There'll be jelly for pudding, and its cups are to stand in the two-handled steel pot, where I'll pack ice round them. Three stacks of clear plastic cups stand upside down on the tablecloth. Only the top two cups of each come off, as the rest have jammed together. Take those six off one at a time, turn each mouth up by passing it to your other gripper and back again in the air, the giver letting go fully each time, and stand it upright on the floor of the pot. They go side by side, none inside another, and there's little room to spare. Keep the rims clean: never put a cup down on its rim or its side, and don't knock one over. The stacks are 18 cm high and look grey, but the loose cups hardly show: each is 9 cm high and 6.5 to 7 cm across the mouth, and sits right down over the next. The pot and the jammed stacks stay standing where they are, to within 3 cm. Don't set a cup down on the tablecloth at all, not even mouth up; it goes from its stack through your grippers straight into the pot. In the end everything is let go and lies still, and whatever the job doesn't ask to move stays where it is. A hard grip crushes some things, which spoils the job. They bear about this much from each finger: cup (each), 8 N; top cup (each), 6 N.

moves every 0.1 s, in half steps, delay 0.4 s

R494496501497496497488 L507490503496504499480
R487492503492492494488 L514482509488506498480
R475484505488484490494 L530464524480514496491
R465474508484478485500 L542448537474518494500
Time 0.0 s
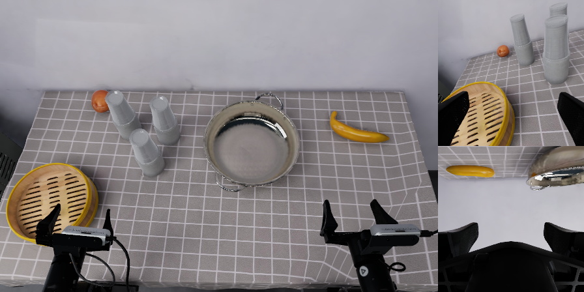C563 R568675306498522597400497498100 L419679305495533594596528495100

R460472509484474482500 L550446553472520490500
R458472507485474483500 L551452562473520489500
R460474509486476486500 L546460563475520490500
R460476509487476487500 L546470568478520490500
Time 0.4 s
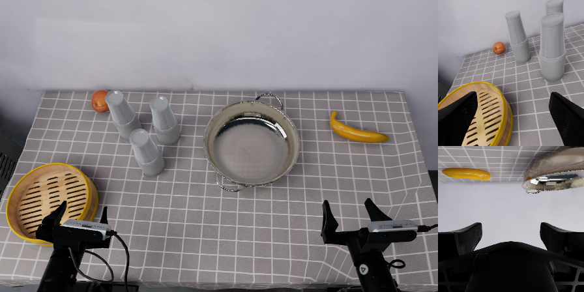C563 R565675307493527596400499493088 L421676306499541591596527489081

R457476509489474488500 L546478573478520490500
R457476509489474488500 L547484579479518488500
R469480506493482492500 L534488556486512491500
R465478508493478492500 L536496557486512491500
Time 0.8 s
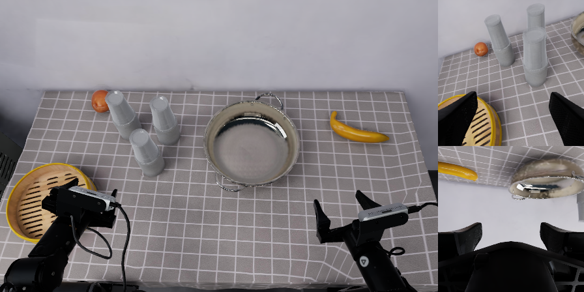C563 R559671308482537591403506478088 L428669316510555583595520475081

R457476509493474492500 L538502564485512490500
R454474509493470492500 L540502568485514490500
R444470509495464491500 L540506568486514491500
R433466510493458489500 L540512566486512491500
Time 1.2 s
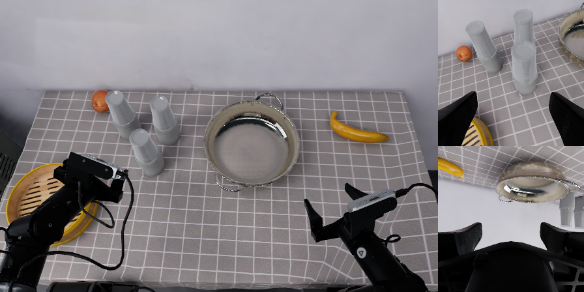C563 R552668309472544585407510465088 L434667327520564574593512464081

R424462511495454491500 L536512555489510491500
R420460510496452492500 L530510542493508492500
R418460509499452494500 L521504525497506495500
R416460509501452496500 L516498513498504496500
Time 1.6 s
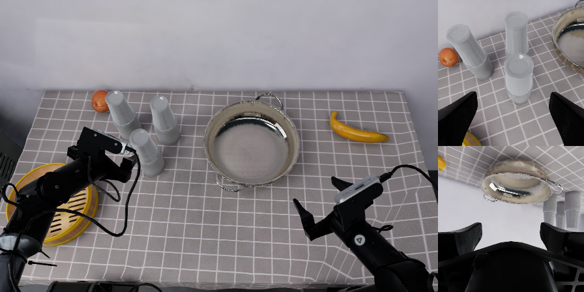C563 R543664310459550577416513447088 L439670339527570566590505457081

R414458508503450497500 L511496509
R414458505504450498500 L511496506
R412458504507450501500 L509496505
R416460502507454503500 L510496503
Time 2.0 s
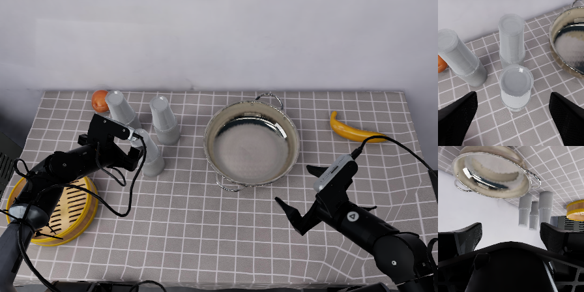C563 R532659312445553565431514430088 L441671343530571563589502455081

R440468501507468503500 L510496503
R449472500506472505500 L509496505
R453476501506474505500 L510496503
R454474499506474505500 L510496503
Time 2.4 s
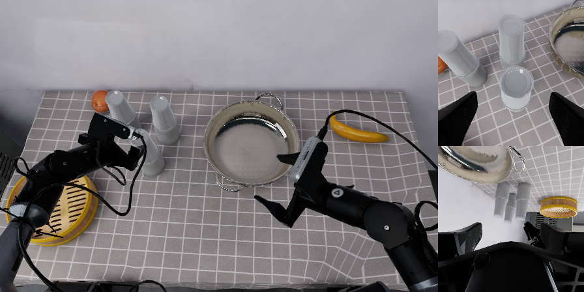C563 R518653313431553549452517414088 L442671344530572563589502455081

R467478499505482504500 L509496505
R471480497505484504500 L509496505
R473482499505486504500 L509496505
R473484499505486504500 L509496505
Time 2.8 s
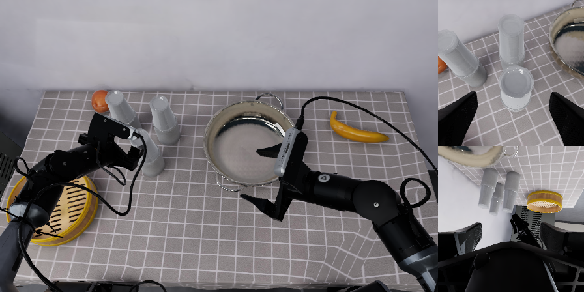C563 R510650313423551539466518408088 L442671344530572563589502455081

R476484498502488504500 L509496505
R480486499502490504500 L509496502
R480486499502488504500 L507498501
R478486498502488504500
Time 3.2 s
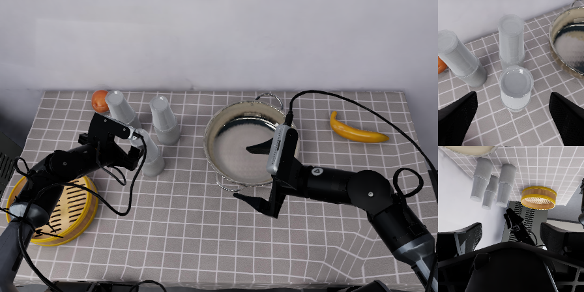C563 R506648313420549534473520406088 L442671344530571563589502455081

R481486498502490504500
R486488499502492504500
R490490497503494503500
R491492498
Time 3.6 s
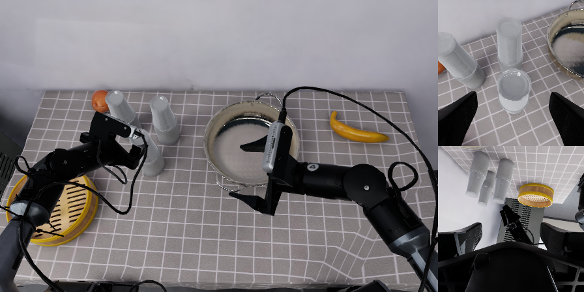C563 R504647314418548531477521405088 L443671344531571563589501454081

R494490498
R494492498
R494492498
R494492498
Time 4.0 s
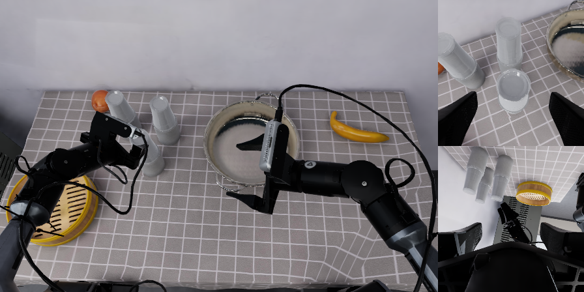C563 R502647314417547529479522405088 L443671344532571563589501454081

R494492498
R494492498
R496492499
R497496500
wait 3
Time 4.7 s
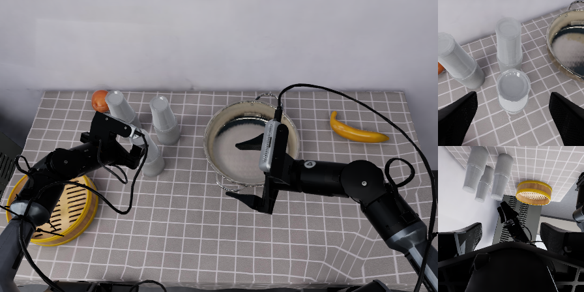C563 R502646314416547529480522405088 L443671344532571563589501454081

L506514512
L510526523
L512530530
L507526529504498501487
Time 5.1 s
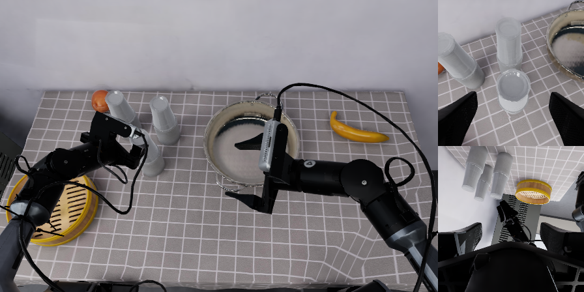C563 R502646314416546528480522405088 L443671344532571563589501454081

L505520525504498501487
L504516521503498503493
L503516515
L500512513
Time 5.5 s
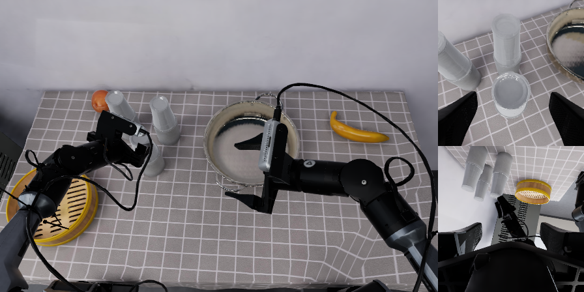C563 R502646314416546528480522404088 L445675347533572561589499454078

L501508514
L501508514
L501508514
L498504512
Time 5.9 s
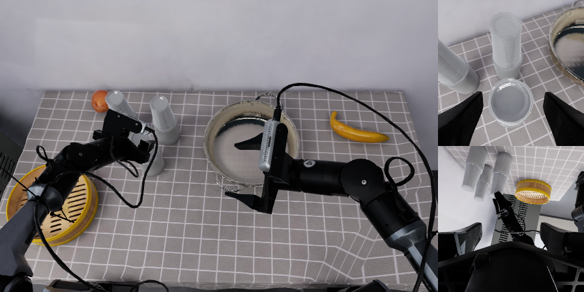C563 R502646314416546528480522404088 L447678350532572562589499455068

L497500507
L495498506
L496498505
L496498505
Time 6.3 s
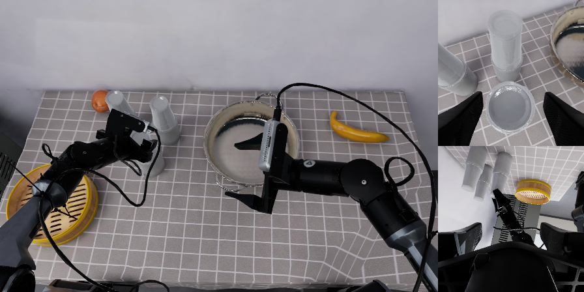C563 R502646314416546528480522404088 L447680351532572561589499455068

L496498505
L496498505
L496498505
L495496503
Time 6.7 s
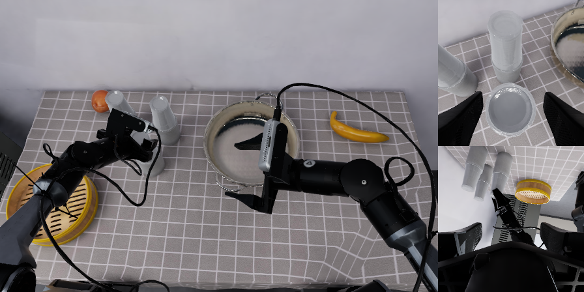C563 R502646314416546528480522404088 L447680352532572562589499455068

L495496503
L495498503
L495498503
L495498503
L495498503
L495498503
L496498502
hold
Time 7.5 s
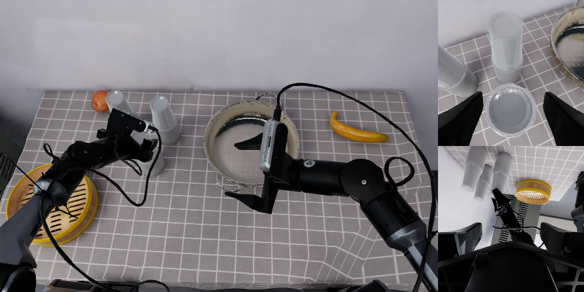C563 R502646314416546528480522404088 L447680352532572562589499455068

hold
hold
L500500500500500500486
L500500500500500500486
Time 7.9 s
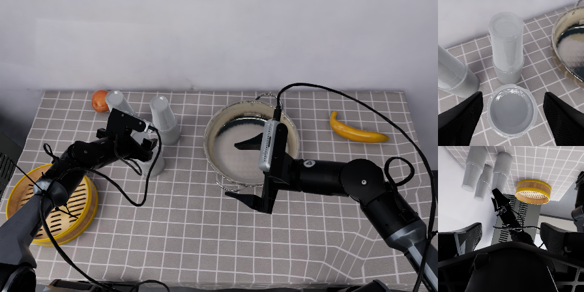C563 R502646314416546528480522404088 L447680352532571562589500454068

L500500500500500500493
hold
hold
hold
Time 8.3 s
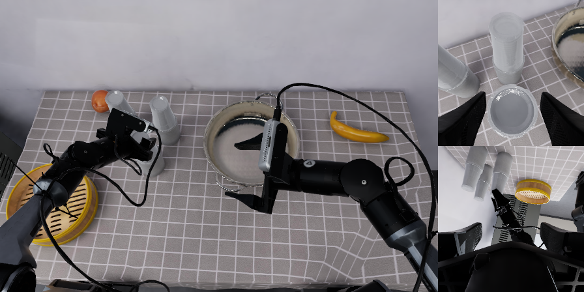C563 R502646314416546528480522404088 L447680352532571562589500455058

hold
hold
hold
hold
L500500500500500500506
L500500500500500500506
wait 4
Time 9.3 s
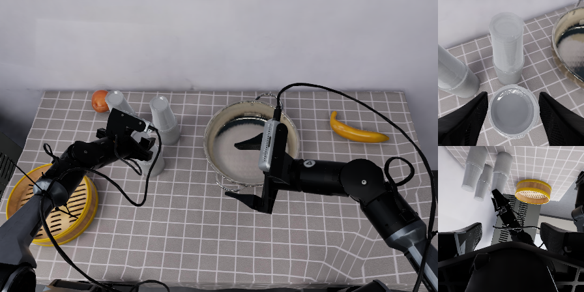C563 R502646314416546528480522404088 L447680352532571563589500455058

L500500500500500500493
L500500500500500500493
hold
hold
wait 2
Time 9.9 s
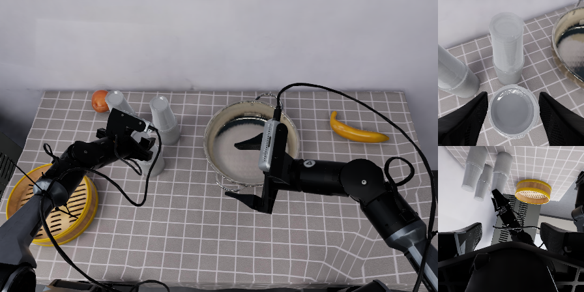C563 R502646314416546528480522404088 L447680352532571563589500455055

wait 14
L500500500500500500506
L500500500500500500506
hold
hold
hold
hold
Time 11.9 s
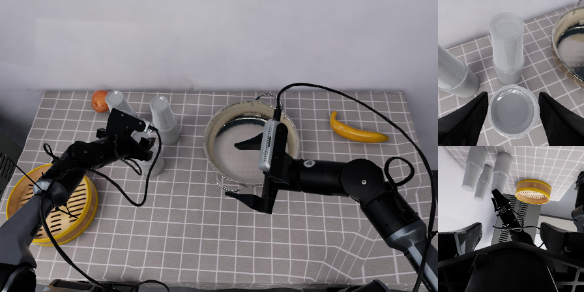C563 R502646314416546528480522404088 L447680352532571563589500455059

L500500500500500500493
L500500500500500500493
hold
hold
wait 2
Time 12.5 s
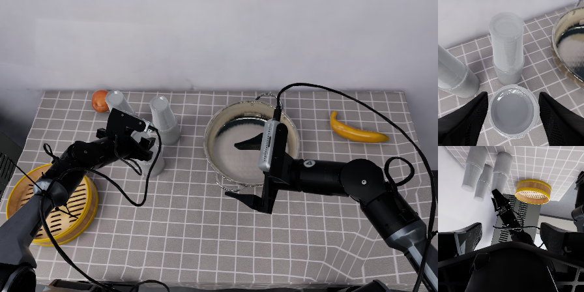C563 R502646314416546528480522404088 L447680352532571563589500455054

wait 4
L500476500
L498454499
L499418494
L500394490
L505382484501502498500
L512380479501504496500
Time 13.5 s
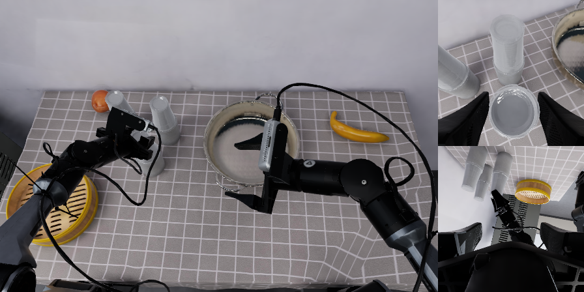C563 R502646314416546528480522404088 L447678353532571563589500455054

L534410468502510491500
L554438459504514485500
L564462456505518484500
L575472452508520481500
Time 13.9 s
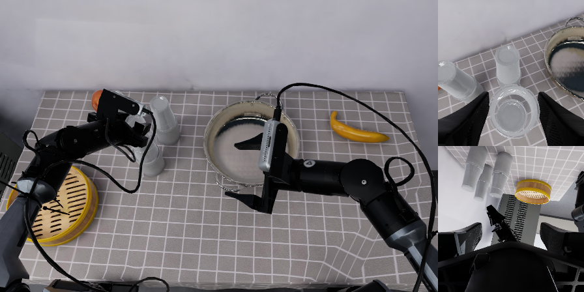C563 R502646314416546528480522404088 L448661353533570564589500454054

L578482448508520478500
L577486449509520479500
L571484447509518476500
L568484442509516476500
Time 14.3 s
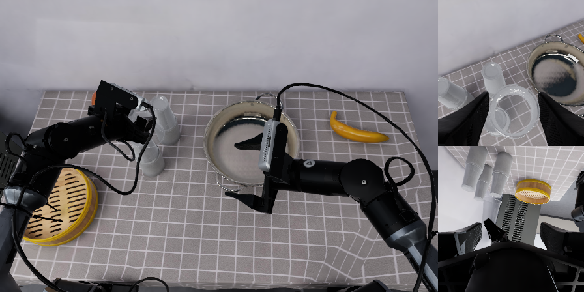C563 R502646314416546528480522404088 L456650348543565563585495448054

L563484441509514476500
L559486437507514475500
L549488439507512475500
L541490443505510478500
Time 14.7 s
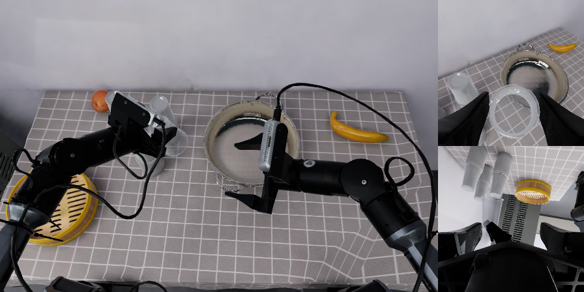C563 R502646314416546528480522404088 L469647340557556561578488438053

L526494462504506485500
L516498467502504488500
L514500467500502490500
L512502466500504490500
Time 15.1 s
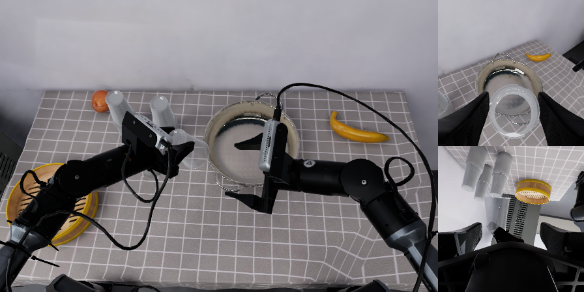C563 R502646314416546528480522404088 L479645330569544558570480431053

L511502470502504491500
L509502473501502493500
L507502475501502493500
L506504477499502494500
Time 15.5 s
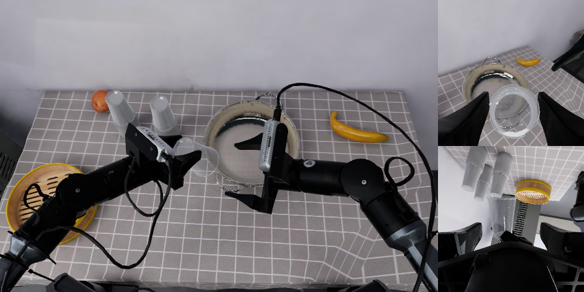C563 R502646314416546528480522404088 L482644325573538557567476430053

L505504478499502494500
L505504478
L503504484
L499504489
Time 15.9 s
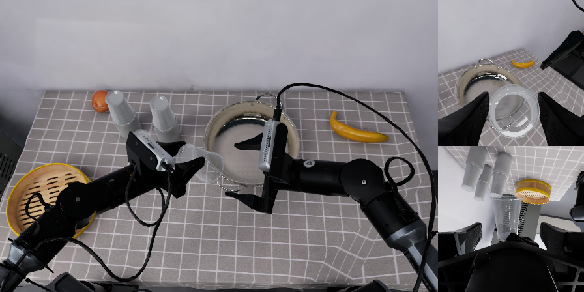C563 R502646314416546528480522404088 L484644322575535556565474429053

L499506492
L499504492
L499504492
L499504492
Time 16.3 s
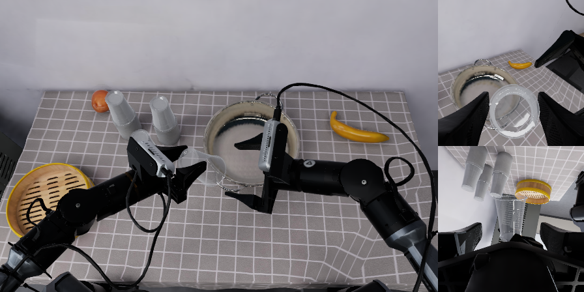C563 R502646314416546528480522404088 L485644320576533556564473428053

L499504492
L499506492
L499504494
L500504497
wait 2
R475510505
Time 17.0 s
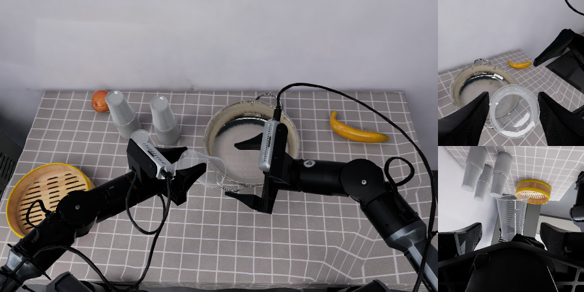C563 R502646314416546528480522404088 L485644319576533556564473428053

R452522512
R457518514
R461516520503502503486
R461514520503502503486
R461514520503502503493
R473510514
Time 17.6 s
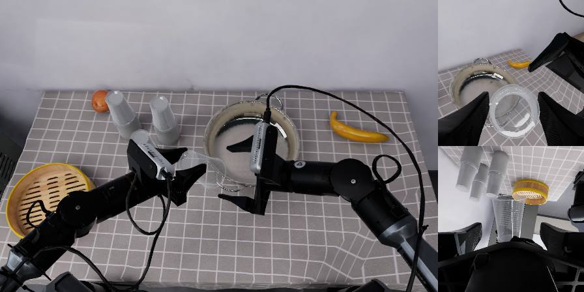C563 R497648313416547526483521404088 L485644319576533555564473428053

R479506514
R480506512
R480506512
R481506511
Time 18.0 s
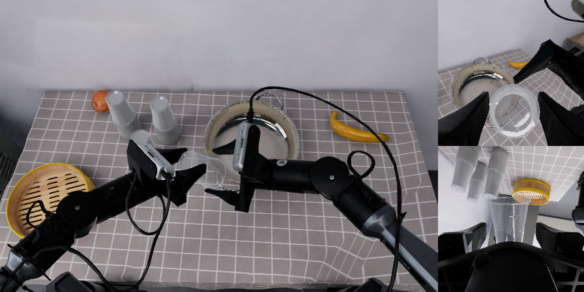C563 R491652316415546526483521404075 L485644319576533555564472428053

R485504509504502501500
R485502509
R487504510
R487504510
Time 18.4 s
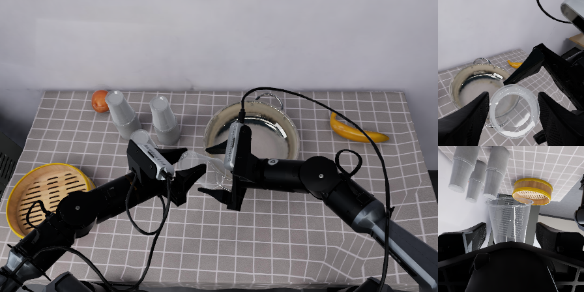C563 R487653317415546526482521404075 L485644319576533555564472428053

R491502508
R495498506
R499496504
R499496504
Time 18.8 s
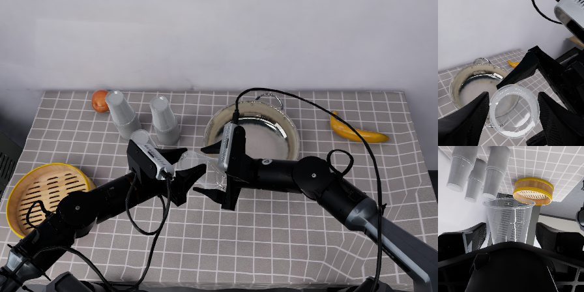C563 R484655317415546526482522404075 L485644319576533555564472428053

R501498506
R501498506
R501498506
R501498506
R502498504
R500498503
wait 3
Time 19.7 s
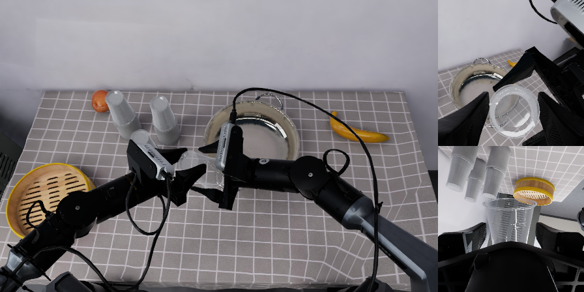C563 R484655318415546527482522404075 L485644319576533555564472428053

R500498500500500500486
R500498500500500500486
R500498500500500500493
hold
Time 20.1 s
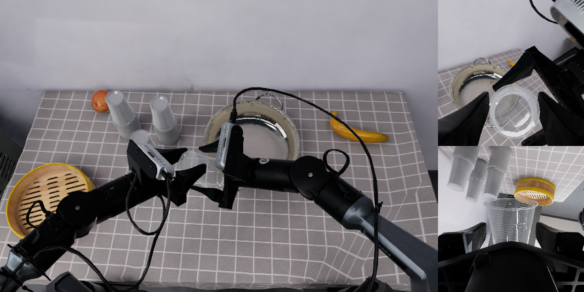C563 R484655318415545527482523404075 L485644319576533555564472428053

hold
hold
hold
hold
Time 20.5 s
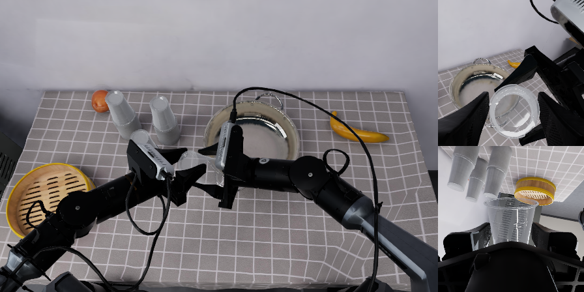C563 R484654318415545527482523404062 L485644319576533555564472428053

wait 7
R500500500500500500506
R500500500500500500506
hold
hold
hold
hold
R500502500500500500493
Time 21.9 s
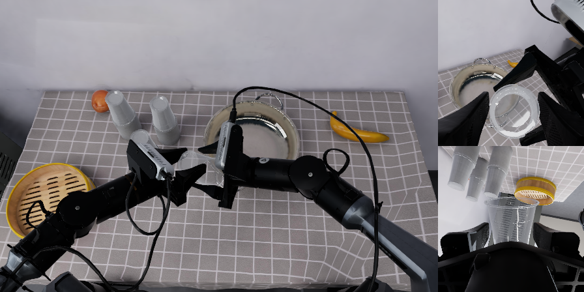C563 R484654318415545527482523405067 L485644319576533555564472428053

R500502500500500500493
hold
hold
hold
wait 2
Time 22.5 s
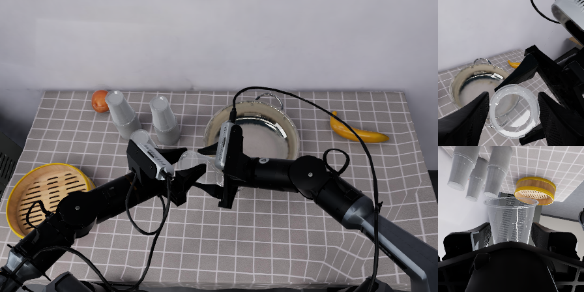C563 R484654318415545527482523404062 L485644319576533556564473428053

hold
hold
hold
L500500500498500499515
L500500500498500499515
L500500500500500500508
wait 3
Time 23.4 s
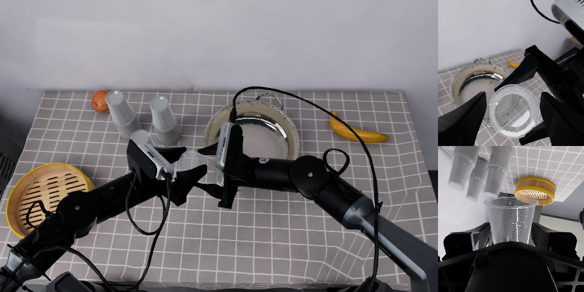C563 R484654318415545527482523404062 L485644319576533556564472428064

L484494487501500498517
L469486478503500500517
L458480469504500501508
L454480465
R501502498477510507500 L458486469502500504500
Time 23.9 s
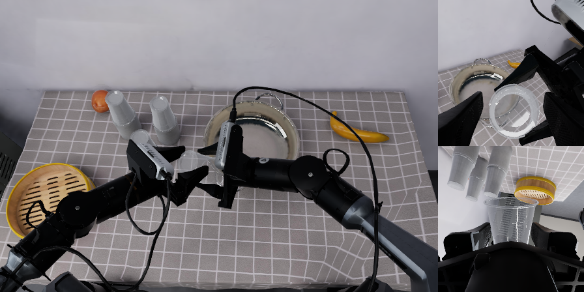C563 R484654318415545527482523404062 L484644319576533556564472428072

R500502500455522515500 L467490474
R501500498419540527500 L479496485
R501500498395552534500 L489500494
R500500497382558538500 L494502501
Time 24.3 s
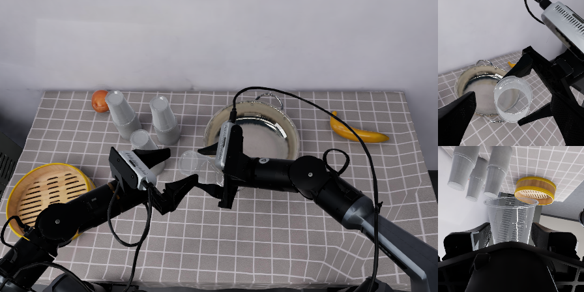C563 R484654318415545527481523404062 L478641314576531556564474428084

R501502498376560539500 L496502502
R501500498376560539500
R501500498378560540500
R501498498378560540500
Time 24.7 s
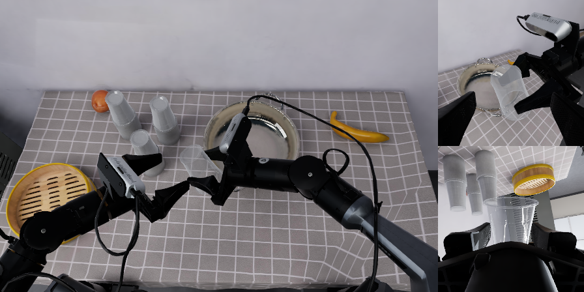C563 R484654318415545528459477411062 L475640311576532556564475427084

R501498498378560540500
R501498498375562540500
R500498497374562542500
R500496497374562542500
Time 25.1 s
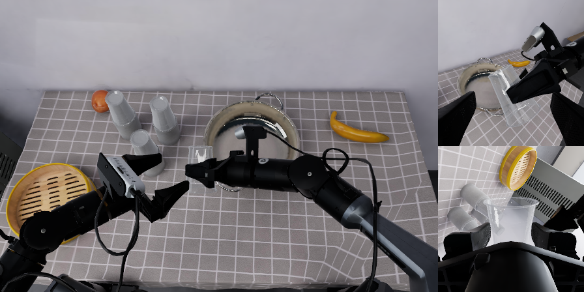C563 R484655318415545528448421467062 L475640311576532556564474427084

R500498497376562541500
R501498498385556538500
R501498498394552535500
R500498497419538527500 L515504510
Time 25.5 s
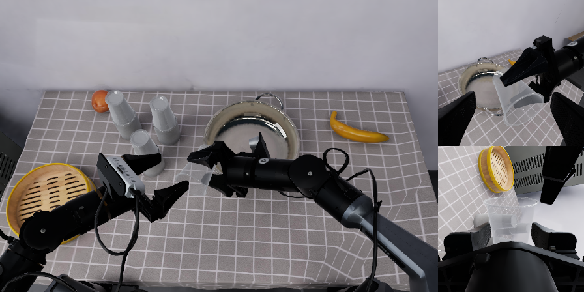C563 R484655318415545528469415543062 L475640311576532556564475428084

R500500497442526520500 L526510519
R500500497463516514500 L528508523
R500500497479508506500 L526510529
R501500496487504503500 L524508524
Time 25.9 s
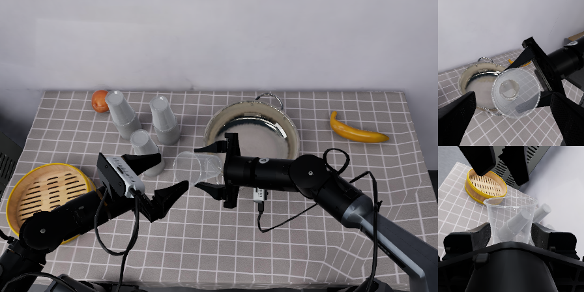C563 R484654318415545528510461591062 L475640311576532556564475427084

R503500497494502501500 L521506522
L519502521
L516500518
L517500517
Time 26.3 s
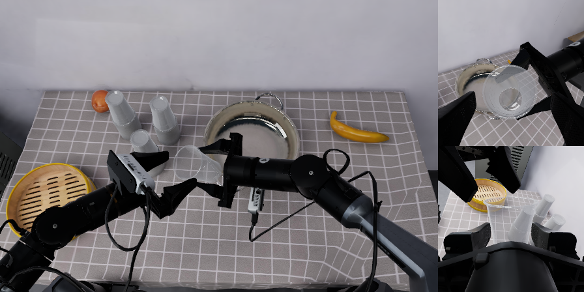C563 R484654318415544528518474595062 L479641313576532556564475427084

L517498517
L516496518
L511494514
L507492511
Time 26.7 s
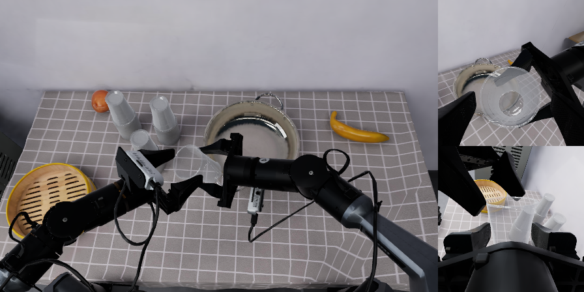C563 R484654318415544528519476595062 L481643315576533556564475428084

L507492508
L507492508
L507494508
L505492509
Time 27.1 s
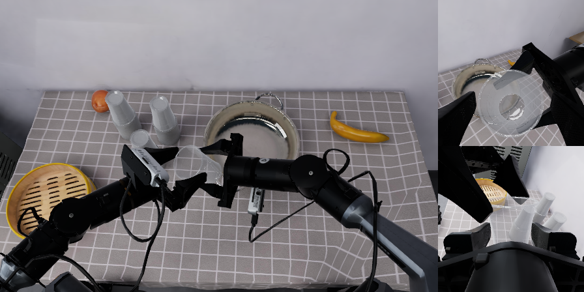C563 R484655318415545528519476595062 L483644317576533556564474428084

L504492508
L504492508
L504494508
L504494508
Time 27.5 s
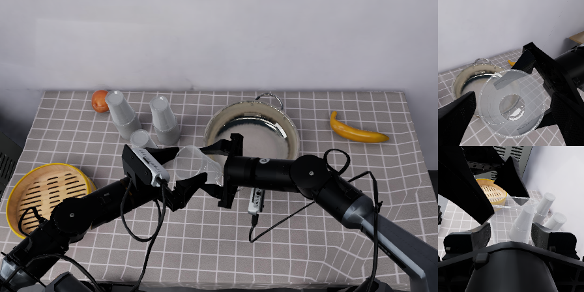C563 R484654318415545528519476595062 L483644317576533556564475428084

L504494508
L504494508
L504494508
L504496508
L504496508
L504494508
L504496508
L505496509
L504496508
L504494508
L504494508
L504494508
L504494508
L504496508
L504496508
L504496508501498498485
L504496508501498498485
L504496508501498498492
L506498505
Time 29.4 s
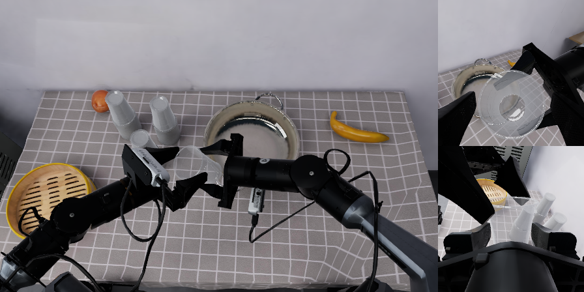C563 R484654318415545528519476595062 L483644317576533556564475428084

L506500505
L506500505
L506498505
L506500505
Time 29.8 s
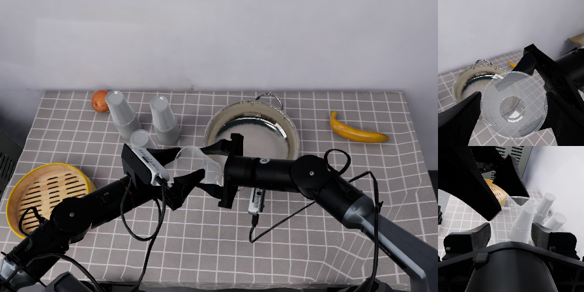C563 R484654318415545528519476595062 L483643317576532557564475428070

L506500505
L506500505
L506500505
L505500504
L505500504
L505498504
L505498504
L505498504
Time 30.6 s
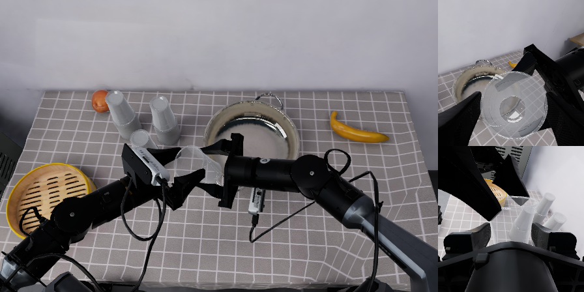C563 R484654318415545528519476595062 L483643317576532557565475428070

L503498503
L503496503
L505498504
L505498504
L503498503
L503498503
L503498503
L505498504
L505498504
L505498504
L503498503
L503498503
L503498503
L505498504
L505498504
L503498503500500500506
L503498503500500500506
L505498504
L505498504
L502498504
L502496504
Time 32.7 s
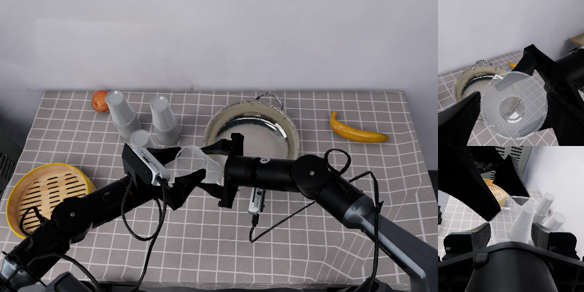C563 R484654318415545528519476595062 L483643317576532557565475428074

L502498504500498500493
L502498504500498500493
L502498504
L505498504
L503498505
L502498504
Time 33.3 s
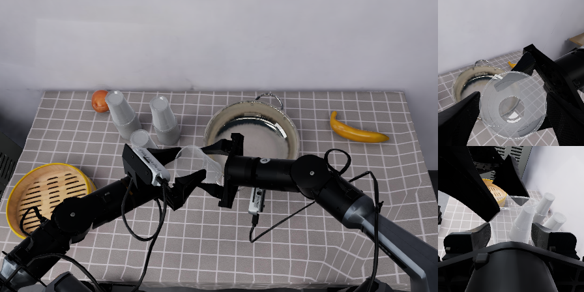C563 R484654318415545528519476595062 L483643317576532557565475428071

L503498503
L503498503
L502498504
L502498504
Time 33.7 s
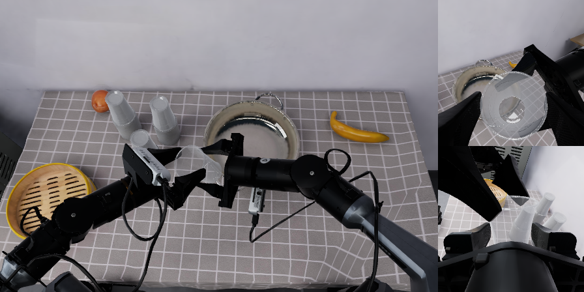C563 R484654318415545528519476595062 L483643317576532557565475428070

L502498504
L503498505
L503498505
L502498504
L503498503
L503498503
L502498504
L502498504
L502498504
L503498503
L502498504
L503498505
L503498505
L503498503
L503498503
L502498504
L502498504
L502498504
L502498504
L503498503
L505498504
R499500502500500500526 L502498504
R499500502500500500526 L503498503
R500500500500500500514 L503496503
L503496503
L502496504
L500494503
L502496504
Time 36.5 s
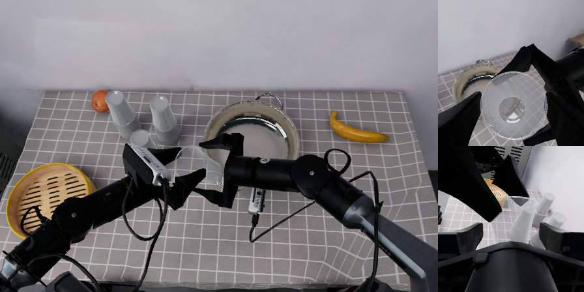C563 R484654318415545528519476595086 L483644317576532557565475428070

R522490492 L502496504
R545478485 L500494503
R566468482 L500494503
R576466479498500499500 L500494503
R572470481498502499500 L502494501
R571472498500508500500 L502494501
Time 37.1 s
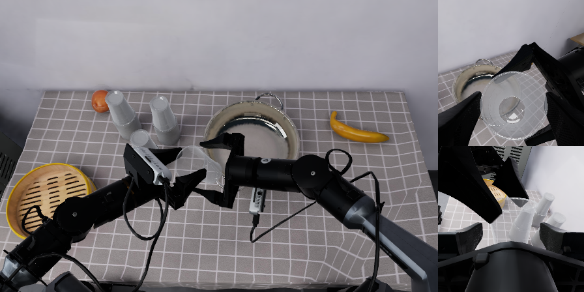C563 R485653318415544528519476595087 L483644318576533557565475428070

R570474518503516500500 L500494503
R569474530503518500500 L500494503
R568474537506522499500 L510494510502502501500
R568470543507524501500 L516492518500502503500
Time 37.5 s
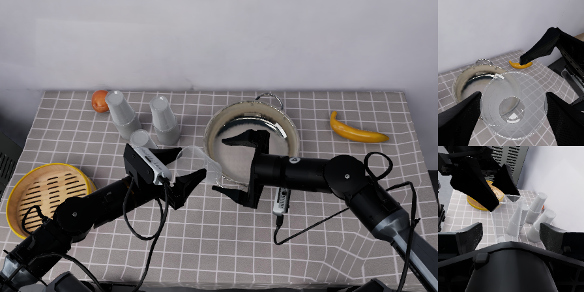C563 R497647317415544530521475595087 L483644318576533557565475428070

R564466544509526502500 L521490522499504504500
R567464541509526502500 L526494531498504509500
R571464539510526500500 L533500539497504510500
R568466537510526500500 L535498539497504510500
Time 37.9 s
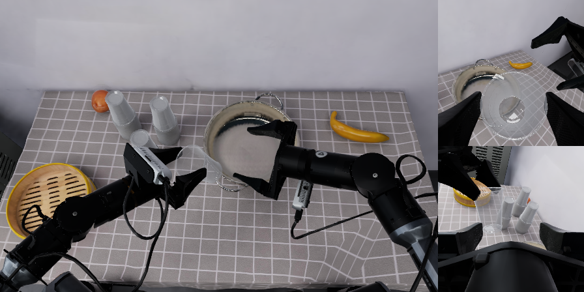C563 R509643322419543541532474591087 L484643318576532557565475428070

R561468529508522499500 L541504551496504512500
R558470524508520499500 L549510557496506515500
R552474519507518498500 L549512557495506516500
R538478513506514499500 L547518559495504516500
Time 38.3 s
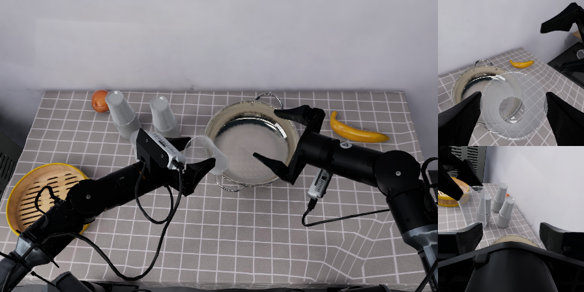C563 R521638331428540556548470583087 L489643325575538555565477428070

R529480508506510499500 L546524561495504516500
R526482506504508498500 L546528563495502516500
R516484503504506498500 L544534564496502517500
R508488499 L544538564496500517500
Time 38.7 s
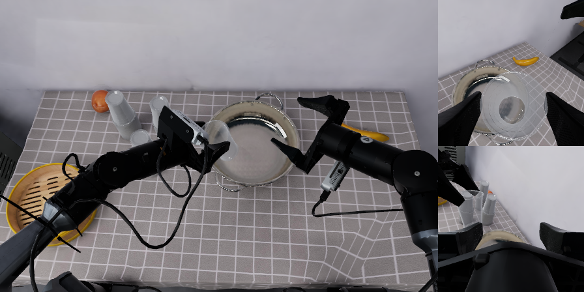C563 R529635335434538564556468576087 L496645334573545552565479427070

R504492498 L541540564496500517500
R504492498 L538544561497498516500
R504492498 L535546562497498516500
R504492498 L533546560497498516500
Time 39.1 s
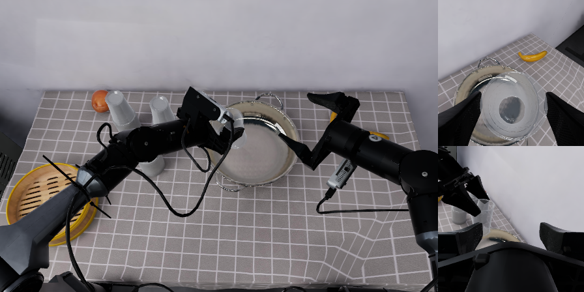C563 R532634336437538568559467574087 L503651345568553550566483427070

R501492498 L532550559499498517500
R501492498 L528548554500496516500
R503494500 L523542547500496513500
R503494500 L516524531502498507500
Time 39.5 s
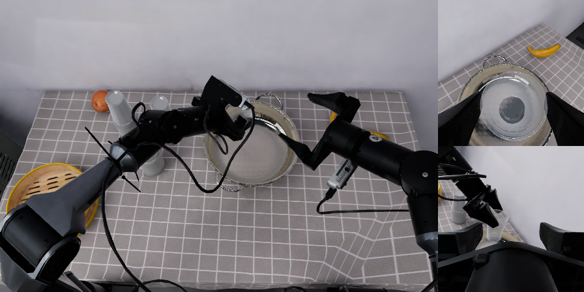C563 R533634336437538568559467574087 L510661357561562549569488428070

R501494498 L512516523503498505500
R501494498 L511512522503498505500
R501494498 L512512523
R501494498 L511512519502498504500
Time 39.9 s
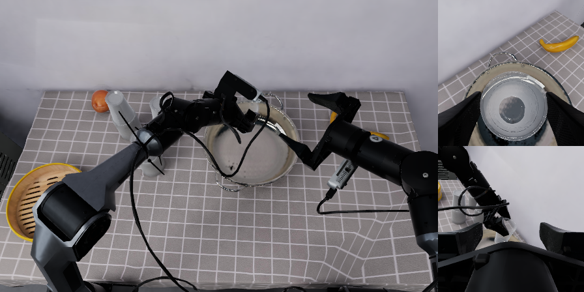C563 R533634336437538568559467573087 L513669365555567549571493430070

R501494498 L510510516
R501494498 L508502509
R500494500 L507500508503500503500
R500494500 L508502509
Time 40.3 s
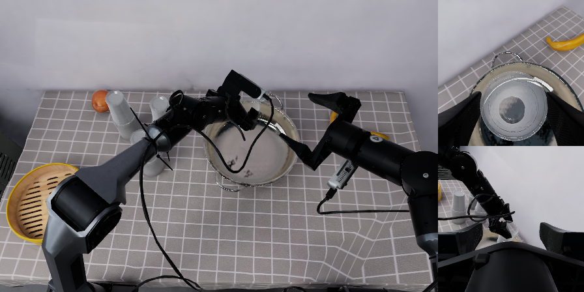C563 R533633336437538568559467573087 L514673368553569550572495431070

R500496500 L508504512503500503500
L508506512
R500496500 L507500508
R500496500 L505496504
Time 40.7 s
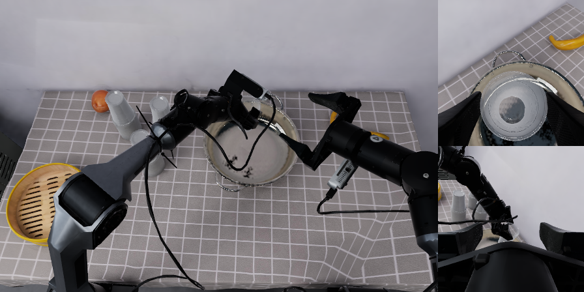C563 R533633336437538568559467573087 L515675370551570550572496431070

L504492501
L504492501
L504490501
L504490501
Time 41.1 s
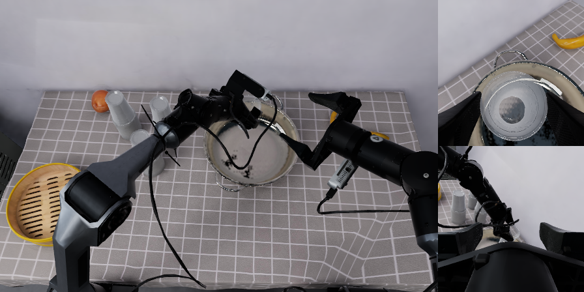C563 R533633336437538568559466573087 L515677372550570550573497431070

L504492501
L504492501
L504490501
L504490501
L504490501
L504492501
L504490501
L504492501
L504492501
L503494500
L503494500
L503496500
L503494500
L503494500
L503494500
L503494500
L503494500
L503494500
L502496501
L502496501
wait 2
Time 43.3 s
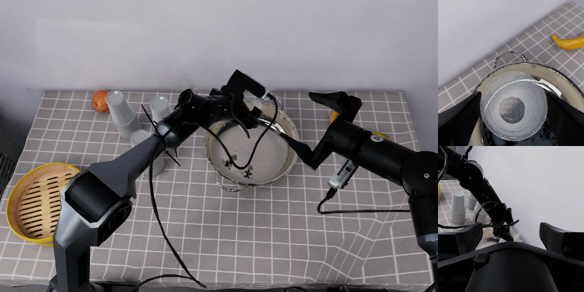C563 R533633336437537568559466573087 L516676372550570550572497431070

L510512510
L518528519
L527552530499500502500
L534568535
L525550526
L518548519
L516544518
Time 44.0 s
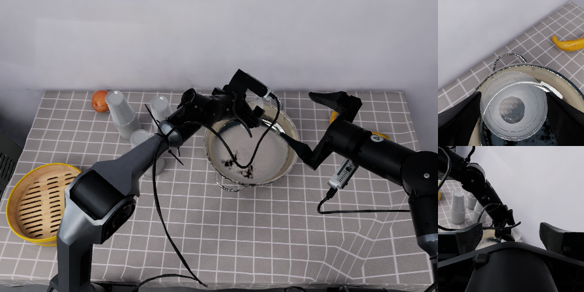C563 R533633336437537568559466573087 L518678373551570550572498431070

L513534516
L508536512
L507532508
L508530506
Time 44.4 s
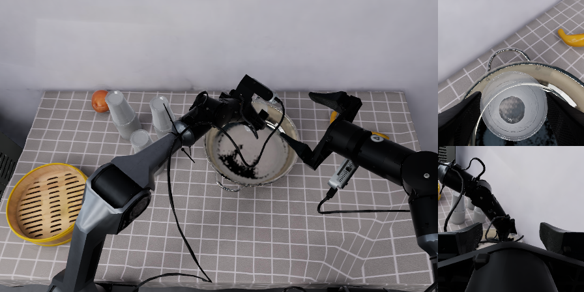C563 R533633336437537568559466573087 L521688377549572549572498431070

L505524504
L503526500
L501526498
L501528498
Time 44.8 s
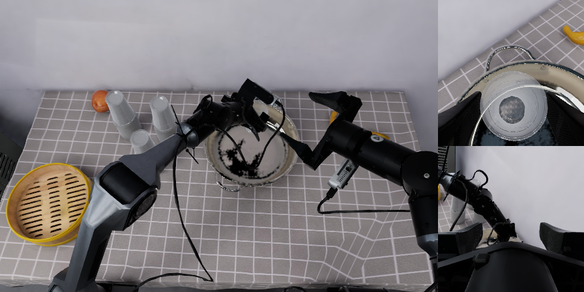C563 R533633336437537568559466573087 L523694379549571550572498431070

L498530499
L498530499
L498528499
L498522499
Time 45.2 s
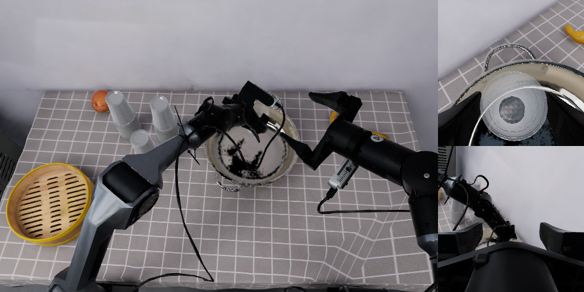C563 R533633336437537568559466573087 L523696379550570551572498431070

L498516499
L498512499
L498512499
L498512499
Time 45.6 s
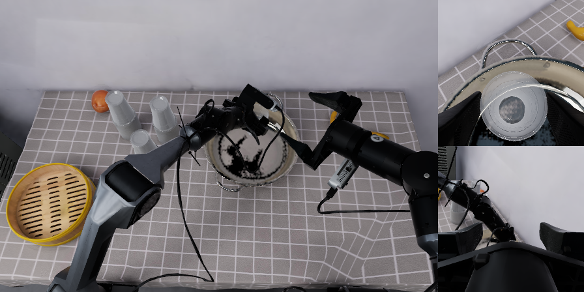C563 R533633336437537568559466573087 L523699379550570551572498431070

L497512497
L497514497
L498514499
L498512499
L497512497
L497512497
L497514497
L497514497
L497512497
L497512497
L497514497
L497514497
L497514497
L497512497
L497512497
L497512497
L497514497
L497514497
L497512497
L497514497
L497512497
L497512497497498500508
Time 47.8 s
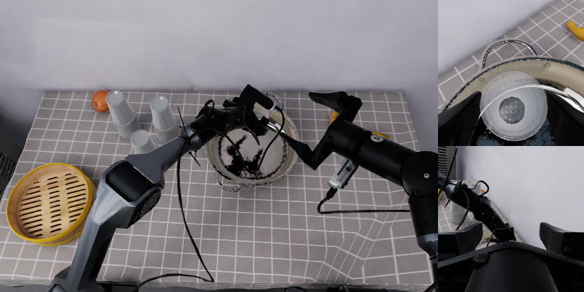C563 R533633336437537568559466573087 L524700380550570551572498431070

L497512497497498500508
L497512497497500500505
L497510497
L497510497
L497510497
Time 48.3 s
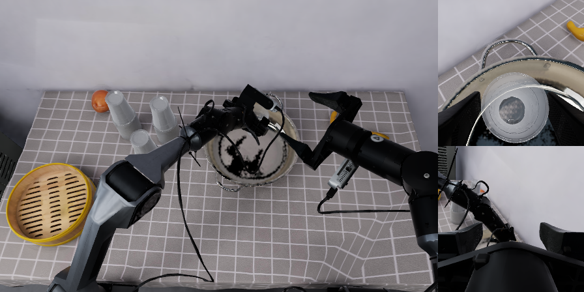C563 R533633336437537568559466573087 L524700380550570551572498431075

L497510497
L497510497
L497490497
L495470496
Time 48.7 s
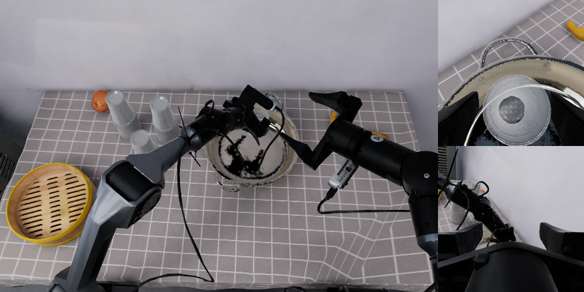C563 R533633336437537568559466573087 L524700379551570551572498431078

L492434494
L492396494
L491362495
L488350496507500498500
L477354494
L469360493506496499500
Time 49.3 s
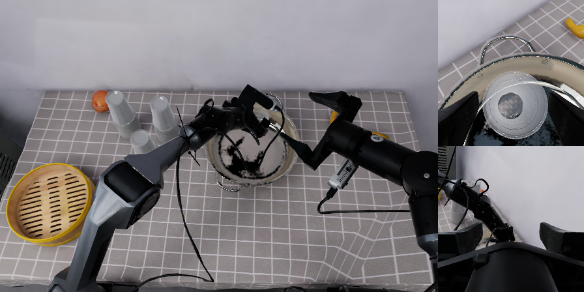C563 R533633336437537568559466573087 L523697378550572549572497431078

L439382489504492498500
L411398492505488497500
L397426494507488498500
L399452495506488499500
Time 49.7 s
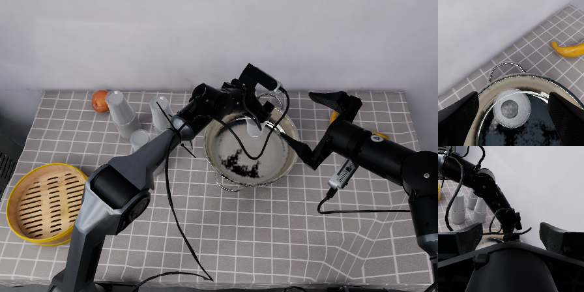C563 R533633336437537568559466573087 L523675377551570550572498430078

L410466494504490498500
L414476495505492497500
L413482494505492497500
L413484494505490497500
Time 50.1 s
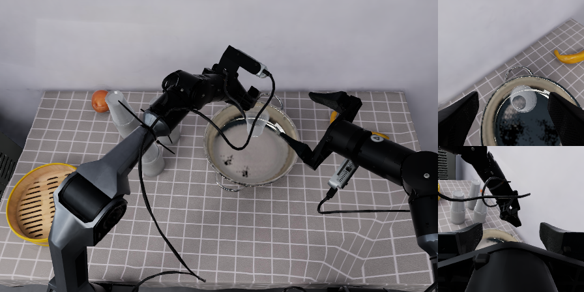C563 R533633336437537568559466573087 L508659375548568555576499435078

L413494494504490498500
L413502494503490500500
L414508495502490501500
L416514496502490501500
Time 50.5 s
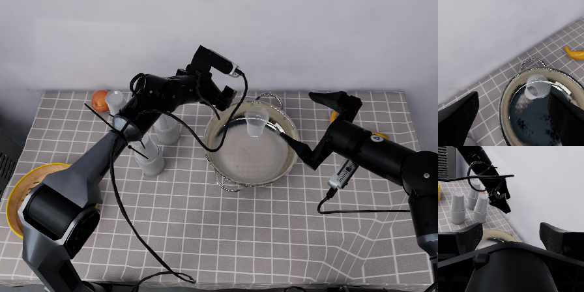C563 R533633336437537568559466573087 L495658374546567558579499438078

L417520495502490501500
L417522495500492503500
L420524494499492502500
L427524495499492502500
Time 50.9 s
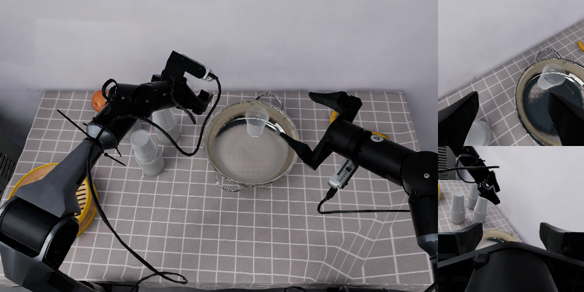C563 R533633336437537568559466573087 L481660372542568560582500443078

L437520495499492502500
L458510497
L466506498
L468504498503496500500
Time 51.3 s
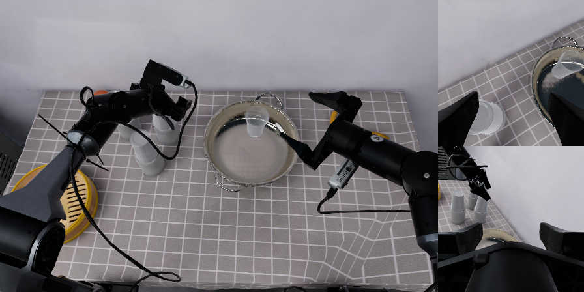C563 R533633336437537568559466573087 L468665371538570561584500446078

L467506496
L471504497
L476502498502496501500
L477500500
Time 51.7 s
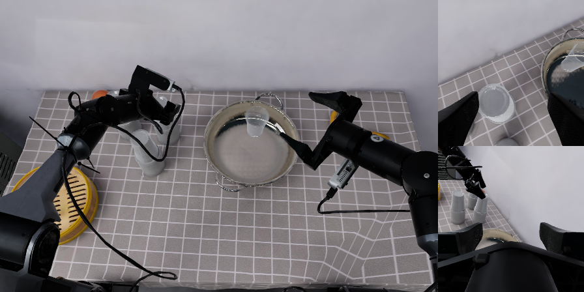C563 R533633336437537568559466573087 L460669370536571561586500448078

L478500498
L476502498
L478502498500496500500
L486498499
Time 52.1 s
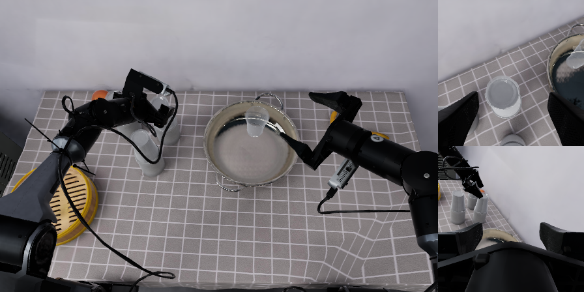C563 R533633336437537568559466573087 L457670370535571561586501449078

L491494498
L493494499
L493494499
L493494499
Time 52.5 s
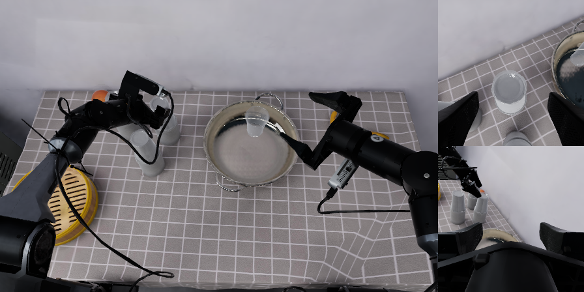C563 R533633336437537568559466573087 L455672370534571561587501450078

L493496499
L493496499
L494496498
L496496499
L496496499
L496496499
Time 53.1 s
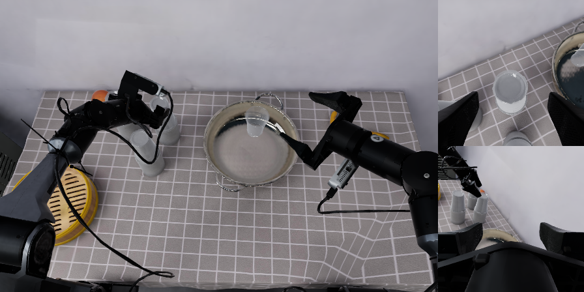C563 R533633336437537568559466573087 L454671370534571561587501450078

L496496499
L496496499
L496498499
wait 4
L506514512
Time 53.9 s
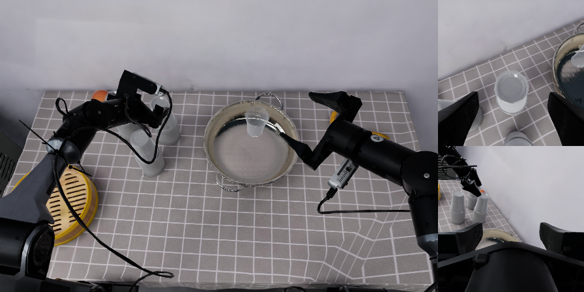C563 R533633336437537568559466573087 L454671370534571562587501451078

L511524522
L514530527
L516530528500502500490
L519520528503502500490
L517514524504502498494
L516512521
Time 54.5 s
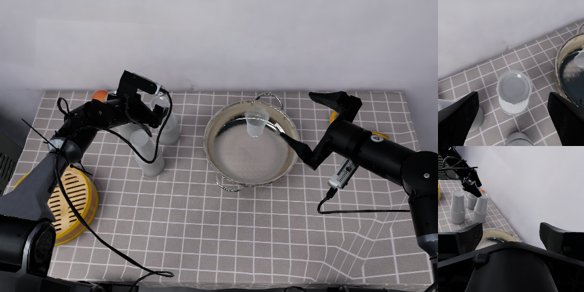C563 R533633336437537568559466573087 L453673371533571562588501452078

L516510518
L516510518
L516510518
L515510517
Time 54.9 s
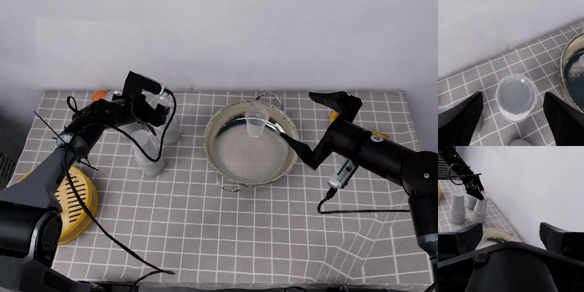C563 R533633336437537568559466573087 L454677374533571562588501452068

L513506513
L512502510
L511500509
L509500508
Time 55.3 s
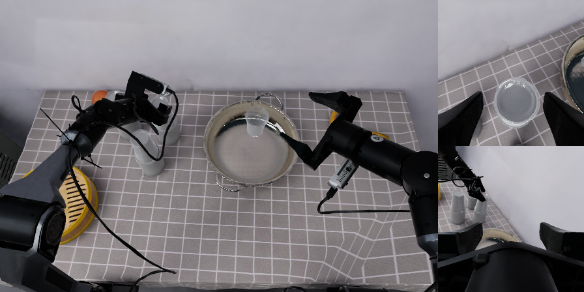C563 R533633336437537568559466573087 L455679376533571562588501452068

L509500508
L509500508
L509500508
L509500508
L509500508
L509500505
L506500502
hold
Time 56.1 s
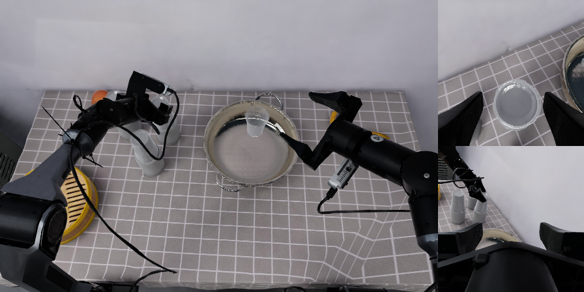C563 R533633336437537568559466573087 L456679377533571562588501452068

hold
hold
L502500501500500500486
L502500501500500500486
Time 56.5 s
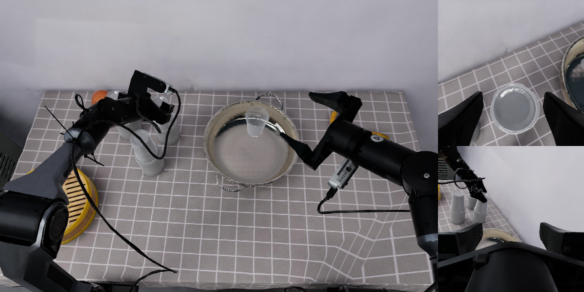C563 R533633336437537568559466573087 L457679377534571562587501452068

L500500500500500500493
hold
hold
hold
hold
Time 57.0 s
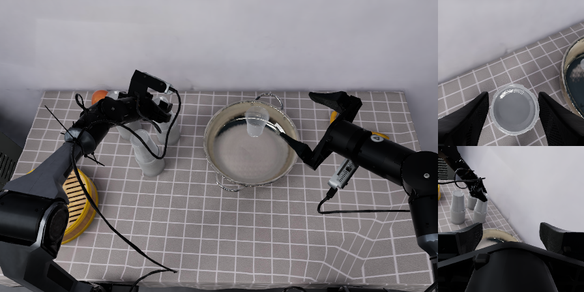C563 R533633336437537568559466573087 L457679377534570562587501451054

hold
hold
hold
L500502500500500500506
L500502500500500500506
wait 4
L500502500499500502493
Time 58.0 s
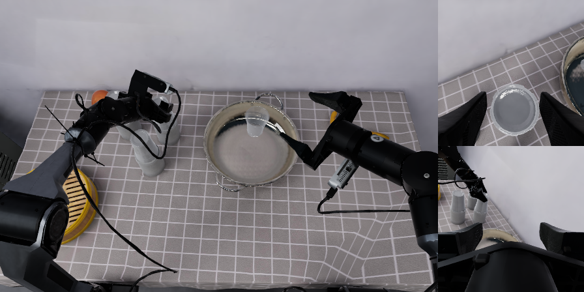C563 R533633336437537568559466573087 L457679378534570563587501451059

L500502500500500500493
hold
hold
hold
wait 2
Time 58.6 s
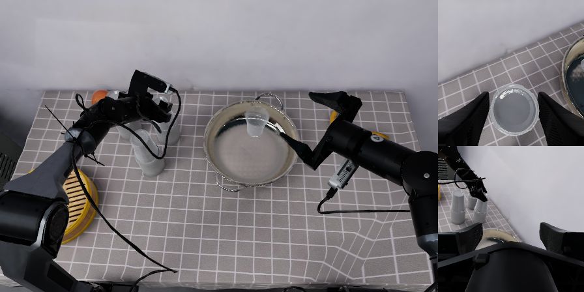C563 R533633336437537568559466573087 L457679378534570563587501451053

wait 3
L498502499499500502506
L500502497497500500506
L498500499
L500500500
hold
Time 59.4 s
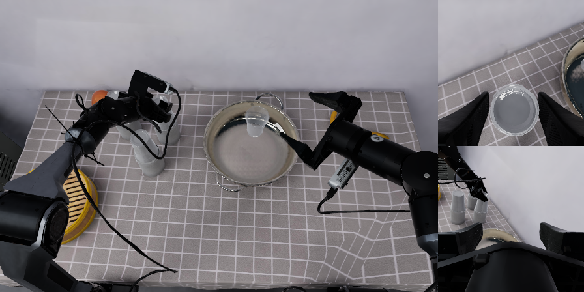C563 R533633336437537568559466573087 L457679378534570563587501451054

hold
L501498498500500500493
L501498498500500500493
hold
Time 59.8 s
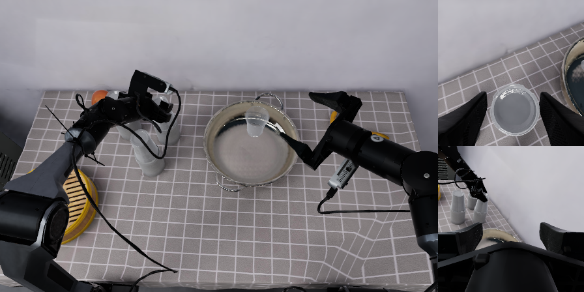C563 R533633336437537568559466573087 L457679378534570563588501452058

hold
hold
hold
hold
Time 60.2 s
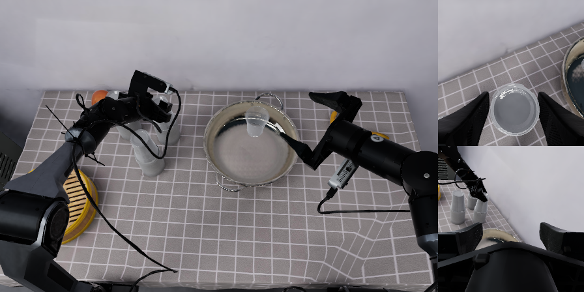C563 R533633336437537568559466573087 L457679378534571562588501452053

hold
hold
hold
L501472498
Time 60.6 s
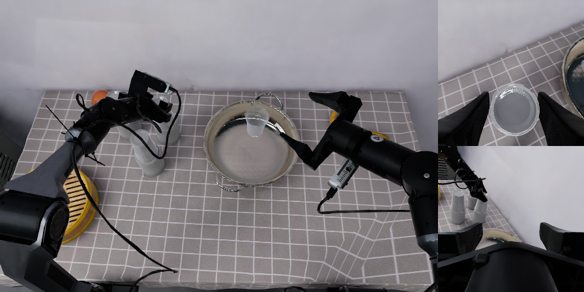C563 R533633336437537568559466573087 L457679378534571562588501452053

L500448497
L500420497
L500406497
L498404496
L503408487501502498500
L511410480501504496500
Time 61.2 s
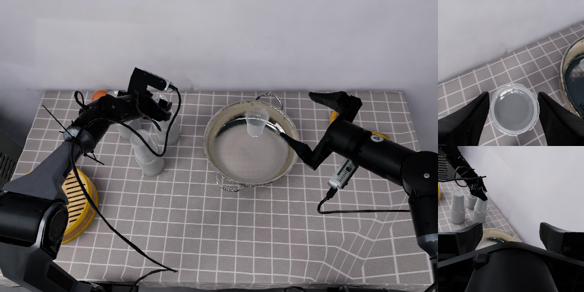C563 R533633336437537568559466573087 L457676377533571562588501452053

L515412476502504494500
R489504494499494502500 L532428464505508491500
R476510488496490502500 L546444452506512487500
R466514485494486501500 L558456444507516485500
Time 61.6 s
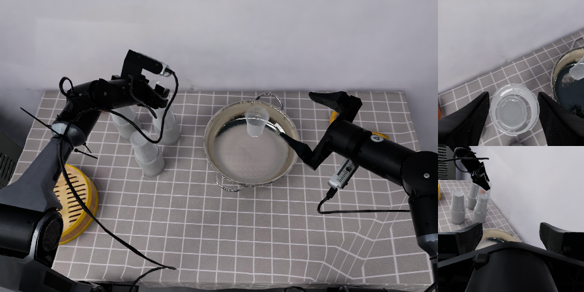C563 R533633336437537568559466573087 L458661377534571562587501451053

R470514486494488501500 L542474457503512487500
R461520481492484501500 L542480454504512485500
R450528475489480501500 L546482447505514484500
R438536468489476501500 L556478437508516481500
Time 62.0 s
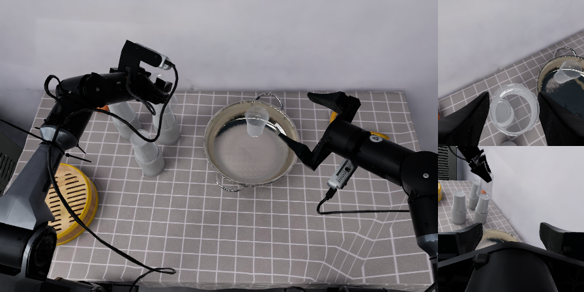C563 R532633335436537567558466574087 L463650371540567562585498447053

R455532476489482501500 L541480456507510485500
R455534474487482500500 L535480454508508483500
R447534467487478500500 L535482444508508483500
R437540457487474500500 L543480432509512479500
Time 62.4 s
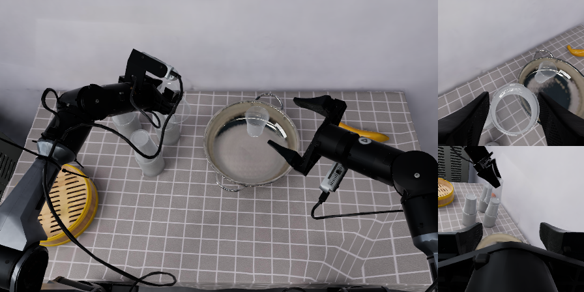C563 R525634332430538561551467579087 L471647362550563560580493441053

R456536469488482498500 L532482451507508485500
R463534470488484498500 L526484449507506482500
R461532469488482498500 L523486439505506481500
R456536462488480498500 L528488425506508479500
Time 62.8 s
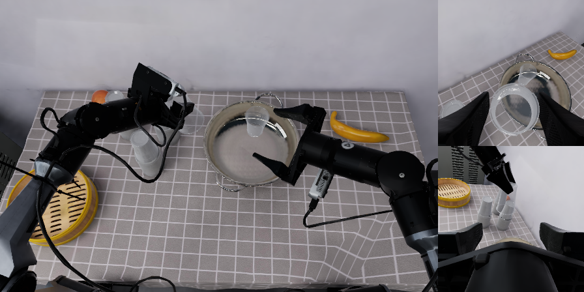C563 R517637327424540551542470586087 L477645353559557558575488435053

R467530471490484500500 L520488447505506484500
R471528472491486498500 L513492446505504484500
R471526472491486498500 L508498442504502483500
R470526470491486498500 L508500437504502483500
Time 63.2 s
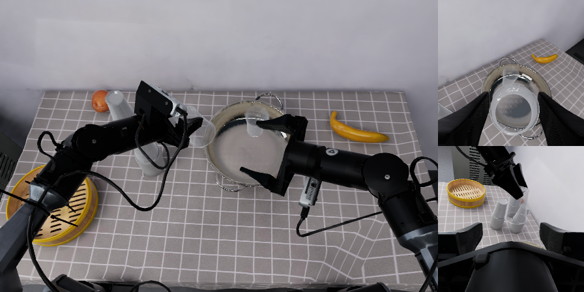C563 R510640322420542542533473590087 L483643342566549556571483431053

R479526478491490498500 L504498457503500487500
R485524483491492498500 L499500466502500488500
R489522486491494498500 L498502470502498488500
R489522486493494499500 L497506469502498491500
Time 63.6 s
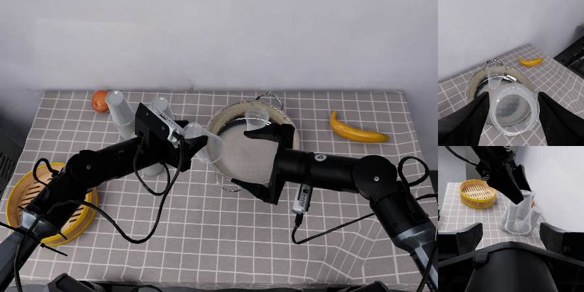C563 R505642317417543535526475593087 L485642332573542555566479428053

R490520487493494499500 L497504475501498493500
R490520490494494498500 L495504481501498493500
R492516491494496498500 L496502489
R495516493494496498500 L496502489
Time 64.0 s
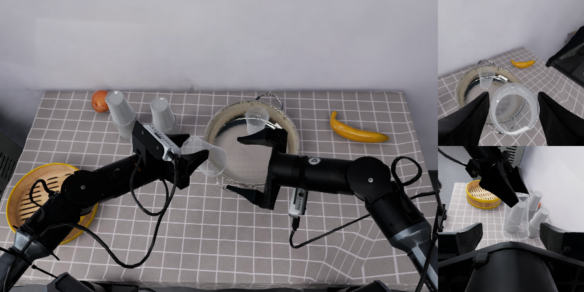C563 R503643315416544531522476594087 L486643325575537554564476427053

R497514495496498499500 L496504489
R498514496 L496506486501498496500
R498514496 L496506486
R498514496 L495504491
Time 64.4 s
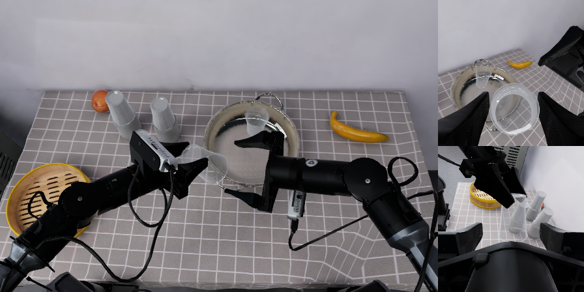C563 R502644313415545529521477595087 L486643321576535555564474427053

R498514496 L495502496
R498514496
R498514496
R498512499
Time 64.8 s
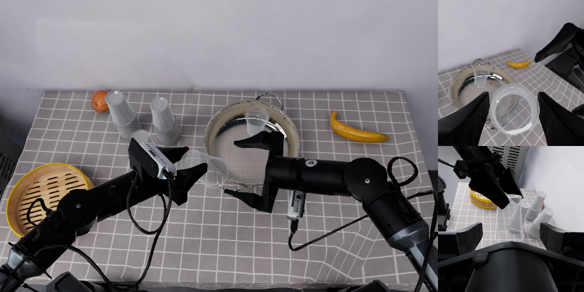C563 R502644313415545529520477595087 L485644319577533555563473427053

R498508499
R497504500
R499502502
hold
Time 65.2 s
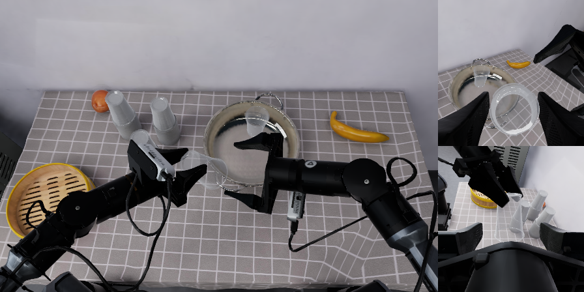C563 R502645313415545528520478595087 L485644318577533555563473427053

hold
hold
hold
hold
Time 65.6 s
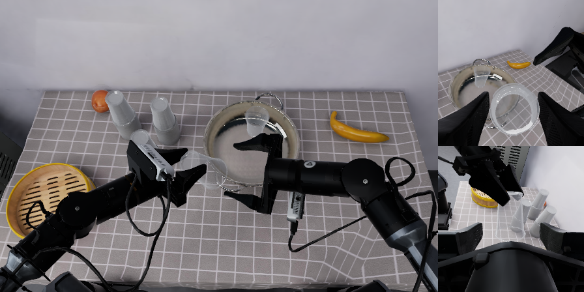C563 R501645313416546528520478596087 L485644319577533555564473428053

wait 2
R475510505
R454522512
R462518513
R463516517502502501488
R463516517503502500488
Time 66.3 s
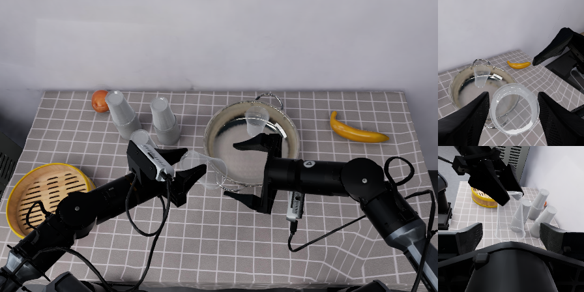C563 R501646313415546527519479596087 L485644319577533555564473428053

R462516515504502501493
R473508514
R479502514
R480502512
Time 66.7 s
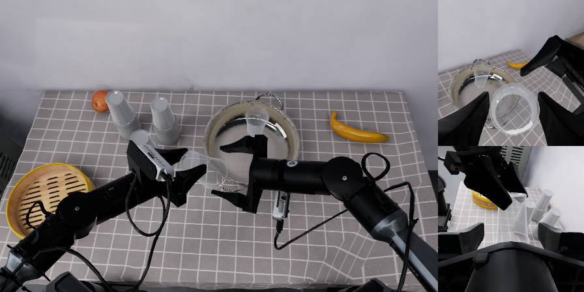C563 R494650314415546526519479596079 L485644319577533555564473428053

R481502511
R481500511
R484496510
R484494510
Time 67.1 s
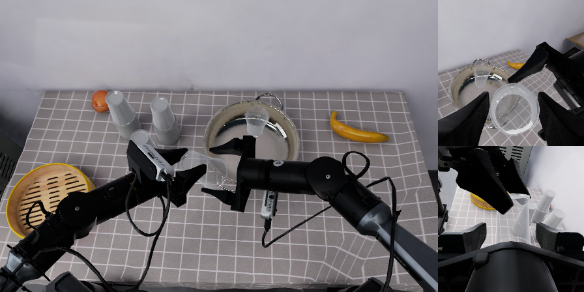C563 R489653316415546527519479596075 L485644319577533555564473428053

R484494510
R487494510
R491492508
R495490506
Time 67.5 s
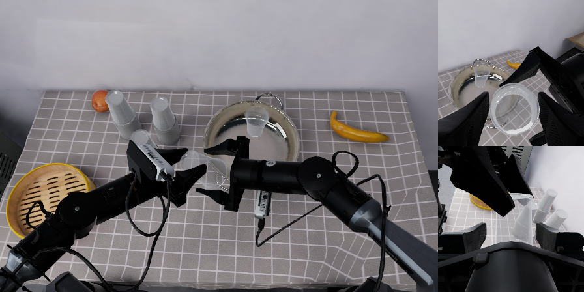C563 R487655316415546527519479596075 L485644319577533555564473428053

R498490506
R498488506
R498490506
R498490506
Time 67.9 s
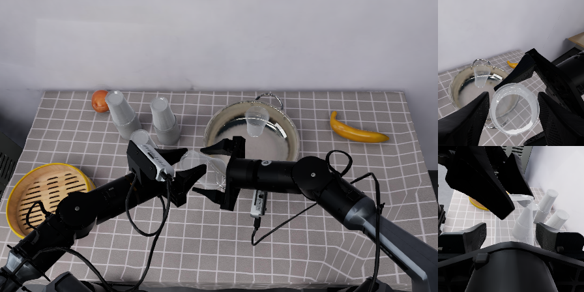C563 R485656317415546527519479596075 L485644319577533555564473428053

R498490506
R499490504
R499488504
R499490504
R499490504
R500492503
R500494503
R500494503
R500494503
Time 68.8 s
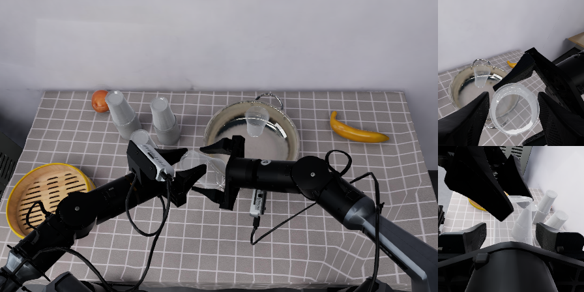C563 R485655317415546527519478596075 L485644319577533555564473428053

R500494503
R500494503
R500494503
R500494503
R499494502
R500496500
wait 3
R500498500500498500486
R500498500500498500486
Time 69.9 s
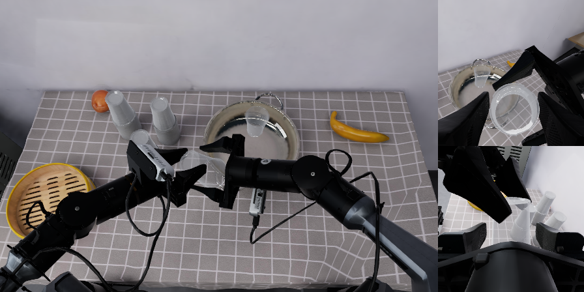C563 R484654318415545528520478596075 L485644319577533555564473428053

R498498499500498500493
R500500500
hold
hold
hold
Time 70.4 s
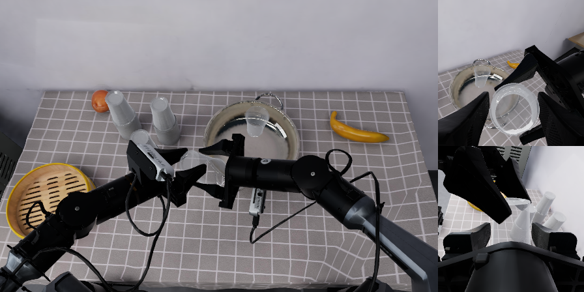C563 R484654318415545528519478595062 L485644319577533555564473428053

hold
hold
hold
hold
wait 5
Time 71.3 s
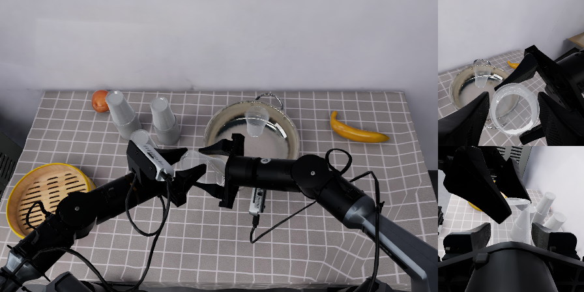C563 R484654318415545527519478596062 L485644319576533556564473428053

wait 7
L500500500498500499515
L500500500498502499515
L500500500498500499508
hold
hold
hold
L486494489502500501517
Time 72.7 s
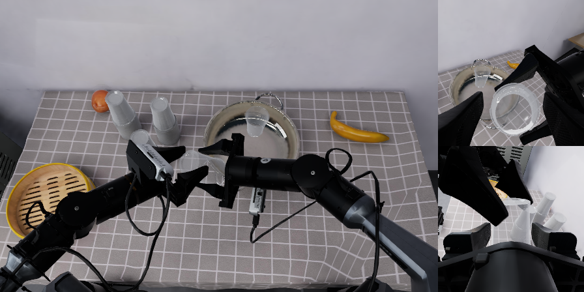C563 R484654318415545527519478596062 L485644319577532555564472428067

L472488477502500501517
L460482470503500503508
L456482465
L461486469
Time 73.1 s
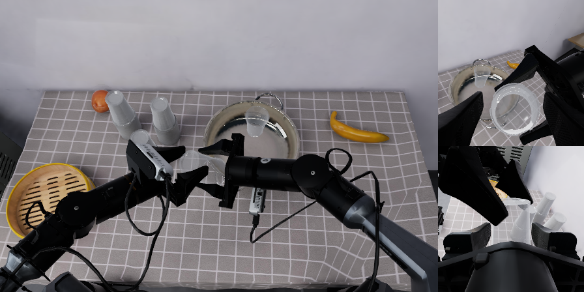C563 R484654318415545527519478596062 L485644319577532555564472428072

L467490474
R500502500522490492500 L480496484
R500502500545478485500 L491500492
R500500500580460475500 L497502497
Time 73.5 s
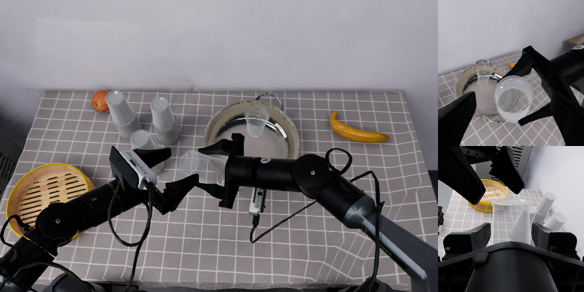C563 R484654318415545527519478596062 L479640314577531556564474428084

R500500497605448466500 L497502500
R500502497620440460500
R500502500624438459500
R501500498624436459500
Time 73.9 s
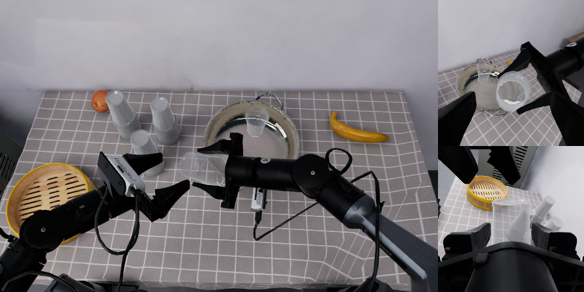C563 R484654318415545527510463592062 L476639311577532556563474427084

R500500500625436457500
R498498499626436458500
R497496500626436458500
R499494502627436461500
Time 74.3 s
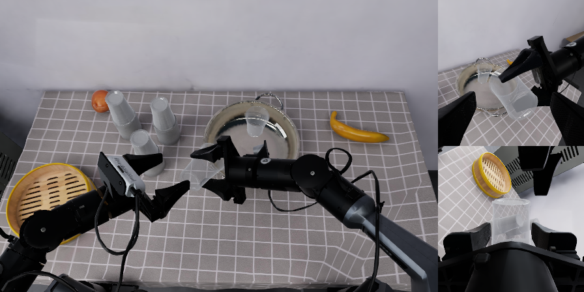C563 R484654318415545527472418550062 L476639311577532555563474427084

R499494502628436459500
R499494502628436459500
R497494503627438461500
R499492502617442463500
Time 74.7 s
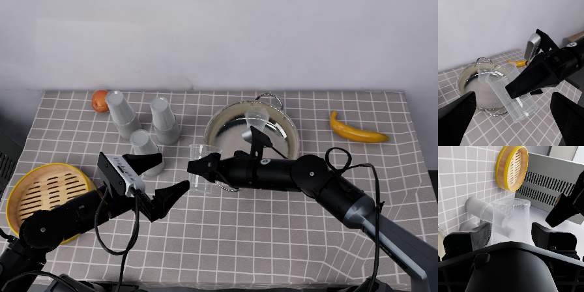C563 R485655318415546526448419474062 L475639311577532555564474427084

R499494502609446467500
R497492500581460476500 L515506510
R497492500557472484500 L526510519
R498492499535484492500 L528510523
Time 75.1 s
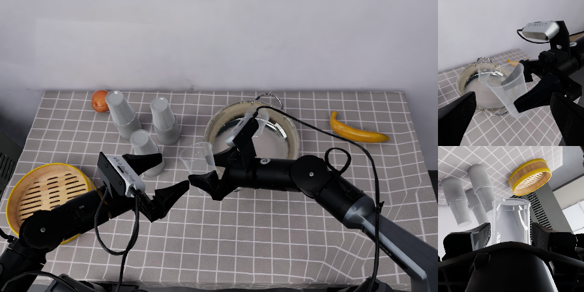C563 R485655318416547526457471414062 L475639311577532555564474427084

R498492499520492498500 L527512527
R498492499510498500500 L524510524
R498494499 L521508522
R498494499 L518506519
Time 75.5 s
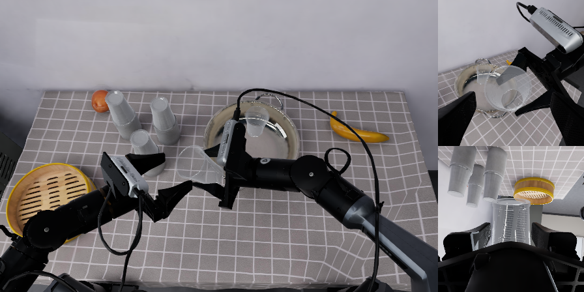C563 R485655318416547526479516404062 L477640312577532555563474427084

R498496499 L516504515
R500496497 L516502515
R500496497 L517502517
R498496499 L516502518
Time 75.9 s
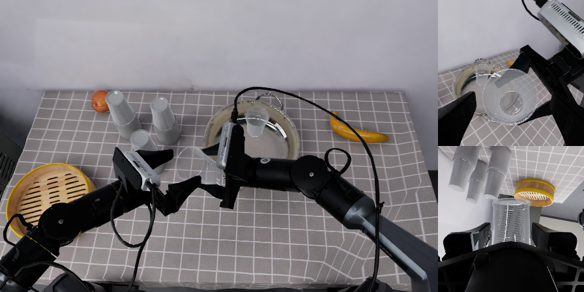C563 R485655318416546527482523404062 L481642315577532555563474427084

R498496499 L511498514
R500496497 L507494511
R500496497 L507494508
R498496499 L507494508
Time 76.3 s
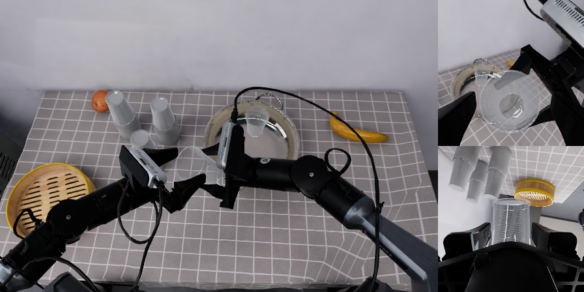C563 R485655318416546527482523404062 L483643316577533555563474427084

R498496499 L507492508
R498496499 L505494507
R500496497 L505494507
R500496497 L504494508
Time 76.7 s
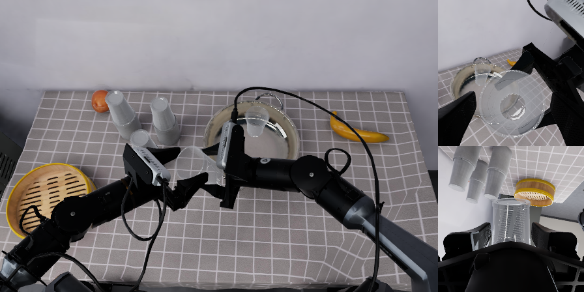C563 R485655318416546527482523404062 L483644317577533555564474427084

L504494508
L505494507
L504494508
L504494508
L505494507
L504494508
L504494508
L505494507
L505494507
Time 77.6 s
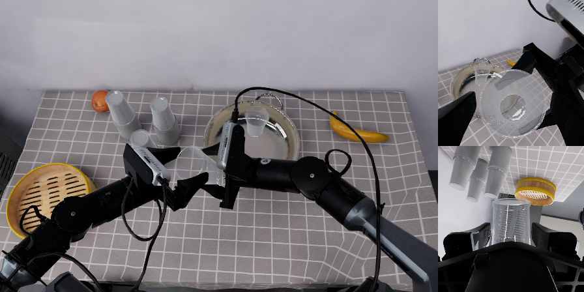C563 R485654318415546528481523404062 L483644317577533555564474427084

L504494508
L504494508
L504494508
L504494508
L504494508
L504494508
L504494508
L503496505
L502498504
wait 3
L503498500500498500485
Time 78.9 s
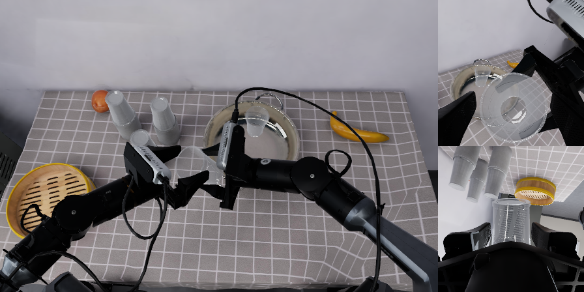C563 R485654318415546528481522404062 L484643318576533556564474428084

L502498501500498500485
L502500501500498500492
hold
hold
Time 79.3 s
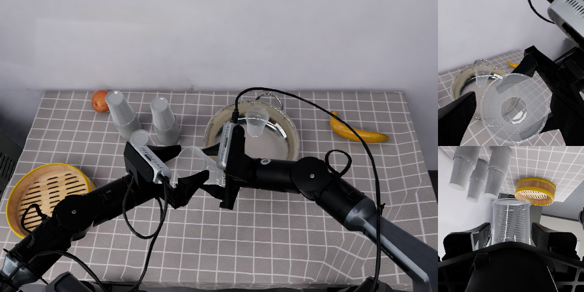C563 R485654318415546528481523404062 L484643318576532556564474428080

hold
hold
hold
hold
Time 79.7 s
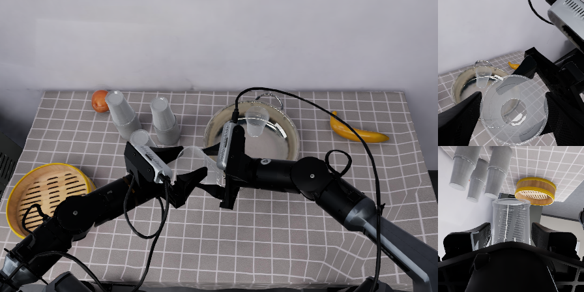C563 R485654318415545528481523405062 L484643318576532557565474428069

hold
L500500497500502500506
L498500499500502500506
hold
hold
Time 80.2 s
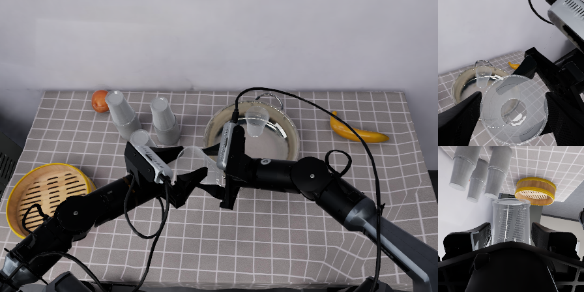C563 R485654318415546528481523405062 L484643318576532557565474428069

hold
hold
L500500500500500500493
L500500500500500500493
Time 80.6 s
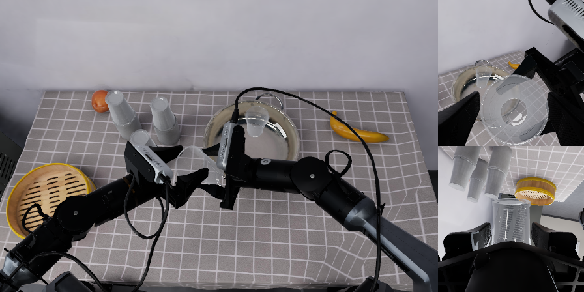C563 R485654318415546528481523405062 L484643318576532557565474428075

hold
hold
hold
hold
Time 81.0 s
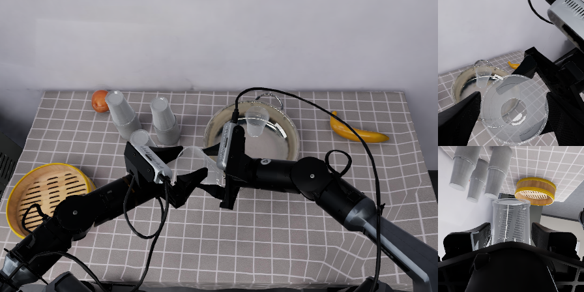C563 R485654318415546528481523405062 L484643318576532556564474428070

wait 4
R499500502500500500526
R499500502500500500526
R500500500500500500514
hold
hold
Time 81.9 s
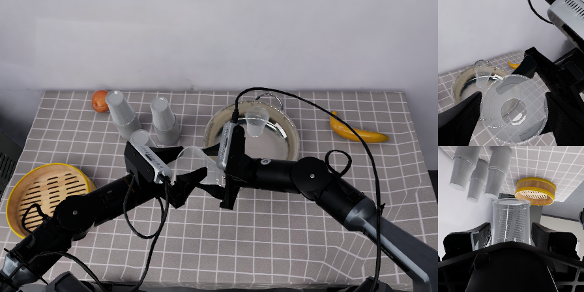C563 R485654318415546528481523405068 L484643318576532556564474428069

hold
hold
R521488494
R545478485
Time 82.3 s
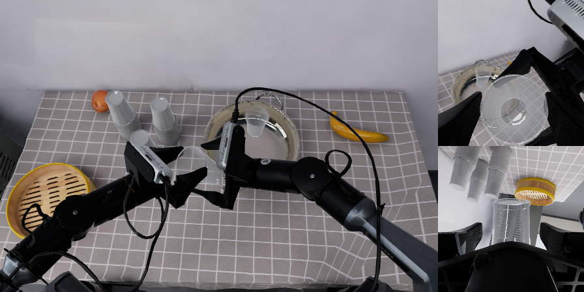C563 R485654318415546528481523405087 L484643318576532556564474428069

R568468483
R578468483500502497500
R574474485
R572478504500510497500
R572478522501518498500
R569478533503522500500
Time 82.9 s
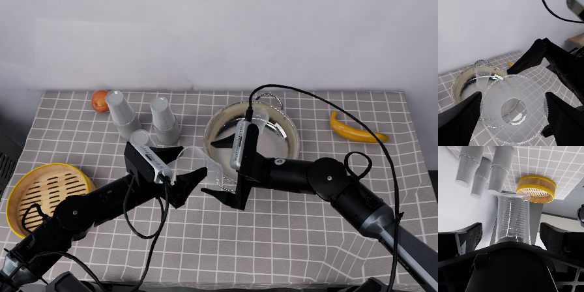C563 R493648316415544529480524405087 L484643318576532556564474428069

R570478544506524499500 L510500503499502502500
R569474548507526501500 L519500508496504505500
R566472548507526501500 L524500509495504506500
R568468547510528500500 L534502512492506507500
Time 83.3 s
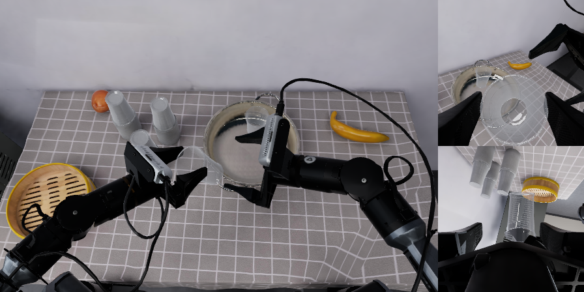C563 R503644318417544534475525407087 L484643318576532556564474428069

R572466545510528500500 L541508516490508510500
R573468544508528499500 L545506518490508510500
R577466542508528499500 L551514523487508516500
R578466537510528498500 L559520529485508519500
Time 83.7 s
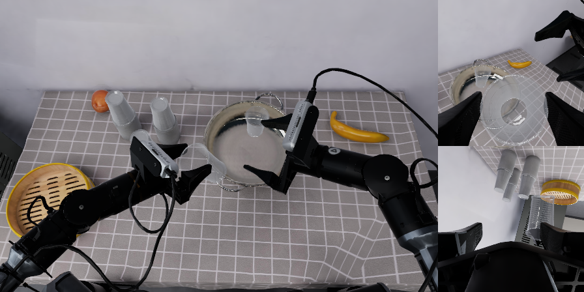C563 R514640325423542548461528412087 L487644319576535555564474428069

R576468533510528498500 L559524532486506520500
R578468527510528498500 L558530537488502521500
R581468524510530498500 L558534539488498521500
R582466523510530498500 L558536542490496522500
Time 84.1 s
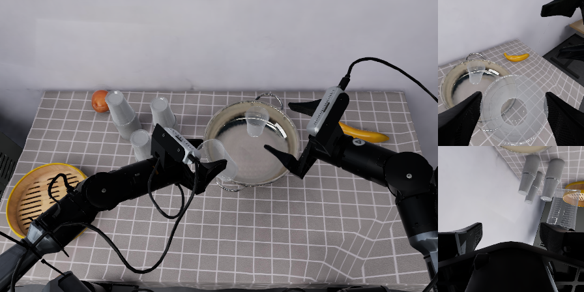C563 R526635333431539561448532421087 L495645323576544548562474426069

R581466517510530498500 L556540545492494522500
R583466515510530498500 L553542548495492522500
R580466513510528498500 L549540547496490520500
R573470508508526496500 L551540549501488518500
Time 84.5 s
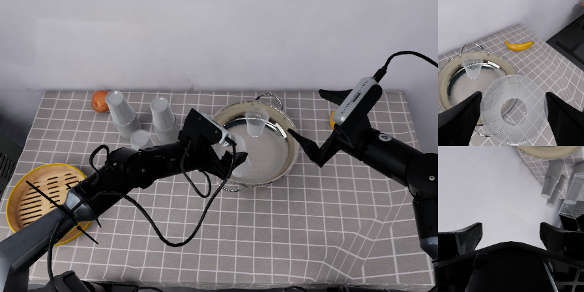C563 R539631338442536573436536432087 L505651330570558543564476427069

R566472504508524496500 L549540550503486518500
R557474503507520498500 L549538550505484517500
R548478501505518497500 L547536551506482515500
R537480499504514498500 L545530546508482512500
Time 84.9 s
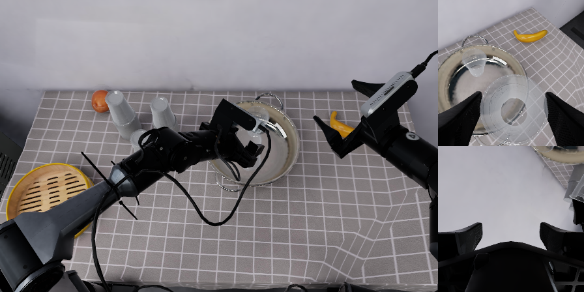C563 R553626340457532584426540446087 L515661339558569543571483432069

R527484499504510498500 L538524541511484509500
R521488499501508498500 L525512526509490505500
R513492500 L522506520509492502500
R508492499 L522502520509492502500
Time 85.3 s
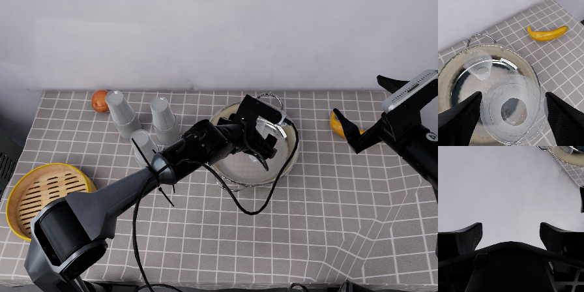C563 R560623341465530588422543454087 L522668346548574548577491437069

R506494499 L523500519509492502500
R506494499 L520502516507494501500
R506496499 L517500511507496501500
R506496499 L517498511508496499500
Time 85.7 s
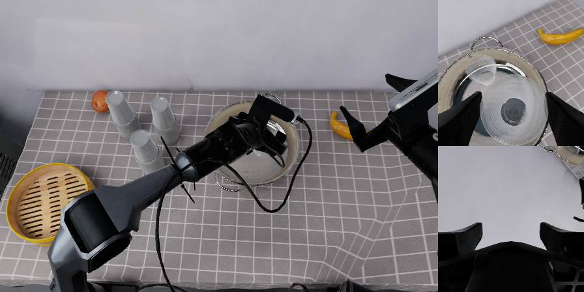C563 R563622341467530590421543457087 L526673352540574554582497443069

R506496499 L515496510508496499500
R506496499 L517496511507496498500
R506496499 L515494510506496499500
R506496499 L512492504
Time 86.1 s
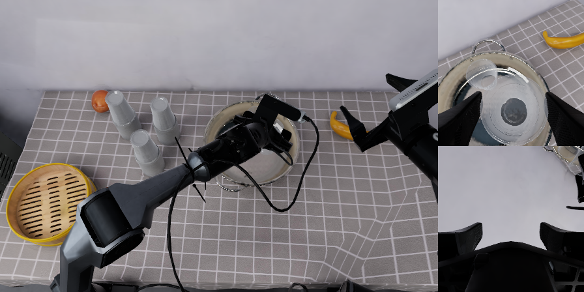C563 R563622341468530590421543457087 L528675354537573557584500446069

R506496499 L507490501
L506488499
L506488499
L506488499
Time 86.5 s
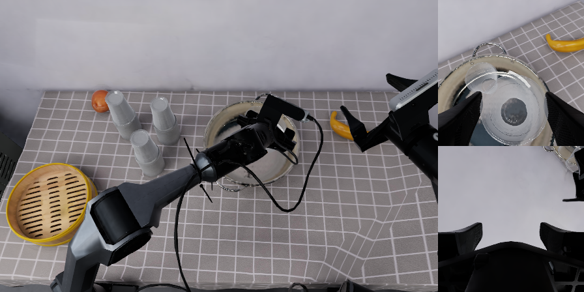C563 R563622341468530590421543457087 L530676356535572560585502448069

L506488499
L506488499
L506488499
L504490498
L504492498
L503494500
L501494498
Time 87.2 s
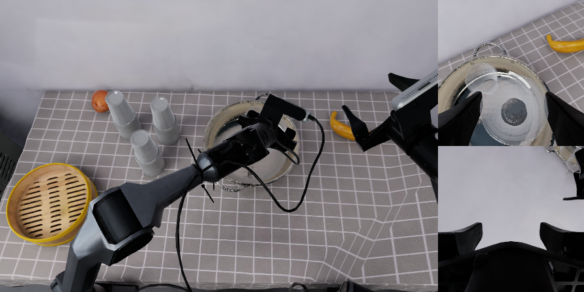C563 R563621341469530590420543458087 L531676356535572560585502448069

L500494500
L501494498
L501494498
L500494500
L500494500
L501494498
L500494500
L500494500
L500494500
L500494500
L500494500
L501494498
L500494500
L510510510
L516526521
L525546533503502497500
L527566540
L523574539
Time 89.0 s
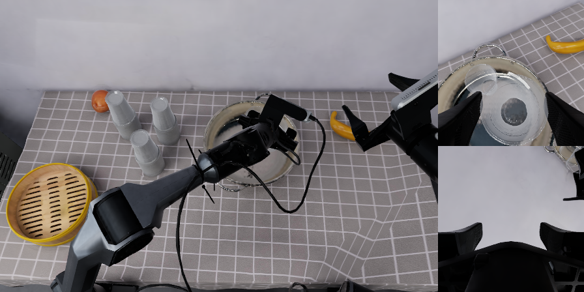C563 R563621341469530590420543458087 L531676356535571561585502448069

L515566533
L510546523
L506534515
L506528512
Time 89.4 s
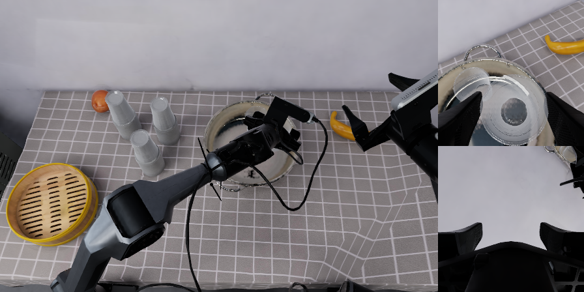C563 R563621341469530590420543458087 L535685360536571561585502447069

L504530511
L499528507
L498530506
L495530506
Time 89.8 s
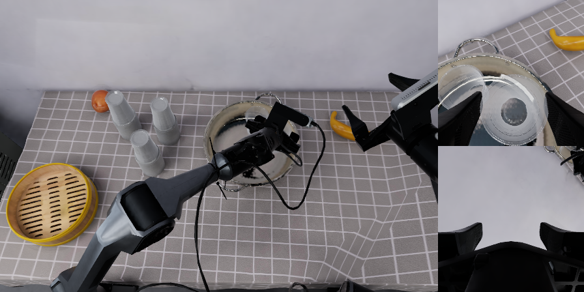C563 R563621341469530590420543458087 L537691362536571561585502447069

L495530506
L493530505
L495532503
L495532503
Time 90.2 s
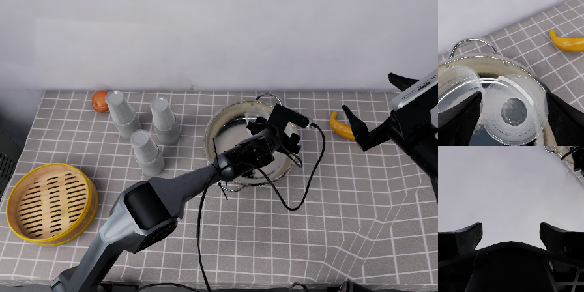C563 R563621341469530590420543458087 L538694363537570561585502447069

L495526503
L495520503
L495516503
L493514502
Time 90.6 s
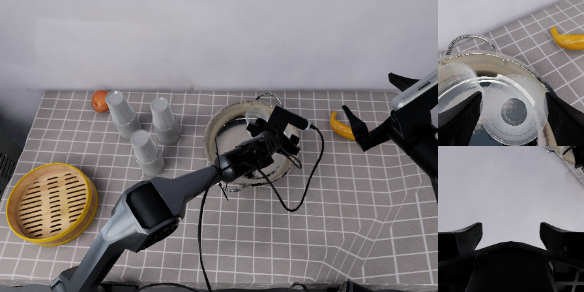C563 R563621341469530590420543458087 L538697363537570561585502447069

L493514502
L493514502
L495512503
L495512503
L495510503
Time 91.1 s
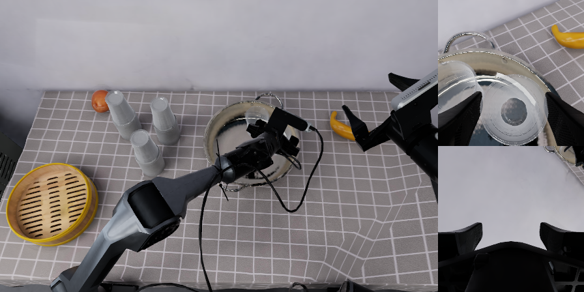C563 R563621341469530590420543458087 L538698363537570561585502447069

L496510502
L496510502
L496510502
L496510502
L496510502
L496510502
L497508500
L497506500
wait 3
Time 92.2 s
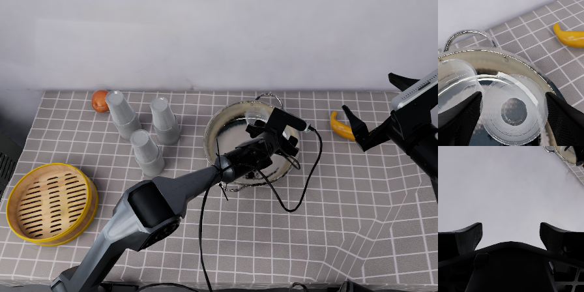C563 R563621341469530590420543458087 L537699364537570561585502447069

hold
L500500500500500500508
L500500500500500500508
L500500500500500500505
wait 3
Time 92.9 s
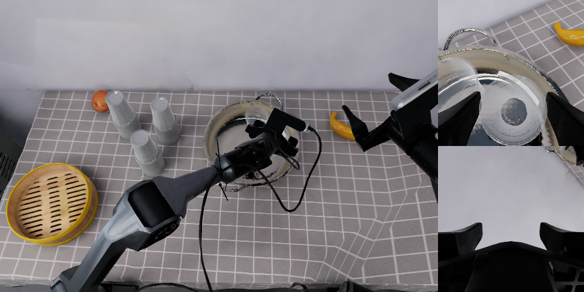C563 R563621341469530590420543458087 L537700364537570561585502447074

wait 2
L498482499
L498462496
L495426493
L493390492
L495360491
L493348487
L478354482
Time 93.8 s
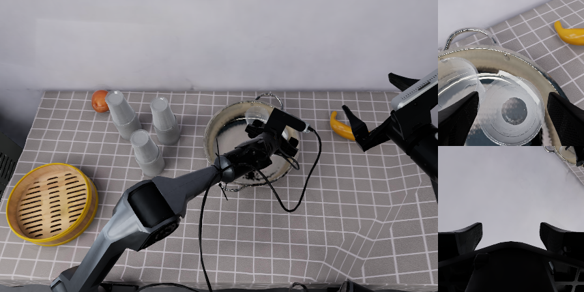C563 R563621341469530590420543458087 L537699364536571561585503447077

L465362480
L446396477501500498500
L431424477503498497500
L425450481
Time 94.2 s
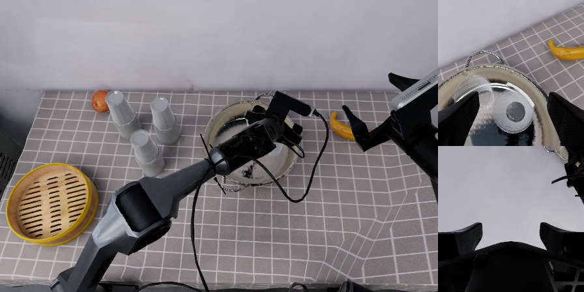C563 R563621341469530590420543458087 L535679363536570562585503448077

L423464484504498495500
L420466484505498497500
L423466484507498495500
L420468484507500495500
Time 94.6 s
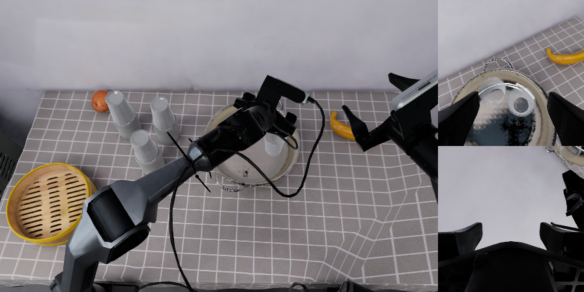C563 R563621341469530590420543458087 L527663360536570562585503448077

L419472486507500495500
L419476486505500497500
L421482483
L421488480
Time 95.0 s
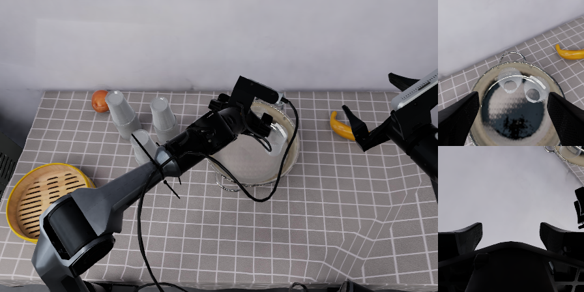C563 R563621341469530590420543458087 L513660357535569564586502450077

L423492481503500497500
L421498483
L421502483501498496500
L421504483
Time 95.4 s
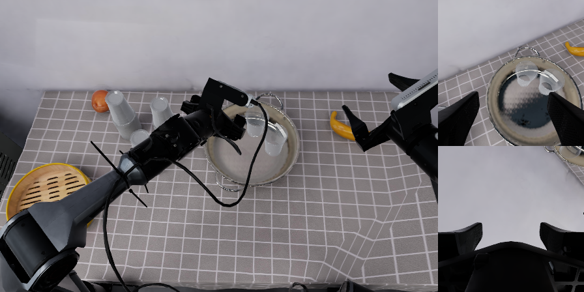C563 R563621341469530590420543458087 L498658355535567565587503451077

L424508482500500497500
L424512482
L427516482500500500500
L427518482500500500500
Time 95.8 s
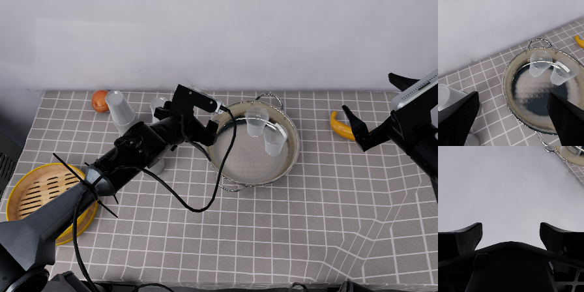C563 R563621341469530590420543458087 L482659352534567566588502452077

L426520484498500499500
L427520485498500499500
L430520485498500499500
L436518484
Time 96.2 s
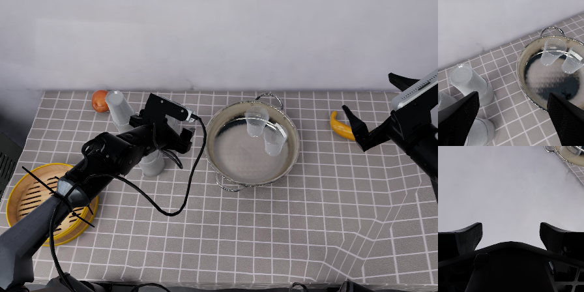C563 R563621341469530590420543458087 L470663350533568565588502453077

L444514486500502500500
L468506489
L475506490
L478506490498502499500
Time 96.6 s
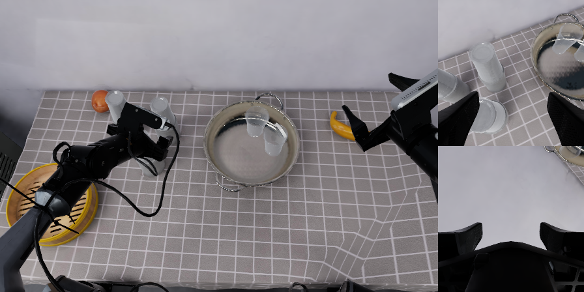C563 R563621341469530590420543458087 L457668347532570564589501454077

L478508490
L483506489
L488504490
L495500491
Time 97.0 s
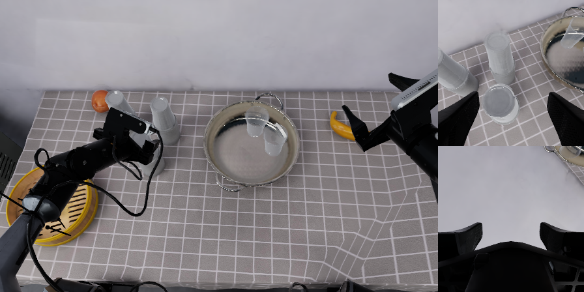C563 R563621341469530590420543458087 L449670346531570564589502454077

L498498490497502497500
L495500491
L492502491
L492500491
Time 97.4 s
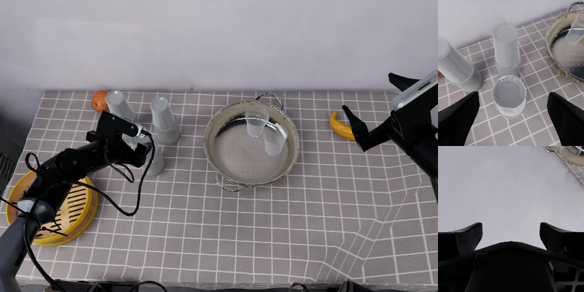C563 R563621341469530590420543458087 L445672346531570564589503454077

L499498492
L505496494
L508496493
L508496493
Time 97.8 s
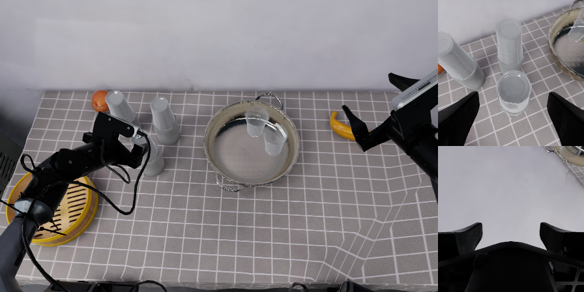C563 R563621341469530590420543458087 L443672345531571563589502455077

L508496493
L508496493
L508496493
L508496493
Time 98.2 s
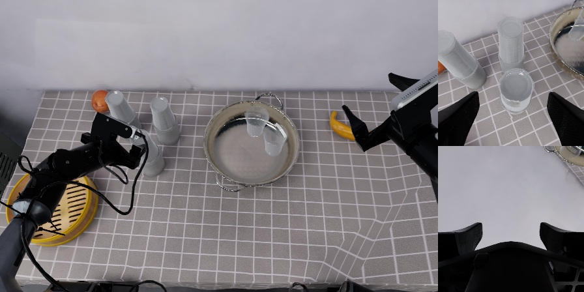C563 R563621341469530590420543458087 L442673345531571563589502454077

L507496495
L504498498
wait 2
L508512512
L514524521
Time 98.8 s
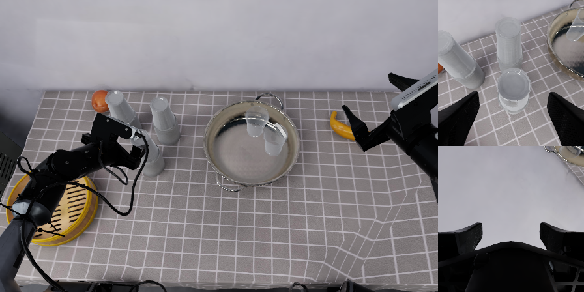C563 R563621341469530590420543458087 L443672344532571563589501454077

L513530528
L513530528502500501486
L511528524502500501486
L509524520502498501493
L509520518
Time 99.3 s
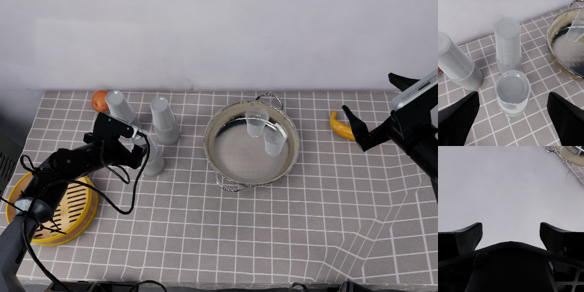C563 R563621341469530590420543458087 L444674346532571563589501454077

L507518513
L507518513
L506518515
L507518513
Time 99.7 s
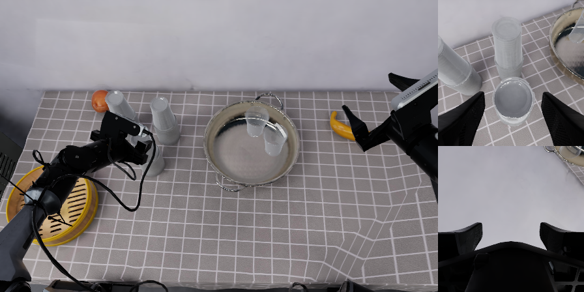C563 R563621341469530590420543458087 L446677349532570564589501454064

L504512511
L504506508
L503504505
L503504505
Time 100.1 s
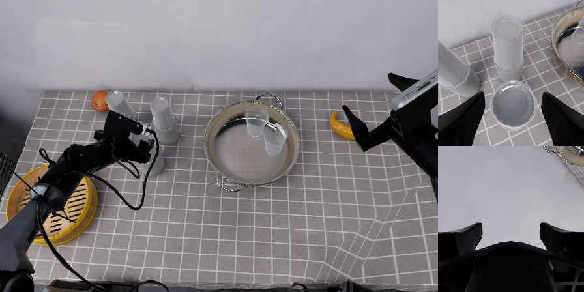C563 R563621341469530590420543458087 L446680351532570564589501454064

L503504505
L503504505
L502504504
L502504504
L502504504
L502504504
L502504504
L502504504
L502504504
L502502504
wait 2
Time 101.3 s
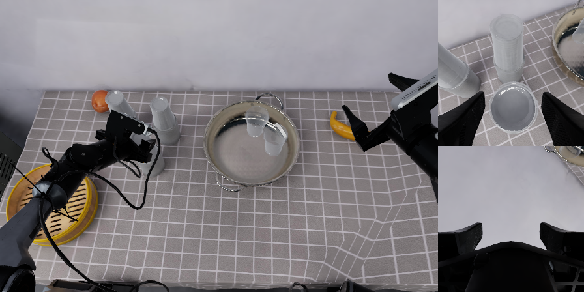C563 R563621341469530590420543458087 L447681352532570563589501454064

hold
hold
hold
hold
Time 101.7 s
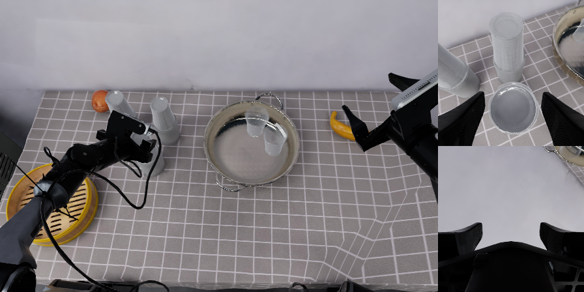C563 R563621341469530590420543458087 L447681352532571563589501454064

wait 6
L500498500500500500484
L500500500500502500484
L500500500500500500492
hold
hold
hold
hold
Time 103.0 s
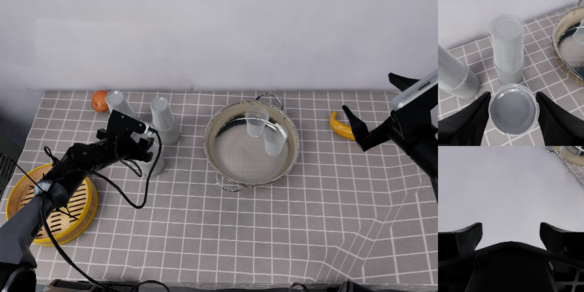C563 R563621341469530590420543458087 L447681352532570564589502454049

hold
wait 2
R474510500499492502500 L498476499
R452518499496482502500 L500454497
R430528497492474504500 L499430494
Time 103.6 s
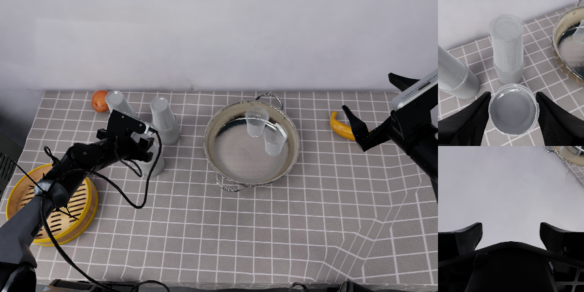C563 R563621341469530590420543458087 L447681352532570564589501454049

R418538496489472504500 L499416492
R416544496488470506500 L499416492
R417548492486470504500 L503418487498502499500
R419548489486470504500 L507420485500504497500
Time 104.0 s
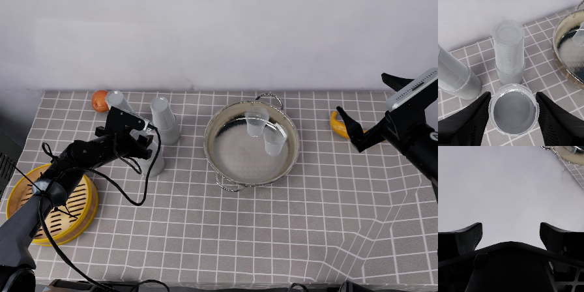C563 R559621340464530588423543454087 L447677353531570564589502455049

R416546483486470504500 L509420482
R440536488489478504500 L505444484
R439534484489478501500 L524458476503508493500
R432538479489476501500 L546468468504514488500
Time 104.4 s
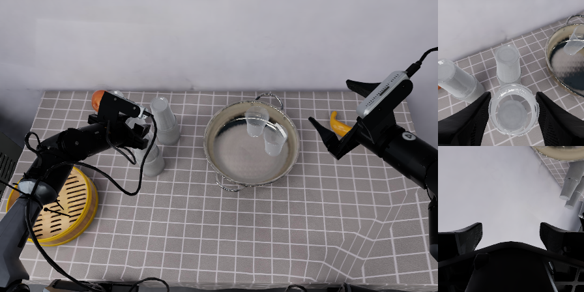C563 R546626339449533580431539439087 L448664352532570564588501453049

R420544471486470501500 L564464462508518483500
R444538480489478501500 L552474467506514487500
R445538476487478500500 L552482465507514485500
R435538466487476500500 L557486461507516482500
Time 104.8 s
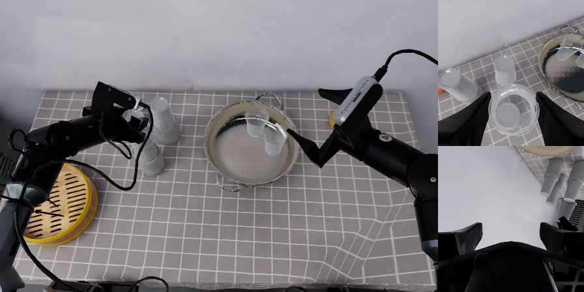C563 R534630336439536570440536429087 L450654351535569564588500452049

R424542457486470501500 L568484454509518479500
R444538468487478500500 L550486466508512483500
R448538466488478498500 L548484459508512483500
R443538459488476498500 L552484452509512479500
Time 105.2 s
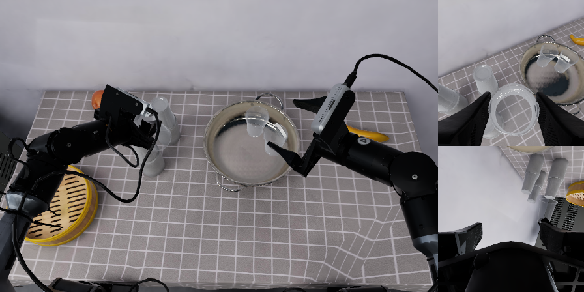C563 R524634331430539560450532420087 L460650346546563563583494445049

R438540452487474497500 L559482443509514476500
R441540452487474497500 L558482438509514473500
R451538455488478498500 L549484439507512475500
R462536461490482497500 L540486445506510479500
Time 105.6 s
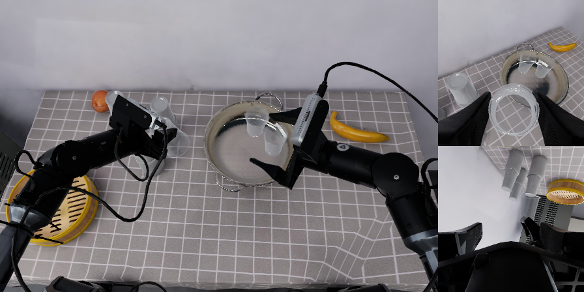C563 R515638325423541548461529413087 L469648340557556561578489438049

R473528473491488498500 L525490463504506485500
R479522481493490499500 L517494470503504487500
R483522483493492499500 L514496470502504488500
R484522485494492498500 L512498469502504488500
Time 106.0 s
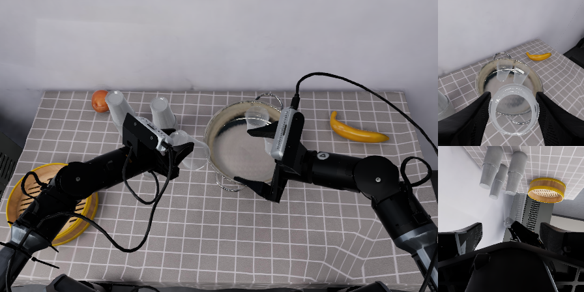C563 R506642318418544536473525407087 L479646330568545558570481431049

R484520485494492498500 L510498472502502491500
R486518486494494498500 L507498475502502491500
R490518490494496498500 L505500478501502493500
R493516492494496498500 L504500480502502494500
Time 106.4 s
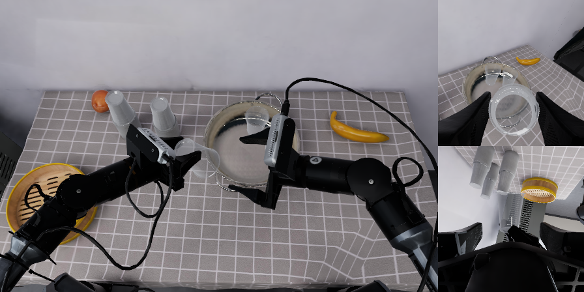C563 R503643315416545532477524406087 L483644325573539556567477429049

R495516496 L504502480502502494500
R497518497 L504502480499502494500
R497516497 L501502486
R497514495 L499500489
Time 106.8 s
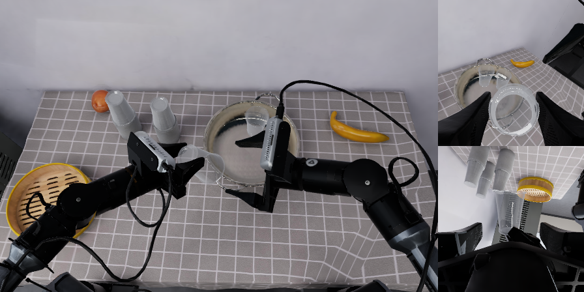C563 R502643314416545529479523405087 L484644322575535555565474428049

R497514495 L498500493
R497514495 L498502493
R497514495 L497502495
R497514495 L497504495
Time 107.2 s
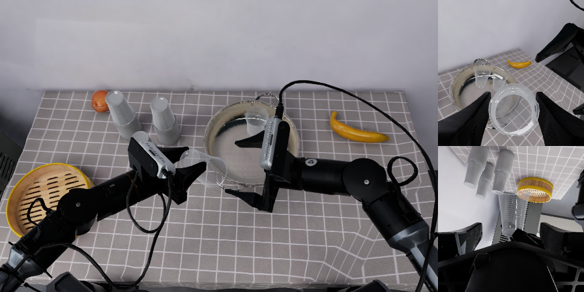C563 R502644314416545529479523405087 L485644320577534555563474427049

R498514496 L497502495
R498514496 L497502495
R498514496 L497502495
R498512496 L497502495
R497512497 L497502495
R497512497 L498502496
R497512497
R498512496
R498512496
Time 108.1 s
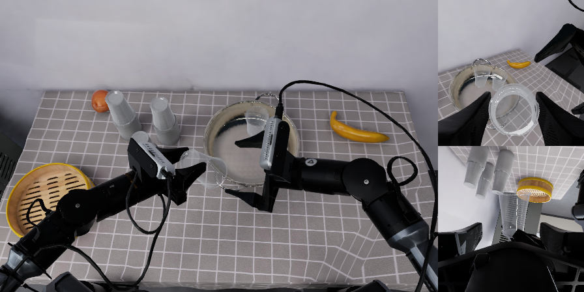C563 R502644314416545529480523405087 L485644319577533555563473427049

R498512496
R498512496
R498512496
R498510496
R498506499
hold
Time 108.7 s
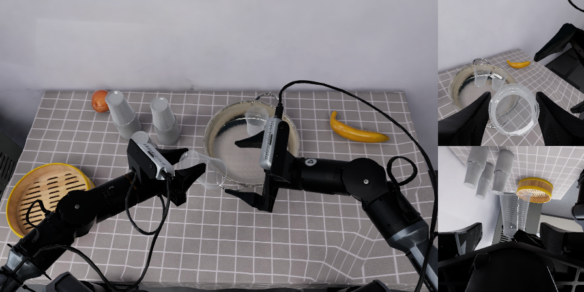C563 R502644314416546529480523405087 L485644319577533555563473428049

hold
hold
hold
R475512505
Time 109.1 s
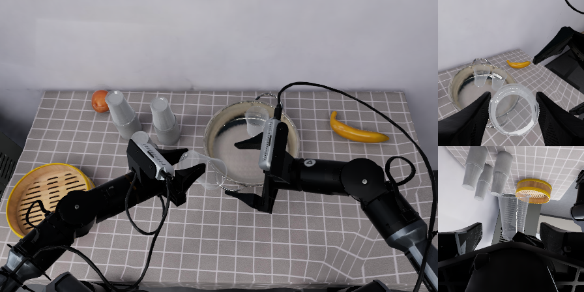C563 R502645314416546528480522404087 L485644319577533555563472428049

R453524511
R460520514
R464516519502506501483
R462514518502504504483
R461514517502504504491
R473508514
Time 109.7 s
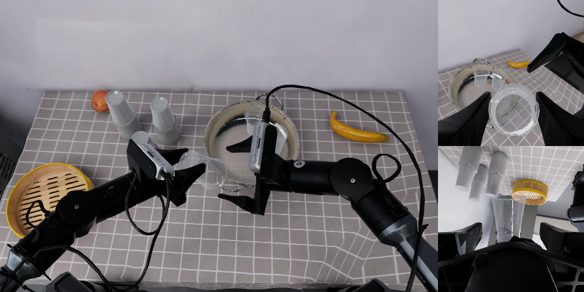C563 R496649313416548525483521404087 L485644319577533555563472428049

R477504512
R480504512
R480502512
R481500513
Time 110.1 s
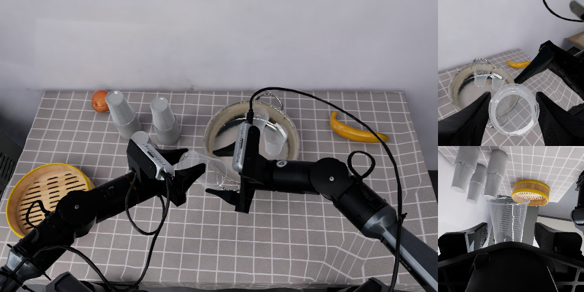C563 R491652315416548526482520404071 L485644319577533555563472428049

R484496513
R484494513
R483492512
R483490512
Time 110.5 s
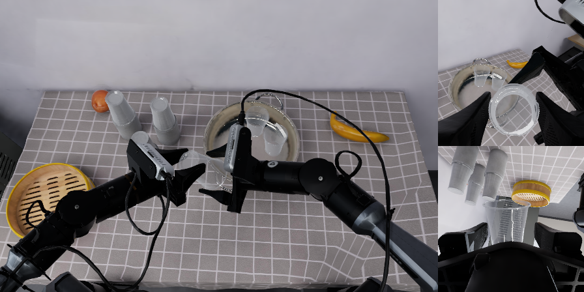C563 R488654316416548526482520404071 L485644319577533555563473428049

R488488511
R492486509
R497484507
R497484507
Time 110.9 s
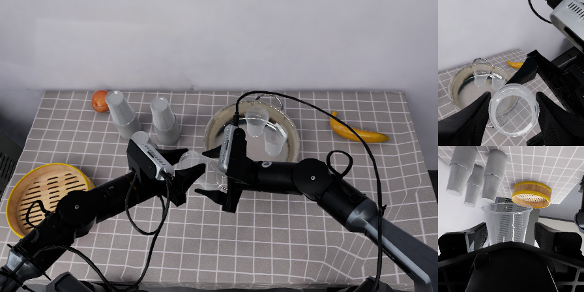C563 R485656316416548526482520404071 L485644319577533555563472428049

R497484507
R497484507
R497484507
R498484509
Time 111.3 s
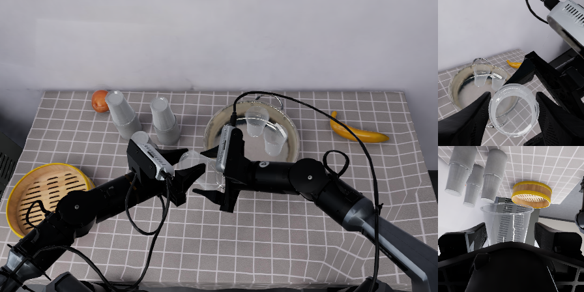C563 R485657317416548526482520404071 L485644319577533555563472428049

R499486507
R499490504
R499492504
R499492504
R500492503
R500494503
R500494503
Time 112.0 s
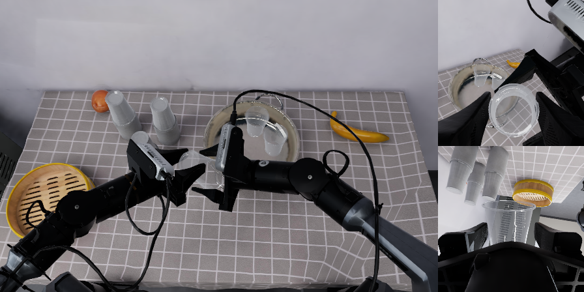C563 R484655317416547527481521404071 L485644319577533555563472428049

R500494503
R500494503
R500494503
R500494503
R500494503
R500496503
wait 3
R500500500500500500485
R500500500500500500485
R500500500500500500493
hold
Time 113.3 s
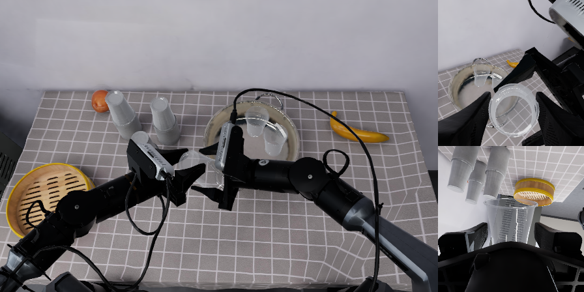C563 R484655318416547527481521404071 L485644319577533555563472428049

hold
hold
hold
hold
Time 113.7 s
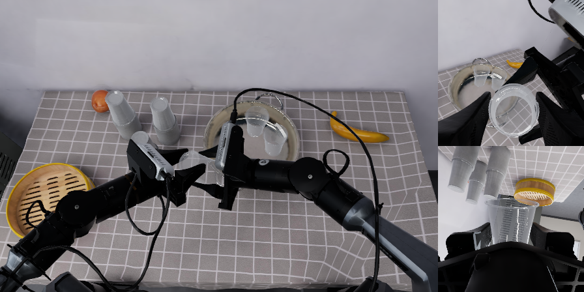C563 R484655318416547527480521404058 L485644319577533555563472428049

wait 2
L500500500501500498515
L500500500501500498515
L500502500502500501508
hold
L497504500
L497504500
L483498492497500503517
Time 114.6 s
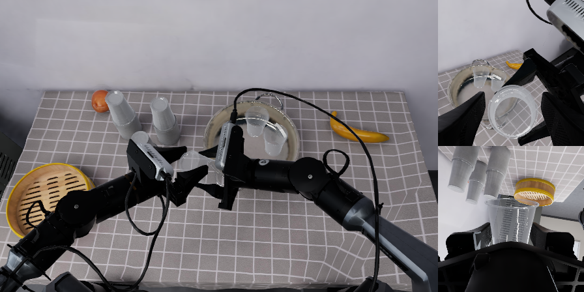C563 R484655318416547527480521404058 L485644319577532555563473427063

L469492480493502505517
L459488472491504505508
L458484466491506508500
R500500500478512508500 L464484471492504507500
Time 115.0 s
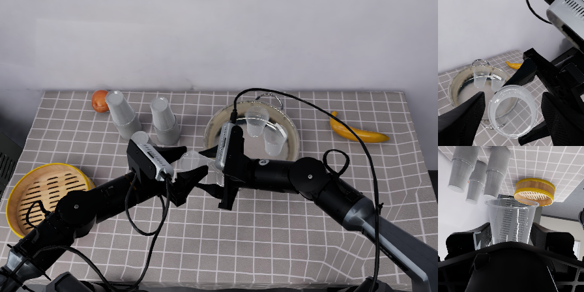C563 R484655318416547527480521404058 L485644319577532555563473427067

R500500500455522515500 L470486476492504507500
R500500500420542525500 L482492488495502503500
R500500500395554534500 L492496494
R501504498382560538500 L497498497
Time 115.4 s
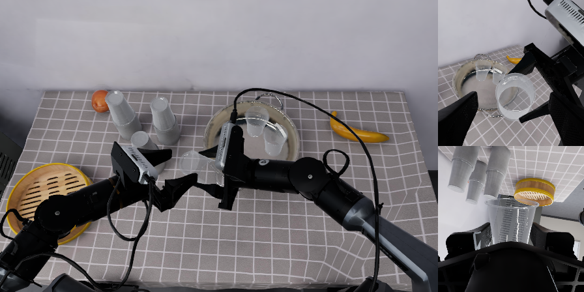C563 R484655318416547527480520404058 L478642314577537552563472427079

R501504498379562538500 L498496499
R503506500377562537500
R503506503376564539500
R503506503377564537500
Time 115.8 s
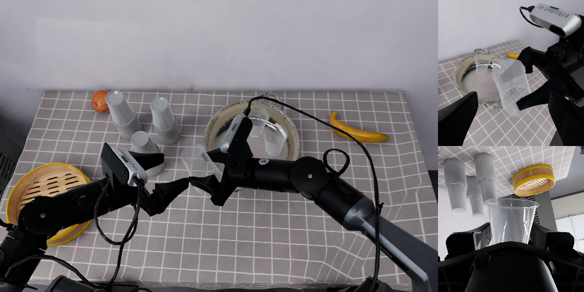C563 R484654318415546528458475413058 L475641312577540550562470427079

R503508503377564537500
R503508503376564539500
R502508501376562539500
R502508501376564539500
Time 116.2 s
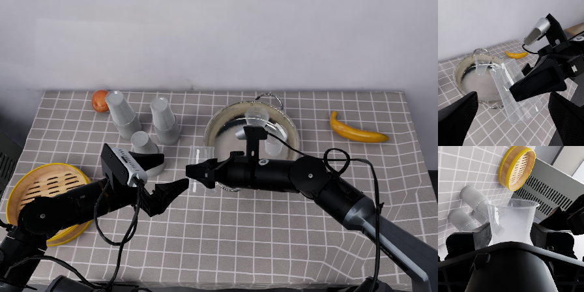C563 R484654317415545527448420470058 L475641312577540550562470427079

R502508501376564539500
R503508503384560535500
R503508500393554534500
R503508500419542524500 L515508510
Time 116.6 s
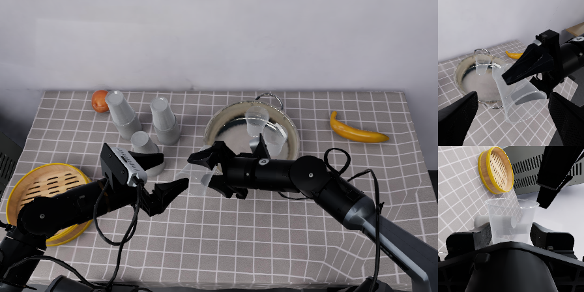C563 R484654317415545527470416545058 L475641312577540550562471427079

R503510500442528517500 L526514519
R503510500461518510500 L528514523
R503510500478510505500 L525516526
R503512500489506501500 L522516523
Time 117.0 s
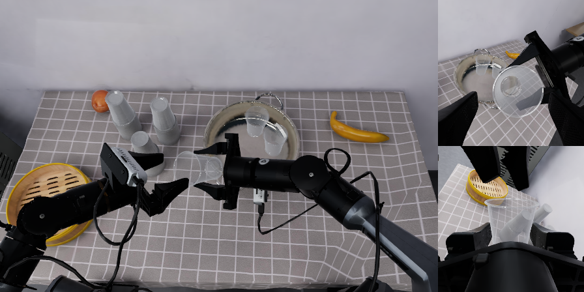C563 R484653317415545528507457590058 L475640312577540550562471427079

R503512500493502499500 L521514522
R503512500 L518512519
R503512500 L516510515
R503512500 L516508515
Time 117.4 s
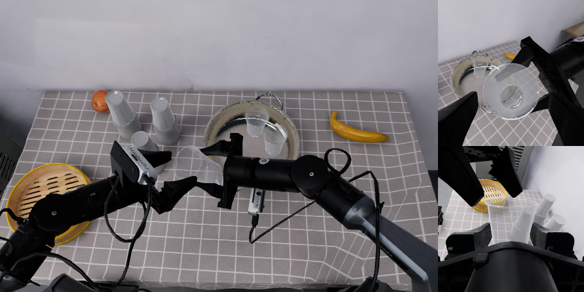C563 R484653318415545528518476595058 L479642314577539550562471427079

R503512500 L516510515
R503512500 L516510515
R503510500 L510508513
R503510500 L507506511
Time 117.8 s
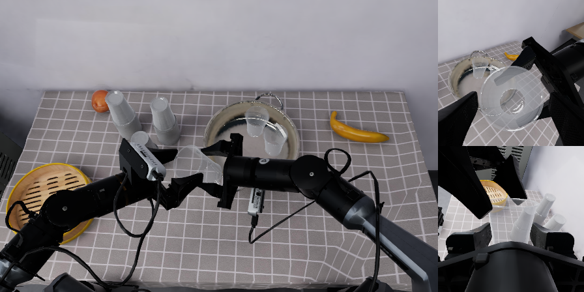C563 R484653318415545528519477595058 L482643316577539550562471427079

R503508500 L504502508
R503508500 L504504508
R501506498 L502504507
R501506498 L502504507
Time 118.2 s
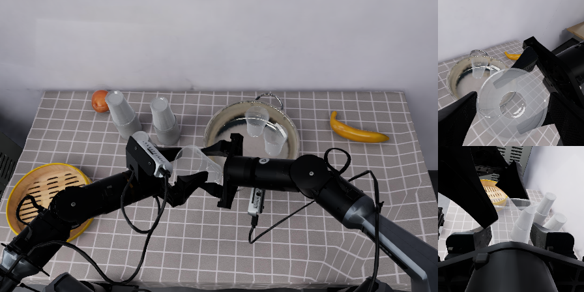C563 R484653318415545527519478596058 L484645317577540550562471427080

R501506498 L502504507
R501506498 L502504507
R501506498 L502504507
R501506498 L503504505
R501506498 L503504505
R501504498 L503504505
L502504504
L502504504
L502504504
L502504504
L502504504
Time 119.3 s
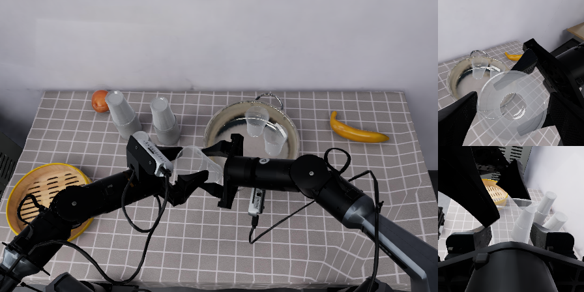C563 R484654318415546527519479596058 L484645317577540550562471427080

L502504504
L502504504
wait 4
L500500500500500500483
L500500500500500500483
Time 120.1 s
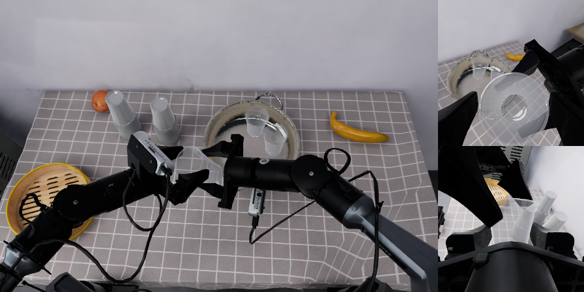C563 R484654318415546527519479596058 L484645318577540550562471428080

L500500500500500500492
hold
hold
hold
hold
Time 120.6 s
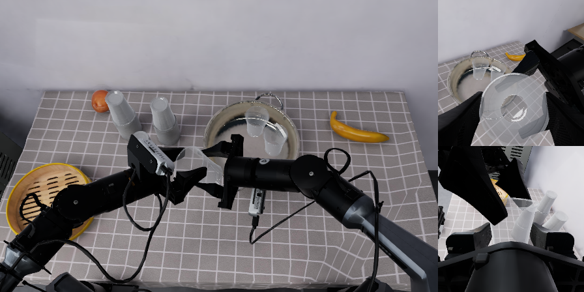C563 R484654318415546527519479596058 L484645318577540550563471428065

hold
hold
hold
R500500500500500500530
R500500500500500500530
R500500500500500500517
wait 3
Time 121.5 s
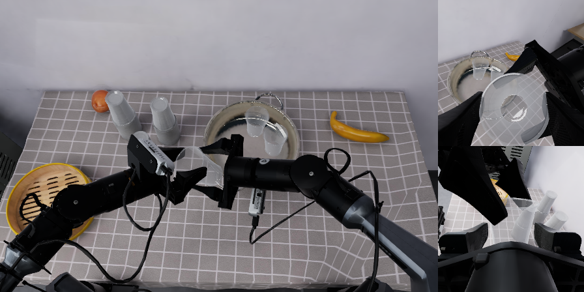C563 R484654318415546527519479596077 L484645318577540550563471428065

hold
R525486492
R549474483
R571462483502504501500
R578458486503504500500
R577458490503506500500
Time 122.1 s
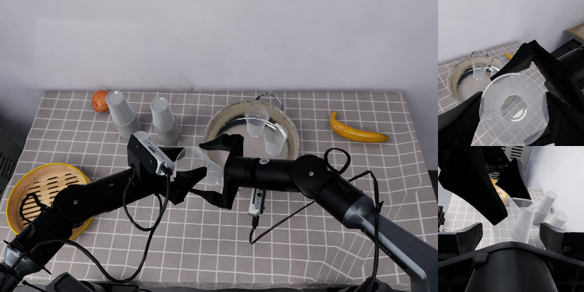C563 R484654318416546527519479596087 L484645318577540550563471428065

R574462511504512501500
R570464528506518502500
R568464543509522502500
R546472532509516502500
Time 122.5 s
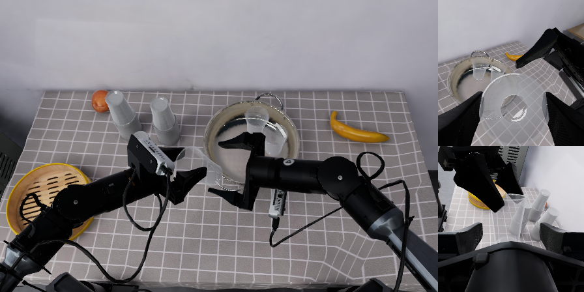C563 R495648316416546529521478595087 L484645318577540550563471428065

R548468533509518502500 L508502506500502503500
R554462538512522502500 L514502514499502504500
R565456547513526503500 L516502521499502507500
R546464535512518502500 L512500517499502507500
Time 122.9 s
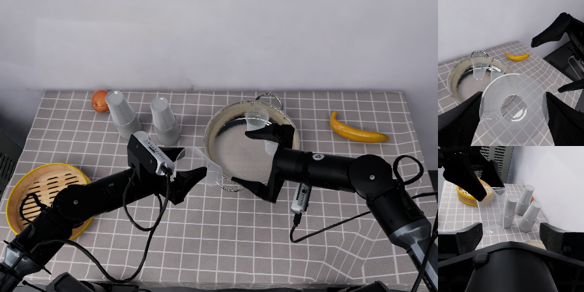C563 R507644320419545538531477592087 L484645318577540550563471428065

R550464533512520502500 L517504524500502510500
R558460534512522502500 L523508532497504513500
R571454539514526501500 L530510540497504516500
R550462527513518500500 L520508529498502512500
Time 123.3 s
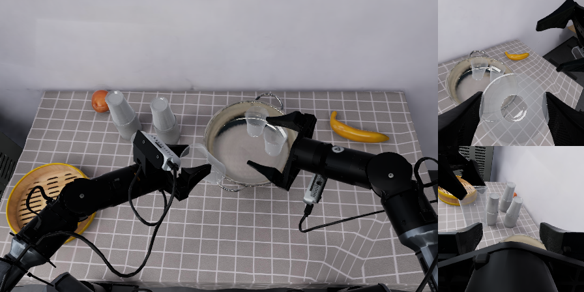C563 R516641327425543550542474587087 L486645320577541549562472427065

R554462523513520500500 L524514534497502513500
R562460522513522500500 L532520544497504516500
R575454528516526500500 L540524556498504519500
R553462520513518500500 L529518541499502514500
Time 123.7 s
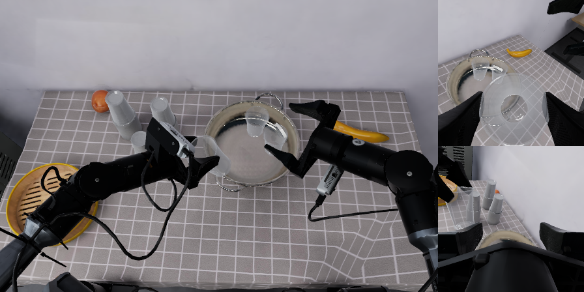C563 R526637333432541561553470579087 L491646325575547547562475426065

R546462514511516499500 L529522541500502516500
R547460512511516499500 L535528549501502518500
R554458513514520499500 L542536560501502521500
R548464511513518497500 L542544562500500523500
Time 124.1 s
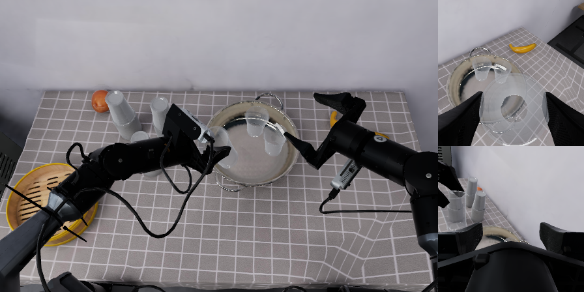C563 R538633337442538572564467570087 L497650333571555544562479425065

R538468507511514499500 L541546561501500521500
R533468506511512499500 L539546560501500521500
R522472505508508499500 L537548559504500521500
R509476502508504499500 L536546555505498519500
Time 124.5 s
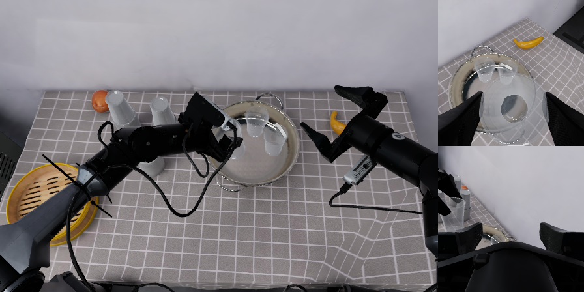C563 R546630339449536578569464562087 L504656342566562542563485423065

R503478500508502499500 L529540547505498517500
R502480501506502499500 L518524532504498511500
R502480501506502499500 L513518526504498508500
R502482501506502499500 L511514524505498507500
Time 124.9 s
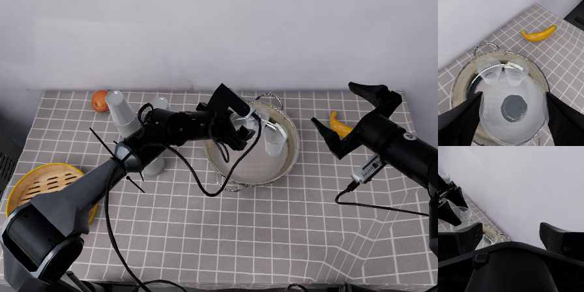C563 R550629340453535581572463558087 L510664350559569541563492423065

R502482501506500499500 L512514523505498507500
R502482501506500499500 L509512520503498505500
R502482501506502499500 L508510519503498505500
R502484501506502499500 L504502514
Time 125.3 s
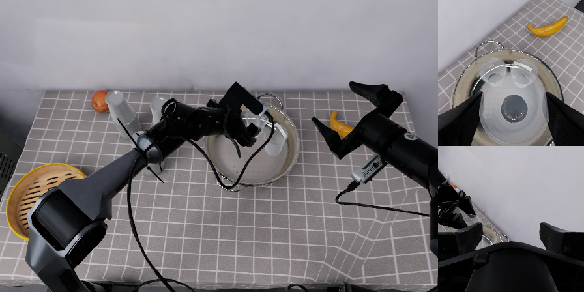C563 R550628340453535581572462558087 L514670355554573542564497423065

R502484501506500499500 L503500513
R502482501506500499500 L504502511
R500482500506500499500 L504504514503498503500
R499484502506500499500 L506506515505498504500
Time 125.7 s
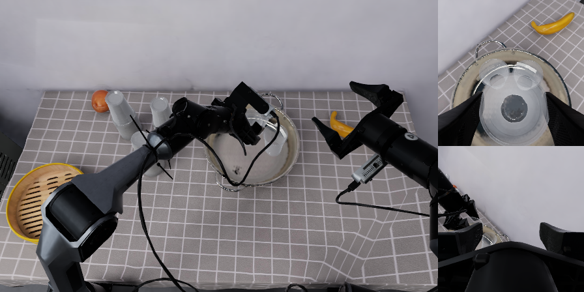C563 R550628340453535581572462558087 L516673358552574542564499423065

R499484502506500499500 L504500511
R499484502506500499500 L501496508
R499484502506500499500 L498492506
R499484502506500499500 L498492506
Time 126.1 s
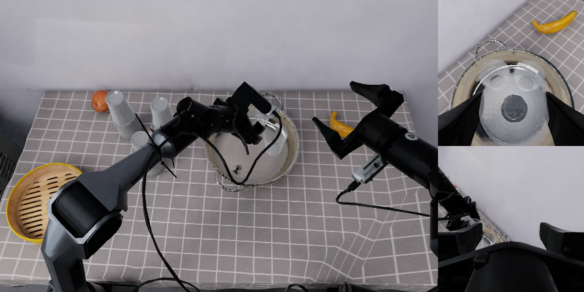C563 R550628340453535581572463558087 L517675359551575542564500423065

R499484502 L498492506
R502488501 L498492506
R502492501 L498492506
R500494500 L498492506
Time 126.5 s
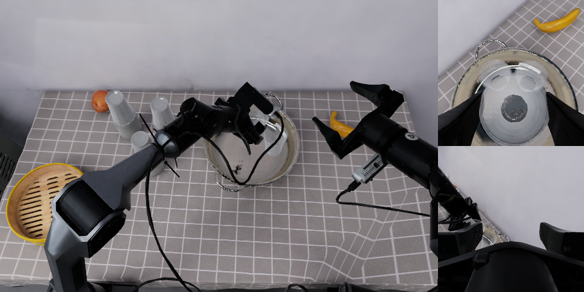C563 R550628340453535581572462558087 L518675360550575543564502423065

R500494500 L498492506
R500494500 L499492504
R500494500 L499494504
R500494500 L500494503
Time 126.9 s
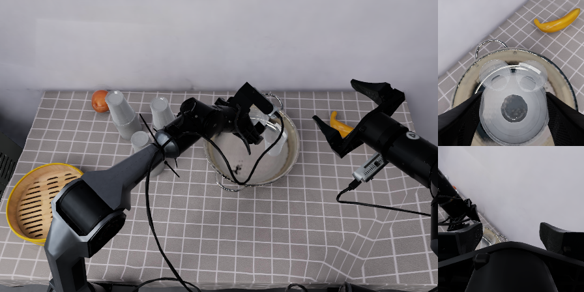C563 R550627340453534581572461558087 L518675360550575543564501423065

R500494500 L500494503
R502496501 L500494503
L500494503
L500494503
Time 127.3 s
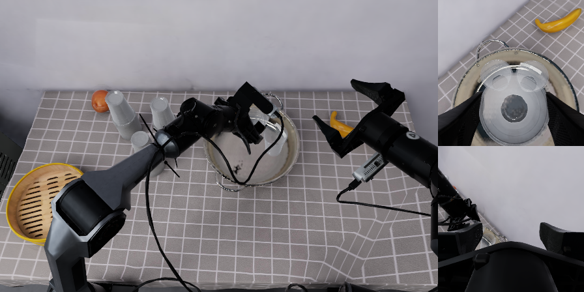C563 R550627340453534582572461558087 L517675360550575544564502423065

L500494503
L500494503
L500494503
L500496503
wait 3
L500516503
L503536505
L505564507
L505592504
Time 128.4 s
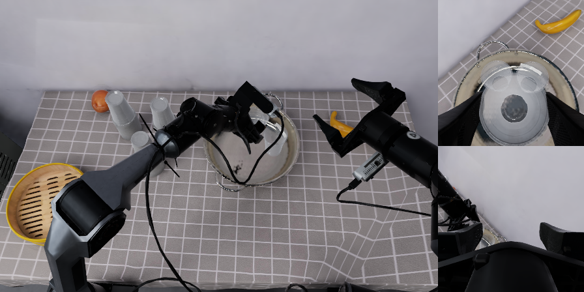C563 R550626340453533582572461557087 L518675360550575544564502423065

L504600501
L504590501
L504562498
L503550497
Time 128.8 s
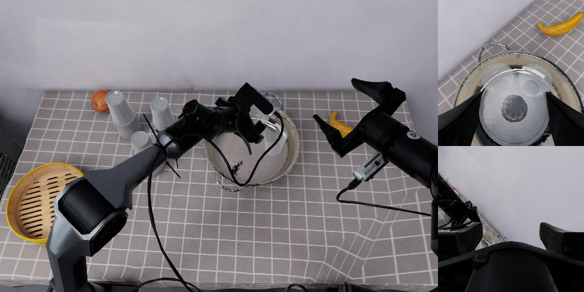C563 R550626340453533582572461557087 L518679362550573546565503424065

L501546496
L501546496
L501538493
L499536492
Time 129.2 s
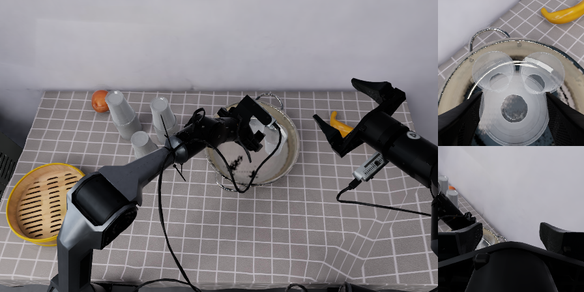C563 R550626340453533582572461557087 L519690363550574545565503424065

L499534492
L499534492
L499534492
L499534492
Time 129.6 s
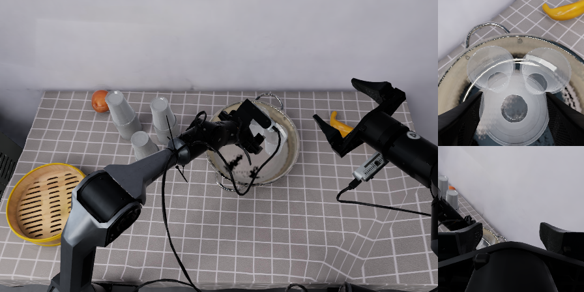C563 R550626340453533582572461557087 L519695363550573546565503424065

L499534492
L499530492
L498524490
L498520490
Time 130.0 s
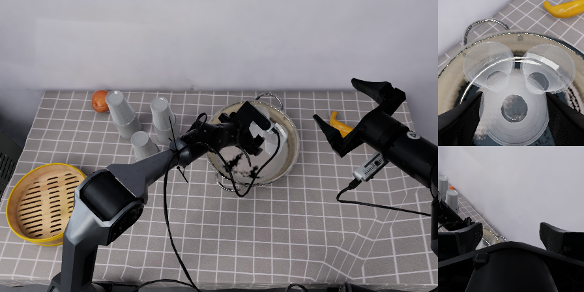C563 R550626340453533582572461557087 L520697364550573546565503424065

L498518490
L498518490
L498518490
L498518490
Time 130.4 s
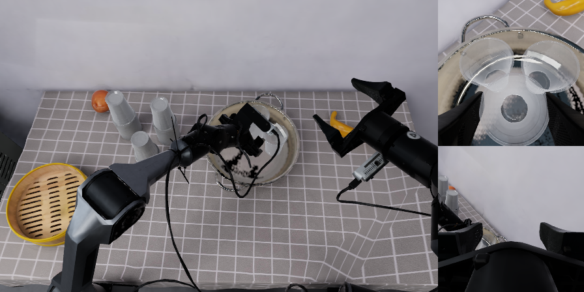C563 R550626340453533582572461557087 L520699364550573546565503424065

L499516492
L499510494
L500504497
hold
hold
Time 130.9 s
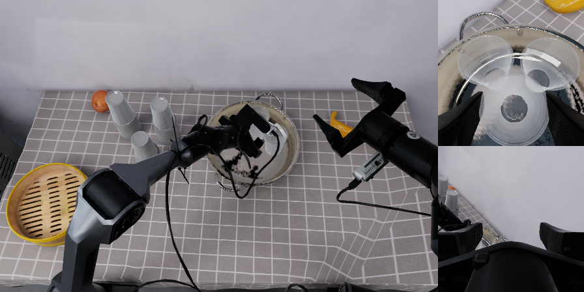C563 R550626340453533582572461557087 L520700363550574545565503424065

L498502499500500503508
L498502499500500503508
L500502500499500502505
hold
hold
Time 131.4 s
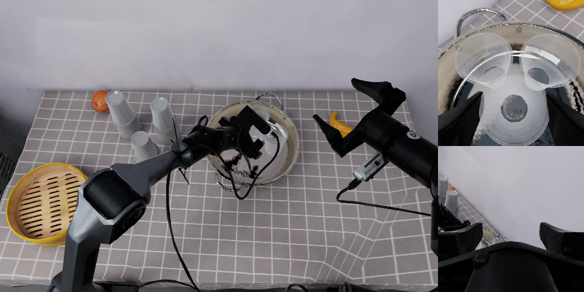C563 R550626340453533582572461557087 L520701363550574544564502424067

hold
hold
hold
L498476499
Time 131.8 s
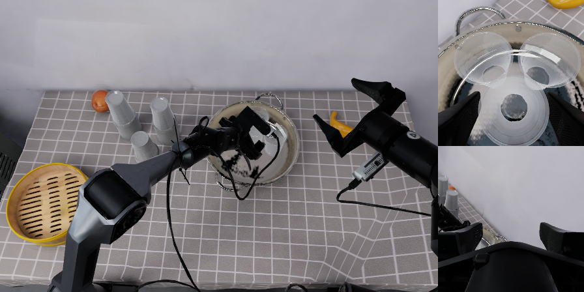C563 R550626340453533582572461557087 L520701363549575544564503423073

L496456499
L493418497
L493382497
L490358497504498495500
L485350496504498495500
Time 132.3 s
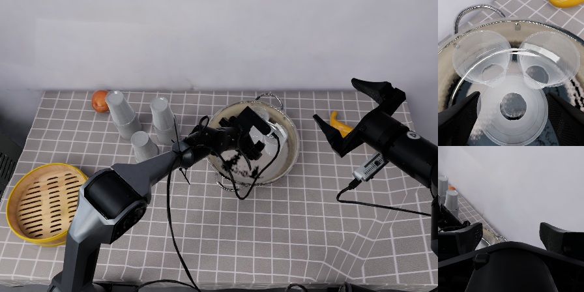C563 R550626340453533582572461557087 L519701362549576543564502423073

L470356496504496495500
L452364499504494495500
L432396504505490497500
L422424511507488495500
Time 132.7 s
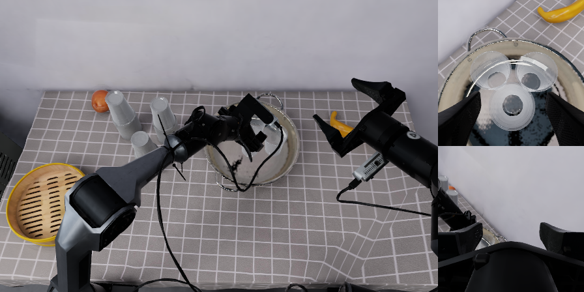C563 R550626340453533582572461557087 L519685361550575543564502423073

L417444513508486493500
L440470508505490497500
L440478508504490495508
L433478510505490494508
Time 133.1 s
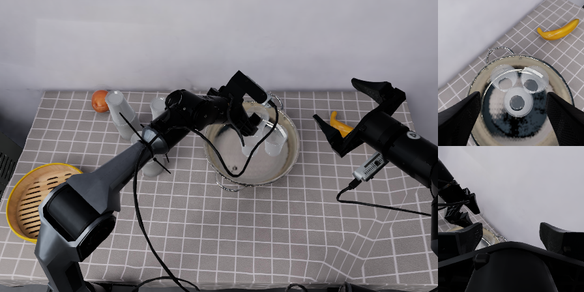C563 R550626340453533582572461557087 L512664361550573547566502425073

L419476511506488492500
L440478511507490495500
L440488511507490495500
L433500510504488495500
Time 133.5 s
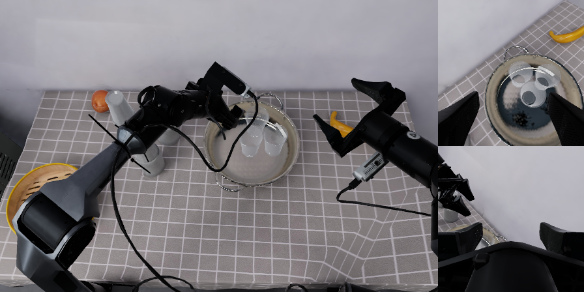C563 R550626340453533582572461557087 L501660363548572551571502430078

L417506513504486495500
L439500512504490498500
L442506512504490498500
L436514510503490497500
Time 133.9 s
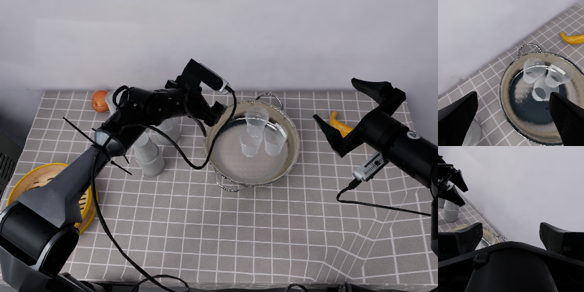C563 R550626340453533582572461557087 L490658364546570555575502434080

L422522511501488498500
L441512509504490498500
L443514510503490500500
L443518510501490498500
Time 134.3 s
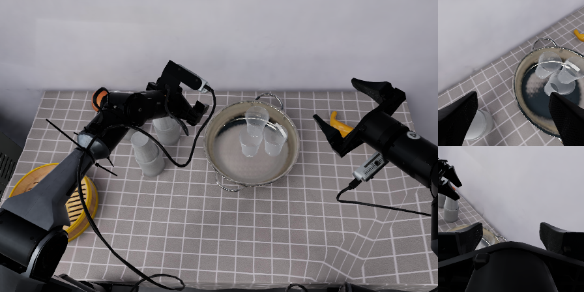C563 R550626340453533582572461557087 L479661366543570557579502439080

L438524509501490498500
L454516506503492500500
L462510505503492500500
L467506506503492500500
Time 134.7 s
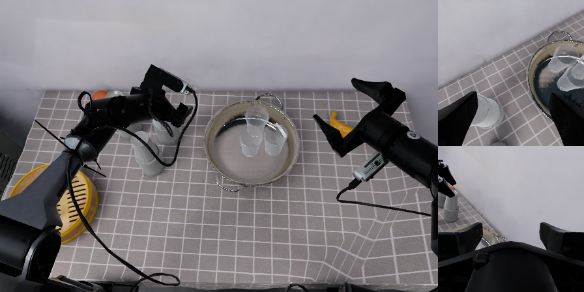C563 R550626340453533582572461557087 L469665368539570559582501443080

L465508505503494500500
L468506505503494500500
L475506503
L483502502
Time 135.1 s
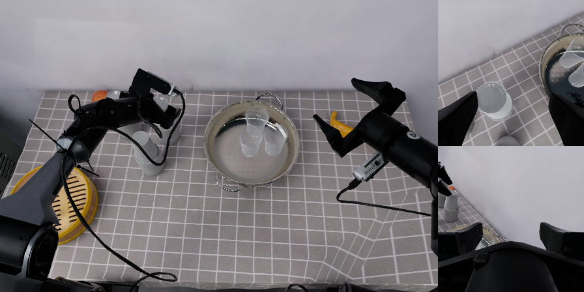C563 R550626340453533582572461557087 L461669369537571560585501447080

L483502502
L483502502501496498500
L480504502
L480506502
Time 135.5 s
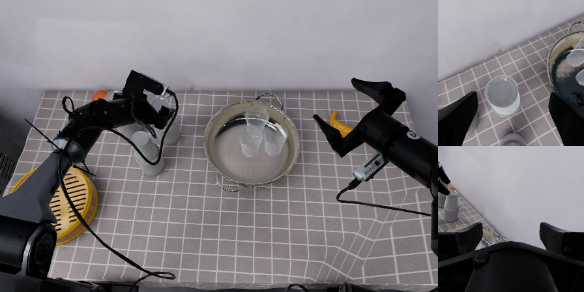C563 R550626340453533582572461557087 L457671370535571561586501449080

L483506502501496498500
L489504501
L493502499
L494502501
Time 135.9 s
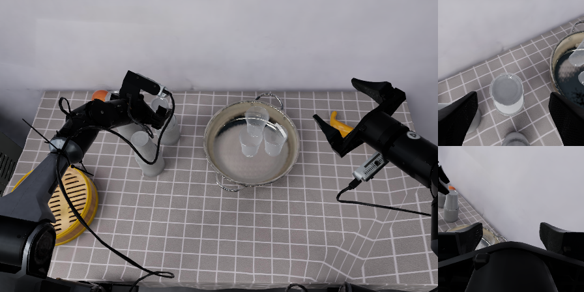C563 R550626340453533582572461557087 L455671370535571561586501449080

L494500501
L494500501
L494500501
L494500501
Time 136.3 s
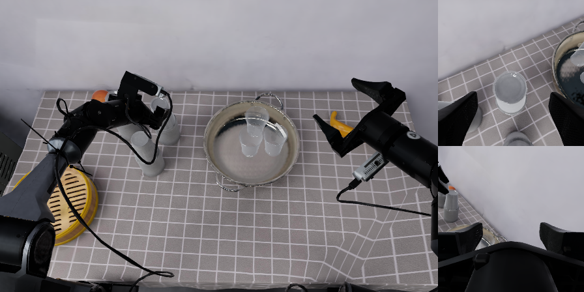C563 R550626340453533582572461557087 L454672370535571561586501450080

L494500501
L496500499
hold
hold
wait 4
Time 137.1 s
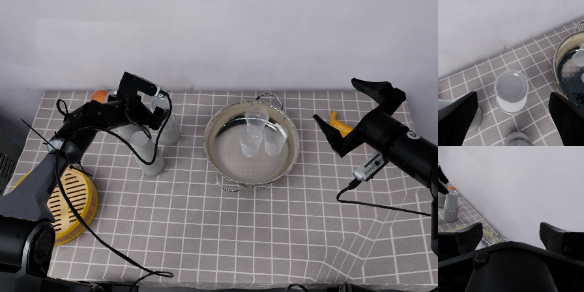C563 R550626340453533582572461557087 L454672370534571562587501451080

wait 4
L506514512
L510524523
L513532528
L516532528499500502483
L518524525500500500483
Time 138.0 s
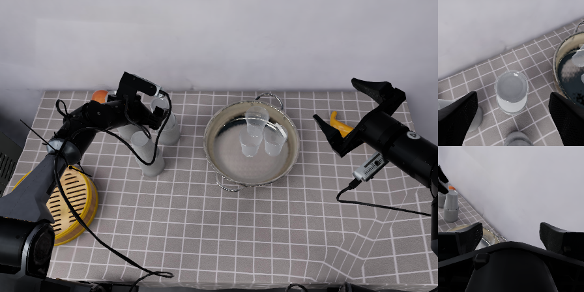C563 R550626340453533582572461557087 L454672370534570562587501451080

L516518521502500501491
L515516520
L513512519
L515512517
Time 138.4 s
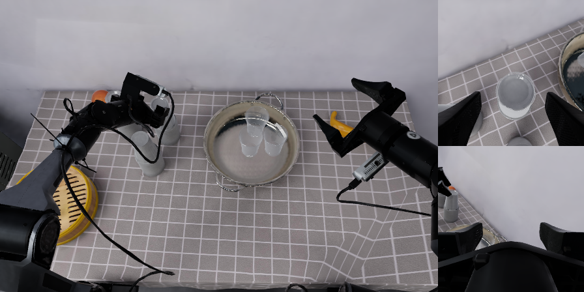C563 R550626340453533582572461557087 L454676373533571562587501452068

L513512516
L513512516
L511508512
L511504509
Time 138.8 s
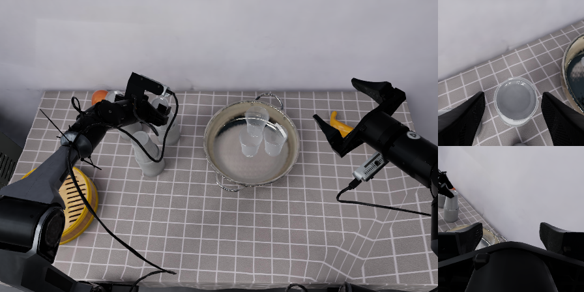C563 R550626340453533582572461557087 L455679376533571563588502452063

L509502508
L511502506
L509502505
L509504505
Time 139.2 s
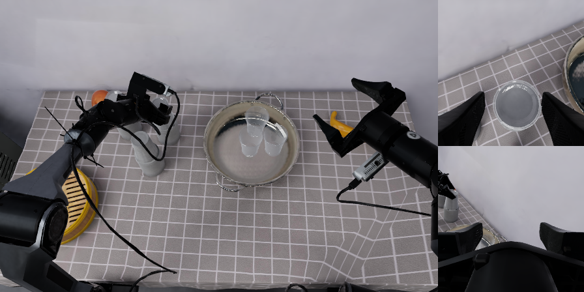C563 R550626340453533582572461557087 L456680377533571563588502452063

L509504505
L509504505
L509504505
L509504505
L509504505
L509504505
L509504505
L509504505
L509504505
L506502505
L505500504
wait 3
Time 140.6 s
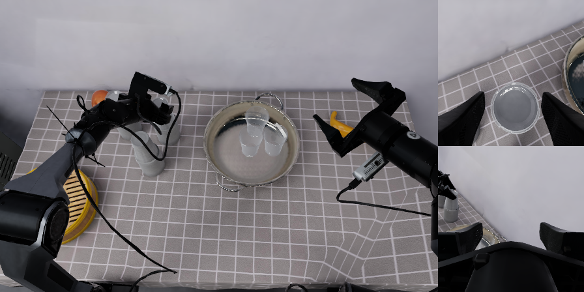C563 R550626340453533582572461557087 L457680377533571562588502452063

hold
L500500500500500500484
L500500500500500500484
L500500500500500500492
hold
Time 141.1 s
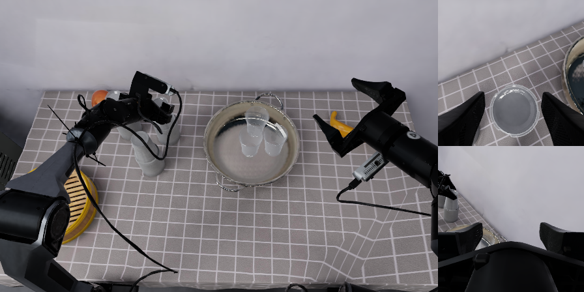C563 R550626340453533582572461557087 L457680378533571563588502452063

hold
hold
hold
hold
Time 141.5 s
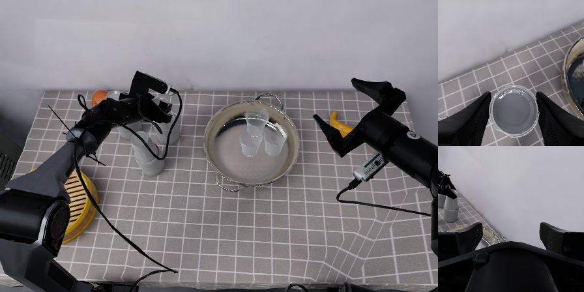C563 R550626340453533582572461557087 L457680378533571563588502452049

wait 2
L498476499
L500450497
L499426494
L498408490
L498404490
R484506497499496502500 L502406481500502497500
R468512495496490502500 L509412473501504496500
R458516492496486502500 L514416470499504494500
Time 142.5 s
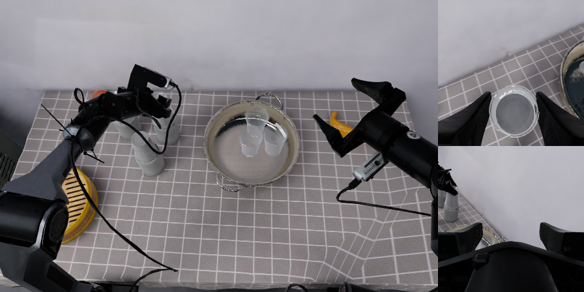C563 R550626340453533582572461557087 L457673378533571563587502452048

R442526486490480502500 L528430459502508491500
R431536483487476503500 L543444447504512488500
R424542480487472503500 L554454436504516485500
R447536486489480501500 L540474450502512488500
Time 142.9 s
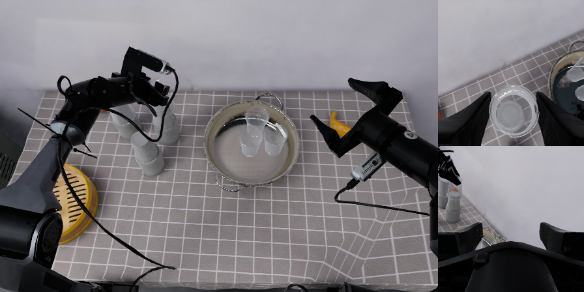C563 R546626339450533580570461560087 L459657376536569563587500450048

R445536479489480501500 L540482447502512488500
R435536473489476501500 L543486440503512487500
R422542466486472501500 L552482429505514484500
R445534476489480501500 L537482448506510487500
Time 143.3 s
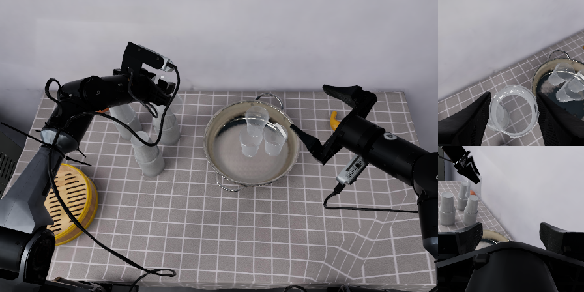C563 R537629337441535572563464569087 L465649370543565563584497445048

R446534472487480500500 L533482447507510485500
R441536465487476500500 L535482438507510482500
R428542455486472499500 L540482425506512479500
R448536466488480498500 L530484444504508485500
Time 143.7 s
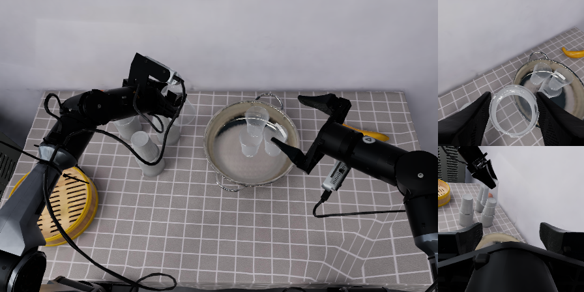C563 R527633333432537563553467578087 L473647361552561560579492439048

R452534464488480498500 L524486442504506485500
R452536461488480498500 L521488432505506484500
R445540453487476497500 L525490418505508481500
R461532466490482497500 L518492440504506485500
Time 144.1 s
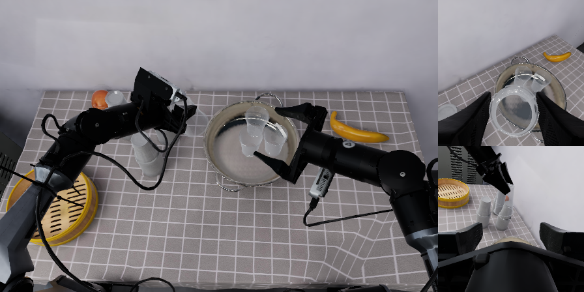C563 R517637327424540552543470585087 L479644351561554558574487434048

R465530467490484497500 L512496438503504484500
R466528465491484498500 L507500434503504484500
R466530462490484497500 L508502429503504484500
R477526471493488497500 L505500450503502487500
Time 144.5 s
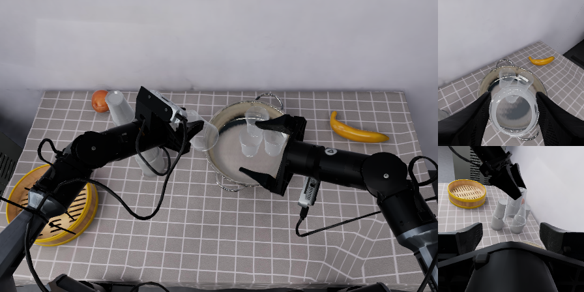C563 R509640322419542541533474591087 L483642340568547557570483431048

R482522478493490497500 L500502459502502488500
R487522481493492497500 L496506463500500490500
R487522481493492497500 L496508463499500492500
R489522481494492498500 L496506466499500494500
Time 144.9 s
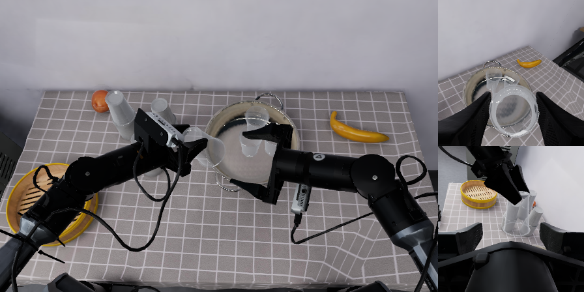C563 R504642317417543534526476594087 L486642330573540556566478428048

R491522482494494498500 L497506472499500494500
R493520484494494498500 L495504481
R493516487494496498500 L495506483
R495514491496496499500 L494506482500500497500
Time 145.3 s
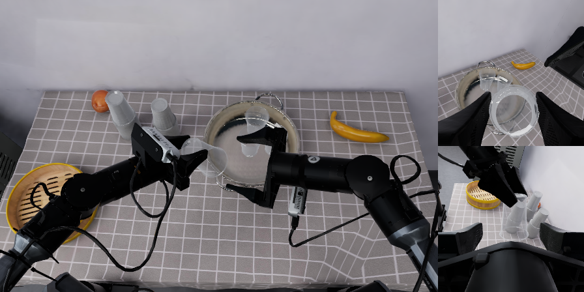C563 R502643315416544531523476595087 L486643325575536556565475428048

R496514492 L496508479500500497500
R496514492 L495508478499502494500
R496514492 L495508483
R496514492494498498500 L496506489
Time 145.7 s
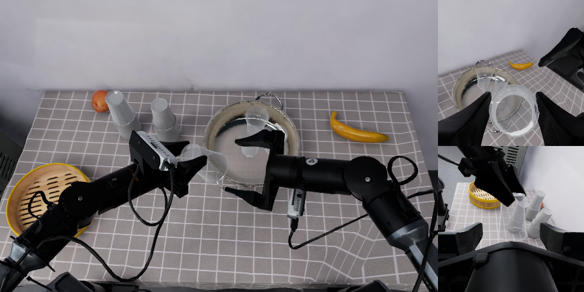C563 R502644314415544530521477595087 L485643322576534556564474428048

R496514492 L496504492
R496514492 L498504493
R498514493 L498504493
R499514494 L498504493
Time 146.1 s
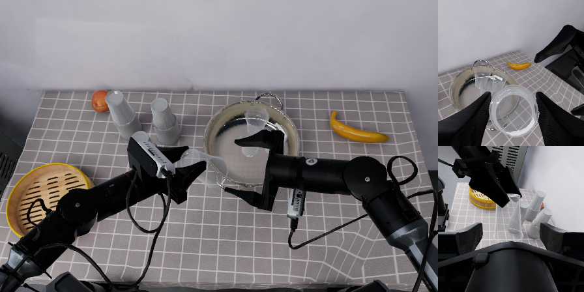C563 R502644314415544530521477595087 L485644320577532555564473428048

R499514494 L497504495
R498514493 L497504495
R498514493 L497504495
R498514493 L498504493
R499514494 L498504493
R499512494 L498504493
R498514493 L497504495
R498514493 L497504495
R499514494 L497504495
R498512493 L498504493
R498514493 L498504493
R499514494 L498504493
R499514494 L497504495
R499514494 L497504495
R498514493 L498504493
R498514493 L498504493
R499512494 L497504495
R499512494 L497504495
R499512494 L497504495
R499512494 L497504495
R476524501 L498502496
R454534509 L500498500500500500500
R462528513 L500498503
R463522517503502500483
R462516515503500500483
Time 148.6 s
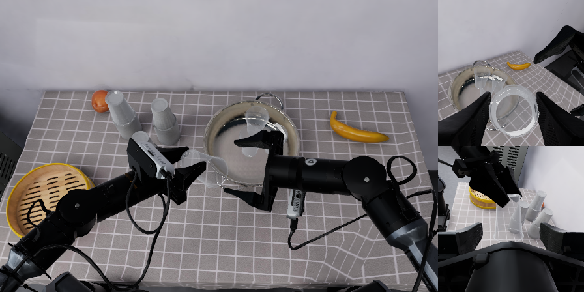C563 R501645314415545528520478595087 L485644319577532555563473428048

R459516516503500500491
R472508513
R476498514
R477494512505502504500
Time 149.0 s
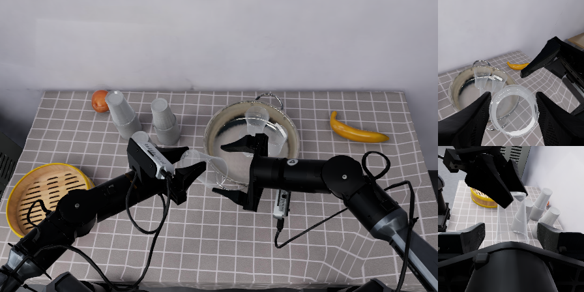C563 R495650315416547527519479596075 L485644319577532555563473428048

R477494512505500504500
R478494511505500504500
R482492509505500504500
R482492509506502502500
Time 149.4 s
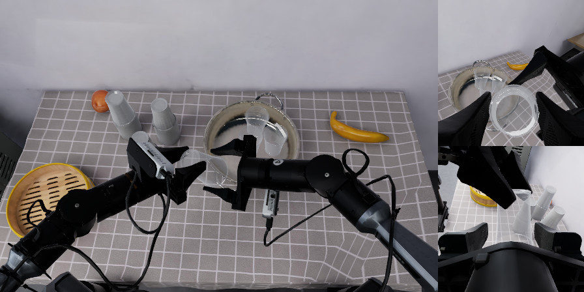C563 R490654316416548526518480596071 L485643319577532555563473428048

R481492511
R482492509
R488490508
R492488507
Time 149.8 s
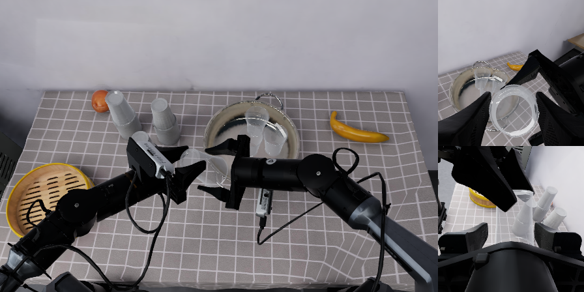C563 R487655317416548526518480596071 L485643320577532556564473428048

R495486506
R495486506
R496486505
R496486505
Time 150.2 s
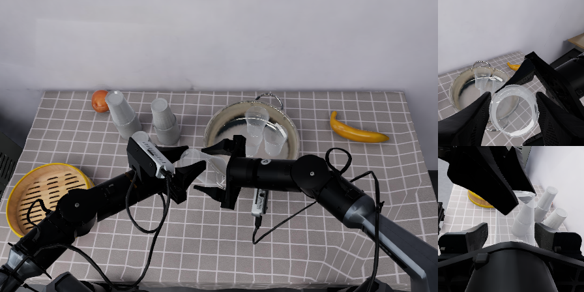C563 R485656318417548527519479596071 L485643320577532556564473428048

R496486505
R496486505
R496486505
R496488505
R497492503
R499496502
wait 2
R500498500500498500486
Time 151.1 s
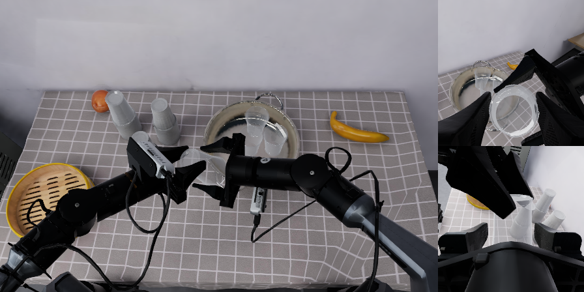C563 R485655319416547528519478596070 L485643320577532556564473428048

R500498500500498500486
R500500500500500500493
R500500500
hold
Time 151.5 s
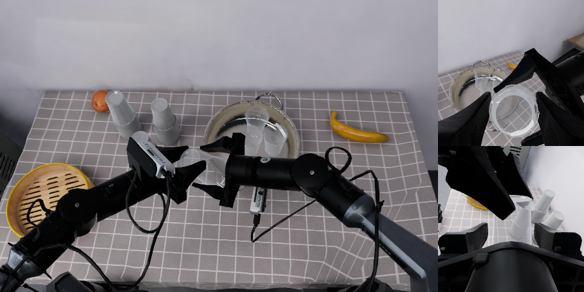C563 R485655319416547528519477595067 L485643320577532556564473428048

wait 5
L500500500500500500515
L500500500500500500515
L500500500500500500508
hold
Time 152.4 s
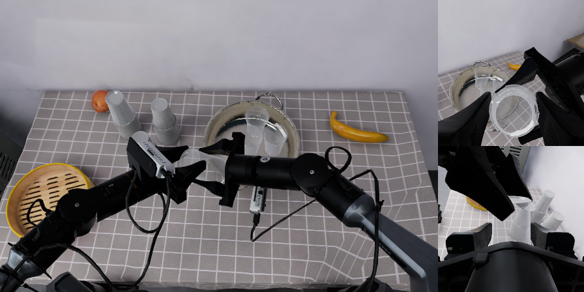C563 R485654319416547528519477595058 L485643320577532556564473428048

hold
hold
L486496489500500500517
L472492477498500499517
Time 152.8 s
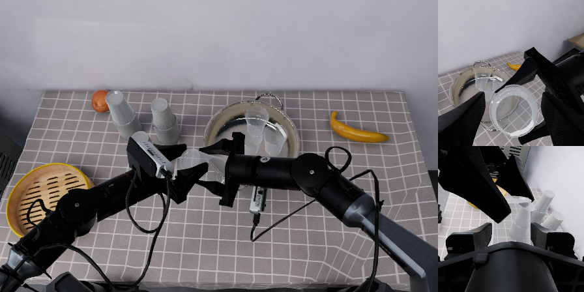C563 R485654319416547528519477595058 L485643320577532556564473428063

L460488467498500499508
L455490461
L461496463497502497500
L470500468
R501500498522488492500 L482504478
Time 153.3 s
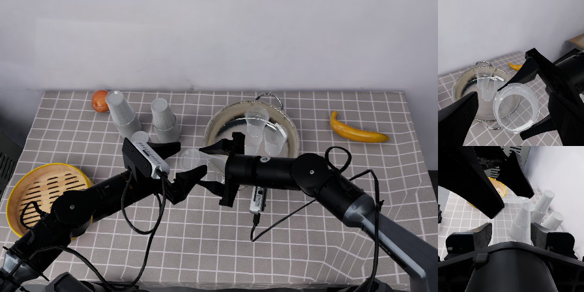C563 R485654319416547528519477595058 L482642319576532556564473428079

R501500498543476486500 L491504485
R500500500578456473500 L496504492
R500500500603444465500 L498504493
R498500499618436459500 L498504493
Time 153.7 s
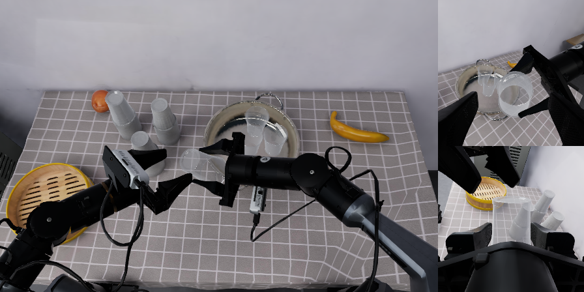C563 R485654319416547528519476595058 L476640314577531555563472428079

R498500499624434459500 L498504493
R500500500624434459500 L498504493
R500500500624434459500 L498504493
R500500500625434457500 L498504493
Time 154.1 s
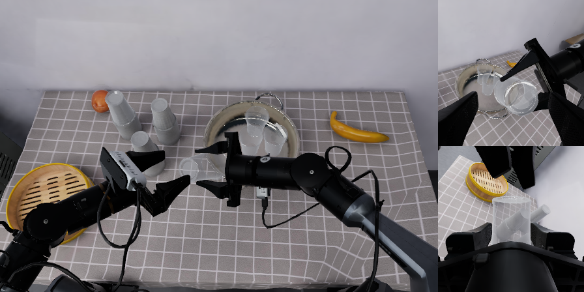C563 R485654319416547528492439578058 L476640313577531555563472428079

R500500500625434457500 L498504496
R500498503626434458500 L500504497
R500498503626434458500
R500498503626434458500
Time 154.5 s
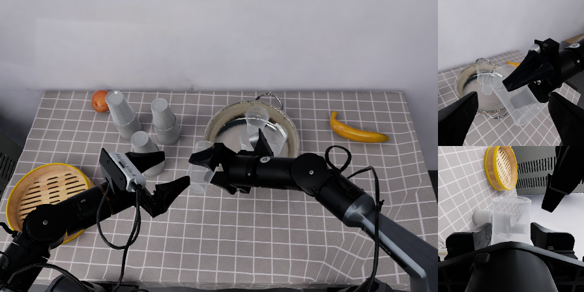C563 R485655319416547527456412514058 L476640313577531555563472428079

R500496503626434458500
R500496503617440461500
R499496502607444466500
R500496503583458474500 L514504511
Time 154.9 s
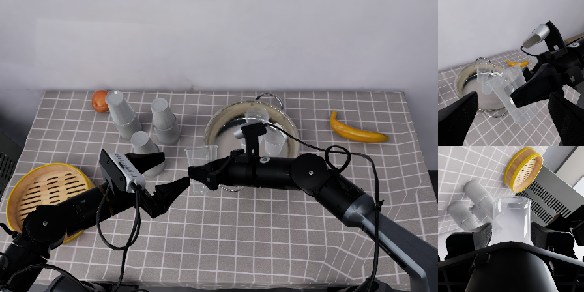C563 R485655318416547527447440440058 L476641313577531555563472428079

R500496503558472483500 L526508519
R500496503536484491500 L528508523
R499496502518492497500 L527510524
R500496500508496499500 L524508524
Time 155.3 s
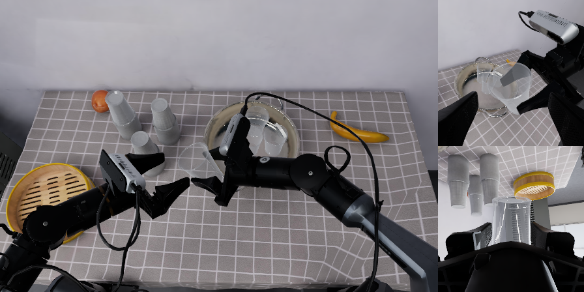C563 R485655319416548526474507404058 L476641312578531555563472427079

L522506520
L521504519
L516500515
L516498515
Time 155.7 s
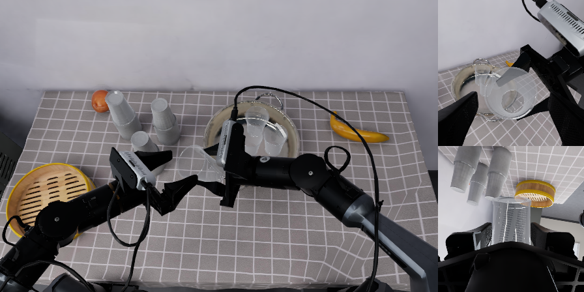C563 R485655319416548527481522404058 L480642315578531555563472427079

L517498517
L517496517
L513494513
L508494509
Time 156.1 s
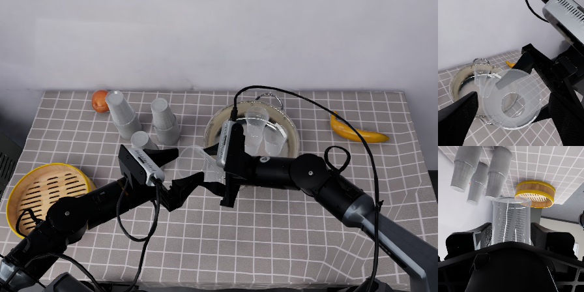C563 R485655319416548527482522404058 L482644317578531555563471428079

L505492507
L505492507
L505492507
L505492507
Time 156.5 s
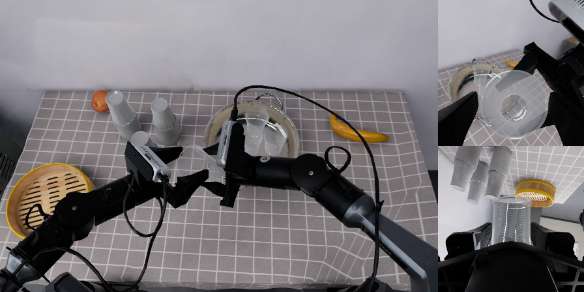C563 R485655319416547527482522404058 L484645318577532555563471428079

L505492507
L505492507
L503494505
L503498503
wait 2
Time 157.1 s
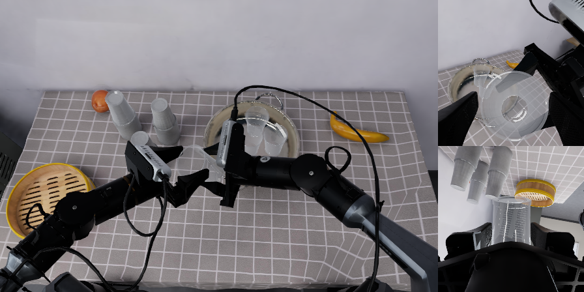C563 R485654319416547527482522404058 L484645319577532555563471428079

L502500501500500500484
L502500501500500500484
L500500500500500500492
hold
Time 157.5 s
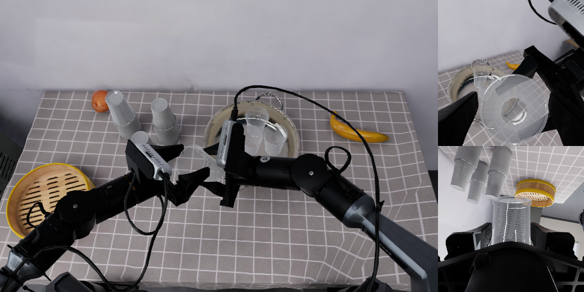C563 R485654319416547527482522404058 L485644319577531555563471428079

hold
hold
hold
hold
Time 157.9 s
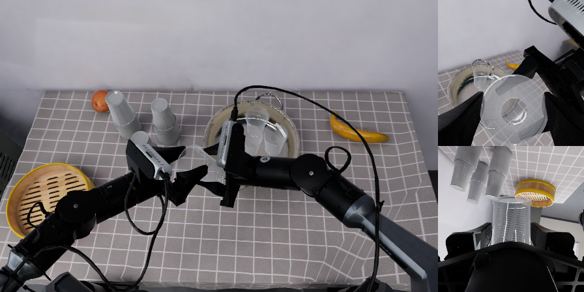C563 R485655319416547527482522404058 L485644319577531555563471428065

hold
hold
R500500500500500500530
R500500500500500500530
R500500500500500500517
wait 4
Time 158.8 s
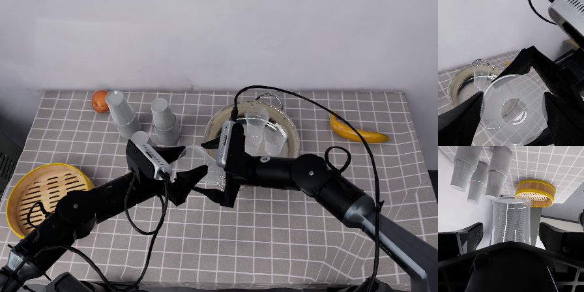C563 R485655319416547527482522404086 L485644319577531555563471428065

R525486492
R549474483
R569464484500502500500
R575466486500504497500
R577468490500506497500
R575472509501512498500
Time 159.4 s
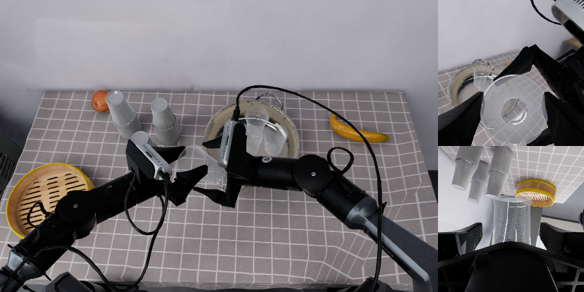C563 R487653318416546528481523405087 L485644319577531555563471428065

R573474528503518500500
R570476541503524500500
R549482532503518500500
R548480533504518501500 L507502501499502502500
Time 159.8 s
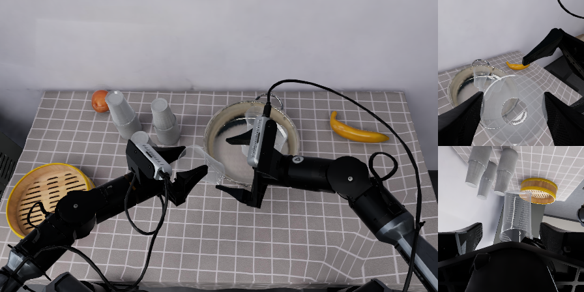C563 R499646317416545531478525406087 L485644319577531555563471428065

R555472540507522501500 L513504500495504503500
R566466548510526500500 L517508501493506505500
R548470536507518501500 L513508500495504503500
R550472533507520501500 L518512497492506507500
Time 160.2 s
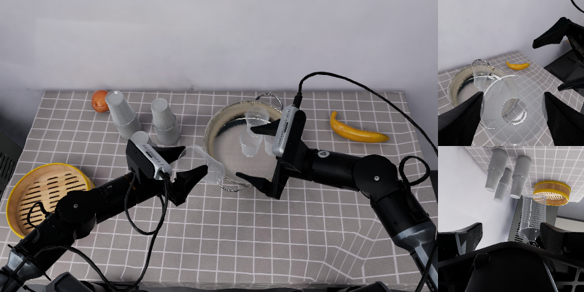C563 R509643322420544541467526409087 L485644319577531555563471428065

R560470533507522501500 L527514496489510507500
R572464538510528500500 L531518497487510510500
R551472529507520501500 L524516496489508507500
R554470526508520499500 L525520497487508510500
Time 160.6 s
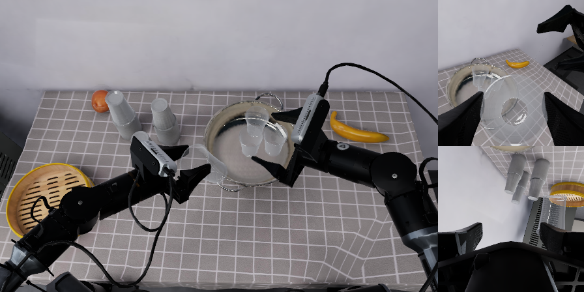C563 R518639329426542552456529415087 L486645320577534553563471428065

R565468527508524499500 L531526497484508513500
R580462531511528499500 L538530497480510515500
R556470522508520499500 L525526497484508513500
R556470517508520499500 L524530502485504516500
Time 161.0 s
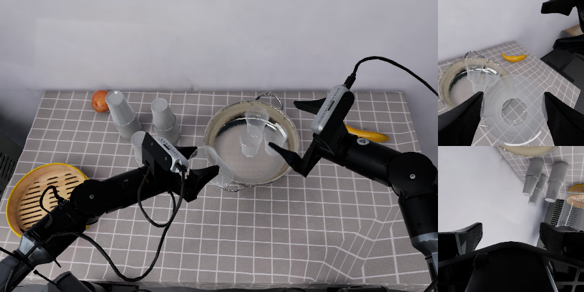C563 R528635333433540563446532422087 L491647320578540548561469427065

R566466514508524499500 L530536504484504520500
R579462517511528499500 L536542506481504523500
R584460514511530499500 L537554515480500531500
R585460512511530496500 L540560520481494533500
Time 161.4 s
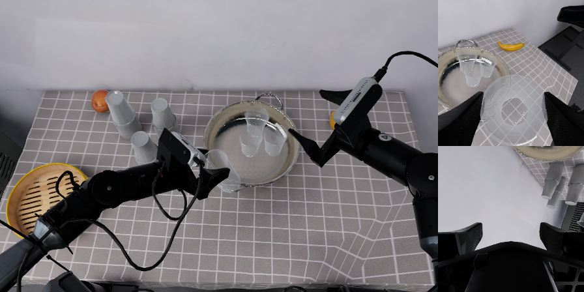C563 R538632338442537573436536432087 L496650319577549541560467427065

R559466507508522499500 L526546516487494526500
R543472504507516498500 L524548524492488529500
R539476503506514499500 L528550535495484532500
R530480504504510498500 L537554550499474536500
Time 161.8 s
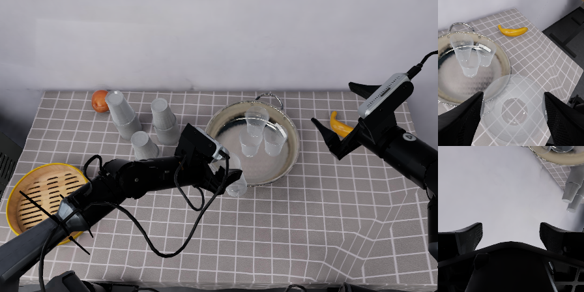C563 R551627340455534583427540444087 L502657321570563534563468429065

R519484502503506500500 L536554560505470535500
R507488501 L538542564513466528500
R503490500 L537532563518466522500
R502492501 L525518546514474514500
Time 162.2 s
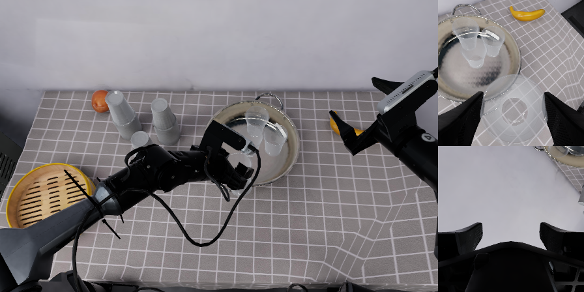C563 R559624341463531587423542452087 L508665325556575534572476435065

R502490501 L523508539517478508500
R502492501 L521502535516482505500
R502492501 L522500533517482504500
R502492501 L514500524513488503500
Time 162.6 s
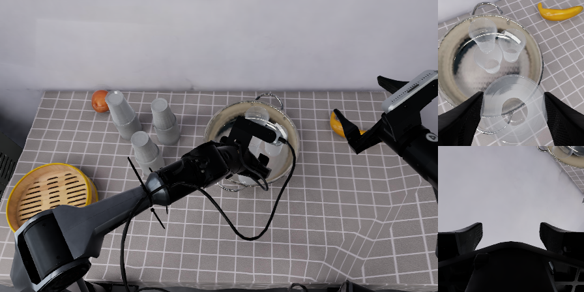C563 R560624341465531588422543454087 L515672335537580547585492447065

R502492501 L511500519512490502500
R502492501 L509498518512492502500
R502492501 L512496517512490502500
R502494501 L512496517510492500500
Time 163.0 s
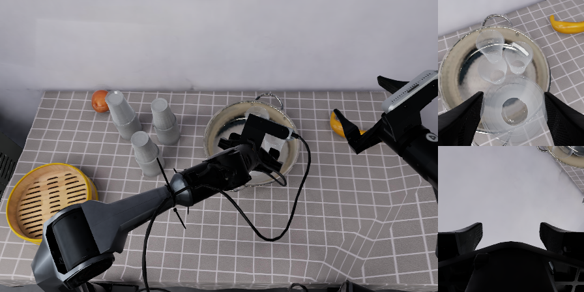C563 R560624341465531588422543454087 L519673340530577557589498455065

L507496513507494501500
L506496512507494501500
L508496512509492502500
L507496511509494502500
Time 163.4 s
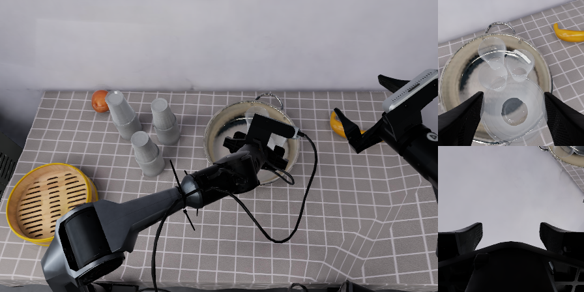C563 R560623341465530588422543454087 L522674342527574562591501459065

L502498507507496501500
L498498506
L496498505
L496500505
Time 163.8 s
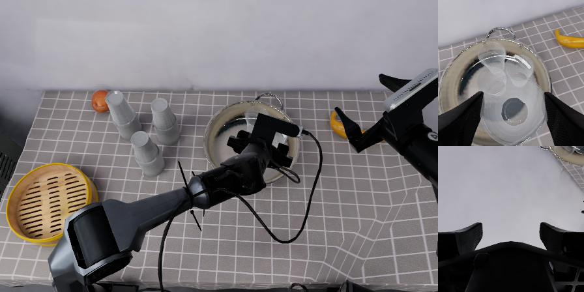C563 R560622341465530589422543454087 L524673344525572565592502462065

L497500503
hold
hold
hold
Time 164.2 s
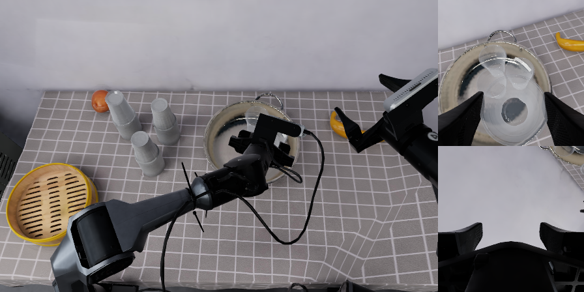C563 R560622341465530589422543454087 L524673344525570567593502463065

hold
hold
hold
hold
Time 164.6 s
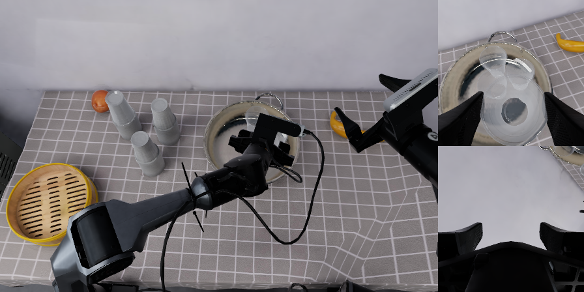C563 R560622341465530589422543454087 L524673344525570567593502463065

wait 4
L500520503498496499500
L503538505498492499500
L505562509498488499500
L510578510497486497500
L510578510498488496500
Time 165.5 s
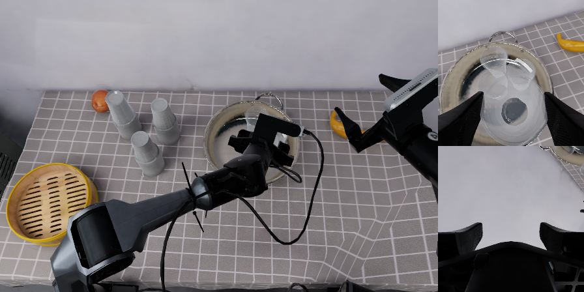C563 R560622341465530588422543454087 L524673345524570567593503463065

L508570509500492497500
L506544505
L507534503
L506528502
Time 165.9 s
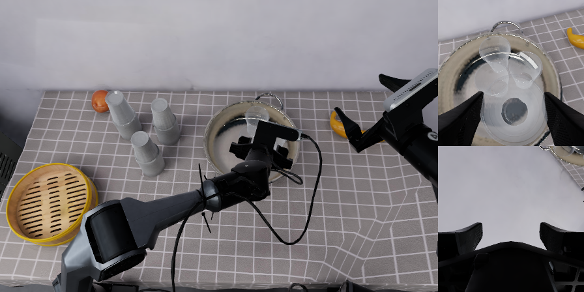C563 R560622341465530588422543454087 L524684346519571568595503470065

L506530502
L503520503
L503518503
L503516503
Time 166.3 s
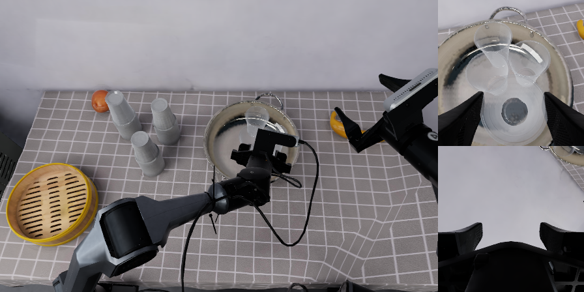C563 R560622341465530588422543454087 L524692347518571569596502473065

L503516503
L500516503
L500516503
L500516503
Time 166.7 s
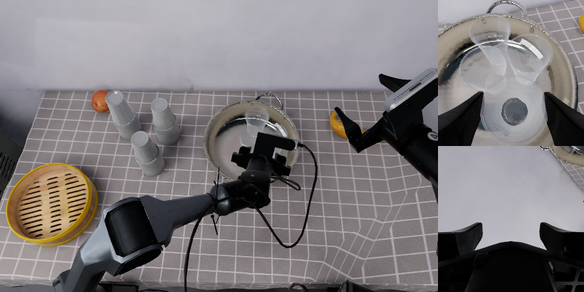C563 R560622341465530588422543454087 L525696347518570569596502473065

L500512503
L500506503
hold
hold
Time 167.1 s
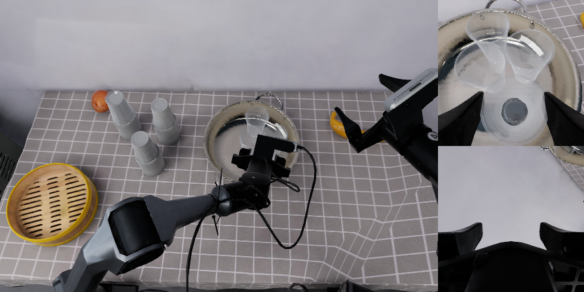C563 R560622341465530588422543454087 L525699347518570569596502473065

hold
hold
hold
hold
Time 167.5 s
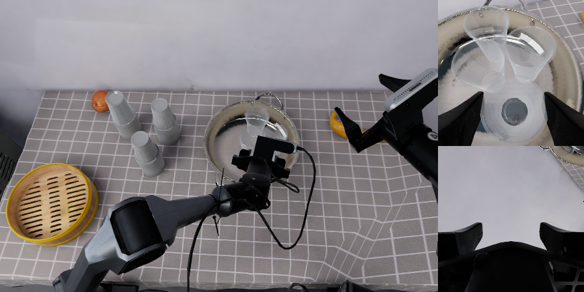C563 R560622341465530588422543454087 L525700347518570569596502472065

L499500502498498499508
L499500502498500499508
L500500500500500500505
hold
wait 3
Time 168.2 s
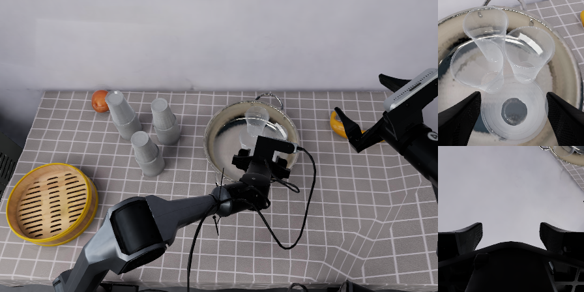C563 R560622341465530588422543454087 L525700347519570569596501472072

hold
L498480499
L498462499
L498426493
L498388493
L498362490
L498354483
L485358483
L472364487
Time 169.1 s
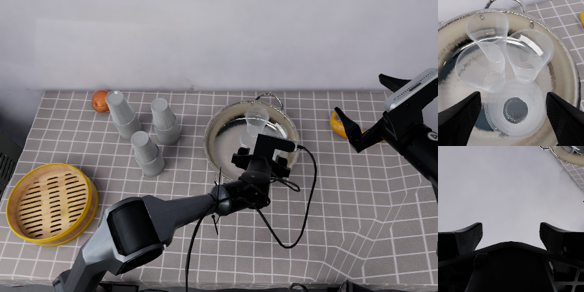C563 R560622341465530588422543454087 L525696347518571568596502472072

L450396498501502498500
L433426510504502498500
L424448518
L422464520504500498508
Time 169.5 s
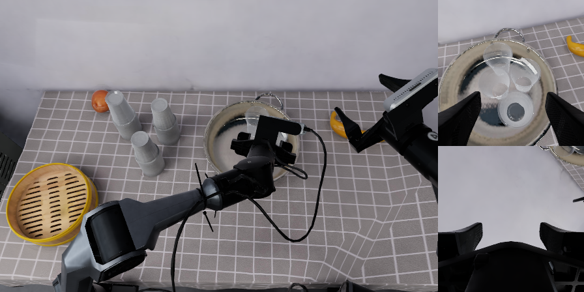C563 R560622341465530588422543454087 L523674346518570569596502473072

L425468519505502497508
L427470521504502495500
L426470522504502495500
L424472521504502495500
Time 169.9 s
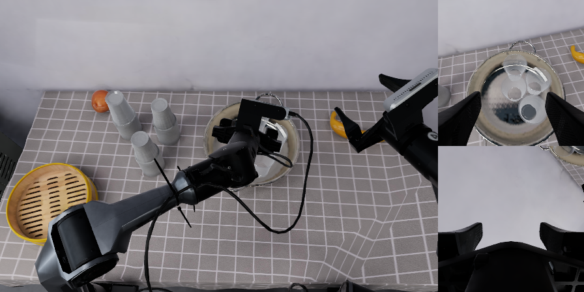C563 R560622341465530588422543454087 L512662348517569570596503474074

L427472521505504497500
L427478521504504495500
L424482521504504495500
L424484521
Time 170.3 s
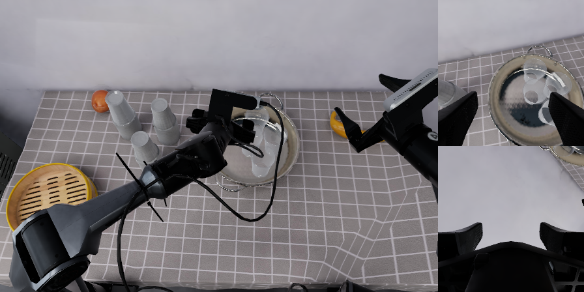C563 R560622341465530588422543454087 L499659352517568572597503475080

L426488522
L426492522503502497500
L427494521
L427500521
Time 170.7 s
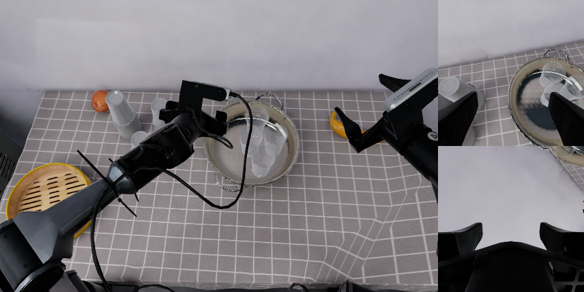C563 R560622341465530588422543454087 L485657356517567572597502475080

L428502522
L430504523503504497500
L430506523501502498500
L430510523
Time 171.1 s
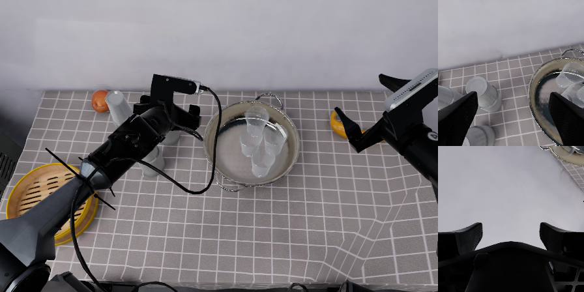C563 R560622341465530588422543454087 L470658360516567572597503476080

L430512523501502498500
L430512523
L429512525501502498500
L430516526
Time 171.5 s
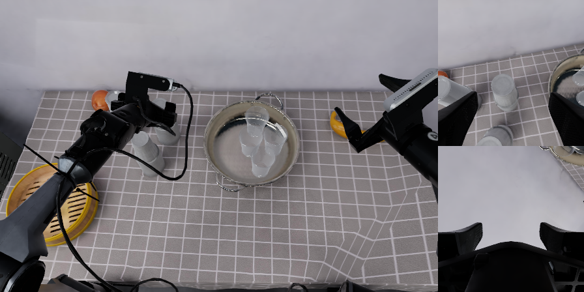C563 R560622341465530588422543454087 L457661364516569571597502476080

L429522527
L435522527500502500500
L443518523
L465510515
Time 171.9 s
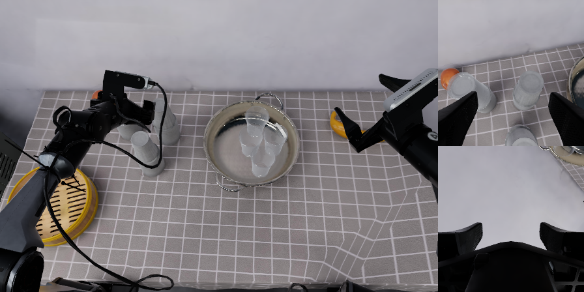C563 R560622341465530588422543454087 L444664367516570570597502476080

L474506513
L477504512500500497500
L476506511
L478502511
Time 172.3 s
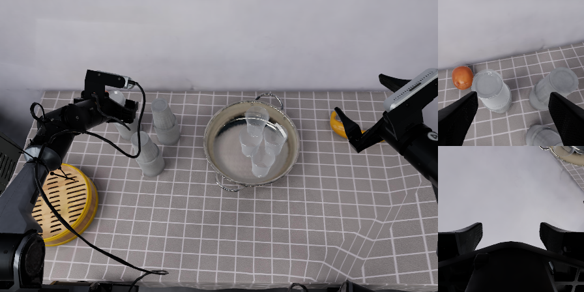C563 R560622341465530588422543454087 L433668371516570569597502475080

L483498512
L491494511
L494492511
L492492509
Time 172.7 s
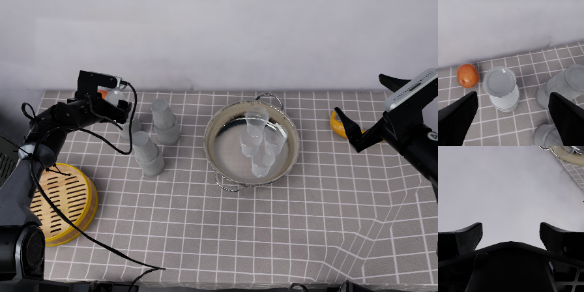C563 R560622341465530588422543454087 L428671372516571568597502475080

L488494511501500498500
L488494511
L494492511
L499492507
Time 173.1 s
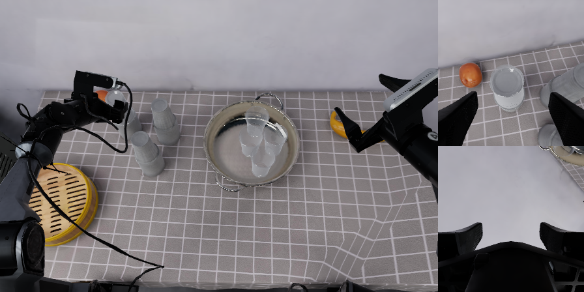C563 R560622341465530588422543454087 L425672373516571568597502475080

L502490507
L504490508
L502490507
L502490507
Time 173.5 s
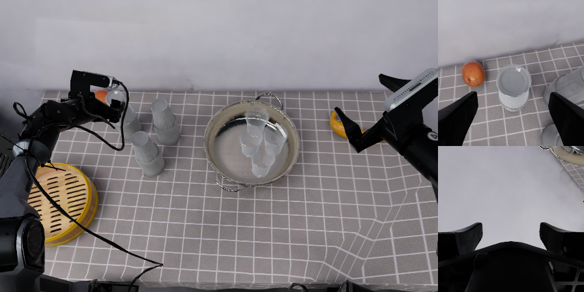C563 R560622341465530588422543454087 L424672373516572568597502476080

L503490505
L505490507
L505490507
L505490507
L505490507
L505490507
L503490505
L502494504
L502496501
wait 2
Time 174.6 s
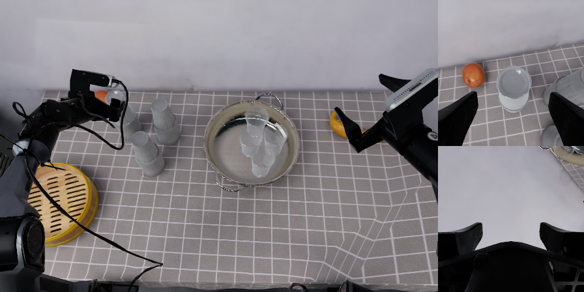C563 R560622341465530588422543454087 L424672374516571568597501476080

hold
hold
hold
hold
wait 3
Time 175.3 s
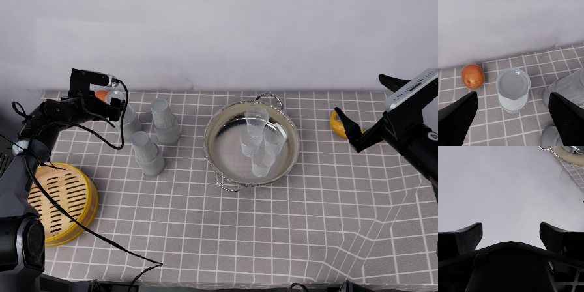C563 R560622341465530588422543454087 L424671374517571568597501475080

hold
L503512515
L507524526
L508530532
L507526529502500501487
L507518526503500503487
L507512523504500501494
L506510521
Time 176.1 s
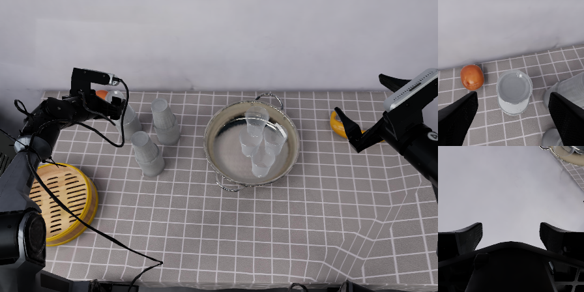C563 R560622341465530588422543454087 L424673376517571568597500476080

L507510516
L506510515
L506510515
L506508515
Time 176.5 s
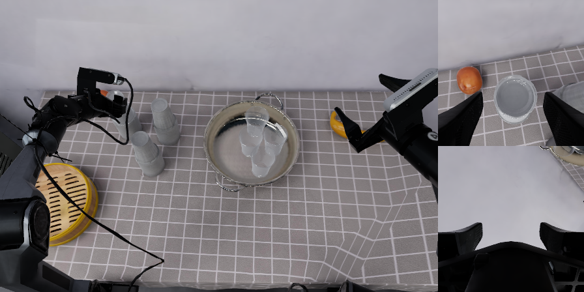C563 R560622341465530588422543454087 L425677380517571568597500475068

L504504511
L504500508
L503498505
L503500505
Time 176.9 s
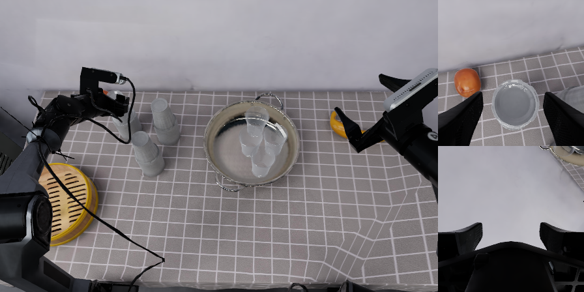C563 R560622341465530588422543454087 L425679382517571568597500475068

L503500505
L502500504
L503500503
L503500503
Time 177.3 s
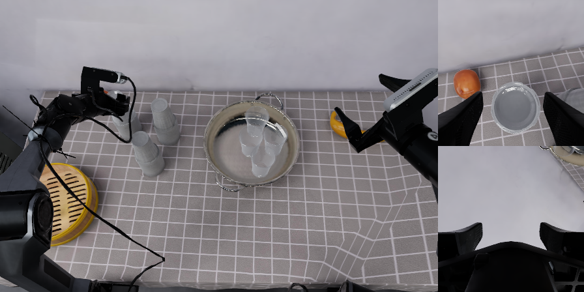C563 R560622341465530588422543454087 L425679382517571568597500475068

L503500503
L503500503
L503500503
L503500503
L503500503
L503500503
hold
L503500503
L503500503
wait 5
L500502500499500502484
L500502500499500502484
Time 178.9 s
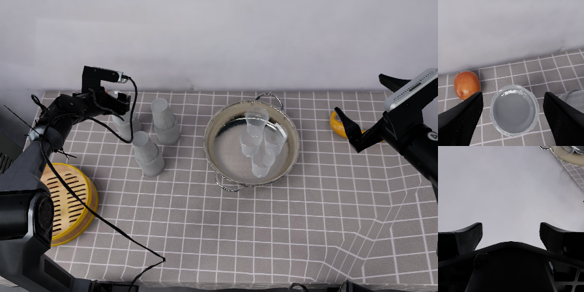C563 R560622341465530588422543454087 L426679383517570569597501475068

L500502500499500502493
hold
hold
hold
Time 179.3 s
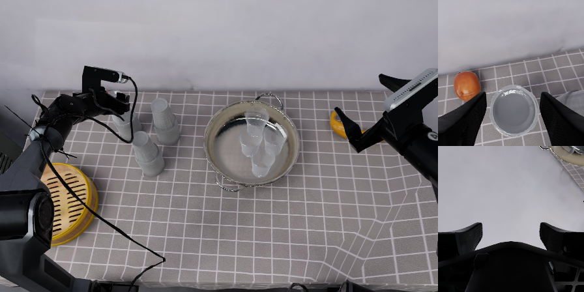C563 R560622341465530588422543454087 L426679383517570569597501475057

hold
hold
hold
hold
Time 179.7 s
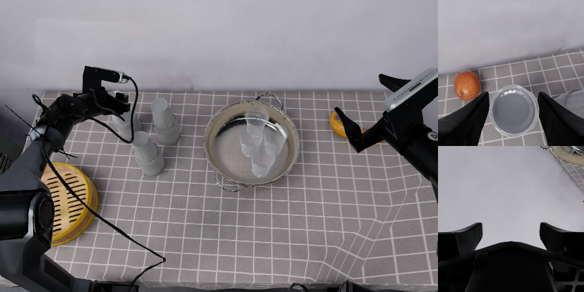C563 R560622341465530588422543454087 L426679383516570569597502475054

hold
hold
hold
hold
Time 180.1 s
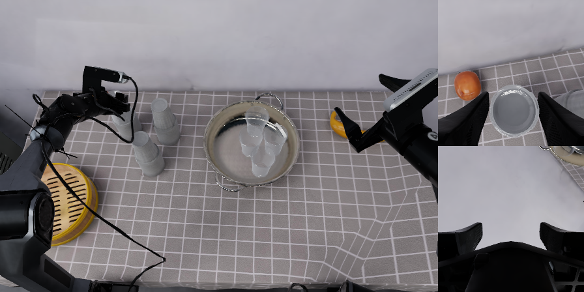C563 R560622341465530588422543454087 L426679383516571569597502475054

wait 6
L498500499500500500506
L500500500500500500506
L500500500
hold
hold
hold
L498498499501500498493
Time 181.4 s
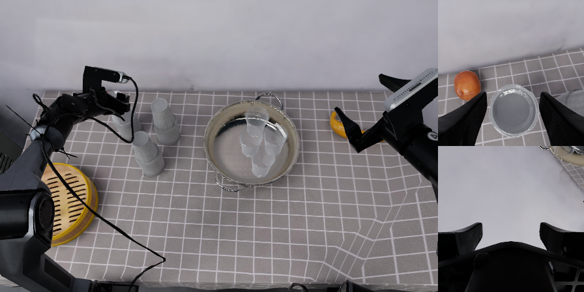C563 R560622341465530588422543454087 L426680383516571569597502475059

L500498500501500498493
hold
hold
hold
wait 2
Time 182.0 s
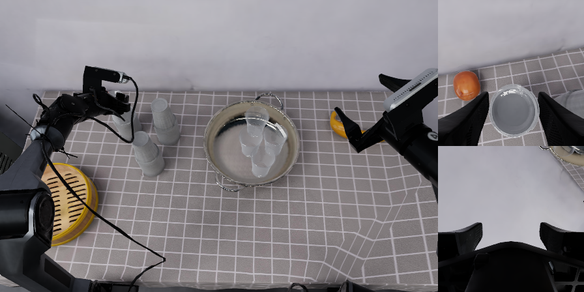C563 R560622341465530588422543454087 L426680383517571569597502475054

hold
hold
hold
L500474497
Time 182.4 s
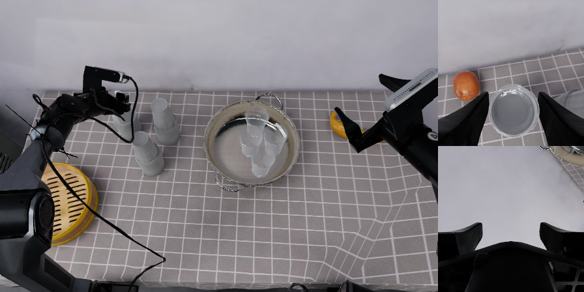C563 R560622341465530588422543454087 L426679383517570569597501475054

L498450496
L498422496
L496402499
L494398498
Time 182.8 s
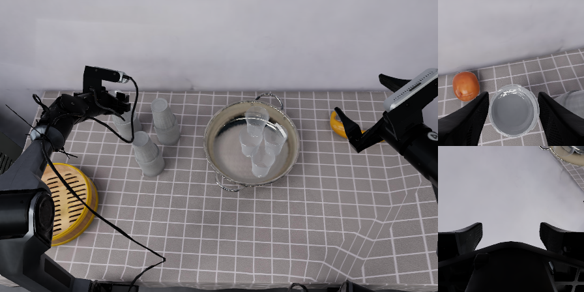C563 R560622341465530588422543454087 L426679383517571569597501475054

L503400493503500500500
L513404487503502500500
L520408485504504498500
R486506499499494502500 L542426477505510497500
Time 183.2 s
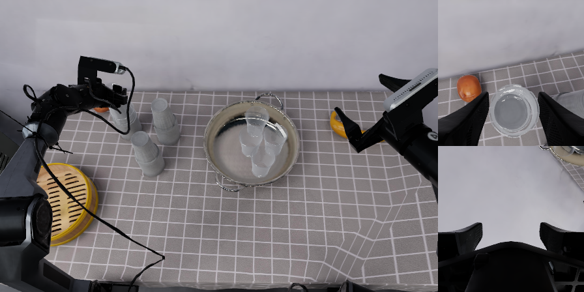C563 R560622341465530588422543454087 L427667383518571568597500474054

R470510499497490500500 L562444471508514493500
R457516499496486502500 L576454466509516492500
R467514499496488502500 L556468476508512493500
R458522497493486502500 L557478471506512492500
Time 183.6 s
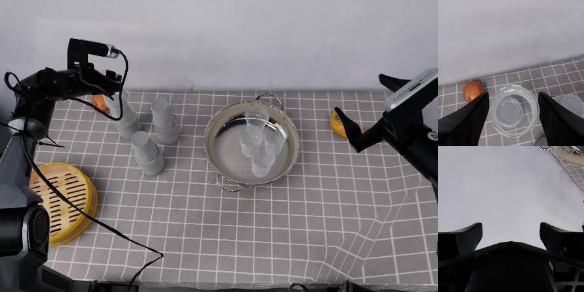C563 R560622341465530588422543454087 L429656381520570568596499473054

R441530493490480502500 L563480466508514491500
R426536489489474504500 L574478459510518488500
R448532491490482502500 L554478472509512492500
R446532487490480502500 L552478470512512492500
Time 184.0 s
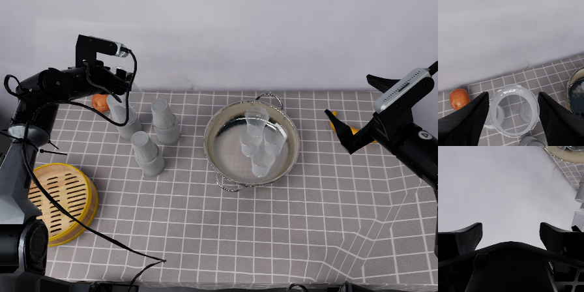C563 R555623341459531586425542449087 L439649377528567569594497466054

R434534483490476502500 L557478464510512490500
R421540477487472503500 L569476453512514489500
R441532481490478502500 L549480465510510490500
R442530476490478502500 L546480462510510490500
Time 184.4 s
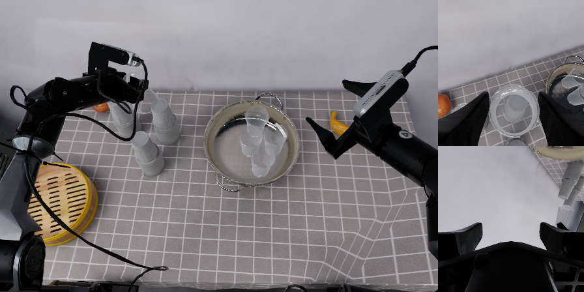C563 R545627339449534579431539439087 L449648371537564568590493457054

R436532471489476501500 L551480456510512488500
R421536464489470501500 L561480444510514488500
R442530473492478501500 L546482460508510491500
R446532469490478500500 L541484456509508489500
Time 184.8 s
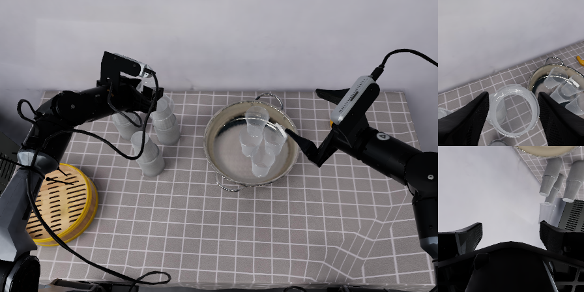C563 R535631337439537570439535429087 L459646364546559567586489450054

R439532461490476500500 L542484449509510486500
R428536452487472500500 L552484436509512486500
R448530463490480500500 L536484455508508491500
R452528464490480500500 L533488452506508489500
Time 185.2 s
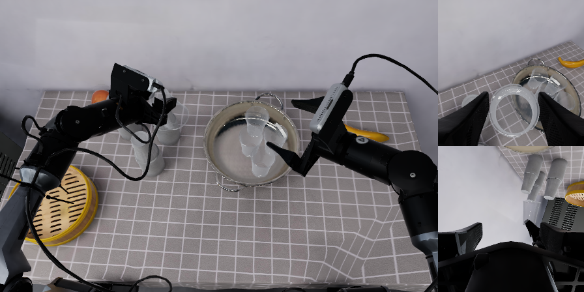C563 R524635332430540559450532420087 L468644355555553565581486444054

R450530460490480500500 L534490442507510488500
R444534452488476498500 L541492427507512485500
R461528463491482498500 L529490449506508489500
R466524465491484498500 L523494446504506488500
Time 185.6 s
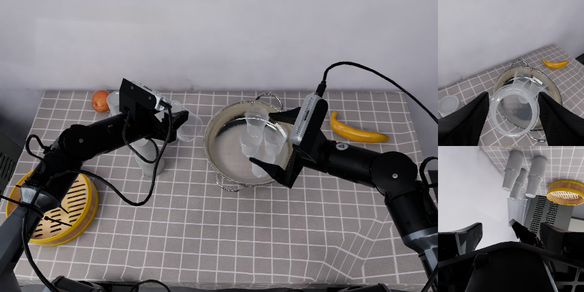C563 R515638326423542548461529413087 L475643346562548563576482438054

R466524465493484499500 L521498442504506488500
R466526462491484498500 L520500437504508488500
R475522470493488499500 L514498457505506491500
R482516478493492499500 L508498465503504493500
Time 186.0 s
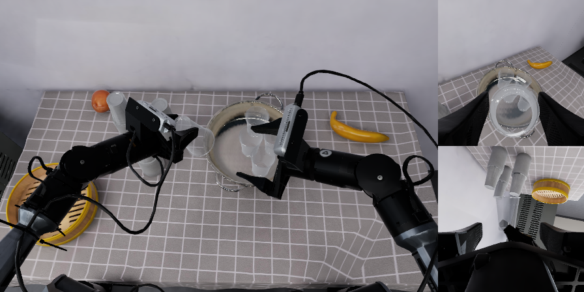C563 R508641321419544539470526408087 L480643336569542559571478433054

R485514480496492499500 L506498467503502493500
R485514480496492499500 L506500467502502494500
R488514483496494499500 L504500473
R490514484496494499500 L502500478503502497500
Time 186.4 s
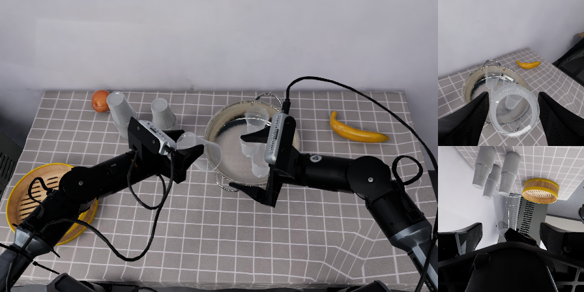C563 R504643317417545533476524406087 L483643328573538557567475430054

R493514487496496499500 L501498486
R495512491 L500498487503500497500
R496510492 L501500486501500496500
R496510492 L501500483
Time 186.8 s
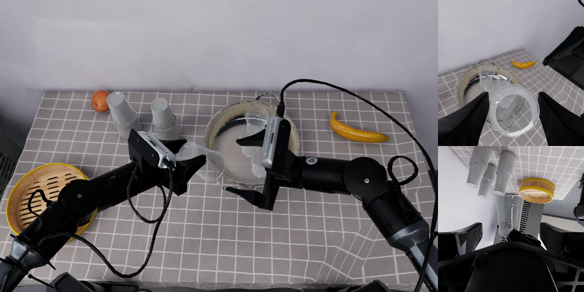C563 R502644315416545530479523405087 L484644323575535556565474429054

R496510492 L501500483501502496500
R496510492 L500498487
R498510493 L501498493
R498510493 L501498496
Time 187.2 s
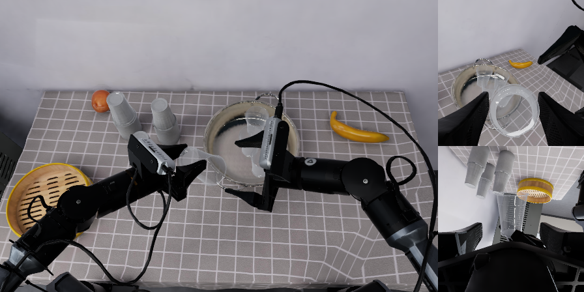C563 R502644314416546529479523405087 L485644321576534555564473428054

R498508496 L500498497
R498506496
R498504496
R498504496
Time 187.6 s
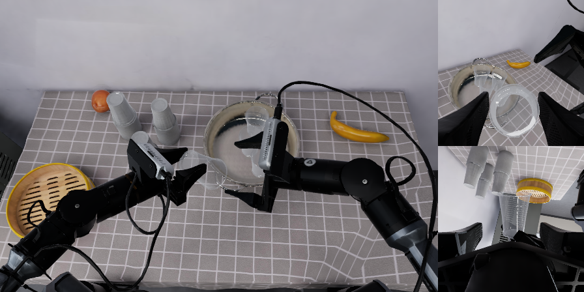C563 R502645314416546529480522405087 L485645319577533555563472428054

R498504496
R498504496
R498504496
R500504497
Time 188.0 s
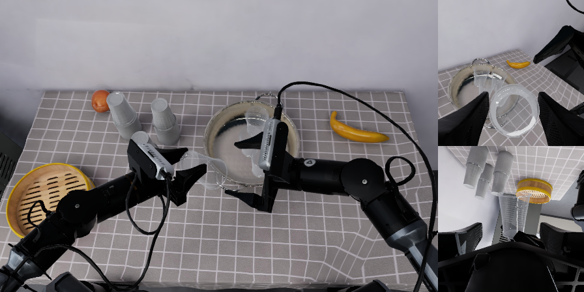C563 R502645314416546529480522405087 L485645319577533555563472428054

R500504497
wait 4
R475514505
R454524512
R460520514
R462518518500504500487
R462516518503502500487
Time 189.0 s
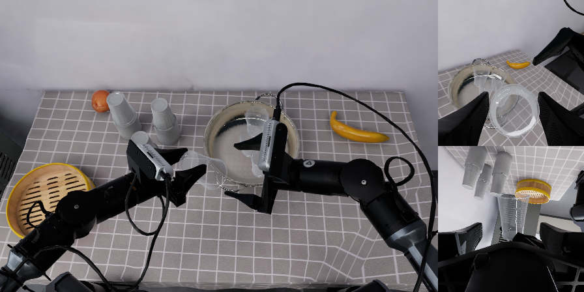C563 R501646313416546528481522404087 L485644319577532555563472428054

R461514517503502500493
R472504516
R477498515
R479494516505502504500
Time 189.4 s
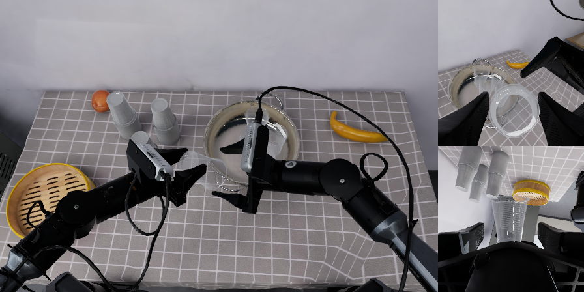C563 R494650314416548526482520404078 L485644319577532555563472428054

R479492516505502504500
R480492515506502502500
R481490513506502502500
R483490512
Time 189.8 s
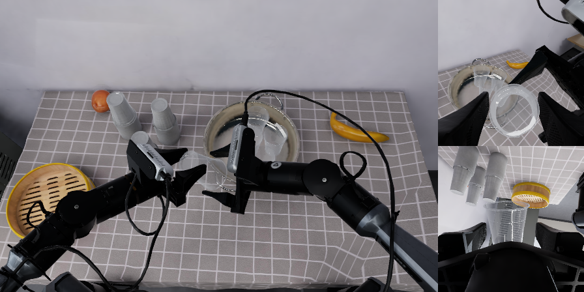C563 R489654315417549526482520404075 L485644319577532555563472428054

R483492512
R484490513
R488488511
R492486509
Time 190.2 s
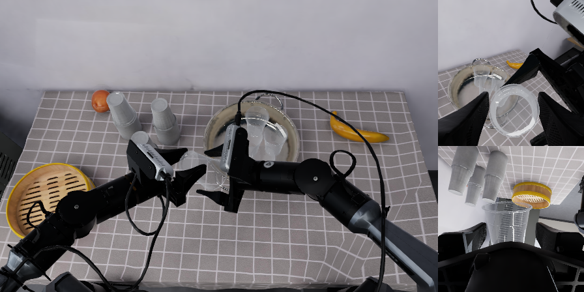C563 R487656316417549526482520404075 L485644319577532555563472428054

R495484509
R498484509
R498484509
R498484509
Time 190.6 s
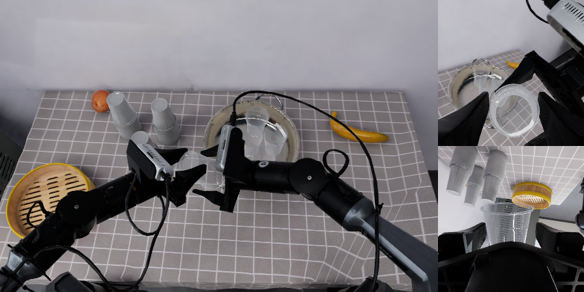C563 R485657317417549526482520404075 L485644319577532555563472428054

R498484509
R498484509
R498488509
R499492504
R500496503
hold
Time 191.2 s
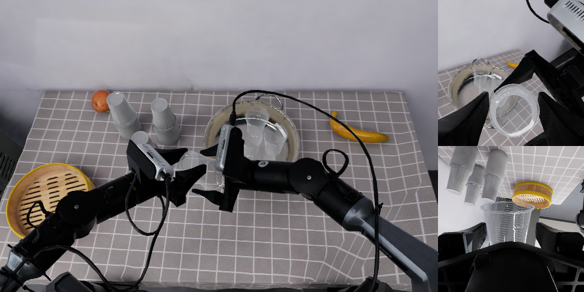C563 R484656317417549526481520404075 L485644319577532555563472428054

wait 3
R499498502500500500487
R499498502500500500487
R500500500500500500493
hold
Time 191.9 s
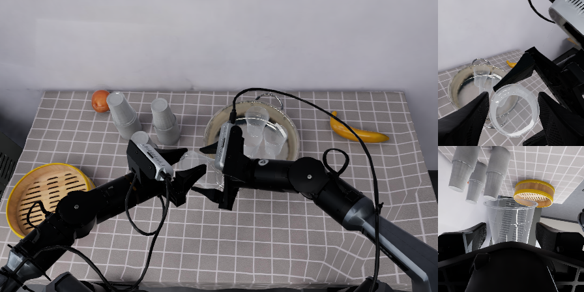C563 R484655318416548527481521404075 L485644319577532555563472428054

hold
hold
hold
hold
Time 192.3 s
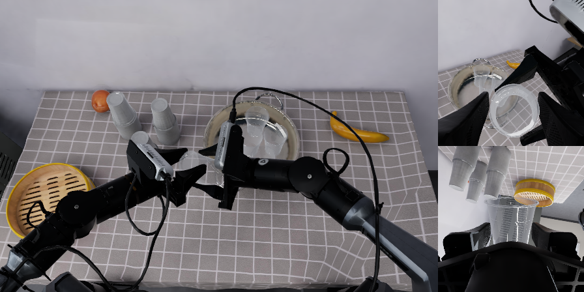C563 R484654318416547527481522404063 L485644319577532555563472428054

hold
hold
R500502500500500500506
R500502500500500500506
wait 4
R500502500498500499493
R502502501498500499493
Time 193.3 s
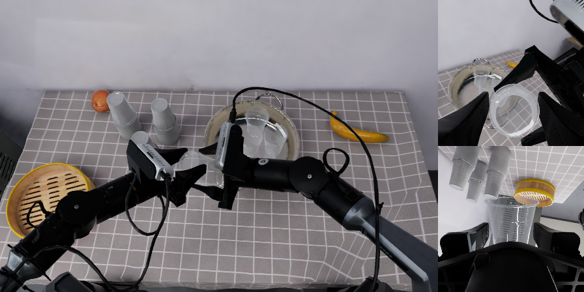C563 R484654318416547527481522404068 L485644319577532555563472428054

hold
hold
hold
hold
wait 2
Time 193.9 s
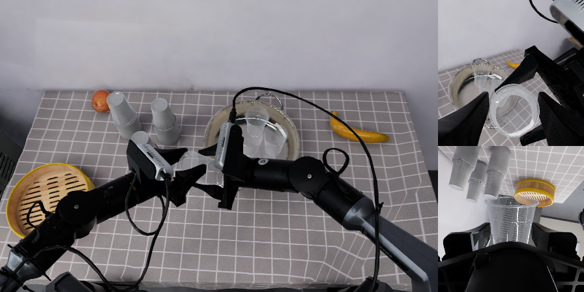C563 R484654318416547527481522404062 L485644319577532555563472428054

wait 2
L500500500500500500515
L500500500500500500515
L500500500500500500508
hold
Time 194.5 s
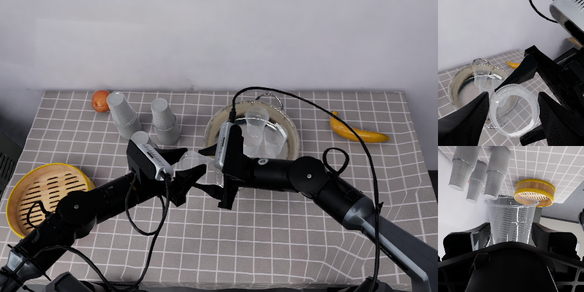C563 R484654318416547527481522404062 L485644319577532555563472428054

hold
hold
L486496489500500500516
L471490479500500500516
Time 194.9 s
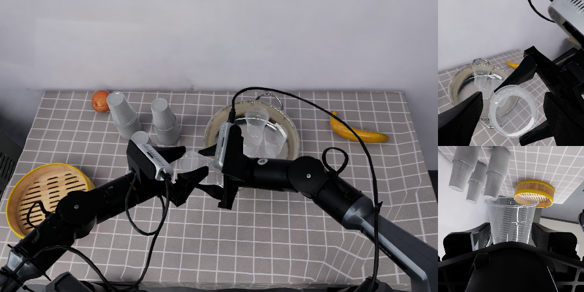C563 R484655318417548527481522404062 L485644319577532555563472428068

L459490472500500500508
L455496466
R500498497478512508500 L463500470496502502500
R500498497456524516500 L469502475494502501500
R498498499422544527500 L481506485
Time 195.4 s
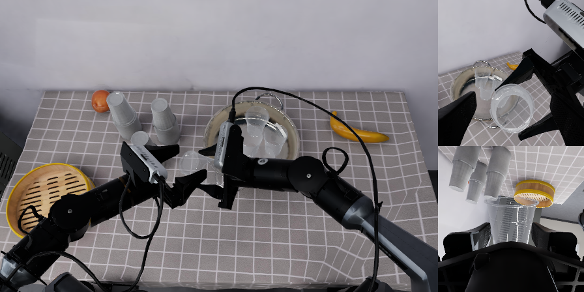C563 R484655318417548527481522404062 L482642317577531556563473428083

R500498497400556535500 L491510492
R500500497386562539500 L497512497
R500500497382564541500 L496510499
R498500496379564541500 L497510500
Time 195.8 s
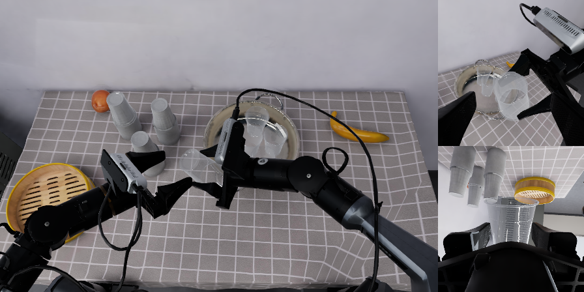C563 R484655318416548527472506404062 L476640313578530555563472427084

R500500497379564541500 L497508500
R500500497379564541500 L497508500
R501500498379564541500 L498508499
R500500500379564541500 L498508499
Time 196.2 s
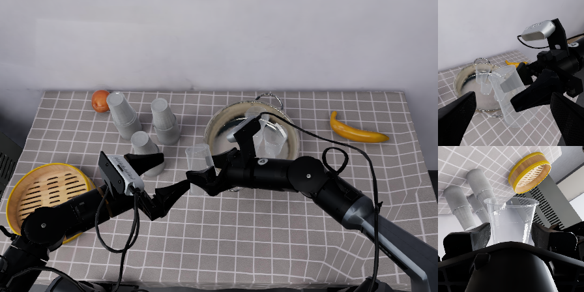C563 R484655318416547528446437444062 L476640312578531555562472427084

R498498499379564541500 L497508500
R498500499378564543500 L497508500
R498500499376566541500 L498508499
R498500499386560539500 L498508499
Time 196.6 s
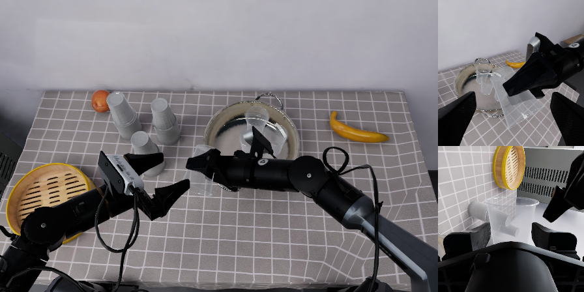C563 R484655318416547528453412508062 L476640312578531555562472427084

R498502499394556535500 L497508500
R498502499422542527500 L512514510
R500502497444530519500 L525518517
R500502497464518512500 L526516521
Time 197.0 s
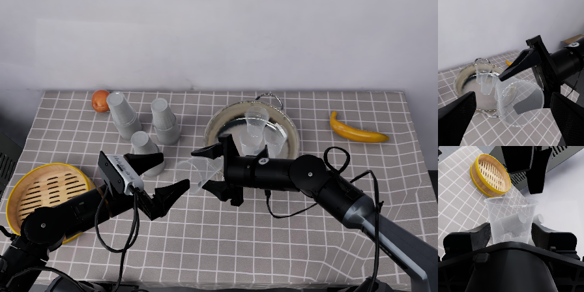C563 R484654318416547528488435575062 L476640312578531555562471427084

R500502497479510506500 L524518527
R500502497490504502500 L521516525
L518514522
R500504497 L516510518
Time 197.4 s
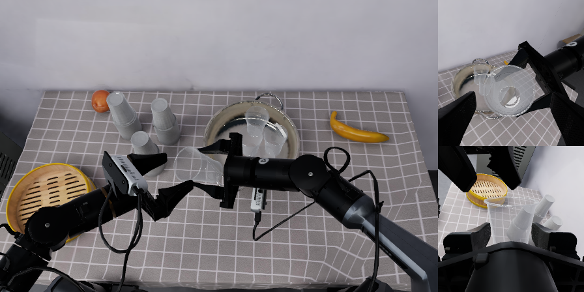C563 R484654318416547528516472595062 L478641312579530554561472426084

L513508516
L513508516
L513506519
L513506519
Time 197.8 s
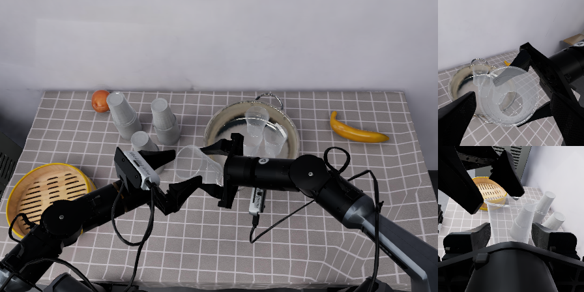C563 R484654318416547528519477595062 L481643315578531554562471427084

L509502515
L505500509
L504502508
L502500507
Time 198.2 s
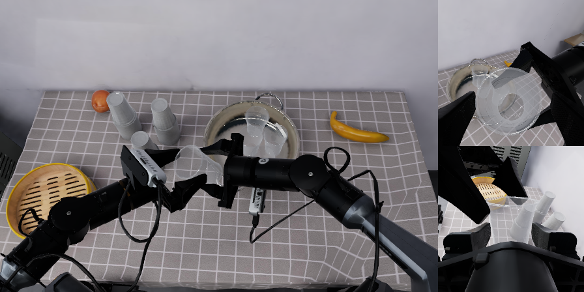C563 R484654318416547528519477595062 L484644316578531554562471427084

L501500508
L502500507
L502502507
L501500508
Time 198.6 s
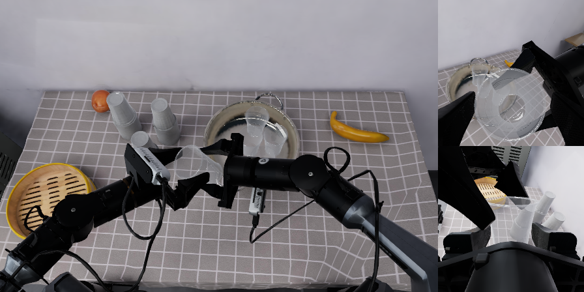C563 R484654318416547528519477596062 L484645317578531554562471427084

L501500508
L501502508
L502502507
L501502508
L501502508
L502502507
L501502508
L501502508
L501502508
L501502508
L501502508
L502502507
L501502508
L501502508
L501502508
L501502508
L501502508
L502502507499500502484
L501500506500500500484
L500500503500500500492
hold
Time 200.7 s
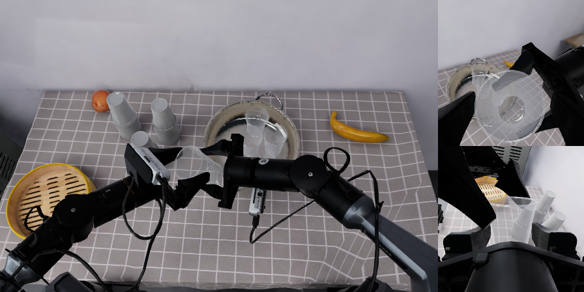C563 R484655318416547528519478596062 L484645317578531554562471427084

hold
hold
hold
hold
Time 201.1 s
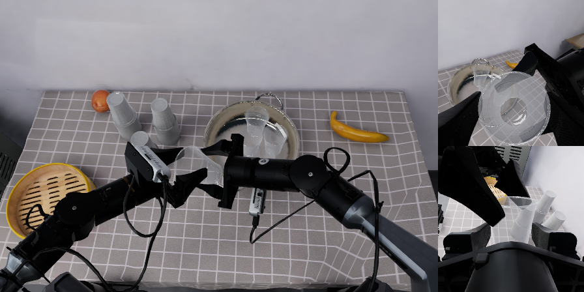C563 R484655318416547528519478596062 L484645318577532555563471428070

hold
hold
R499500502500500500526
R499500502500500500526
R499498502500500500514
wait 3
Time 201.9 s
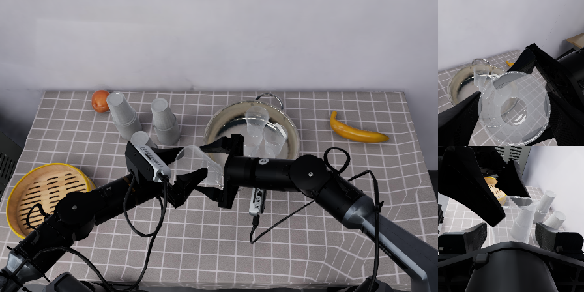C563 R484655318416547528519478596080 L484645318577532555563472428070

hold
R521488494
R541478487
R564466482
R575464481503502500500
R566470482
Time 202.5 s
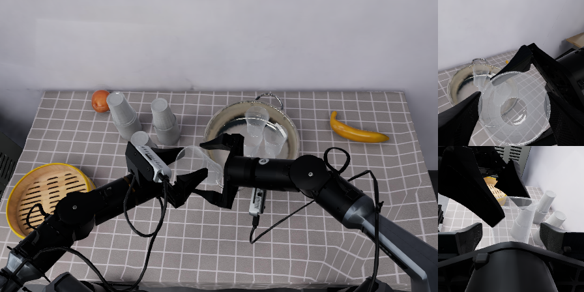C563 R484654318416547528519478596087 L484645318578532554563472427070

R567474500503508500500
R570474518503514500500
R567478526504518501500
R565476534506520502500 L508496509502502504500
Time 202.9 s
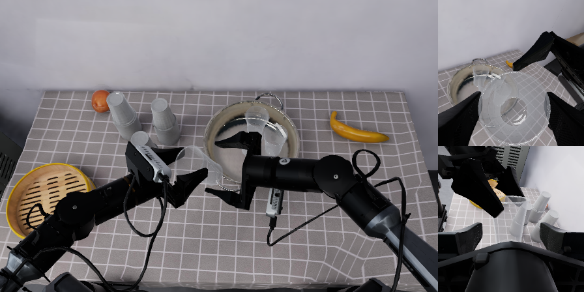C563 R494648316416546529520478595087 L484645318578532554563472427070

R566474543507524501500 L515492517503506505500
R557476541507520501500 L516494518503506505500
R555472540509520502500 L526494531504510511500
R557470538512520502500 L538494546507516516500
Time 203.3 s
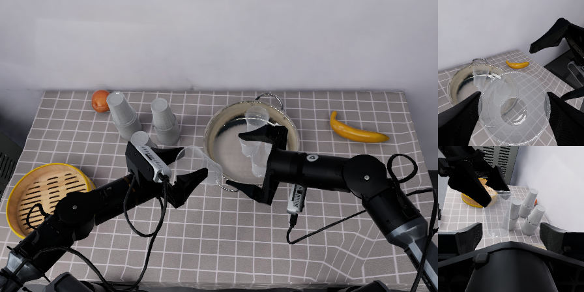C563 R504644319418545536528476593087 L484645318578532554563472427070

R546472529510518503500 L543498561509520520500
R534474522509512502500 L547504566510522523500
R523478513509508502500 L540508558508518522500
R514482509507504501500 L533518560508518522500
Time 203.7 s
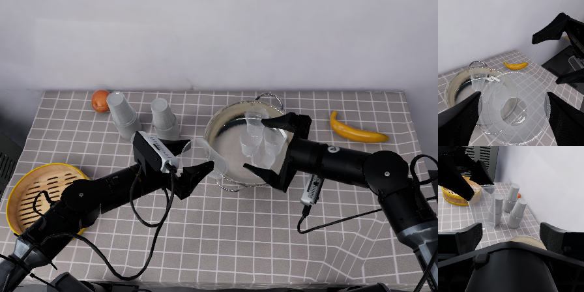C563 R514641326423544547540475588087 L488643322579533551560474424070

R506486502507502501500 L531526566507520523500
R502486501 L530532568507520523500
R502488501 L524540569507520523500
R502490501 L520546568505520525500
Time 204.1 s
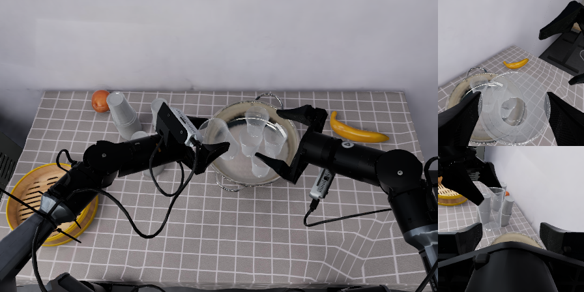C563 R520639329427542553546473585087 L496643333581540544553483417070

R501490498 L517548565504518524500
R501490498 L511554563504518524500
R501490498 L507560562504516524500
R502490501 L502560561502516523500
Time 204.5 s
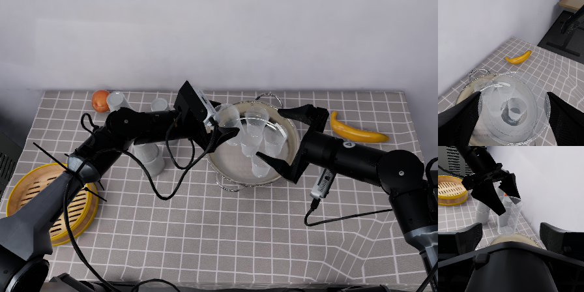C563 R520639329427542554546472584087 L502648345580548536545491411070

R502490501 L497562557502514523500
R502490501 L494558549502514520500
R502490501 L493552541502512517500
R502490501 L491534527501508511500
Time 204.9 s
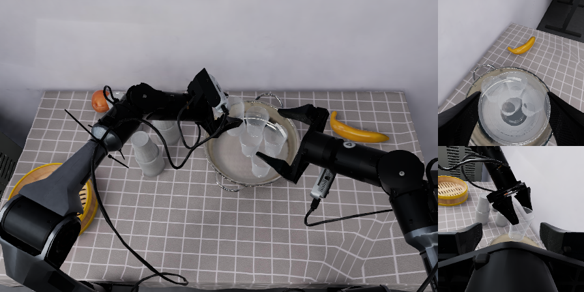C563 R520639329427541554546472584087 L505657356577557529537497407070

R502490501 L492528519502506510500
R502490501 L492526519502506510500
R502490501 L492526519502506510500
R502492501 L492524517501504508500
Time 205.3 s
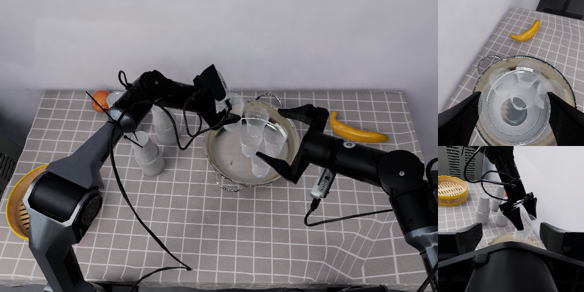C563 R520639329427541554546472584087 L505666364573564523531499405070

R500492500 L491520514502504507500
R500494500 L493516512502504507500
R500496500 L493516512502504507500
L493516512502502507500
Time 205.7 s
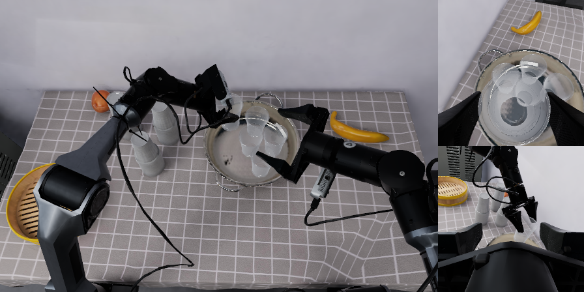C563 R520638329427541554546472584087 L504670367571567521528500404070

L491514511
L494510508
L493504505
L495502503
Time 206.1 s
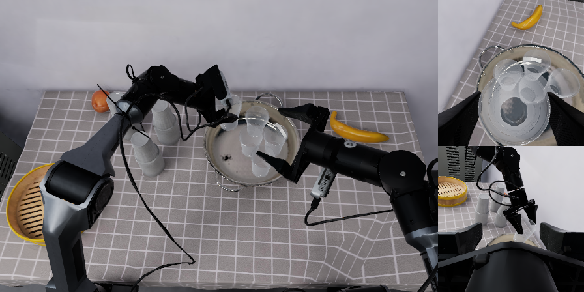C563 R520638329427541554546471584087 L504673369570569519526501403070

L495500503
L495500503
L495502503
L495502503
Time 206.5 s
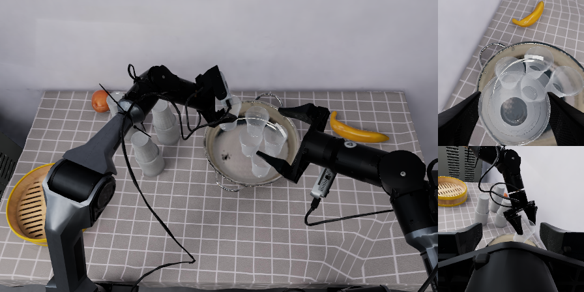C563 R520638329427540554546471584087 L503674369569570519525501403070

L495502503
L496502502
L496502502
L496502502
L496502502
L496502502
L496500502
L496500502
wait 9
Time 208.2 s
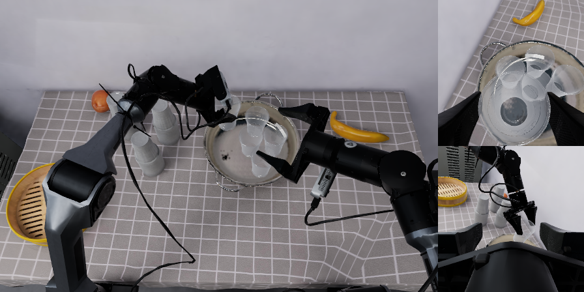C563 R520638329427540555546471584087 L503675370569570519525502403070

L502518501500502500500
L505538504500504500500
L507564503500506500500
L509584505
L511590506497502497500
L510580503
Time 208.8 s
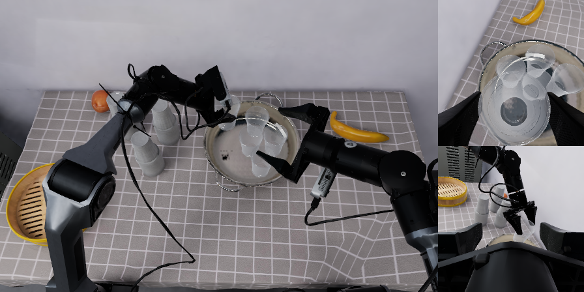C563 R520638329427540555546471584087 L503675370568570519524503403070

L509554502
L507544501
L507538501
L507538498
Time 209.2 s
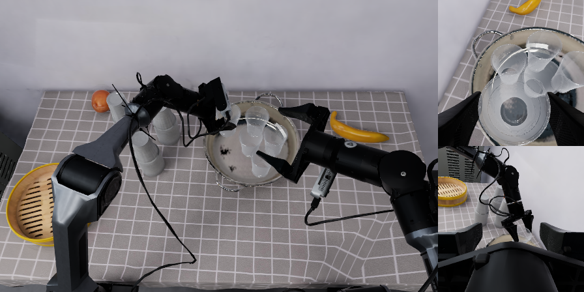C563 R520638329427540555546471584087 L504689371569571516520503402070

L505530497
L505526497
L507524498
L508526496
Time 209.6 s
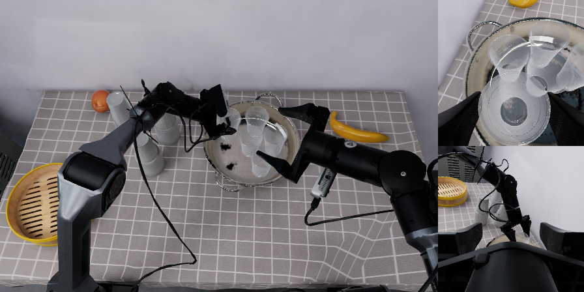C563 R520638329427540555546471584087 L504694371569570517520503402070

L507528495
L508528493
L508526493
L508520493
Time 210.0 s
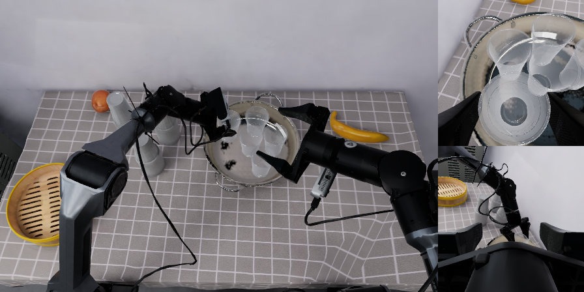C563 R520638329427540555546471584087 L504697372569570517520504402070

L506514492
L505512494
L505510494
L505510494
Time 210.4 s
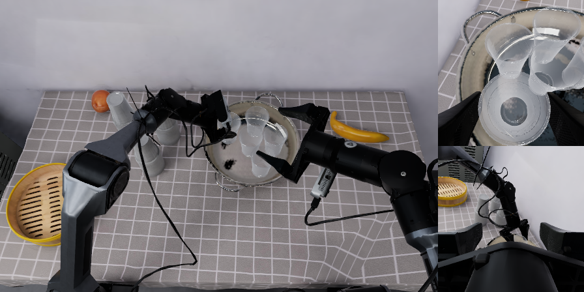C563 R520638329427540555546471584087 L504700372569570517520503402070

L505510494
L505510494
L505510494
L505510494
L505508494
L504506495
hold
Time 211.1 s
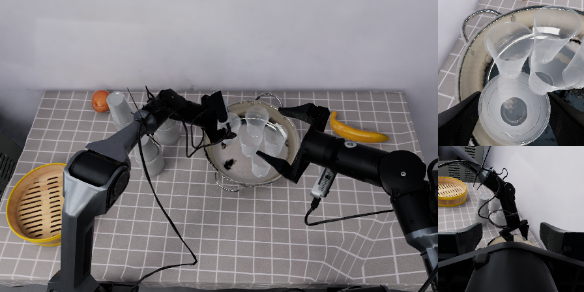C563 R520638329427540555546471584087 L504700372569570517520503402070

hold
hold
L500500500500500500508
L500500500500500500508
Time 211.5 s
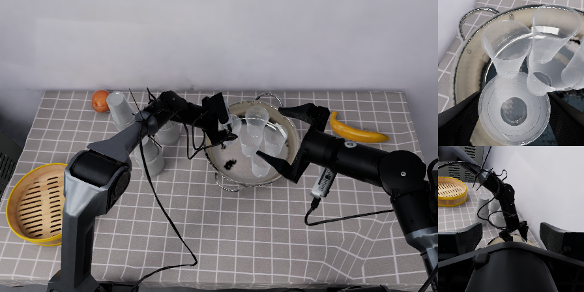C563 R520638329427540555546471584087 L505701371570570517521502402070

L500500500500500500505
hold
hold
hold
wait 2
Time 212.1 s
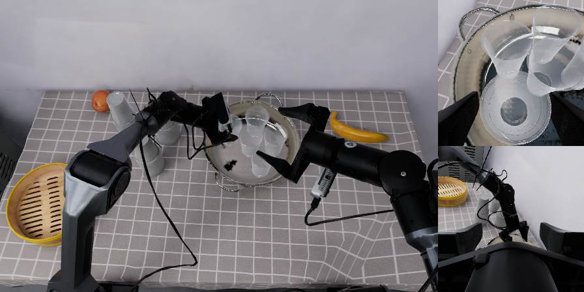C563 R520638329427540555546471584087 L505701371570570517521502402077

L494482498
L488462496
L477426494
L468392492
L448374494500494500500
L434368498501488498500
L413384502503476497500
L398402505504464495500
L397430504501460496500
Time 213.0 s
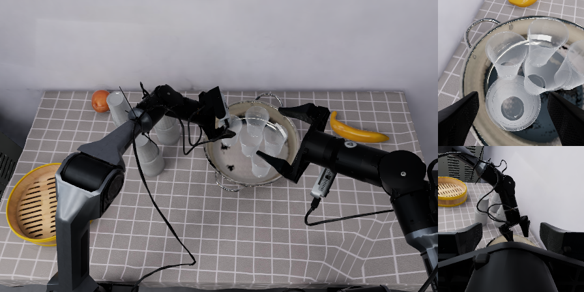C563 R520638329427540555546471584087 L502692370570570517522502402077

L403446506501462496500
L418456509503466497500
L418462509503464497500
L416464509503462497500
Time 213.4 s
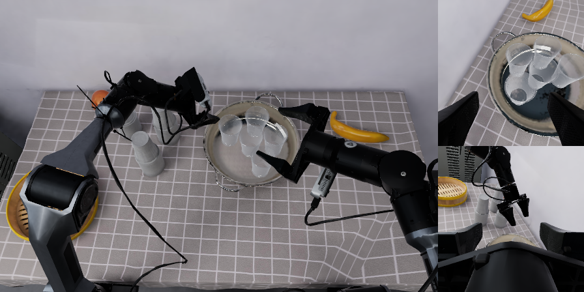C563 R520638329427540555546471584087 L489674370569568527534502406077

L421470508503466497500
L418476509501466498500
L411482508501462498500
L421486508500466500500
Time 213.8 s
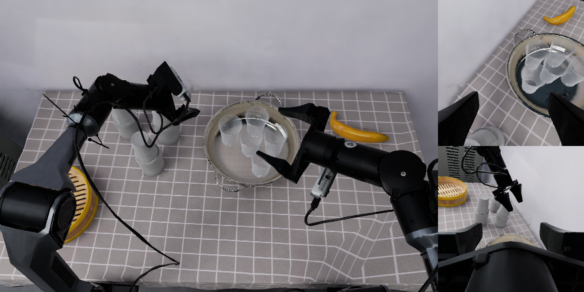C563 R520638329427540555546471584087 L476668371563567540552501415077

L417492507500466503500
L411498508500464503500
L420500507500468503500
L417506507497466503500
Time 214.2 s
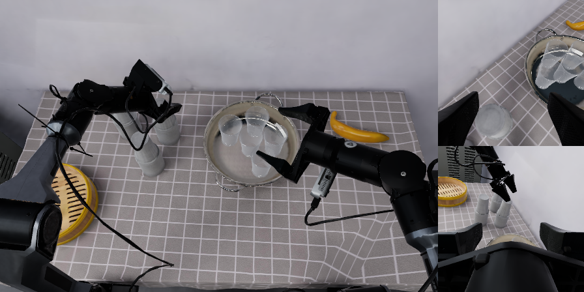C563 R520638329427540555546471584087 L463665372556566551567500426077

L415510506497464503500
L421510505499466504500
L421508505499468504500
L427506505499470504500
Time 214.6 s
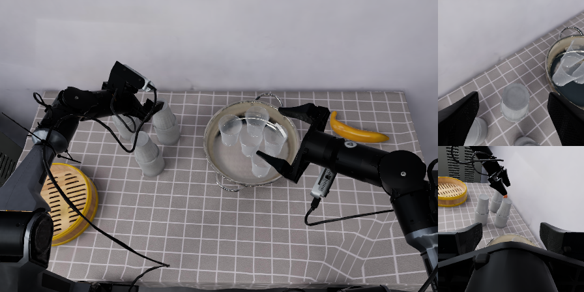C563 R520638329427540555546471584087 L451666373545567559579500439077

L431504506499472504500
L451500504500480503500
L458498502502484504500
L460498501502484504500
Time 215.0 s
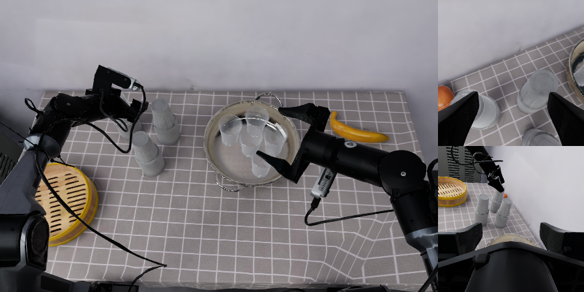C563 R520638329427540555546471584087 L440670373534569564589499454077

L460496501502484504500
L465496502503486503500
L468494502503488503500
L470492502503490503500
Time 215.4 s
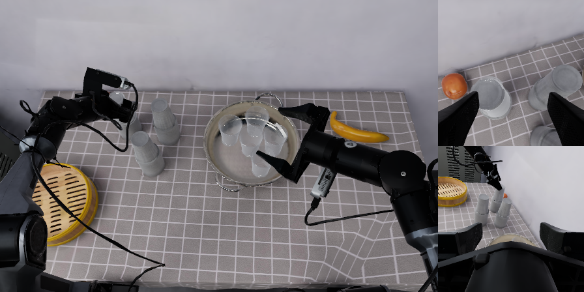C563 R520638329427540555546471584087 L433672374526571566593500464077

L472492503502490501500
L472494503500490503500
L476494501502492504500
L480492502502494504500
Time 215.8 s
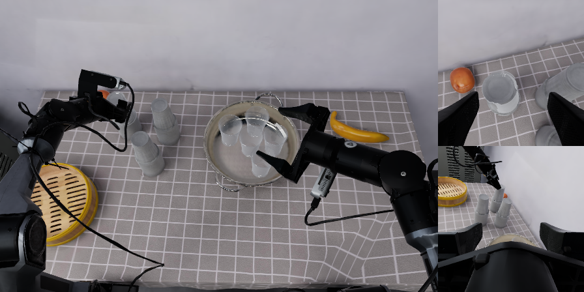C563 R520638329427540555546471584087 L428673374521571567595500470077

L485490503503496503500
L486492501
L487490503
L489490501
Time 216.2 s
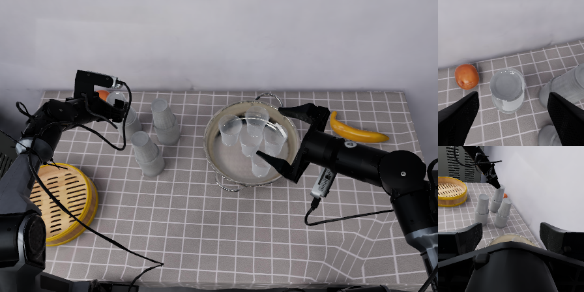C563 R520638329427540555546471584087 L426673374519572567596500473077

L490490502
L490492502
L490492502
L490490502
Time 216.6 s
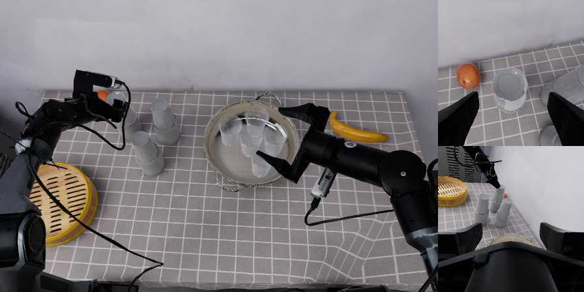C563 R520638329427540555546471584087 L425673374518572567596500473077

L490492502
L490492502
L490490502
L490490502
L490492502
L490492502
L490490502
L490490502
L490490502
L490492502
L490492502
L492492501
L493492502
L493492502
L493492502
L493492502
L496504515
L500516526
L502524532
L505524532502498501485
L510518529503500500485
L511514524503500500493
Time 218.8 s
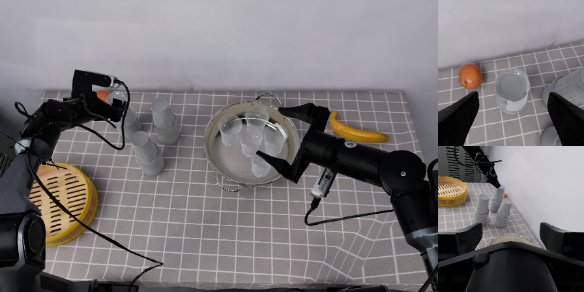C563 R520638329427540555546471584087 L424674375517571568597501475077

L508512522
L508508519
L508508519
L509508520
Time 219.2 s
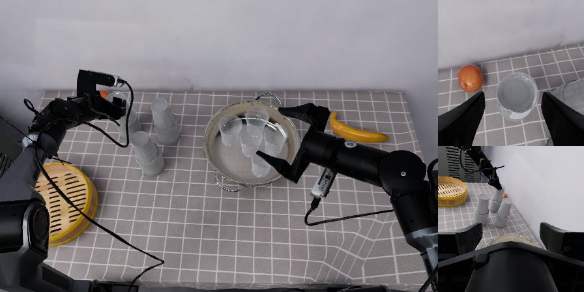C563 R520638329427540555546471584087 L424678379516571568597502476063

L509508518
L507504513
L508500509
L507498508
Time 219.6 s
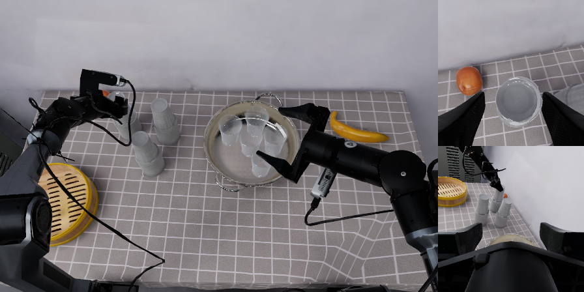C563 R520638329427540555546471584087 L425680381516571568597502476063

L507498508
L507498508
L505498507
L505498507
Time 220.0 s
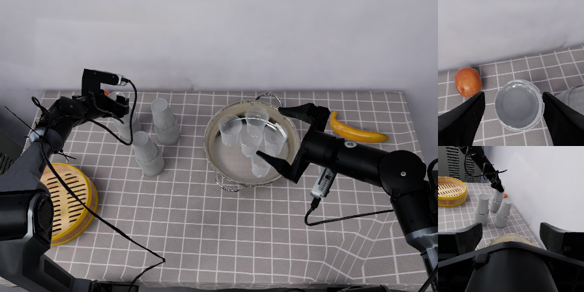C563 R520638329427540555546471584087 L425681382516571568597502476063

L506498505
L505498507
L505498507
L506498505
L506498505
L505498507
L505498507
L505498507
L506498505
L506498505
L506500505
L503500505
L503498505
L505498504
L505498504
L505500504
L505500504
L505500504
L505500504501500498484
L505500504501500498484
L503500503500500500493
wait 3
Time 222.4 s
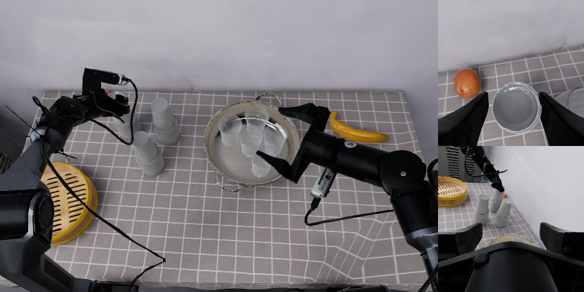C563 R520638329427540555546471584087 L425681382516571569597502476052

hold
hold
hold
hold
L500474500
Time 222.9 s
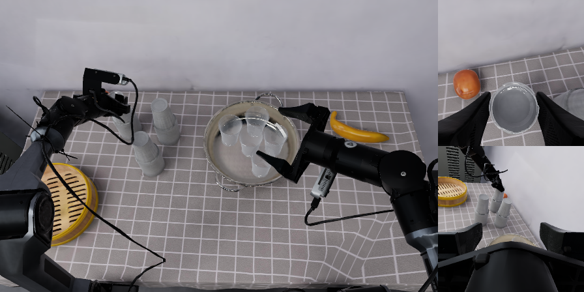C563 R520638329427540555546471584087 L426681383516571569597502476049

L500450500
L501426496
L502410491
L502404488
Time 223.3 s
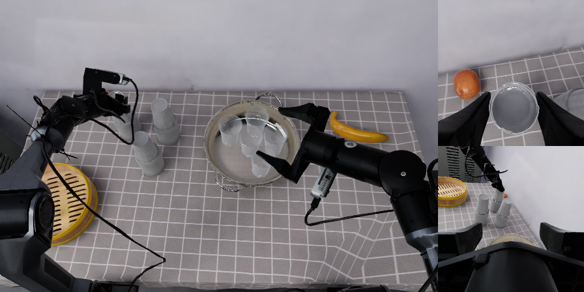C563 R520638329427540555546471584087 L426680383516571569597502476049

L510406485501502498500
L519410479501504496500
L524414476501506496500
L544432468503512493500
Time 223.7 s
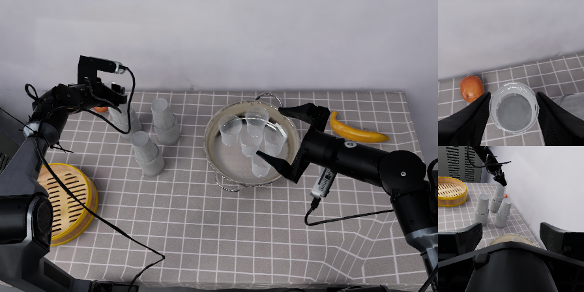C563 R520638329427540555546471584087 L426670384516571569597502475049

L563448463505516491500
L577460459506518489500
L558474470505514491500
L560484464505514491500
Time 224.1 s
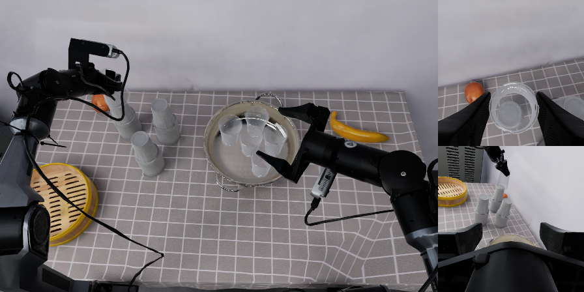C563 R520638329427540555546471584087 L428656382518570569596501474049

L565488458506516489500
L577484452507518488500
L556484466508514491500
L553482463508512491500
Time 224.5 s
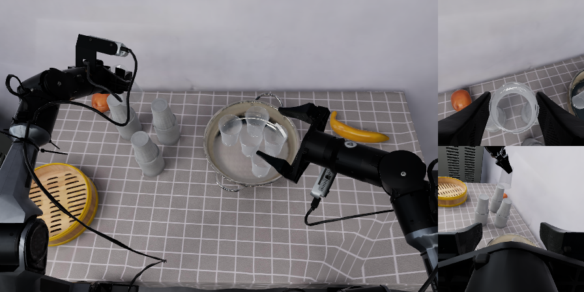C563 R520638329427540555546471584087 L438649378527566570594497466049

L556482456507514488500
L570482446509516486500
L551486459506512489500
L548486457506512489500
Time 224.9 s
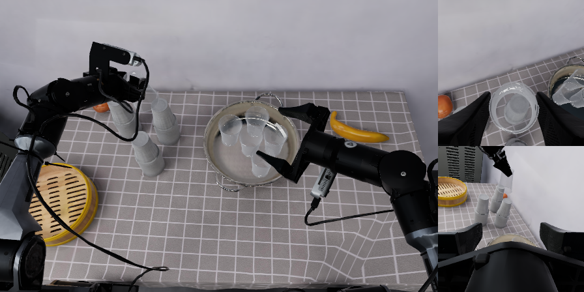C563 R520638329427540555546471584087 L449648372536563569591494458049

L550486448507512488500
L562484437509516486500
L545486454507512488500
R486506491497494500500 L542488452507512488500
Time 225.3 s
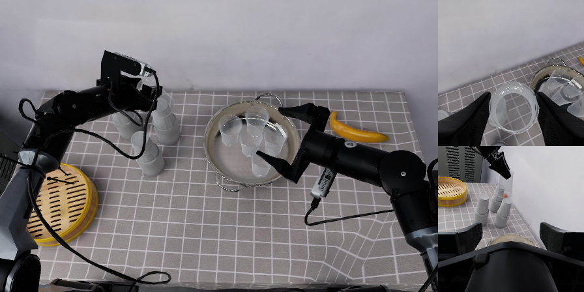C563 R520638329427540555546471584087 L458646365545559568587490451049

R474510481496490499500 L544490443507512488500
R462516474493486499500 L552488429507514485500
R469516480493488499500 L536490446504510488500
R465524474493486499500 L532492444504508488500
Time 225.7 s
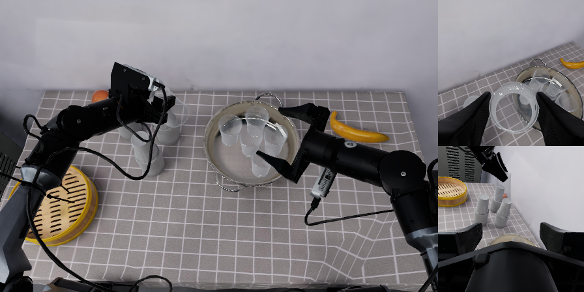C563 R520638329427540555546471584087 L467644357553553566582487445049

R455532466490480497500 L534494435506510487500
R444538458488476496500 L539496423505512484500
R461534469490482497500 L527496445504510488500
R465536467490484497500 L522498441503508487500
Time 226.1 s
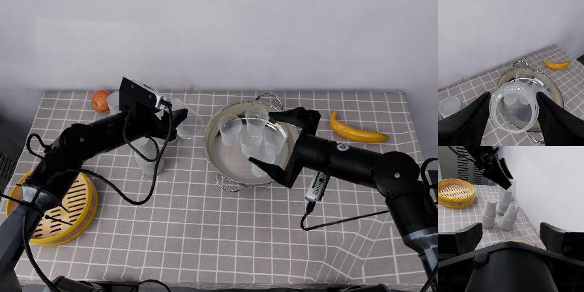C563 R515638326423540550541471587087 L474643348561548563577483439049

R465536467490484497500 L520502437503508487500
R464536465490482497500 L521504432503508487500
R475530477491488495500 L513502452502506491500
R482526481493490497500 L507502459501504493500
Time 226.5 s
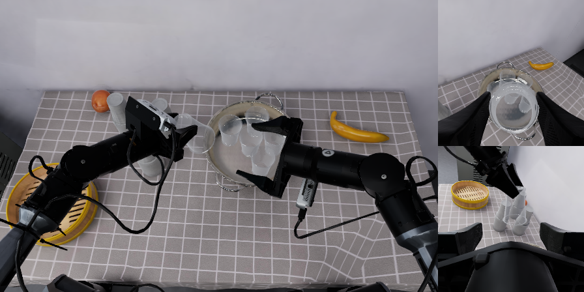C563 R508640321419542540532474591087 L480642338568542560572479434049

R484524482493492497500 L505504463501504493500
R485524483493492497500 L505506463501504493500
R487524484493494497500 L504506467501504493500
R490526487493494497500 L503506471501504496500
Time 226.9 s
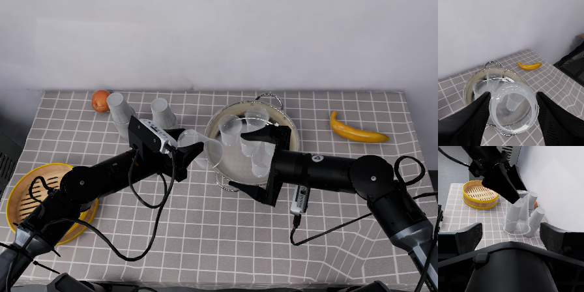C563 R504642316416543533525476594087 L483642329573537558568476430049

R493524489493496497500 L501504480
R495522493495496496500 L499504482
R497520495494498498500 L499504482500502497500
R497520495494498498500 L499506479
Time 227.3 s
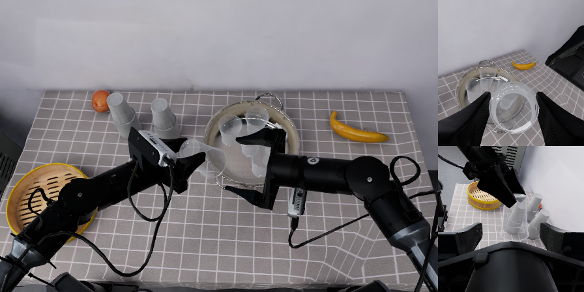C563 R502643314415544530522476595087 L485643323575534556565474429049

R497520495494498498500 L499508479498502496500
R497520495494498498500 L498506483
R497518495494498498500 L497504487
R497518495494498498500 L496502492
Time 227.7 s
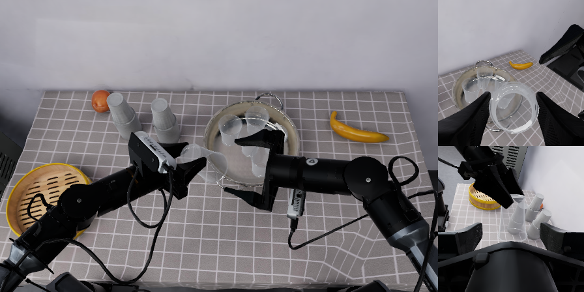C563 R502643314415544530521477595087 L485643321576534556564474428049

R497518495494498498500 L498502493
R497518495494498498500 L498504493
R497518495494498498500 L497504495
R498516496 L497504495
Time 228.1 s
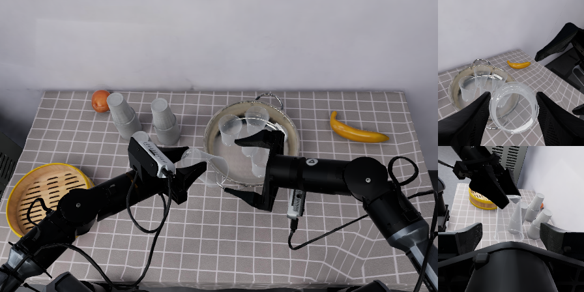C563 R502643314415544530521477595087 L485644319577533555564473428049

R498510499 L497502495
R498504499 L497504495
L497502495
L497502495
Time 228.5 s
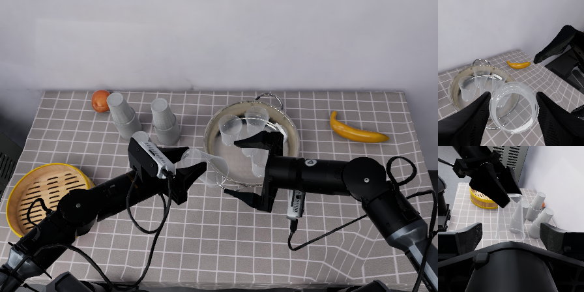C563 R501645314415545529521478595087 L485644319577533555563473428049

L497502495
L497502495
L497502495
L498504496
L500504497
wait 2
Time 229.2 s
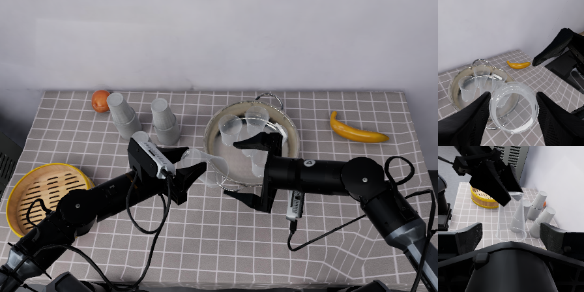C563 R501645313415545528520479596087 L485644319577533555563473428049

hold
R478514508
R457524514
R463520517
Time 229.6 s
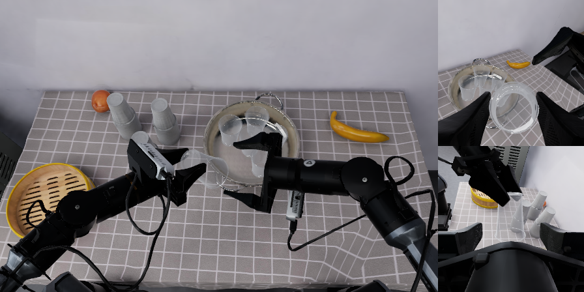C563 R501645313415545528520479596087 L485644319577533555563472428049

R464516519503502500483
R463514517504502501483
R462512518504502501491
R475504515
R477500515
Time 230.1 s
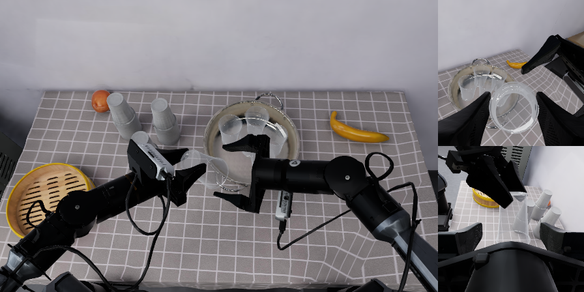C563 R496650314416547526519480596083 L485644319577533555563472428049

R479496514505502504500
R479494514
R481492513506502502500
R484490513506502502500
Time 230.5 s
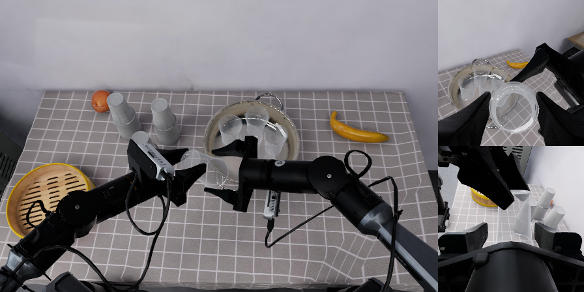C563 R491654316416548526518480596071 L485644319577533555563472428049

R483490512
R484492513
R486490511
R490488510
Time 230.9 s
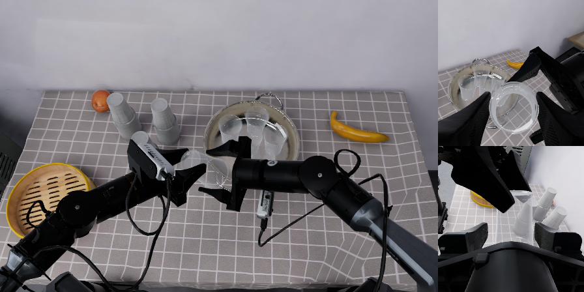C563 R488655316416548526519480596071 L485644319577533555563472428049

R492486509
R495484509
R497484507
R498484509
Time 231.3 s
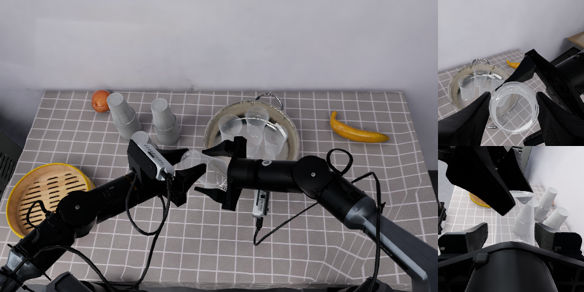C563 R486657317417549526519480596071 L485644319577533555563472428049

R498484509
R498484509
R498484509
R498484509
R498486506
R499492504
R500496503
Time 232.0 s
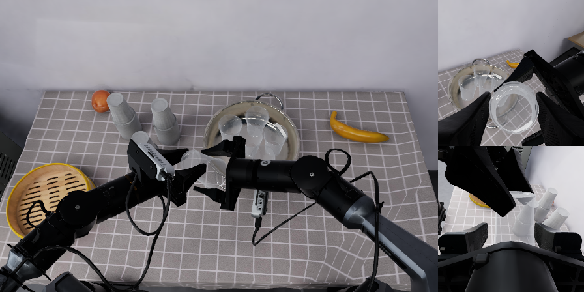C563 R485657317417548526519480596071 L485644319577533555563472428049

hold
hold
R500498500500500500486
R500496500500500500486
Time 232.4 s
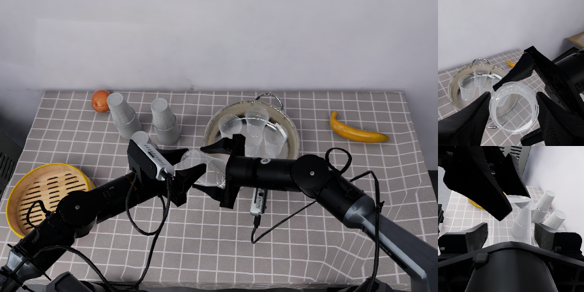C563 R485655318416547527519478596071 L485644319577533555563472428049

R500498500500500500493
hold
hold
hold
hold
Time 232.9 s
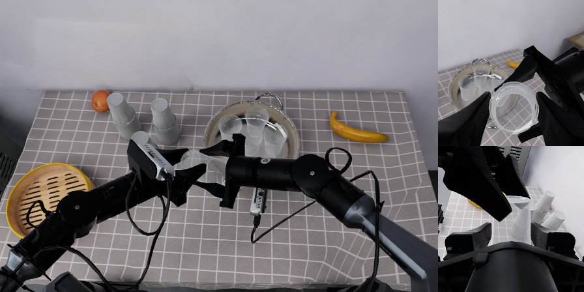C563 R485655318416547528519478596059 L485644319577533555563472428049

hold
hold
hold
L500500500500500500515
L500500500500500500515
L500500500500500500508
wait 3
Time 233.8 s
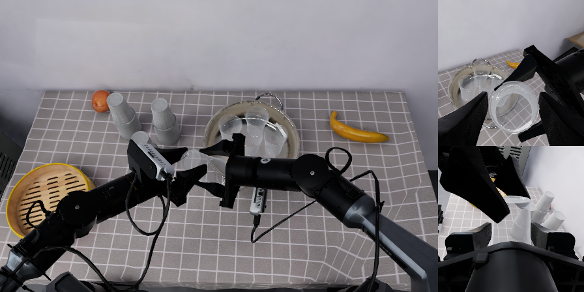C563 R485655318416547528519478596059 L485644319577533555563472428060

L486492491496502505516
L473486483491504508516
L463480475487506513508
L460478470485510516500
L463482473486508514500
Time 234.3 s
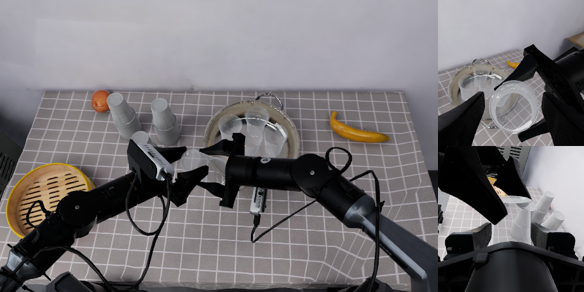C563 R485655318416547528519478596059 L485644319577533555564472428068

L468488476487506513500
R500502500522488492500 L481494485491504508500
R500502500543476486500 L491498492495502503500
R500500500578458473500 L496498499
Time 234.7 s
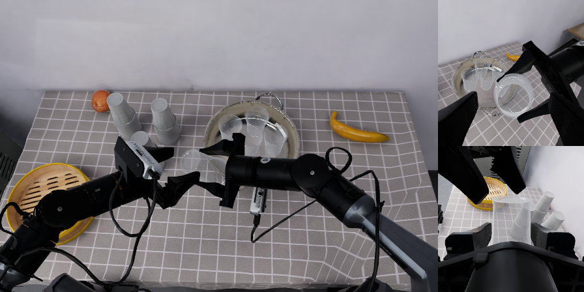C563 R485655318416547528519478596059 L479641315576541550563472427080

R500500500603444465500 L497498500
R500500500620436460500
R500500500624434459500
R499498502624432459500 L497498500
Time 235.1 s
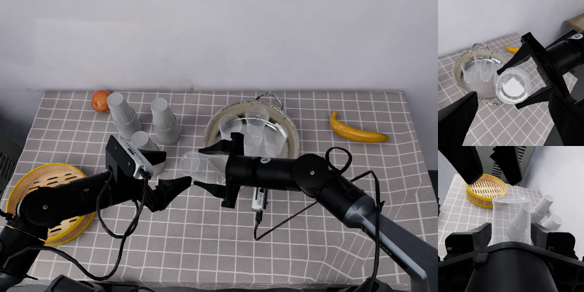C563 R485655318416547528511465593059 L477640313576546546562471427080

R499498502625432457500 L497498500
R498498499626432458500
R497498500626432458500
R499498502626432458500
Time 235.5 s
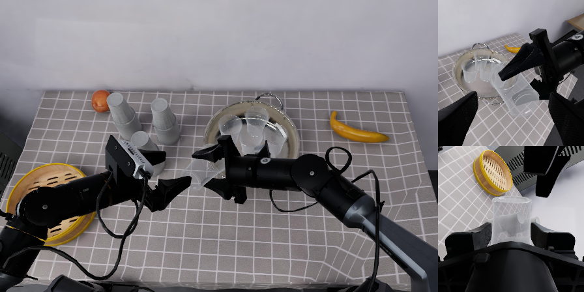C563 R485655318416547528472419552059 L476640313576546546562471427080

R500498503626434458500
R499498504626434458500
R499496504626434458500
R500496503615440462500
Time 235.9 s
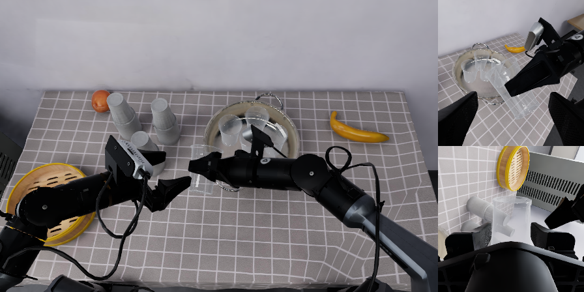C563 R485655318416547527447419476059 L476640313576546546562471427080

R499496502607444466500
R499496502583458474500 L514508509
R499496502558470483500 L526514516
R499496502536482491500 L529516521
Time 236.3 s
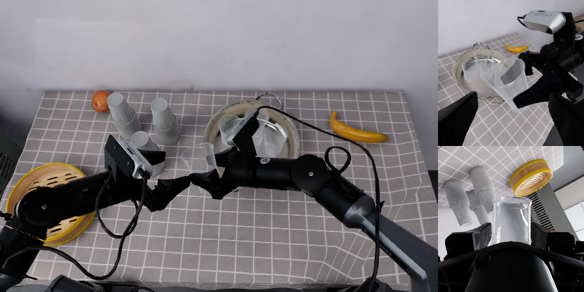C563 R485655318416548527456470416059 L476640313576546546562471427080

R499496502519492495500 L527520524
R499496502510496500500 L522522523
R499496502 L521520519
R500496500 L517520517
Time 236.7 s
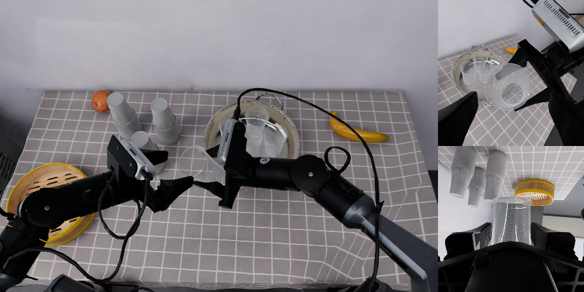C563 R485655318417548527478516404059 L478639313576545546561471426080

L516518515
L516518513
L516518513
L516518513
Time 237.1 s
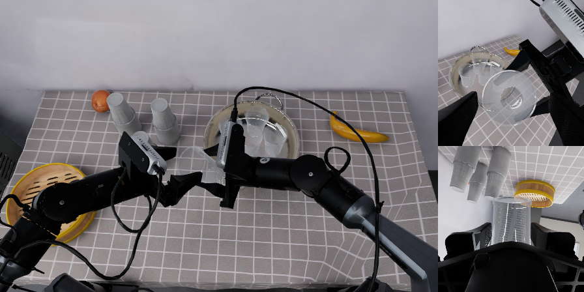C563 R485655318416548527481522404059 L482641315576545547562471427080

L512516510
L509512508
L506510505
L503510505
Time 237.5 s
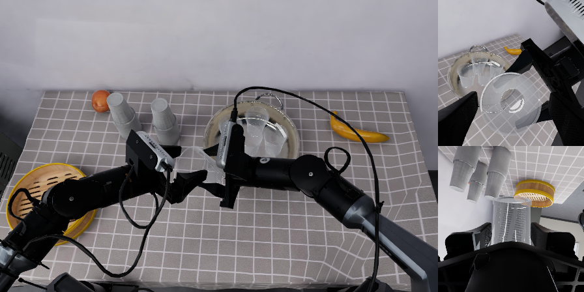C563 R485655318416547527481522404059 L484643317576546547562471427080

L505510504
L505510504
L503510505
L503510505
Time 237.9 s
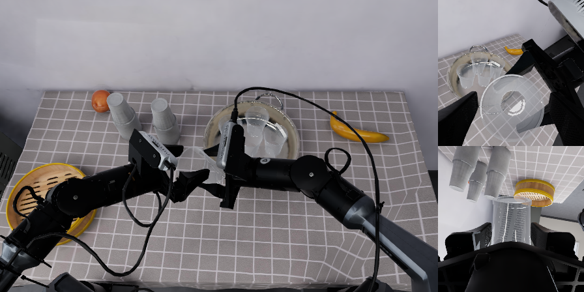C563 R485655318416547527481522404059 L484643318576546547562471427080

L505510504
L505510504
L503510505
L503510505
L503510505
L503510505
L505510504
L503508505
L503508503
L502506501
L503506500
L501506498
L501506498
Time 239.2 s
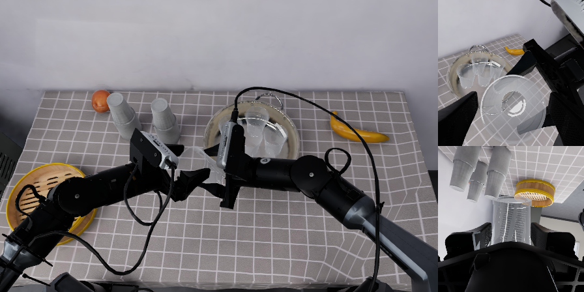C563 R485655318416547527481522404059 L485644318576546547562471427080

L500506500
L500506500
L500506500
L500506500
L501506498499500502484
L500506500499500502484
L500506500499500502492
L501506498
L501506498
L501506498
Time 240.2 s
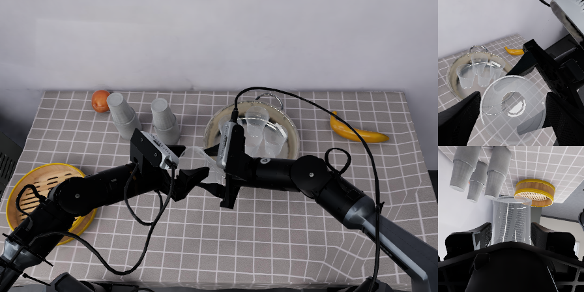C563 R485655318416547527481522404059 L485644318576546547562471427069

L501506498
L501506498
L501506498
L501506498
L501504498
L501504498
L501504498
L501504498
L501504498
L501504498
L501504498
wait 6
R500498500500500500529
R500498500500500500529
R500500500500500500516
L496490502
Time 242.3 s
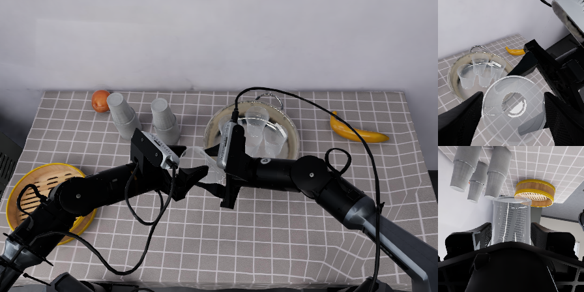C563 R485655318416547527481522404059 L485644319575546547563472427066

L496490502
L497490503
L497490503
R525486492 L497490503
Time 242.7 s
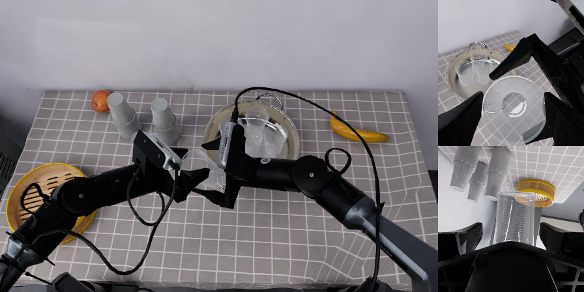C563 R485655318416547527481522404087 L485646318575547546562471427066

R549472483 L497490503
R571464483501502498500 L497490503
R581468483500504497500 L497490503
R583472487498506496500 L497490503
R579476507500512497500 L497490503
R575478525503518500500 L497490503
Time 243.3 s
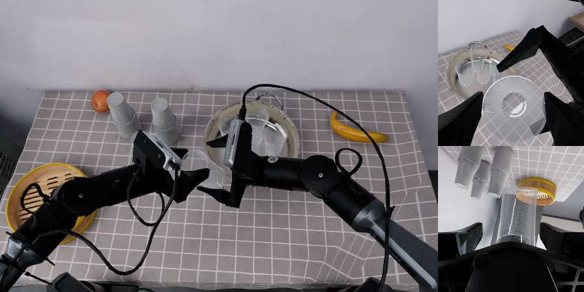C563 R491649318416545529480523405087 L485646318575547545562471427066

R573476541506524499500 L497490503
R550482530506518499500 L499492502
R550480530507518501500 L502496507502500501500
R556476535507522501500 L507500513502500504500
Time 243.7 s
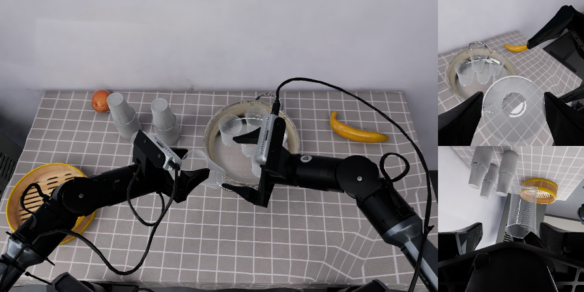C563 R504644318418545534474523406087 L485646318575548545562471427066

R567470544510526500500 L511502519499502507500
R549476532507520501500 L510506516498500506500
R553476530508520499500 L515514520497502510500
R563474530508522499500 L520520524497504513500
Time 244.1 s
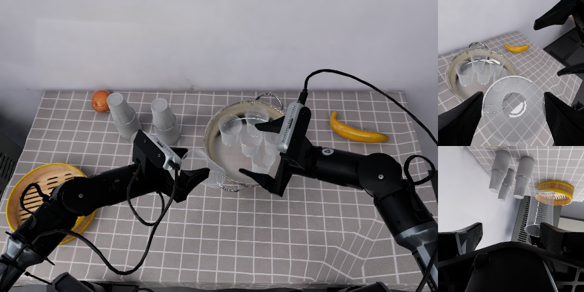C563 R513641325422544545463526411087 L485645318575547546562472427066

R575470538510528500500 L523522532497504516500
R554478526508520499500 L518518522496504512500
R552478519508518499500 L526528531496504517500
R558474521508522499500 L534538543494506523500
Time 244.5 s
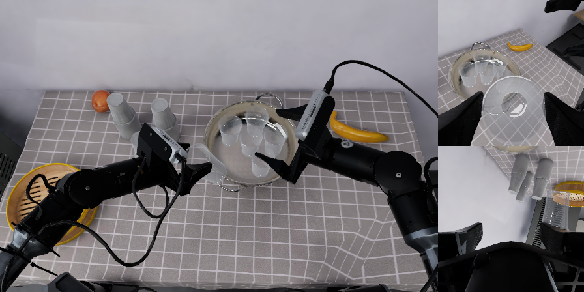C563 R521637330428541555453529417087 L487646322573551546563474427066

R558474521508520499500 L533540545495506525500
R546476514508516499500 L533546548495506525500
R536482509506512499500 L534552550497504526500
R529484505506510499500 L535552552497504526500
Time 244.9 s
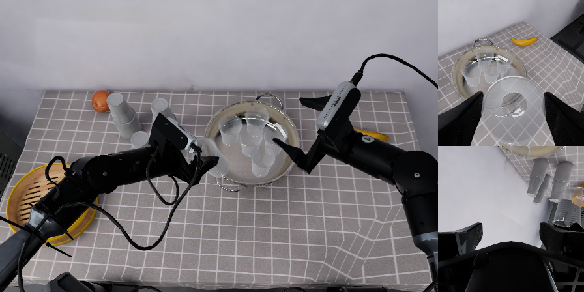C563 R531634335435539565443532424087 L490650327569558544564479426066

R517488504504506501500 L534556550500504526500
R509492502 L530552545501504524500
R503494500 L528546538501502521500
R503494500 L520530524500502513500
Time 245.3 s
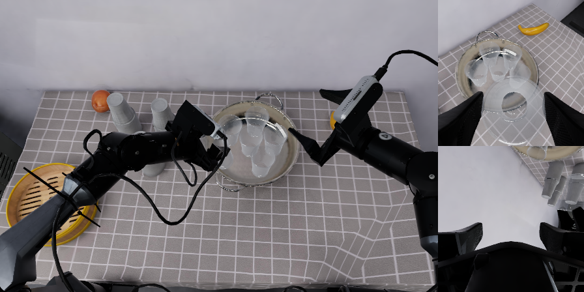C563 R538631338442537572436535431087 L496657336561568541565487425066

R503496500 L515524520500502510500
R501496498 L515522517500502510500
R501496498 L515522517500502510500
R501496498 L513522513501500508500
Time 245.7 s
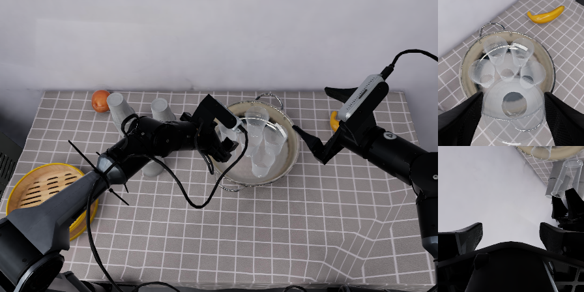C563 R540631338443536574435535433087 L500665344552575540565495424066

R501496498 L511520512499500507500
R501496498 L511516509501500506500
R501496498 L512514510501502506500
R501496498 L511514509501502506500
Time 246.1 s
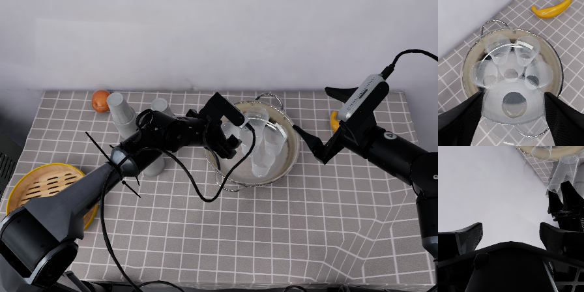C563 R540631338443536574435535433087 L502669347548578540565499424066

L509514508
L507510503
L507506501
L506502499
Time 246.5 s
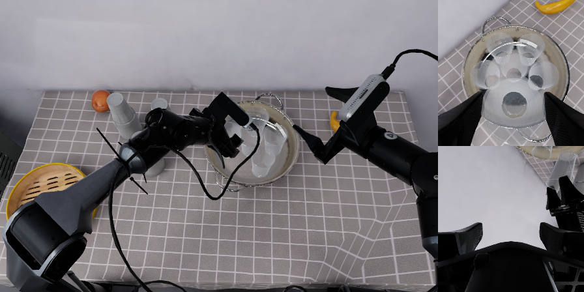C563 R540630338443536574435535433087 L503671349546579540565502424066

L506502499
L504502498
L504502498
L506502499
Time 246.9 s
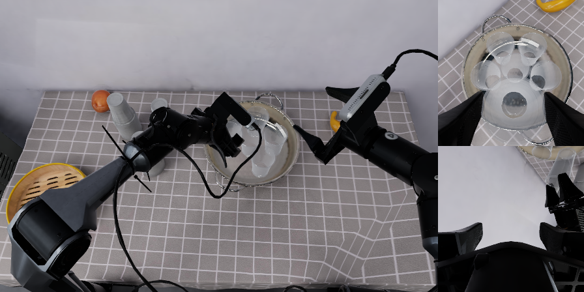C563 R540630338443536574435536433087 L504672350545580540565502424066

L506502499
L504502498
L504502498
L504504498
L504502498
L504502498
L504502498
L504502498
L504504498
L504502498
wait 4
L504522501
L506540505
L509564508
L509582508
L511584506
L509576505
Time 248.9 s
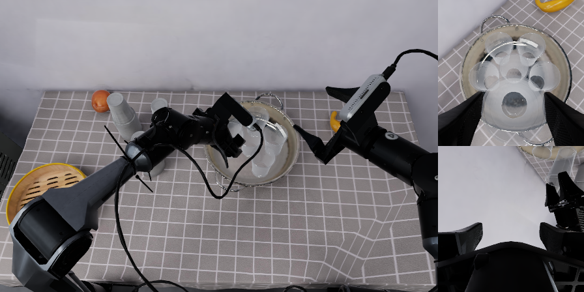C563 R540630338443536574435536433087 L505674350545580540565502424066

L507550503
L506540502
L504534501503500500500
L502534501
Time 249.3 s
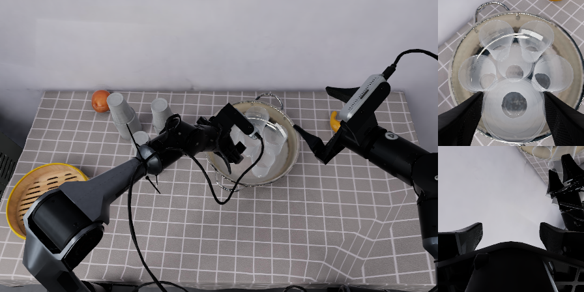C563 R540630338443536574435536433087 L506686351544581540564502424066

L500528500
L500524500
L500522500
L501522498
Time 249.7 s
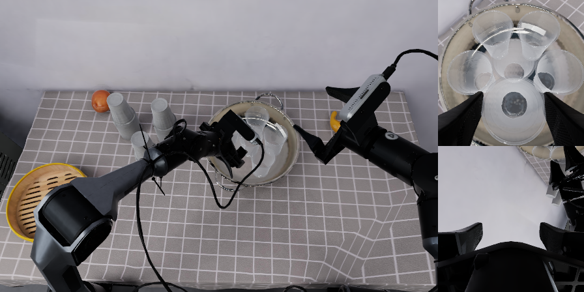C563 R540630338443536574435536433087 L507692351544580540564503423066

L500522497
L500522497
L498522499
L498518499
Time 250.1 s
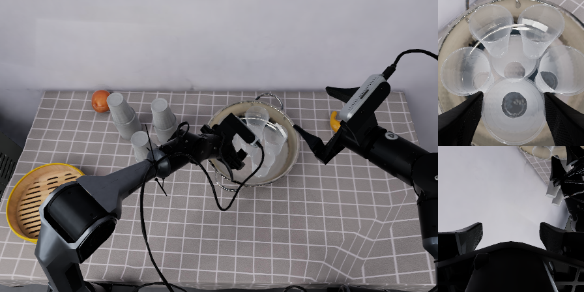C563 R540630338443536574435536433087 L507695352544580540564503423066

L498512499
L497508497
L497506497
L497506497
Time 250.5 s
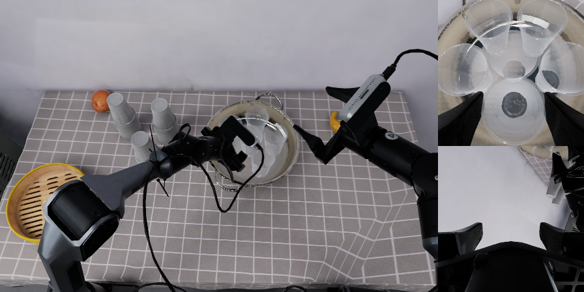C563 R540630338443536574435536433087 L507698352544580540564503423066

L497506497
L497504497
L498504499
hold
hold
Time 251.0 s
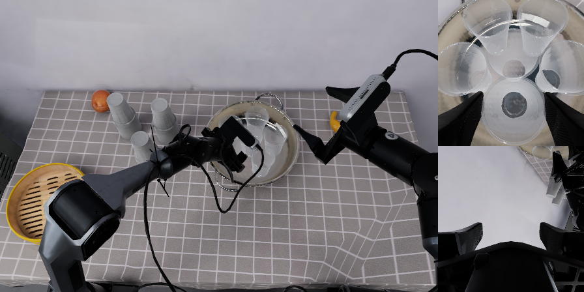C563 R540630338443536574435536433087 L507699352544580540564503423066

hold
L500500500500500500508
L500500500500500500508
L498500499498500499505
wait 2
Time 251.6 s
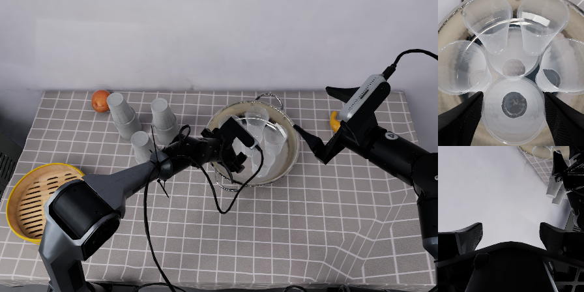C563 R540630338443536574435536433087 L507699351544580540564503423067

hold
hold
hold
L493486497
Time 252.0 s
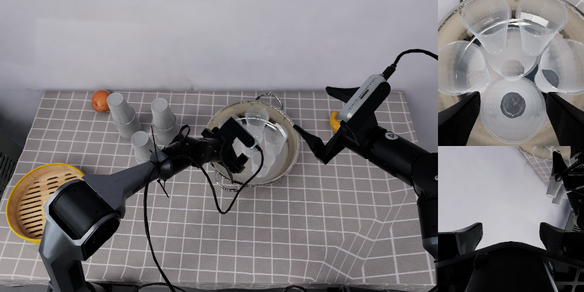C563 R540630338443536574435536433087 L507699351545580540564502423073

L489470491
L478440482
L469416478
L462398474
L460392470
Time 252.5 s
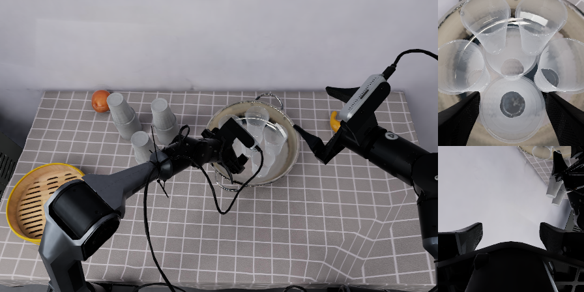C563 R540630338443536574435536433087 L507699351545580540564502423073

L460388470500500503527
L463384473500498503527
L468386479502498501514
L468394482
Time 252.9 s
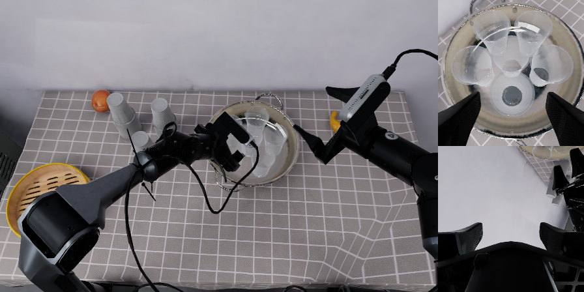C563 R540630338443536574435536433087 L503686347546580539564502423073

L473410486
L474422487
L479438491
L482450493
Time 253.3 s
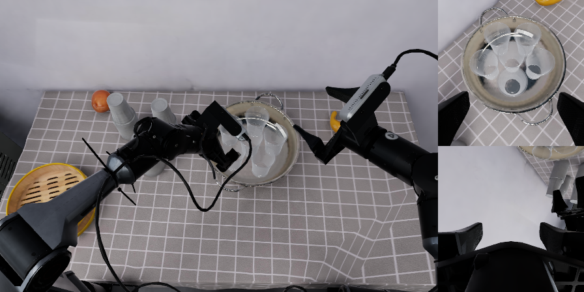C563 R540630338443536574435536433087 L498669342545580539563502423099

L488466498
L492478501
L493484502
L493486502
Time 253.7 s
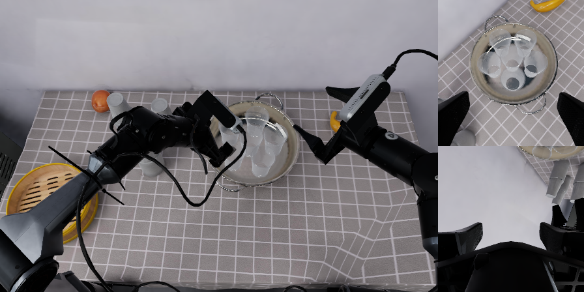C563 R540630338443536574435536433087 L495658340545580539563502423099

L495484503
L495484503
L495486503
L495484503
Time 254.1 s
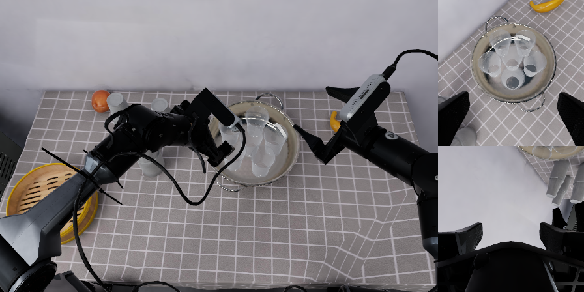C563 R540630338443536574435536433087 L495656340545581538563502423099

L495484503
L495484503
L495484503
L495484503
L495488503
L496492502
L499496502
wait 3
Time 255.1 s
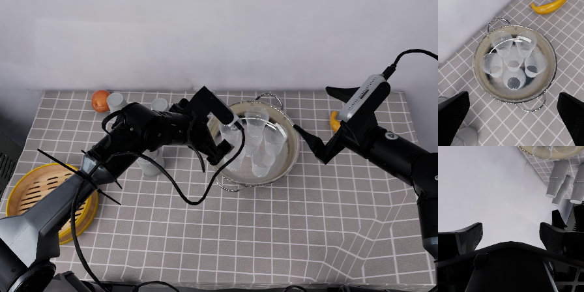C563 R540630338443536574435536433087 L494655340545580540564503423099

hold
hold
hold
hold
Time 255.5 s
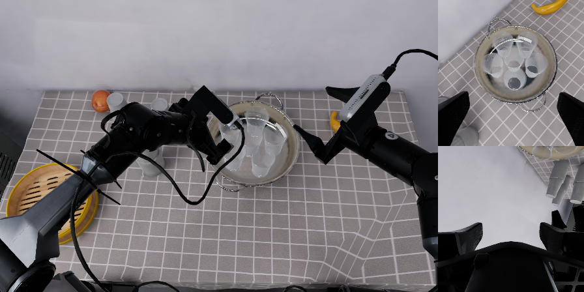C563 R540630338443536574435536433087 L494654340544580540564503423099

hold
hold
hold
hold
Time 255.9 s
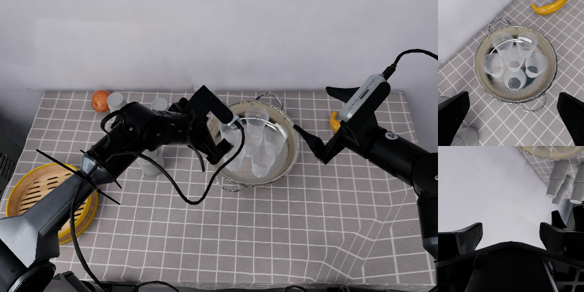C563 R540630338443536574435536433087 L494654340544580540564503423099

hold
hold
hold
hold
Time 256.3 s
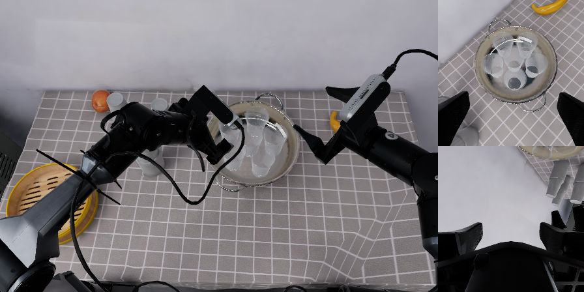C563 R540630338443536574435536433087 L494654340544580540564503423099

done
